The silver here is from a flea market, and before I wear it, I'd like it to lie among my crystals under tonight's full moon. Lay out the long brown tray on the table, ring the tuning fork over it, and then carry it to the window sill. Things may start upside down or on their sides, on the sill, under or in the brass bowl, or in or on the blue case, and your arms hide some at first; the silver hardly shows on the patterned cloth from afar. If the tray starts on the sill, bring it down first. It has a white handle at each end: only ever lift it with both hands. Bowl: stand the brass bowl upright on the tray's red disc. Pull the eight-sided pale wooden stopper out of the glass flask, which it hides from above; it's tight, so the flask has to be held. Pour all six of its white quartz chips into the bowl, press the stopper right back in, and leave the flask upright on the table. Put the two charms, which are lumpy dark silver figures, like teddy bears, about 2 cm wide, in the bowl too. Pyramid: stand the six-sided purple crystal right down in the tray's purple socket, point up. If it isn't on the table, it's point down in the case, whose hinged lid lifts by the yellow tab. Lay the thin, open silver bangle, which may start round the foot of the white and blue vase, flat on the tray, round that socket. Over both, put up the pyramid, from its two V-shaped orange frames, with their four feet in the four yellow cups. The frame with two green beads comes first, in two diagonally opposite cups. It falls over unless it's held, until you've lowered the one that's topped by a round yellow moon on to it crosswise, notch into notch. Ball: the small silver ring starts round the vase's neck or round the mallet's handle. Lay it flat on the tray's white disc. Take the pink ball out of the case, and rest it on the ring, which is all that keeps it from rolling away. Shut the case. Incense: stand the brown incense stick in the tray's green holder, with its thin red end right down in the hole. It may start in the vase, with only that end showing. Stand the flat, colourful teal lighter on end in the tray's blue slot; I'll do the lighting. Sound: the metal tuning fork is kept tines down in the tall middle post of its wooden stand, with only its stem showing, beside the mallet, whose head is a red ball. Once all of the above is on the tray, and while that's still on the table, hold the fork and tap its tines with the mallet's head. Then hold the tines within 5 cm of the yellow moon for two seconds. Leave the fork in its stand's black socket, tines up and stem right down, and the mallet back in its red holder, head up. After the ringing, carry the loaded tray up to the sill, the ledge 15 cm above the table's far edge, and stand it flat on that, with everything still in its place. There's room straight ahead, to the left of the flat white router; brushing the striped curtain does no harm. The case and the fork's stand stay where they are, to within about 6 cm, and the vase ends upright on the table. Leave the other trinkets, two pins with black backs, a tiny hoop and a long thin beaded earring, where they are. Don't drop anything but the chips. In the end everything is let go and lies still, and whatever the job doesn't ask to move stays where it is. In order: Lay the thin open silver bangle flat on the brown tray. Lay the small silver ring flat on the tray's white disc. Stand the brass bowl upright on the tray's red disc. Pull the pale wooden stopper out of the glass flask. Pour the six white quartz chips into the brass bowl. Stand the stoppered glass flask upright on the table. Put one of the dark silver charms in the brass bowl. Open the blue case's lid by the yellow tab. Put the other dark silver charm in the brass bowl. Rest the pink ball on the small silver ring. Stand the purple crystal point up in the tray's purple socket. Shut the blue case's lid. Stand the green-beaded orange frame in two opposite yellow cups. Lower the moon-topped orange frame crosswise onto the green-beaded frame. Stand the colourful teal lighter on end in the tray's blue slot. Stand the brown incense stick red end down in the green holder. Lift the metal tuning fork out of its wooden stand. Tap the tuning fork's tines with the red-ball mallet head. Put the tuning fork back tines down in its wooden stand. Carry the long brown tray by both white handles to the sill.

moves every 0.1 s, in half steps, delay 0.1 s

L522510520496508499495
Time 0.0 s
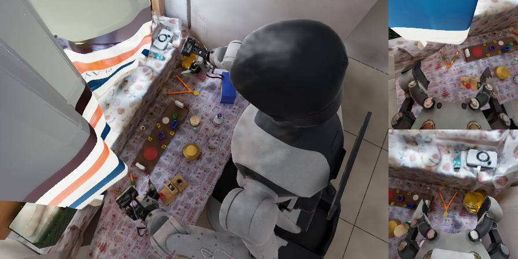C572 R489781416423559526532500595121e603776369 L445778279444559558570498571121e554764228

L544518538493514497495
L556524550493518495500
L535516532495512497500
L535514532495512497494
L544520538493514497494
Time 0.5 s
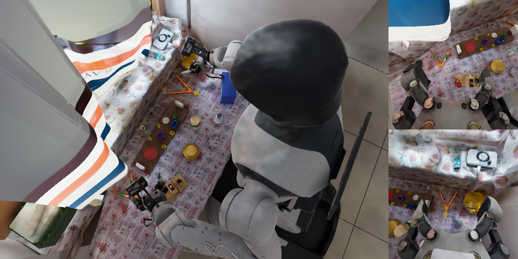C572 R489781416423559526532500595121e603776369 L454782287451563560577499564116e557763227

L556524550493518497500
L537514532496512499500
L537512534495512497494
L544518540493516497494
L554522551493518497500
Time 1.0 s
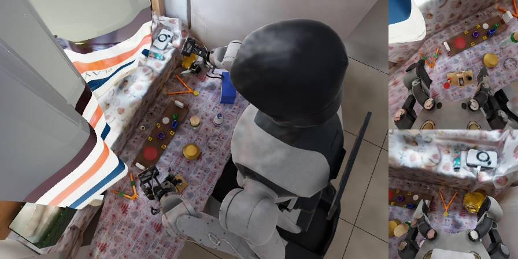C572 R489781416423559526532500595121e603776369 L464786296460567562584501554108e560762227

L534514530495512497500
L537512534495512497494
L544518540493516497494
L557522552493518497500
L535514532496512499500
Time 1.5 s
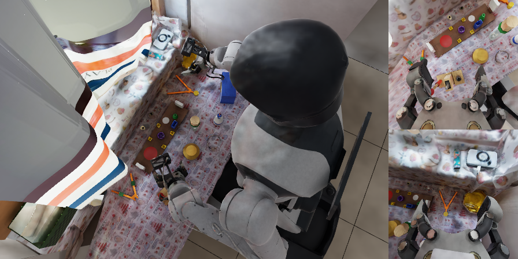C572 R489781416423559526532500595121e603776369 L475791305469572562591502542100e560762228

L537512534495512497494
L544518538493514497495
L554520551493518497500
L535514532495512497500
L535512534495512497494
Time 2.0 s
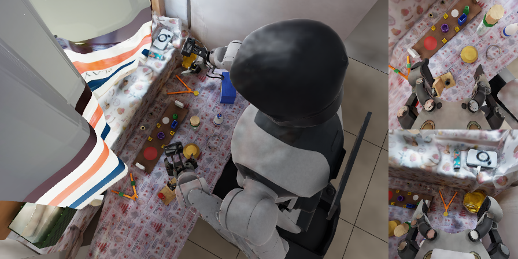C572 R489781416423559526532500595121e603776369 L485796314478576561595502531096e560762229

L542518541493514497494
L550520548495516497500
L533514532497512496500e484508503
L527510525495510497494e482508501
L525510524496510499494
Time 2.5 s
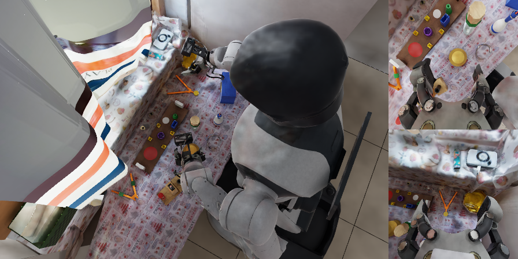C572 R489781416423559526532500595121e603776369 L495800323487579559598500520089e558764231

L527510525498508498500
L520510521498506498500
L517506517498506500500
L513504514498504500500
L510504510498504498500
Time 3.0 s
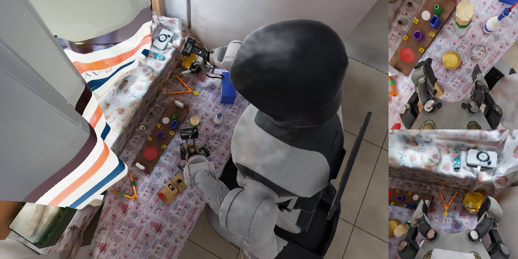C572 R489781416423559526532500595121e603776369 L500802327491581558599500514085e555765232

L508504509e483504497
L508502511500502500500e482502493
L510504510498504500500
L508504509
L505502505
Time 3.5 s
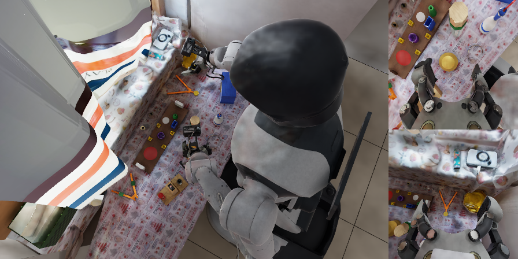C572 R489781416423559526532500595121e603776369 L502803329493582557599500512085e553766233

hold
hold
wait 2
L501500506e492502501
L510500520502500498500e478506504
L522502539499502494500e461512509
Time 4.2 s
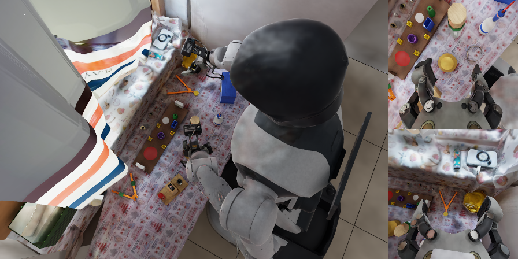C572 R489781416423559526532500595121e603776369 L503803331493582557599499512085e551767233

L532506553497502493500e444516515
L541510557495500495500e432516515
L550520550491500496500e423512515
L554532537487502496500e418508518
L549540521482502499500e414504518
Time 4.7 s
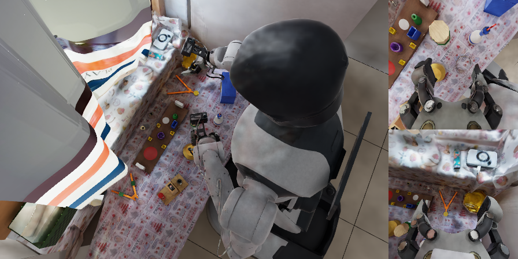C572 R489781416423559526532500595121e603776369 L513806343497585553599494515085e537770237

L540548505478500502500e418500520
L529550490478498504500e426496516
L519548480481496506500e437492510
L508538480485498507500e451492507
L503524485491500504500e469494506
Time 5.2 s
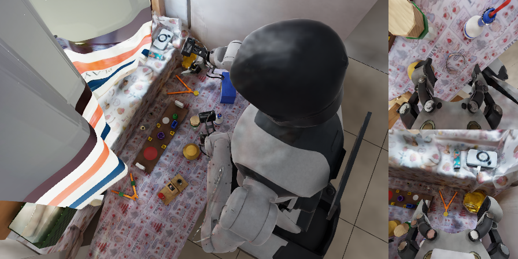C572 R489781416423559526532500595121e603776369 L521817342494592538598498520085e520770240

L500510492e486498503
L499504496
hold
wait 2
L502518498496500501500
L502530498
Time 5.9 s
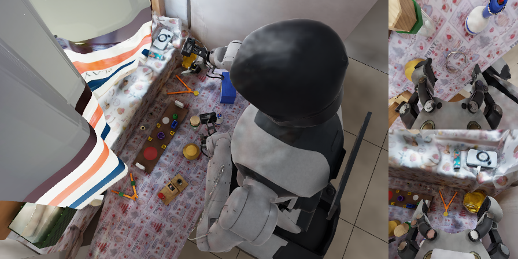C572 R489781416423559526532500595121e603776369 L521820341493593535598500520085e517769241

L504530501496500499500
L504518499
L504514501
L504514501e486498503
L506516499e485496505
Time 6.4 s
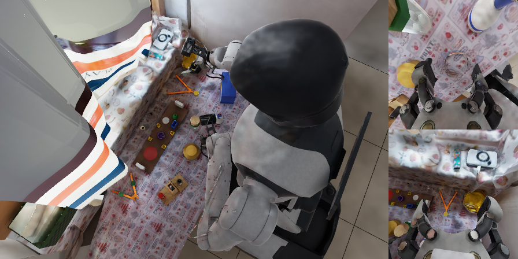C572 R489781416423559526532500595121e603776369 L521825341493594533598500520085e517769242

L500514498498500500500
L500512500
L502512502498500500500
L502512502
L500508502
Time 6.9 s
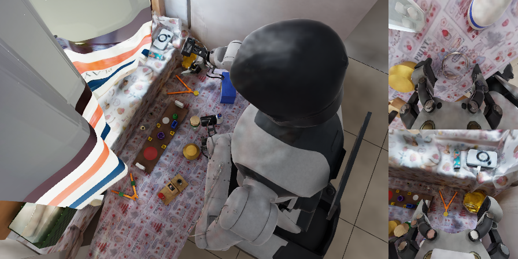C572 R489781416423559526532500595121e603776369 L522829340494595531598500520085e516769243

Le489498504
Le489498504
L500500498498502500495
L500500498498500500495
L500500500500500498492
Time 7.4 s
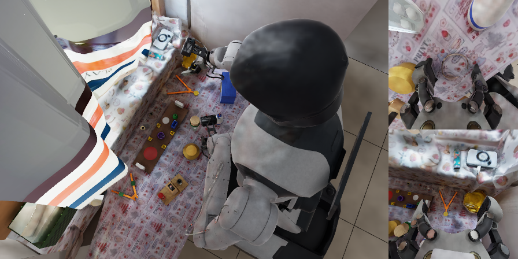C572 R489781416423559526532500595121e603776369 L522829341493595531598500520082e514769243

L502502500500500498492
L502502500500500500492
L502502498500500500492
L504502497500500498492
L504504497498500498492
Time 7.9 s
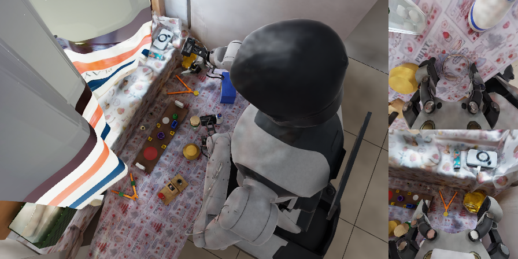C572 R489781416423559526532500595121e603776369 L521829341493595532598500520070e514769243

L503504495498500498492
L505504495498500500492
L503504495498500500492
L505504495498502498492
L505504495500502498492
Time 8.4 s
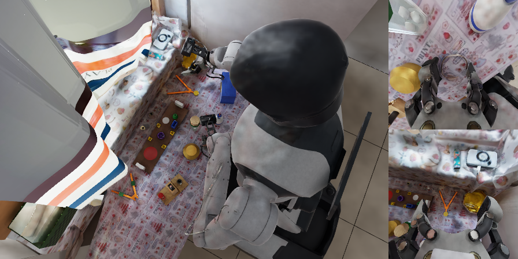C572 R489781416423559526532500595121e603776369 L521829341493595532598501520060e514769243

L505504495500500498495
L503506495498500498495
L503506495498500498506
L503506495
L503506495
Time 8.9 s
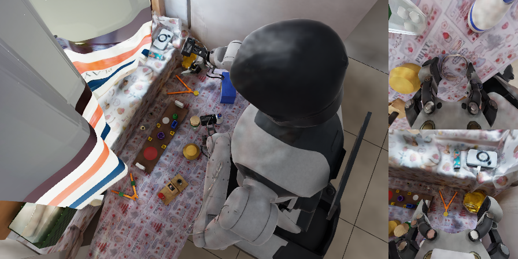C572 R489781416423559526532500595121e603776369 L521829341493595532598500520060e514769243

L503506495
L503506495
L503506495
L503506495
L503506495
L503506495
L503506495
L503506495
L503506495
L503506495
L503478495
L503450495
L469434500500512502500
L436438498501522504500
L418454495501524504500e419464493
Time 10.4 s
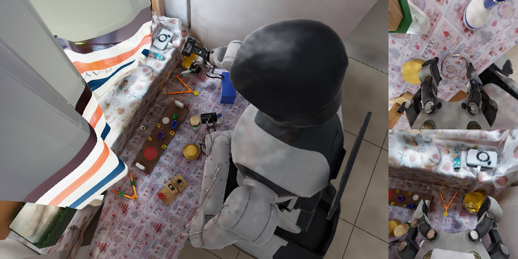C572 R489781416423559526532500595121e603776369 L520820340496595530599500513060e510767243

L422464496501522504500e417458493
L422470496499522506500
L425478502501522506500
L420488505501522504500
L423492502501518504500e442456497
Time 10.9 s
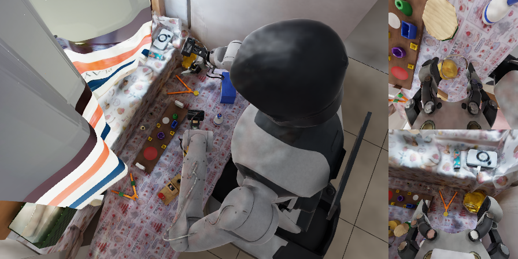C572 R489781416423559526532500595121e603776369 L502813339501595530600502491060e494759242

L424500506503516504500e443454501
L422510509501520504500
L424514508501520504500
L425512514500520502500
L426512516500518498500
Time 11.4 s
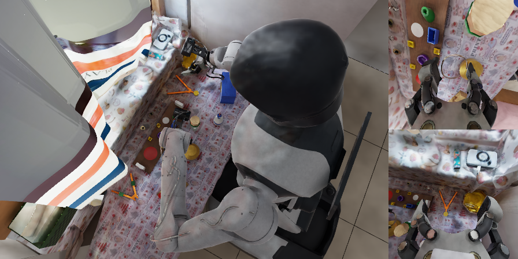C572 R489781416423559526532500595121e603776369 L484815341505595531596504473060e484751243

L428510520500516498500
L452506513500510500500e478480523
L464504513500510498500e480482522
L468504512500512498500
L464504513500508498500
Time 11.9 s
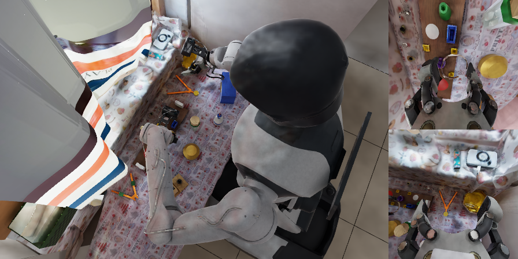C572 R489781416423559526532500595121e603776369 L471817344511595530592502460060e479746249

L474504511500508498500
L479502508500506498500
L483502507500506500500
L487500507
L489500506500504500500
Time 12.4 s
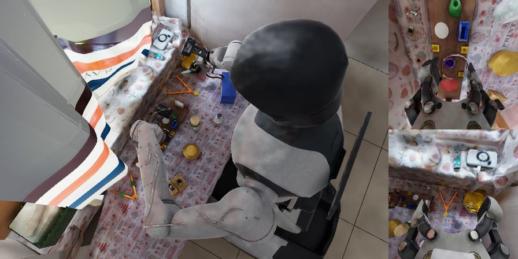C572 R489781416423559526532500595121e603776369 L465818346514595529589501455060e477744254

L489502506500504498500e487482515
L489502506500504498500e487480515
L488500502498504500500
L494500503
hold
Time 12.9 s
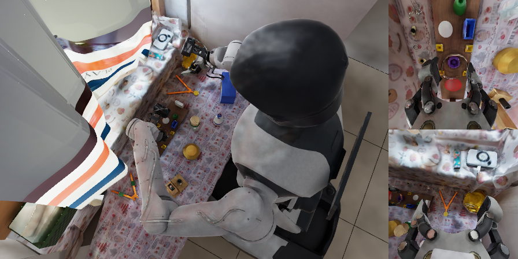C572 R489781416423559526532500595121e603776369 L462819347515595528588500453060e475742256

hold
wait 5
L500508500
L500518500500502500500
L502522500
L504522497
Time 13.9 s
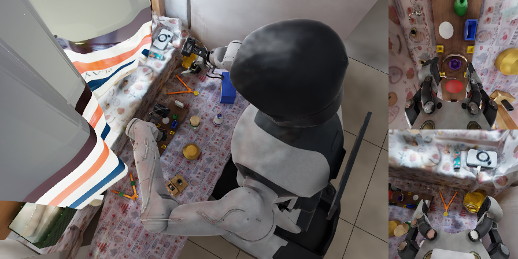C572 R489781416423559526532500595121e603776369 L462820348515595528588500452060e475742257

L504516497e494490503
L502510498e490486502
L495508497
L495510497
L500514498500502500500
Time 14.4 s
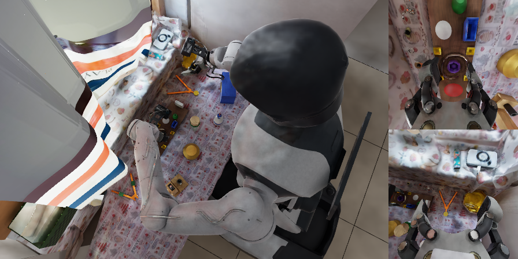C572 R489781416423559526532500595121e603776369 L463823347516595528587500451060e475741258

L502514500
L502510498e494492503
L502504498e494490501
hold
hold
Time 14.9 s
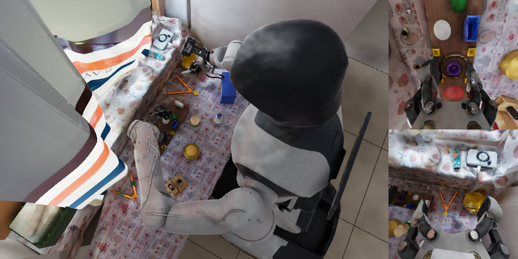C572 R489781416423559526532500595121e603776369 L463825348516595528587500450060e474740259

L497502496
L497502496
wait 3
L500502498500500500523
L500502498500500500523
L500500500500500500516
hold
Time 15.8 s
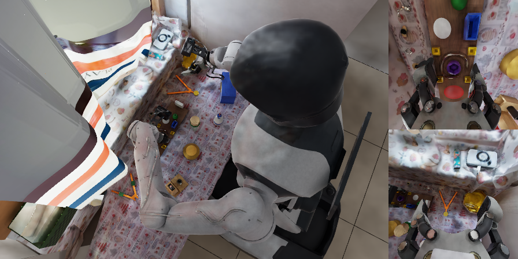C572 R489781416423559526532500595121e603776369 L463825347516595528587500450080e474740259

hold
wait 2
L502472502
L502442502
L528430507502498502500
L554436508502494502500
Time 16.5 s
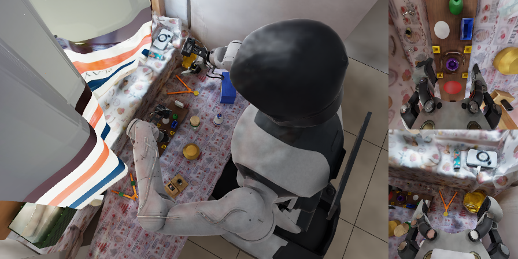C572 R489781416423559526532500595121e603776369 L464819347516595527587499451081e473739257

L574450506504496499495
L570458503504498499495
L565466502502498498493
L566466504502496498492
L568466503502496500492
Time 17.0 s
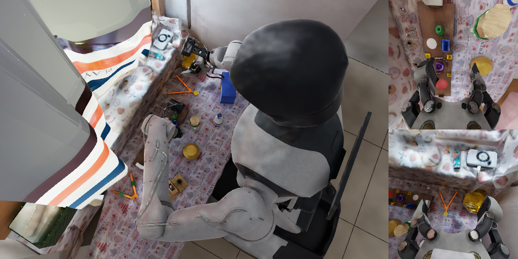C572 R489781416423559526532500595121e603776369 L480808348515595529590500455074e473738252

L564470502502498500495
L566474504504498499492
L570476505506496499493
L566478504506496499495e496496503
L568488503508496499492e498498502
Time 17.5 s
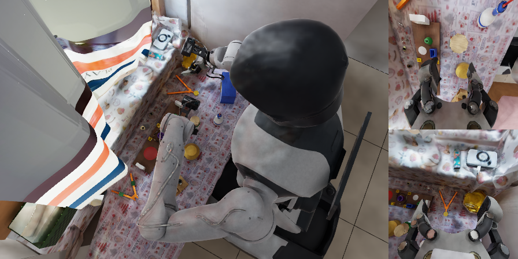C572 R489781416423559526532500595121e603776369 L496801349513594533592501460063e474740251

L570494505510496500492
L578496504512494498492
L555498502508498499500
L553506510508498499492
L557512520508494499492
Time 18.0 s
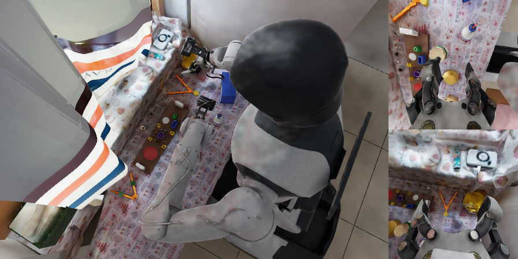C572 R489781416423559526532500595121e603776369 L510800350511591541594504465051e476742251

L569514520507498497493
L541506511
L527508513502500498492
L521512523502498500492
L525514524502500498495e505506528
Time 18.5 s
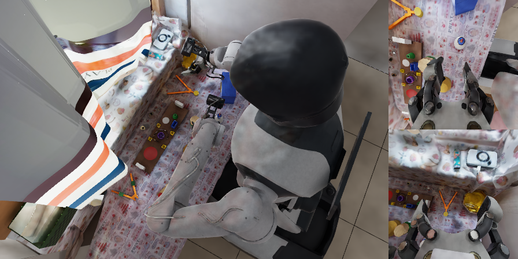C572 R489781416423559526532500595121e603776369 L520802354511589545595504468040e479747255

L522512518e503502524
L513508514
L510506512
L508504511
L510504510
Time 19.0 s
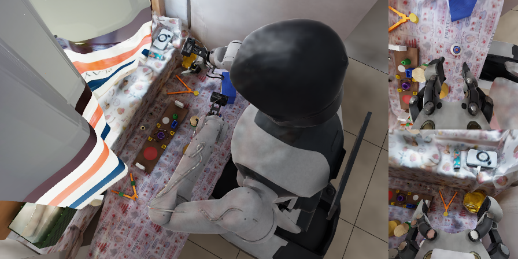C572 R489781416423559526532500595121e603776369 L524805358512589545595503468037e480748260

L510504510
L510506510
L508504509
L507502505
hold
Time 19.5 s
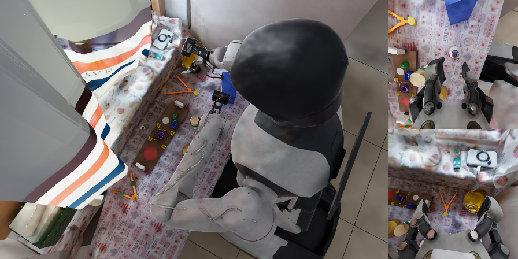C572 R489781416423559526532500595121e603776369 L526806360512589545595503468037e481749262

hold
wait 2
L504506511
L508512519
L508514521
L504508511
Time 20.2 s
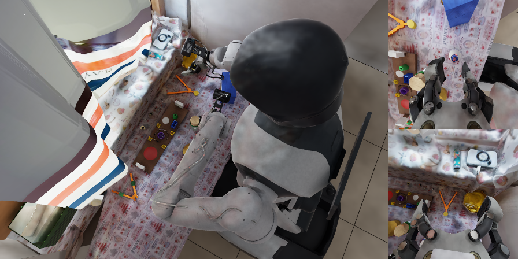C572 R489781416423559526532500595121e603776369 L527807363512588545595503468037e482750264

L504506509
L506506509
L506506511
L504506511
L504506511
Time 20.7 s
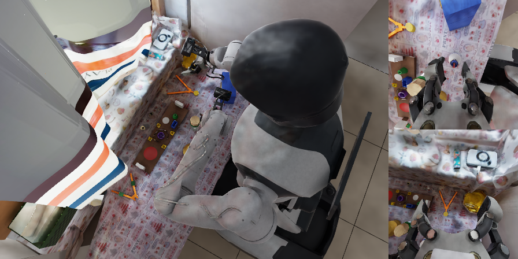C572 R489781416423559526532500595121e603776369 L528809365512589545595503468037e484750267

L506506509
L503504506
L503502504
hold
L502500500502500500495
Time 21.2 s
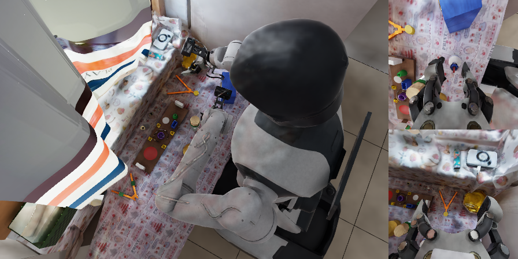C572 R489781416423559526532500595121e603776369 L529810367512589545595503468037e485751269

L500500500500500500495
L500502498500500500494
L500500500500500500494
L500500500500500500494
L500500500500500500494
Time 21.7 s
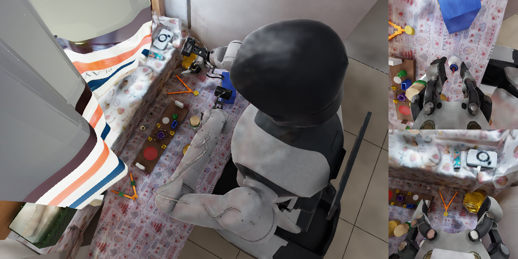C572 R489781416423559526532500595121e603776369 L529810367512588545595504468028e485751269

L500500500500500500494
L500500500500500500494
L500500500500500500494
L500500500500500500494
L500500500500500500494
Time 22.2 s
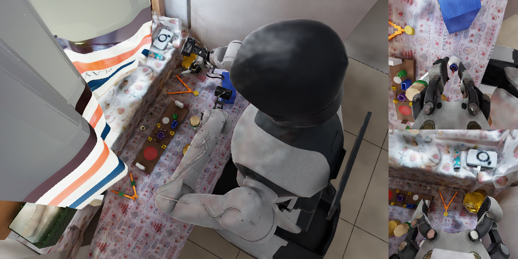C572 R489781416423559526532500595121e603776369 L529810367512588545595504468019e485751269

L500500500500500500494
L500500500500500500495
L500500500500500500495
L500500500500500500507
hold
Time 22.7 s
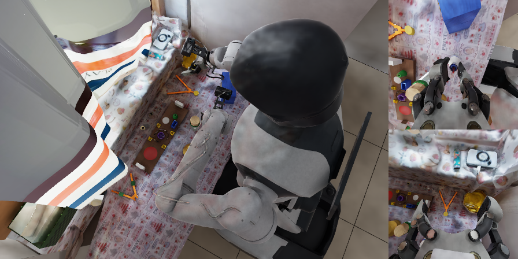C572 R489781416423559526532500595121e603776369 L529810367512588545595504468018e485751269

hold
hold
L500492500
L500486500
L500482500
L498480500
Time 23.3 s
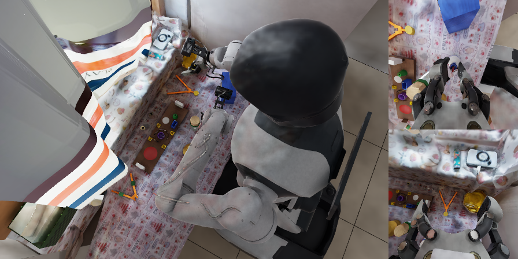C572 R489781416423559526532500595121e603776369 L529809367512588545595503468018e484751269

L498488500
L496494503
hold
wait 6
L500482498
L500466498
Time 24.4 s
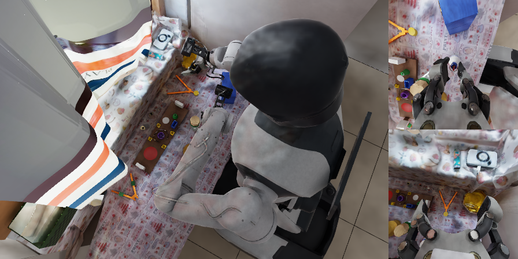C572 R489781416423559526532500595121e603776369 L529807367512588545595503468018e484750269

L496458503
L492460501
L465472500500490498500
L439484499497482496500
L424492498498480498500e478480480
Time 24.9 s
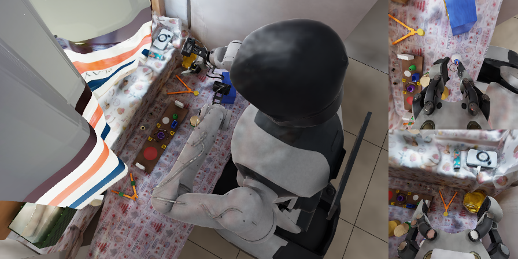C572 R489781416423559526532500595121e603776369 L525799367512589545596502472018e481748269

L423496500500480498500e478480480
L421498501500480500500
L421502501498478500500
L451500501500486500500
L451504501500484500500
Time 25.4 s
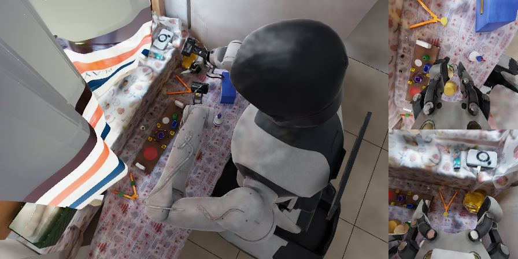C572 R489781416423559526532500595121e603776369 L506798367505589545599501488018e478744264

L439508501502478500500
L425510502502474502500
L427518500500476502500
L429524501500476502500
L431528499500476502500
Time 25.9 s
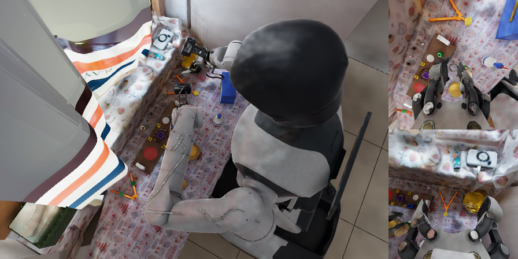C572 R489781416423559526532500595121e603776369 L491800367495589546600502507018e477744261

L436536498500480500500
L438542497500482500500
L446544496498484502500
L467528498498490502500
L478524500500492500500
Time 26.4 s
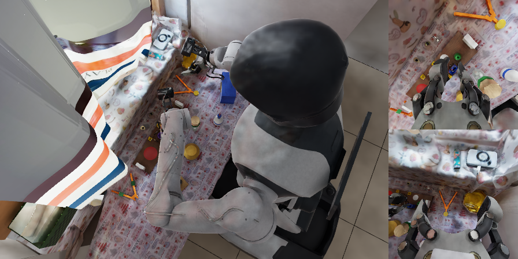C572 R489781416423559526532500595121e603776369 L475809367487589544597503523018e478746260

L478526500502492500500
L475528499500492500500
L482522499500494500500
L486516501500494500500
L490514500
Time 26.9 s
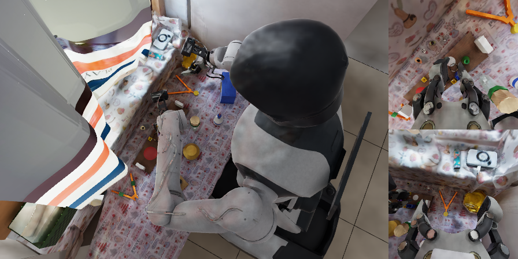C572 R489781416423559526532500595121e603776369 L470815367484588544595503530018e480747261

L490510502
L492508501500498502500
L492508500
L494510501500496500500
L494512499
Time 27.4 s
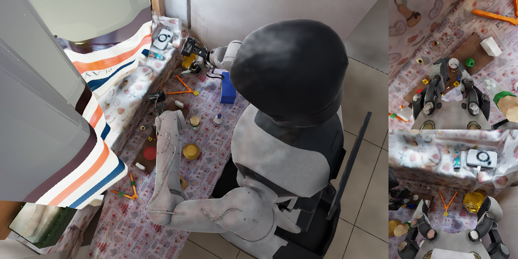C572 R489781416423559526532500595121e603776369 L467817367482588543595504532018e480748261

L498506500
hold
hold
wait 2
L502510502
L502520502
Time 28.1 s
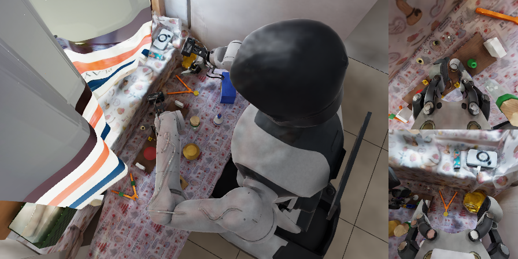C572 R489781416423559526532500595121e603776369 L466818367482588543594504533018e481748262

L502524500
L502520500
L502516500
L502510500
L502510500
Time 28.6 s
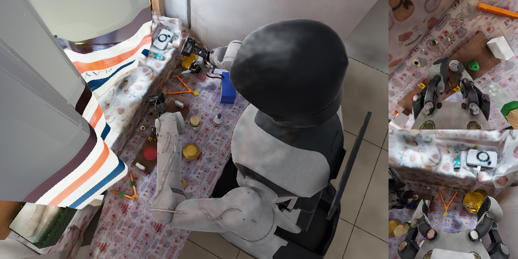C572 R489781416423559526532500595121e603776369 L466822367482588543594503533018e482749263

L502512502
L502514500
L502514500
L502508500
L502504500
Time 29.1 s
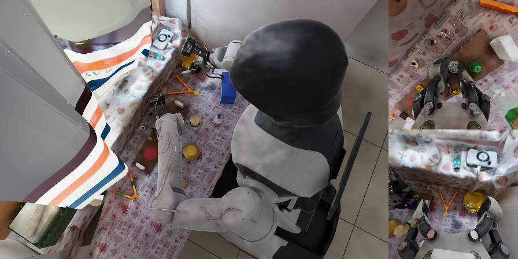C572 R489781416423559526532500595121e603776369 L466824367482588543594503534018e482750263

hold
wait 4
L502502500500500500514
L502502500500500500511
L500502498500500500507
L497502496
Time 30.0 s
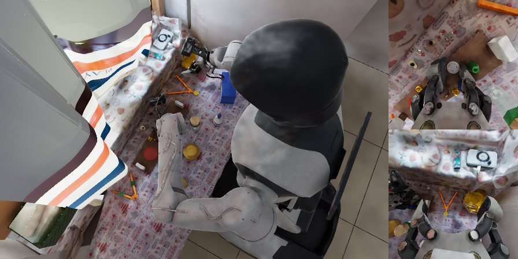C572 R489781416423559526532500595121e603776369 L467824368482588544594503533027e482750263

L497502496
L497502496
R500504469499492496500 L497480494
R501508439500484492500 L499456494
R501510433500482492500 L498446500
R501512433500482492492 L498452500507496493500
R503514428500482492492 L498466490511492484500
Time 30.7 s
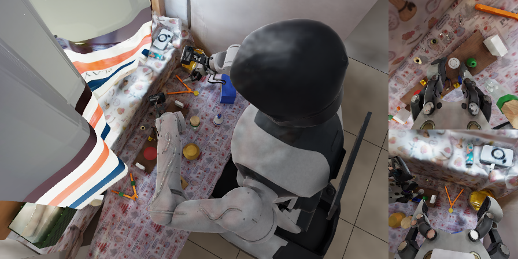C572 R489783405424562519523498597120e604776368 L467818366483589543594502533027e481748261

R502512426500482492494 L497472484511490482500
R502514426501482494500 L500474480512490479509
R502516426501480496500 L502474479516488477509
R502518435501484496500 L498478480512488479506
R502518436501484496500 L500478480512490479506
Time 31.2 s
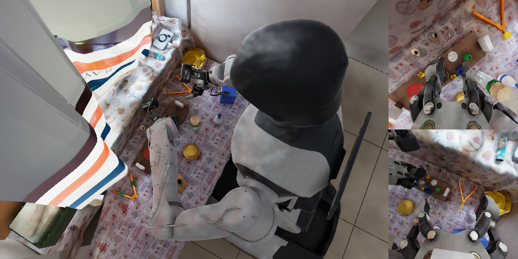C572 R490786388426566508507497600113e607775366 L468813361494586551589482541035e481749251

R501518431501482496500e512496508 L502474479514490477505
R503516438501484496500e510496510 L498480478512490479500
R503518438504484497494 L499478482512490479505
R501520433504482497494 L502476479514488477505
R503522432501482496500 L498478480512488479500
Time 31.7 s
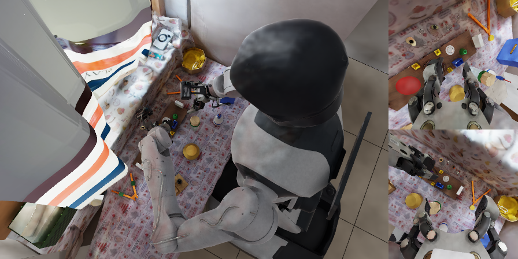C572 R490790372427568499493495600110e609775367 L469808356506580560580460545043e484750242

R504522434501484496500 L500480478512490479506
R503522430503484495500 L500476480514490479505
R501522433501484496500 L498478480513488481500
R501520431501482496500 L500478480512488479505
R501520431502482498500 L502476477514490477505
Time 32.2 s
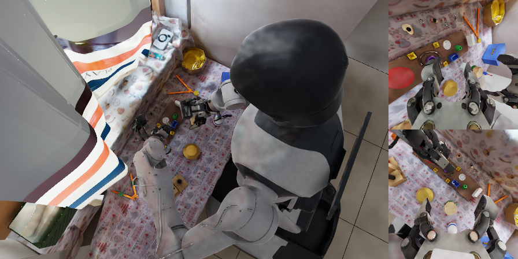C572 R491796356431571490479493598108e609775365 L469803350514571569566441547050e488750233

R499518433502484498500 L498478478510490480500
R500520435501484496495 L498478478512488479506
R501520429501482496495 L500474478516488477505e527508470
R501518441502484498500 L498482478510490480500
R501522443502482498500 L499478476512488477505
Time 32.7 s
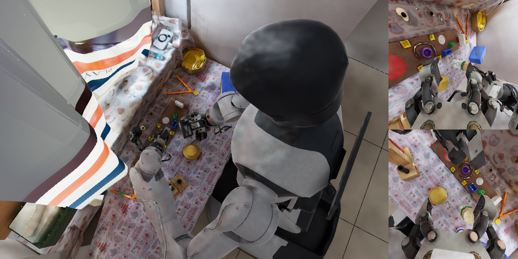C572 R491801340435573481465492593104e607776364 L470799345521559578548424545058e493751226

R503528438502480498500 L501470471517486472505
R502520457502486498500 L498482478511490482500
R507534472492492500494 L497486482508492486506
R510554478484494503494 L499478482513490481505
R521572482484494501500 L498480478512490479500
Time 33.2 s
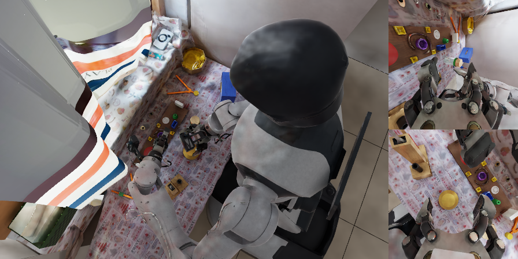C572 R491807328437572471454495589100e606776363 L471794339523547585528413540065e498751220

R517548493492496500500 L499478474514488475505
R511520502 L500472469517486470505
L500472465516484468508
L500472465516484468506
L502472465518484468508
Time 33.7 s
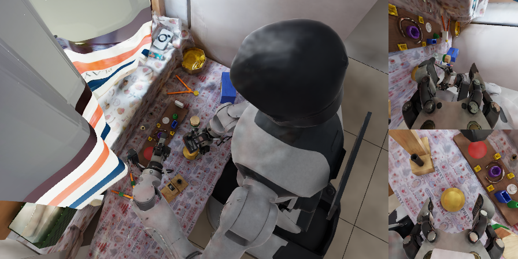C572 R494814327438570466452500588098e610775365 L471788332522528593501404529074e504750213

L502472465518486468505
L502472465518486468507
L499472464518484468505
L501474463516484468508
L503472465516484468506
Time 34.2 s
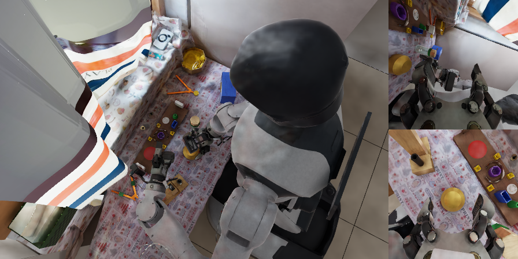C572 R494814327438570466452500588098e610775365 L471781323514507599469406511084e513749207

L502472469517486472508e546502485
L503476473514490477505e541504490
L500480480512490479500
L500486488508494488500
L500488492506496491505
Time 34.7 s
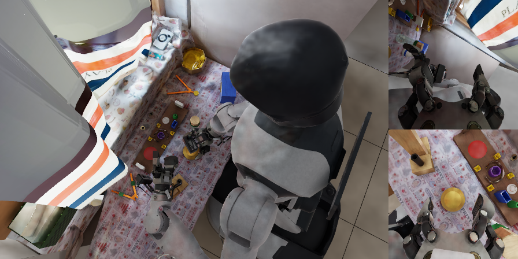C572 R494814327438570466452500588098e610775365 L472776317504494600449414496092e522749204

L498484490506496491505
L500486490506496491500
L500488492507496493500
L500488492506496491500
L499486492506496491500
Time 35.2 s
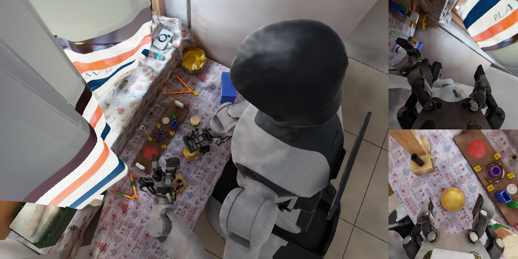C572 R494814327438570466452500588098e610775365 L472774314499489599442419490097e525748203

L499488492505496493500
L499492496
L500494500
L498494502
L498494502
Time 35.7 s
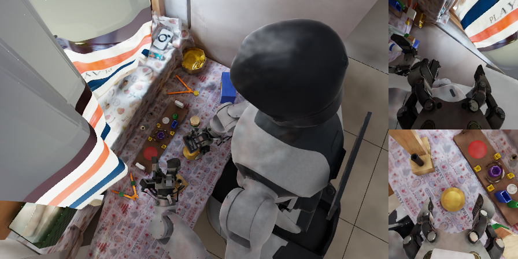C572 R494814327438570466452500588098e610775365 L472773313497487599439422488097e527748202

L498494500
L498494500
L498494502
L498494502
L498494502
L498494500
L496494501
L498494500
L498494500
L498496500
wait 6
R500516498501500496500
R500534498503500493500
R498526498
R497522496501500496500
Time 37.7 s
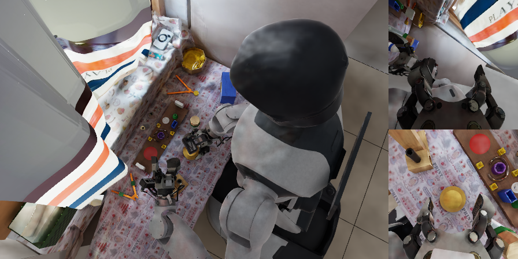C572 R494818327440572467452500588098e609775365 L472772313497486599439422487097e527748202

R495522497503500495500
R497526496
R497514496
R499512496
R497512496502500498500
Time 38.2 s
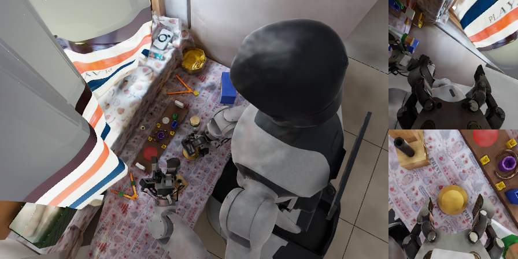C572 R494823327441574468452500588098e608775364 L472772313497486599439422487097e527748202

R498516498
R498514498502500498500
R498514498502500498500
R497510496
R497504496
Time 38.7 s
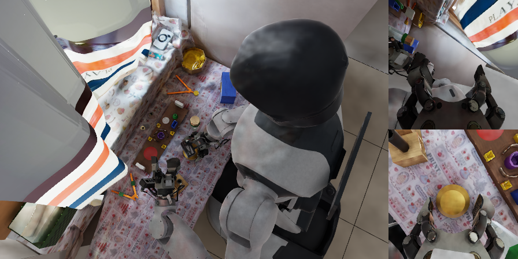C572 R494827326443576468452500588098e607776364 L472772313497486599439422487097e527748202

hold
R498500498500500500491
R498500498500500500491
R498500498500500500482
R498500498500500500482
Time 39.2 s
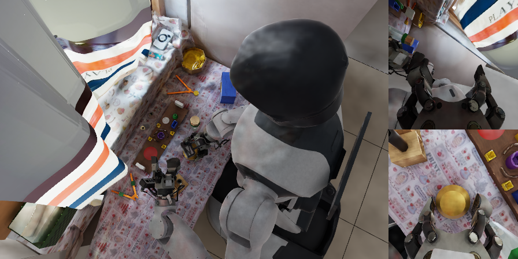C572 R494827326443576468452500588088e606776364 L472772313497486599439422487097e527748202

R498500498500500500482
R500500500500500500482
R500500500500500500491
R500500500500500500491
R500500500500500500491
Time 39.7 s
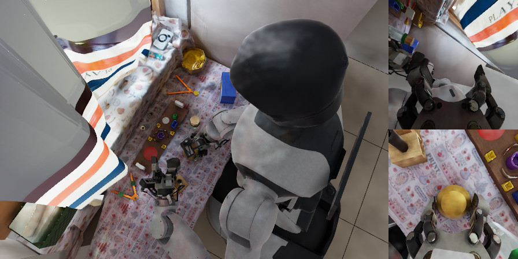C572 R494827326443576468452500588081e606776364 L472772313497486599439422487097e527748202

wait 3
R500470500
R500442500
R481422497491504506490
R471422497481506510490
R472440501481504508490
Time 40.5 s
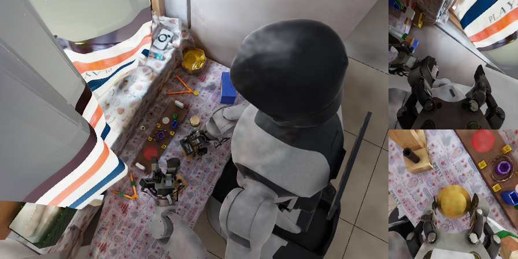C572 R493817326442574466453503588081e606776363 L472772313497486599439422487097e527748202

R468440504480506510490
R465434507474508511490
R469442506478506510490
R473456509476508513490
R475458509468508516490
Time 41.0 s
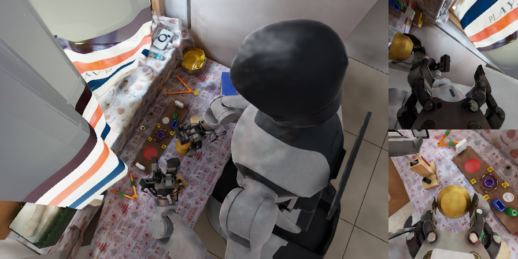C572 R485803326435561455456518588081e604776361 L472772313497486599439422487097e527748202

R480460512466508517490
R481464516468510514490
R480462514466510515490
R478460514464510515490
R475456517466510515490 L499504529
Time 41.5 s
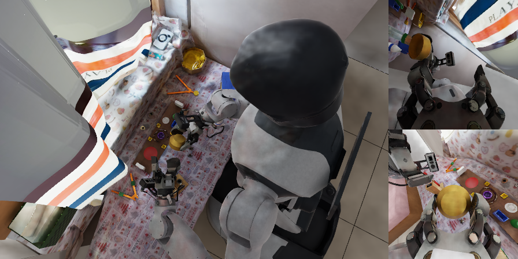C572 R480792328424536446458537583081e606776360 L472772313497486599439422487097e527749203

R473450519466510517490 L498506555
R471446520468508516490 L500506563
R473452519474506513490 L498506553
R475456517480506510490 L500506543
R484472511487504507490 L501504524
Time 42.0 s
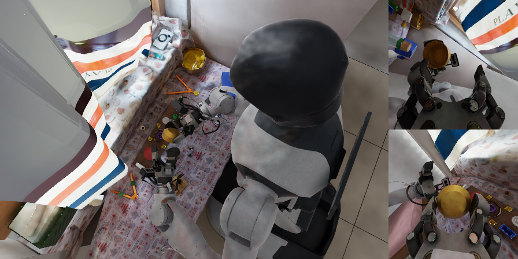C572 R474780332418511445458553573081e604776357 L471773324496486599439422487097e525754208

R487476509489504506490 L502504510
R487476509489504506490 L500504502
R487474509489502506490
R489478506491502506490
R489482506493502505490
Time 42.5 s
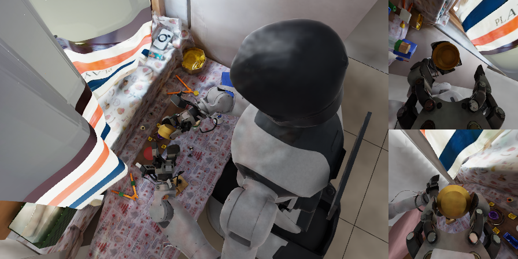C572 R471775334416502446457559569081e602776355 L471774327497486599439422487097e524755210

R491484506494502503490
R493484507494502503490
R493484505494502503490
R493484505495502505490
R494488503495502505490
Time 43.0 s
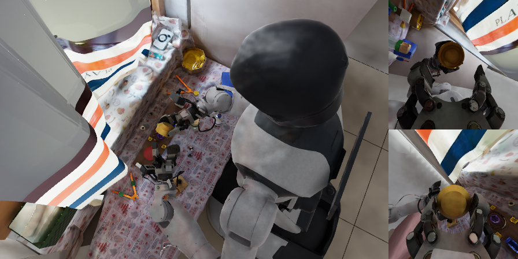C572 R469772335415498447457561567081e600776355 L471774327497486599439422487097e524755210

R496492503
R498496500
R498496502
R500496502
R500494502
R500494500
R500494500
R500496500
R500496500
R500496500
R500496500
R500496500
R500496500
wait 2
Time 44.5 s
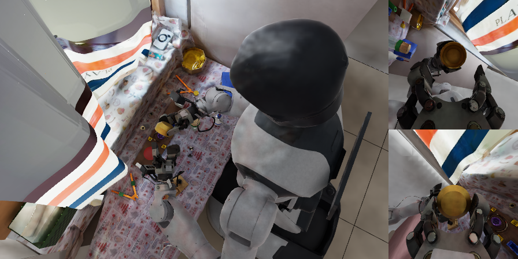C572 R468771336415496448457561566081e600776354 L471774327497486599439422487097e524755210

hold
hold
R500488502 L500490512
R500478502 L503478524
R498472500 L504468530
R498472500 L506470529
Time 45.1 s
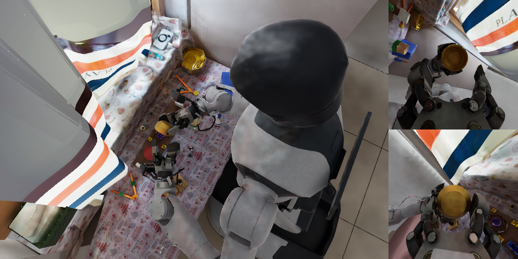C572 R469769336415496448457561566081e600776354 L471772329496487599439422487097e524756211

R500480500 L504478530
R500490498 L502486530
L501490526
L501494514
L500496510
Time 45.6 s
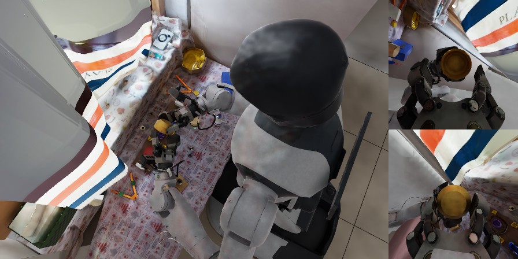C572 R468765336415495448457561566081e600776354 L472768336496487599439422487097e522758214

L500496512
L501496514
L501496514
L498496513
L498496513
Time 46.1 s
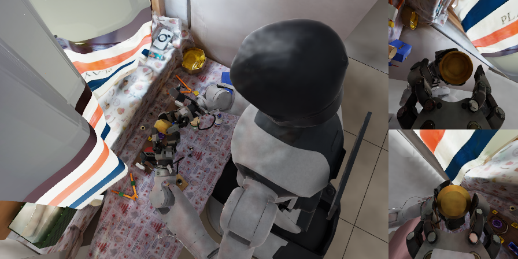C572 R468765336415495448456561566081e599776354 L472768339497487599439422487097e522759216

L500498508
L501498504
hold
L500500500500500500491
L500500500500500500491
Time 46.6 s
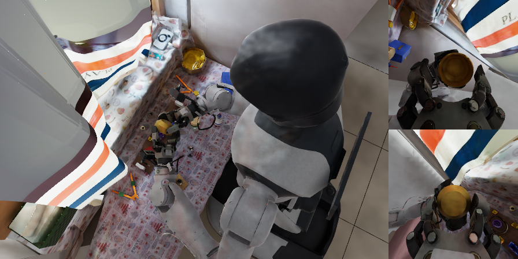C572 R468765336415495448456561566081e599776354 L471767340497486599439422487096e521760217

L500500500500500500482
L500500500500500500482
L502500502500500500482
L504502501500500498482
L504502501500500498491
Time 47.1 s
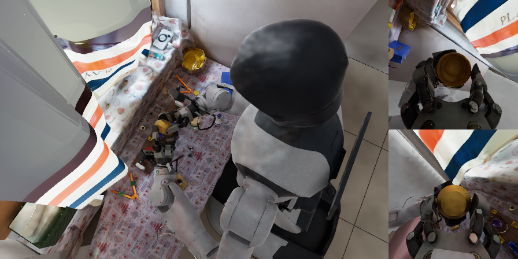C572 R468766336415496448457561566081e599776354 L471767340496486599440421487081e521760217

L504502501500502498491
L504502501500502500491
L504502501
L504502501
L504502501
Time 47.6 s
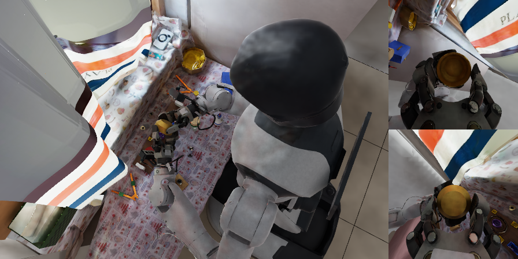C572 R468766336415496448457561566081e599776354 L471767340496486599440421487080e521760217

L504502501
L504502501
L504502501
L504502501
L504502501
L504502501
L504502501
L504502501
L504502501
R500500500500500500517 L504502501
R500500500500500500517 L504502501
R500502500502500498513
R499508504 L495496497
R499508504 L496496499
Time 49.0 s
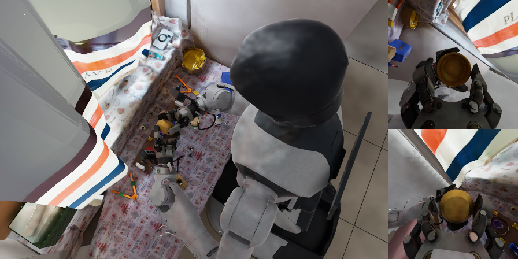C572 R468764335415495448456561566096e600776354 L472768340497487599439422488080e521760217

R499510504 L496496499
R500510502 L496496499
R500512502 L496496499
R500510502 L496496499
R526510518 L498496498
R551510533
R540514529
R537522525505502495500 L495510497497506515490
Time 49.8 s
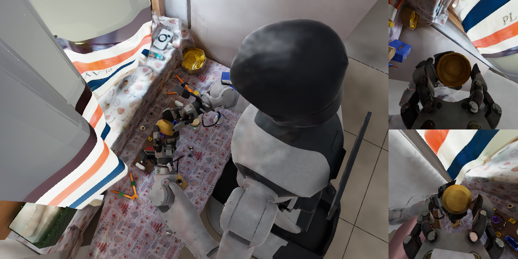C572 R474764339415495448456561566097e604776355 L472768340497487599439422488080e521760217

R546526530509502494500 L491520496495512529490
R549544533524504489494 L487528494493514536490
R542556531534504487494 L487528494492516534490
R538558527536506487491 L489528494492516534490
R538560527536506485494 L487528494493516536490
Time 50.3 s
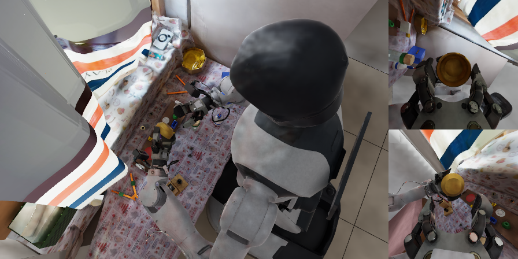C572 R483772345414509450461551577091e614773358 L470773339511492599460408497080e513758218

R539558525536506485491 L489526494493516536490
R540558527536506485494 L485526495493516536490
R540558527536506485492 L487526494493516536490
R540556527536506485495 L487528494491514536490
R539556525534506485492 L487528494493514536490
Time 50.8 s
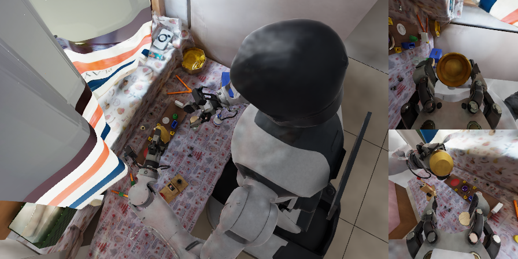C572 R492785352414534462470527592079e624770360 L468780337526504597492401507080e504756222

R539556523534506485494 L487526494492516534490
R539556523534504485491 L487526494492516534490
R541554521534504487494 L487526494493516536490
R527536513521502492500 L486528492493516536490
R512516500505500495500 L486526492493514536490
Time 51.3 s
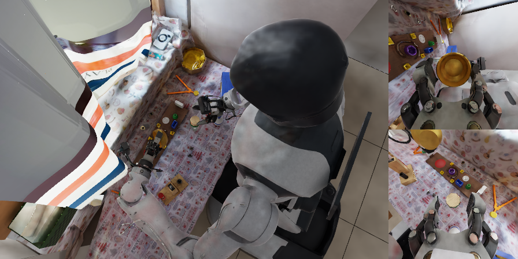C572 R500797358417551479476501597067e631766361 L465788335535520591526404511080e497754225

R502504502 L485526495492514534490
R503504504 L485526495492516534490
R503504504 L487526494493516536490
R503504504 L487524494493516536490
R503504504 L487526494494514534490
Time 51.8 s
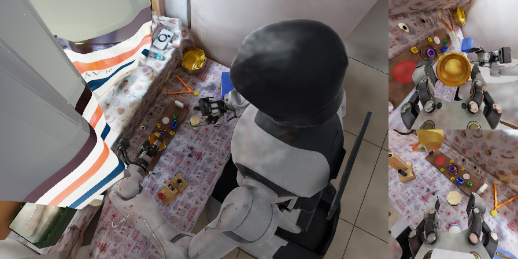C572 R501798358417552479476500597067e632765361 L462795333539539584556418512080e493752227

R503506504 L485524495495514536490
R503506504 L489526494493516536490
R503506504 L489524494493516536490
R503506504 L487524494494516534490
R503504504 L487524494494516534490
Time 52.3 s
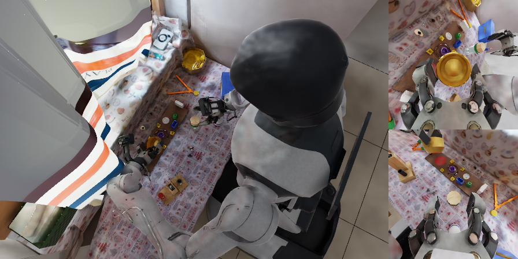C572 R501798358417552479476500597067e632765361 L459802331535555576581441506080e490751228

R503504504 L487524496493514536490
R503506504 L489524498495514536490
R503506504 L491524496494516534490
R503504504 L490528492492516534490
R503504504 L491522496494514532490
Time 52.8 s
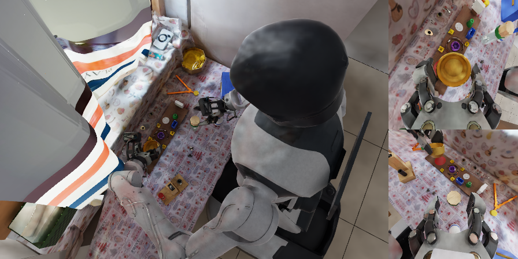C572 R501798358417552479476500597067e632765361 L455809330524570567595470497080e490751229

R503506504 L495518497495512525490
R503506504 L497516496496510521490
R503504504 L500510498498506513490
R503504504 L500508498500506510490e490486490
R503504504 L495510497498506513490e486482490
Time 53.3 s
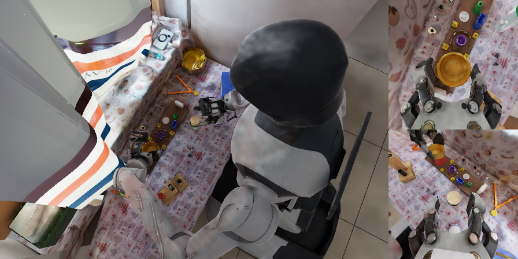C572 R501798358417552479476500597067e632765361 L454813329516576563599488489080e491751228

R503504504 L493512493495506515490
R503504504 L493510497497506515490
R500504502 L496508499499506515490
L498506498500504508490
Le493492497
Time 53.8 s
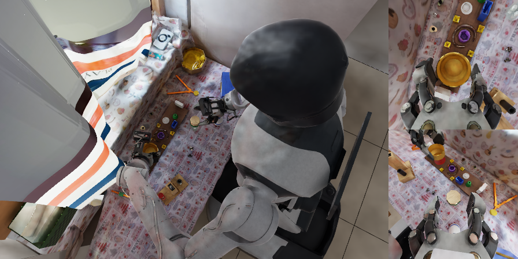C572 R501798358417552479476500597067e632765361 L452815328510579561599500484080e489749227

Le493492497
hold
hold
hold
L496508499
L496514499
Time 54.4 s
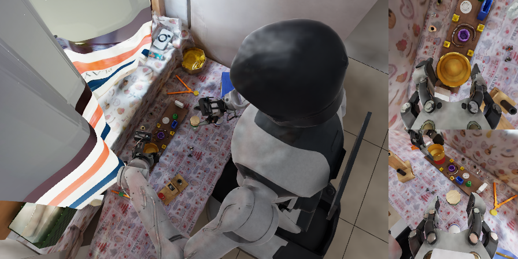C572 R501799358417553480476500597067e632765361 L452816328510579561599500483080e489748226

L498518498
L500510502
L500510500e490490502
L500510500e488488502
L497512496
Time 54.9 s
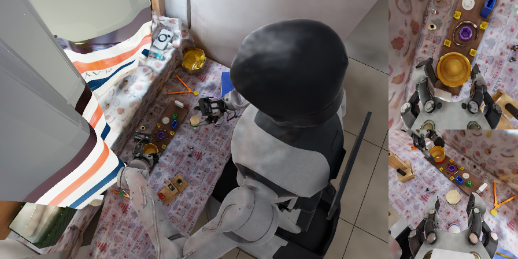C572 R501799358417553480476500597067e632765361 L452819328510579561599500483080e488748227

L496512499
L496512501
L500506502
L502504500
L504504497
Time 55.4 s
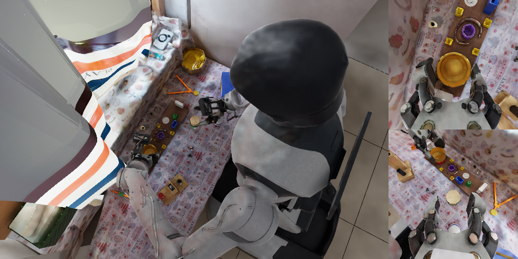C572 R501799358417553480476500597067e632765361 L451821328510578561599501484080e487747228

L504504499
L504504499
L502504498
L502504498
L504504499
L504504499
L504504497
L504504497
L504504499
L504504499
R496512499501502496500 L502504498
R491522498502504491500 L502504498
R489522496500504492500 L504504499
R491510498 L504504499
R494510499502502498500 L504504497
R494512499501502496500 L504504497
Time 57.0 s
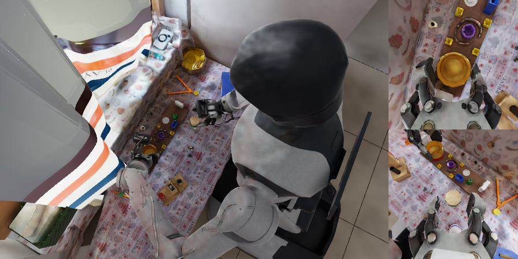C572 R500803358420557482479500598067e629767360 L451821328510578561599501484080e487747228

R493514495501502494500 L504504499
R493510497 L502504500
R493510497499502496500 L502504498
R494510499 L504504497
R496504499 L504504499
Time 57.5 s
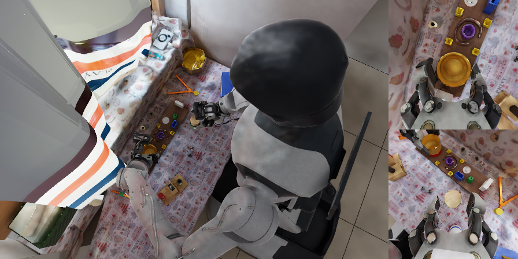C572 R499806357422561484480500598067e626768359 L451821328510578561599501484080e487747228

L504504499
R500498500500500500460 L502504498
R500498500500500500460 L502504498
R500498500500500500460 L504504499
R498498500500500500460 L504504499
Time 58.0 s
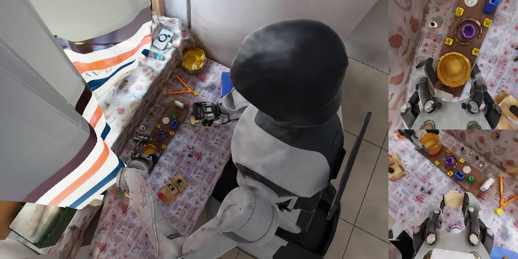C572 R498807357423561484480500598043e626769359 L451821328510578561599501484080e487747228

R498498500500500500460 L504504497
R500498498500500500460 L504504497
L504504499
L504504499
L502504498
L502504498
L504504499
L504504499
L504504497
L504504497
L504504499
L504504499
L502504498
L502504498
L504504499
L504504499498500498517
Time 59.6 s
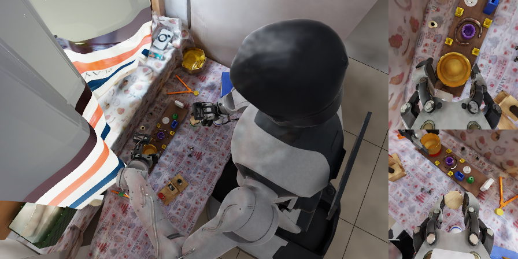C572 R498807357423561484480500598043e626769359 L451821328510578561599501484080e487747228

L504504497498500498517
L502504500500500500513
hold
L502504498
L502504498
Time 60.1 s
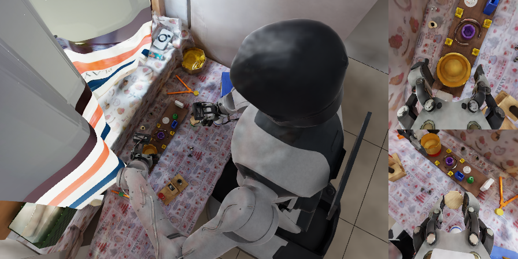C572 R498807357423561484480500598043e625769359 L451821328510578561599500484096e487747227

L502504498
R498476500 L500472488
R498452500 L500442480
R475440495492502510490 L503438485507492505500
R453444489485504515490 L511452494516484509500
R441454487479506516490 L535468500522484508493
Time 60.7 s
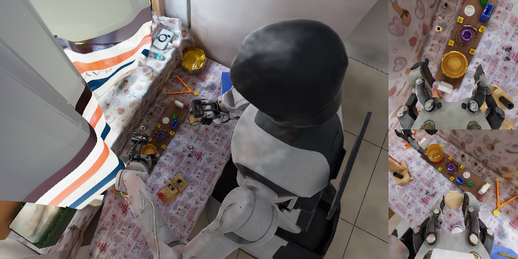C572 R496798356421559482481504598043e624770358 L451811326505576564599503488096e488744221

R436458486477508517490 L544472506524484510493
R456474492484506511490 L536484505518490507495
R455472488484504513490 L543480510520498508500
R444466486479506516490 L545468520527500515500
R455474490484504511490 L541478515520502510500
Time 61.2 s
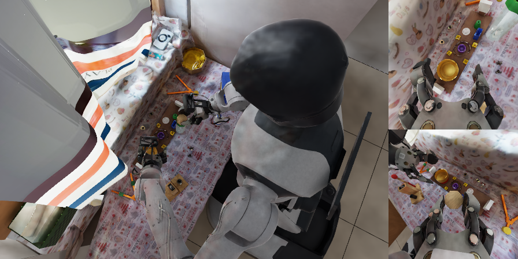C572 R483790353413545478484519597043e615773353 L458803329491561579599514500090e496742211

R461478489486504511490 L537482511516502507494
R459476489486504511490 L531478514518502511494
R461476489486504511490 L536478516520502508500
R470480491489502508490 L528488509513502506500
R485492495494502503490 L524490508511502506500
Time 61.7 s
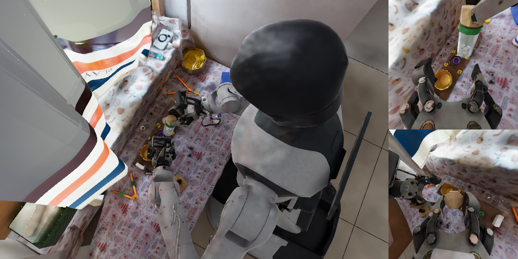C572 R474784350409533476486529594043e608774350 L466797333488545588597522502084e501742207

R494496499 L520490506511502506500
L520494506509502504500
L515494505509500504500
L513494506509500502500
L513496506507500503500
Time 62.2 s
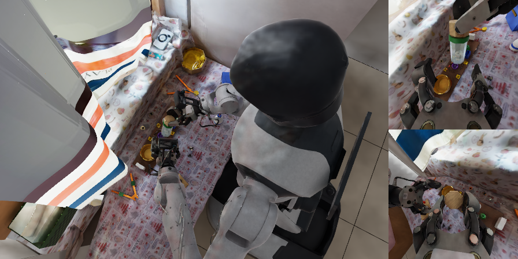C572 R472783349409532476486531594043e607774349 L470794335486536592596527504084e503743206

L513496506505500503500
L515496505507502503500
L511496504
L504502501
hold
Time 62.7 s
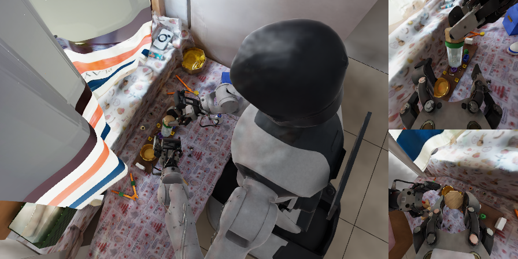C572 R472783349408532476486531594043e607774349 L472792336486531594595529504084e504744207

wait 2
L499508518
L497514535
L497506529
L495506525
L495510527
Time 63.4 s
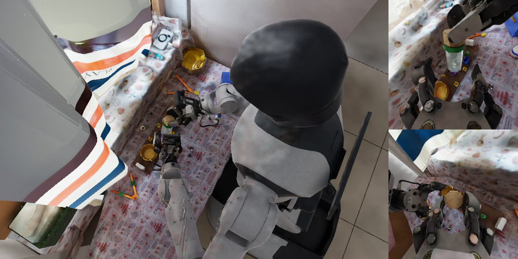C572 R472783350408532476486531594043e607774349 L472794341486531594596529505084e504748210

L497508529
L499504516
L499504515
L499506515
L499504515
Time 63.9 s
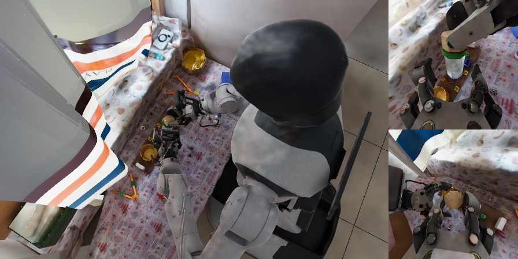C572 R472783350408532476486531594043e607774349 L471796346486531594596529505084e504751215

L498504513
L498504513
L498504513
L498504513
L500502508
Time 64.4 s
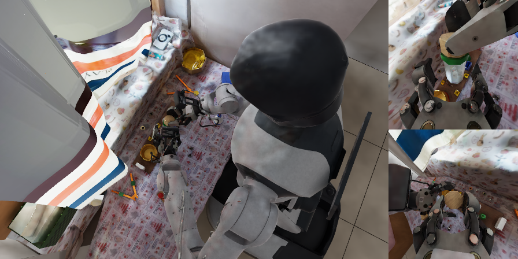C572 R472783350408532476486531594043e607774349 L470797349486531594596529505084e503753217

hold
hold
L500500500500500500460
L500500500500500500460
L500500500500500500460
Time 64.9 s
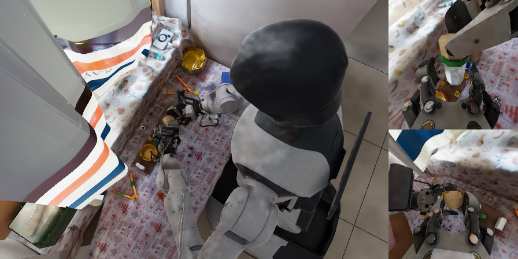C572 R472783350408532476486531594043e607774349 L470797350486531594596529505062e503754218

L500500500500500500460
L500500500500500500460
L500500500500500500460
L500500500500500500460
hold
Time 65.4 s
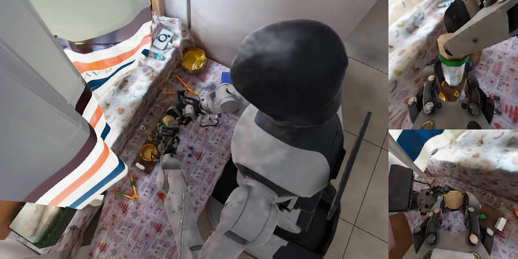C572 R472783350408532476486531594043e606774349 L470797350486531594596529504043e503754218

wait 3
R502496502
R503490506
R505482507
R506476509
R509466513
R512460518
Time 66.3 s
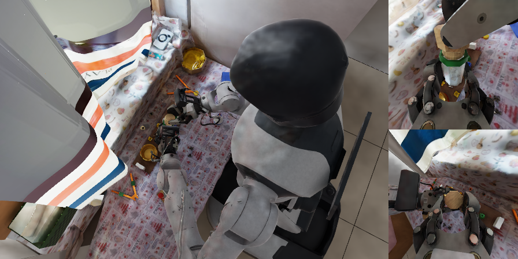C572 R473779350409532475486531594043e606774349 L471797350486531594596529504043e503754218

R507472515
R502488510
R501500504
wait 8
R521496523
R543492543
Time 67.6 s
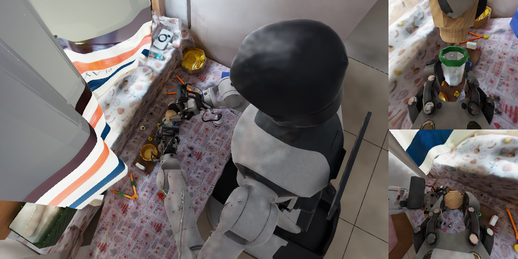C572 R475775353408532476486531594043e607774350 L470797350486531594596529504043e503754218

R550494551
R530500529 L477506484499502506490
R510502508 L451512467498506511490
R502502498 L435518457495506515490
L454512470496504511490
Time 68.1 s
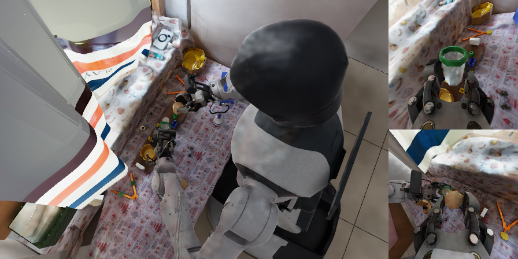C572 R482773360408532476486531594043e612774353 L465799346487531594594534501043e501752217

L458512471496506509490
L451514467496508511490
L435518457497506515490
L456512472498504511490
L458514471496504509490
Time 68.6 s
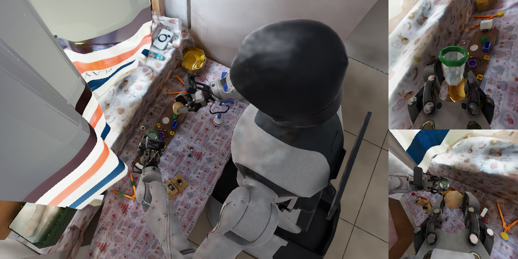C572 R482773360408532476486531594043e612774353 L452802337489532594590543496043e497748216

L453514468496508511490
L437518457495506515490
L456512472498504509490
L466510480497506515490
L466508482495512525490
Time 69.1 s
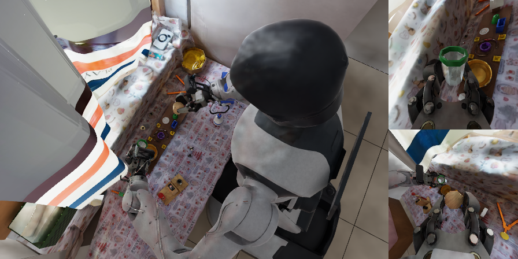C572 R482773360408532476486531594043e612774352 L441805329490534594585552490043e493746218

L467506488496514533490
L477502496497514537490
L491502504497514537490
L493500507497514535490
L495500507497514535490
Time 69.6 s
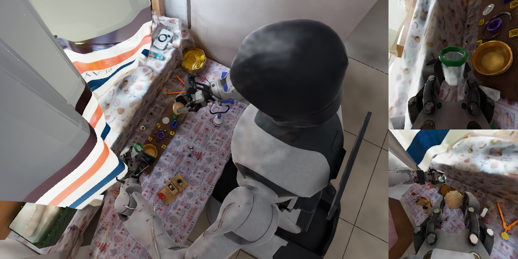C572 R482773360408532476486531594043e612774352 L435806327491534594562575479043e490744220

L498498509497514537490
L501500508495514536490
L501500506495514536490
L501498506497514537490
L503500507497514537490
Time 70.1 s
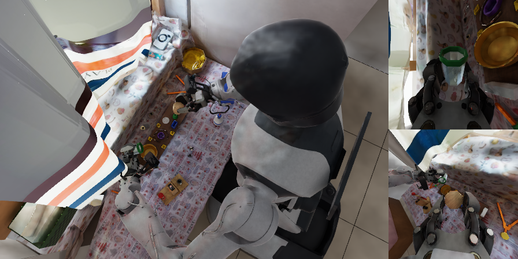C572 R482773360408532476486531594043e612774352 L434805329491534593531590470043e488743221

L505502507497514537490
L507500507497514537490
L507500505496512533490
L507500507496512531490
L507498507497510529490
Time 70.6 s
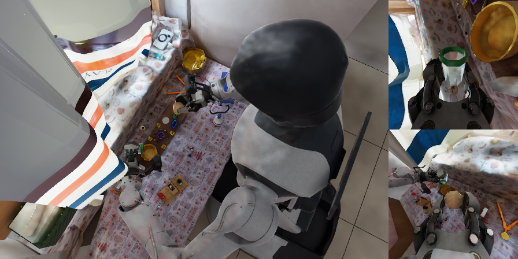C572 R482773360408532476486531594043e612774352 L435805330491534594496594465043e487743221

L509498506497510525490
L509500504497510525490
L509500504499510525490
L509500504499510525490
L511502504497508525490
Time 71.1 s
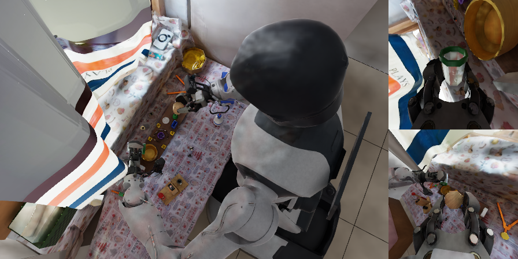C572 R482773360408532476486531594043e612774352 L437805331491534594470589465043e487742220

L511500504497508525490
L513500506498510523490
L513502504498510523490
L511500504499510525490
L513500504499510525490e485482499
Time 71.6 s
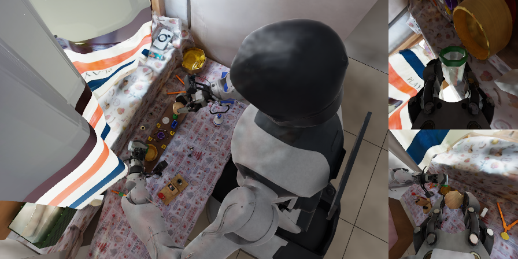C572 R482773360408532476486531594043e612774352 L439805332491534593449579466043e487741220

L515500503497508525490e482478499
L517500503497510525490
L517500505499510525490
L509500502499506515490
L511502502496508513490
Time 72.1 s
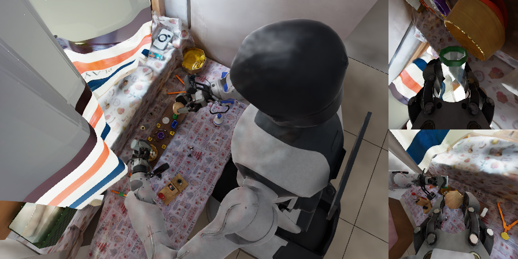C572 R482773360408532476486531594043e612774352 L442805333490534594431565469043e482736220

L511500502497508519490
L513502502497508517490
L510502500495508517490
L511500504496508521490
L513500504497508515490
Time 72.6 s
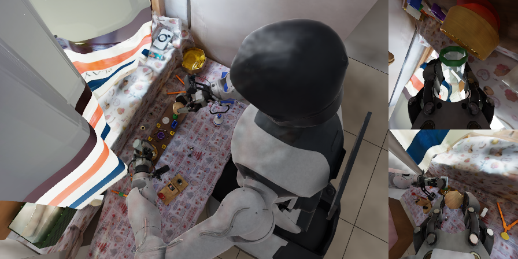C572 R482773360408532476486531594043e612774352 L444805333490534594421554472043e474725225

L509502502497504507490
hold
hold
hold
hold
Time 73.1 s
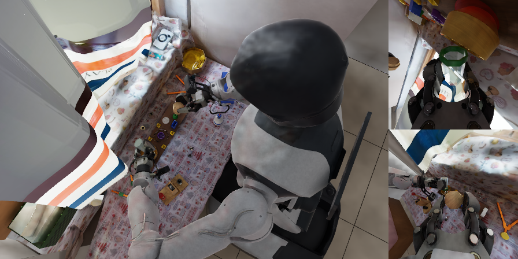C572 R482773360408532476486531594043e612774352 L445805333490535593417550473043e471721229

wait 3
L491500498503496485490
L483500497504490469490
L477502494502486465490
L479500496503486465490e494492511
L479500496503486465490e494492511
L480502494502488465490
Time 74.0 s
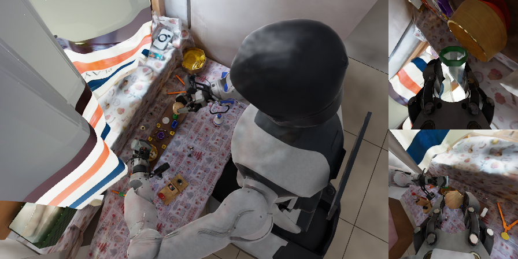C572 R482773360408532476486531594043e612774352 L442805333491534594437571468043e470721230

L481498495503486465490
L481496495505486464490
L485498495505486462490
L487500494503486463490
L487498496503488465490
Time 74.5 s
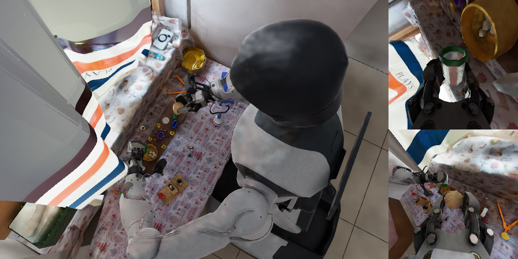C572 R482773360408532476486531594043e612774352 L438805332491534594469588465043e470721231

L486498492503486465490
L486500492503486465490
L490500492503486465490
L490500492503486465490
L492500491503486465490
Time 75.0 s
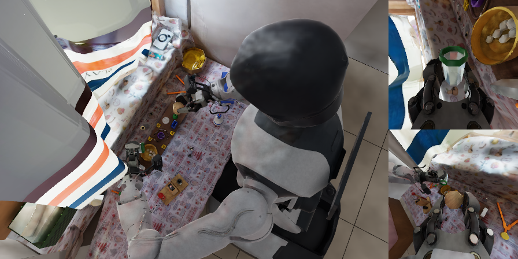C572 R482773360408532476486531594043e612774352 L435805331491534593503594466043e471722230

L492500491503486465490
L493500493505486462490
L495500493505486462490
L497500493503486465490
L499498496503486465490
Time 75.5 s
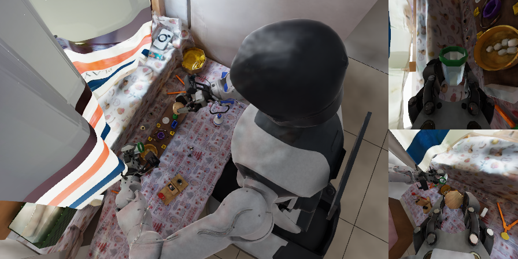C572 R482773360408532476486531594043e612774352 L435806329491534593538588471043e472723229

L504496499503486465490
L520494508505486464490
L533490514507484464490
L550488527506486466490
L559486534507488470490
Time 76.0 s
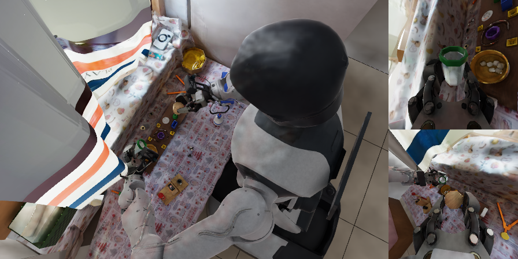C572 R482773360408532476486531594043e612774352 L439805331490534593567572481043e473724226

L550486529506492477490
L550486527506490477490
L553484531505488475490
L553486531506492477490
L551486531506490477490
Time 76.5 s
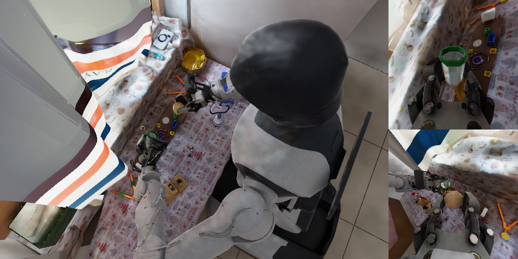C572 R482773360408532476486531594043e612774352 L453802339489533594583555491043e474725225

L555484534505488475490
L555486530506492477490
L553486531506490477490e510522500
L551486531503488475490e511524502
L555484532506492477490
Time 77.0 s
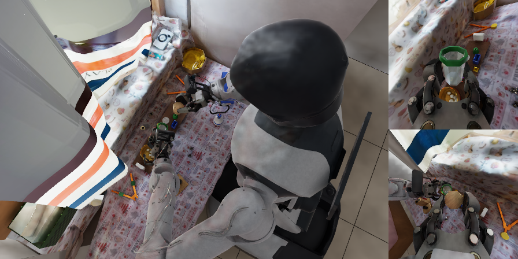C572 R482773360408532476486531594043e612774352 L465799347486532594593537501043e475728225

L528492517504494487490
L507498505
hold
hold
hold
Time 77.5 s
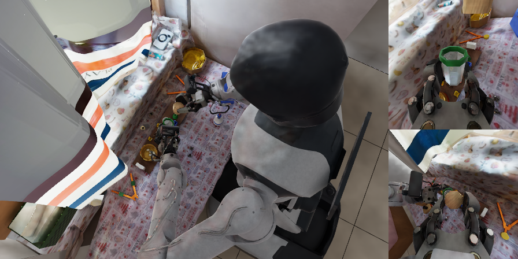C572 R482773360408532476486531594043e612774352 L470797350486531594596529504043e476730226

hold
R490504488
R480506479
R475502476
R483498487
R488498488
R488500490
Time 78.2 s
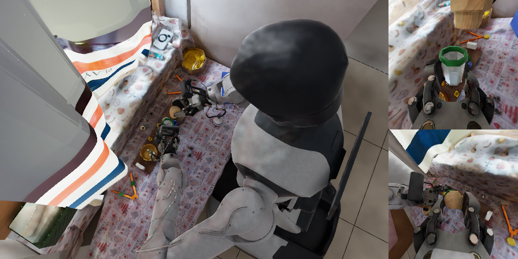C572 R478774356409533476486531594043e609774351 L470797350486531594596529505043e476730226

R486500488
R488500490
R488500492
R490500492
R488500492
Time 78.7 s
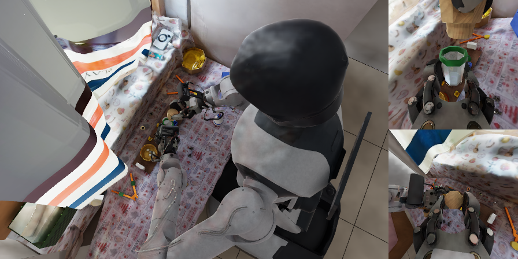C572 R476775353409533476486531594043e608774350 L470797350486531594596529505043e476730226

R491500494
R495498497
hold
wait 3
R493504497
R489512494
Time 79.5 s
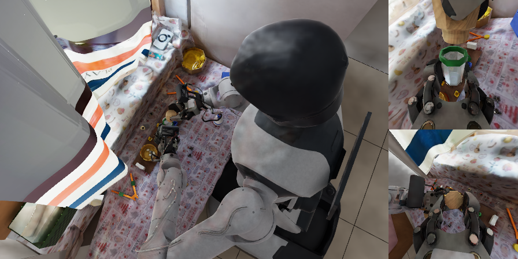C572 R474775352408532476486531594043e607775350 L470797350486531594596529505043e476730226

R490522490
R492524489
R497518493
R497514494
R497514494
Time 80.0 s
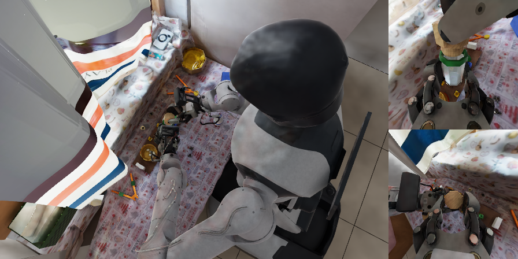C572 R472779351408532476486531594043e606775350 L470797350486531594596529505043e476730226

R497516493
R497516494
R497512494
R497514494
R497514494
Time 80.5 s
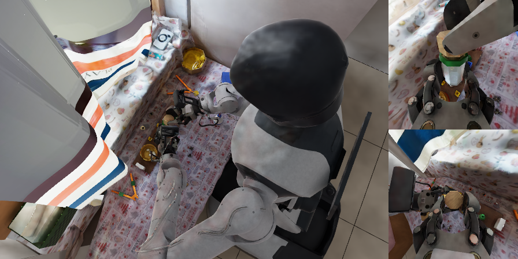C572 R472782350408532476486531594043e606775349 L470797350485531594596529505043e476730226

R497514494
R499510496 L504498501
R501508496 L505498503
R502504498 L504498501
R500504498 L504498501
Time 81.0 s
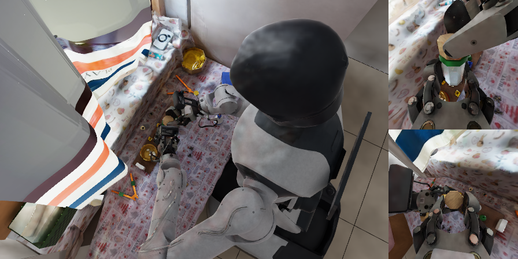C572 R471783349408532476486531594043e606775349 L470798349485532594596529505043e476730226

R500504498 L502498502
R502504498 L502498502
R502504498 L504498501
R500504498 L504498501
R500504498 L502498502
R502504498 L502498502
R502504498 L504498501
R500504498 L504498501
R500504498 L502498502
R502504498 L502498502500502500533
R502504498 L504498501500502500533
R500504498 L502500502500502500528
L496504499500498502510
L493504497
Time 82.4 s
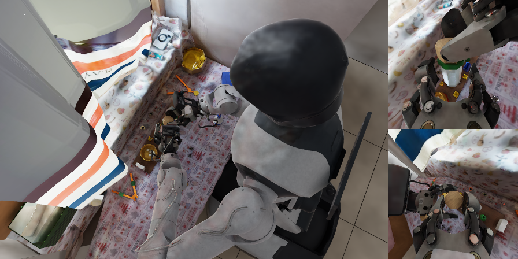C572 R471784349408532476486531594043e606775349 L471797350487531594596529504074e476730226

L493506497
L495506497
L495506497
L495506497
L493506495
L493506495
L495504497
L501496471
L504486444
L503488432495500497500
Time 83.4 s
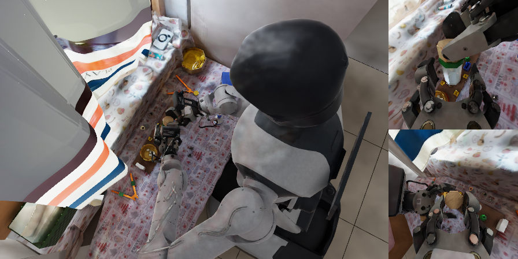C572 R471784349408532476486531594043e606775349 L471795347486530594595530505075e477729224

L504492434493500495500
R529510492506496497490 L499496453486498492492
R557518487511492494490 L498502468482498491492
R574528484515490491490 L496500478482498489494
R553520488511494492490 L493500483488498492500
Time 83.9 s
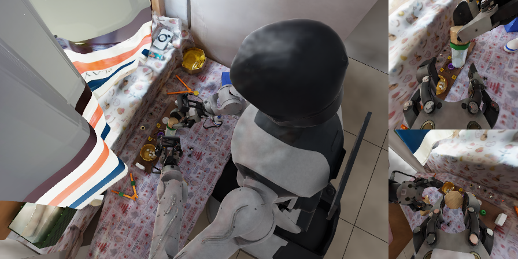C572 R478786347410536475484526595043e611773350 L473795335489541591597523502068e480721214

R552520486511494492490 L493500485488498492492
R561518486513492491490 L496504478484498491492
R574526482515490491490 L496502476482498489495
R553518488509492494490 L493500485488498492500
R552518486509492492490 L493500485489498494492
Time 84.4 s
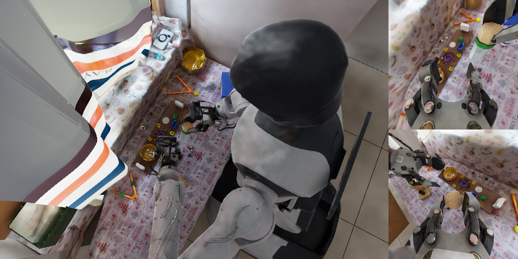C572 R492791344414544473479517596043e624769353 L473795331492553585599515500060e480717211

R561520486513492491490 L496504478482500491492
R574526482515490491490 L496504476482500489495
R552518486509494494490 L491500487489498494500
R552518486509494492490 L493502485488498492492
R562518484513492491490 L496502480484498489492
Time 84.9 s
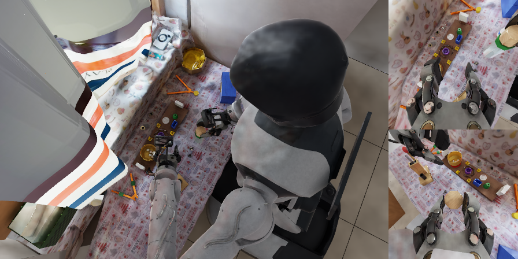C572 R505795341419552473474509596043e635762356 L474796327497563577600506498052e480715210

R570522483513490491490 L494502477482498489495
R552516486509492494490 L495500485489498494500
R541520490507494495490 L493498493
R535520491507496495490 L495500497
R531522492505496495490 L495500497
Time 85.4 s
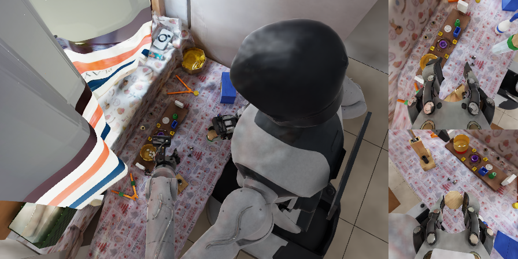C572 R517800338424559473468502595043e644755359 L474797323501570571600500499046e480713210

R525518491504498497490 L495500497
R522516496504498497490 L495500497
R515510495 L495502497
R506510499 L495502497
R502512502 L496500499
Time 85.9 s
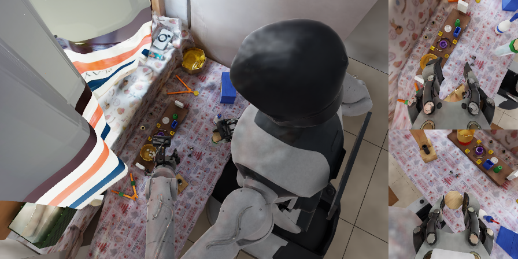C572 R522803337425561473466500594043e647752360 L474797323501570571600500499046e480713210

R502514502 L496500499
R500512502 L496502499
R500514502 L496502499
R500512502 L496500499
R500506502 L496500499
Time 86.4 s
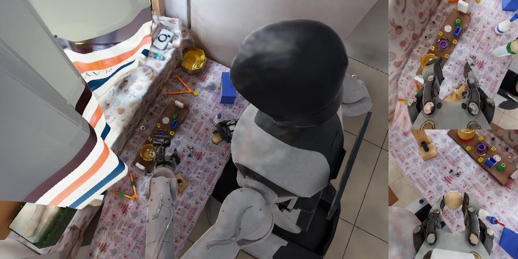C572 R522806336426561473466501594043e646752361 L474797323501570571600500499046e480713210

hold
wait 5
R500502502500500500525
R500502502500500500525
R500502502500500500522
R500498500500500500505
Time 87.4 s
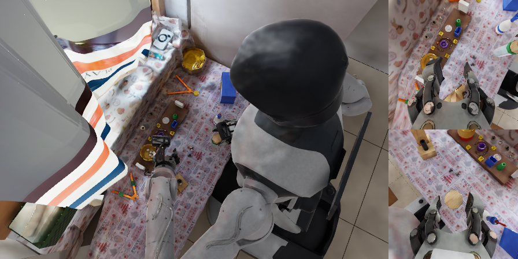C572 R522807337426561473466500594063e647752361 L473797323501571571600500499046e480713210

hold
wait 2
R516486507 L521524502490502500500
R531474514 L541546502480504500500
R538472515 L556552508477508498500
R530482517494506503500 L558552507478508500500
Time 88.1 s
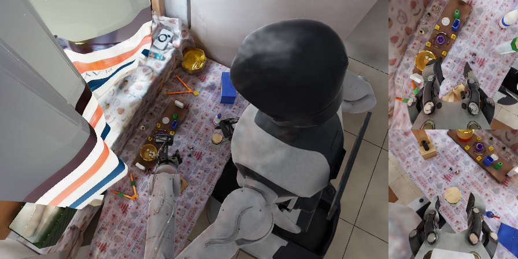C572 R526804338425561473466500594066e650748362 L477802323501577564600501499046e478715214

R522492518489514508500 L559554509476506501500
R520500521489516506500 L558554507477506498500
R520506521487518507500 L558554507477506498500
R517506523487520509500 L554556506476506501500
R517510523487520507500 L556552508478508500500
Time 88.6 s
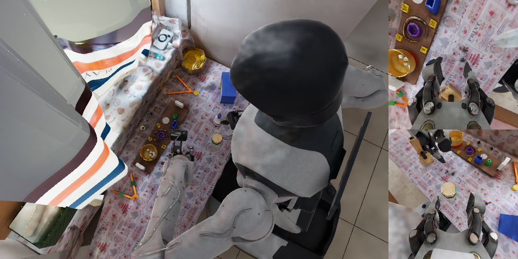C572 R530801343418552478478507597066e655739362 L489816324502589546600500495046e473723226

R517508527483522509494 L536530505488504500500
R518508533480528514494 L517512503
R521510537478530514493 L504504499
R521512537478530512500 L504502499
R521510537480528512495
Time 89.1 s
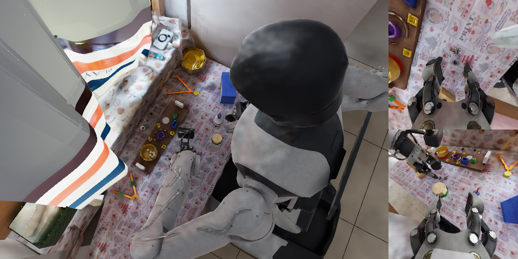C572 R533802351408539490499522597059e658734358 L495821325503592539600500493046e471727233

R521510535480528514500
R519510535478530514500
R519510535478530512500
R519508535478530514495
R519508535480530514495
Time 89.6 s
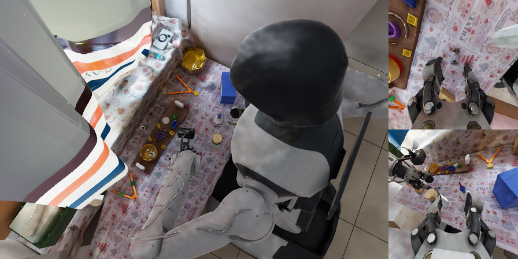C572 R537803360404526508518542589055e657733351 L495821325503592539600500493046e471727233

R519508535480530514494
R517506537479530516500
R517506537478530514500
R515506538480530514500
R515504538479530516495
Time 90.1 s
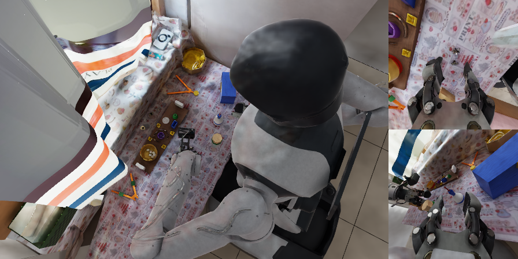C572 R542804369406516529533561572048e655735343 L495821325503592539600500493046e471727233

R517506537479530516495
R517506535481530516494
R517506535481530516500
R517506535479530516500
R517504535479530516500
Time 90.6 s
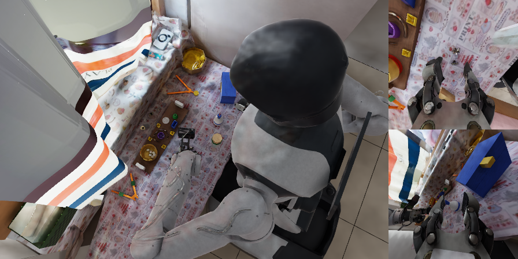C572 R546805378414511551539577550041e651737337 L495821325503592539600500493046e471727233

R517504537478530514495
R517504537479530516495
R515504536481530516494
R515504536481530516500
R515502534481526516500
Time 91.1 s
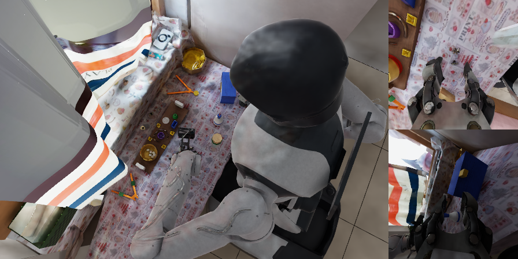C572 R551806387429512569537590523035e648739331 L495821325503592539600500493046e471727233

R513500528484522513500
R510500522488518510500
R505500513493512505500
R502498512495510505495
R505500513495510505495
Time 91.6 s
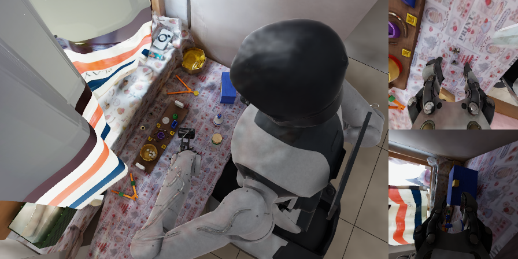C572 R553807393439515578532595507033e645740328 L495821325503592539600500493046e471727233

R505500513493510505500
R507500513493510505500
R507498513495510507500
R505500513495510507500
R504500509496506503500
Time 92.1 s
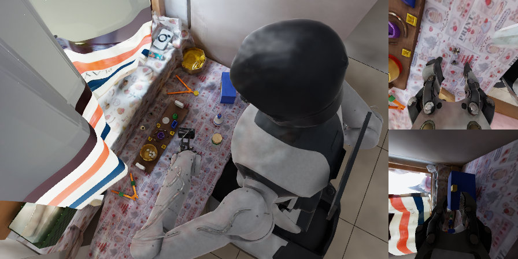C572 R555807396445516582527596499029e644741327 L495821325503592539600500493046e471727233

R501500504
hold
hold
hold
L500512500
L500522500
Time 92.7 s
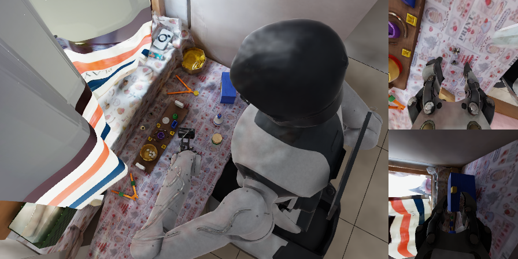C572 R555807397446517583527596498029e643741326 L495821325503592539600500492046e471727233

L502524500
L502514500
L500512500
L498512500
L500514500
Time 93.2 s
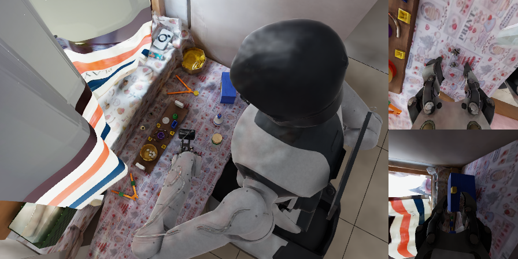C572 R555807397446517583527596498029e643741326 L495825325503592539600500493046e472729235

L502512500
L502512500
L500512500
L500508500
hold
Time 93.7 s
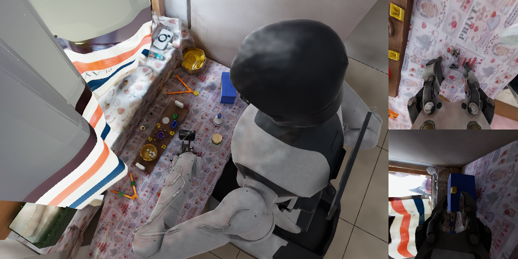C572 R555807397446517583527596498029e643741326 L495828325503592539600500493046e472730235

L500502500500502500495
L500502500500502500495
L500502500500500498490
L502502498500500498490
L502502498500500498490
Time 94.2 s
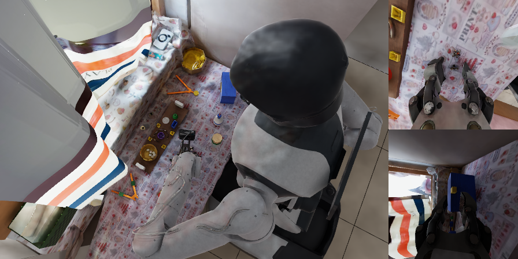C572 R555807397446517583527596498029e643741326 L495828326503592539600500492037e472730235

L501502496498500500490
L501502496498500500490
L502502498500500500490
L502502498500500498490
L502502498500500498490
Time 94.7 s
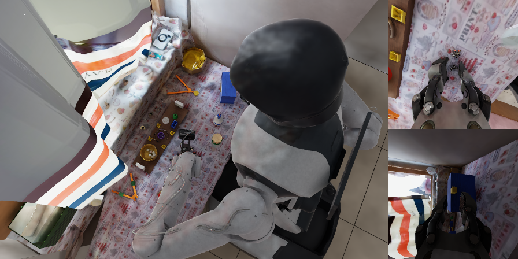C572 R555807397446517583527596498029e643741326 L495828326503592539600500492021e472730236

L501502496498500500491
L501502496498500500495
L501502496500500500495
L500502498500500498495
L500502498498500498505
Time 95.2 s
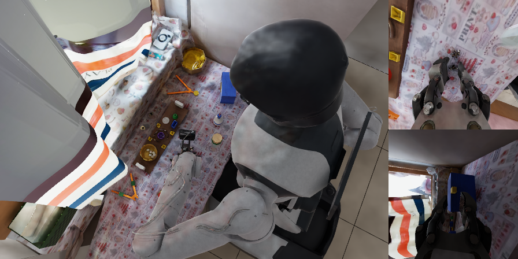C572 R555807397446517583527596498029e643741326 L495828326503592539600500492019e472730236

L499502496
hold
hold
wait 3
L496476499
L490450500500498500500
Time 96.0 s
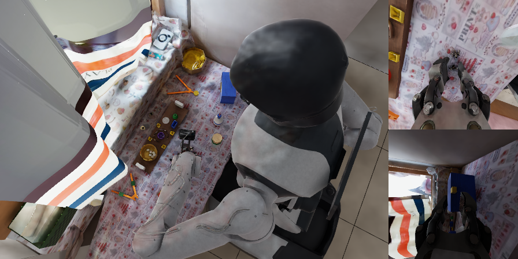C572 R555807397446517583527596498029e643741326 L495828325504592538600499492019e472730235

L462450513504490501500
L435464521505482503500
L426474520505480503500
L426476518504482501500
L424476516504484501500
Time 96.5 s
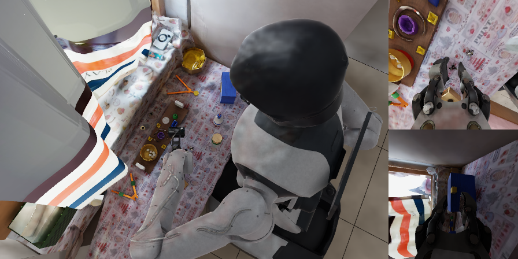C572 R555807397446517583527596498029e643741326 L485820326500592539600499503019e471726233

L426476516505486503500
L425478512505496503500
L424480508502506502500
L424478506503506504500
L449482508e502500498
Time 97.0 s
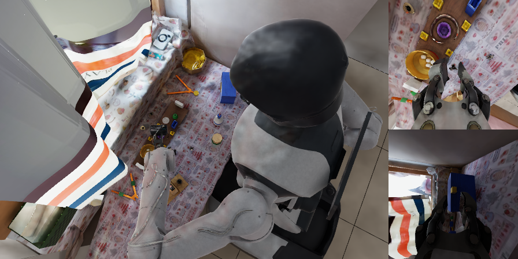C572 R555807397446517583527596498029e643741326 L468816328498592540600499506019e470723232

L461490507502502502500e502504498
L464494505
L460494505504502501500
L469492508
L473492507
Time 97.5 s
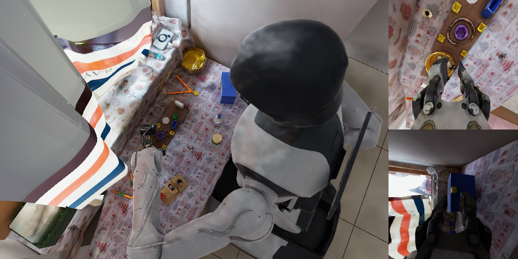C572 R555807397446517583527596498029e643741326 L458815328499591541600500504019e470722232

L479492508
L483492509
L485494509502502500500
L485492509
L483492509
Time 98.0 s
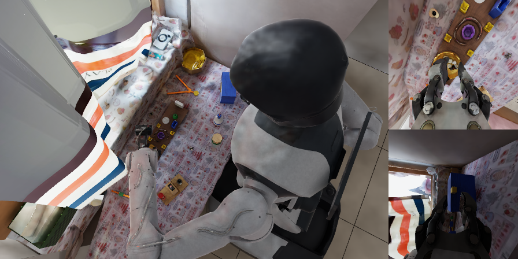C572 R555807397446517583527596498029e643741326 L454815328499591541600499503019e469722233

L487492509
L491494508
L496494509
L498494509
L500494508
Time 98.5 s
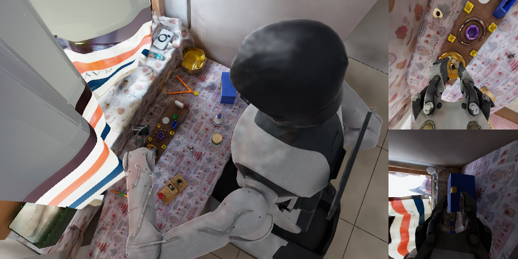C572 R555807397446517583527596498029e643741326 L452815328499591541600499503019e469722233

L500494508
L500492508
L500494508
L500494508
L500494508
L500494508
L500494508
L499494506
L499496504
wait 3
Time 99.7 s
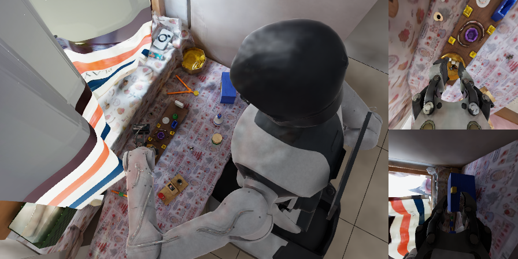C572 R555807397446517583527596498029e643741326 L452814329499591542600500503019e469722234

hold
L500510500
L500518500
L501522496
L501516496
L501514496
L502514498
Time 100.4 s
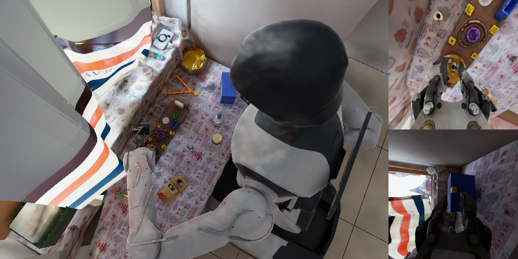C572 R555807397446517583527596498029e643741326 L451817329499591542600500503019e469723235

L503518495
L504516497
L503516495
L502512498
L501508496
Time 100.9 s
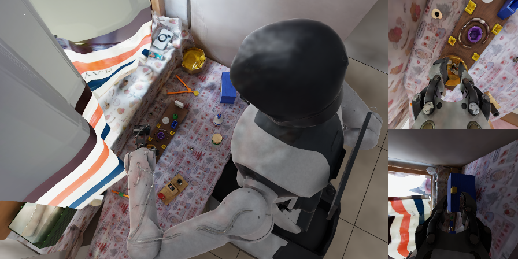C572 R555807397446517583527596498029e643741326 L451819329499591542600500503019e469724235

L502504498
L502504498
L502504498
L504504497
L503504495
L501504496
L501504496
L501504496
L502504498
L501504496
L502502498
hold
R492504514 L502502498500502500514
R485508529500502500500 L502502498500502500509
R478508537 L502502498500500500505
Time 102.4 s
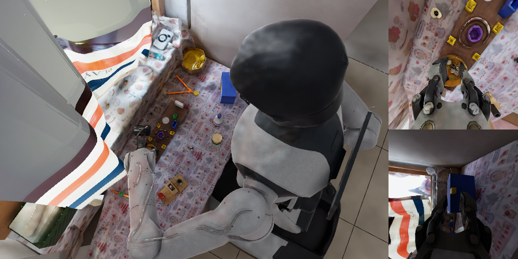C572 R554808398447517583527596497029e643742327 L452820329499591542600500503025e469724235

R478508537
R488498523 L504476497
R496488509 L510448498
R496484501500500492500 L534456506500504500506
R494484499501498484500 L559480509500508500506
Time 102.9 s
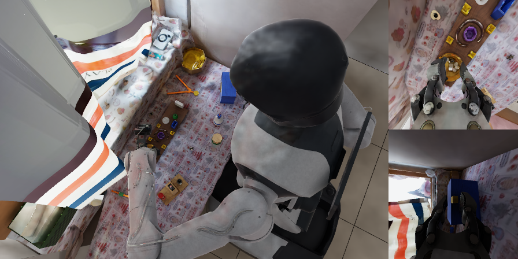C572 R551808404448517583528596498029e641746328 L454815329499591542600500502028e469722234

R490480500501498484500 L576496506498510498500
R494486499500498490500 L551500501498506500500
R491484498499496486500 L549508501498506500500
R489484498500496478500 L562516503498506500500
R485478499502496477500 L574518504498506498500
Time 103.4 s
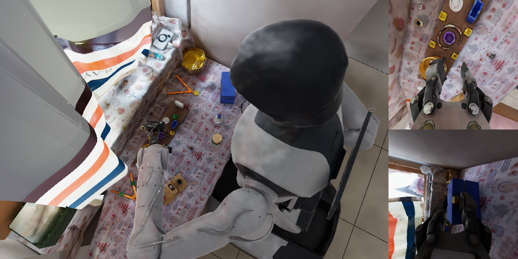C572 R549805404449526582543590499029e642743326 L467813331501591541600501497033e470723233

R484478499502494477500 L576518504498506498507
R484480499502494477500 L574520504498506498507
R482478499504494479500 L578522504498506498505e510532510
R488486500502496487500 L551514501e509524504
R486486501504496489500 L553512502
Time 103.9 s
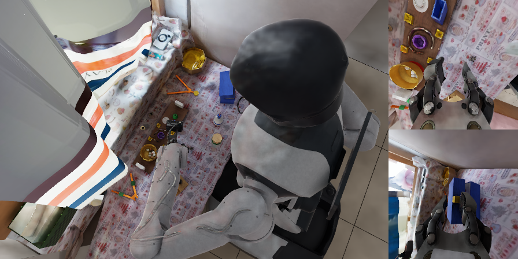C572 R546800404452534580561579503029e642742325 L484818332503592540600500492039e471728236

R484486499505494483500 L558514505
R477482498506492480500 L580520505
R482486499504494487500 L555514500
R478486500507488482500 L526506497
R473482499511482473500 L504502497
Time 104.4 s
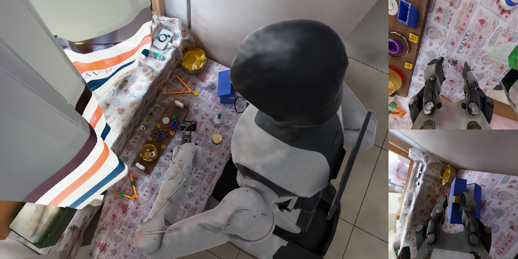C572 R543798404453539579572569509029e641744327 L497821333503592540600500492039e472732238

R467480500516478475500
R467482500516476477500
R469488500516474477500
R469486500516474477500
R472490501516476475500
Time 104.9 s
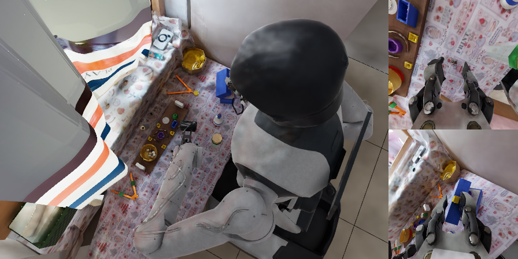C572 R537795404448541575583547531029e643749337 L497821333503592540600500492039e472732238

R472490501517476472500
R471492499515478471500e491526547
R469492500513480471500e483530538
R472496501511484470500
R468496502512484469500
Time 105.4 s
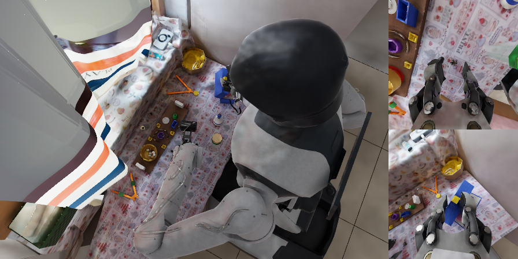C572 R531795404448548571585518550029e641756350 L497821333503592540600500492039e472733238

R460494502510486468500e447550543
R458498502507490464500e426556496
R456502502504498467500
R450504503503500471500
R445510502503496475500e410536446
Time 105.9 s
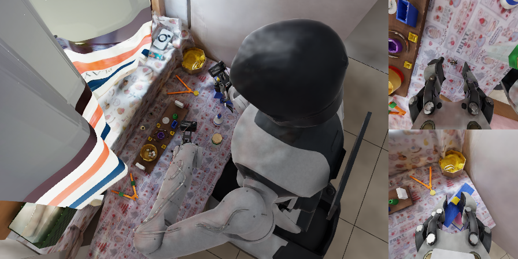C572 R523796405460559570581487557029e628767356 L497821333503592540600500492039e472733238

R447514502506492478500e421524448
R471514499502496487500
R490504500
R507484482
R518468464
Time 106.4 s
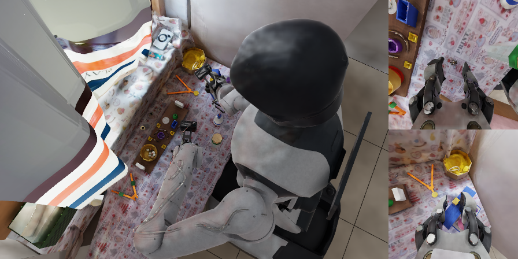C572 R516797405465561571576475560029e616771348 L497821333503592540600500492039e472733238

R534468453503496514500
R549472456507494525500e603444474
R569498465502492522507e622426489
R572518470495494515507
R556516485498494509505
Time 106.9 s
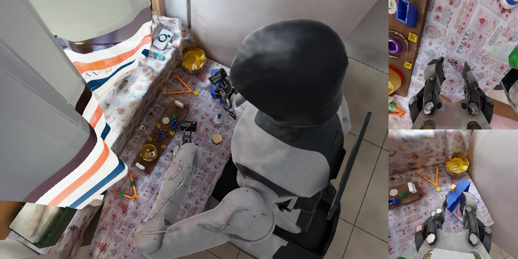C572 R526791396453553571578488561033e632762344 L497821333503592540600500492039e472733238

R541518492494494503518e551450492
R534522498493496503517e536454467
R536524499490502502511
R528520499492500500500
R520512498e512470469
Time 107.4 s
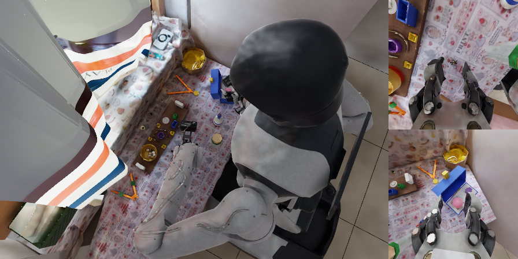C572 R535796394448555566577496564052e645750343 L497821333503592540600500492039e472733238

R516510501498498500500e507472460
R518512501494502501500
R515508501
R510506500498500500500
R510508498496498501500e505484485
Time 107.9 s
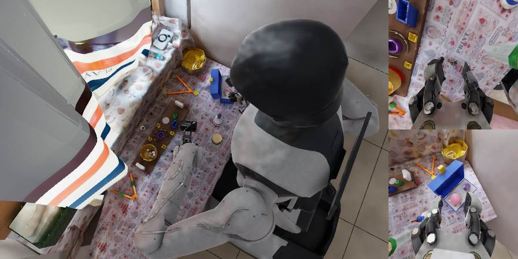C572 R538798394447557564577499564052e647745339 L497821333503592540600500492039e472733238

R510506498e505484483
R511504502
hold
hold
hold
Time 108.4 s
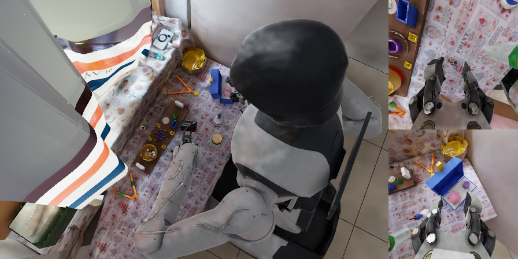C572 R540799394447557562576500565052e648743337 L497821333503592540600500492039e472733239

hold
L500512502
L500522502
L500524500
L500514500
L500512502
L498512502
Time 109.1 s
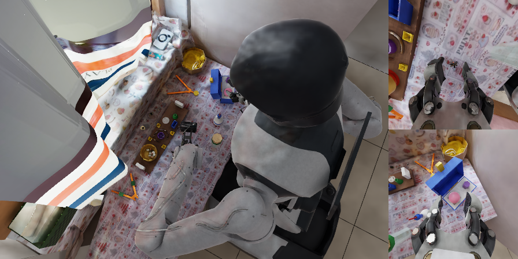C572 R540799394447557562576500565052e648743337 L497825333503592540600500492039e473734240

L500514500
L500514500
L500514502
L500512500
L500506500
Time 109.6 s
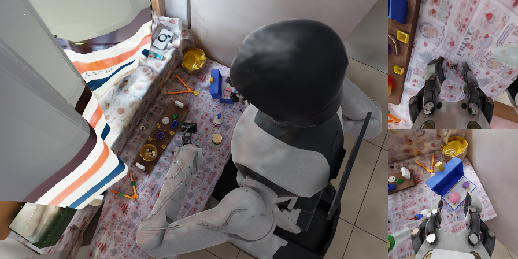C572 R540799394447557562576500565052e648743337 L497828333503592540600500492039e473735240

hold
L500502500498500500495
L500502500498500500495
L500502500498500500490
L498502498500500500490
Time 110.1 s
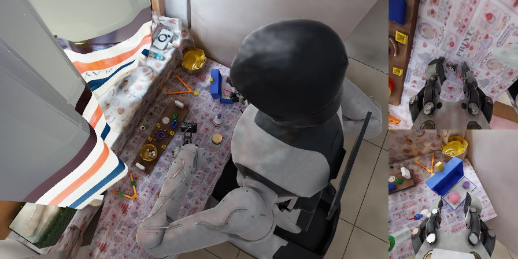C572 R540799394447557562576500565052e648743337 L497828334503592539600500492035e473736241

L500502498500500498490
L500502498500500498490
L499502496498500500490
L499502496498500500490
L500502498500500500491
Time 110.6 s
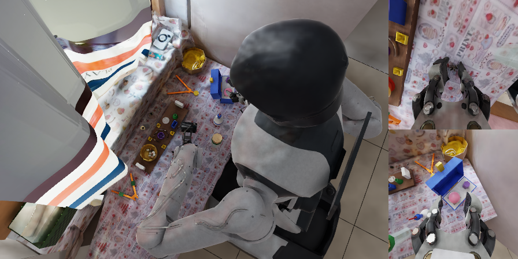C572 R540799394447557562576500565052e648743337 L497828334503592539600500492018e473736241

L500502498500500500492
L500502498500500500495
L500502498500500500495
L500502498498500500505
hold
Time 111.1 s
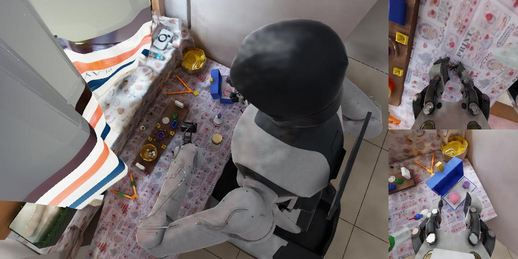C572 R540799394447557562576500565052e648743337 L497828334503592539600500492017e473736241

hold
hold
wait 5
L493476495500498500500
L487450494
L459448500504490499500
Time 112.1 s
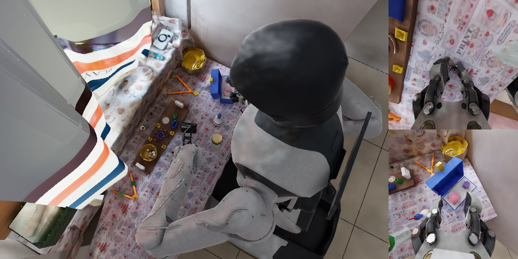C572 R540799394447557562576500565052e648743337 L497826332503593537600500492017e473735240

L437462500506484501500
L425474492504482501500
L427476491504484501500
L424476494504484501500
L428478495502484502500
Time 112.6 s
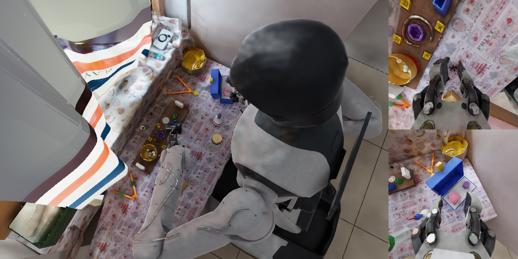C572 R540799394447557562576500565052e648743337 L482819330498592539600499506017e472729234

L427478500502494502500
L427478502504506501500
L423478502505508503500
L446482504503504504500
L456486506504502501500e502500498
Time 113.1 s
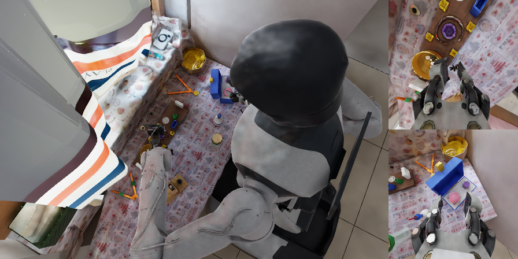C572 R540799394447557562576500565052e648743337 L465816328498592540600500506017e471725231

L463490507e502504500
L460494504502502502500
L470494504
L475492509
L480490510
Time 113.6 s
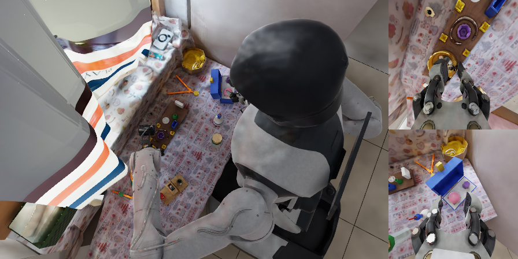C572 R540799394447557562576500565052e648743337 L457815328498592540600500504017e471725231

L485490509504502499500
L487492509
L487492507
L487492509
L487492509504502501500
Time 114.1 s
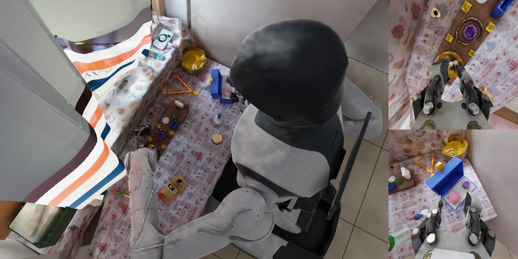C572 R540799394447557562576500565052e648743337 L453815328499591541600499504017e471724232

L494492509
L497492507
L497492507
L497494507
L499494506
L499492506
L500492508
L499494506
L499494506
L499494506
L501494508
L501494508
L501494506
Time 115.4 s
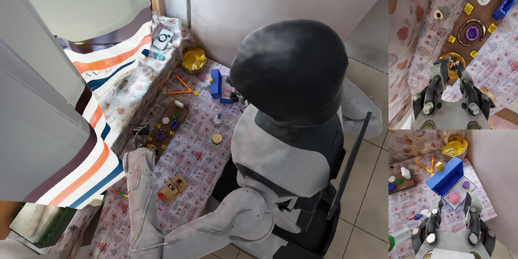C572 R540799394447557562576500565052e648743337 L452815328499591542600500503017e471724232

L501494506
L501494504
L501496504
L501496504
L499496504
L499496504
L501496504
L501496504
L501496506
L501506504
L501514504
L501518504
L503510504
L503506504
L503508504
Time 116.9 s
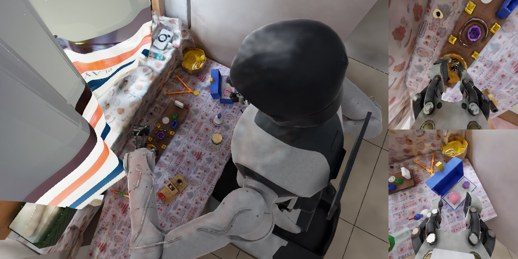C572 R540799394447557562576500565052e648743337 L451817329499591542600500503017e471726233

L505512503
L504512501
L502512502
L503508504
L503502504
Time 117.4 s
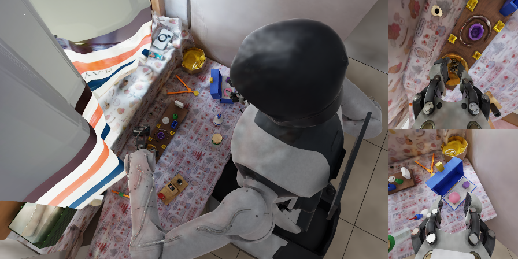C572 R540799394447557562576500565052e648743337 L451820328499591542600500503017e471727234

L503498504
L503498504
L503498504
L503498504
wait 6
R495518505493490493500
R492534512485480487500
R490532522487478484500
R490528522489480486500
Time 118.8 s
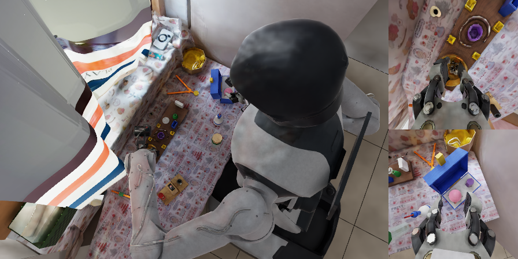C572 R539805394446566552570501572052e648746341 L452820329499591542600500503017e471727234

R491518518494486491500
R496518513492492489500
R497520507489496486500
R493514507491498485500
R493506505494498491500
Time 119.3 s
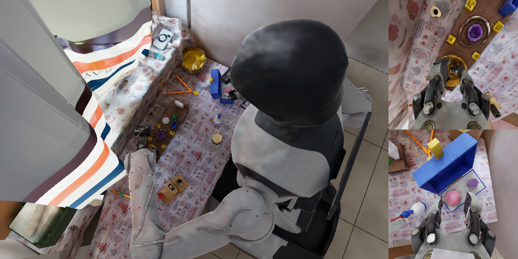C572 R538811396450577540563501577052e645752349 L452820329499591542600500503017e471727234

R495506505495500493500
R498512502492500489500
R497514505490500488500
R495512507491500487500
R495506505497500493500
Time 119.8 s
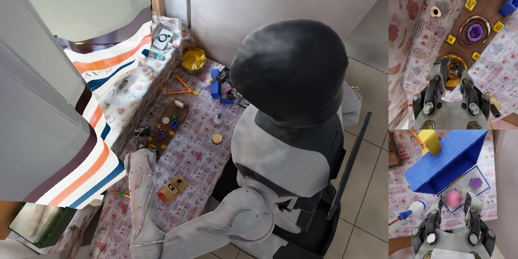C572 R538814396458585533563501578052e640758353 L452820329499591542600500503017e471727234

R495500505
hold
R500502500500498500494
R500502500500498500494
R502502502500500500489
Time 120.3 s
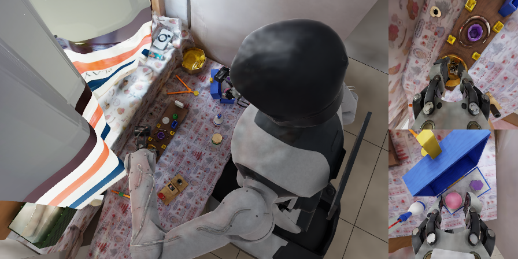C572 R537814397459585532563500578049e638760354 L452820329499591542600500503017e471727234

R502502502500500500489
R502502500500500500489
R502500502500500500489
R502500502500500498494
R502502502500500498494
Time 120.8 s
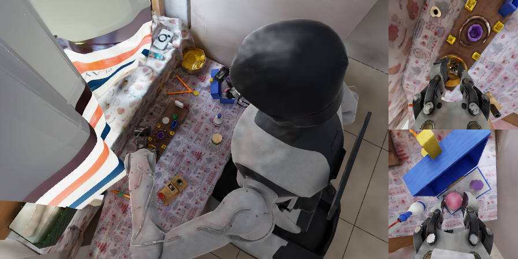C572 R537814397459585532563501578040e639760354 L452820329499591542600500503017e471727234

R500500500500500500494
R500500500502500500504
hold
hold
hold
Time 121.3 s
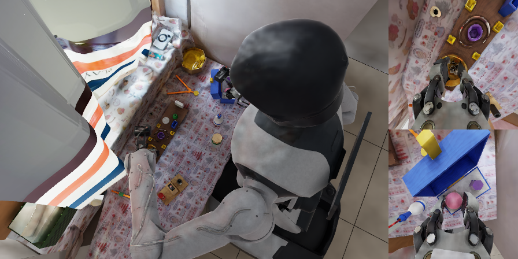C572 R538814397459585533563500578040e639759354 L452820329499591542600500503017e471727234

hold
R500486502510500512500 L498500500500500500514
R498472502519500525500 L500500500500500500509
R504466489522500528500 L500500500500500500505
R502464479522500528500
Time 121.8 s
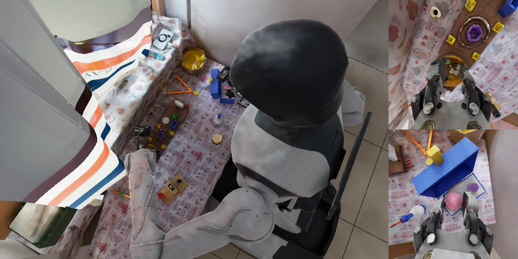C572 R536810398449576541563500578040e643755351 L452820329499591542600500503026e471727234

R495456460519498527500 L500470498
R486448446519496527500 L502440498
R472452440517492523500 L500436498512490498500
R465462444512488518500 L504452497521480494500
R470474461507492513500 L506478491515482493500
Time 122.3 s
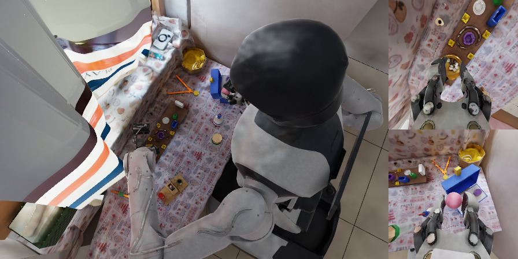C572 R531797388431552551559499580040e650744344 L452810329498588547600498507026e471723230

R461482467501486504500 L509482492513486493506
R446486463500478500500 L509476496517484493506
R432476464500474502500 L509474492517482493500
R457484480500484502500 L507486493509490494500
R456488482500484498500 L507486493511488494500
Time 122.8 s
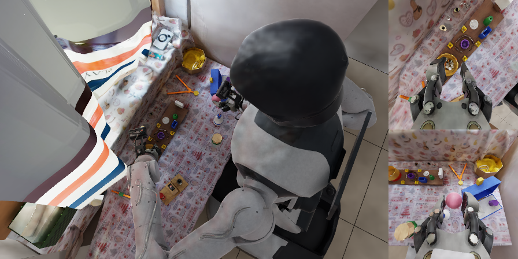C572 R520793379423550540546500589040e646750347 L455805328496581559597491520031e475722221

R444498472499478494500 L507478495517482493500
R434492474499476496500 L511478492517482493500
R434504476499476492500 L513476491517482493506
R430510477498476488500 L513474491519482492506
R435510482498480490500 L511476492517484493505
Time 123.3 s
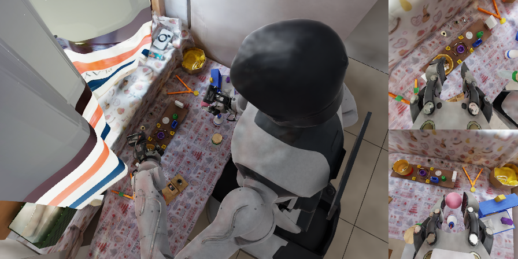C572 R507795372421557523528499596040e636761352 L457799328491571569593481532034e479720214

R433508482498480490500 L511478492515482491505
R433516478497478486500 L511476492517480491500
R433510482498480488500 L511478492517482493500
R432512486498480488500 L513482491519484492500
R430520487497476486500 L513480491520482490500
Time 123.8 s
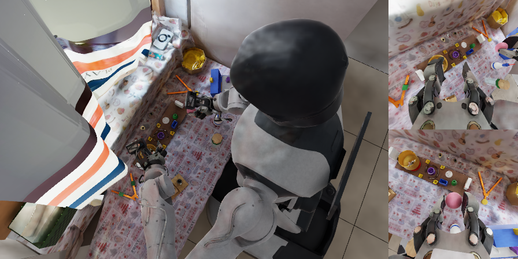C572 R493800367426567507509499600040e616773358 L459792327483560578585469542040e484718208

R439516491500480490500 L511486492516484489500
R441520501502480487500 L511488492516486489500
R439532501501476482500 L511486494522484488500
R446524506502482487500 L511490492519488490500
R449522510504484489500 L511494492516490489500
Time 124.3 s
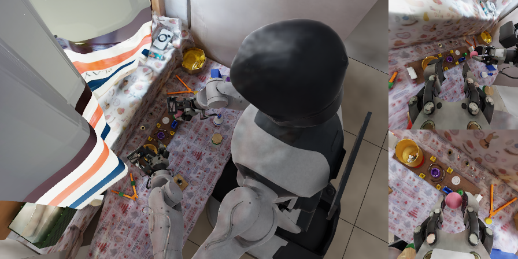C572 R479807364436576493489500599040e595777365 L462787326477547585576454546040e487718204

R454526505503482485500 L509492494516488489500
R454524505502484487500 L509494494514488489500
R464512503500490492500 L509498494511492492500
R484506501501496496500 L511494492517488491500
R494498499 L515488491526484485500
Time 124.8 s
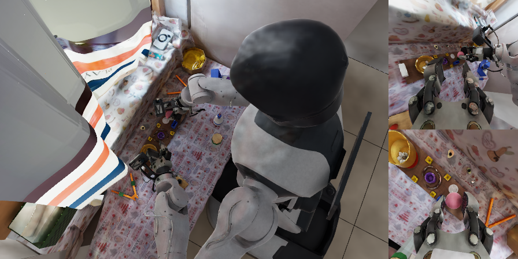C572 R470813366445583487477500597040e581776369 L463784325472536589567441545040e489718203

L519490492525484483500
L515494493520484486500
L513494495518488488500
Re498498513 L509498496511494492500
Re499498515 L507500497507494495500
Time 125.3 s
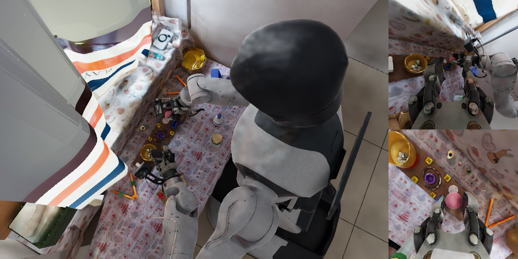C572 R469813365445583487477500597040e581776370 L466781324463521591555426540040e491721202

L506494497511490494500
L512494498514490489500
L511496496514492489500
L507500497509496494500
L504504499e509510496
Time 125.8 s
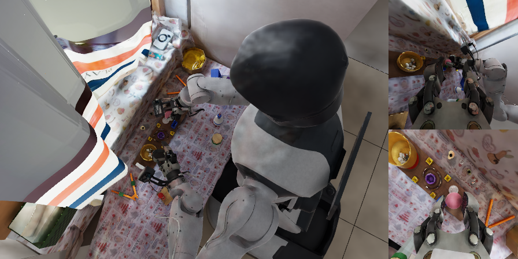C572 R469813365445583487477500597040e581775371 L468779324458514590548419535040e491723202

Le507506497
hold
hold
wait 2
R487510496501500496500
R477520494500500492500
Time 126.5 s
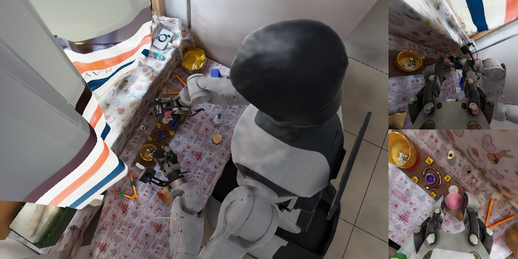C572 R469813366446583487477500597040e580775371 L468779324458514590547419534040e492724202

R480514494501498494500
R485510495501500496500
R487514496501500494500
R487514494
R489510496
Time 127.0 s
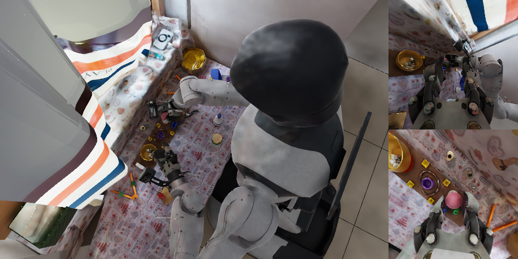C572 R465817365450586488477500597040e574774371 L468779324458514590547419535040e492724202

R495510495
R499512496e498498511
R500514498e498498511
R501518504
R500512502
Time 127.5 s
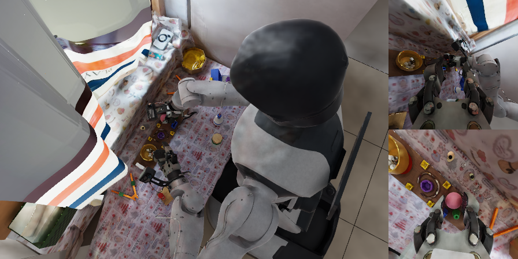C572 R464820364450586487477501597040e573774372 L468779324458514590547419535040e492724202

R502504500
hold
hold
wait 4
R500502500502500498514
R500500500502500498511
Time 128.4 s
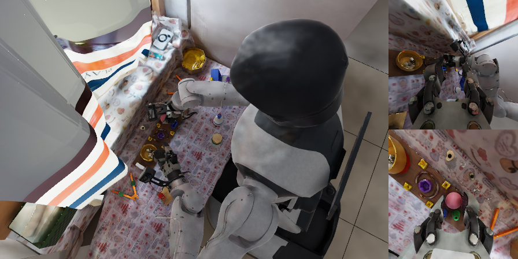C572 R464821364451586488476500597041e573774372 L468779324458514590547419535040e492724202

R498500498500500500507
hold
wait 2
R502468498498500509500
R504436499495500519500
R532426506495512527494
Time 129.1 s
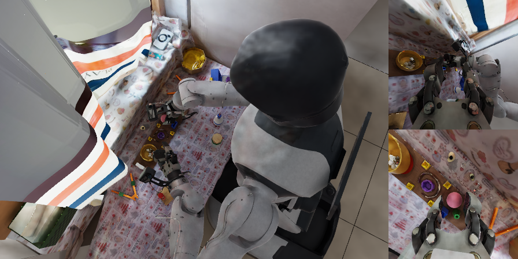C572 R464817364448584487476500597050e576774372 L468779324458514590547419535040e492724202

R561436511495524527494
R585446506497528527490
R589446508497528527493
R587462508498526521495
R580476513499524515500
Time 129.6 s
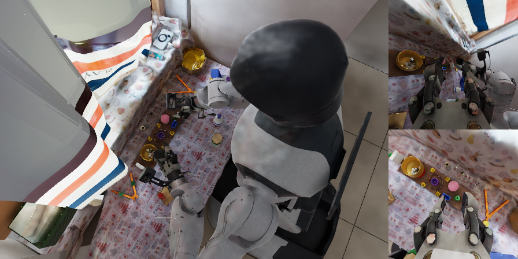C572 R478800366426568499497499600039e600776367 L468779324458514590547419535040e492724202

R570484513500522510500
R568486516502524510500
R572486517502524510500
R572490515502522510500
R572490517502524510500
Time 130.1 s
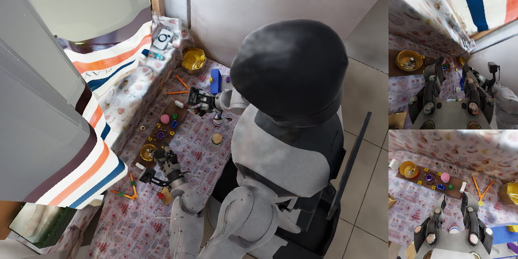C572 R495794371420558516519499598038e623770360 L468779324458514590547419535040e492724202

R575492518502524510500
R572492517501522508500
R571498521501524506500
R572500527501528506500
R563506523500524502500
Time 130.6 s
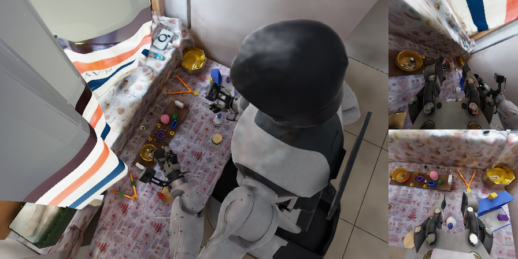C572 R512791377421550535540500591038e640758354 L468779324458514590547419535040e492724202

R560512527500526500500
R560514537500532500500
R551516531500526500500
R549518533500526500500
R555520543500532500500
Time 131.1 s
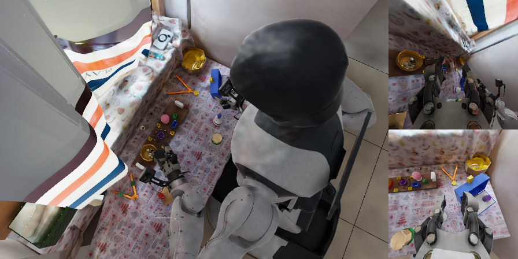C572 R525793384430548553561500579038e647749346 L468779324458514590547419535040e492724202

R545518534500526498500
R534522540495520495500
R533526555493522493500e483504465
R522516543495516497500e483502465
R518516541495514497500
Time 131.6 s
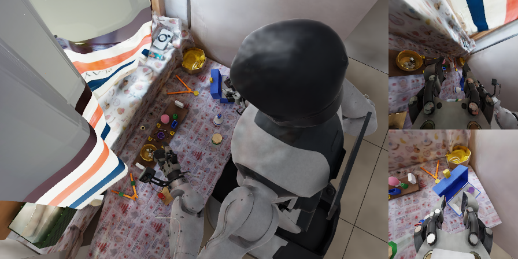C572 R535798395444551565576500565038e646748340 L468779324458514590547419535040e492724202

R516522544495516495500
R515520548497516496500
R507510527498510498500
R508508523498508498500e484508483
R506510523498508498500e482508479
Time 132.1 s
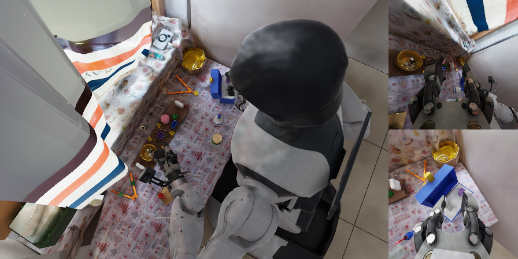C572 R538802403452555568582500557038e642751337 L468779324458514590547419535040e492724202

R509510525498508498500
R506508521498506498500
R505506517498506498500
R505506515
R505506515498506498500
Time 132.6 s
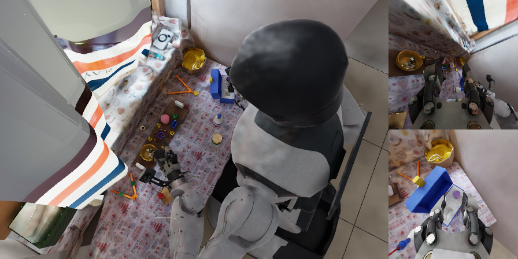C572 R540804408457557569585500553038e639753335 L468779324458514590547419535040e492724202

R507508515498506498500e486506488
R503504514e487504486
R503502507
hold
hold
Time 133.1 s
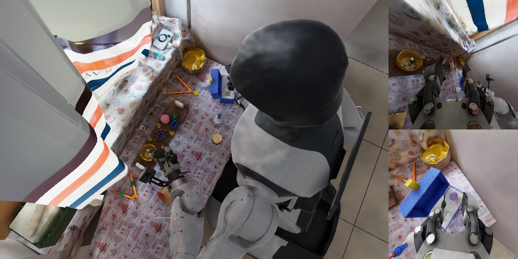C572 R541805410459558570586500550038e637754333 L468779324458514590547419535040e492724202

hold
R499510506
R496518511498500498500
R494520511
R495510507
R497510507
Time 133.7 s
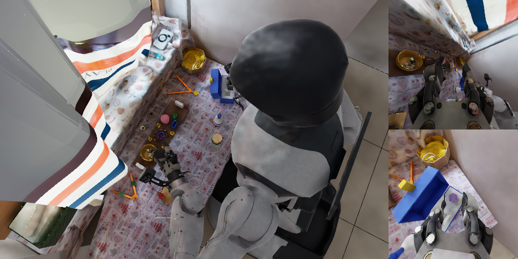C572 R540808412459560569586500550038e635756334 L468779324458514590547419535040e492724202

R497512507498500498500
R496512509
R496512509
R496512509
R497508505
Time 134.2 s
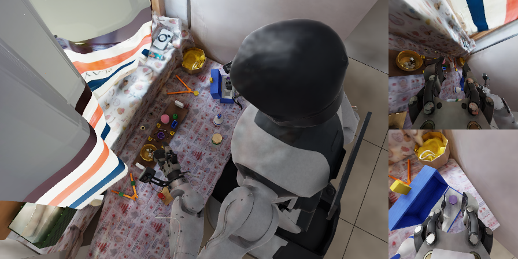C572 R539811413460561569587500550038e634757335 L468779324458514590547419535040e492724202

hold
R500500502500500500463
R500500502500500500463
R500500502500500500476
R500500500500500500481
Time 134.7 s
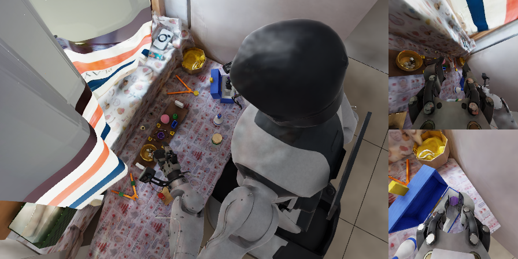C572 R539812413460561569587500550021e633758335 L468779324458514590547419535040e492724202

R500500500500500500481
R500500500500500500481
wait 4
R500480500
R500460500
R498446502
R498448500
R500442498512500508490
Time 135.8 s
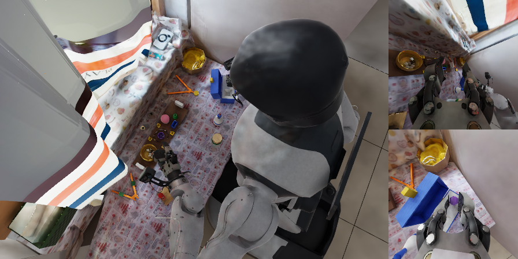C572 R539805414460561568587500550021e635756336 L468779324458514590547419535040e492724202

R501434496525500514490
R504446477524492520490
R499458464521486525490
R500466459521482523490
R498468458519482525490
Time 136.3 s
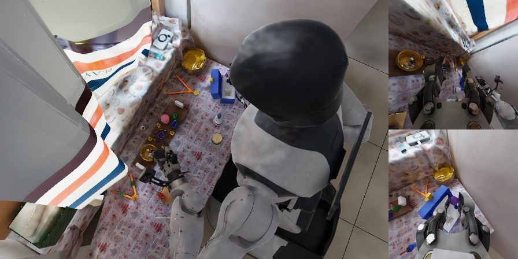C572 R538789410447538576583505556021e642748333 L468779324458514590547419535040e492724202

R494472458519482525490
R488476459519482523490
R476484460498482523490
R466488460480480522490
R454484462478480524490
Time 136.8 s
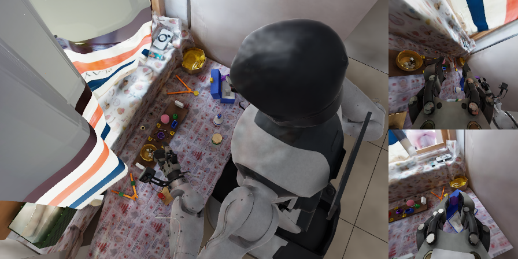C572 R534782400429518568571518568021e648741334 L468779324458514590547419535040e492724202

R448488463478480524490
R446490461476480523490
R446490463476480523490
R446490463478480524490
R444492464478480524490
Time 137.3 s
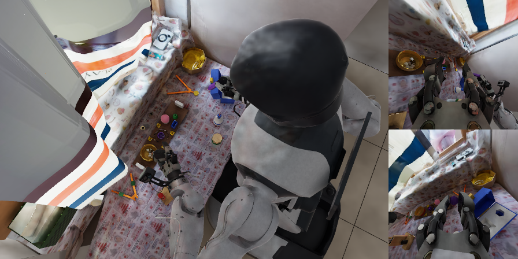C572 R521780391415514551551547572021e647745338 L468779324458514590547419535040e492724202

R444492462476480523490
R444490464476480523490
R446492463476480525490
R445494466478480524490
R449498469474480515490 L509500517508496488500
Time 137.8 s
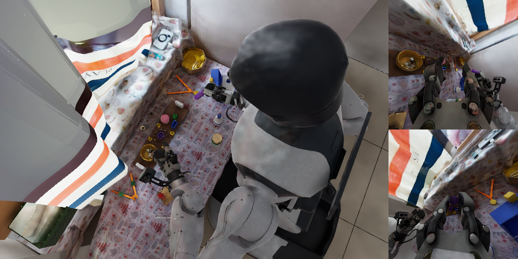C572 R507778381405504532526571566021e642753343 L468779324458514590547419535040e492725203

R454498472469480508490 L518500533518494478500
R456496474469480506490 L529500543523494473500
R457500476468480504490 L526504542521494474500
R457500478468480504490 L527502544523494473500
R457500480468482504490 L524502542523494473500
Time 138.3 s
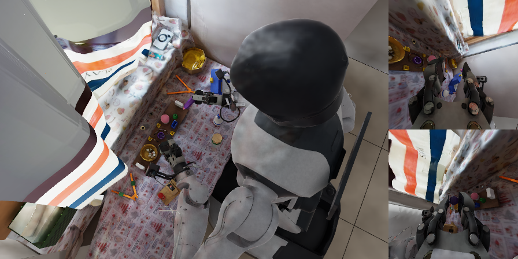C572 R496778373401505513510589545021e635761347 L473779332455508589528407523040e492734208

R457500480468482504490e458530506 L526504542521494474500
R455502478468482504490 L524502542521494474500
R472500491482490503490 L515500526513496483500
R476500492484490503490 L512502522512496488500
R475500486478488502490 L512502522513496485500
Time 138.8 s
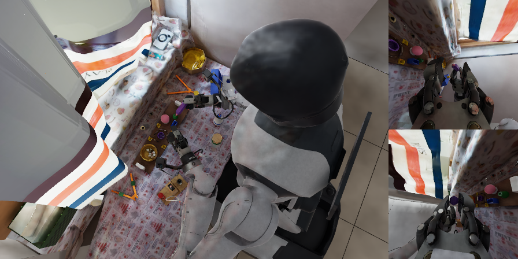C572 R488779368400503497503597523021e627767349 L478779341453502588509401507040e494744215

R473500489480490502490 L517502525515498483500
R483498495490494502490 L509500515508498490500
R485500495492496501490 L503502506
R486502492490494500490
R486500492488494500490
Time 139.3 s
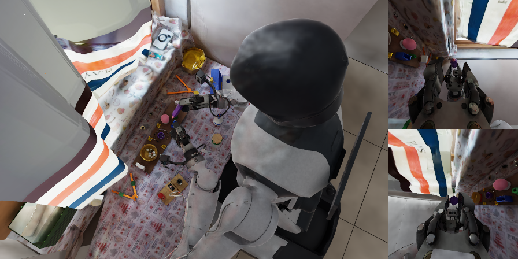C572 R483779365401502490501599510021e622770351 L481780345451500587500400500040e496748218

R487498494490496502490
R487500496492496501490
R487500494492496501490
R487500494490496502490
R493500495494496501490
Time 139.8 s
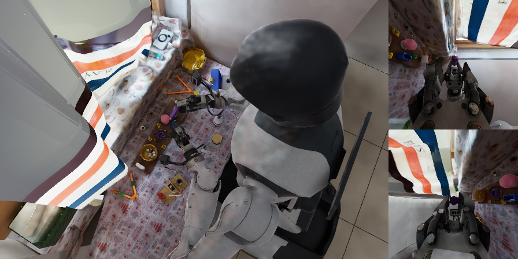C572 R480779364401500485499600502021e618771352 L480780345451500587500400500040e496749218

R496500499
hold
hold
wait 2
L493498516
L488496531
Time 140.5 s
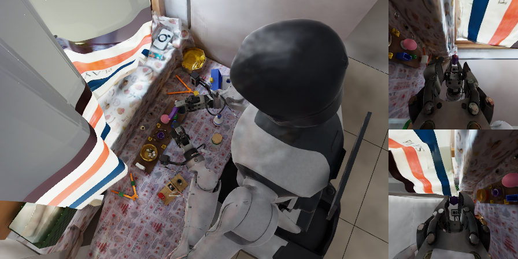C572 R479779363401499484499600500021e617772352 L480780345451500587500400500040e496749219

L490494524
L492496520
L490500522
L490496524
L495496515
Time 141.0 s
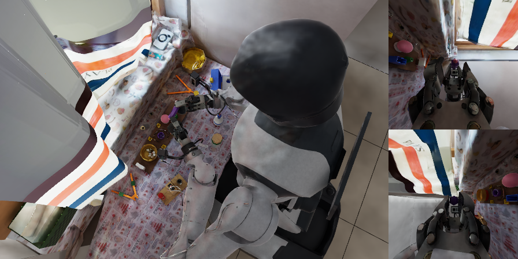C572 R479779363401499484499600500020e617772352 L478779351451500587500400500040e495751223

L496498513
L494498513
L494498513
L494498511
L496498513
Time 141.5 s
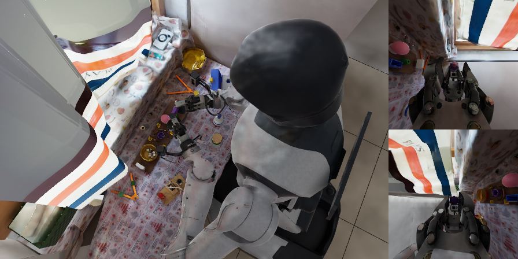C572 R479779363401499484499600500020e617772352 L477779354451500587500400500040e494752225

L494498513
L496498509
L497498505
hold
L500500502500500500460
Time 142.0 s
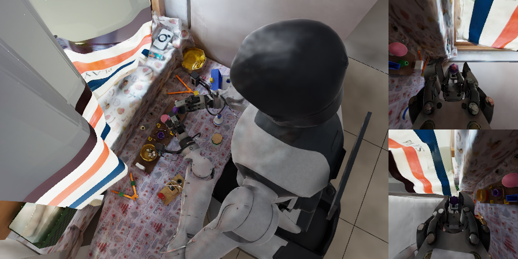C572 R479779363401499484499600500020e617772352 L476779356451500587500400500040e494753227

L500500500500500500460
L500500500500500500473
L500500500500500500480
L500500500500500500480
L500500500500500500480
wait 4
R500500500500500500521
R500500500500500500521
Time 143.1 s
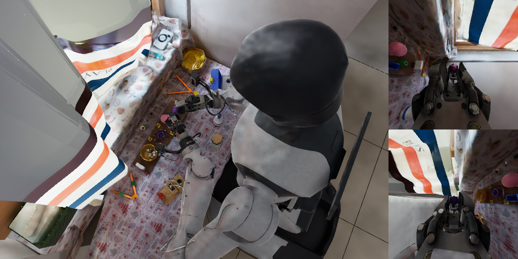C572 R479780363401499484499600500021e617772352 L476779356451500587500400500021e494753227

R500500500500500500518
hold
hold
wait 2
R530500507
R559500513
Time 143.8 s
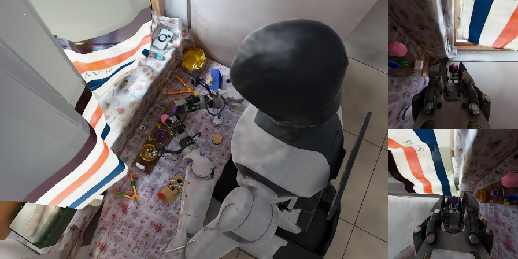C572 R480779364401499484499600500040e618771352 L476779356451500587500400500021e494753227

R549506511
R529508515513506491500
R522502520524512487500
R521500526530516486496 L493502487488502510490
R517500527532516486500 L489504474475502521490
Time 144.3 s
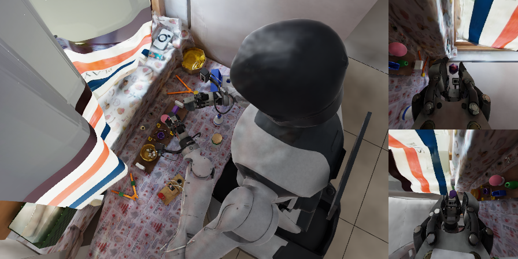C572 R489780368401506490505599512040e626768352 L476779356451501587501400502021e494752226

R515500526532516486494 L485500466472504526490
R515498526532514486500 L487498466472504526490
R515500526532514486495 L485502466472504526490
R515498526534516485500e510492490 L486504470472504526490
R515500524532516486500e508492488 L489508474472504526490
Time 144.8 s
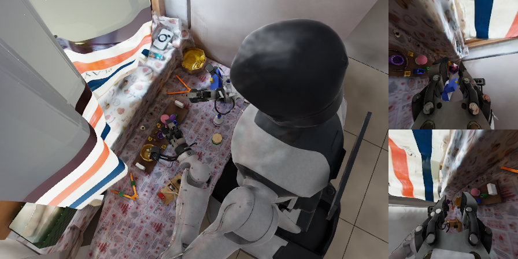C572 R492780377402520509522590539032e631765351 L472781348452513587523406526021e490744220

R515498526530516486500 L492510477474506525490
R513500526532516486495 L494514481474508523490
R513498524532514486495 L493516483472510524490
R513500524532514486494 L495518487474512525490
R513500526532514488500 L493520487474512525490e497488493
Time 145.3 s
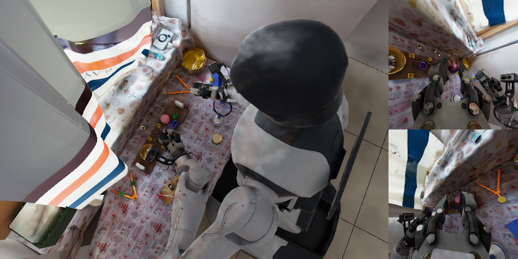C572 R496781384409527530540570559027e632764350 L470785342454524586544423545021e487738216

R511502524532514488495 L496526489472512524490
R510508522532516486500 L491526487474510523490
R508512523524512475500 L494526489474512525490
R508516523514508467500 L494528489472512526490
R505508528512506467495 L494526491472510524490
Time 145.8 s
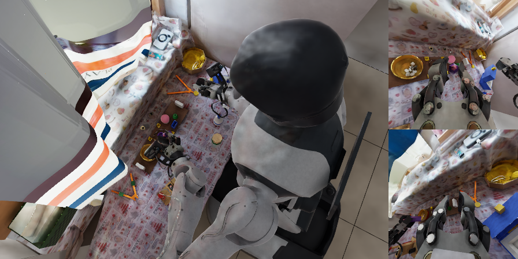C572 R500784391419533548559545567021e629766352 L469792339457535583564447555021e485735216

R503510528512506467495e462524513 L496524491474510523490
R503514528512506465494e453524501 L497522494474512525490
R505518528510508466500 L497524494474512525490
R503518528512508465500 L497530494474514523490
R501518528512506465500e441520479 L499536492472514522490
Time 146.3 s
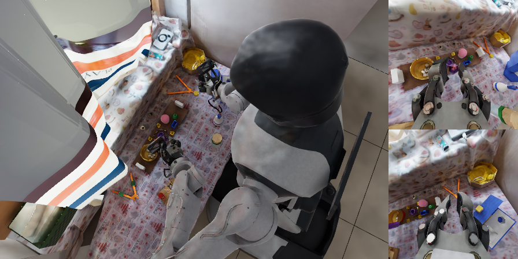C572 R503789399437552557573515567014e619771356 L468799337456545578578477558021e482733218

R501516524511506471500e445514459 L497538494475512519490
R503516516504508479500 L500532500482512514490e495506515
R502512512503504483500 L498528500485510509490e498508511
R500508512503504485500 L498522500489506508490
R500504508502502491500e481500475 L500510502495504505490
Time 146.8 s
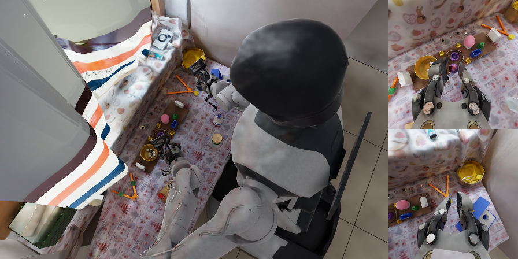C572 R504793404452561564577493564014e609774352 L468808336457553573586498552021e480733222

R499504506502502491495e480500471 L500504502
R505510507502504489495
R501510508504504489500
R502508510504504489500
R501508508504502487500e475500476
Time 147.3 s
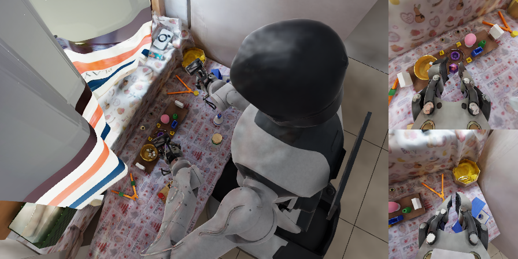C572 R504795406460563567577484561008e604775349 L467809336457554573586500551021e479734223

R501508508504502487500e476498470
R500506502499502494500
hold
hold
hold
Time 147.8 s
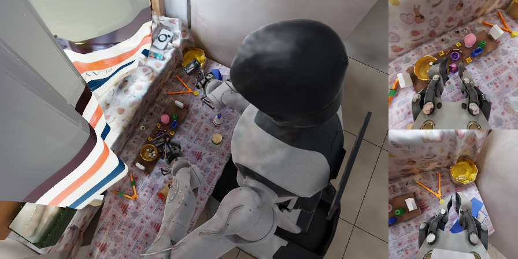C572 R505796407464564568576478561008e600775346 L467809336457554573586500551021e479734223

hold
L488502525500502498490
L478504543499504496490
L478498537
L479500530502500498490
L485504529
L481500530500500498490
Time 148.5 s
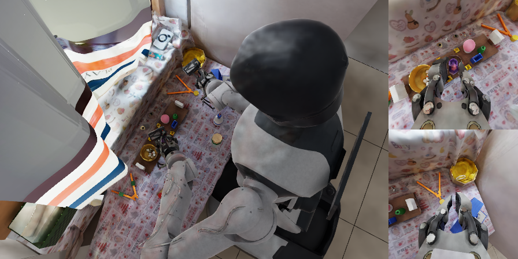C572 R505796407464564568576478561008e600775346 L464810344460555574587498549021e477735228

L486500523
L487498517502502498490
L492504512
L493508507
L497508507
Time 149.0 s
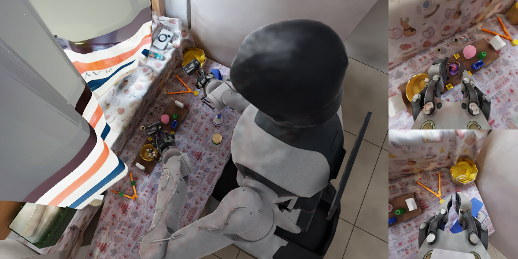C572 R505796407464564568576478561008e600775346 L461811348462556574588496547021e476736232

L499508504
L498510500
L500510500
L500510500
L500508498
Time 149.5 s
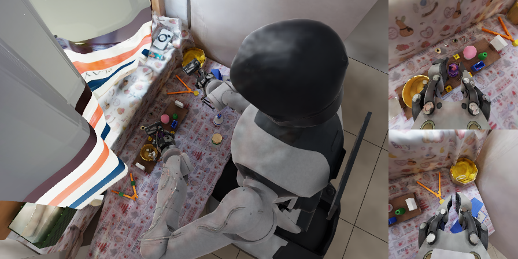C572 R505796407464564568576478561008e600775346 L461812349462555575588496547021e476737233

L499508496
L501508496
L501508496
L501508496
L501508496
L501508496
L501508496
L501508496
L501508496
L501508496
L501508496
L501508496
L501504494
L501498494
L501498496
hold
L500502498
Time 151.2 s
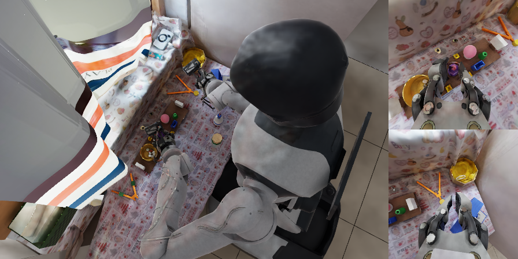C572 R505796407464564568576478561008e600775346 L461812349463555574588496547021e477737233

L500506498
L500508498
L500508498
L500506498
L500504498
hold
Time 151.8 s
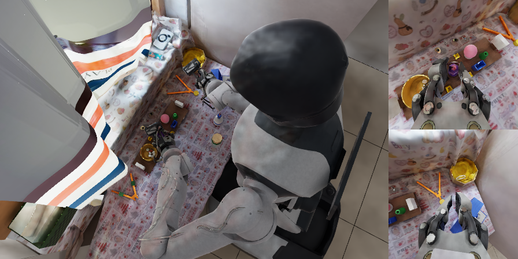C572 R505796407464564568576478561008e600775346 L461813349462555574588496547021e477738234

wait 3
L500506498
L500512500
L500514500
L500508500
hold
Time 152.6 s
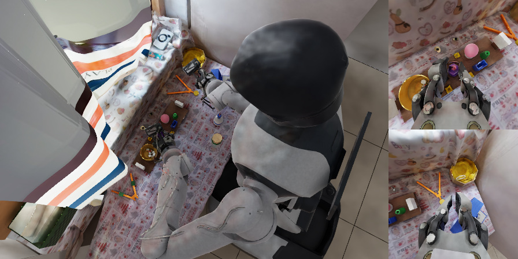C572 R505796407464564568576478561008e601775346 L461815349462555574588496548021e477738234

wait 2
R502524500 L500502500498500500516
R502548500 L500502500498500500516
R516540499502500500500 L500502500500500500514
R526518499
R533494500505500503500 L509476484
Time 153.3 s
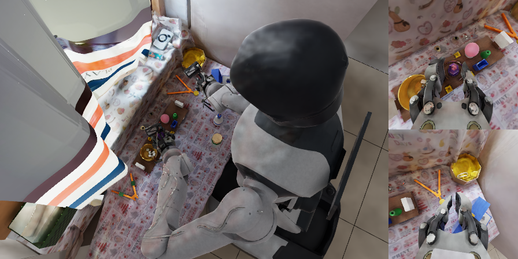C572 R506801407464563568577479561008e604774346 L461815349462556574588496548035e477738234

R536484499505500503500 L518452466
R526488497 L511460473
R524488497503500504500 L506474478505492495500
R530484496505500507500 L505478473508482488500
R540484496505500507500 L504484467513474481500
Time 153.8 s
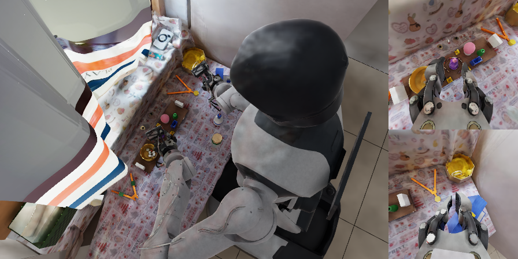C572 R512798407462560570578480559008e612772345 L463808343460555574586493551036e478735227

R542488494505498505500 L503490471517472481500
R544492496505498507500e558470485 L500496467517470481500
R544498496505498507500e561466480 L500496465514470479500
R548508495505500505500 L493496461514470479500
R548512495503500507500 L486496458516470479500
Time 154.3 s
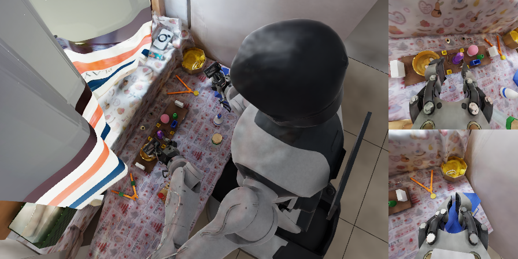C572 R521795406456553573579483559008e625766342 L463806335452553569566471569036e484738220

R546518495499498504500 L483498463514470479500
R546520497494498501500e543462478 L484498468514470479500
R544518498492500500500e533462469 L487496476514470479500e531516480
R548522497487502498500 L487498474514470479500e531516482
R540524496487500496500 L487498476516470479500
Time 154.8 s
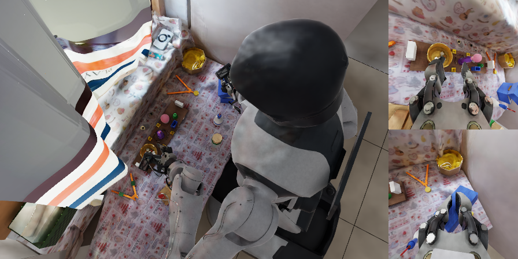C572 R532799405454555570579489560008e636758340 L459806326444555562539451578036e491740214

R536526497489498496500 L485498476516470479500
R524520497491498498500 L483498477514470479500
R516514499e508488490 L483496477514470479500
R510510500e502492489 L483496475516470479500
R510512500496502499500 L481496473516470479500
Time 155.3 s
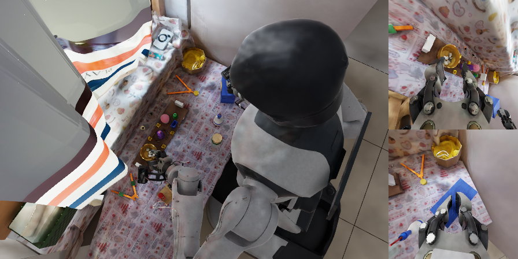C572 R537803404454560565578493562008e641753340 L455807320439559553506436577036e496742211

R506508499 L478498472514470479500
R502504500 L476496472514470479500
R502504500 L476498472514470479500
R502504500 L476498472514470479500
R502504500 L479498474514470479500
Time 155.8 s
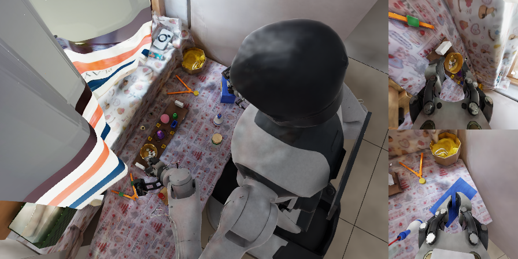C572 R538804404454561565579494562008e641753339 L450807312439565544472430565036e500743208

R502504500 L479496475514470479500
R502504500 L481498477514470479500e522514498
R502504500 L480498479515470481500e524516499
L482502479514470479500
L479502477514470479500
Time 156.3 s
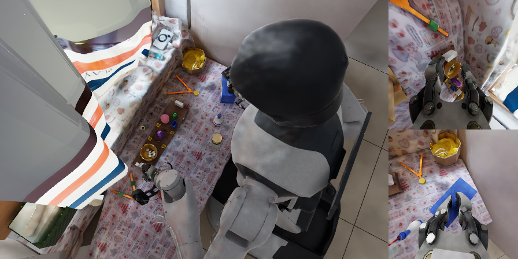C572 R538804404454561565579494562008e641753339 L446808306442572537443431545036e504745208

L477502478517470481500
L477504478517470481500
L474512472515468481500
L470514469517468483500
L470520471517468484500
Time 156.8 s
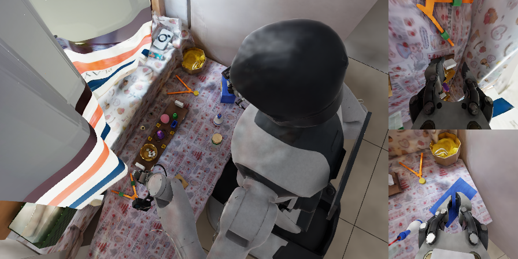C572 R538804405454561565579494562007e641753339 L440810300446578532422440517036e507748208

L473522477517470484500
L486514488510482490500
L486512490508484490500
L486514492510480490500
L484514491510480490500
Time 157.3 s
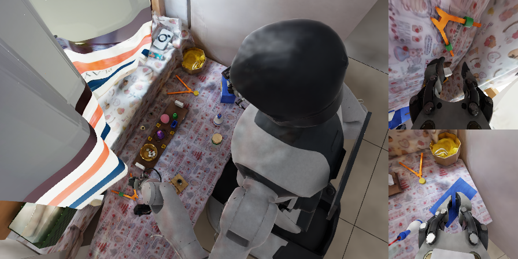C572 R538804405454561565579494562007e641753339 L436815296449581530414449493036e510750210

L491508496507488495500
L491506494506490497500
L493506495505490495500
L491508496507490495500
L491506496507490495500
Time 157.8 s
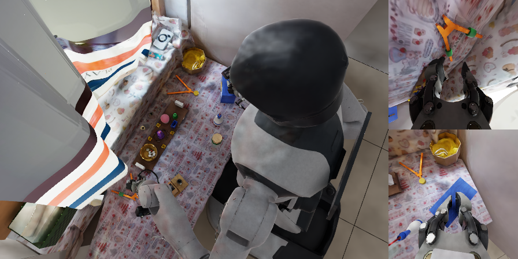C572 R538804405454561565579494562007e641753339 L434817294451582530413455481036e511753212

L491506496505490495500e510514512
L491506496505490495500e510514512
L496504499504494497500
hold
hold
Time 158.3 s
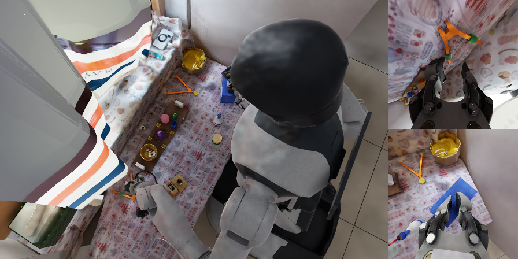C572 R538804405454561565579494562007e641753339 L432819293452583530413459473036e513755213

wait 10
L504514499
L508524500
L513528502
L510518500
L502514502500500498494
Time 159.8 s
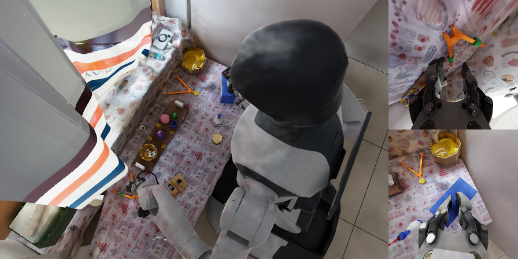C572 R538804405454561565579494562007e641753339 L433822293452582530413459473036e514756214

L496514503500500500494
L493514505
L495512505
L495510505
L497506505
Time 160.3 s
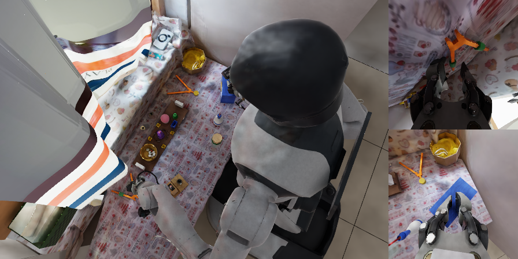C572 R538804405454561565579494562007e641753339 L433825294452582529413459473031e514757215

L498506502500502500494
L500508500500502498494
L502508500500500498491
L502508500500500498494
L504508499500500498477
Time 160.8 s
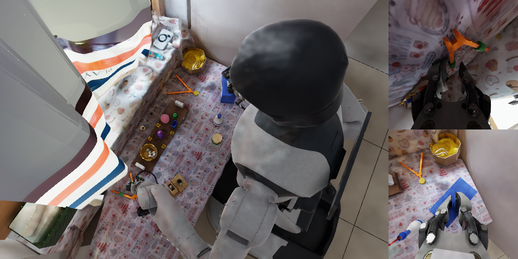C572 R538804405454561565579494562007e641753339 L432826295452582530413459473022e513757216

L502506498500500500480
L502504500500500500487
L504504499500500498487
L504504499498500498487
L502504500
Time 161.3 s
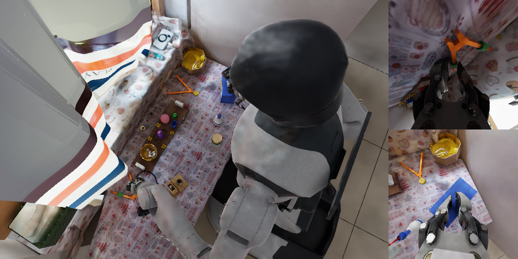C572 R538804405454561565579494562007e641753339 L432826294451582530413459473015e513757216

L502504500
L504504499
L504504499
L502504500
L502504500
L502504500
L504504499
L504504499
L502504500
L502504500
L504504499
L504504499
R483488505502500500500 L500474500
R465472511504502501500 L498444502
R467472508 L494448503
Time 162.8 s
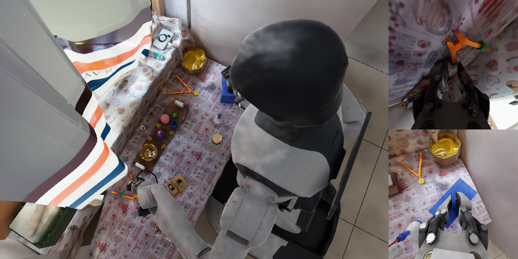C572 R537803405456561565579492561007e639755339 L432824294453583529413460473015e513756216

R457482508503502506514 L494446503507504505490
R443490509505502503514 L500436500513506504490
R429490509505502505509 L498422498515508505490
R442492503496496509506 L500424498513508506490
R458494496488490512505 L500424498513506506490
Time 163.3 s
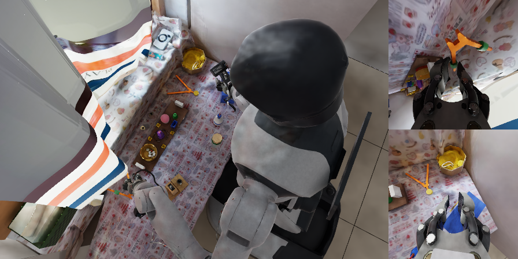C572 R525801407455559567579493560021e629763341 L432808295452579538413459473015e513752210

R471494495488486512500 L502424498513506506490
R480492500494490509500 L500446498509504504490
R473496495490486510505 L500476498482536522490e486470480
R459500485483480516505 L502494502456566539490
R455502490481478518507 L500500498448576547490
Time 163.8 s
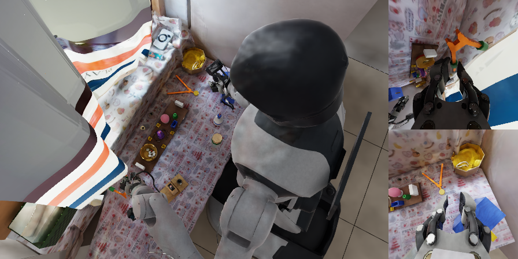C572 R517802404441562552571509569028e627765344 L432796295451574545415449492015e512744203

R458510494481480516505 L500498502448578547490
R462518501488490492505 L502500498448578547490
R462524503494500471500 L502500498448578547490
R449522499496500468500 L501500496448578547490
R447526500496500470500 L500500498448578547490
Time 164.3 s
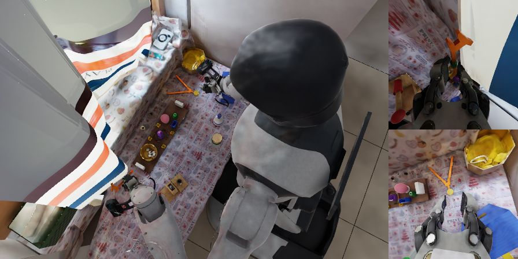C572 R508809402443573537566514574035e618771352 L433796295451574546465435567014e500728198

R450530503498500468505 L497500496448576547490
R450530503496500466505 L498500498448576547490
R464512503499500482500e428510508 L498498498448576547490
R478496502e470502489 L498498498448576547490
R493496497 L498498498450576546490
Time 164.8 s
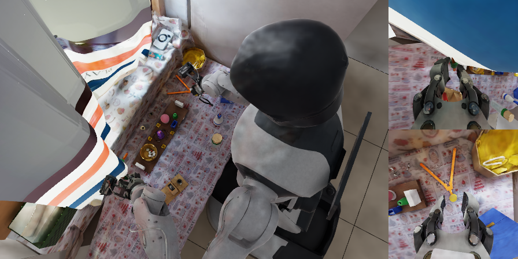C572 R499816402463586535568500573040e597777359 L433796295451575545545477586014e494718199

L498498498450576546490
R498496502 L497500494448576547490
R498496502 L497498494450574546490
L507502525477552531490
Re497500482 L519506555507534513490
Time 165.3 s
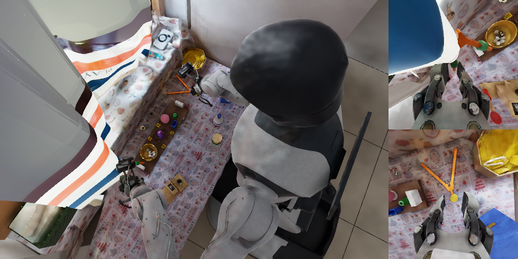C572 R499816402462586535568500573040e596777358 L433796295452574546587534536014e492716200

Re494498481 L519506545511518504490
R499500496 L518508539509514502490
L523506555511520504490
L525508558511520504490
L525508556511520504490
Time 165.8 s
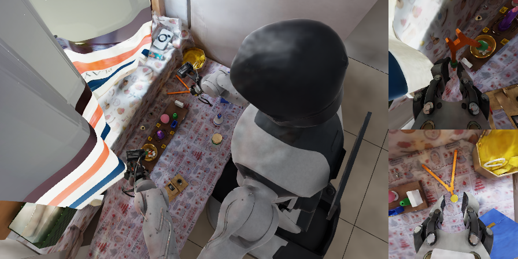C572 R499815402462585535568500573040e595777356 L438797309458567562590537521014e491721202

L530506561511524504490
Re496498480 L524504550509518502490
Re496498478 L522504551509518502490
L526504560511522504490
L525504558511520504490
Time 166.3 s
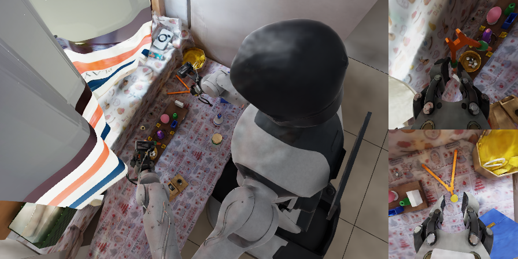C572 R499815402462586535568500573040e595776353 L445799323469559574592539507014e489729207

L525506558511520504490
L528510562511524504490
Re497498482 L524508552509520502490
Re494498479 L518516541507518503490
L515524536507518503490
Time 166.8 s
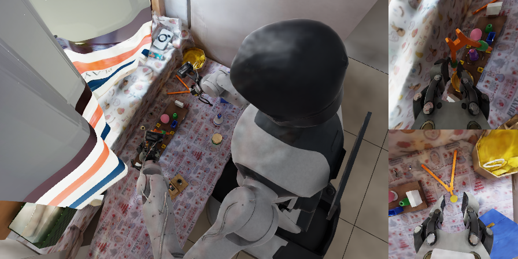C572 R499815403462585536568499573040e594776352 L452801337483551584591542493014e487736215

L514526532507516503490
L508518523505510503490
L505518513
L501520508
L499518504
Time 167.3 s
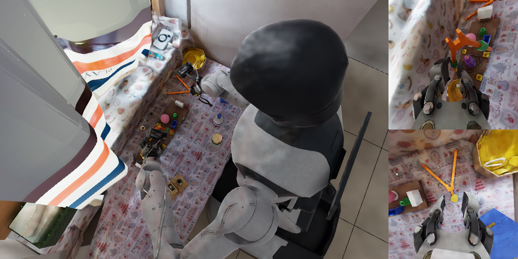C572 R499815402462585535568500573040e594776350 L454806343490548587589544486014e486741221

Re498498488 L499514504
Re497498486 L499512504
L501512504
L501512504
L501514504
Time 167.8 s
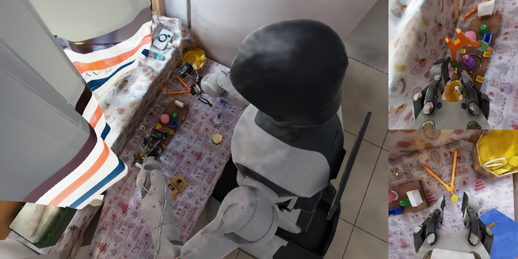C572 R499815402462585535568500573040e593776349 L454809344490548587589544486014e486743223

L500510502
L500506500
hold
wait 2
L496506499
L494512499
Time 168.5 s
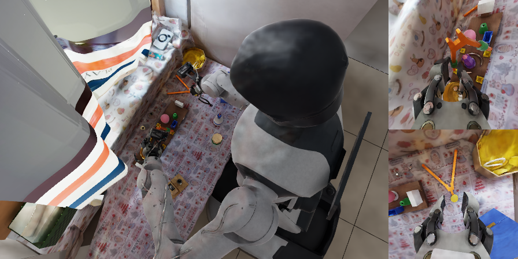C572 R499815402462585535568500573040e593776349 L454811344490548587589544486014e486744224

L494514499498502502490
L496512501
L496512501
L498508500
L500508500
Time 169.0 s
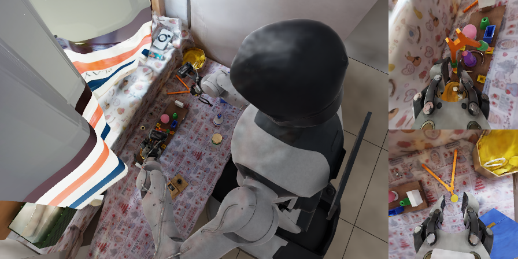C572 R499815402462585535568500573040e593776349 L453814344491548587588545485014e486745225

L500508502
L500508502
hold
hold
hold
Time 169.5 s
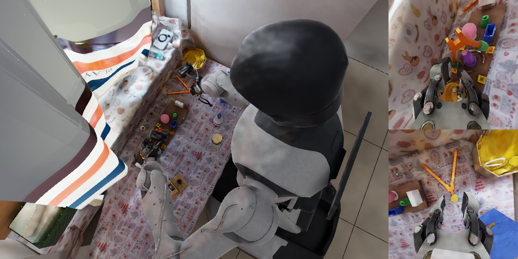C572 R499815402462585535568500573040e593776349 L453816345491548587588545485014e486745226

hold
R506518497490500492500
R511536494485500485500
R506526499490500488500
R504522497492500491500
R504522497490500492500
R504526497490500492500
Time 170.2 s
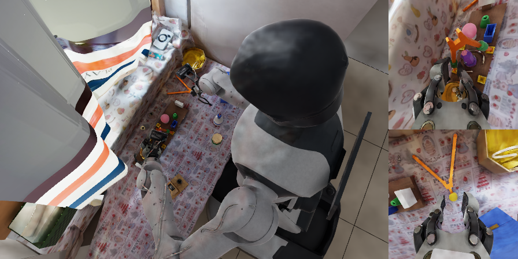C572 R501822401470591527568500573040e589776351 L453816345491548587588545485014e486745226

R500516500495500495500
R500512498
R500512498
R500516500
R502518500
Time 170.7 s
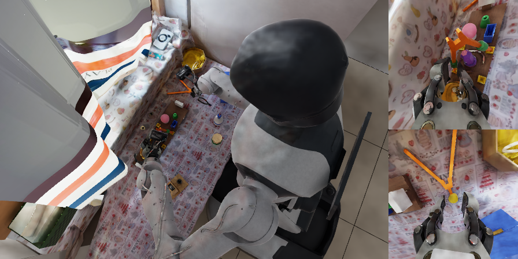C572 R501825401473593525568500573040e588776352 L453816345491548587588545485014e486745226

R502518498
R502512498
R502506500
hold
R500502500500500500461
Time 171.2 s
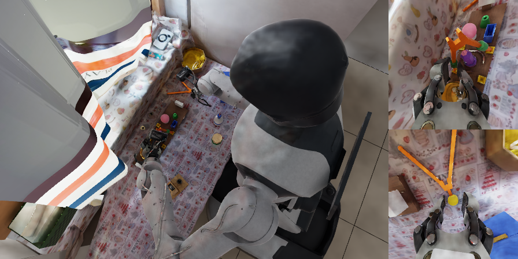C572 R501828401473593525568500573040e588776352 L453816345491548587588545485014e486745226

R500502500500500500461
R500502498500500500474
R502502498500500500477
R502502498500500500477
R502502498500500500477
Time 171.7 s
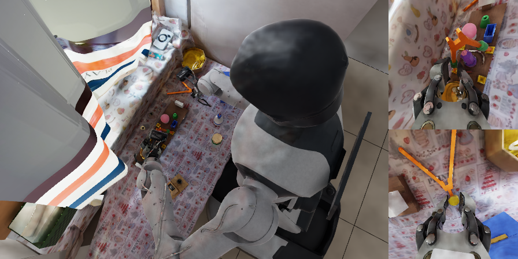C572 R501828401473593525568500573025e589776352 L453816345491548587588545485014e486745226

hold
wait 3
R500484498505500505490
R499468496510500512490
R497458496513500516490
R499458494513500516490
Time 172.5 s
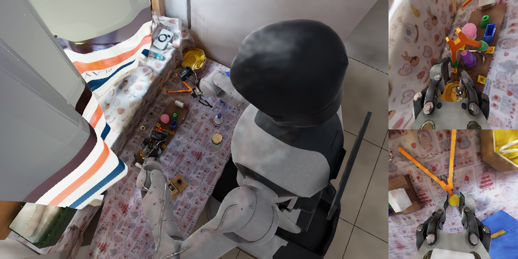C572 R501824401468590529568500573025e592776350 L453816345491548587588545485014e486745226

R499456494515500515490
R499456494515500515490
R499474494508498509490
R500492498
hold
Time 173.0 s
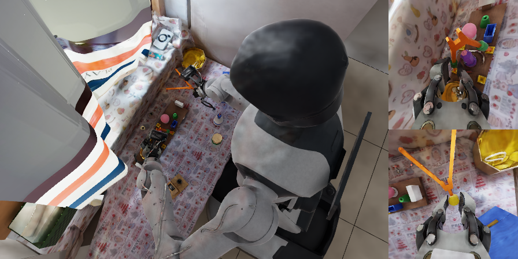C572 R501816400459583538568500573025e599775346 L453816345491548587588545485014e486745226

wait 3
R500476498504490511490
R499456492508482521490
R505450493511478524490
R504452491511476524490
R507454495512478522490
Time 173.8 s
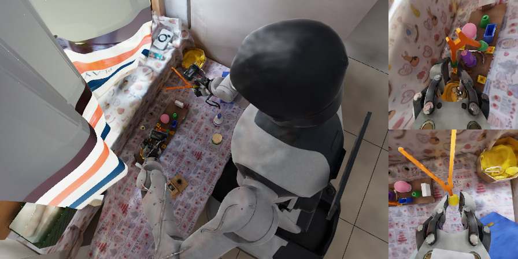C572 R499807398442573535557506582025e608774347 L453816345491548587588545485014e486745226

R507454495510478522490
R507452493511478524490
R507452495513478524490
R507474497506488511490
R509496502
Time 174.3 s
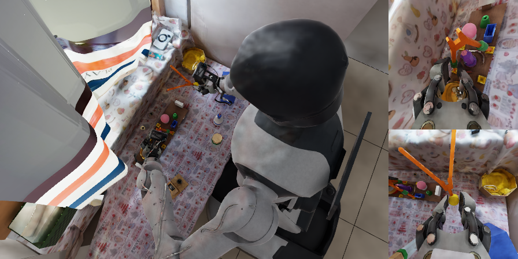C572 R500795396422556528538508592025e621770350 L453816345491548587588545485014e486745226

hold
hold
hold
R500498500498500502490e502498502
R495490497495502507490e503498504
R491484494488504512490e503500506
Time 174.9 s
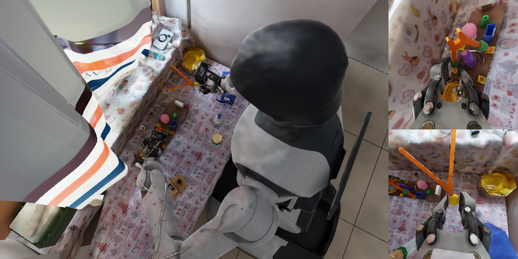C572 R500794396421555527538509592025e622769350 L453816345491548587588545485014e486745226

R486476488483506517490e503500507
R484470489477508521490e504500509
R484466489472510522490e504500511
R486464490468512522490e506498511
R486462492466514523490e507498513
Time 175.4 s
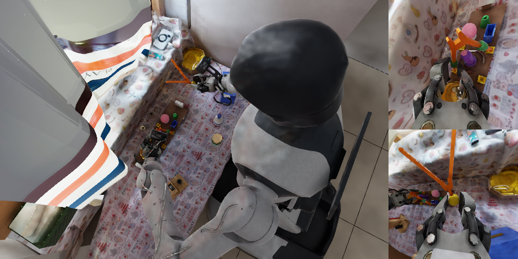C572 R496788393414546523541535584025e624769352 L453816345491548587588545485014e486745226

R491464494462516524490e509498515
R493470493459516520490e509496517
R497478494458516516490e509496517
R501482494460516514490e509496515
R503490493459516510490e509496515
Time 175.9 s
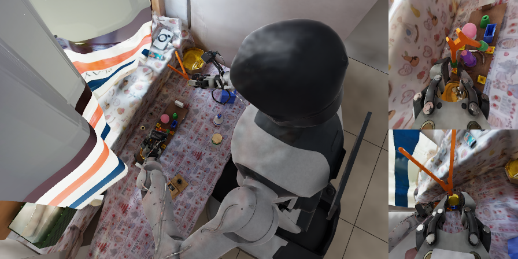C572 R494780392410538521543569558025e626768356 L453816345491548587588545485014e486745226

R506498491458514506490e509496515
R508502490462512503490e507496515
R508506488467510500490e507496513
R510510486469508498490e507498513
R509510484473504497490e504498511
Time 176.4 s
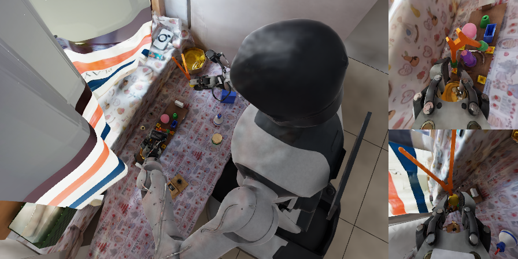C572 R496780390411542518545586524025e628768359 L453816345491548587588545485014e486745226

R508508486479504496490e504498509
R506506491485504497490e501500506
R503502493491500498490e501500504
Re500500502
hold
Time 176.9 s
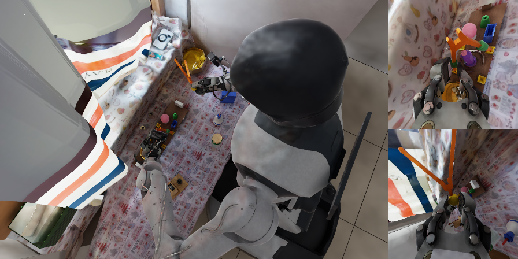C572 R498782387413547513548587510025e629767361 L453816345491548587588545485014e486745226

hold
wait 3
R498498498e500500498
R495496495499502504490e500500498
R490490492493502507490e498502498
R485488487487500509490e496502501
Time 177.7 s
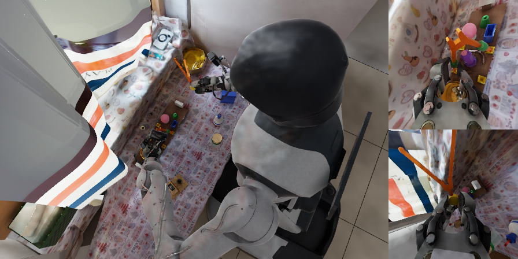C572 R497781387412545513546588509025e628767361 L453816345491548587588545485014e486745226

R481482487486502511490e492504501
R477476486482502514490e490506502
R474474482479502516490e490506502
R473470485475504517490e488506502
R473470485471506518490e489506504
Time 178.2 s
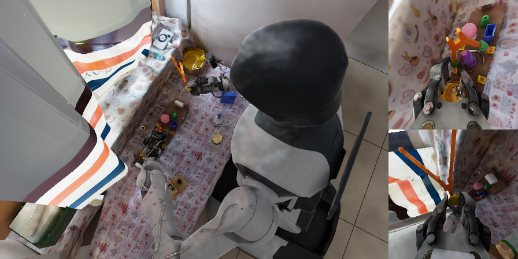C572 R492775383407536508536593494025e626769362 L453816345491548587588545485014e486745226

R473468487469508518490e487506505
R473470489466506517490e485508505
R474470491463506517490e483508505
R475472495460510516490e483508505
R476478492458510512490e483508505
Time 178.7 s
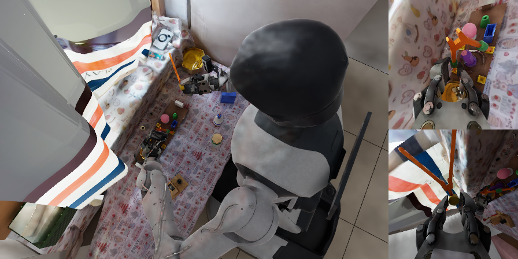C572 R485767380403523505519591462025e623770363 L453816345491548587588545485014e486745226

R476482492455508509490e481508506
R478488494452508507490e479508506
R478494492452508505490e481508508
R479504488451508499490e479508508
R481508485451506497490e479508508
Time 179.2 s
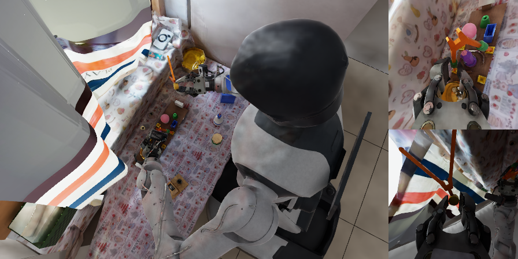C572 R480763379402518504510567427025e618772365 L453816345491548587588545485014e486745226

R482512481450504495490e481506506
R485518474449502491490e481506506
R486520468451500489490e481506506
R489522463453498487490e481506508
R490522459455496486490e481506508
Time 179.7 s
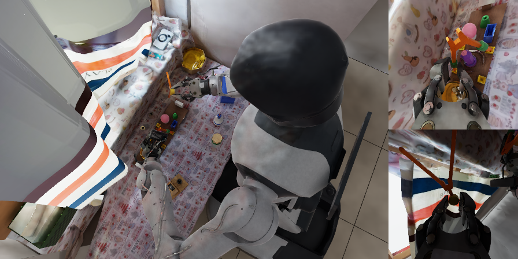C572 R477767373403526496511527404025e614774367 L453816345491548587588545485014e486745226

R493520454459494485490e483504505
R497520452461492485490e483504505
R499518449462490485490e485504505
R501516451466490484490e485504505
R503512453471492485490e487502505
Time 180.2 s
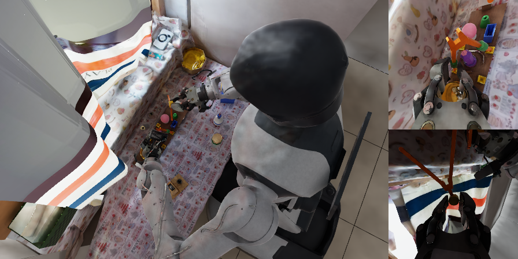C572 R476772361408534479519489402025e610775369 L453816345491548587588545485014e486745226

R504508456475492488490e488502502
R505508460480490490490e490502502
R505506471484492491490e490502502
R504504477488496492490e494502501
R503502485493498495490e496500501
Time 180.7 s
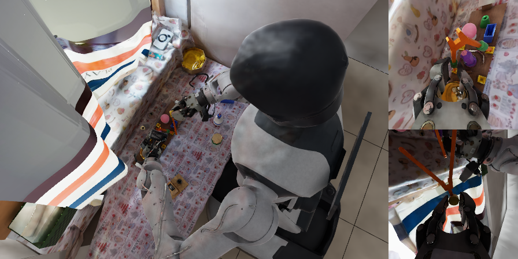C572 R477774352414537466523469408025e607775370 L453816345491548587588545485014e486745226

R500500492e498500498
hold
hold
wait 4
R476516492
R459528487
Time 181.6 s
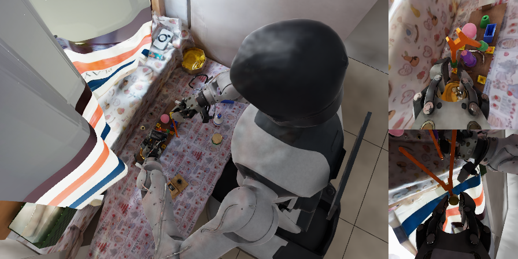C572 R477774350415538464523466409025e606775370 L453816345491548587588545485014e486745226

R463524489
R470518489
R472516491
R474516491
R478512494
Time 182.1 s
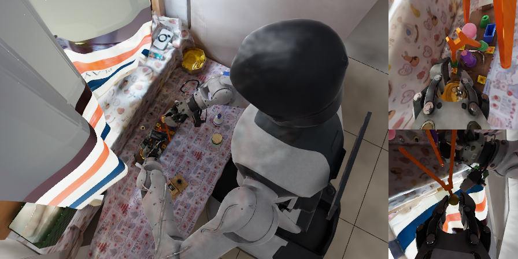C572 R468780348415538464523466409025e600776368 L453816345491548587588545485014e486745226

R483510495
R485508497
R487508496
R489508496
R489508496
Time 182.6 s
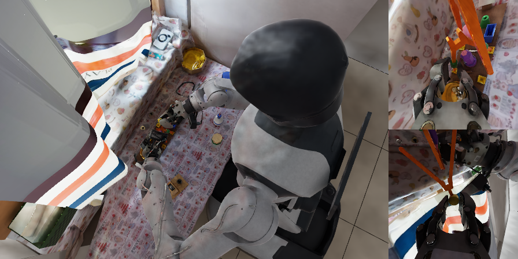C572 R465783347415538464523466409025e596777368 L453816345491548587588545485014e486745226

R489506496
R493502497
hold
hold
hold
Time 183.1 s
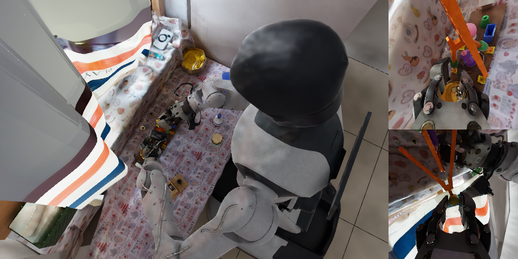C572 R463784346415538464523466409025e595777368 L453816345491548587588545485014e486745226

R496510499498500498490
R491518498
R489518498
R493510497
R498510498
R500514498
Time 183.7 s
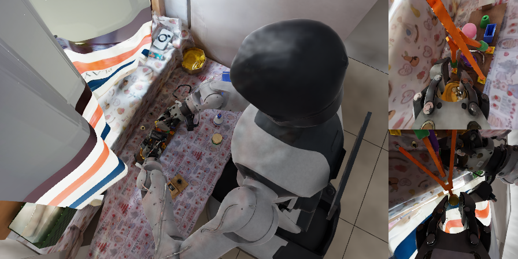C572 R461787346415538464523465409025e594777367 L453816345491548587588545485014e486745226

R500512500
R502512500
R500514500
R502514500
R502508500
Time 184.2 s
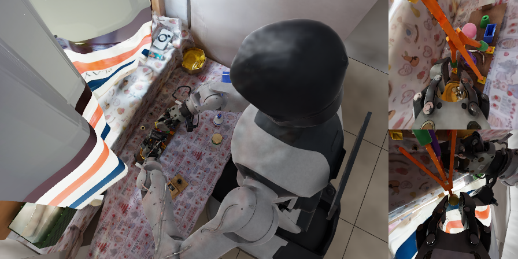C572 R461789346415538464523465409025e594777367 L453816345491548587588545485014e486745226

hold
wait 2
R504502501498500500490
R504502501496500503490
R503508504
R503514504
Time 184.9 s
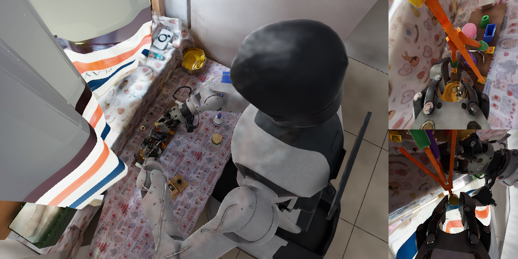C572 R461790345415536463524464410025e594777367 L453816345491548587588545485014e486745226

R503516504
R503516504
R501518504
R500518502
R502514502
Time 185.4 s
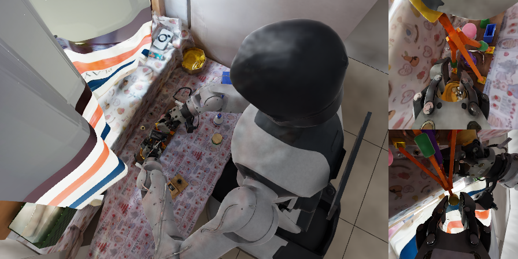C572 R461792346414536463524464410025e595777367 L453816345491548587588545485014e486745226

R502506502
R502504502
R502504502
R502504502
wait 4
R502506500
R502508500
R502508500
R500506500
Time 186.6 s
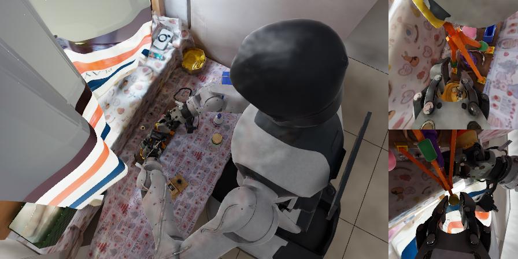C572 R461794346414536463524464410025e595777367 L453816345491548587588545485014e486745226

R500506500500500498514 L500500498500500500514
R500506500500500498509 L500500498500500500508
R500504500500500500507 L500500500500500500506
L498496500
L498496500
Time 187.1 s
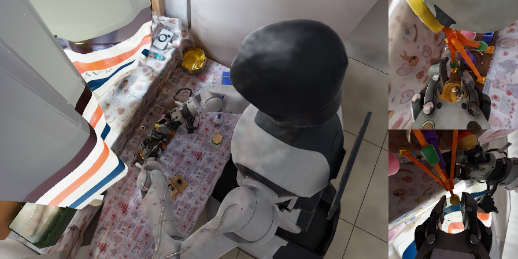C572 R462795346415537463523464410033e596777367 L454816345491548587588545485022e486745226

hold
R516488509
R534480518
R542462527 L499492492
R538448529 L501488484
R527448525 L501488484
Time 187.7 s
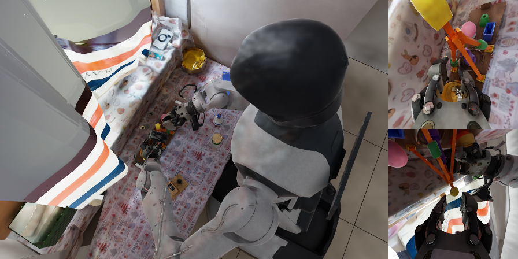C572 R468790349415536463524463410033e601776368 L454816343491548587588545485022e486745225

R513474514 L500476480
R505492503 L499466476
L499472482
L500474490
L500474492
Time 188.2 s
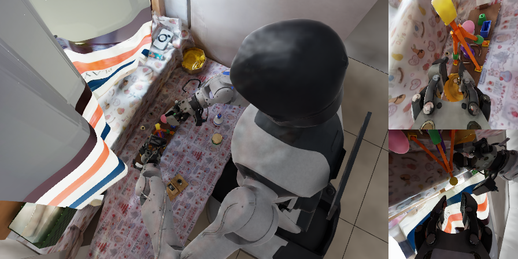C572 R471785351414536463524464410033e603776370 L454811337490549587588545484022e487740219

L496472491
L499476494
L499480496
L500482498
L500484498
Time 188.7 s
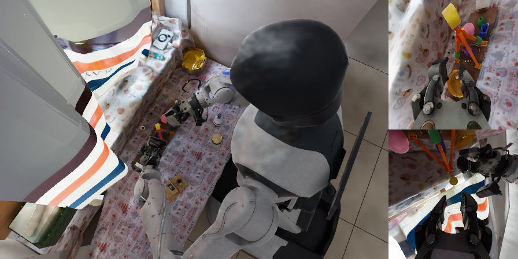C572 R471785351414536463524464410033e603776370 L453807334490549587588545484022e487737216

L500484498
L499484496
L500486498
L500490502
L501492506
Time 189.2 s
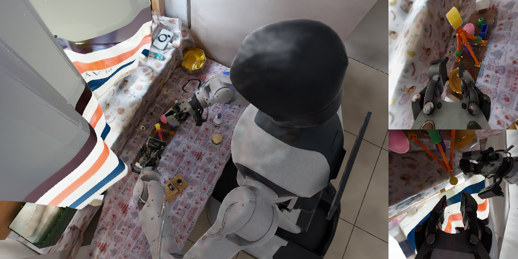C572 R471785351414536463524464410033e603776370 L453805333490549587588545484022e487736214

L501492506
L501492506
L501492506
L499494504
L499494504
L501494504
L501496504
L499496504
L499496504
L501496504
L501496504
L501496504
L501496504
L499496504
L501496504
L500496502
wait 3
R492504520506502497500e489502504
R469508571517510491500e461504507
R444506643530522484500e427504512
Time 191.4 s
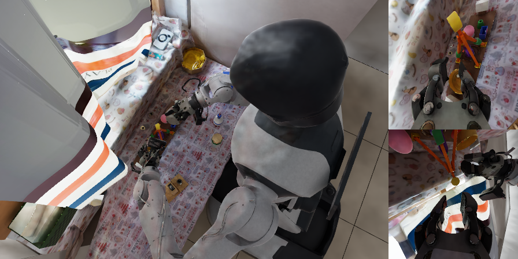C572 R470786355415540465522466408033e600776370 L453804333491548587588545485022e487736214

R432492702537532479500e397500517
R441472735536542475500e378490521
R460454738527548470500e370478521
R483444711515548471500e372468520
R499440669503542475500e387462517
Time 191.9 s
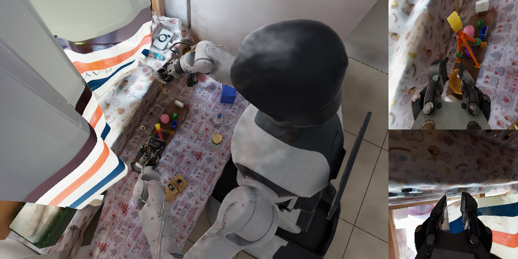C572 R460784406425566507485493401033e577774375 L453804333491548587588545485022e487736214

R510450616496532480500e411464513
R506466564496520489500e444474507
R498484523497508496500e476488503
R496496503
hold
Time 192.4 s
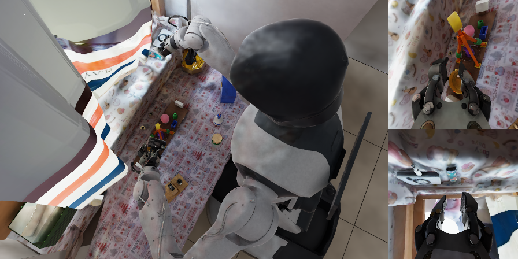C572 R462776428437575520465496407033e560768377 L453804333491548587588545485022e487736214

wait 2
R496520501497498494500
R494540503495498487500
R496530503496498491500
R495524505499498492500
R495528505498498490500
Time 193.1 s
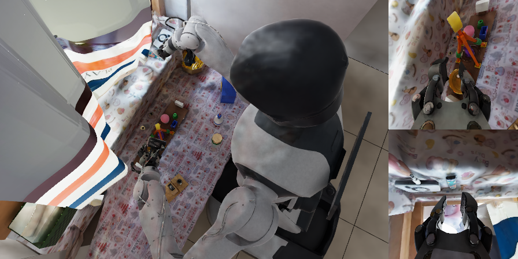C572 R461782428441579517465495406033e559767378 L453804333491548587588545485022e487736214

R495530505498498490500
R496516503499498494500
R498512502e505498515
R498514502500498498500e507498517
R501518506501500496500
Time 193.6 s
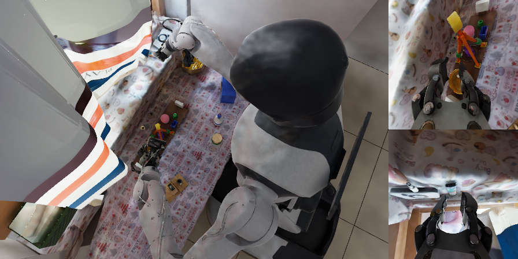C572 R459787428445582515466494406033e557765380 L453804333491548587588545485022e487736214

R501514504
R498510502
R500512502
R502516502
R502512502
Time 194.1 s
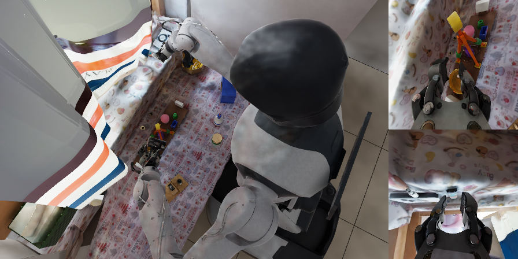C572 R459790428446583515466495406033e558765381 L453804333491548587588545485022e487736214

R502506502
hold
hold
R500504502498498500500
R503506504
R503504504498500500468
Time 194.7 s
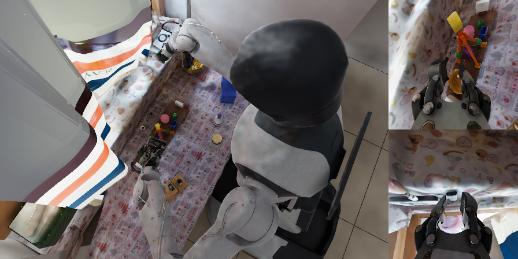C572 R459791428446583514467494406033e558766381 L453804333491548587588545485022e487736214

R503504504498500500468
R502504502498500500480
R502504502500500498482
R502504502500500498482
R502504502500500500482
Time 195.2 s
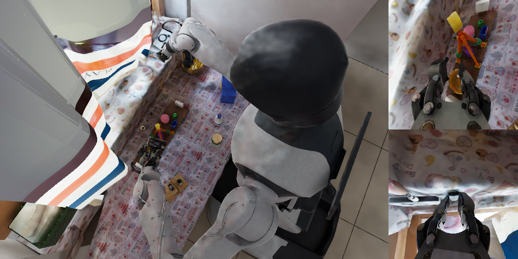C572 R459791429445583513467493406020e559766381 L453804333491548587588545485022e487736214

hold
R502504502
R502504500
R502504500
R502504502
R502504500
R502504500
R502504502
R502504502
R502504500
R502504500
R502504502
R502504502
R506486497505500507490
R509470492509500517490
R524462475512500522490
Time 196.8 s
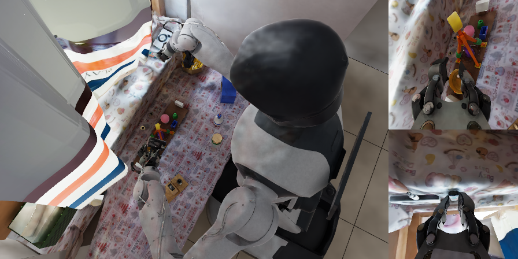C572 R460789428442580515467494406020e561767380 L453804333491548587588545485022e487736214

R537466460513500524490
R540474456512500522490
R527488470507500513490
R520490476506500509490
R518486476506500511490
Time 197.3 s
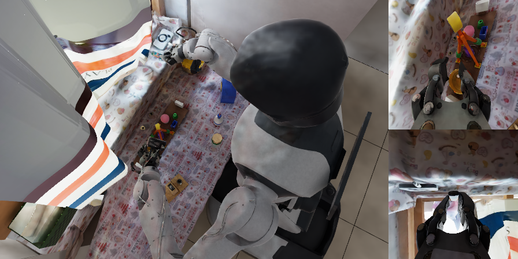C572 R467782422430568522467497406020e574774372 L453804333491548587588545485022e487736214

R519488474506500511490e544512484
R518492478504500509490e539508489
R515492483503498507490
R512494488503498506490
R510494488503500506490
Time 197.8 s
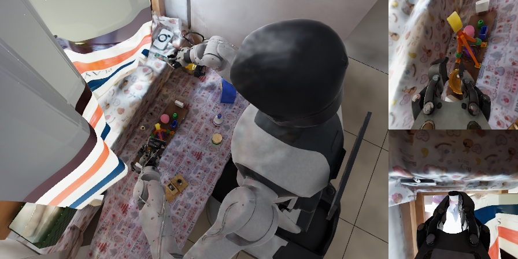C572 R471779417424560525467498405020e582776368 L453804333491548587588545485022e487736214

R510494488503500506490
R510494488503500504490
R508494490503500504490
R503496493
R501500496
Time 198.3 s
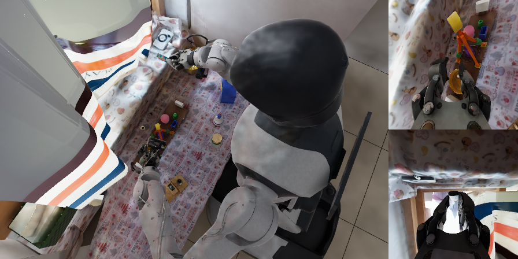C572 R473778415422557527467499405020e586777366 L453804333491548587588545485022e487736214

hold
hold
R500498498502498500490e502500500
R500494502512496500490e504500499
R501490504524494499490e510500498
R502486502534490498490e516502499
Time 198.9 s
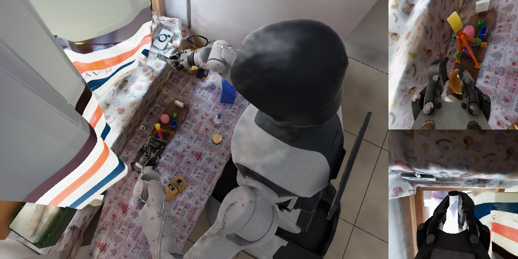C572 R473777415422555529469505405020e587777365 L453804333491548587588545485022e487736214

R501482496544484494490e520502500
R502478489549480493490e522502500
R502478479553476492490e528500497
R502482467557474489490e532500496
R502488455557470487490e532500496
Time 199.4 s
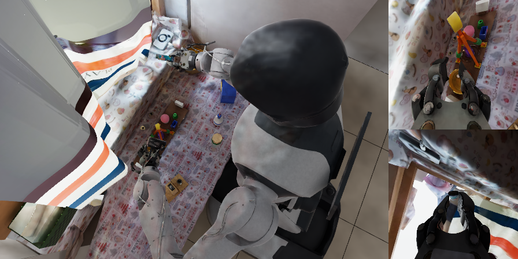C572 R473771413419545538485547413020e592777365 L453804333491548587588545485022e487736214

R504494444554466484490e534500496
R509502441551466480490e534498498
R513508439549466479490e534498498
R517516438545468477490e532496498
R522524443538470476490e530496496
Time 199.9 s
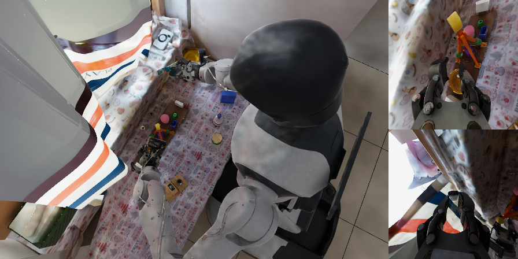C572 R475770400415541534518582445020e599777364 L453804333491548587588545485022e487736214

R523526449532474478490e528496497
R525526459526478479490e524496499
R522522465521482482490e520496500
R518518476516488487490e514498499
R512512486509494492490e510498500
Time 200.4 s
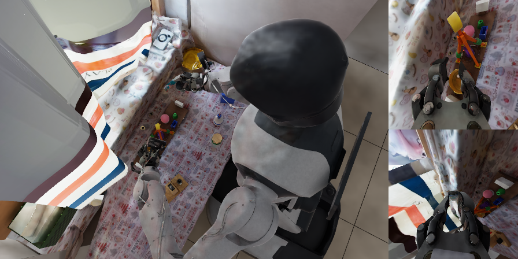C572 R480776389417548529541587473020e605776363 L453804333491548587588545485022e487736214

R505506493e504500501
hold
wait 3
Re500500502
R498500498502498500490e500500500
R495498497506496499490e498500500
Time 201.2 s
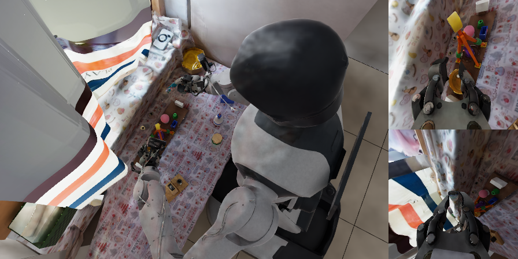C572 R481777388418549528544587476020e606776363 L453804333491548587588545485022e487736214

R493500493508494500490e498500498
R488502490510494500490e498500498
R487504486514492499490e495500497
R484502481516490499490e495502497
R484504479518488499490e493502497
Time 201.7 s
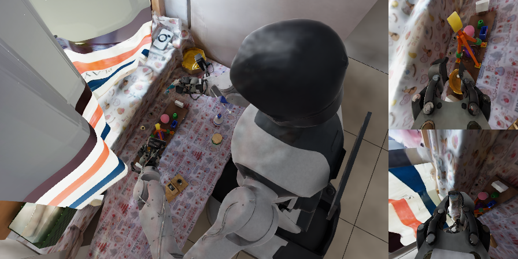C572 R479777386416547529545588489020e605776363 L453804333491548587588545485022e487736214

R481504475520486498490e493502495
R483506473522486496490e491502496
R482508469522484496490e491502496
R481512465524482496490e491502496
R483514463527482493490e491502496
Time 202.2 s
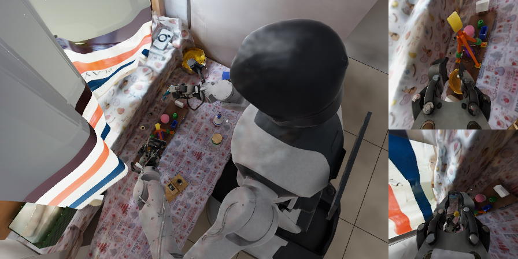C572 R475778380414543527548587513020e604776362 L453804333491548587588545485022e487736214

R484516458529480490490e489502494
R486520458529480490490e489502494
R488524458528480489490e491502496
R490526457530480486490e489502496
R492526459530480486490e489502494
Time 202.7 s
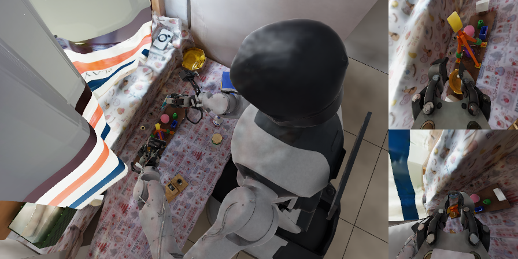C572 R472783371414544525551574544020e602776361 L453804333491548587588545485022e487736214

R495528462530480484490e491502494
R500532465531482482490e491500494
R502530467532484484490e491500496
R504530469530484484490e491500496
R505530475529486482490e491500496
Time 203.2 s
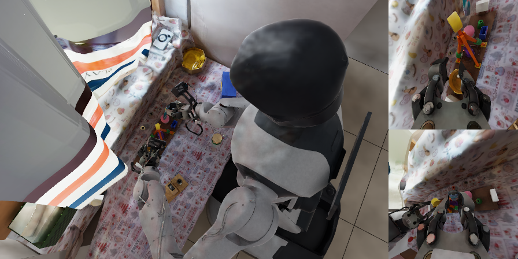C572 R472790363417550525551550570020e600777360 L453804333491548587588545485022e487736214

R506528480527488483490e491500496
R507524482527488483490e491500496
R510522488526490485490e493500495
R510518490524492485490e493500495
R511518492522494486490e493500495
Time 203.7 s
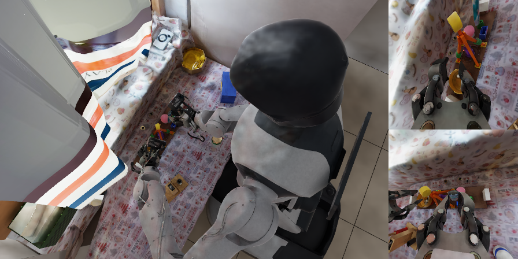C572 R474797360422554531549522584020e598777359 L453804333491548587588545485022e487736214

R509514492520496488490e491500498
R507512497517496491490e493500497
R506508497515498491490e495500497
R506506499511498494490e495500497
R504504497507498495490e498500498
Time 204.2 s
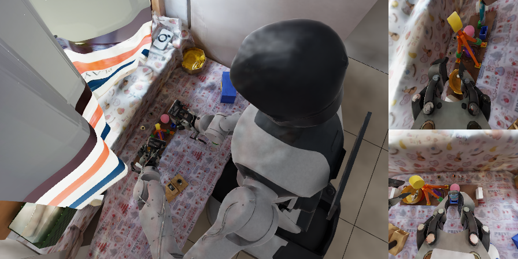C572 R477799359426556538548504588020e597777359 L453804333491548587588545485022e487736214

R504504499e498500498
Re498500498
hold
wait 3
R500508498500502502490
R500516498
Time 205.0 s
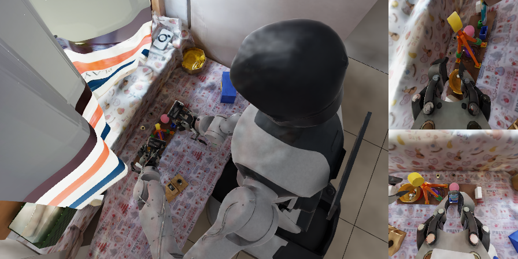C572 R477800359427556539548500588020e597777358 L453804333491548587588545485022e487736214

R502520498500504502490e514494455
R502512500e516492444
R506516497496504499490
R502516500
R500512502e502500498 Le500500500
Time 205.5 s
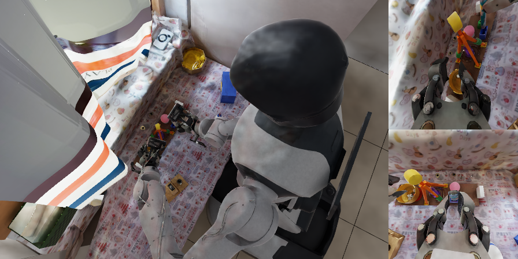C572 R477803359427555541549501587020e599776351 L453804333491548587588545485022e487736214

R502512502498504502490e503498485
R502506502e502500498 Le500500500
R504512499
R500506500
hold
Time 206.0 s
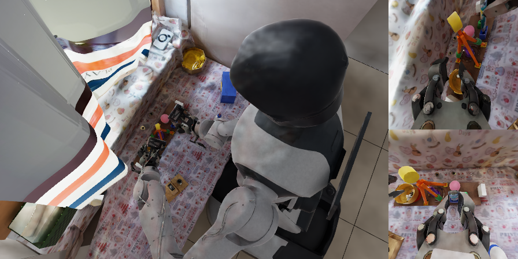C572 R477805358427555541551503586020e599776351 L453804333491548587588545485022e487736214

hold
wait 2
R500504502
R500508502
R500510502
R500510502e502498487
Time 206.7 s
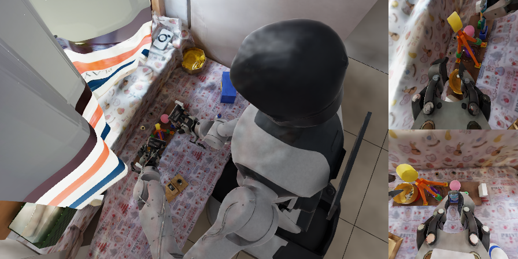C572 R477806358427554541550503586020e599776351 L453804333491548587588545485022e487736214

R500512502e502498487
R502516502
R504514499
R504514499
R506514501
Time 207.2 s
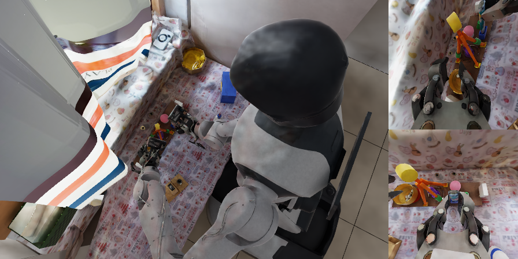C572 R476806358426553542550503586020e600776349 L453804333491548587588545485022e487736214

R506512501
R504506499
R504506499
R504506499
R504506499
R504506499
R504506499
R502504500
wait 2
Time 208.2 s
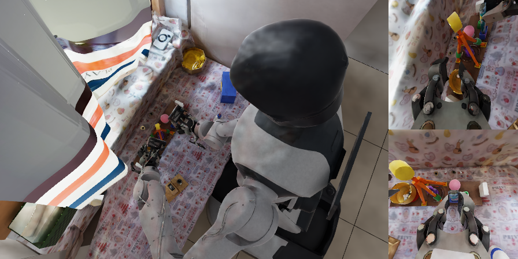C572 R477808359427554541551502586020e600776349 L453804333491548587588545485022e487736214

hold
R500508500500500500507
R500514500
R500510500
R502512500
R502514500
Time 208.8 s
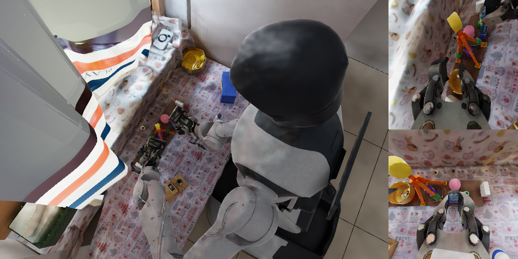C572 R477810359427554541551503586020e600775349 L453804333491548587588545485022e487736214

R502512500
R500506500
hold
hold
hold
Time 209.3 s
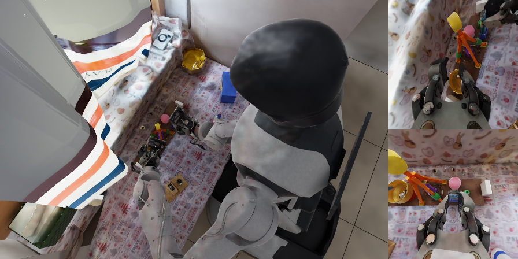C572 R477812358427554541551502586020e600775349 L453804333491548587588545485022e487736214

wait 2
R500498500500500500514
R500498500500500500514
R498498500500500500510
hold
R498496502
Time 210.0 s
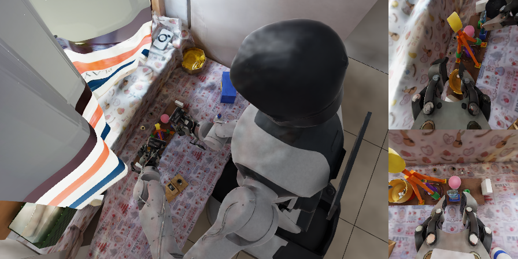C572 R477812358427555541551502586033e600775350 L453804333491548587588545485022e487736214

R498496502
R498496502
R511476496499486494500
R525456491495472487500
R531450523486484492500
R534460553477502498500e532496520
R532472563477508498500e527496511
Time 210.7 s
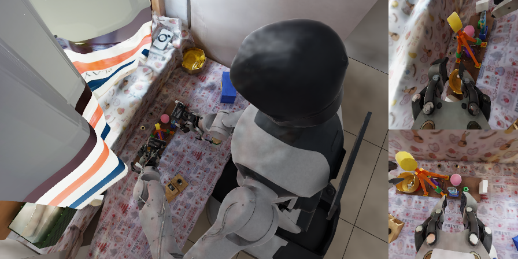C572 R482805359427563528541507591033e604776355 L453804333491548587588545485022e487736214

R536474560477510496500
R538474562477510496500
R536474558479508498500
R544478551479508498500
R555480544476508501500
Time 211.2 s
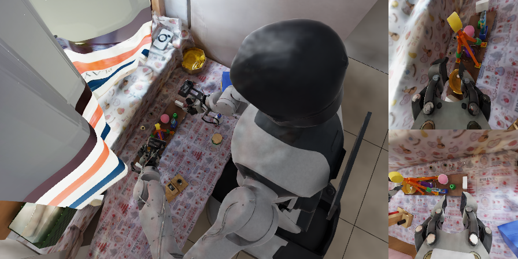C572 R491800372431570518547525585033e611774358 L453804333491548587588545485022e487736214

R547486536482506501500
R556492526497502515500
R566494514503498528500
R566508506501500518500
R567514499501500516500
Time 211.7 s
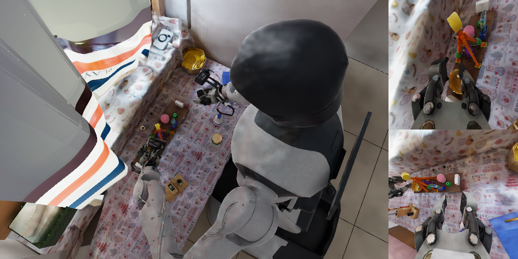C572 R503796379422562513544538581033e628766356 L453804333491548587588545485022e487736214

R568506493503498524500
R576516492501498518500
R577516489502498520500
R579512489503498526500
R573520488501498518500
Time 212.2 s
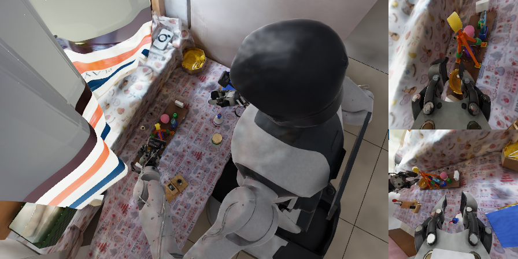C572 R518795377410541512532545583033e648749351 L453804333491548587588545485022e487736214

R566520485502498520500
R558510483503496526500
R544516486503498514500
R530512486514492497500
R523502481527486491500
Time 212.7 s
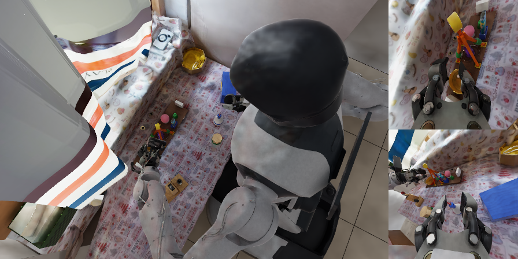C572 R531798374404525511522547586033e655737350 L453804333491548587588545485022e487736214

R517500481533484490500
R508500478533484490500
R500498478531486490500
R496498478525488491500
R494496481519488494500
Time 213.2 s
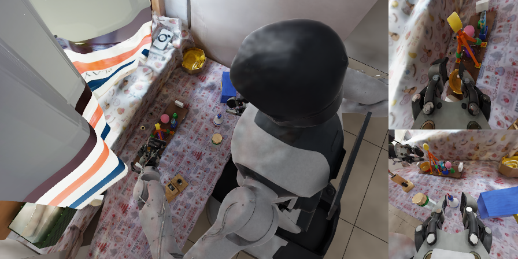C572 R533799369405532506513519597033e658733352 L453804333491548587588545485022e487736214

R495496483519490494500
R495498483519490492500
R495496483519490492500
R495496487514492497500
R497496493504496499500
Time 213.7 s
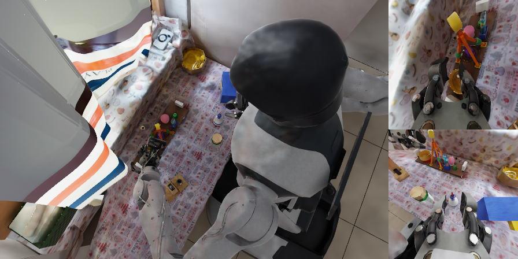C572 R532799366407537504505501600033e658733354 L453804333491548587588545485022e487736214

hold
hold
hold
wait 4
R490508500
R482516501
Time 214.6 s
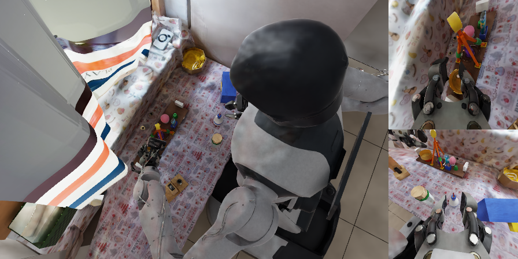C572 R532798365407537503504500600033e658733355 L453804333491548587588545485022e487736214

R480518502
R488512500
R490510500
R492512500
R490512500
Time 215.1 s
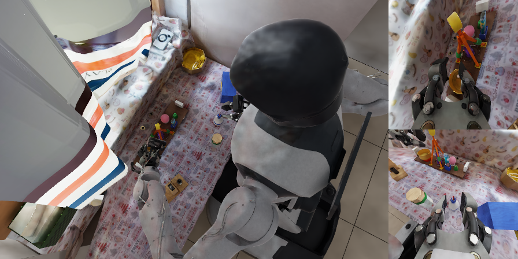C572 R528801365407537503504500600033e656738355 L453804333491548587588545485022e487736214

R490512500
R488510500
R490510500
R496506499
hold
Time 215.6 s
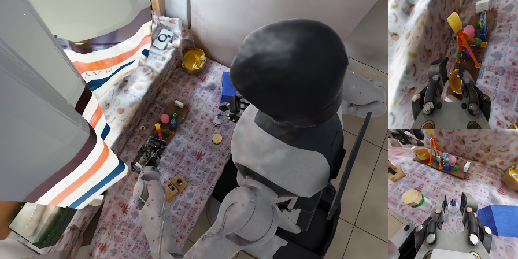C572 R526803365407537503504500600033e654742355 L453804333491548587588545485022e487736214

R500502500500500500468
R500502500500500500468
R500502500500500500480
hold
hold
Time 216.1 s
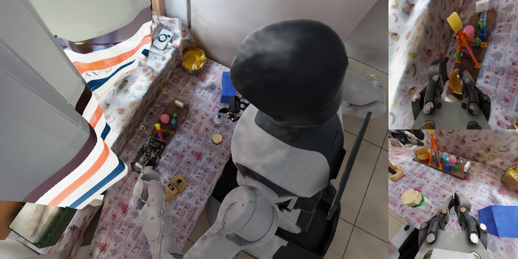C572 R526804365407537503504500600003e654742355 L453804333491548587588545485022e487735214

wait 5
R502474500 L515488501503496485500
R502448500 L531474502508492468500
R500430500 L539468503509490462500
R500432500 L539470501509490464500
R512432500501500514499 L543470502509490464500
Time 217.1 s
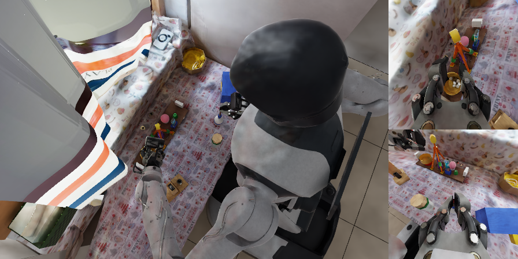C572 R526794365407537503504500600003e656737355 L459799334495545589596526492022e488734212

R522432498501500526499 L545470502509492464500
R522450496501500526499 L537476501509492464500
R510456498503500524499 L527482501509490464500
R493474495485500515499 L523486502509488464500
R478488492467500508499 L525486501511490463500
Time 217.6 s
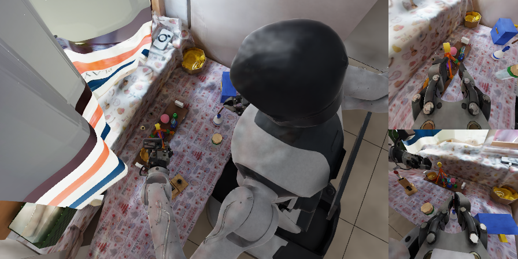C572 R528780365402518504504503600003e659730355 L468793335500537593600493502022e490733209

R470490491463500507499 L525486501512490465500
R468490492463502507499 L525486501512488465500
R468490492463502507499 L527486503511488463500
R466490490463500507499 L527486501509490464500
R470492491462500505499 L525484501511490463505
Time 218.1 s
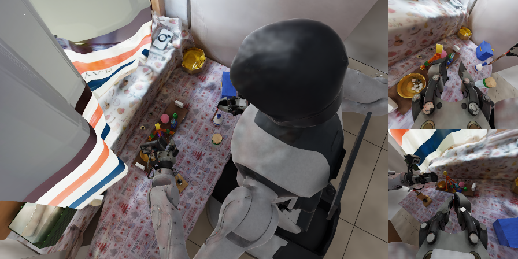C572 R521778362401513499504536593003e656737354 L474789336501527596591460510022e493734207

R475492495462500503499 L525484503511490463505
R475494495462500501499 L527486503511490463500
R475492495462500501499 L529484503511490463500
R473492495462500503499 L529484503511488463500
R473492495462500503499 L529484505511488463500
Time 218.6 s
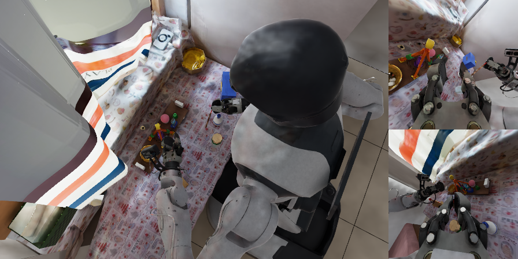C572 R515777361401510495503566575003e652744353 L480784336499517599572432513026e495735206

R473494497462500503499 L529486505511490463500
R473492499462500503499 L529486503511490463500
R470494502462500501499 L529486503511490463505
R468492502462498501499 L529486505511490463505
R464492505462498503499 L529486505511490463500
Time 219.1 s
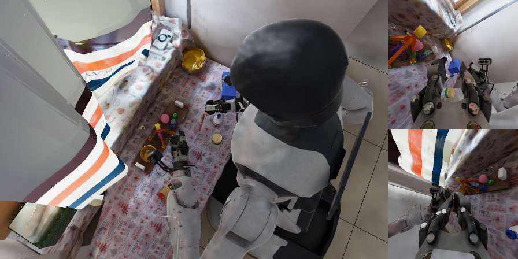C572 R508776360401507492503588547003e647751353 L486780337492508599545411511029e499737205

R463492509462498503499 L529484503513490463500
R463492511466496502499 L527486503512490465500
R468492512472496503499 L523490504509492470500
R474494513478498502499 L521490502508494476500
R485496509488500500499 L513494502504496487500
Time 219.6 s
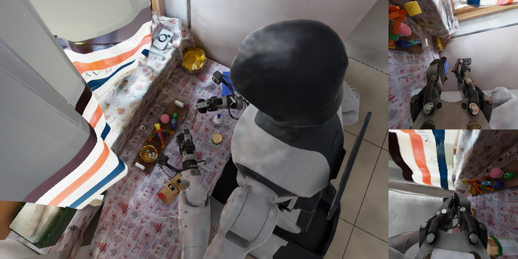C572 R500775362401502487500598517003e639759354 L491777338485502599517402505030e502739204

R489496506490500502499 L511496502502496489500
R489496506488498500499 L508494500504496489500
R487498507488498500499 L513494502506496487500
R487494507490500502499 L511496502504496487500e516510499
R489496506488500500499 L511496502504498487500
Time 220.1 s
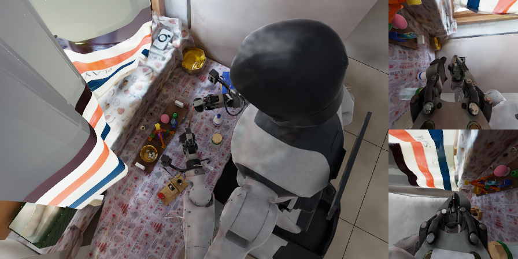C572 R497775363401501486500600507003e636762354 L494776338482501598507400502030e503740204

R489496506488498500499 L508494500504498489500
R491498506492500501499 L506496501503498493500
R494498503 L504496501
hold
hold
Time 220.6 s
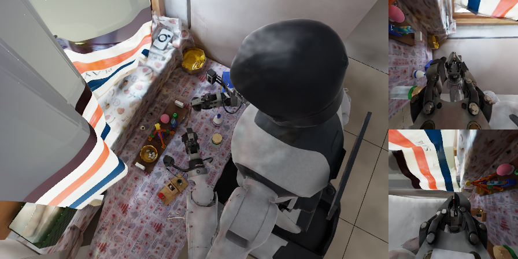C572 R495775364401500486500600500003e634763354 L495775338480500598501400500030e505742204

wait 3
L497500515
L493502528
L493500530
L495500517
L496500513
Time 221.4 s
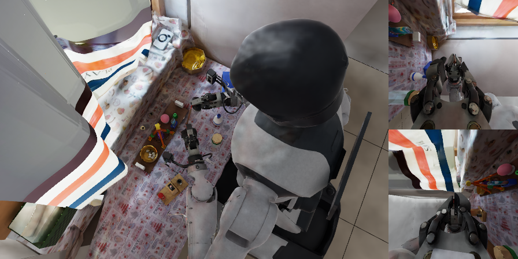C572 R495775364401499486499600500003e634763354 L494775342480500598500400500030e505745207

L497502515
L497500515
L496500513
L496502513
L496502513
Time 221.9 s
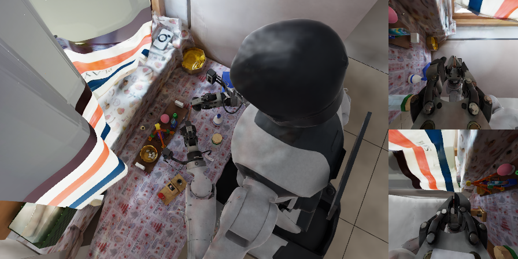C572 R495775364401499486499600500003e634763354 L493775346480500598500400500030e505747209

L498502513
L499500506
hold
L500502500500500500469
L498502500500500500469
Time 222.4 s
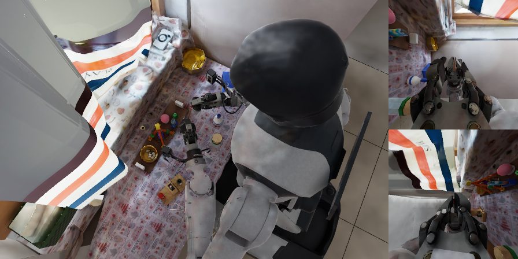C572 R495775364401499486499600500003e634763354 L493775347480500598500400500025e505748210

L500502500500500500481
L500502500500500500495
L500502500500500500495
L500502500500500500495
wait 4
R502500500500498500529
R502500500500498500529
R500502502502500500522
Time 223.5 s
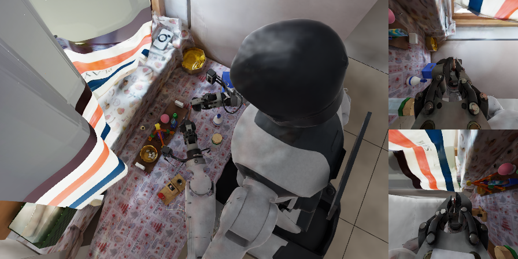C572 R495774364401499486499600499017e634763354 L493775347480500598500400499006e505749210

R500502502502500500505
hold
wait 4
R529504505 L495506507490508510495
R559504509 L490512514480516522495
R548508507 L490502510487512517495
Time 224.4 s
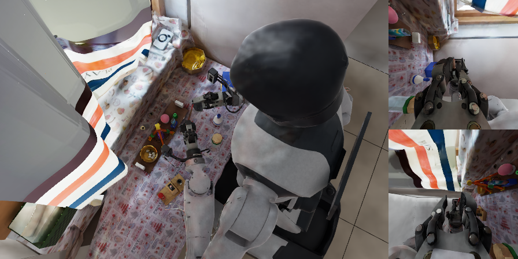C572 R499774365401498486498600500030e636762354 L493777348484504599504400505006e504748211

R527508503513502495500 L488504510487512517495
R517504503526502497500 L490512514480516522495
R517504503533504500500 L485510515479518526495
R513504504536504499500 L485510515479518526495
R511506502536504497500 L485510517479520526495
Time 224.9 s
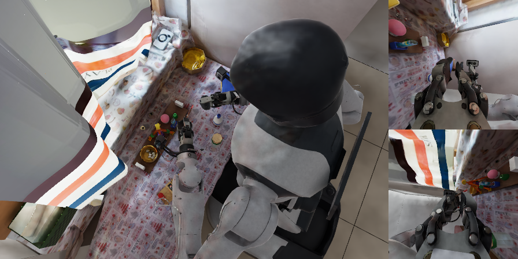C572 R505775366401502488500598520030e642756353 L491780352496519598525405520006e497745213

R510502500536502499500 L485510517479520526495
R510504500536502499500 L485510517479518526495
R510504500536504499500 L487510519477518527495
R510504500536504499500 L487510519477520527495
R510504500535502500500 L487508519479520526495
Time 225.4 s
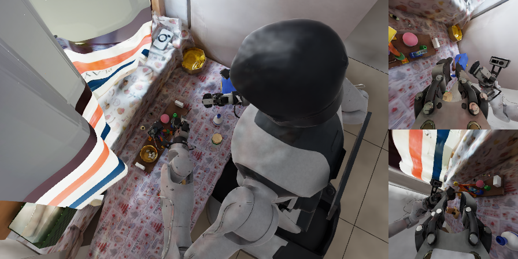C572 R507776367401507492502585553030e645753352 L488784355506541591550420533006e489743219

R511504502535502500500 L485510519479518526495
R511504502536504499500 L487510519478520524495
R510504500536504497500 L487510519478520524495
R510504498534504498500 L485510519479520526495
R510504500535504500500 L488510521479520526495
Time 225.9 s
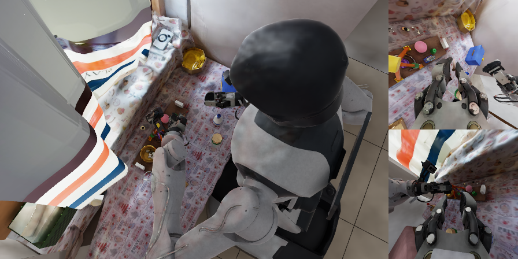C572 R510777368400510498504562578030e647751351 L485788359509560579572441537006e480740230

R510506500535504500500 L487510519477518527495e472490556
R511506502535504500500 L487512519477520527495e474488558
R511506502535504500500 L488510521478520524495
R506506499520502498500 L485512519478520524495
R503506495 L487512519477520527495
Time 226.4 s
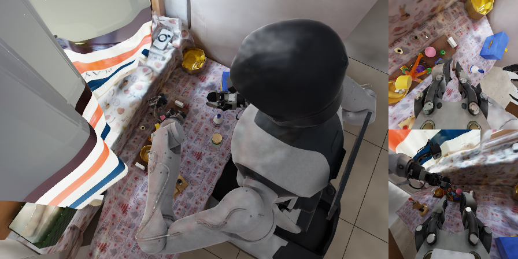C572 R512778369401509504507535593030e648748350 L482792362506577563589467532006e473737243

L492506512487512517495
L494504511488510514495
L489510508485510515495
L492506514487512515495
L493502507494508509495
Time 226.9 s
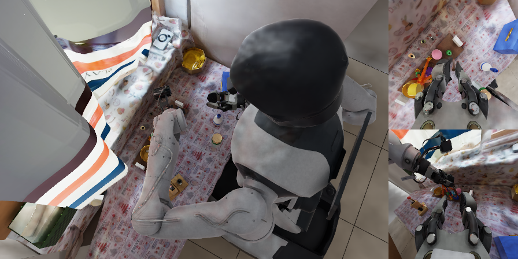C572 R512778369401510504507534594030e649748350 L480794365500586551596486525006e470732255

L495504505494506509495
L495506507490508512495
L496506511488510512495
L494506509488510512495
L495504505491506508495
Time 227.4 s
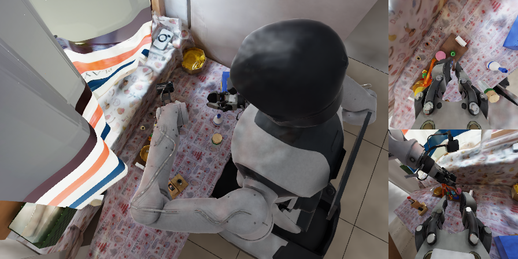C572 R512779369401510504507534594030e649748350 L479796367494590544598497519006e469729262

hold
hold
hold
hold
L498508511
L498514521502500500495
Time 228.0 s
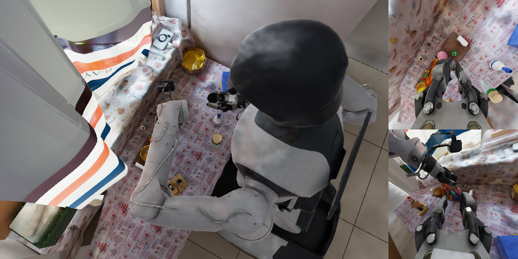C572 R512779369401510504507534594030e649748350 L478796368493591541599500517006e468728265

L498514523
L499514516
L498508511
L499510504
L500512502
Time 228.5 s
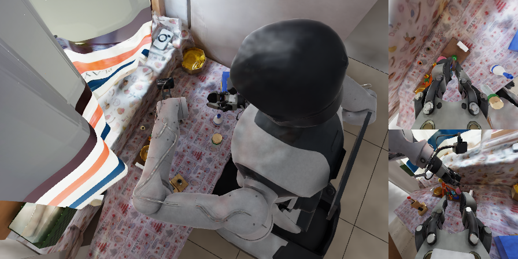C572 R512779369401510504507534594030e649748350 L477799372493590542599500517006e470729268

L502510500
L502508500
L500510500
L502512500
L502512500
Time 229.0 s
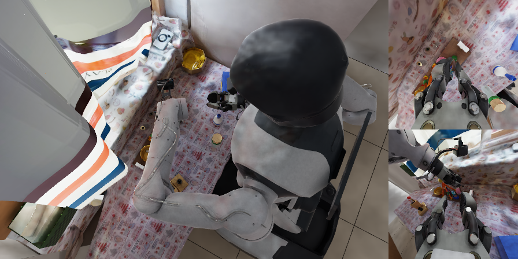C572 R512779369401510504507534594030e649748350 L477801372493590542599500517006e470730268

L502506500
hold
hold
hold
L500508500502500502507
L500512500
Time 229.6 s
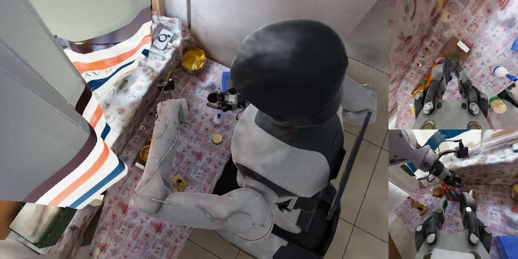C572 R512779369401510504507534594030e649748350 L478802372493590542599500517006e470731268

L500516498
L498514498
L500514500
L500514500
L500510500
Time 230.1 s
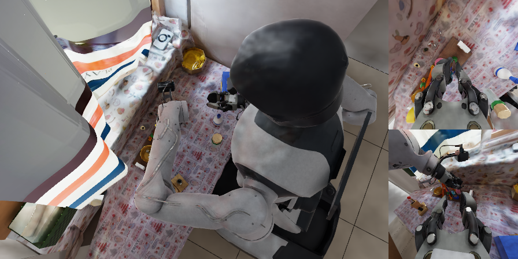C572 R512779369401510504507534594030e649748350 L478805372493590543599500517006e471732268

L500504500
hold
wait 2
L500502498498500500516
L500502498498500500516
L500500500500500500511
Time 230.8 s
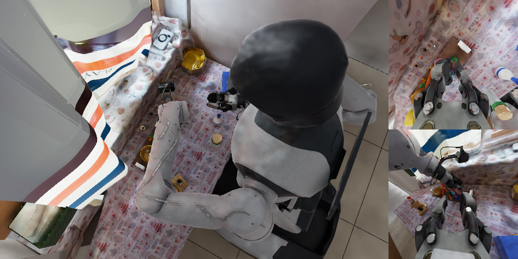C572 R512779369401510504507534594030e649748350 L477806372492590542599500517015e471732268

hold
hold
hold
hold
R511508473503492506500 L501476496
R522516447507482513500 L502452489
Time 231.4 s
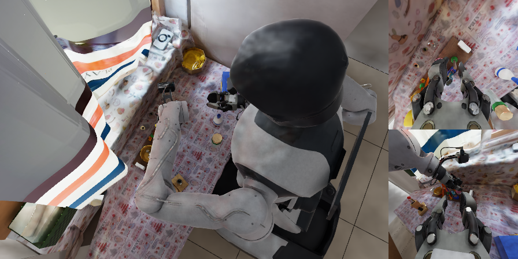C572 R512778368400508504506533594030e649748350 L478806371493590542599500517021e471732267

R526526442506482511500 L500448492
R517522440508482509500 L497458472506498501500
R507516431510480508500 L497468450513494502500
R504514436510482508500 L494476446513492504500
R495508442513486504500 L499482441515494503500
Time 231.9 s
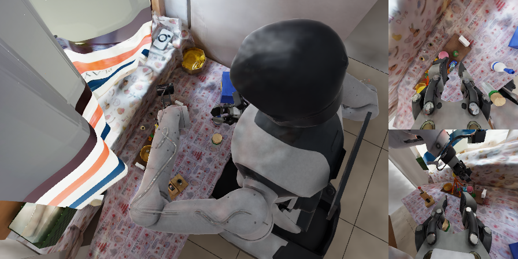C572 R516783353401499488488525596030e650747354 L477796364490588547598501519021e469729257

R489506441516486499500 L500484435519492503500
R485500442516486499500 L498490423519490503500
R489498463510492500500 L501496449513494502500
R483496466510492500500 L501496449511494502500e523504430
R478498457516488499500 L499488439517492505500
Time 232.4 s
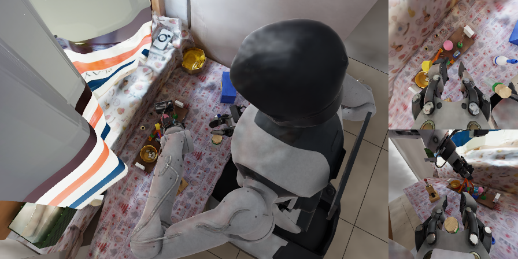C572 R514785340403502477478514597030e648750355 L477793350484579559597500525021e471729236

R472494450516486501500 L498490423519490503500
R480492469510492500500 L501496449510492500500
R478494480507492497500 L499496449511492502506
R472494479509488492500 L497490442517492505506
R465490476511484492500 L495496420517490505500
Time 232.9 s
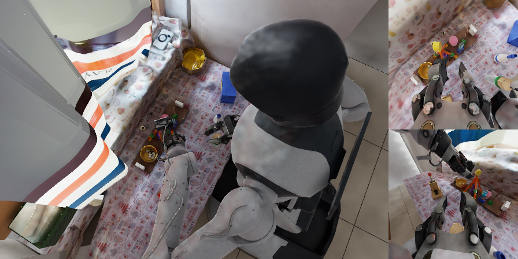C572 R510785331406509468468504595030e644754356 L475790337477569569595500532024e479726218

R475488486507490497500 L500500447510494500500
R471488495505492495500 L500502447506494501500
R465494497506488489500 L497494440513494506500
R455484500508486490500 L495498422512492508500
R468484502506490497500 L500504447505494503500
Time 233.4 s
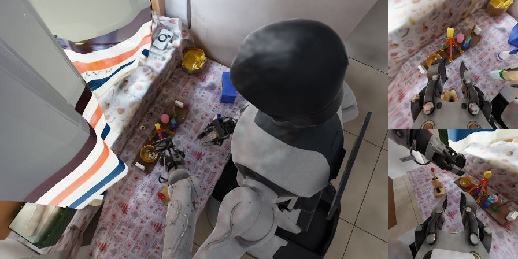C572 R503785327412520458457501590030e637761357 L474788322470558575593499538026e488716203

R468484504505490495500 L501502449507496503500
R464494501508488488500 L497494440513494506500
R452484507508486490500 L493502418509492506500
R466484504506492497500 L498506447505496503500
R481488508 L496504446505494503500
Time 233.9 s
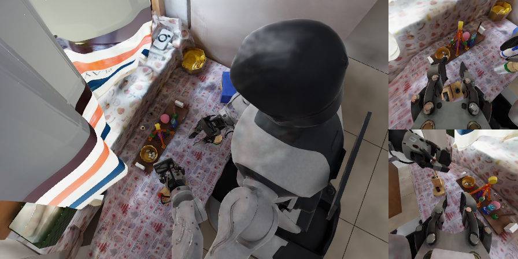C572 R495784327419530450448501585030e626768358 L473787308463550579591500542026e496706195

R496498503 L494496438511492506500
L491504420511490506500
L496506448507496503500
L496506446505494503500
L494498436511492506500
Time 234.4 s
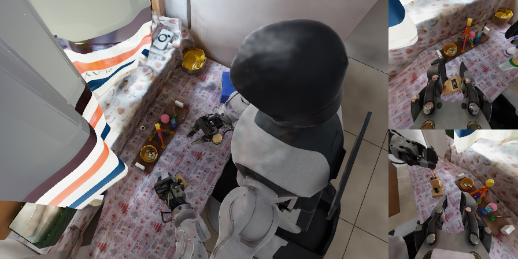C572 R494783328419530450448500585030e624769359 L471785294457540581588500547026e500699192

L494506424511492506500
L494518426514490508505
L494526426516488509505
L501526449509492504500
L504544467507492505500
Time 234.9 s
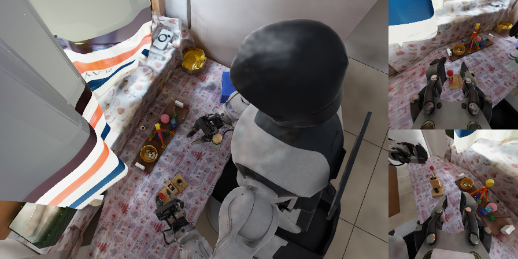C572 R494783328419530450448500585030e624769359 L470787278448525582585500553030e501700192

L503556475509488506500
L508564476507490505500
L508554486507492505500
L505546493505494503500
L508540499504496501500
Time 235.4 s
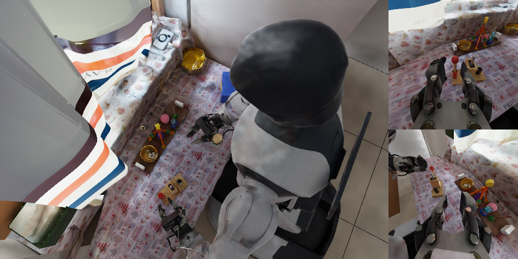C572 R494783328419530450448500585030e624769359 L470798272441516579580500560031e497714195

L504530497503496504500
L504526499502496502500
L502520500e511526502
L502516500502498502500e512522500
L502514498
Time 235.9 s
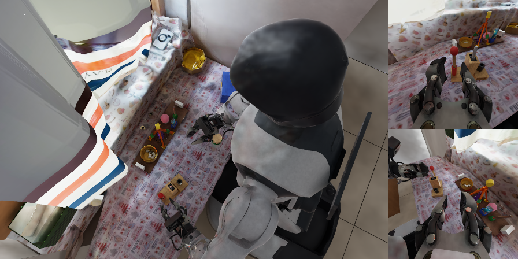C572 R494783328419530450448500585030e624769359 L471805272438513578578500562031e497722198

L502516500502498500500
L500514500502496502500
L500512500
L500508500
hold
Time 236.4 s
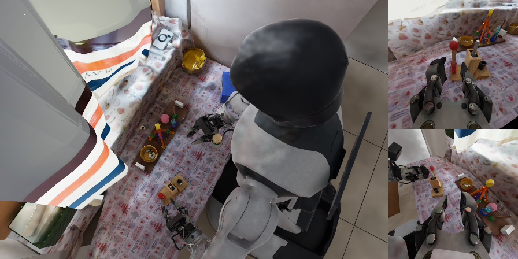C572 R494783328419530450448500585030e624770359 L471808272437511577577500564031e498726199

hold
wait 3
R492500491500498498500e488506502
R473500466497496496500e463518507
R450500432495492495500e430528515
R438502400498486490500e399534523
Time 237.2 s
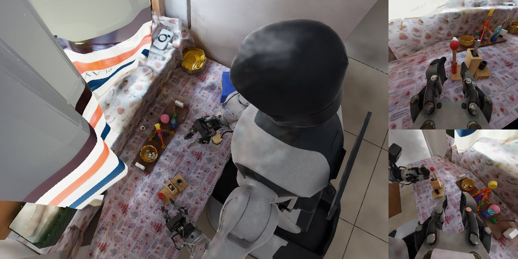C572 R490784324420532449447502585030e618771360 L471808272436511576577500564031e498727199

R440506379504480487500e375532530
R451512371512476486500e366522532
R467526380519474484500e366508534
R482534404526476485500e378496531
R490534437524482489500e403490526
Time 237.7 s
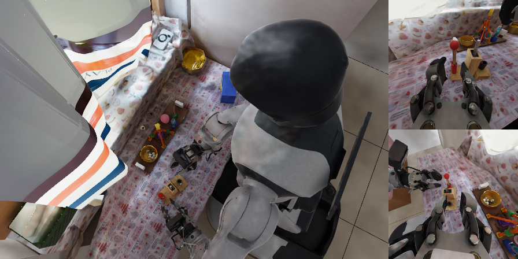C572 R480789296435547440434505575030e591777366 L471808272436511576577500564031e498727199

R495524464517490495500e440490517
R497512486508496499500e475496509
R501502496
hold
hold
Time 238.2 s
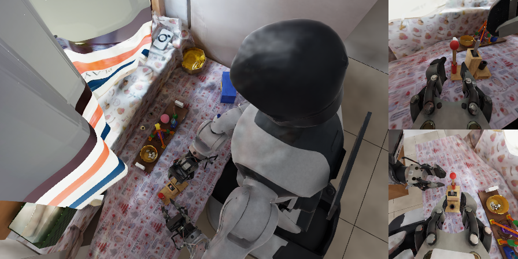C572 R479793289441555441430500571030e579775370 L471808272436511576577500564031e498727199

hold
R494512491 L492502510
R489522486 L485502519
R487524484 L484500521
R492514489 L490500512
R494510491 L492500512
R494510491 L492500512
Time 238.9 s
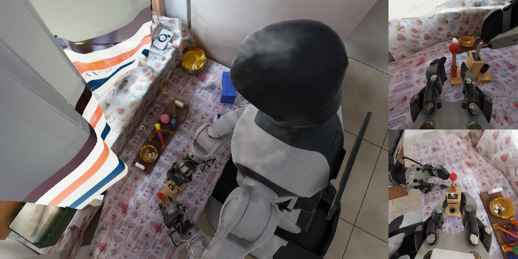C572 R476797287441555441430501571030e578775368 L469809275436511576577500564031e498728200

R492512491 L490500512
R493510493 L492500510
R495510493 L492500510
R495508493 L492500510
R495508493 L492502510e507504497
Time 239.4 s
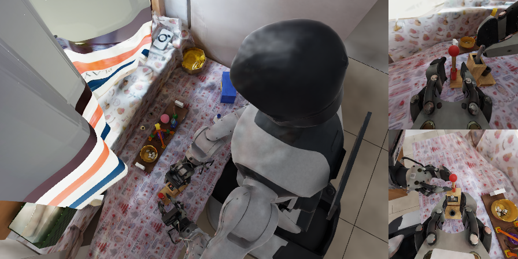C572 R475800285441555441430501571030e577775367 L467809277436511576577500564031e498728200

R497506494 L495500507e509502494
R499502496
hold
R500500498500502500470 L502500500500502500469
R500500500500502500470 L502500500500502500469
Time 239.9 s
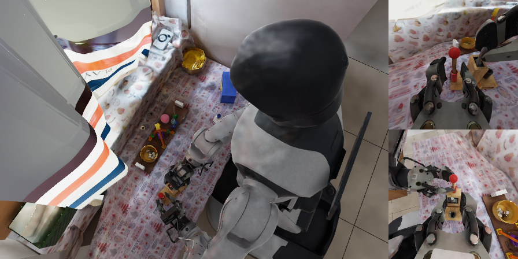C572 R474800285441555441430500571025e576775366 L466809278436510576577500564025e498729200

R502502498500500500482 L500500500500502500481
R500502500500500500494 L500500498500500500493
R500500500500500500494 L500500498500500500493
R500500500500500500494 L498500498500500500493
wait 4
R500466500 L500478500
R500432500 L500456500
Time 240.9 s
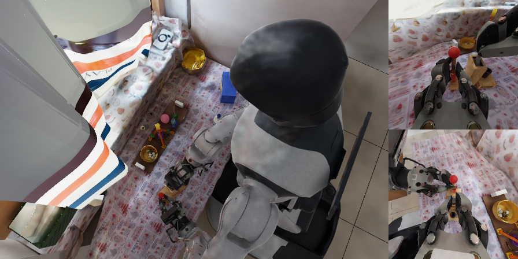C572 R475800285441556442430500571008e576775366 L466808279437511577577500563008e498728200

R496404499 L498444498
R496404499 L498444500
R496404499 L500444500
R496404499 L500442502
R496438499 L500464502
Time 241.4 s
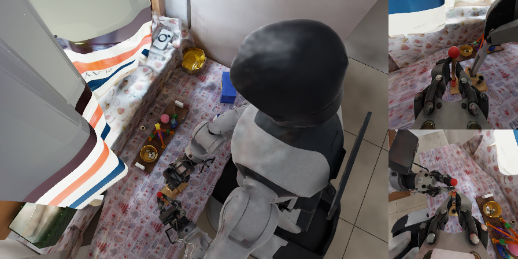C572 R475780285441557442430501571008e572774364 L466796278437511577577500564008e498718196

R496474499 L500486502
hold
hold
R488488525500498500494
R477476549498496502494
R466468568
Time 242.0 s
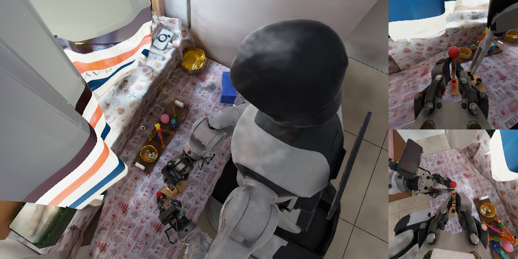C572 R474773287442555440429501570008e568773364 L466793278437510577577500563008e498715195

R468470567499498504494 L485494527
R471470562497496505494 L471490552500498498493
R471472562 L464482570502496500493
R478480545500498502494 L477486549
R478480543498498502494 L477486549
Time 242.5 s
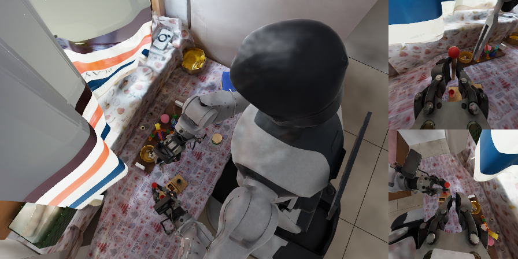C572 R467766301442552437426501568008e565771371 L461791287436512576576500565008e497717196

R475478552498496502494 L470488555498498498493
R469474563499498504494 L464482568
R478480545 L475484550502498500493
R480482545500498502494e484482536 L475486550
R477478549498496502494e480478543 L470488557500496498493
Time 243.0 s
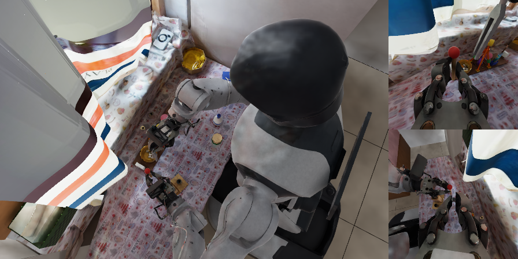C572 R462760312444550434424501565008e561768377 L454789300435513575575500566008e494721199

R468474565499498504494 L465482564
R478480547 L477486549
R481484538 L479488541502498500493
R486486531500498500494 L480494536
R486486531 L482490534
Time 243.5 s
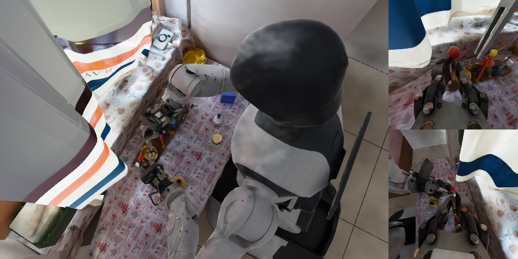C572 R457755322444548432423501563008e557764384 L448786312433514573574500567008e491726204

R487488527500498502494e493484528 L485494527500498500493
R490490522e495486527 L486496521
R492496520 L489496518
R494496513 L490496514
R494496511 L494498513
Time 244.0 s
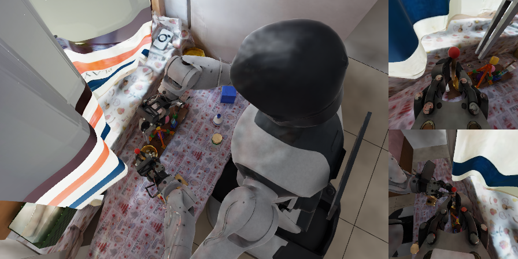C572 R454753328445547431422500562008e555761388 L445785317433514573573500568008e489729207

R494496511498500500494 L494498511
R496496511 L494498511
R496496511 L492498512500498500493
R498496509e499490516 L496498509
R499500504e499492515 L497500505
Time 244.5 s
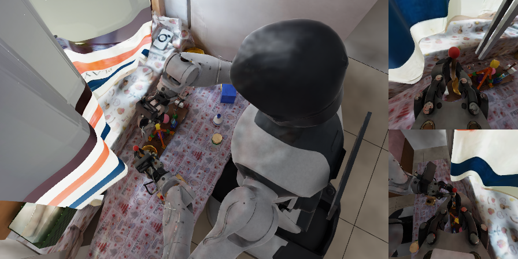C572 R453751330445546431422501562008e555760389 L444784320432514572573500568008e488730209

R498502502
hold
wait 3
L518500519
L534498538
L547498552
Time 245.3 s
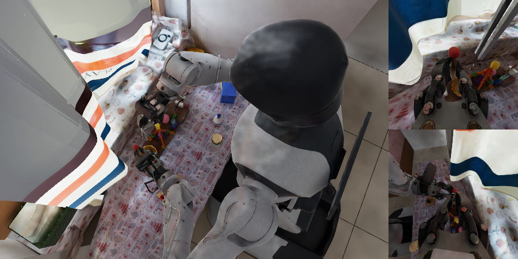C572 R453751330445547431422501562008e555759391 L445785322431514571572500569008e488731210

L544498551
R502530512500504502494 L515500515
R504556522500510502494 L486498480
R508558519500508498494 L478500470
R510556519500508498494 L471502465e514486475
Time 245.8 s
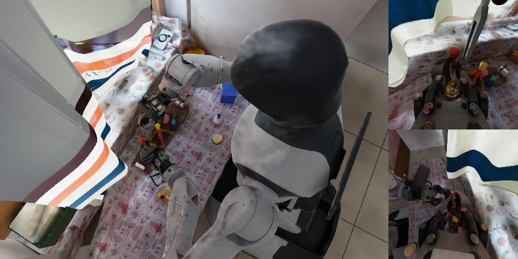C572 R453758333442546433425499566008e559762391 L448784327432514572573499568008e488734212

R507562525500512500494 L468502459e515482473
R508552519500508498494 L473504464
R510530512 L502502455
R510516512 L526500444500502502493
R513516516 L530506433500504500493
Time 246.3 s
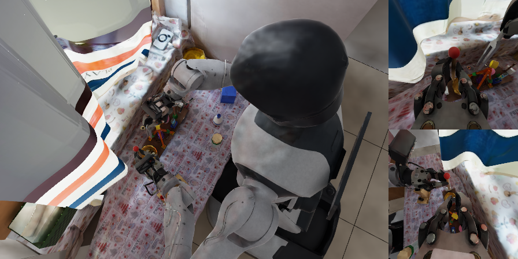C572 R454768337438546436428500570008e566765391 L445783317432513572573500569008e490729207

R508510511 L532508433
R503504504 L534506431500504500493
L534506434
L532506433498504500493
L534504432
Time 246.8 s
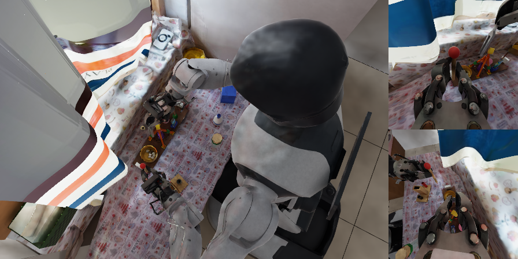C572 R455770338438546437428500570008e568766392 L452784301434511575575500566008e495719199

L532504433500502500493
L537508436500504500493
L535512436
L530512441498502500493
L518508466
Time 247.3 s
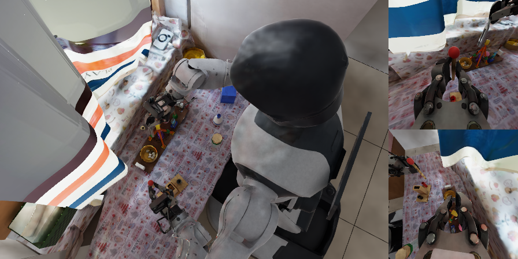C572 R456770338438546436428500570008e568766392 L460784286436510576577500564008e498711195

L516518479
L517524484
L519528484
L516522489
L513518491
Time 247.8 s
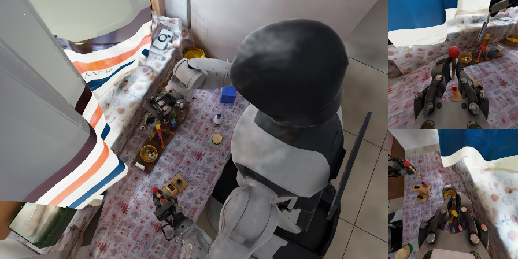C572 R456770338438546436428500570008e568766392 L463788281436510577577500564008e498712194

L511514492
L509512492
L509512494
L511512494
L511510494
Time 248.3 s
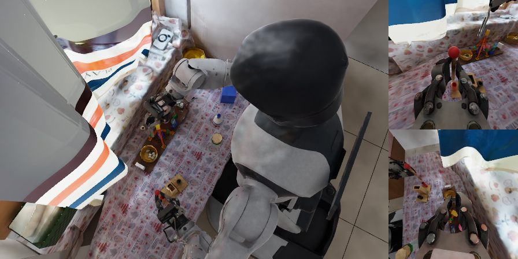C572 R456770338438546436428500570008e568766392 L465791279436510577577500564008e498714195

L507508495
L506504497
L504502499
L504502499
L504502499
L504502499
L504502499
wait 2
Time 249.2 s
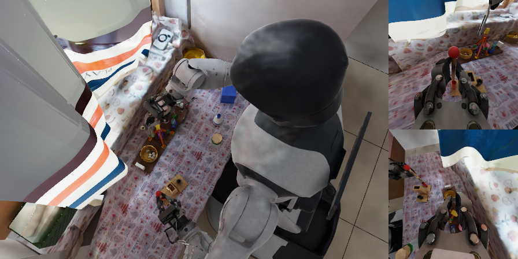C572 R456770338438546436428500570008e568766392 L466793278437510577577500564008e499715195

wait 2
L500510500
L502518500500502498493
L502520500
L500514498
L500510500
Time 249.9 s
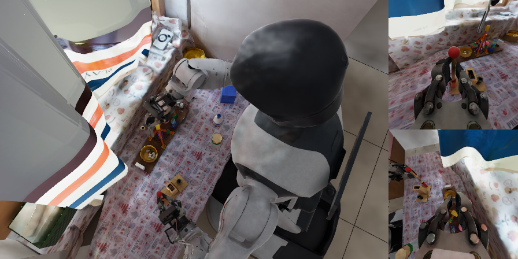C572 R456770338438546436428500570008e568766392 L466795278437511577578500563008e499717195

L500508500
L500510500
L500510500
L500510500
L500510500
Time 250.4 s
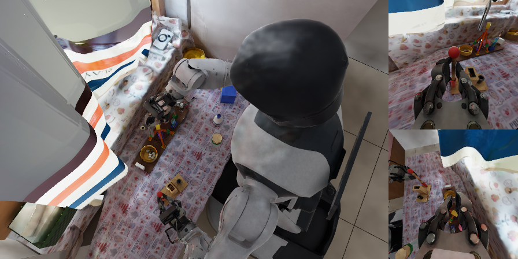C572 R456770338438546436428500570008e568766392 L466798278437511577578500563008e499719196

L500506498
hold
hold
hold
L500514500
L500528500
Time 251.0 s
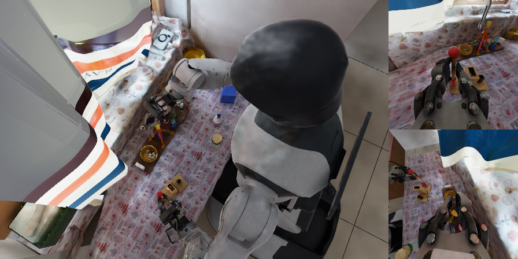C572 R456770338438546436428500570008e568766392 L466799278438511577578500563008e499720196

L500522500
L500518500
L500520500
L500522500
L500512500
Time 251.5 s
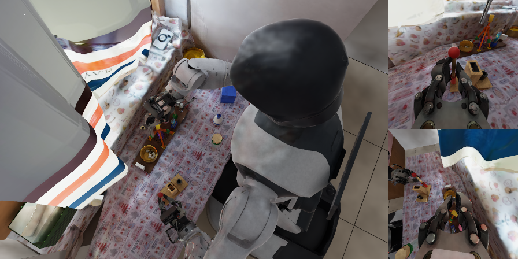C572 R456770338438546436428500570008e568766392 L466805278438511577578500563008e499725198

L500510500
L500512500
L500514500
L500512500
L500512502
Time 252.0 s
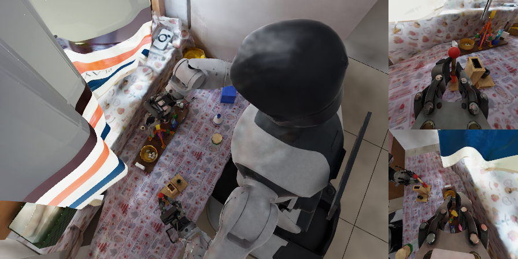C572 R456770338438546436428500570008e568766392 L466808278438511577578500563008e499727199

L500510502
L500506500
hold
hold
hold
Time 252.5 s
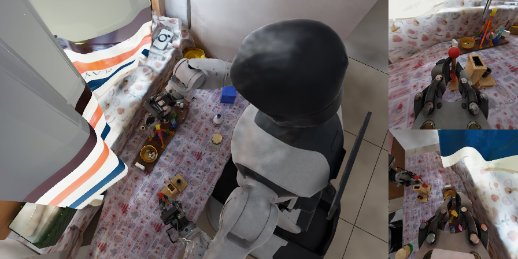C572 R456770338438546436428500570008e568766392 L466809278437511577578500563008e499729199

hold
L500500500502500498527
L500500500502500498527
L500500500500500500521
L498500500498500500505
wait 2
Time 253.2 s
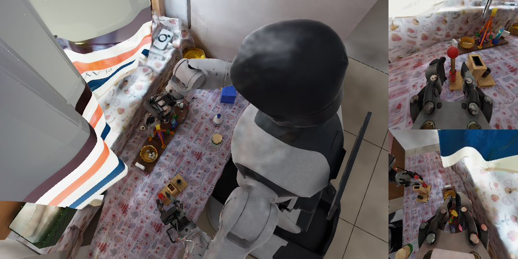C572 R456770338438546436428500570008e568766392 L466809278438511577578499563033e499728199

hold
R503488485498510498494 L518492478
R507476470496522499494 L536486454
R514480467488528500494 L534474463510496490500
R519496474480530502494 L518458486523492479500
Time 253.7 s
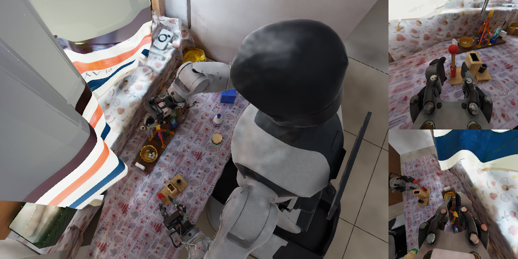C572 R456767336431545443437502578008e570768388 L470807273437511577577497563033e500726198

R523508483478532500494 L505444505530492476500
R527510483477532498494 L499438506530492476500
R527510483478532500494 L499438515530490476500
R527510483480532500494 L502442520530490476500
R528512485477530498494 L505450528530492476500
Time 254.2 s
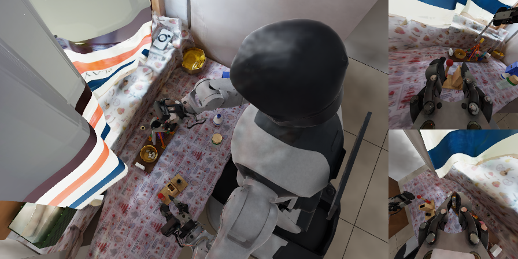C572 R460767334415535460463516592008e584775377 L472793275433505574568465564033e500719195

R528508487474528501494 L504458530530492476500
R527510491469518506494 L504466534530492476500
R525510491463508509494 L507470535532492476500
R521516502463506511494 L508474541532494476500e514522499
R521518504463506511494 L509478545532494476500e516528501
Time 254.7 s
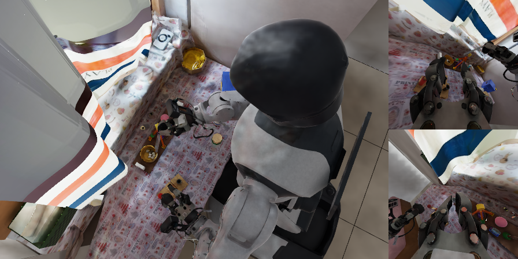C572 R465767332408519467477540589008e598777367 L473784283429501570553435555033e500720195

R522520506463504509494 L511482545532492474505
R522518508463504509494 L513482548532492474505
R518518511463506511494 L512480551532492476500
R518518507463506511494 L510482551532494476500
R516516507463506511494 L510480551532494476500
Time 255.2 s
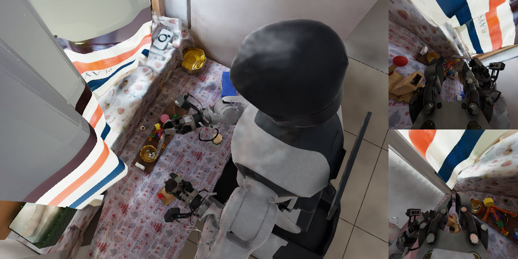C572 R470769333405496468473564572008e609775361 L476780294424500565532412536037e503728197

R516514507463506511494 L509480549532492476500e525546512
R516514507462504501494 L510480551532492474500e531548512
R513516506464502493494 L511484545530492474500
R507508503478502494494 L508488529520496486500
R507506503484502493494 L506490523516496489500
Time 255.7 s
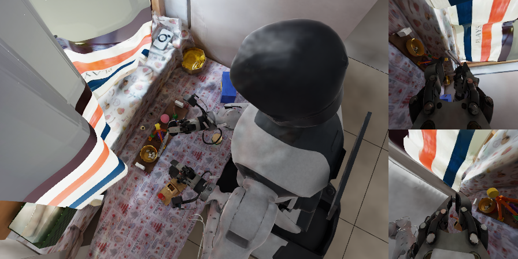C572 R474771335405484475473582550008e613774355 L478776306421500561510401513037e508739201

R507506503482500489494 L504490524518496486500
R507504503482500489494 L505488526518496486500
R505502503484500493494 L502490522514496489500e528524507
R502500502491500496494 L500494512507498495500e527514501
R503504504482500491494
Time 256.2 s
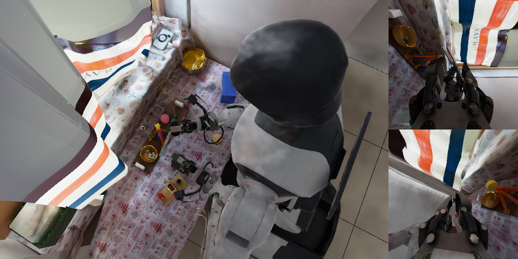C572 R475772336403487477479590538008e615773352 L480774312419500559501400501037e511744203

R507504507471500485494
R505502505480500490494
R505500505480502490494
R507506505470502483494
R509504506464500480494 Le515502495
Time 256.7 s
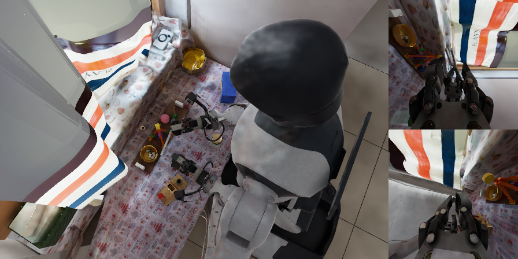C572 R476773338402494480490598519008e617771349 L480774311419500558500400500037e513745203

R507502507464500482494 Le517502495
R505500505480500490494
R502500502493500497494
hold
hold
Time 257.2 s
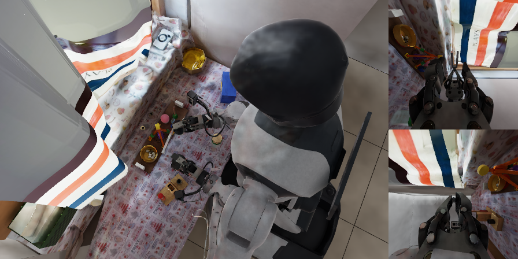C572 R477773339402499481499600500008e618770345 L479774311419500558500400501037e515745202

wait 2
L488498510
L473498519
L478496514
L480498510
L480502512
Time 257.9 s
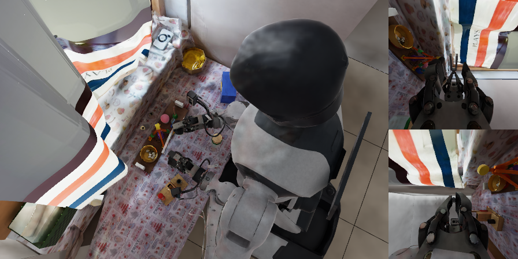C572 R477773339402499480499600500008e618770345 L476773314419500558500400500037e514746204

L478498512
L485498509
L487500507
L489502506
L487500507
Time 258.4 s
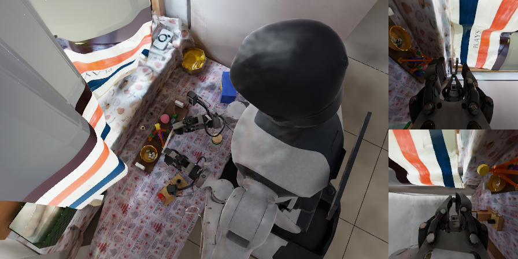C572 R477773339402499480499600500008e618770345 L473773317419500558500400500037e513747205

L487500509
L487500507
L489500506
L491500504
L494500503
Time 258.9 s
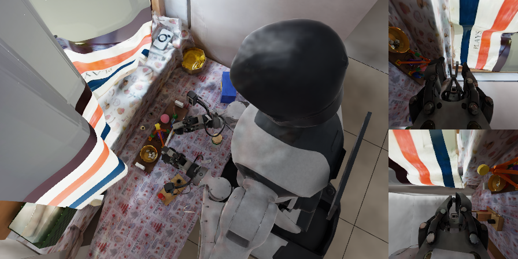C572 R477773339402499480499600500008e618770345 L470773318419500558500400500037e512748206

hold
L500502500500500500462
L500502498500500500462
L498502498500500500475
L498502500500500500479
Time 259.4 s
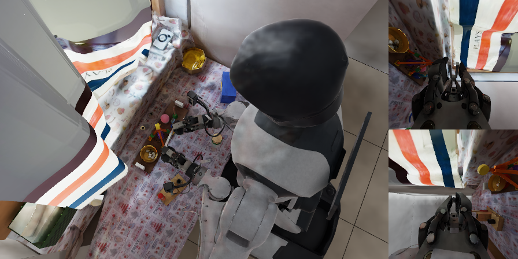C572 R477773339402499480499600500008e618770345 L470773318419500558500400500022e512748207

L500502500500500500479
L500502500500500500479
L500500498
L498500498
hold
hold
R500500500500500500524
R500500500500500500524
R500500500500500500519
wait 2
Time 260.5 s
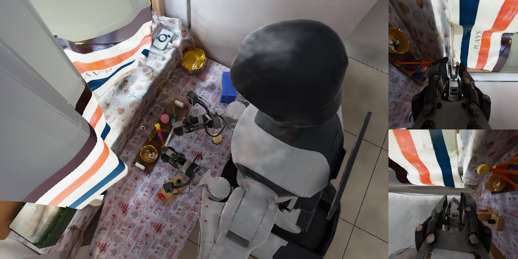C572 R477773339402499480499600500030e619770345 L470773318419500558500400500022e512748207

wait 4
R530500507
R558502514
R547506509
R537518511515504501500 L505506493487504509490
R540522517527506505500 L511510484473508517490
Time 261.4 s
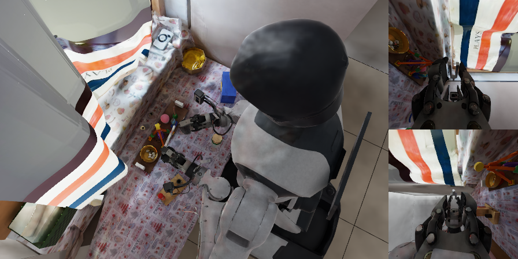C572 R485773341402499481498600502030e626767346 L470773318419500559501400502022e511748206

R546534520535508503500 L514512479465510521490
R543536522538508505500 L514512479465510521490
R536536528538508505500 L515512481467510520490
R529538533537508503500 L517512481467510520490
R518530531536510495500 L517512481467510520490
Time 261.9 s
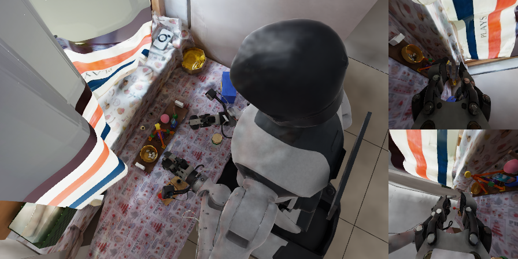C572 R494780347401498488494594533030e634763349 L472776313423503564521407529022e509740201

R511524528535512489500 L514512479467508520490
R506512529532512488500 L514512479467508518490
R502510532532512486500 L517512481465510519490
R498508535532514488500 L517512481465510521490
R496508533532514488500 L514512479467510520490
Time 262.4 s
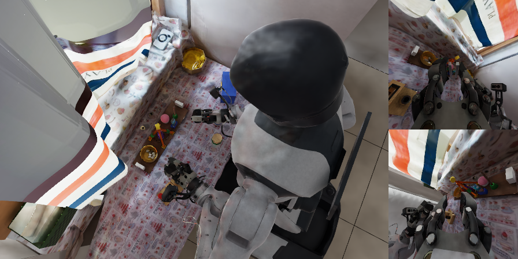C572 R496786355401510500508579561030e636761350 L475779308427509568540426553022e506733198

R494510532532514488500 L514514479467510518490
R492506532532512488500 L514514479467510520490
R490510532532512488500 L514512479467510520490
R488512533532512488500 L514512479467510518490
R486518531529510482500 L514510479467510520490
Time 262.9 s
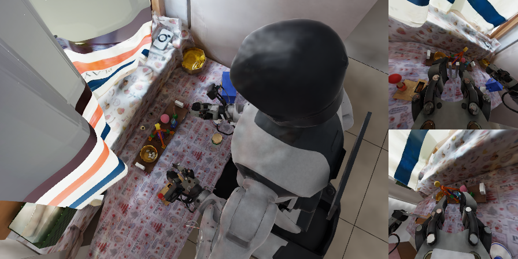C572 R495790364403520517525555580030e634762349 L478782303431517570557453567022e504726195

R483522530524508477500 L514510479467508520490
R479524530517506472500 L515512481467508520490
R476528533514504469500 L515512481467510520490
R472528534514502467500 L514512479467510518490
R471532532514502467500 L514510479467508518490
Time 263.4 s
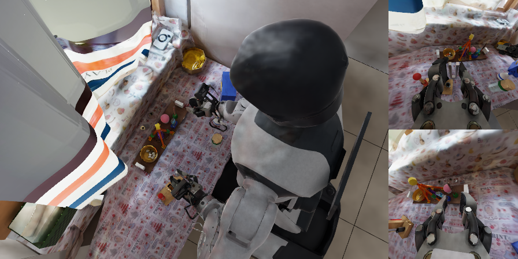C572 R491798372413541527541530586030e625768350 L481785297433525569569487571022e503720194

R471530530513502471500 L510504488482506512490
R474526523510502476500 L504500497
R479518518508502480500
R485508509504500489500
R487508509504500491500 Le509504496
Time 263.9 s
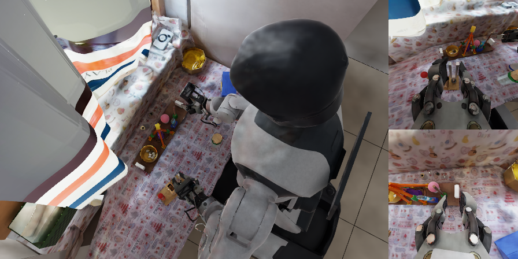C572 R487806379425557533548512587030e613774355 L482786295433528569572500570022e502718194

R490512510504500489500 Le511504496
R489510508504500489500
R491508508504500491500
R491508506503500493500
R493508505503502493500
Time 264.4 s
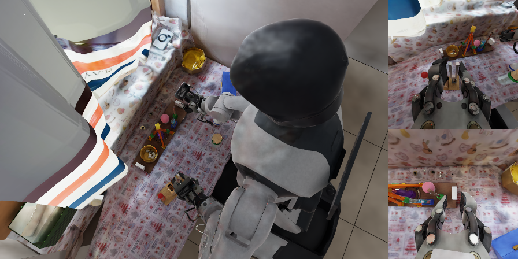C572 R485808381431563535548504587030e607775357 L482786295433528569572500570022e503718193

R493508505503502493500
R493506503503500493500
R494502503
R496500501
hold
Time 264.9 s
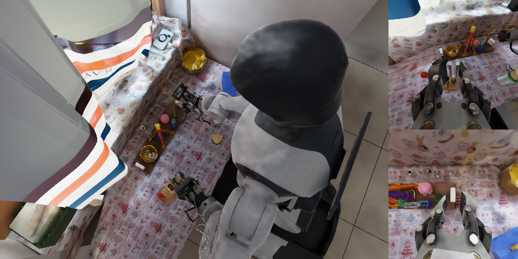C572 R484810382434565537549500587030e604776357 L482786295433528569572500570022e504718193

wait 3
L500510500502500502490
L500516500
L500518498502498502490
L500510500
L502510500
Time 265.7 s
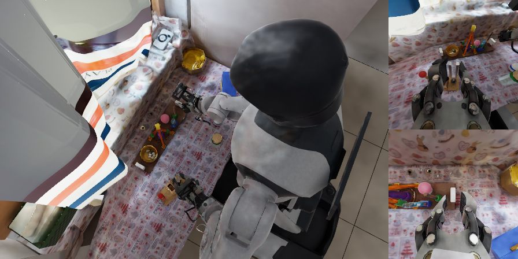C572 R484810382434565537549500587030e604776357 L482788295432526569571499570022e504721193

L500508498
L500508498
L500510500
L500510500
L502508500
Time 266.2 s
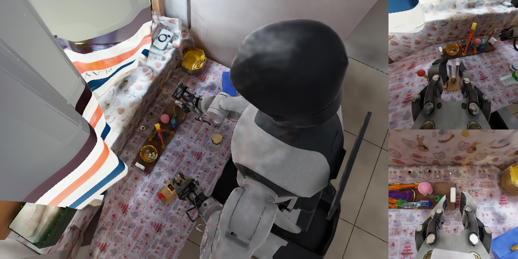C572 R484810382434565537549500587030e604776357 L482791295432526569571499570022e505723194

L502504500
hold
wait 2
L500508500
L500514500
L500514500
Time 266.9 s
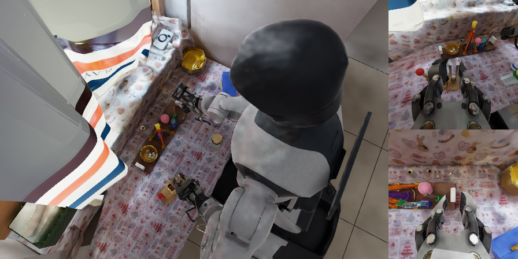C572 R484810382434565537549500587030e604776357 L482792295432526569571499570022e505724194

L500508500
L500508500
L500510500
L498512500
L498510500
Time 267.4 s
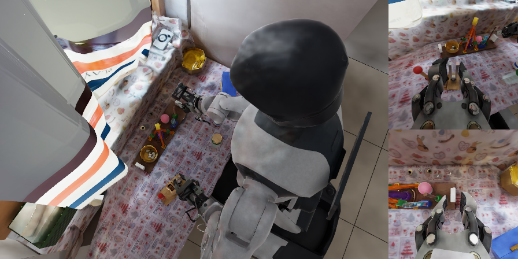C572 R484810382434565537549500587030e604776357 L482795295432526569571499570022e506726194

L500504500
L500504498
L500504498
L500504498
L500504498
L500504498
L500504498
L500504498
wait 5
L500504498500500500517
L500504498500500500517
L500502498500500500514
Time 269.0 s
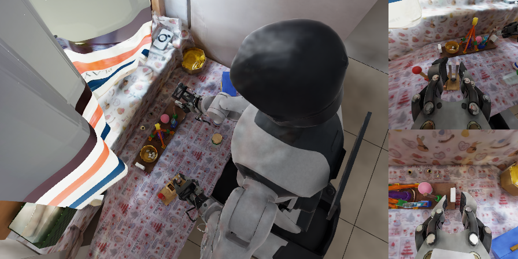C572 R484810382434565537549500587030e604776357 L482796295432526569571499570029e506726194

L501496504
L500496502
L500496502
L500496502
L497468505
L493440505
L472432513495498495500
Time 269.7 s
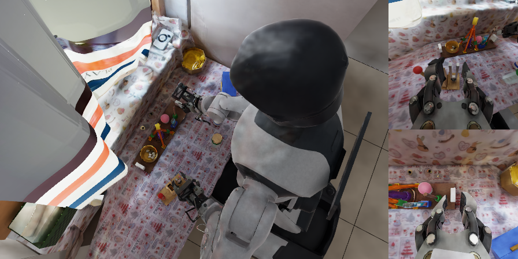C572 R484810382434565537549500587030e604776357 L482793295433526569571499570037e505725194

L455438519488494490500
L440462528486492488500
L435492531483492483500
L442500525487492486500
L442500527490492488500
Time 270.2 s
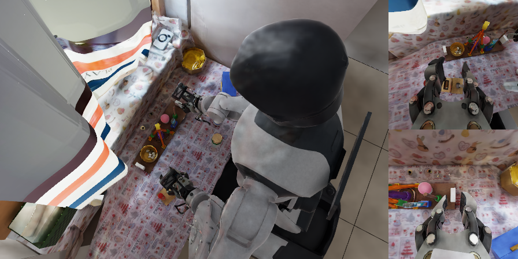C572 R484810382434565537549500587030e604776357 L471788299434545560567500574037e500717195

L440516526486490482500
L442508525490490488500
L442512525489490486500e488544525
L441526523484488481500e484552534
L451514520490490488500
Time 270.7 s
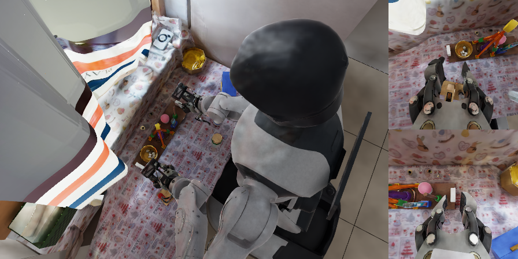C572 R484810382434565537549500587030e604776357 L458794304439564547560499580037e496725200

L451516521491490485500
L451528520486488480500
L455520519490490488500
L466518517495494493491
L477526508494496491491e499528525
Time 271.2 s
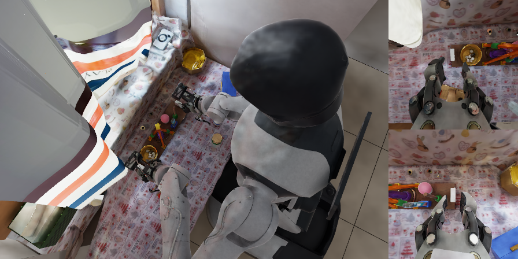C572 R484810382434565537549500587030e604776357 L448801307446577534553500585036e491734209

L481524508494496491493e502530522
L483518507497496494500
L485516507497498496500
L487512507497498496500
L491508506
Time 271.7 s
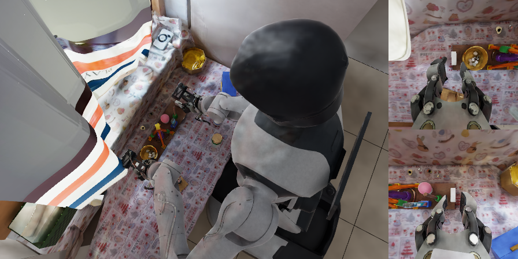C572 R484810382434565537549500587030e604776357 L444807309451582529551500586028e490739214

L493506505500498498500
L493508503e508518509
L493508503499498496500e508520511
L493508503
L493502503
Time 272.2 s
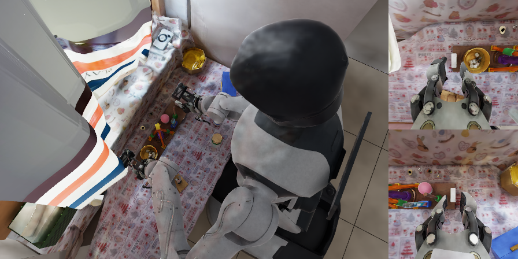C572 R484810382434565537549500587030e604776357 L443810309453584527550500587028e490741216

L496498501
L498496500
L498496502
L498496500
L498496500
L498496500
L498496500
L498496500
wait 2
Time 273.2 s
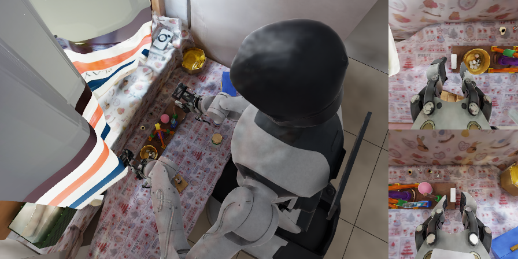C572 R484810382434565537549500587030e604776357 L443810310453584527549499587028e490742217

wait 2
R494512503 L496516503
R491524504 L493528503
R491526506 L497532505
R495516505 L500520502
R495512505 L501516504
R493512503 L499516504e514520510
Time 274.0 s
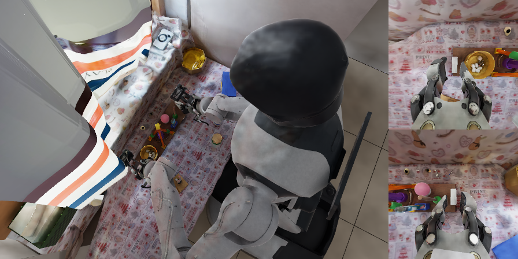C572 R482814383434565537549500587030e602776358 L441814310452584527549500587028e491744218

R494512503 L499516504e516522509
R494510503 L500516502
R495510505 L500514502
R495512505 L498514502
R497510505 L498514502
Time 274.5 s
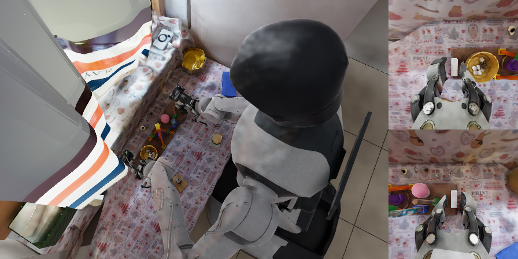C572 R481817383434565537549500587030e601776358 L440818311452584527549500587028e493747219

R498506502 L500510502
L502504502e507510505
R498500502500500500470 L502502502498500498472e507510505
R498500502500500500470 L502502502500500498472
R500500502500500500483 L500502502500500500484
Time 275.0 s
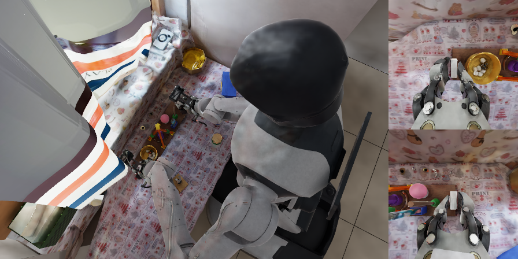C572 R480818383434565537549500587017e601776358 L440819311453584527549500587016e494749220

R500500502500500500486 L500502500500500500486
R500500502500500500486 L500502500500500500486
R500500502500500500486 L500502500500500500486
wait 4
R500488502 L500490502
R500476502 L500478502
R497458507 L497460505
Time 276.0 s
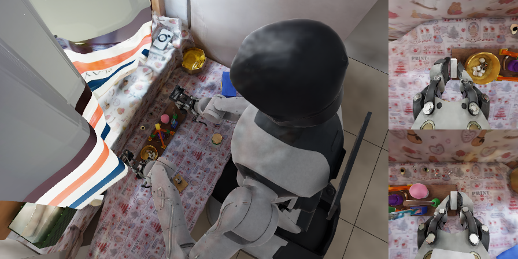C572 R481818383434566536549500587015e600776358 L441818311453584526549500587015e494749220

R494444509 L494446509
R489434518 L487436519e489496508
R488428525 L484430525e488500514
R488424531 L484428532
R488422531503502504490 L482426534
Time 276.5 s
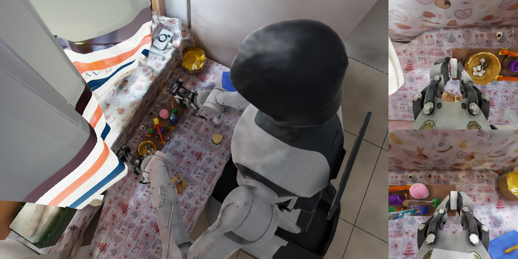C572 R480806386435567536549500587015e598777360 L440806314454585526549500587015e491747222

R488424531 L482426534503502504490
R488424531 L482424534
R489424530501502504490 L482424534e477496531
R489424530 L482424534503502504490e478496533
R488424531503504504490 L482426534
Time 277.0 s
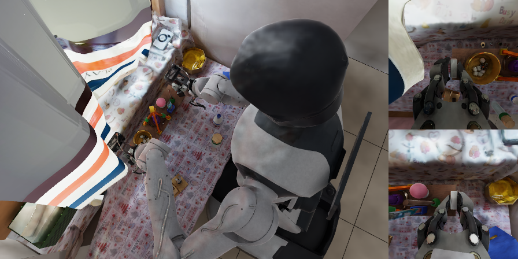C572 R478790392435567537550500587015e591777365 L437790320454585526550500586015e485744228

R486426531 L480428534503502504490
R476438535e449496501 L473440538
R469452539e449494499 L467452539
R457470543 L459470542
R450482548500498502490 L454480545500498502490
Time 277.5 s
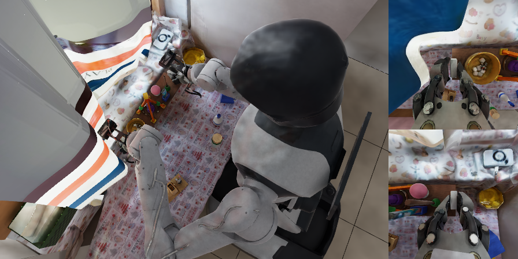C572 R473777400435566538550500586015e580776368 L432778329454584527551500586015e478741236

R445488551 L452488548e475482552
R443490554500498502490 L450490548500496502490e475480552
R441490552 L448492547
R445490551502498502490 L452492546
R463490531 L469492530502498502490
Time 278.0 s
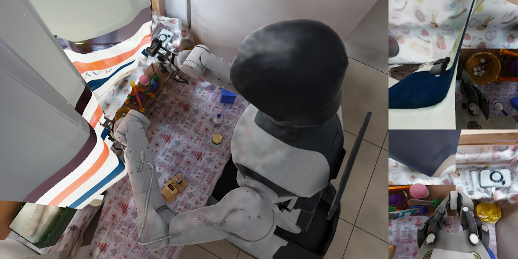C572 R460776412434566536548500588015e569772374 L420777340453584526549500587015e474739249

R471496528 L474498525
R469502528 L472502526
R472500526 L476500523500498500490e491486526
R481504518 L483506517e493488518
R486510513 L488510512
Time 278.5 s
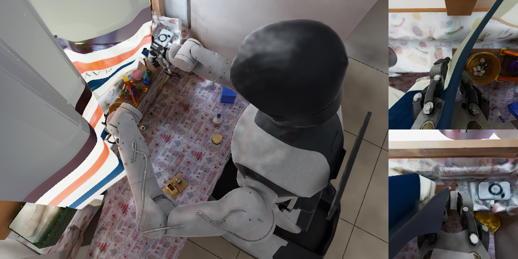C572 R453777418434566536548500588015e563769377 L414778345453584526548500588015e472737256

R489514508 L491514508
R493508507 L493508505
R495506505 L495508505
R497506505 L497508505
R498504502 L498506502
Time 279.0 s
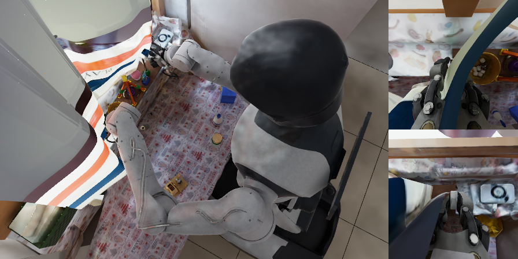C572 R451781420434566536548500588015e563769377 L413782347452584525548500588015e473738258

R498504502 L498506502
R498506502 L498506502
R500508502 L500508502
R500504500 L500506500
L500506500
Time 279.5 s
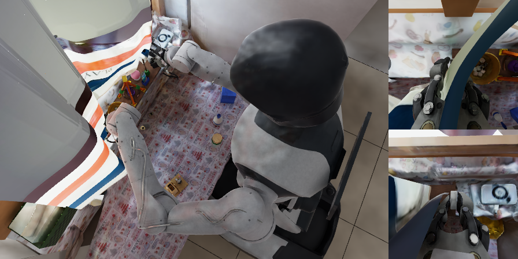C572 R451782420433565536548500588015e563769377 L412783347452584526548500588015e473738258

L500506500
L502506500
L502506500
L502506500
L502506500
L502506500
L502506500
L502506500
L502506500
L502506498
L502506500
R500502500500498500516 L502506500500500500516
R500502500500498500516 L502506500500500500516
R502502500500498500514 L502504498500500498513
hold
R500496502
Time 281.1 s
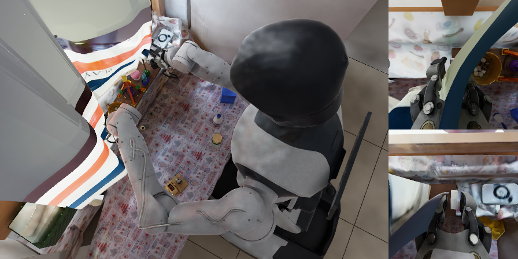C572 R451783420434566536547500588030e564770377 L412783347452584526548500588029e473739258

R498494502
R498494502
R517480493501500504500 L519486490501500504500
R534466483503500507500 L537470481503500507500
R547462477506500511500 L550468476506506511500
R554466472506500511500 L554474473508510511500
R561476466509502513500 L550484474509514513500
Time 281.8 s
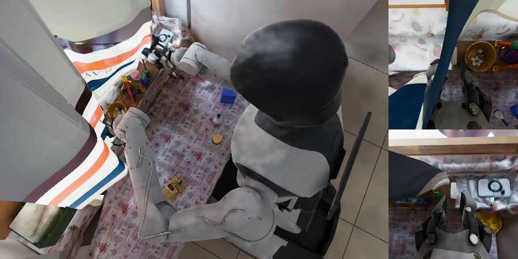C572 R458778417431561538548500588030e570772374 L419778343448580530549500587029e474740250

R564480463509504517500 L545490477511518516500
R560490464509502515500 L541496480511518514500
R559490466509502513500 L543498478510516512500e540528442
R555490469507504513500 L539496480510514510500e541526449
R547490471506502511500 L535500481508512509500
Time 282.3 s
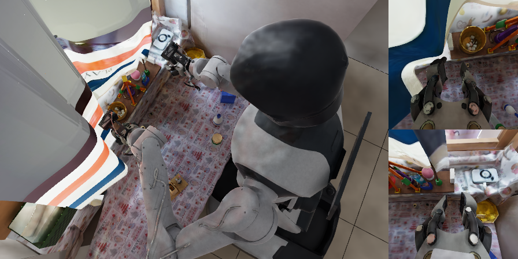C572 R472773409425549545551500586030e588777367 L429774338444570545561499579029e481744234

R538492476506500509500 L526498485506510509500
R522494486503500506500 L517500493503506504500
R509496494 L517500493505506503500
R502494498 L519496492505508507500
R500494498 L522500488505508507500
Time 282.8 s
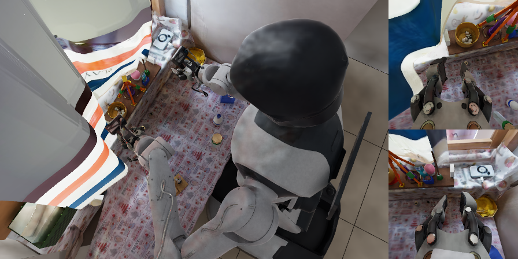C572 R478773406423544547552500585030e597777363 L434774336443564552567499574029e486745226

R500494498 L519500490505506505500
R500494500 L515500491503506504500
R500494500 L513500495503506504500
R500494500 L513498495503504504500e516504487
R500494500 L513500493502504502500
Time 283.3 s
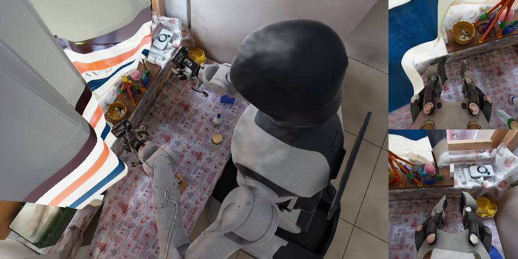C572 R478773406423544547552500585030e597777363 L438773334443559558571500570029e489744220

R500494500 L511500496502504502500
L506500497
L504500499
hold
hold
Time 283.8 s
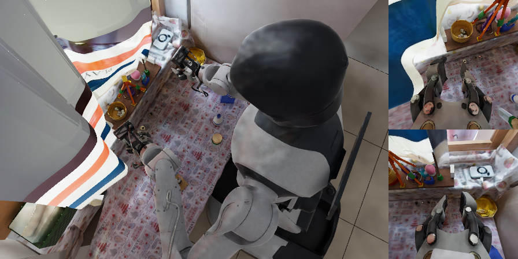C572 R478772406423544547552500585030e597777363 L439773333444558559572500569029e491745218

hold
hold
hold
hold
hold
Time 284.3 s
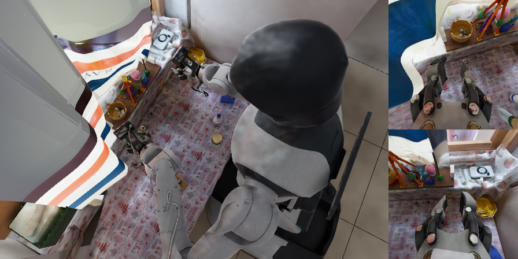C572 R478772406423544547552500585030e597777363 L439773333444558559573500569029e491745218

hold
hold
hold
hold
hold
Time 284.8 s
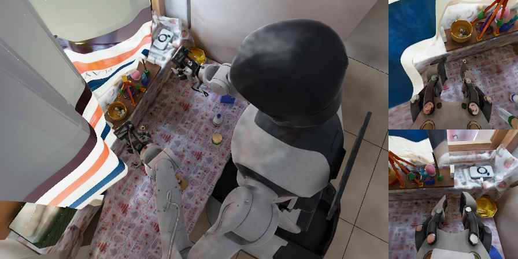C572 R478772406423544547552500585030e597777363 L439773333444558559573500569029e491745218

done
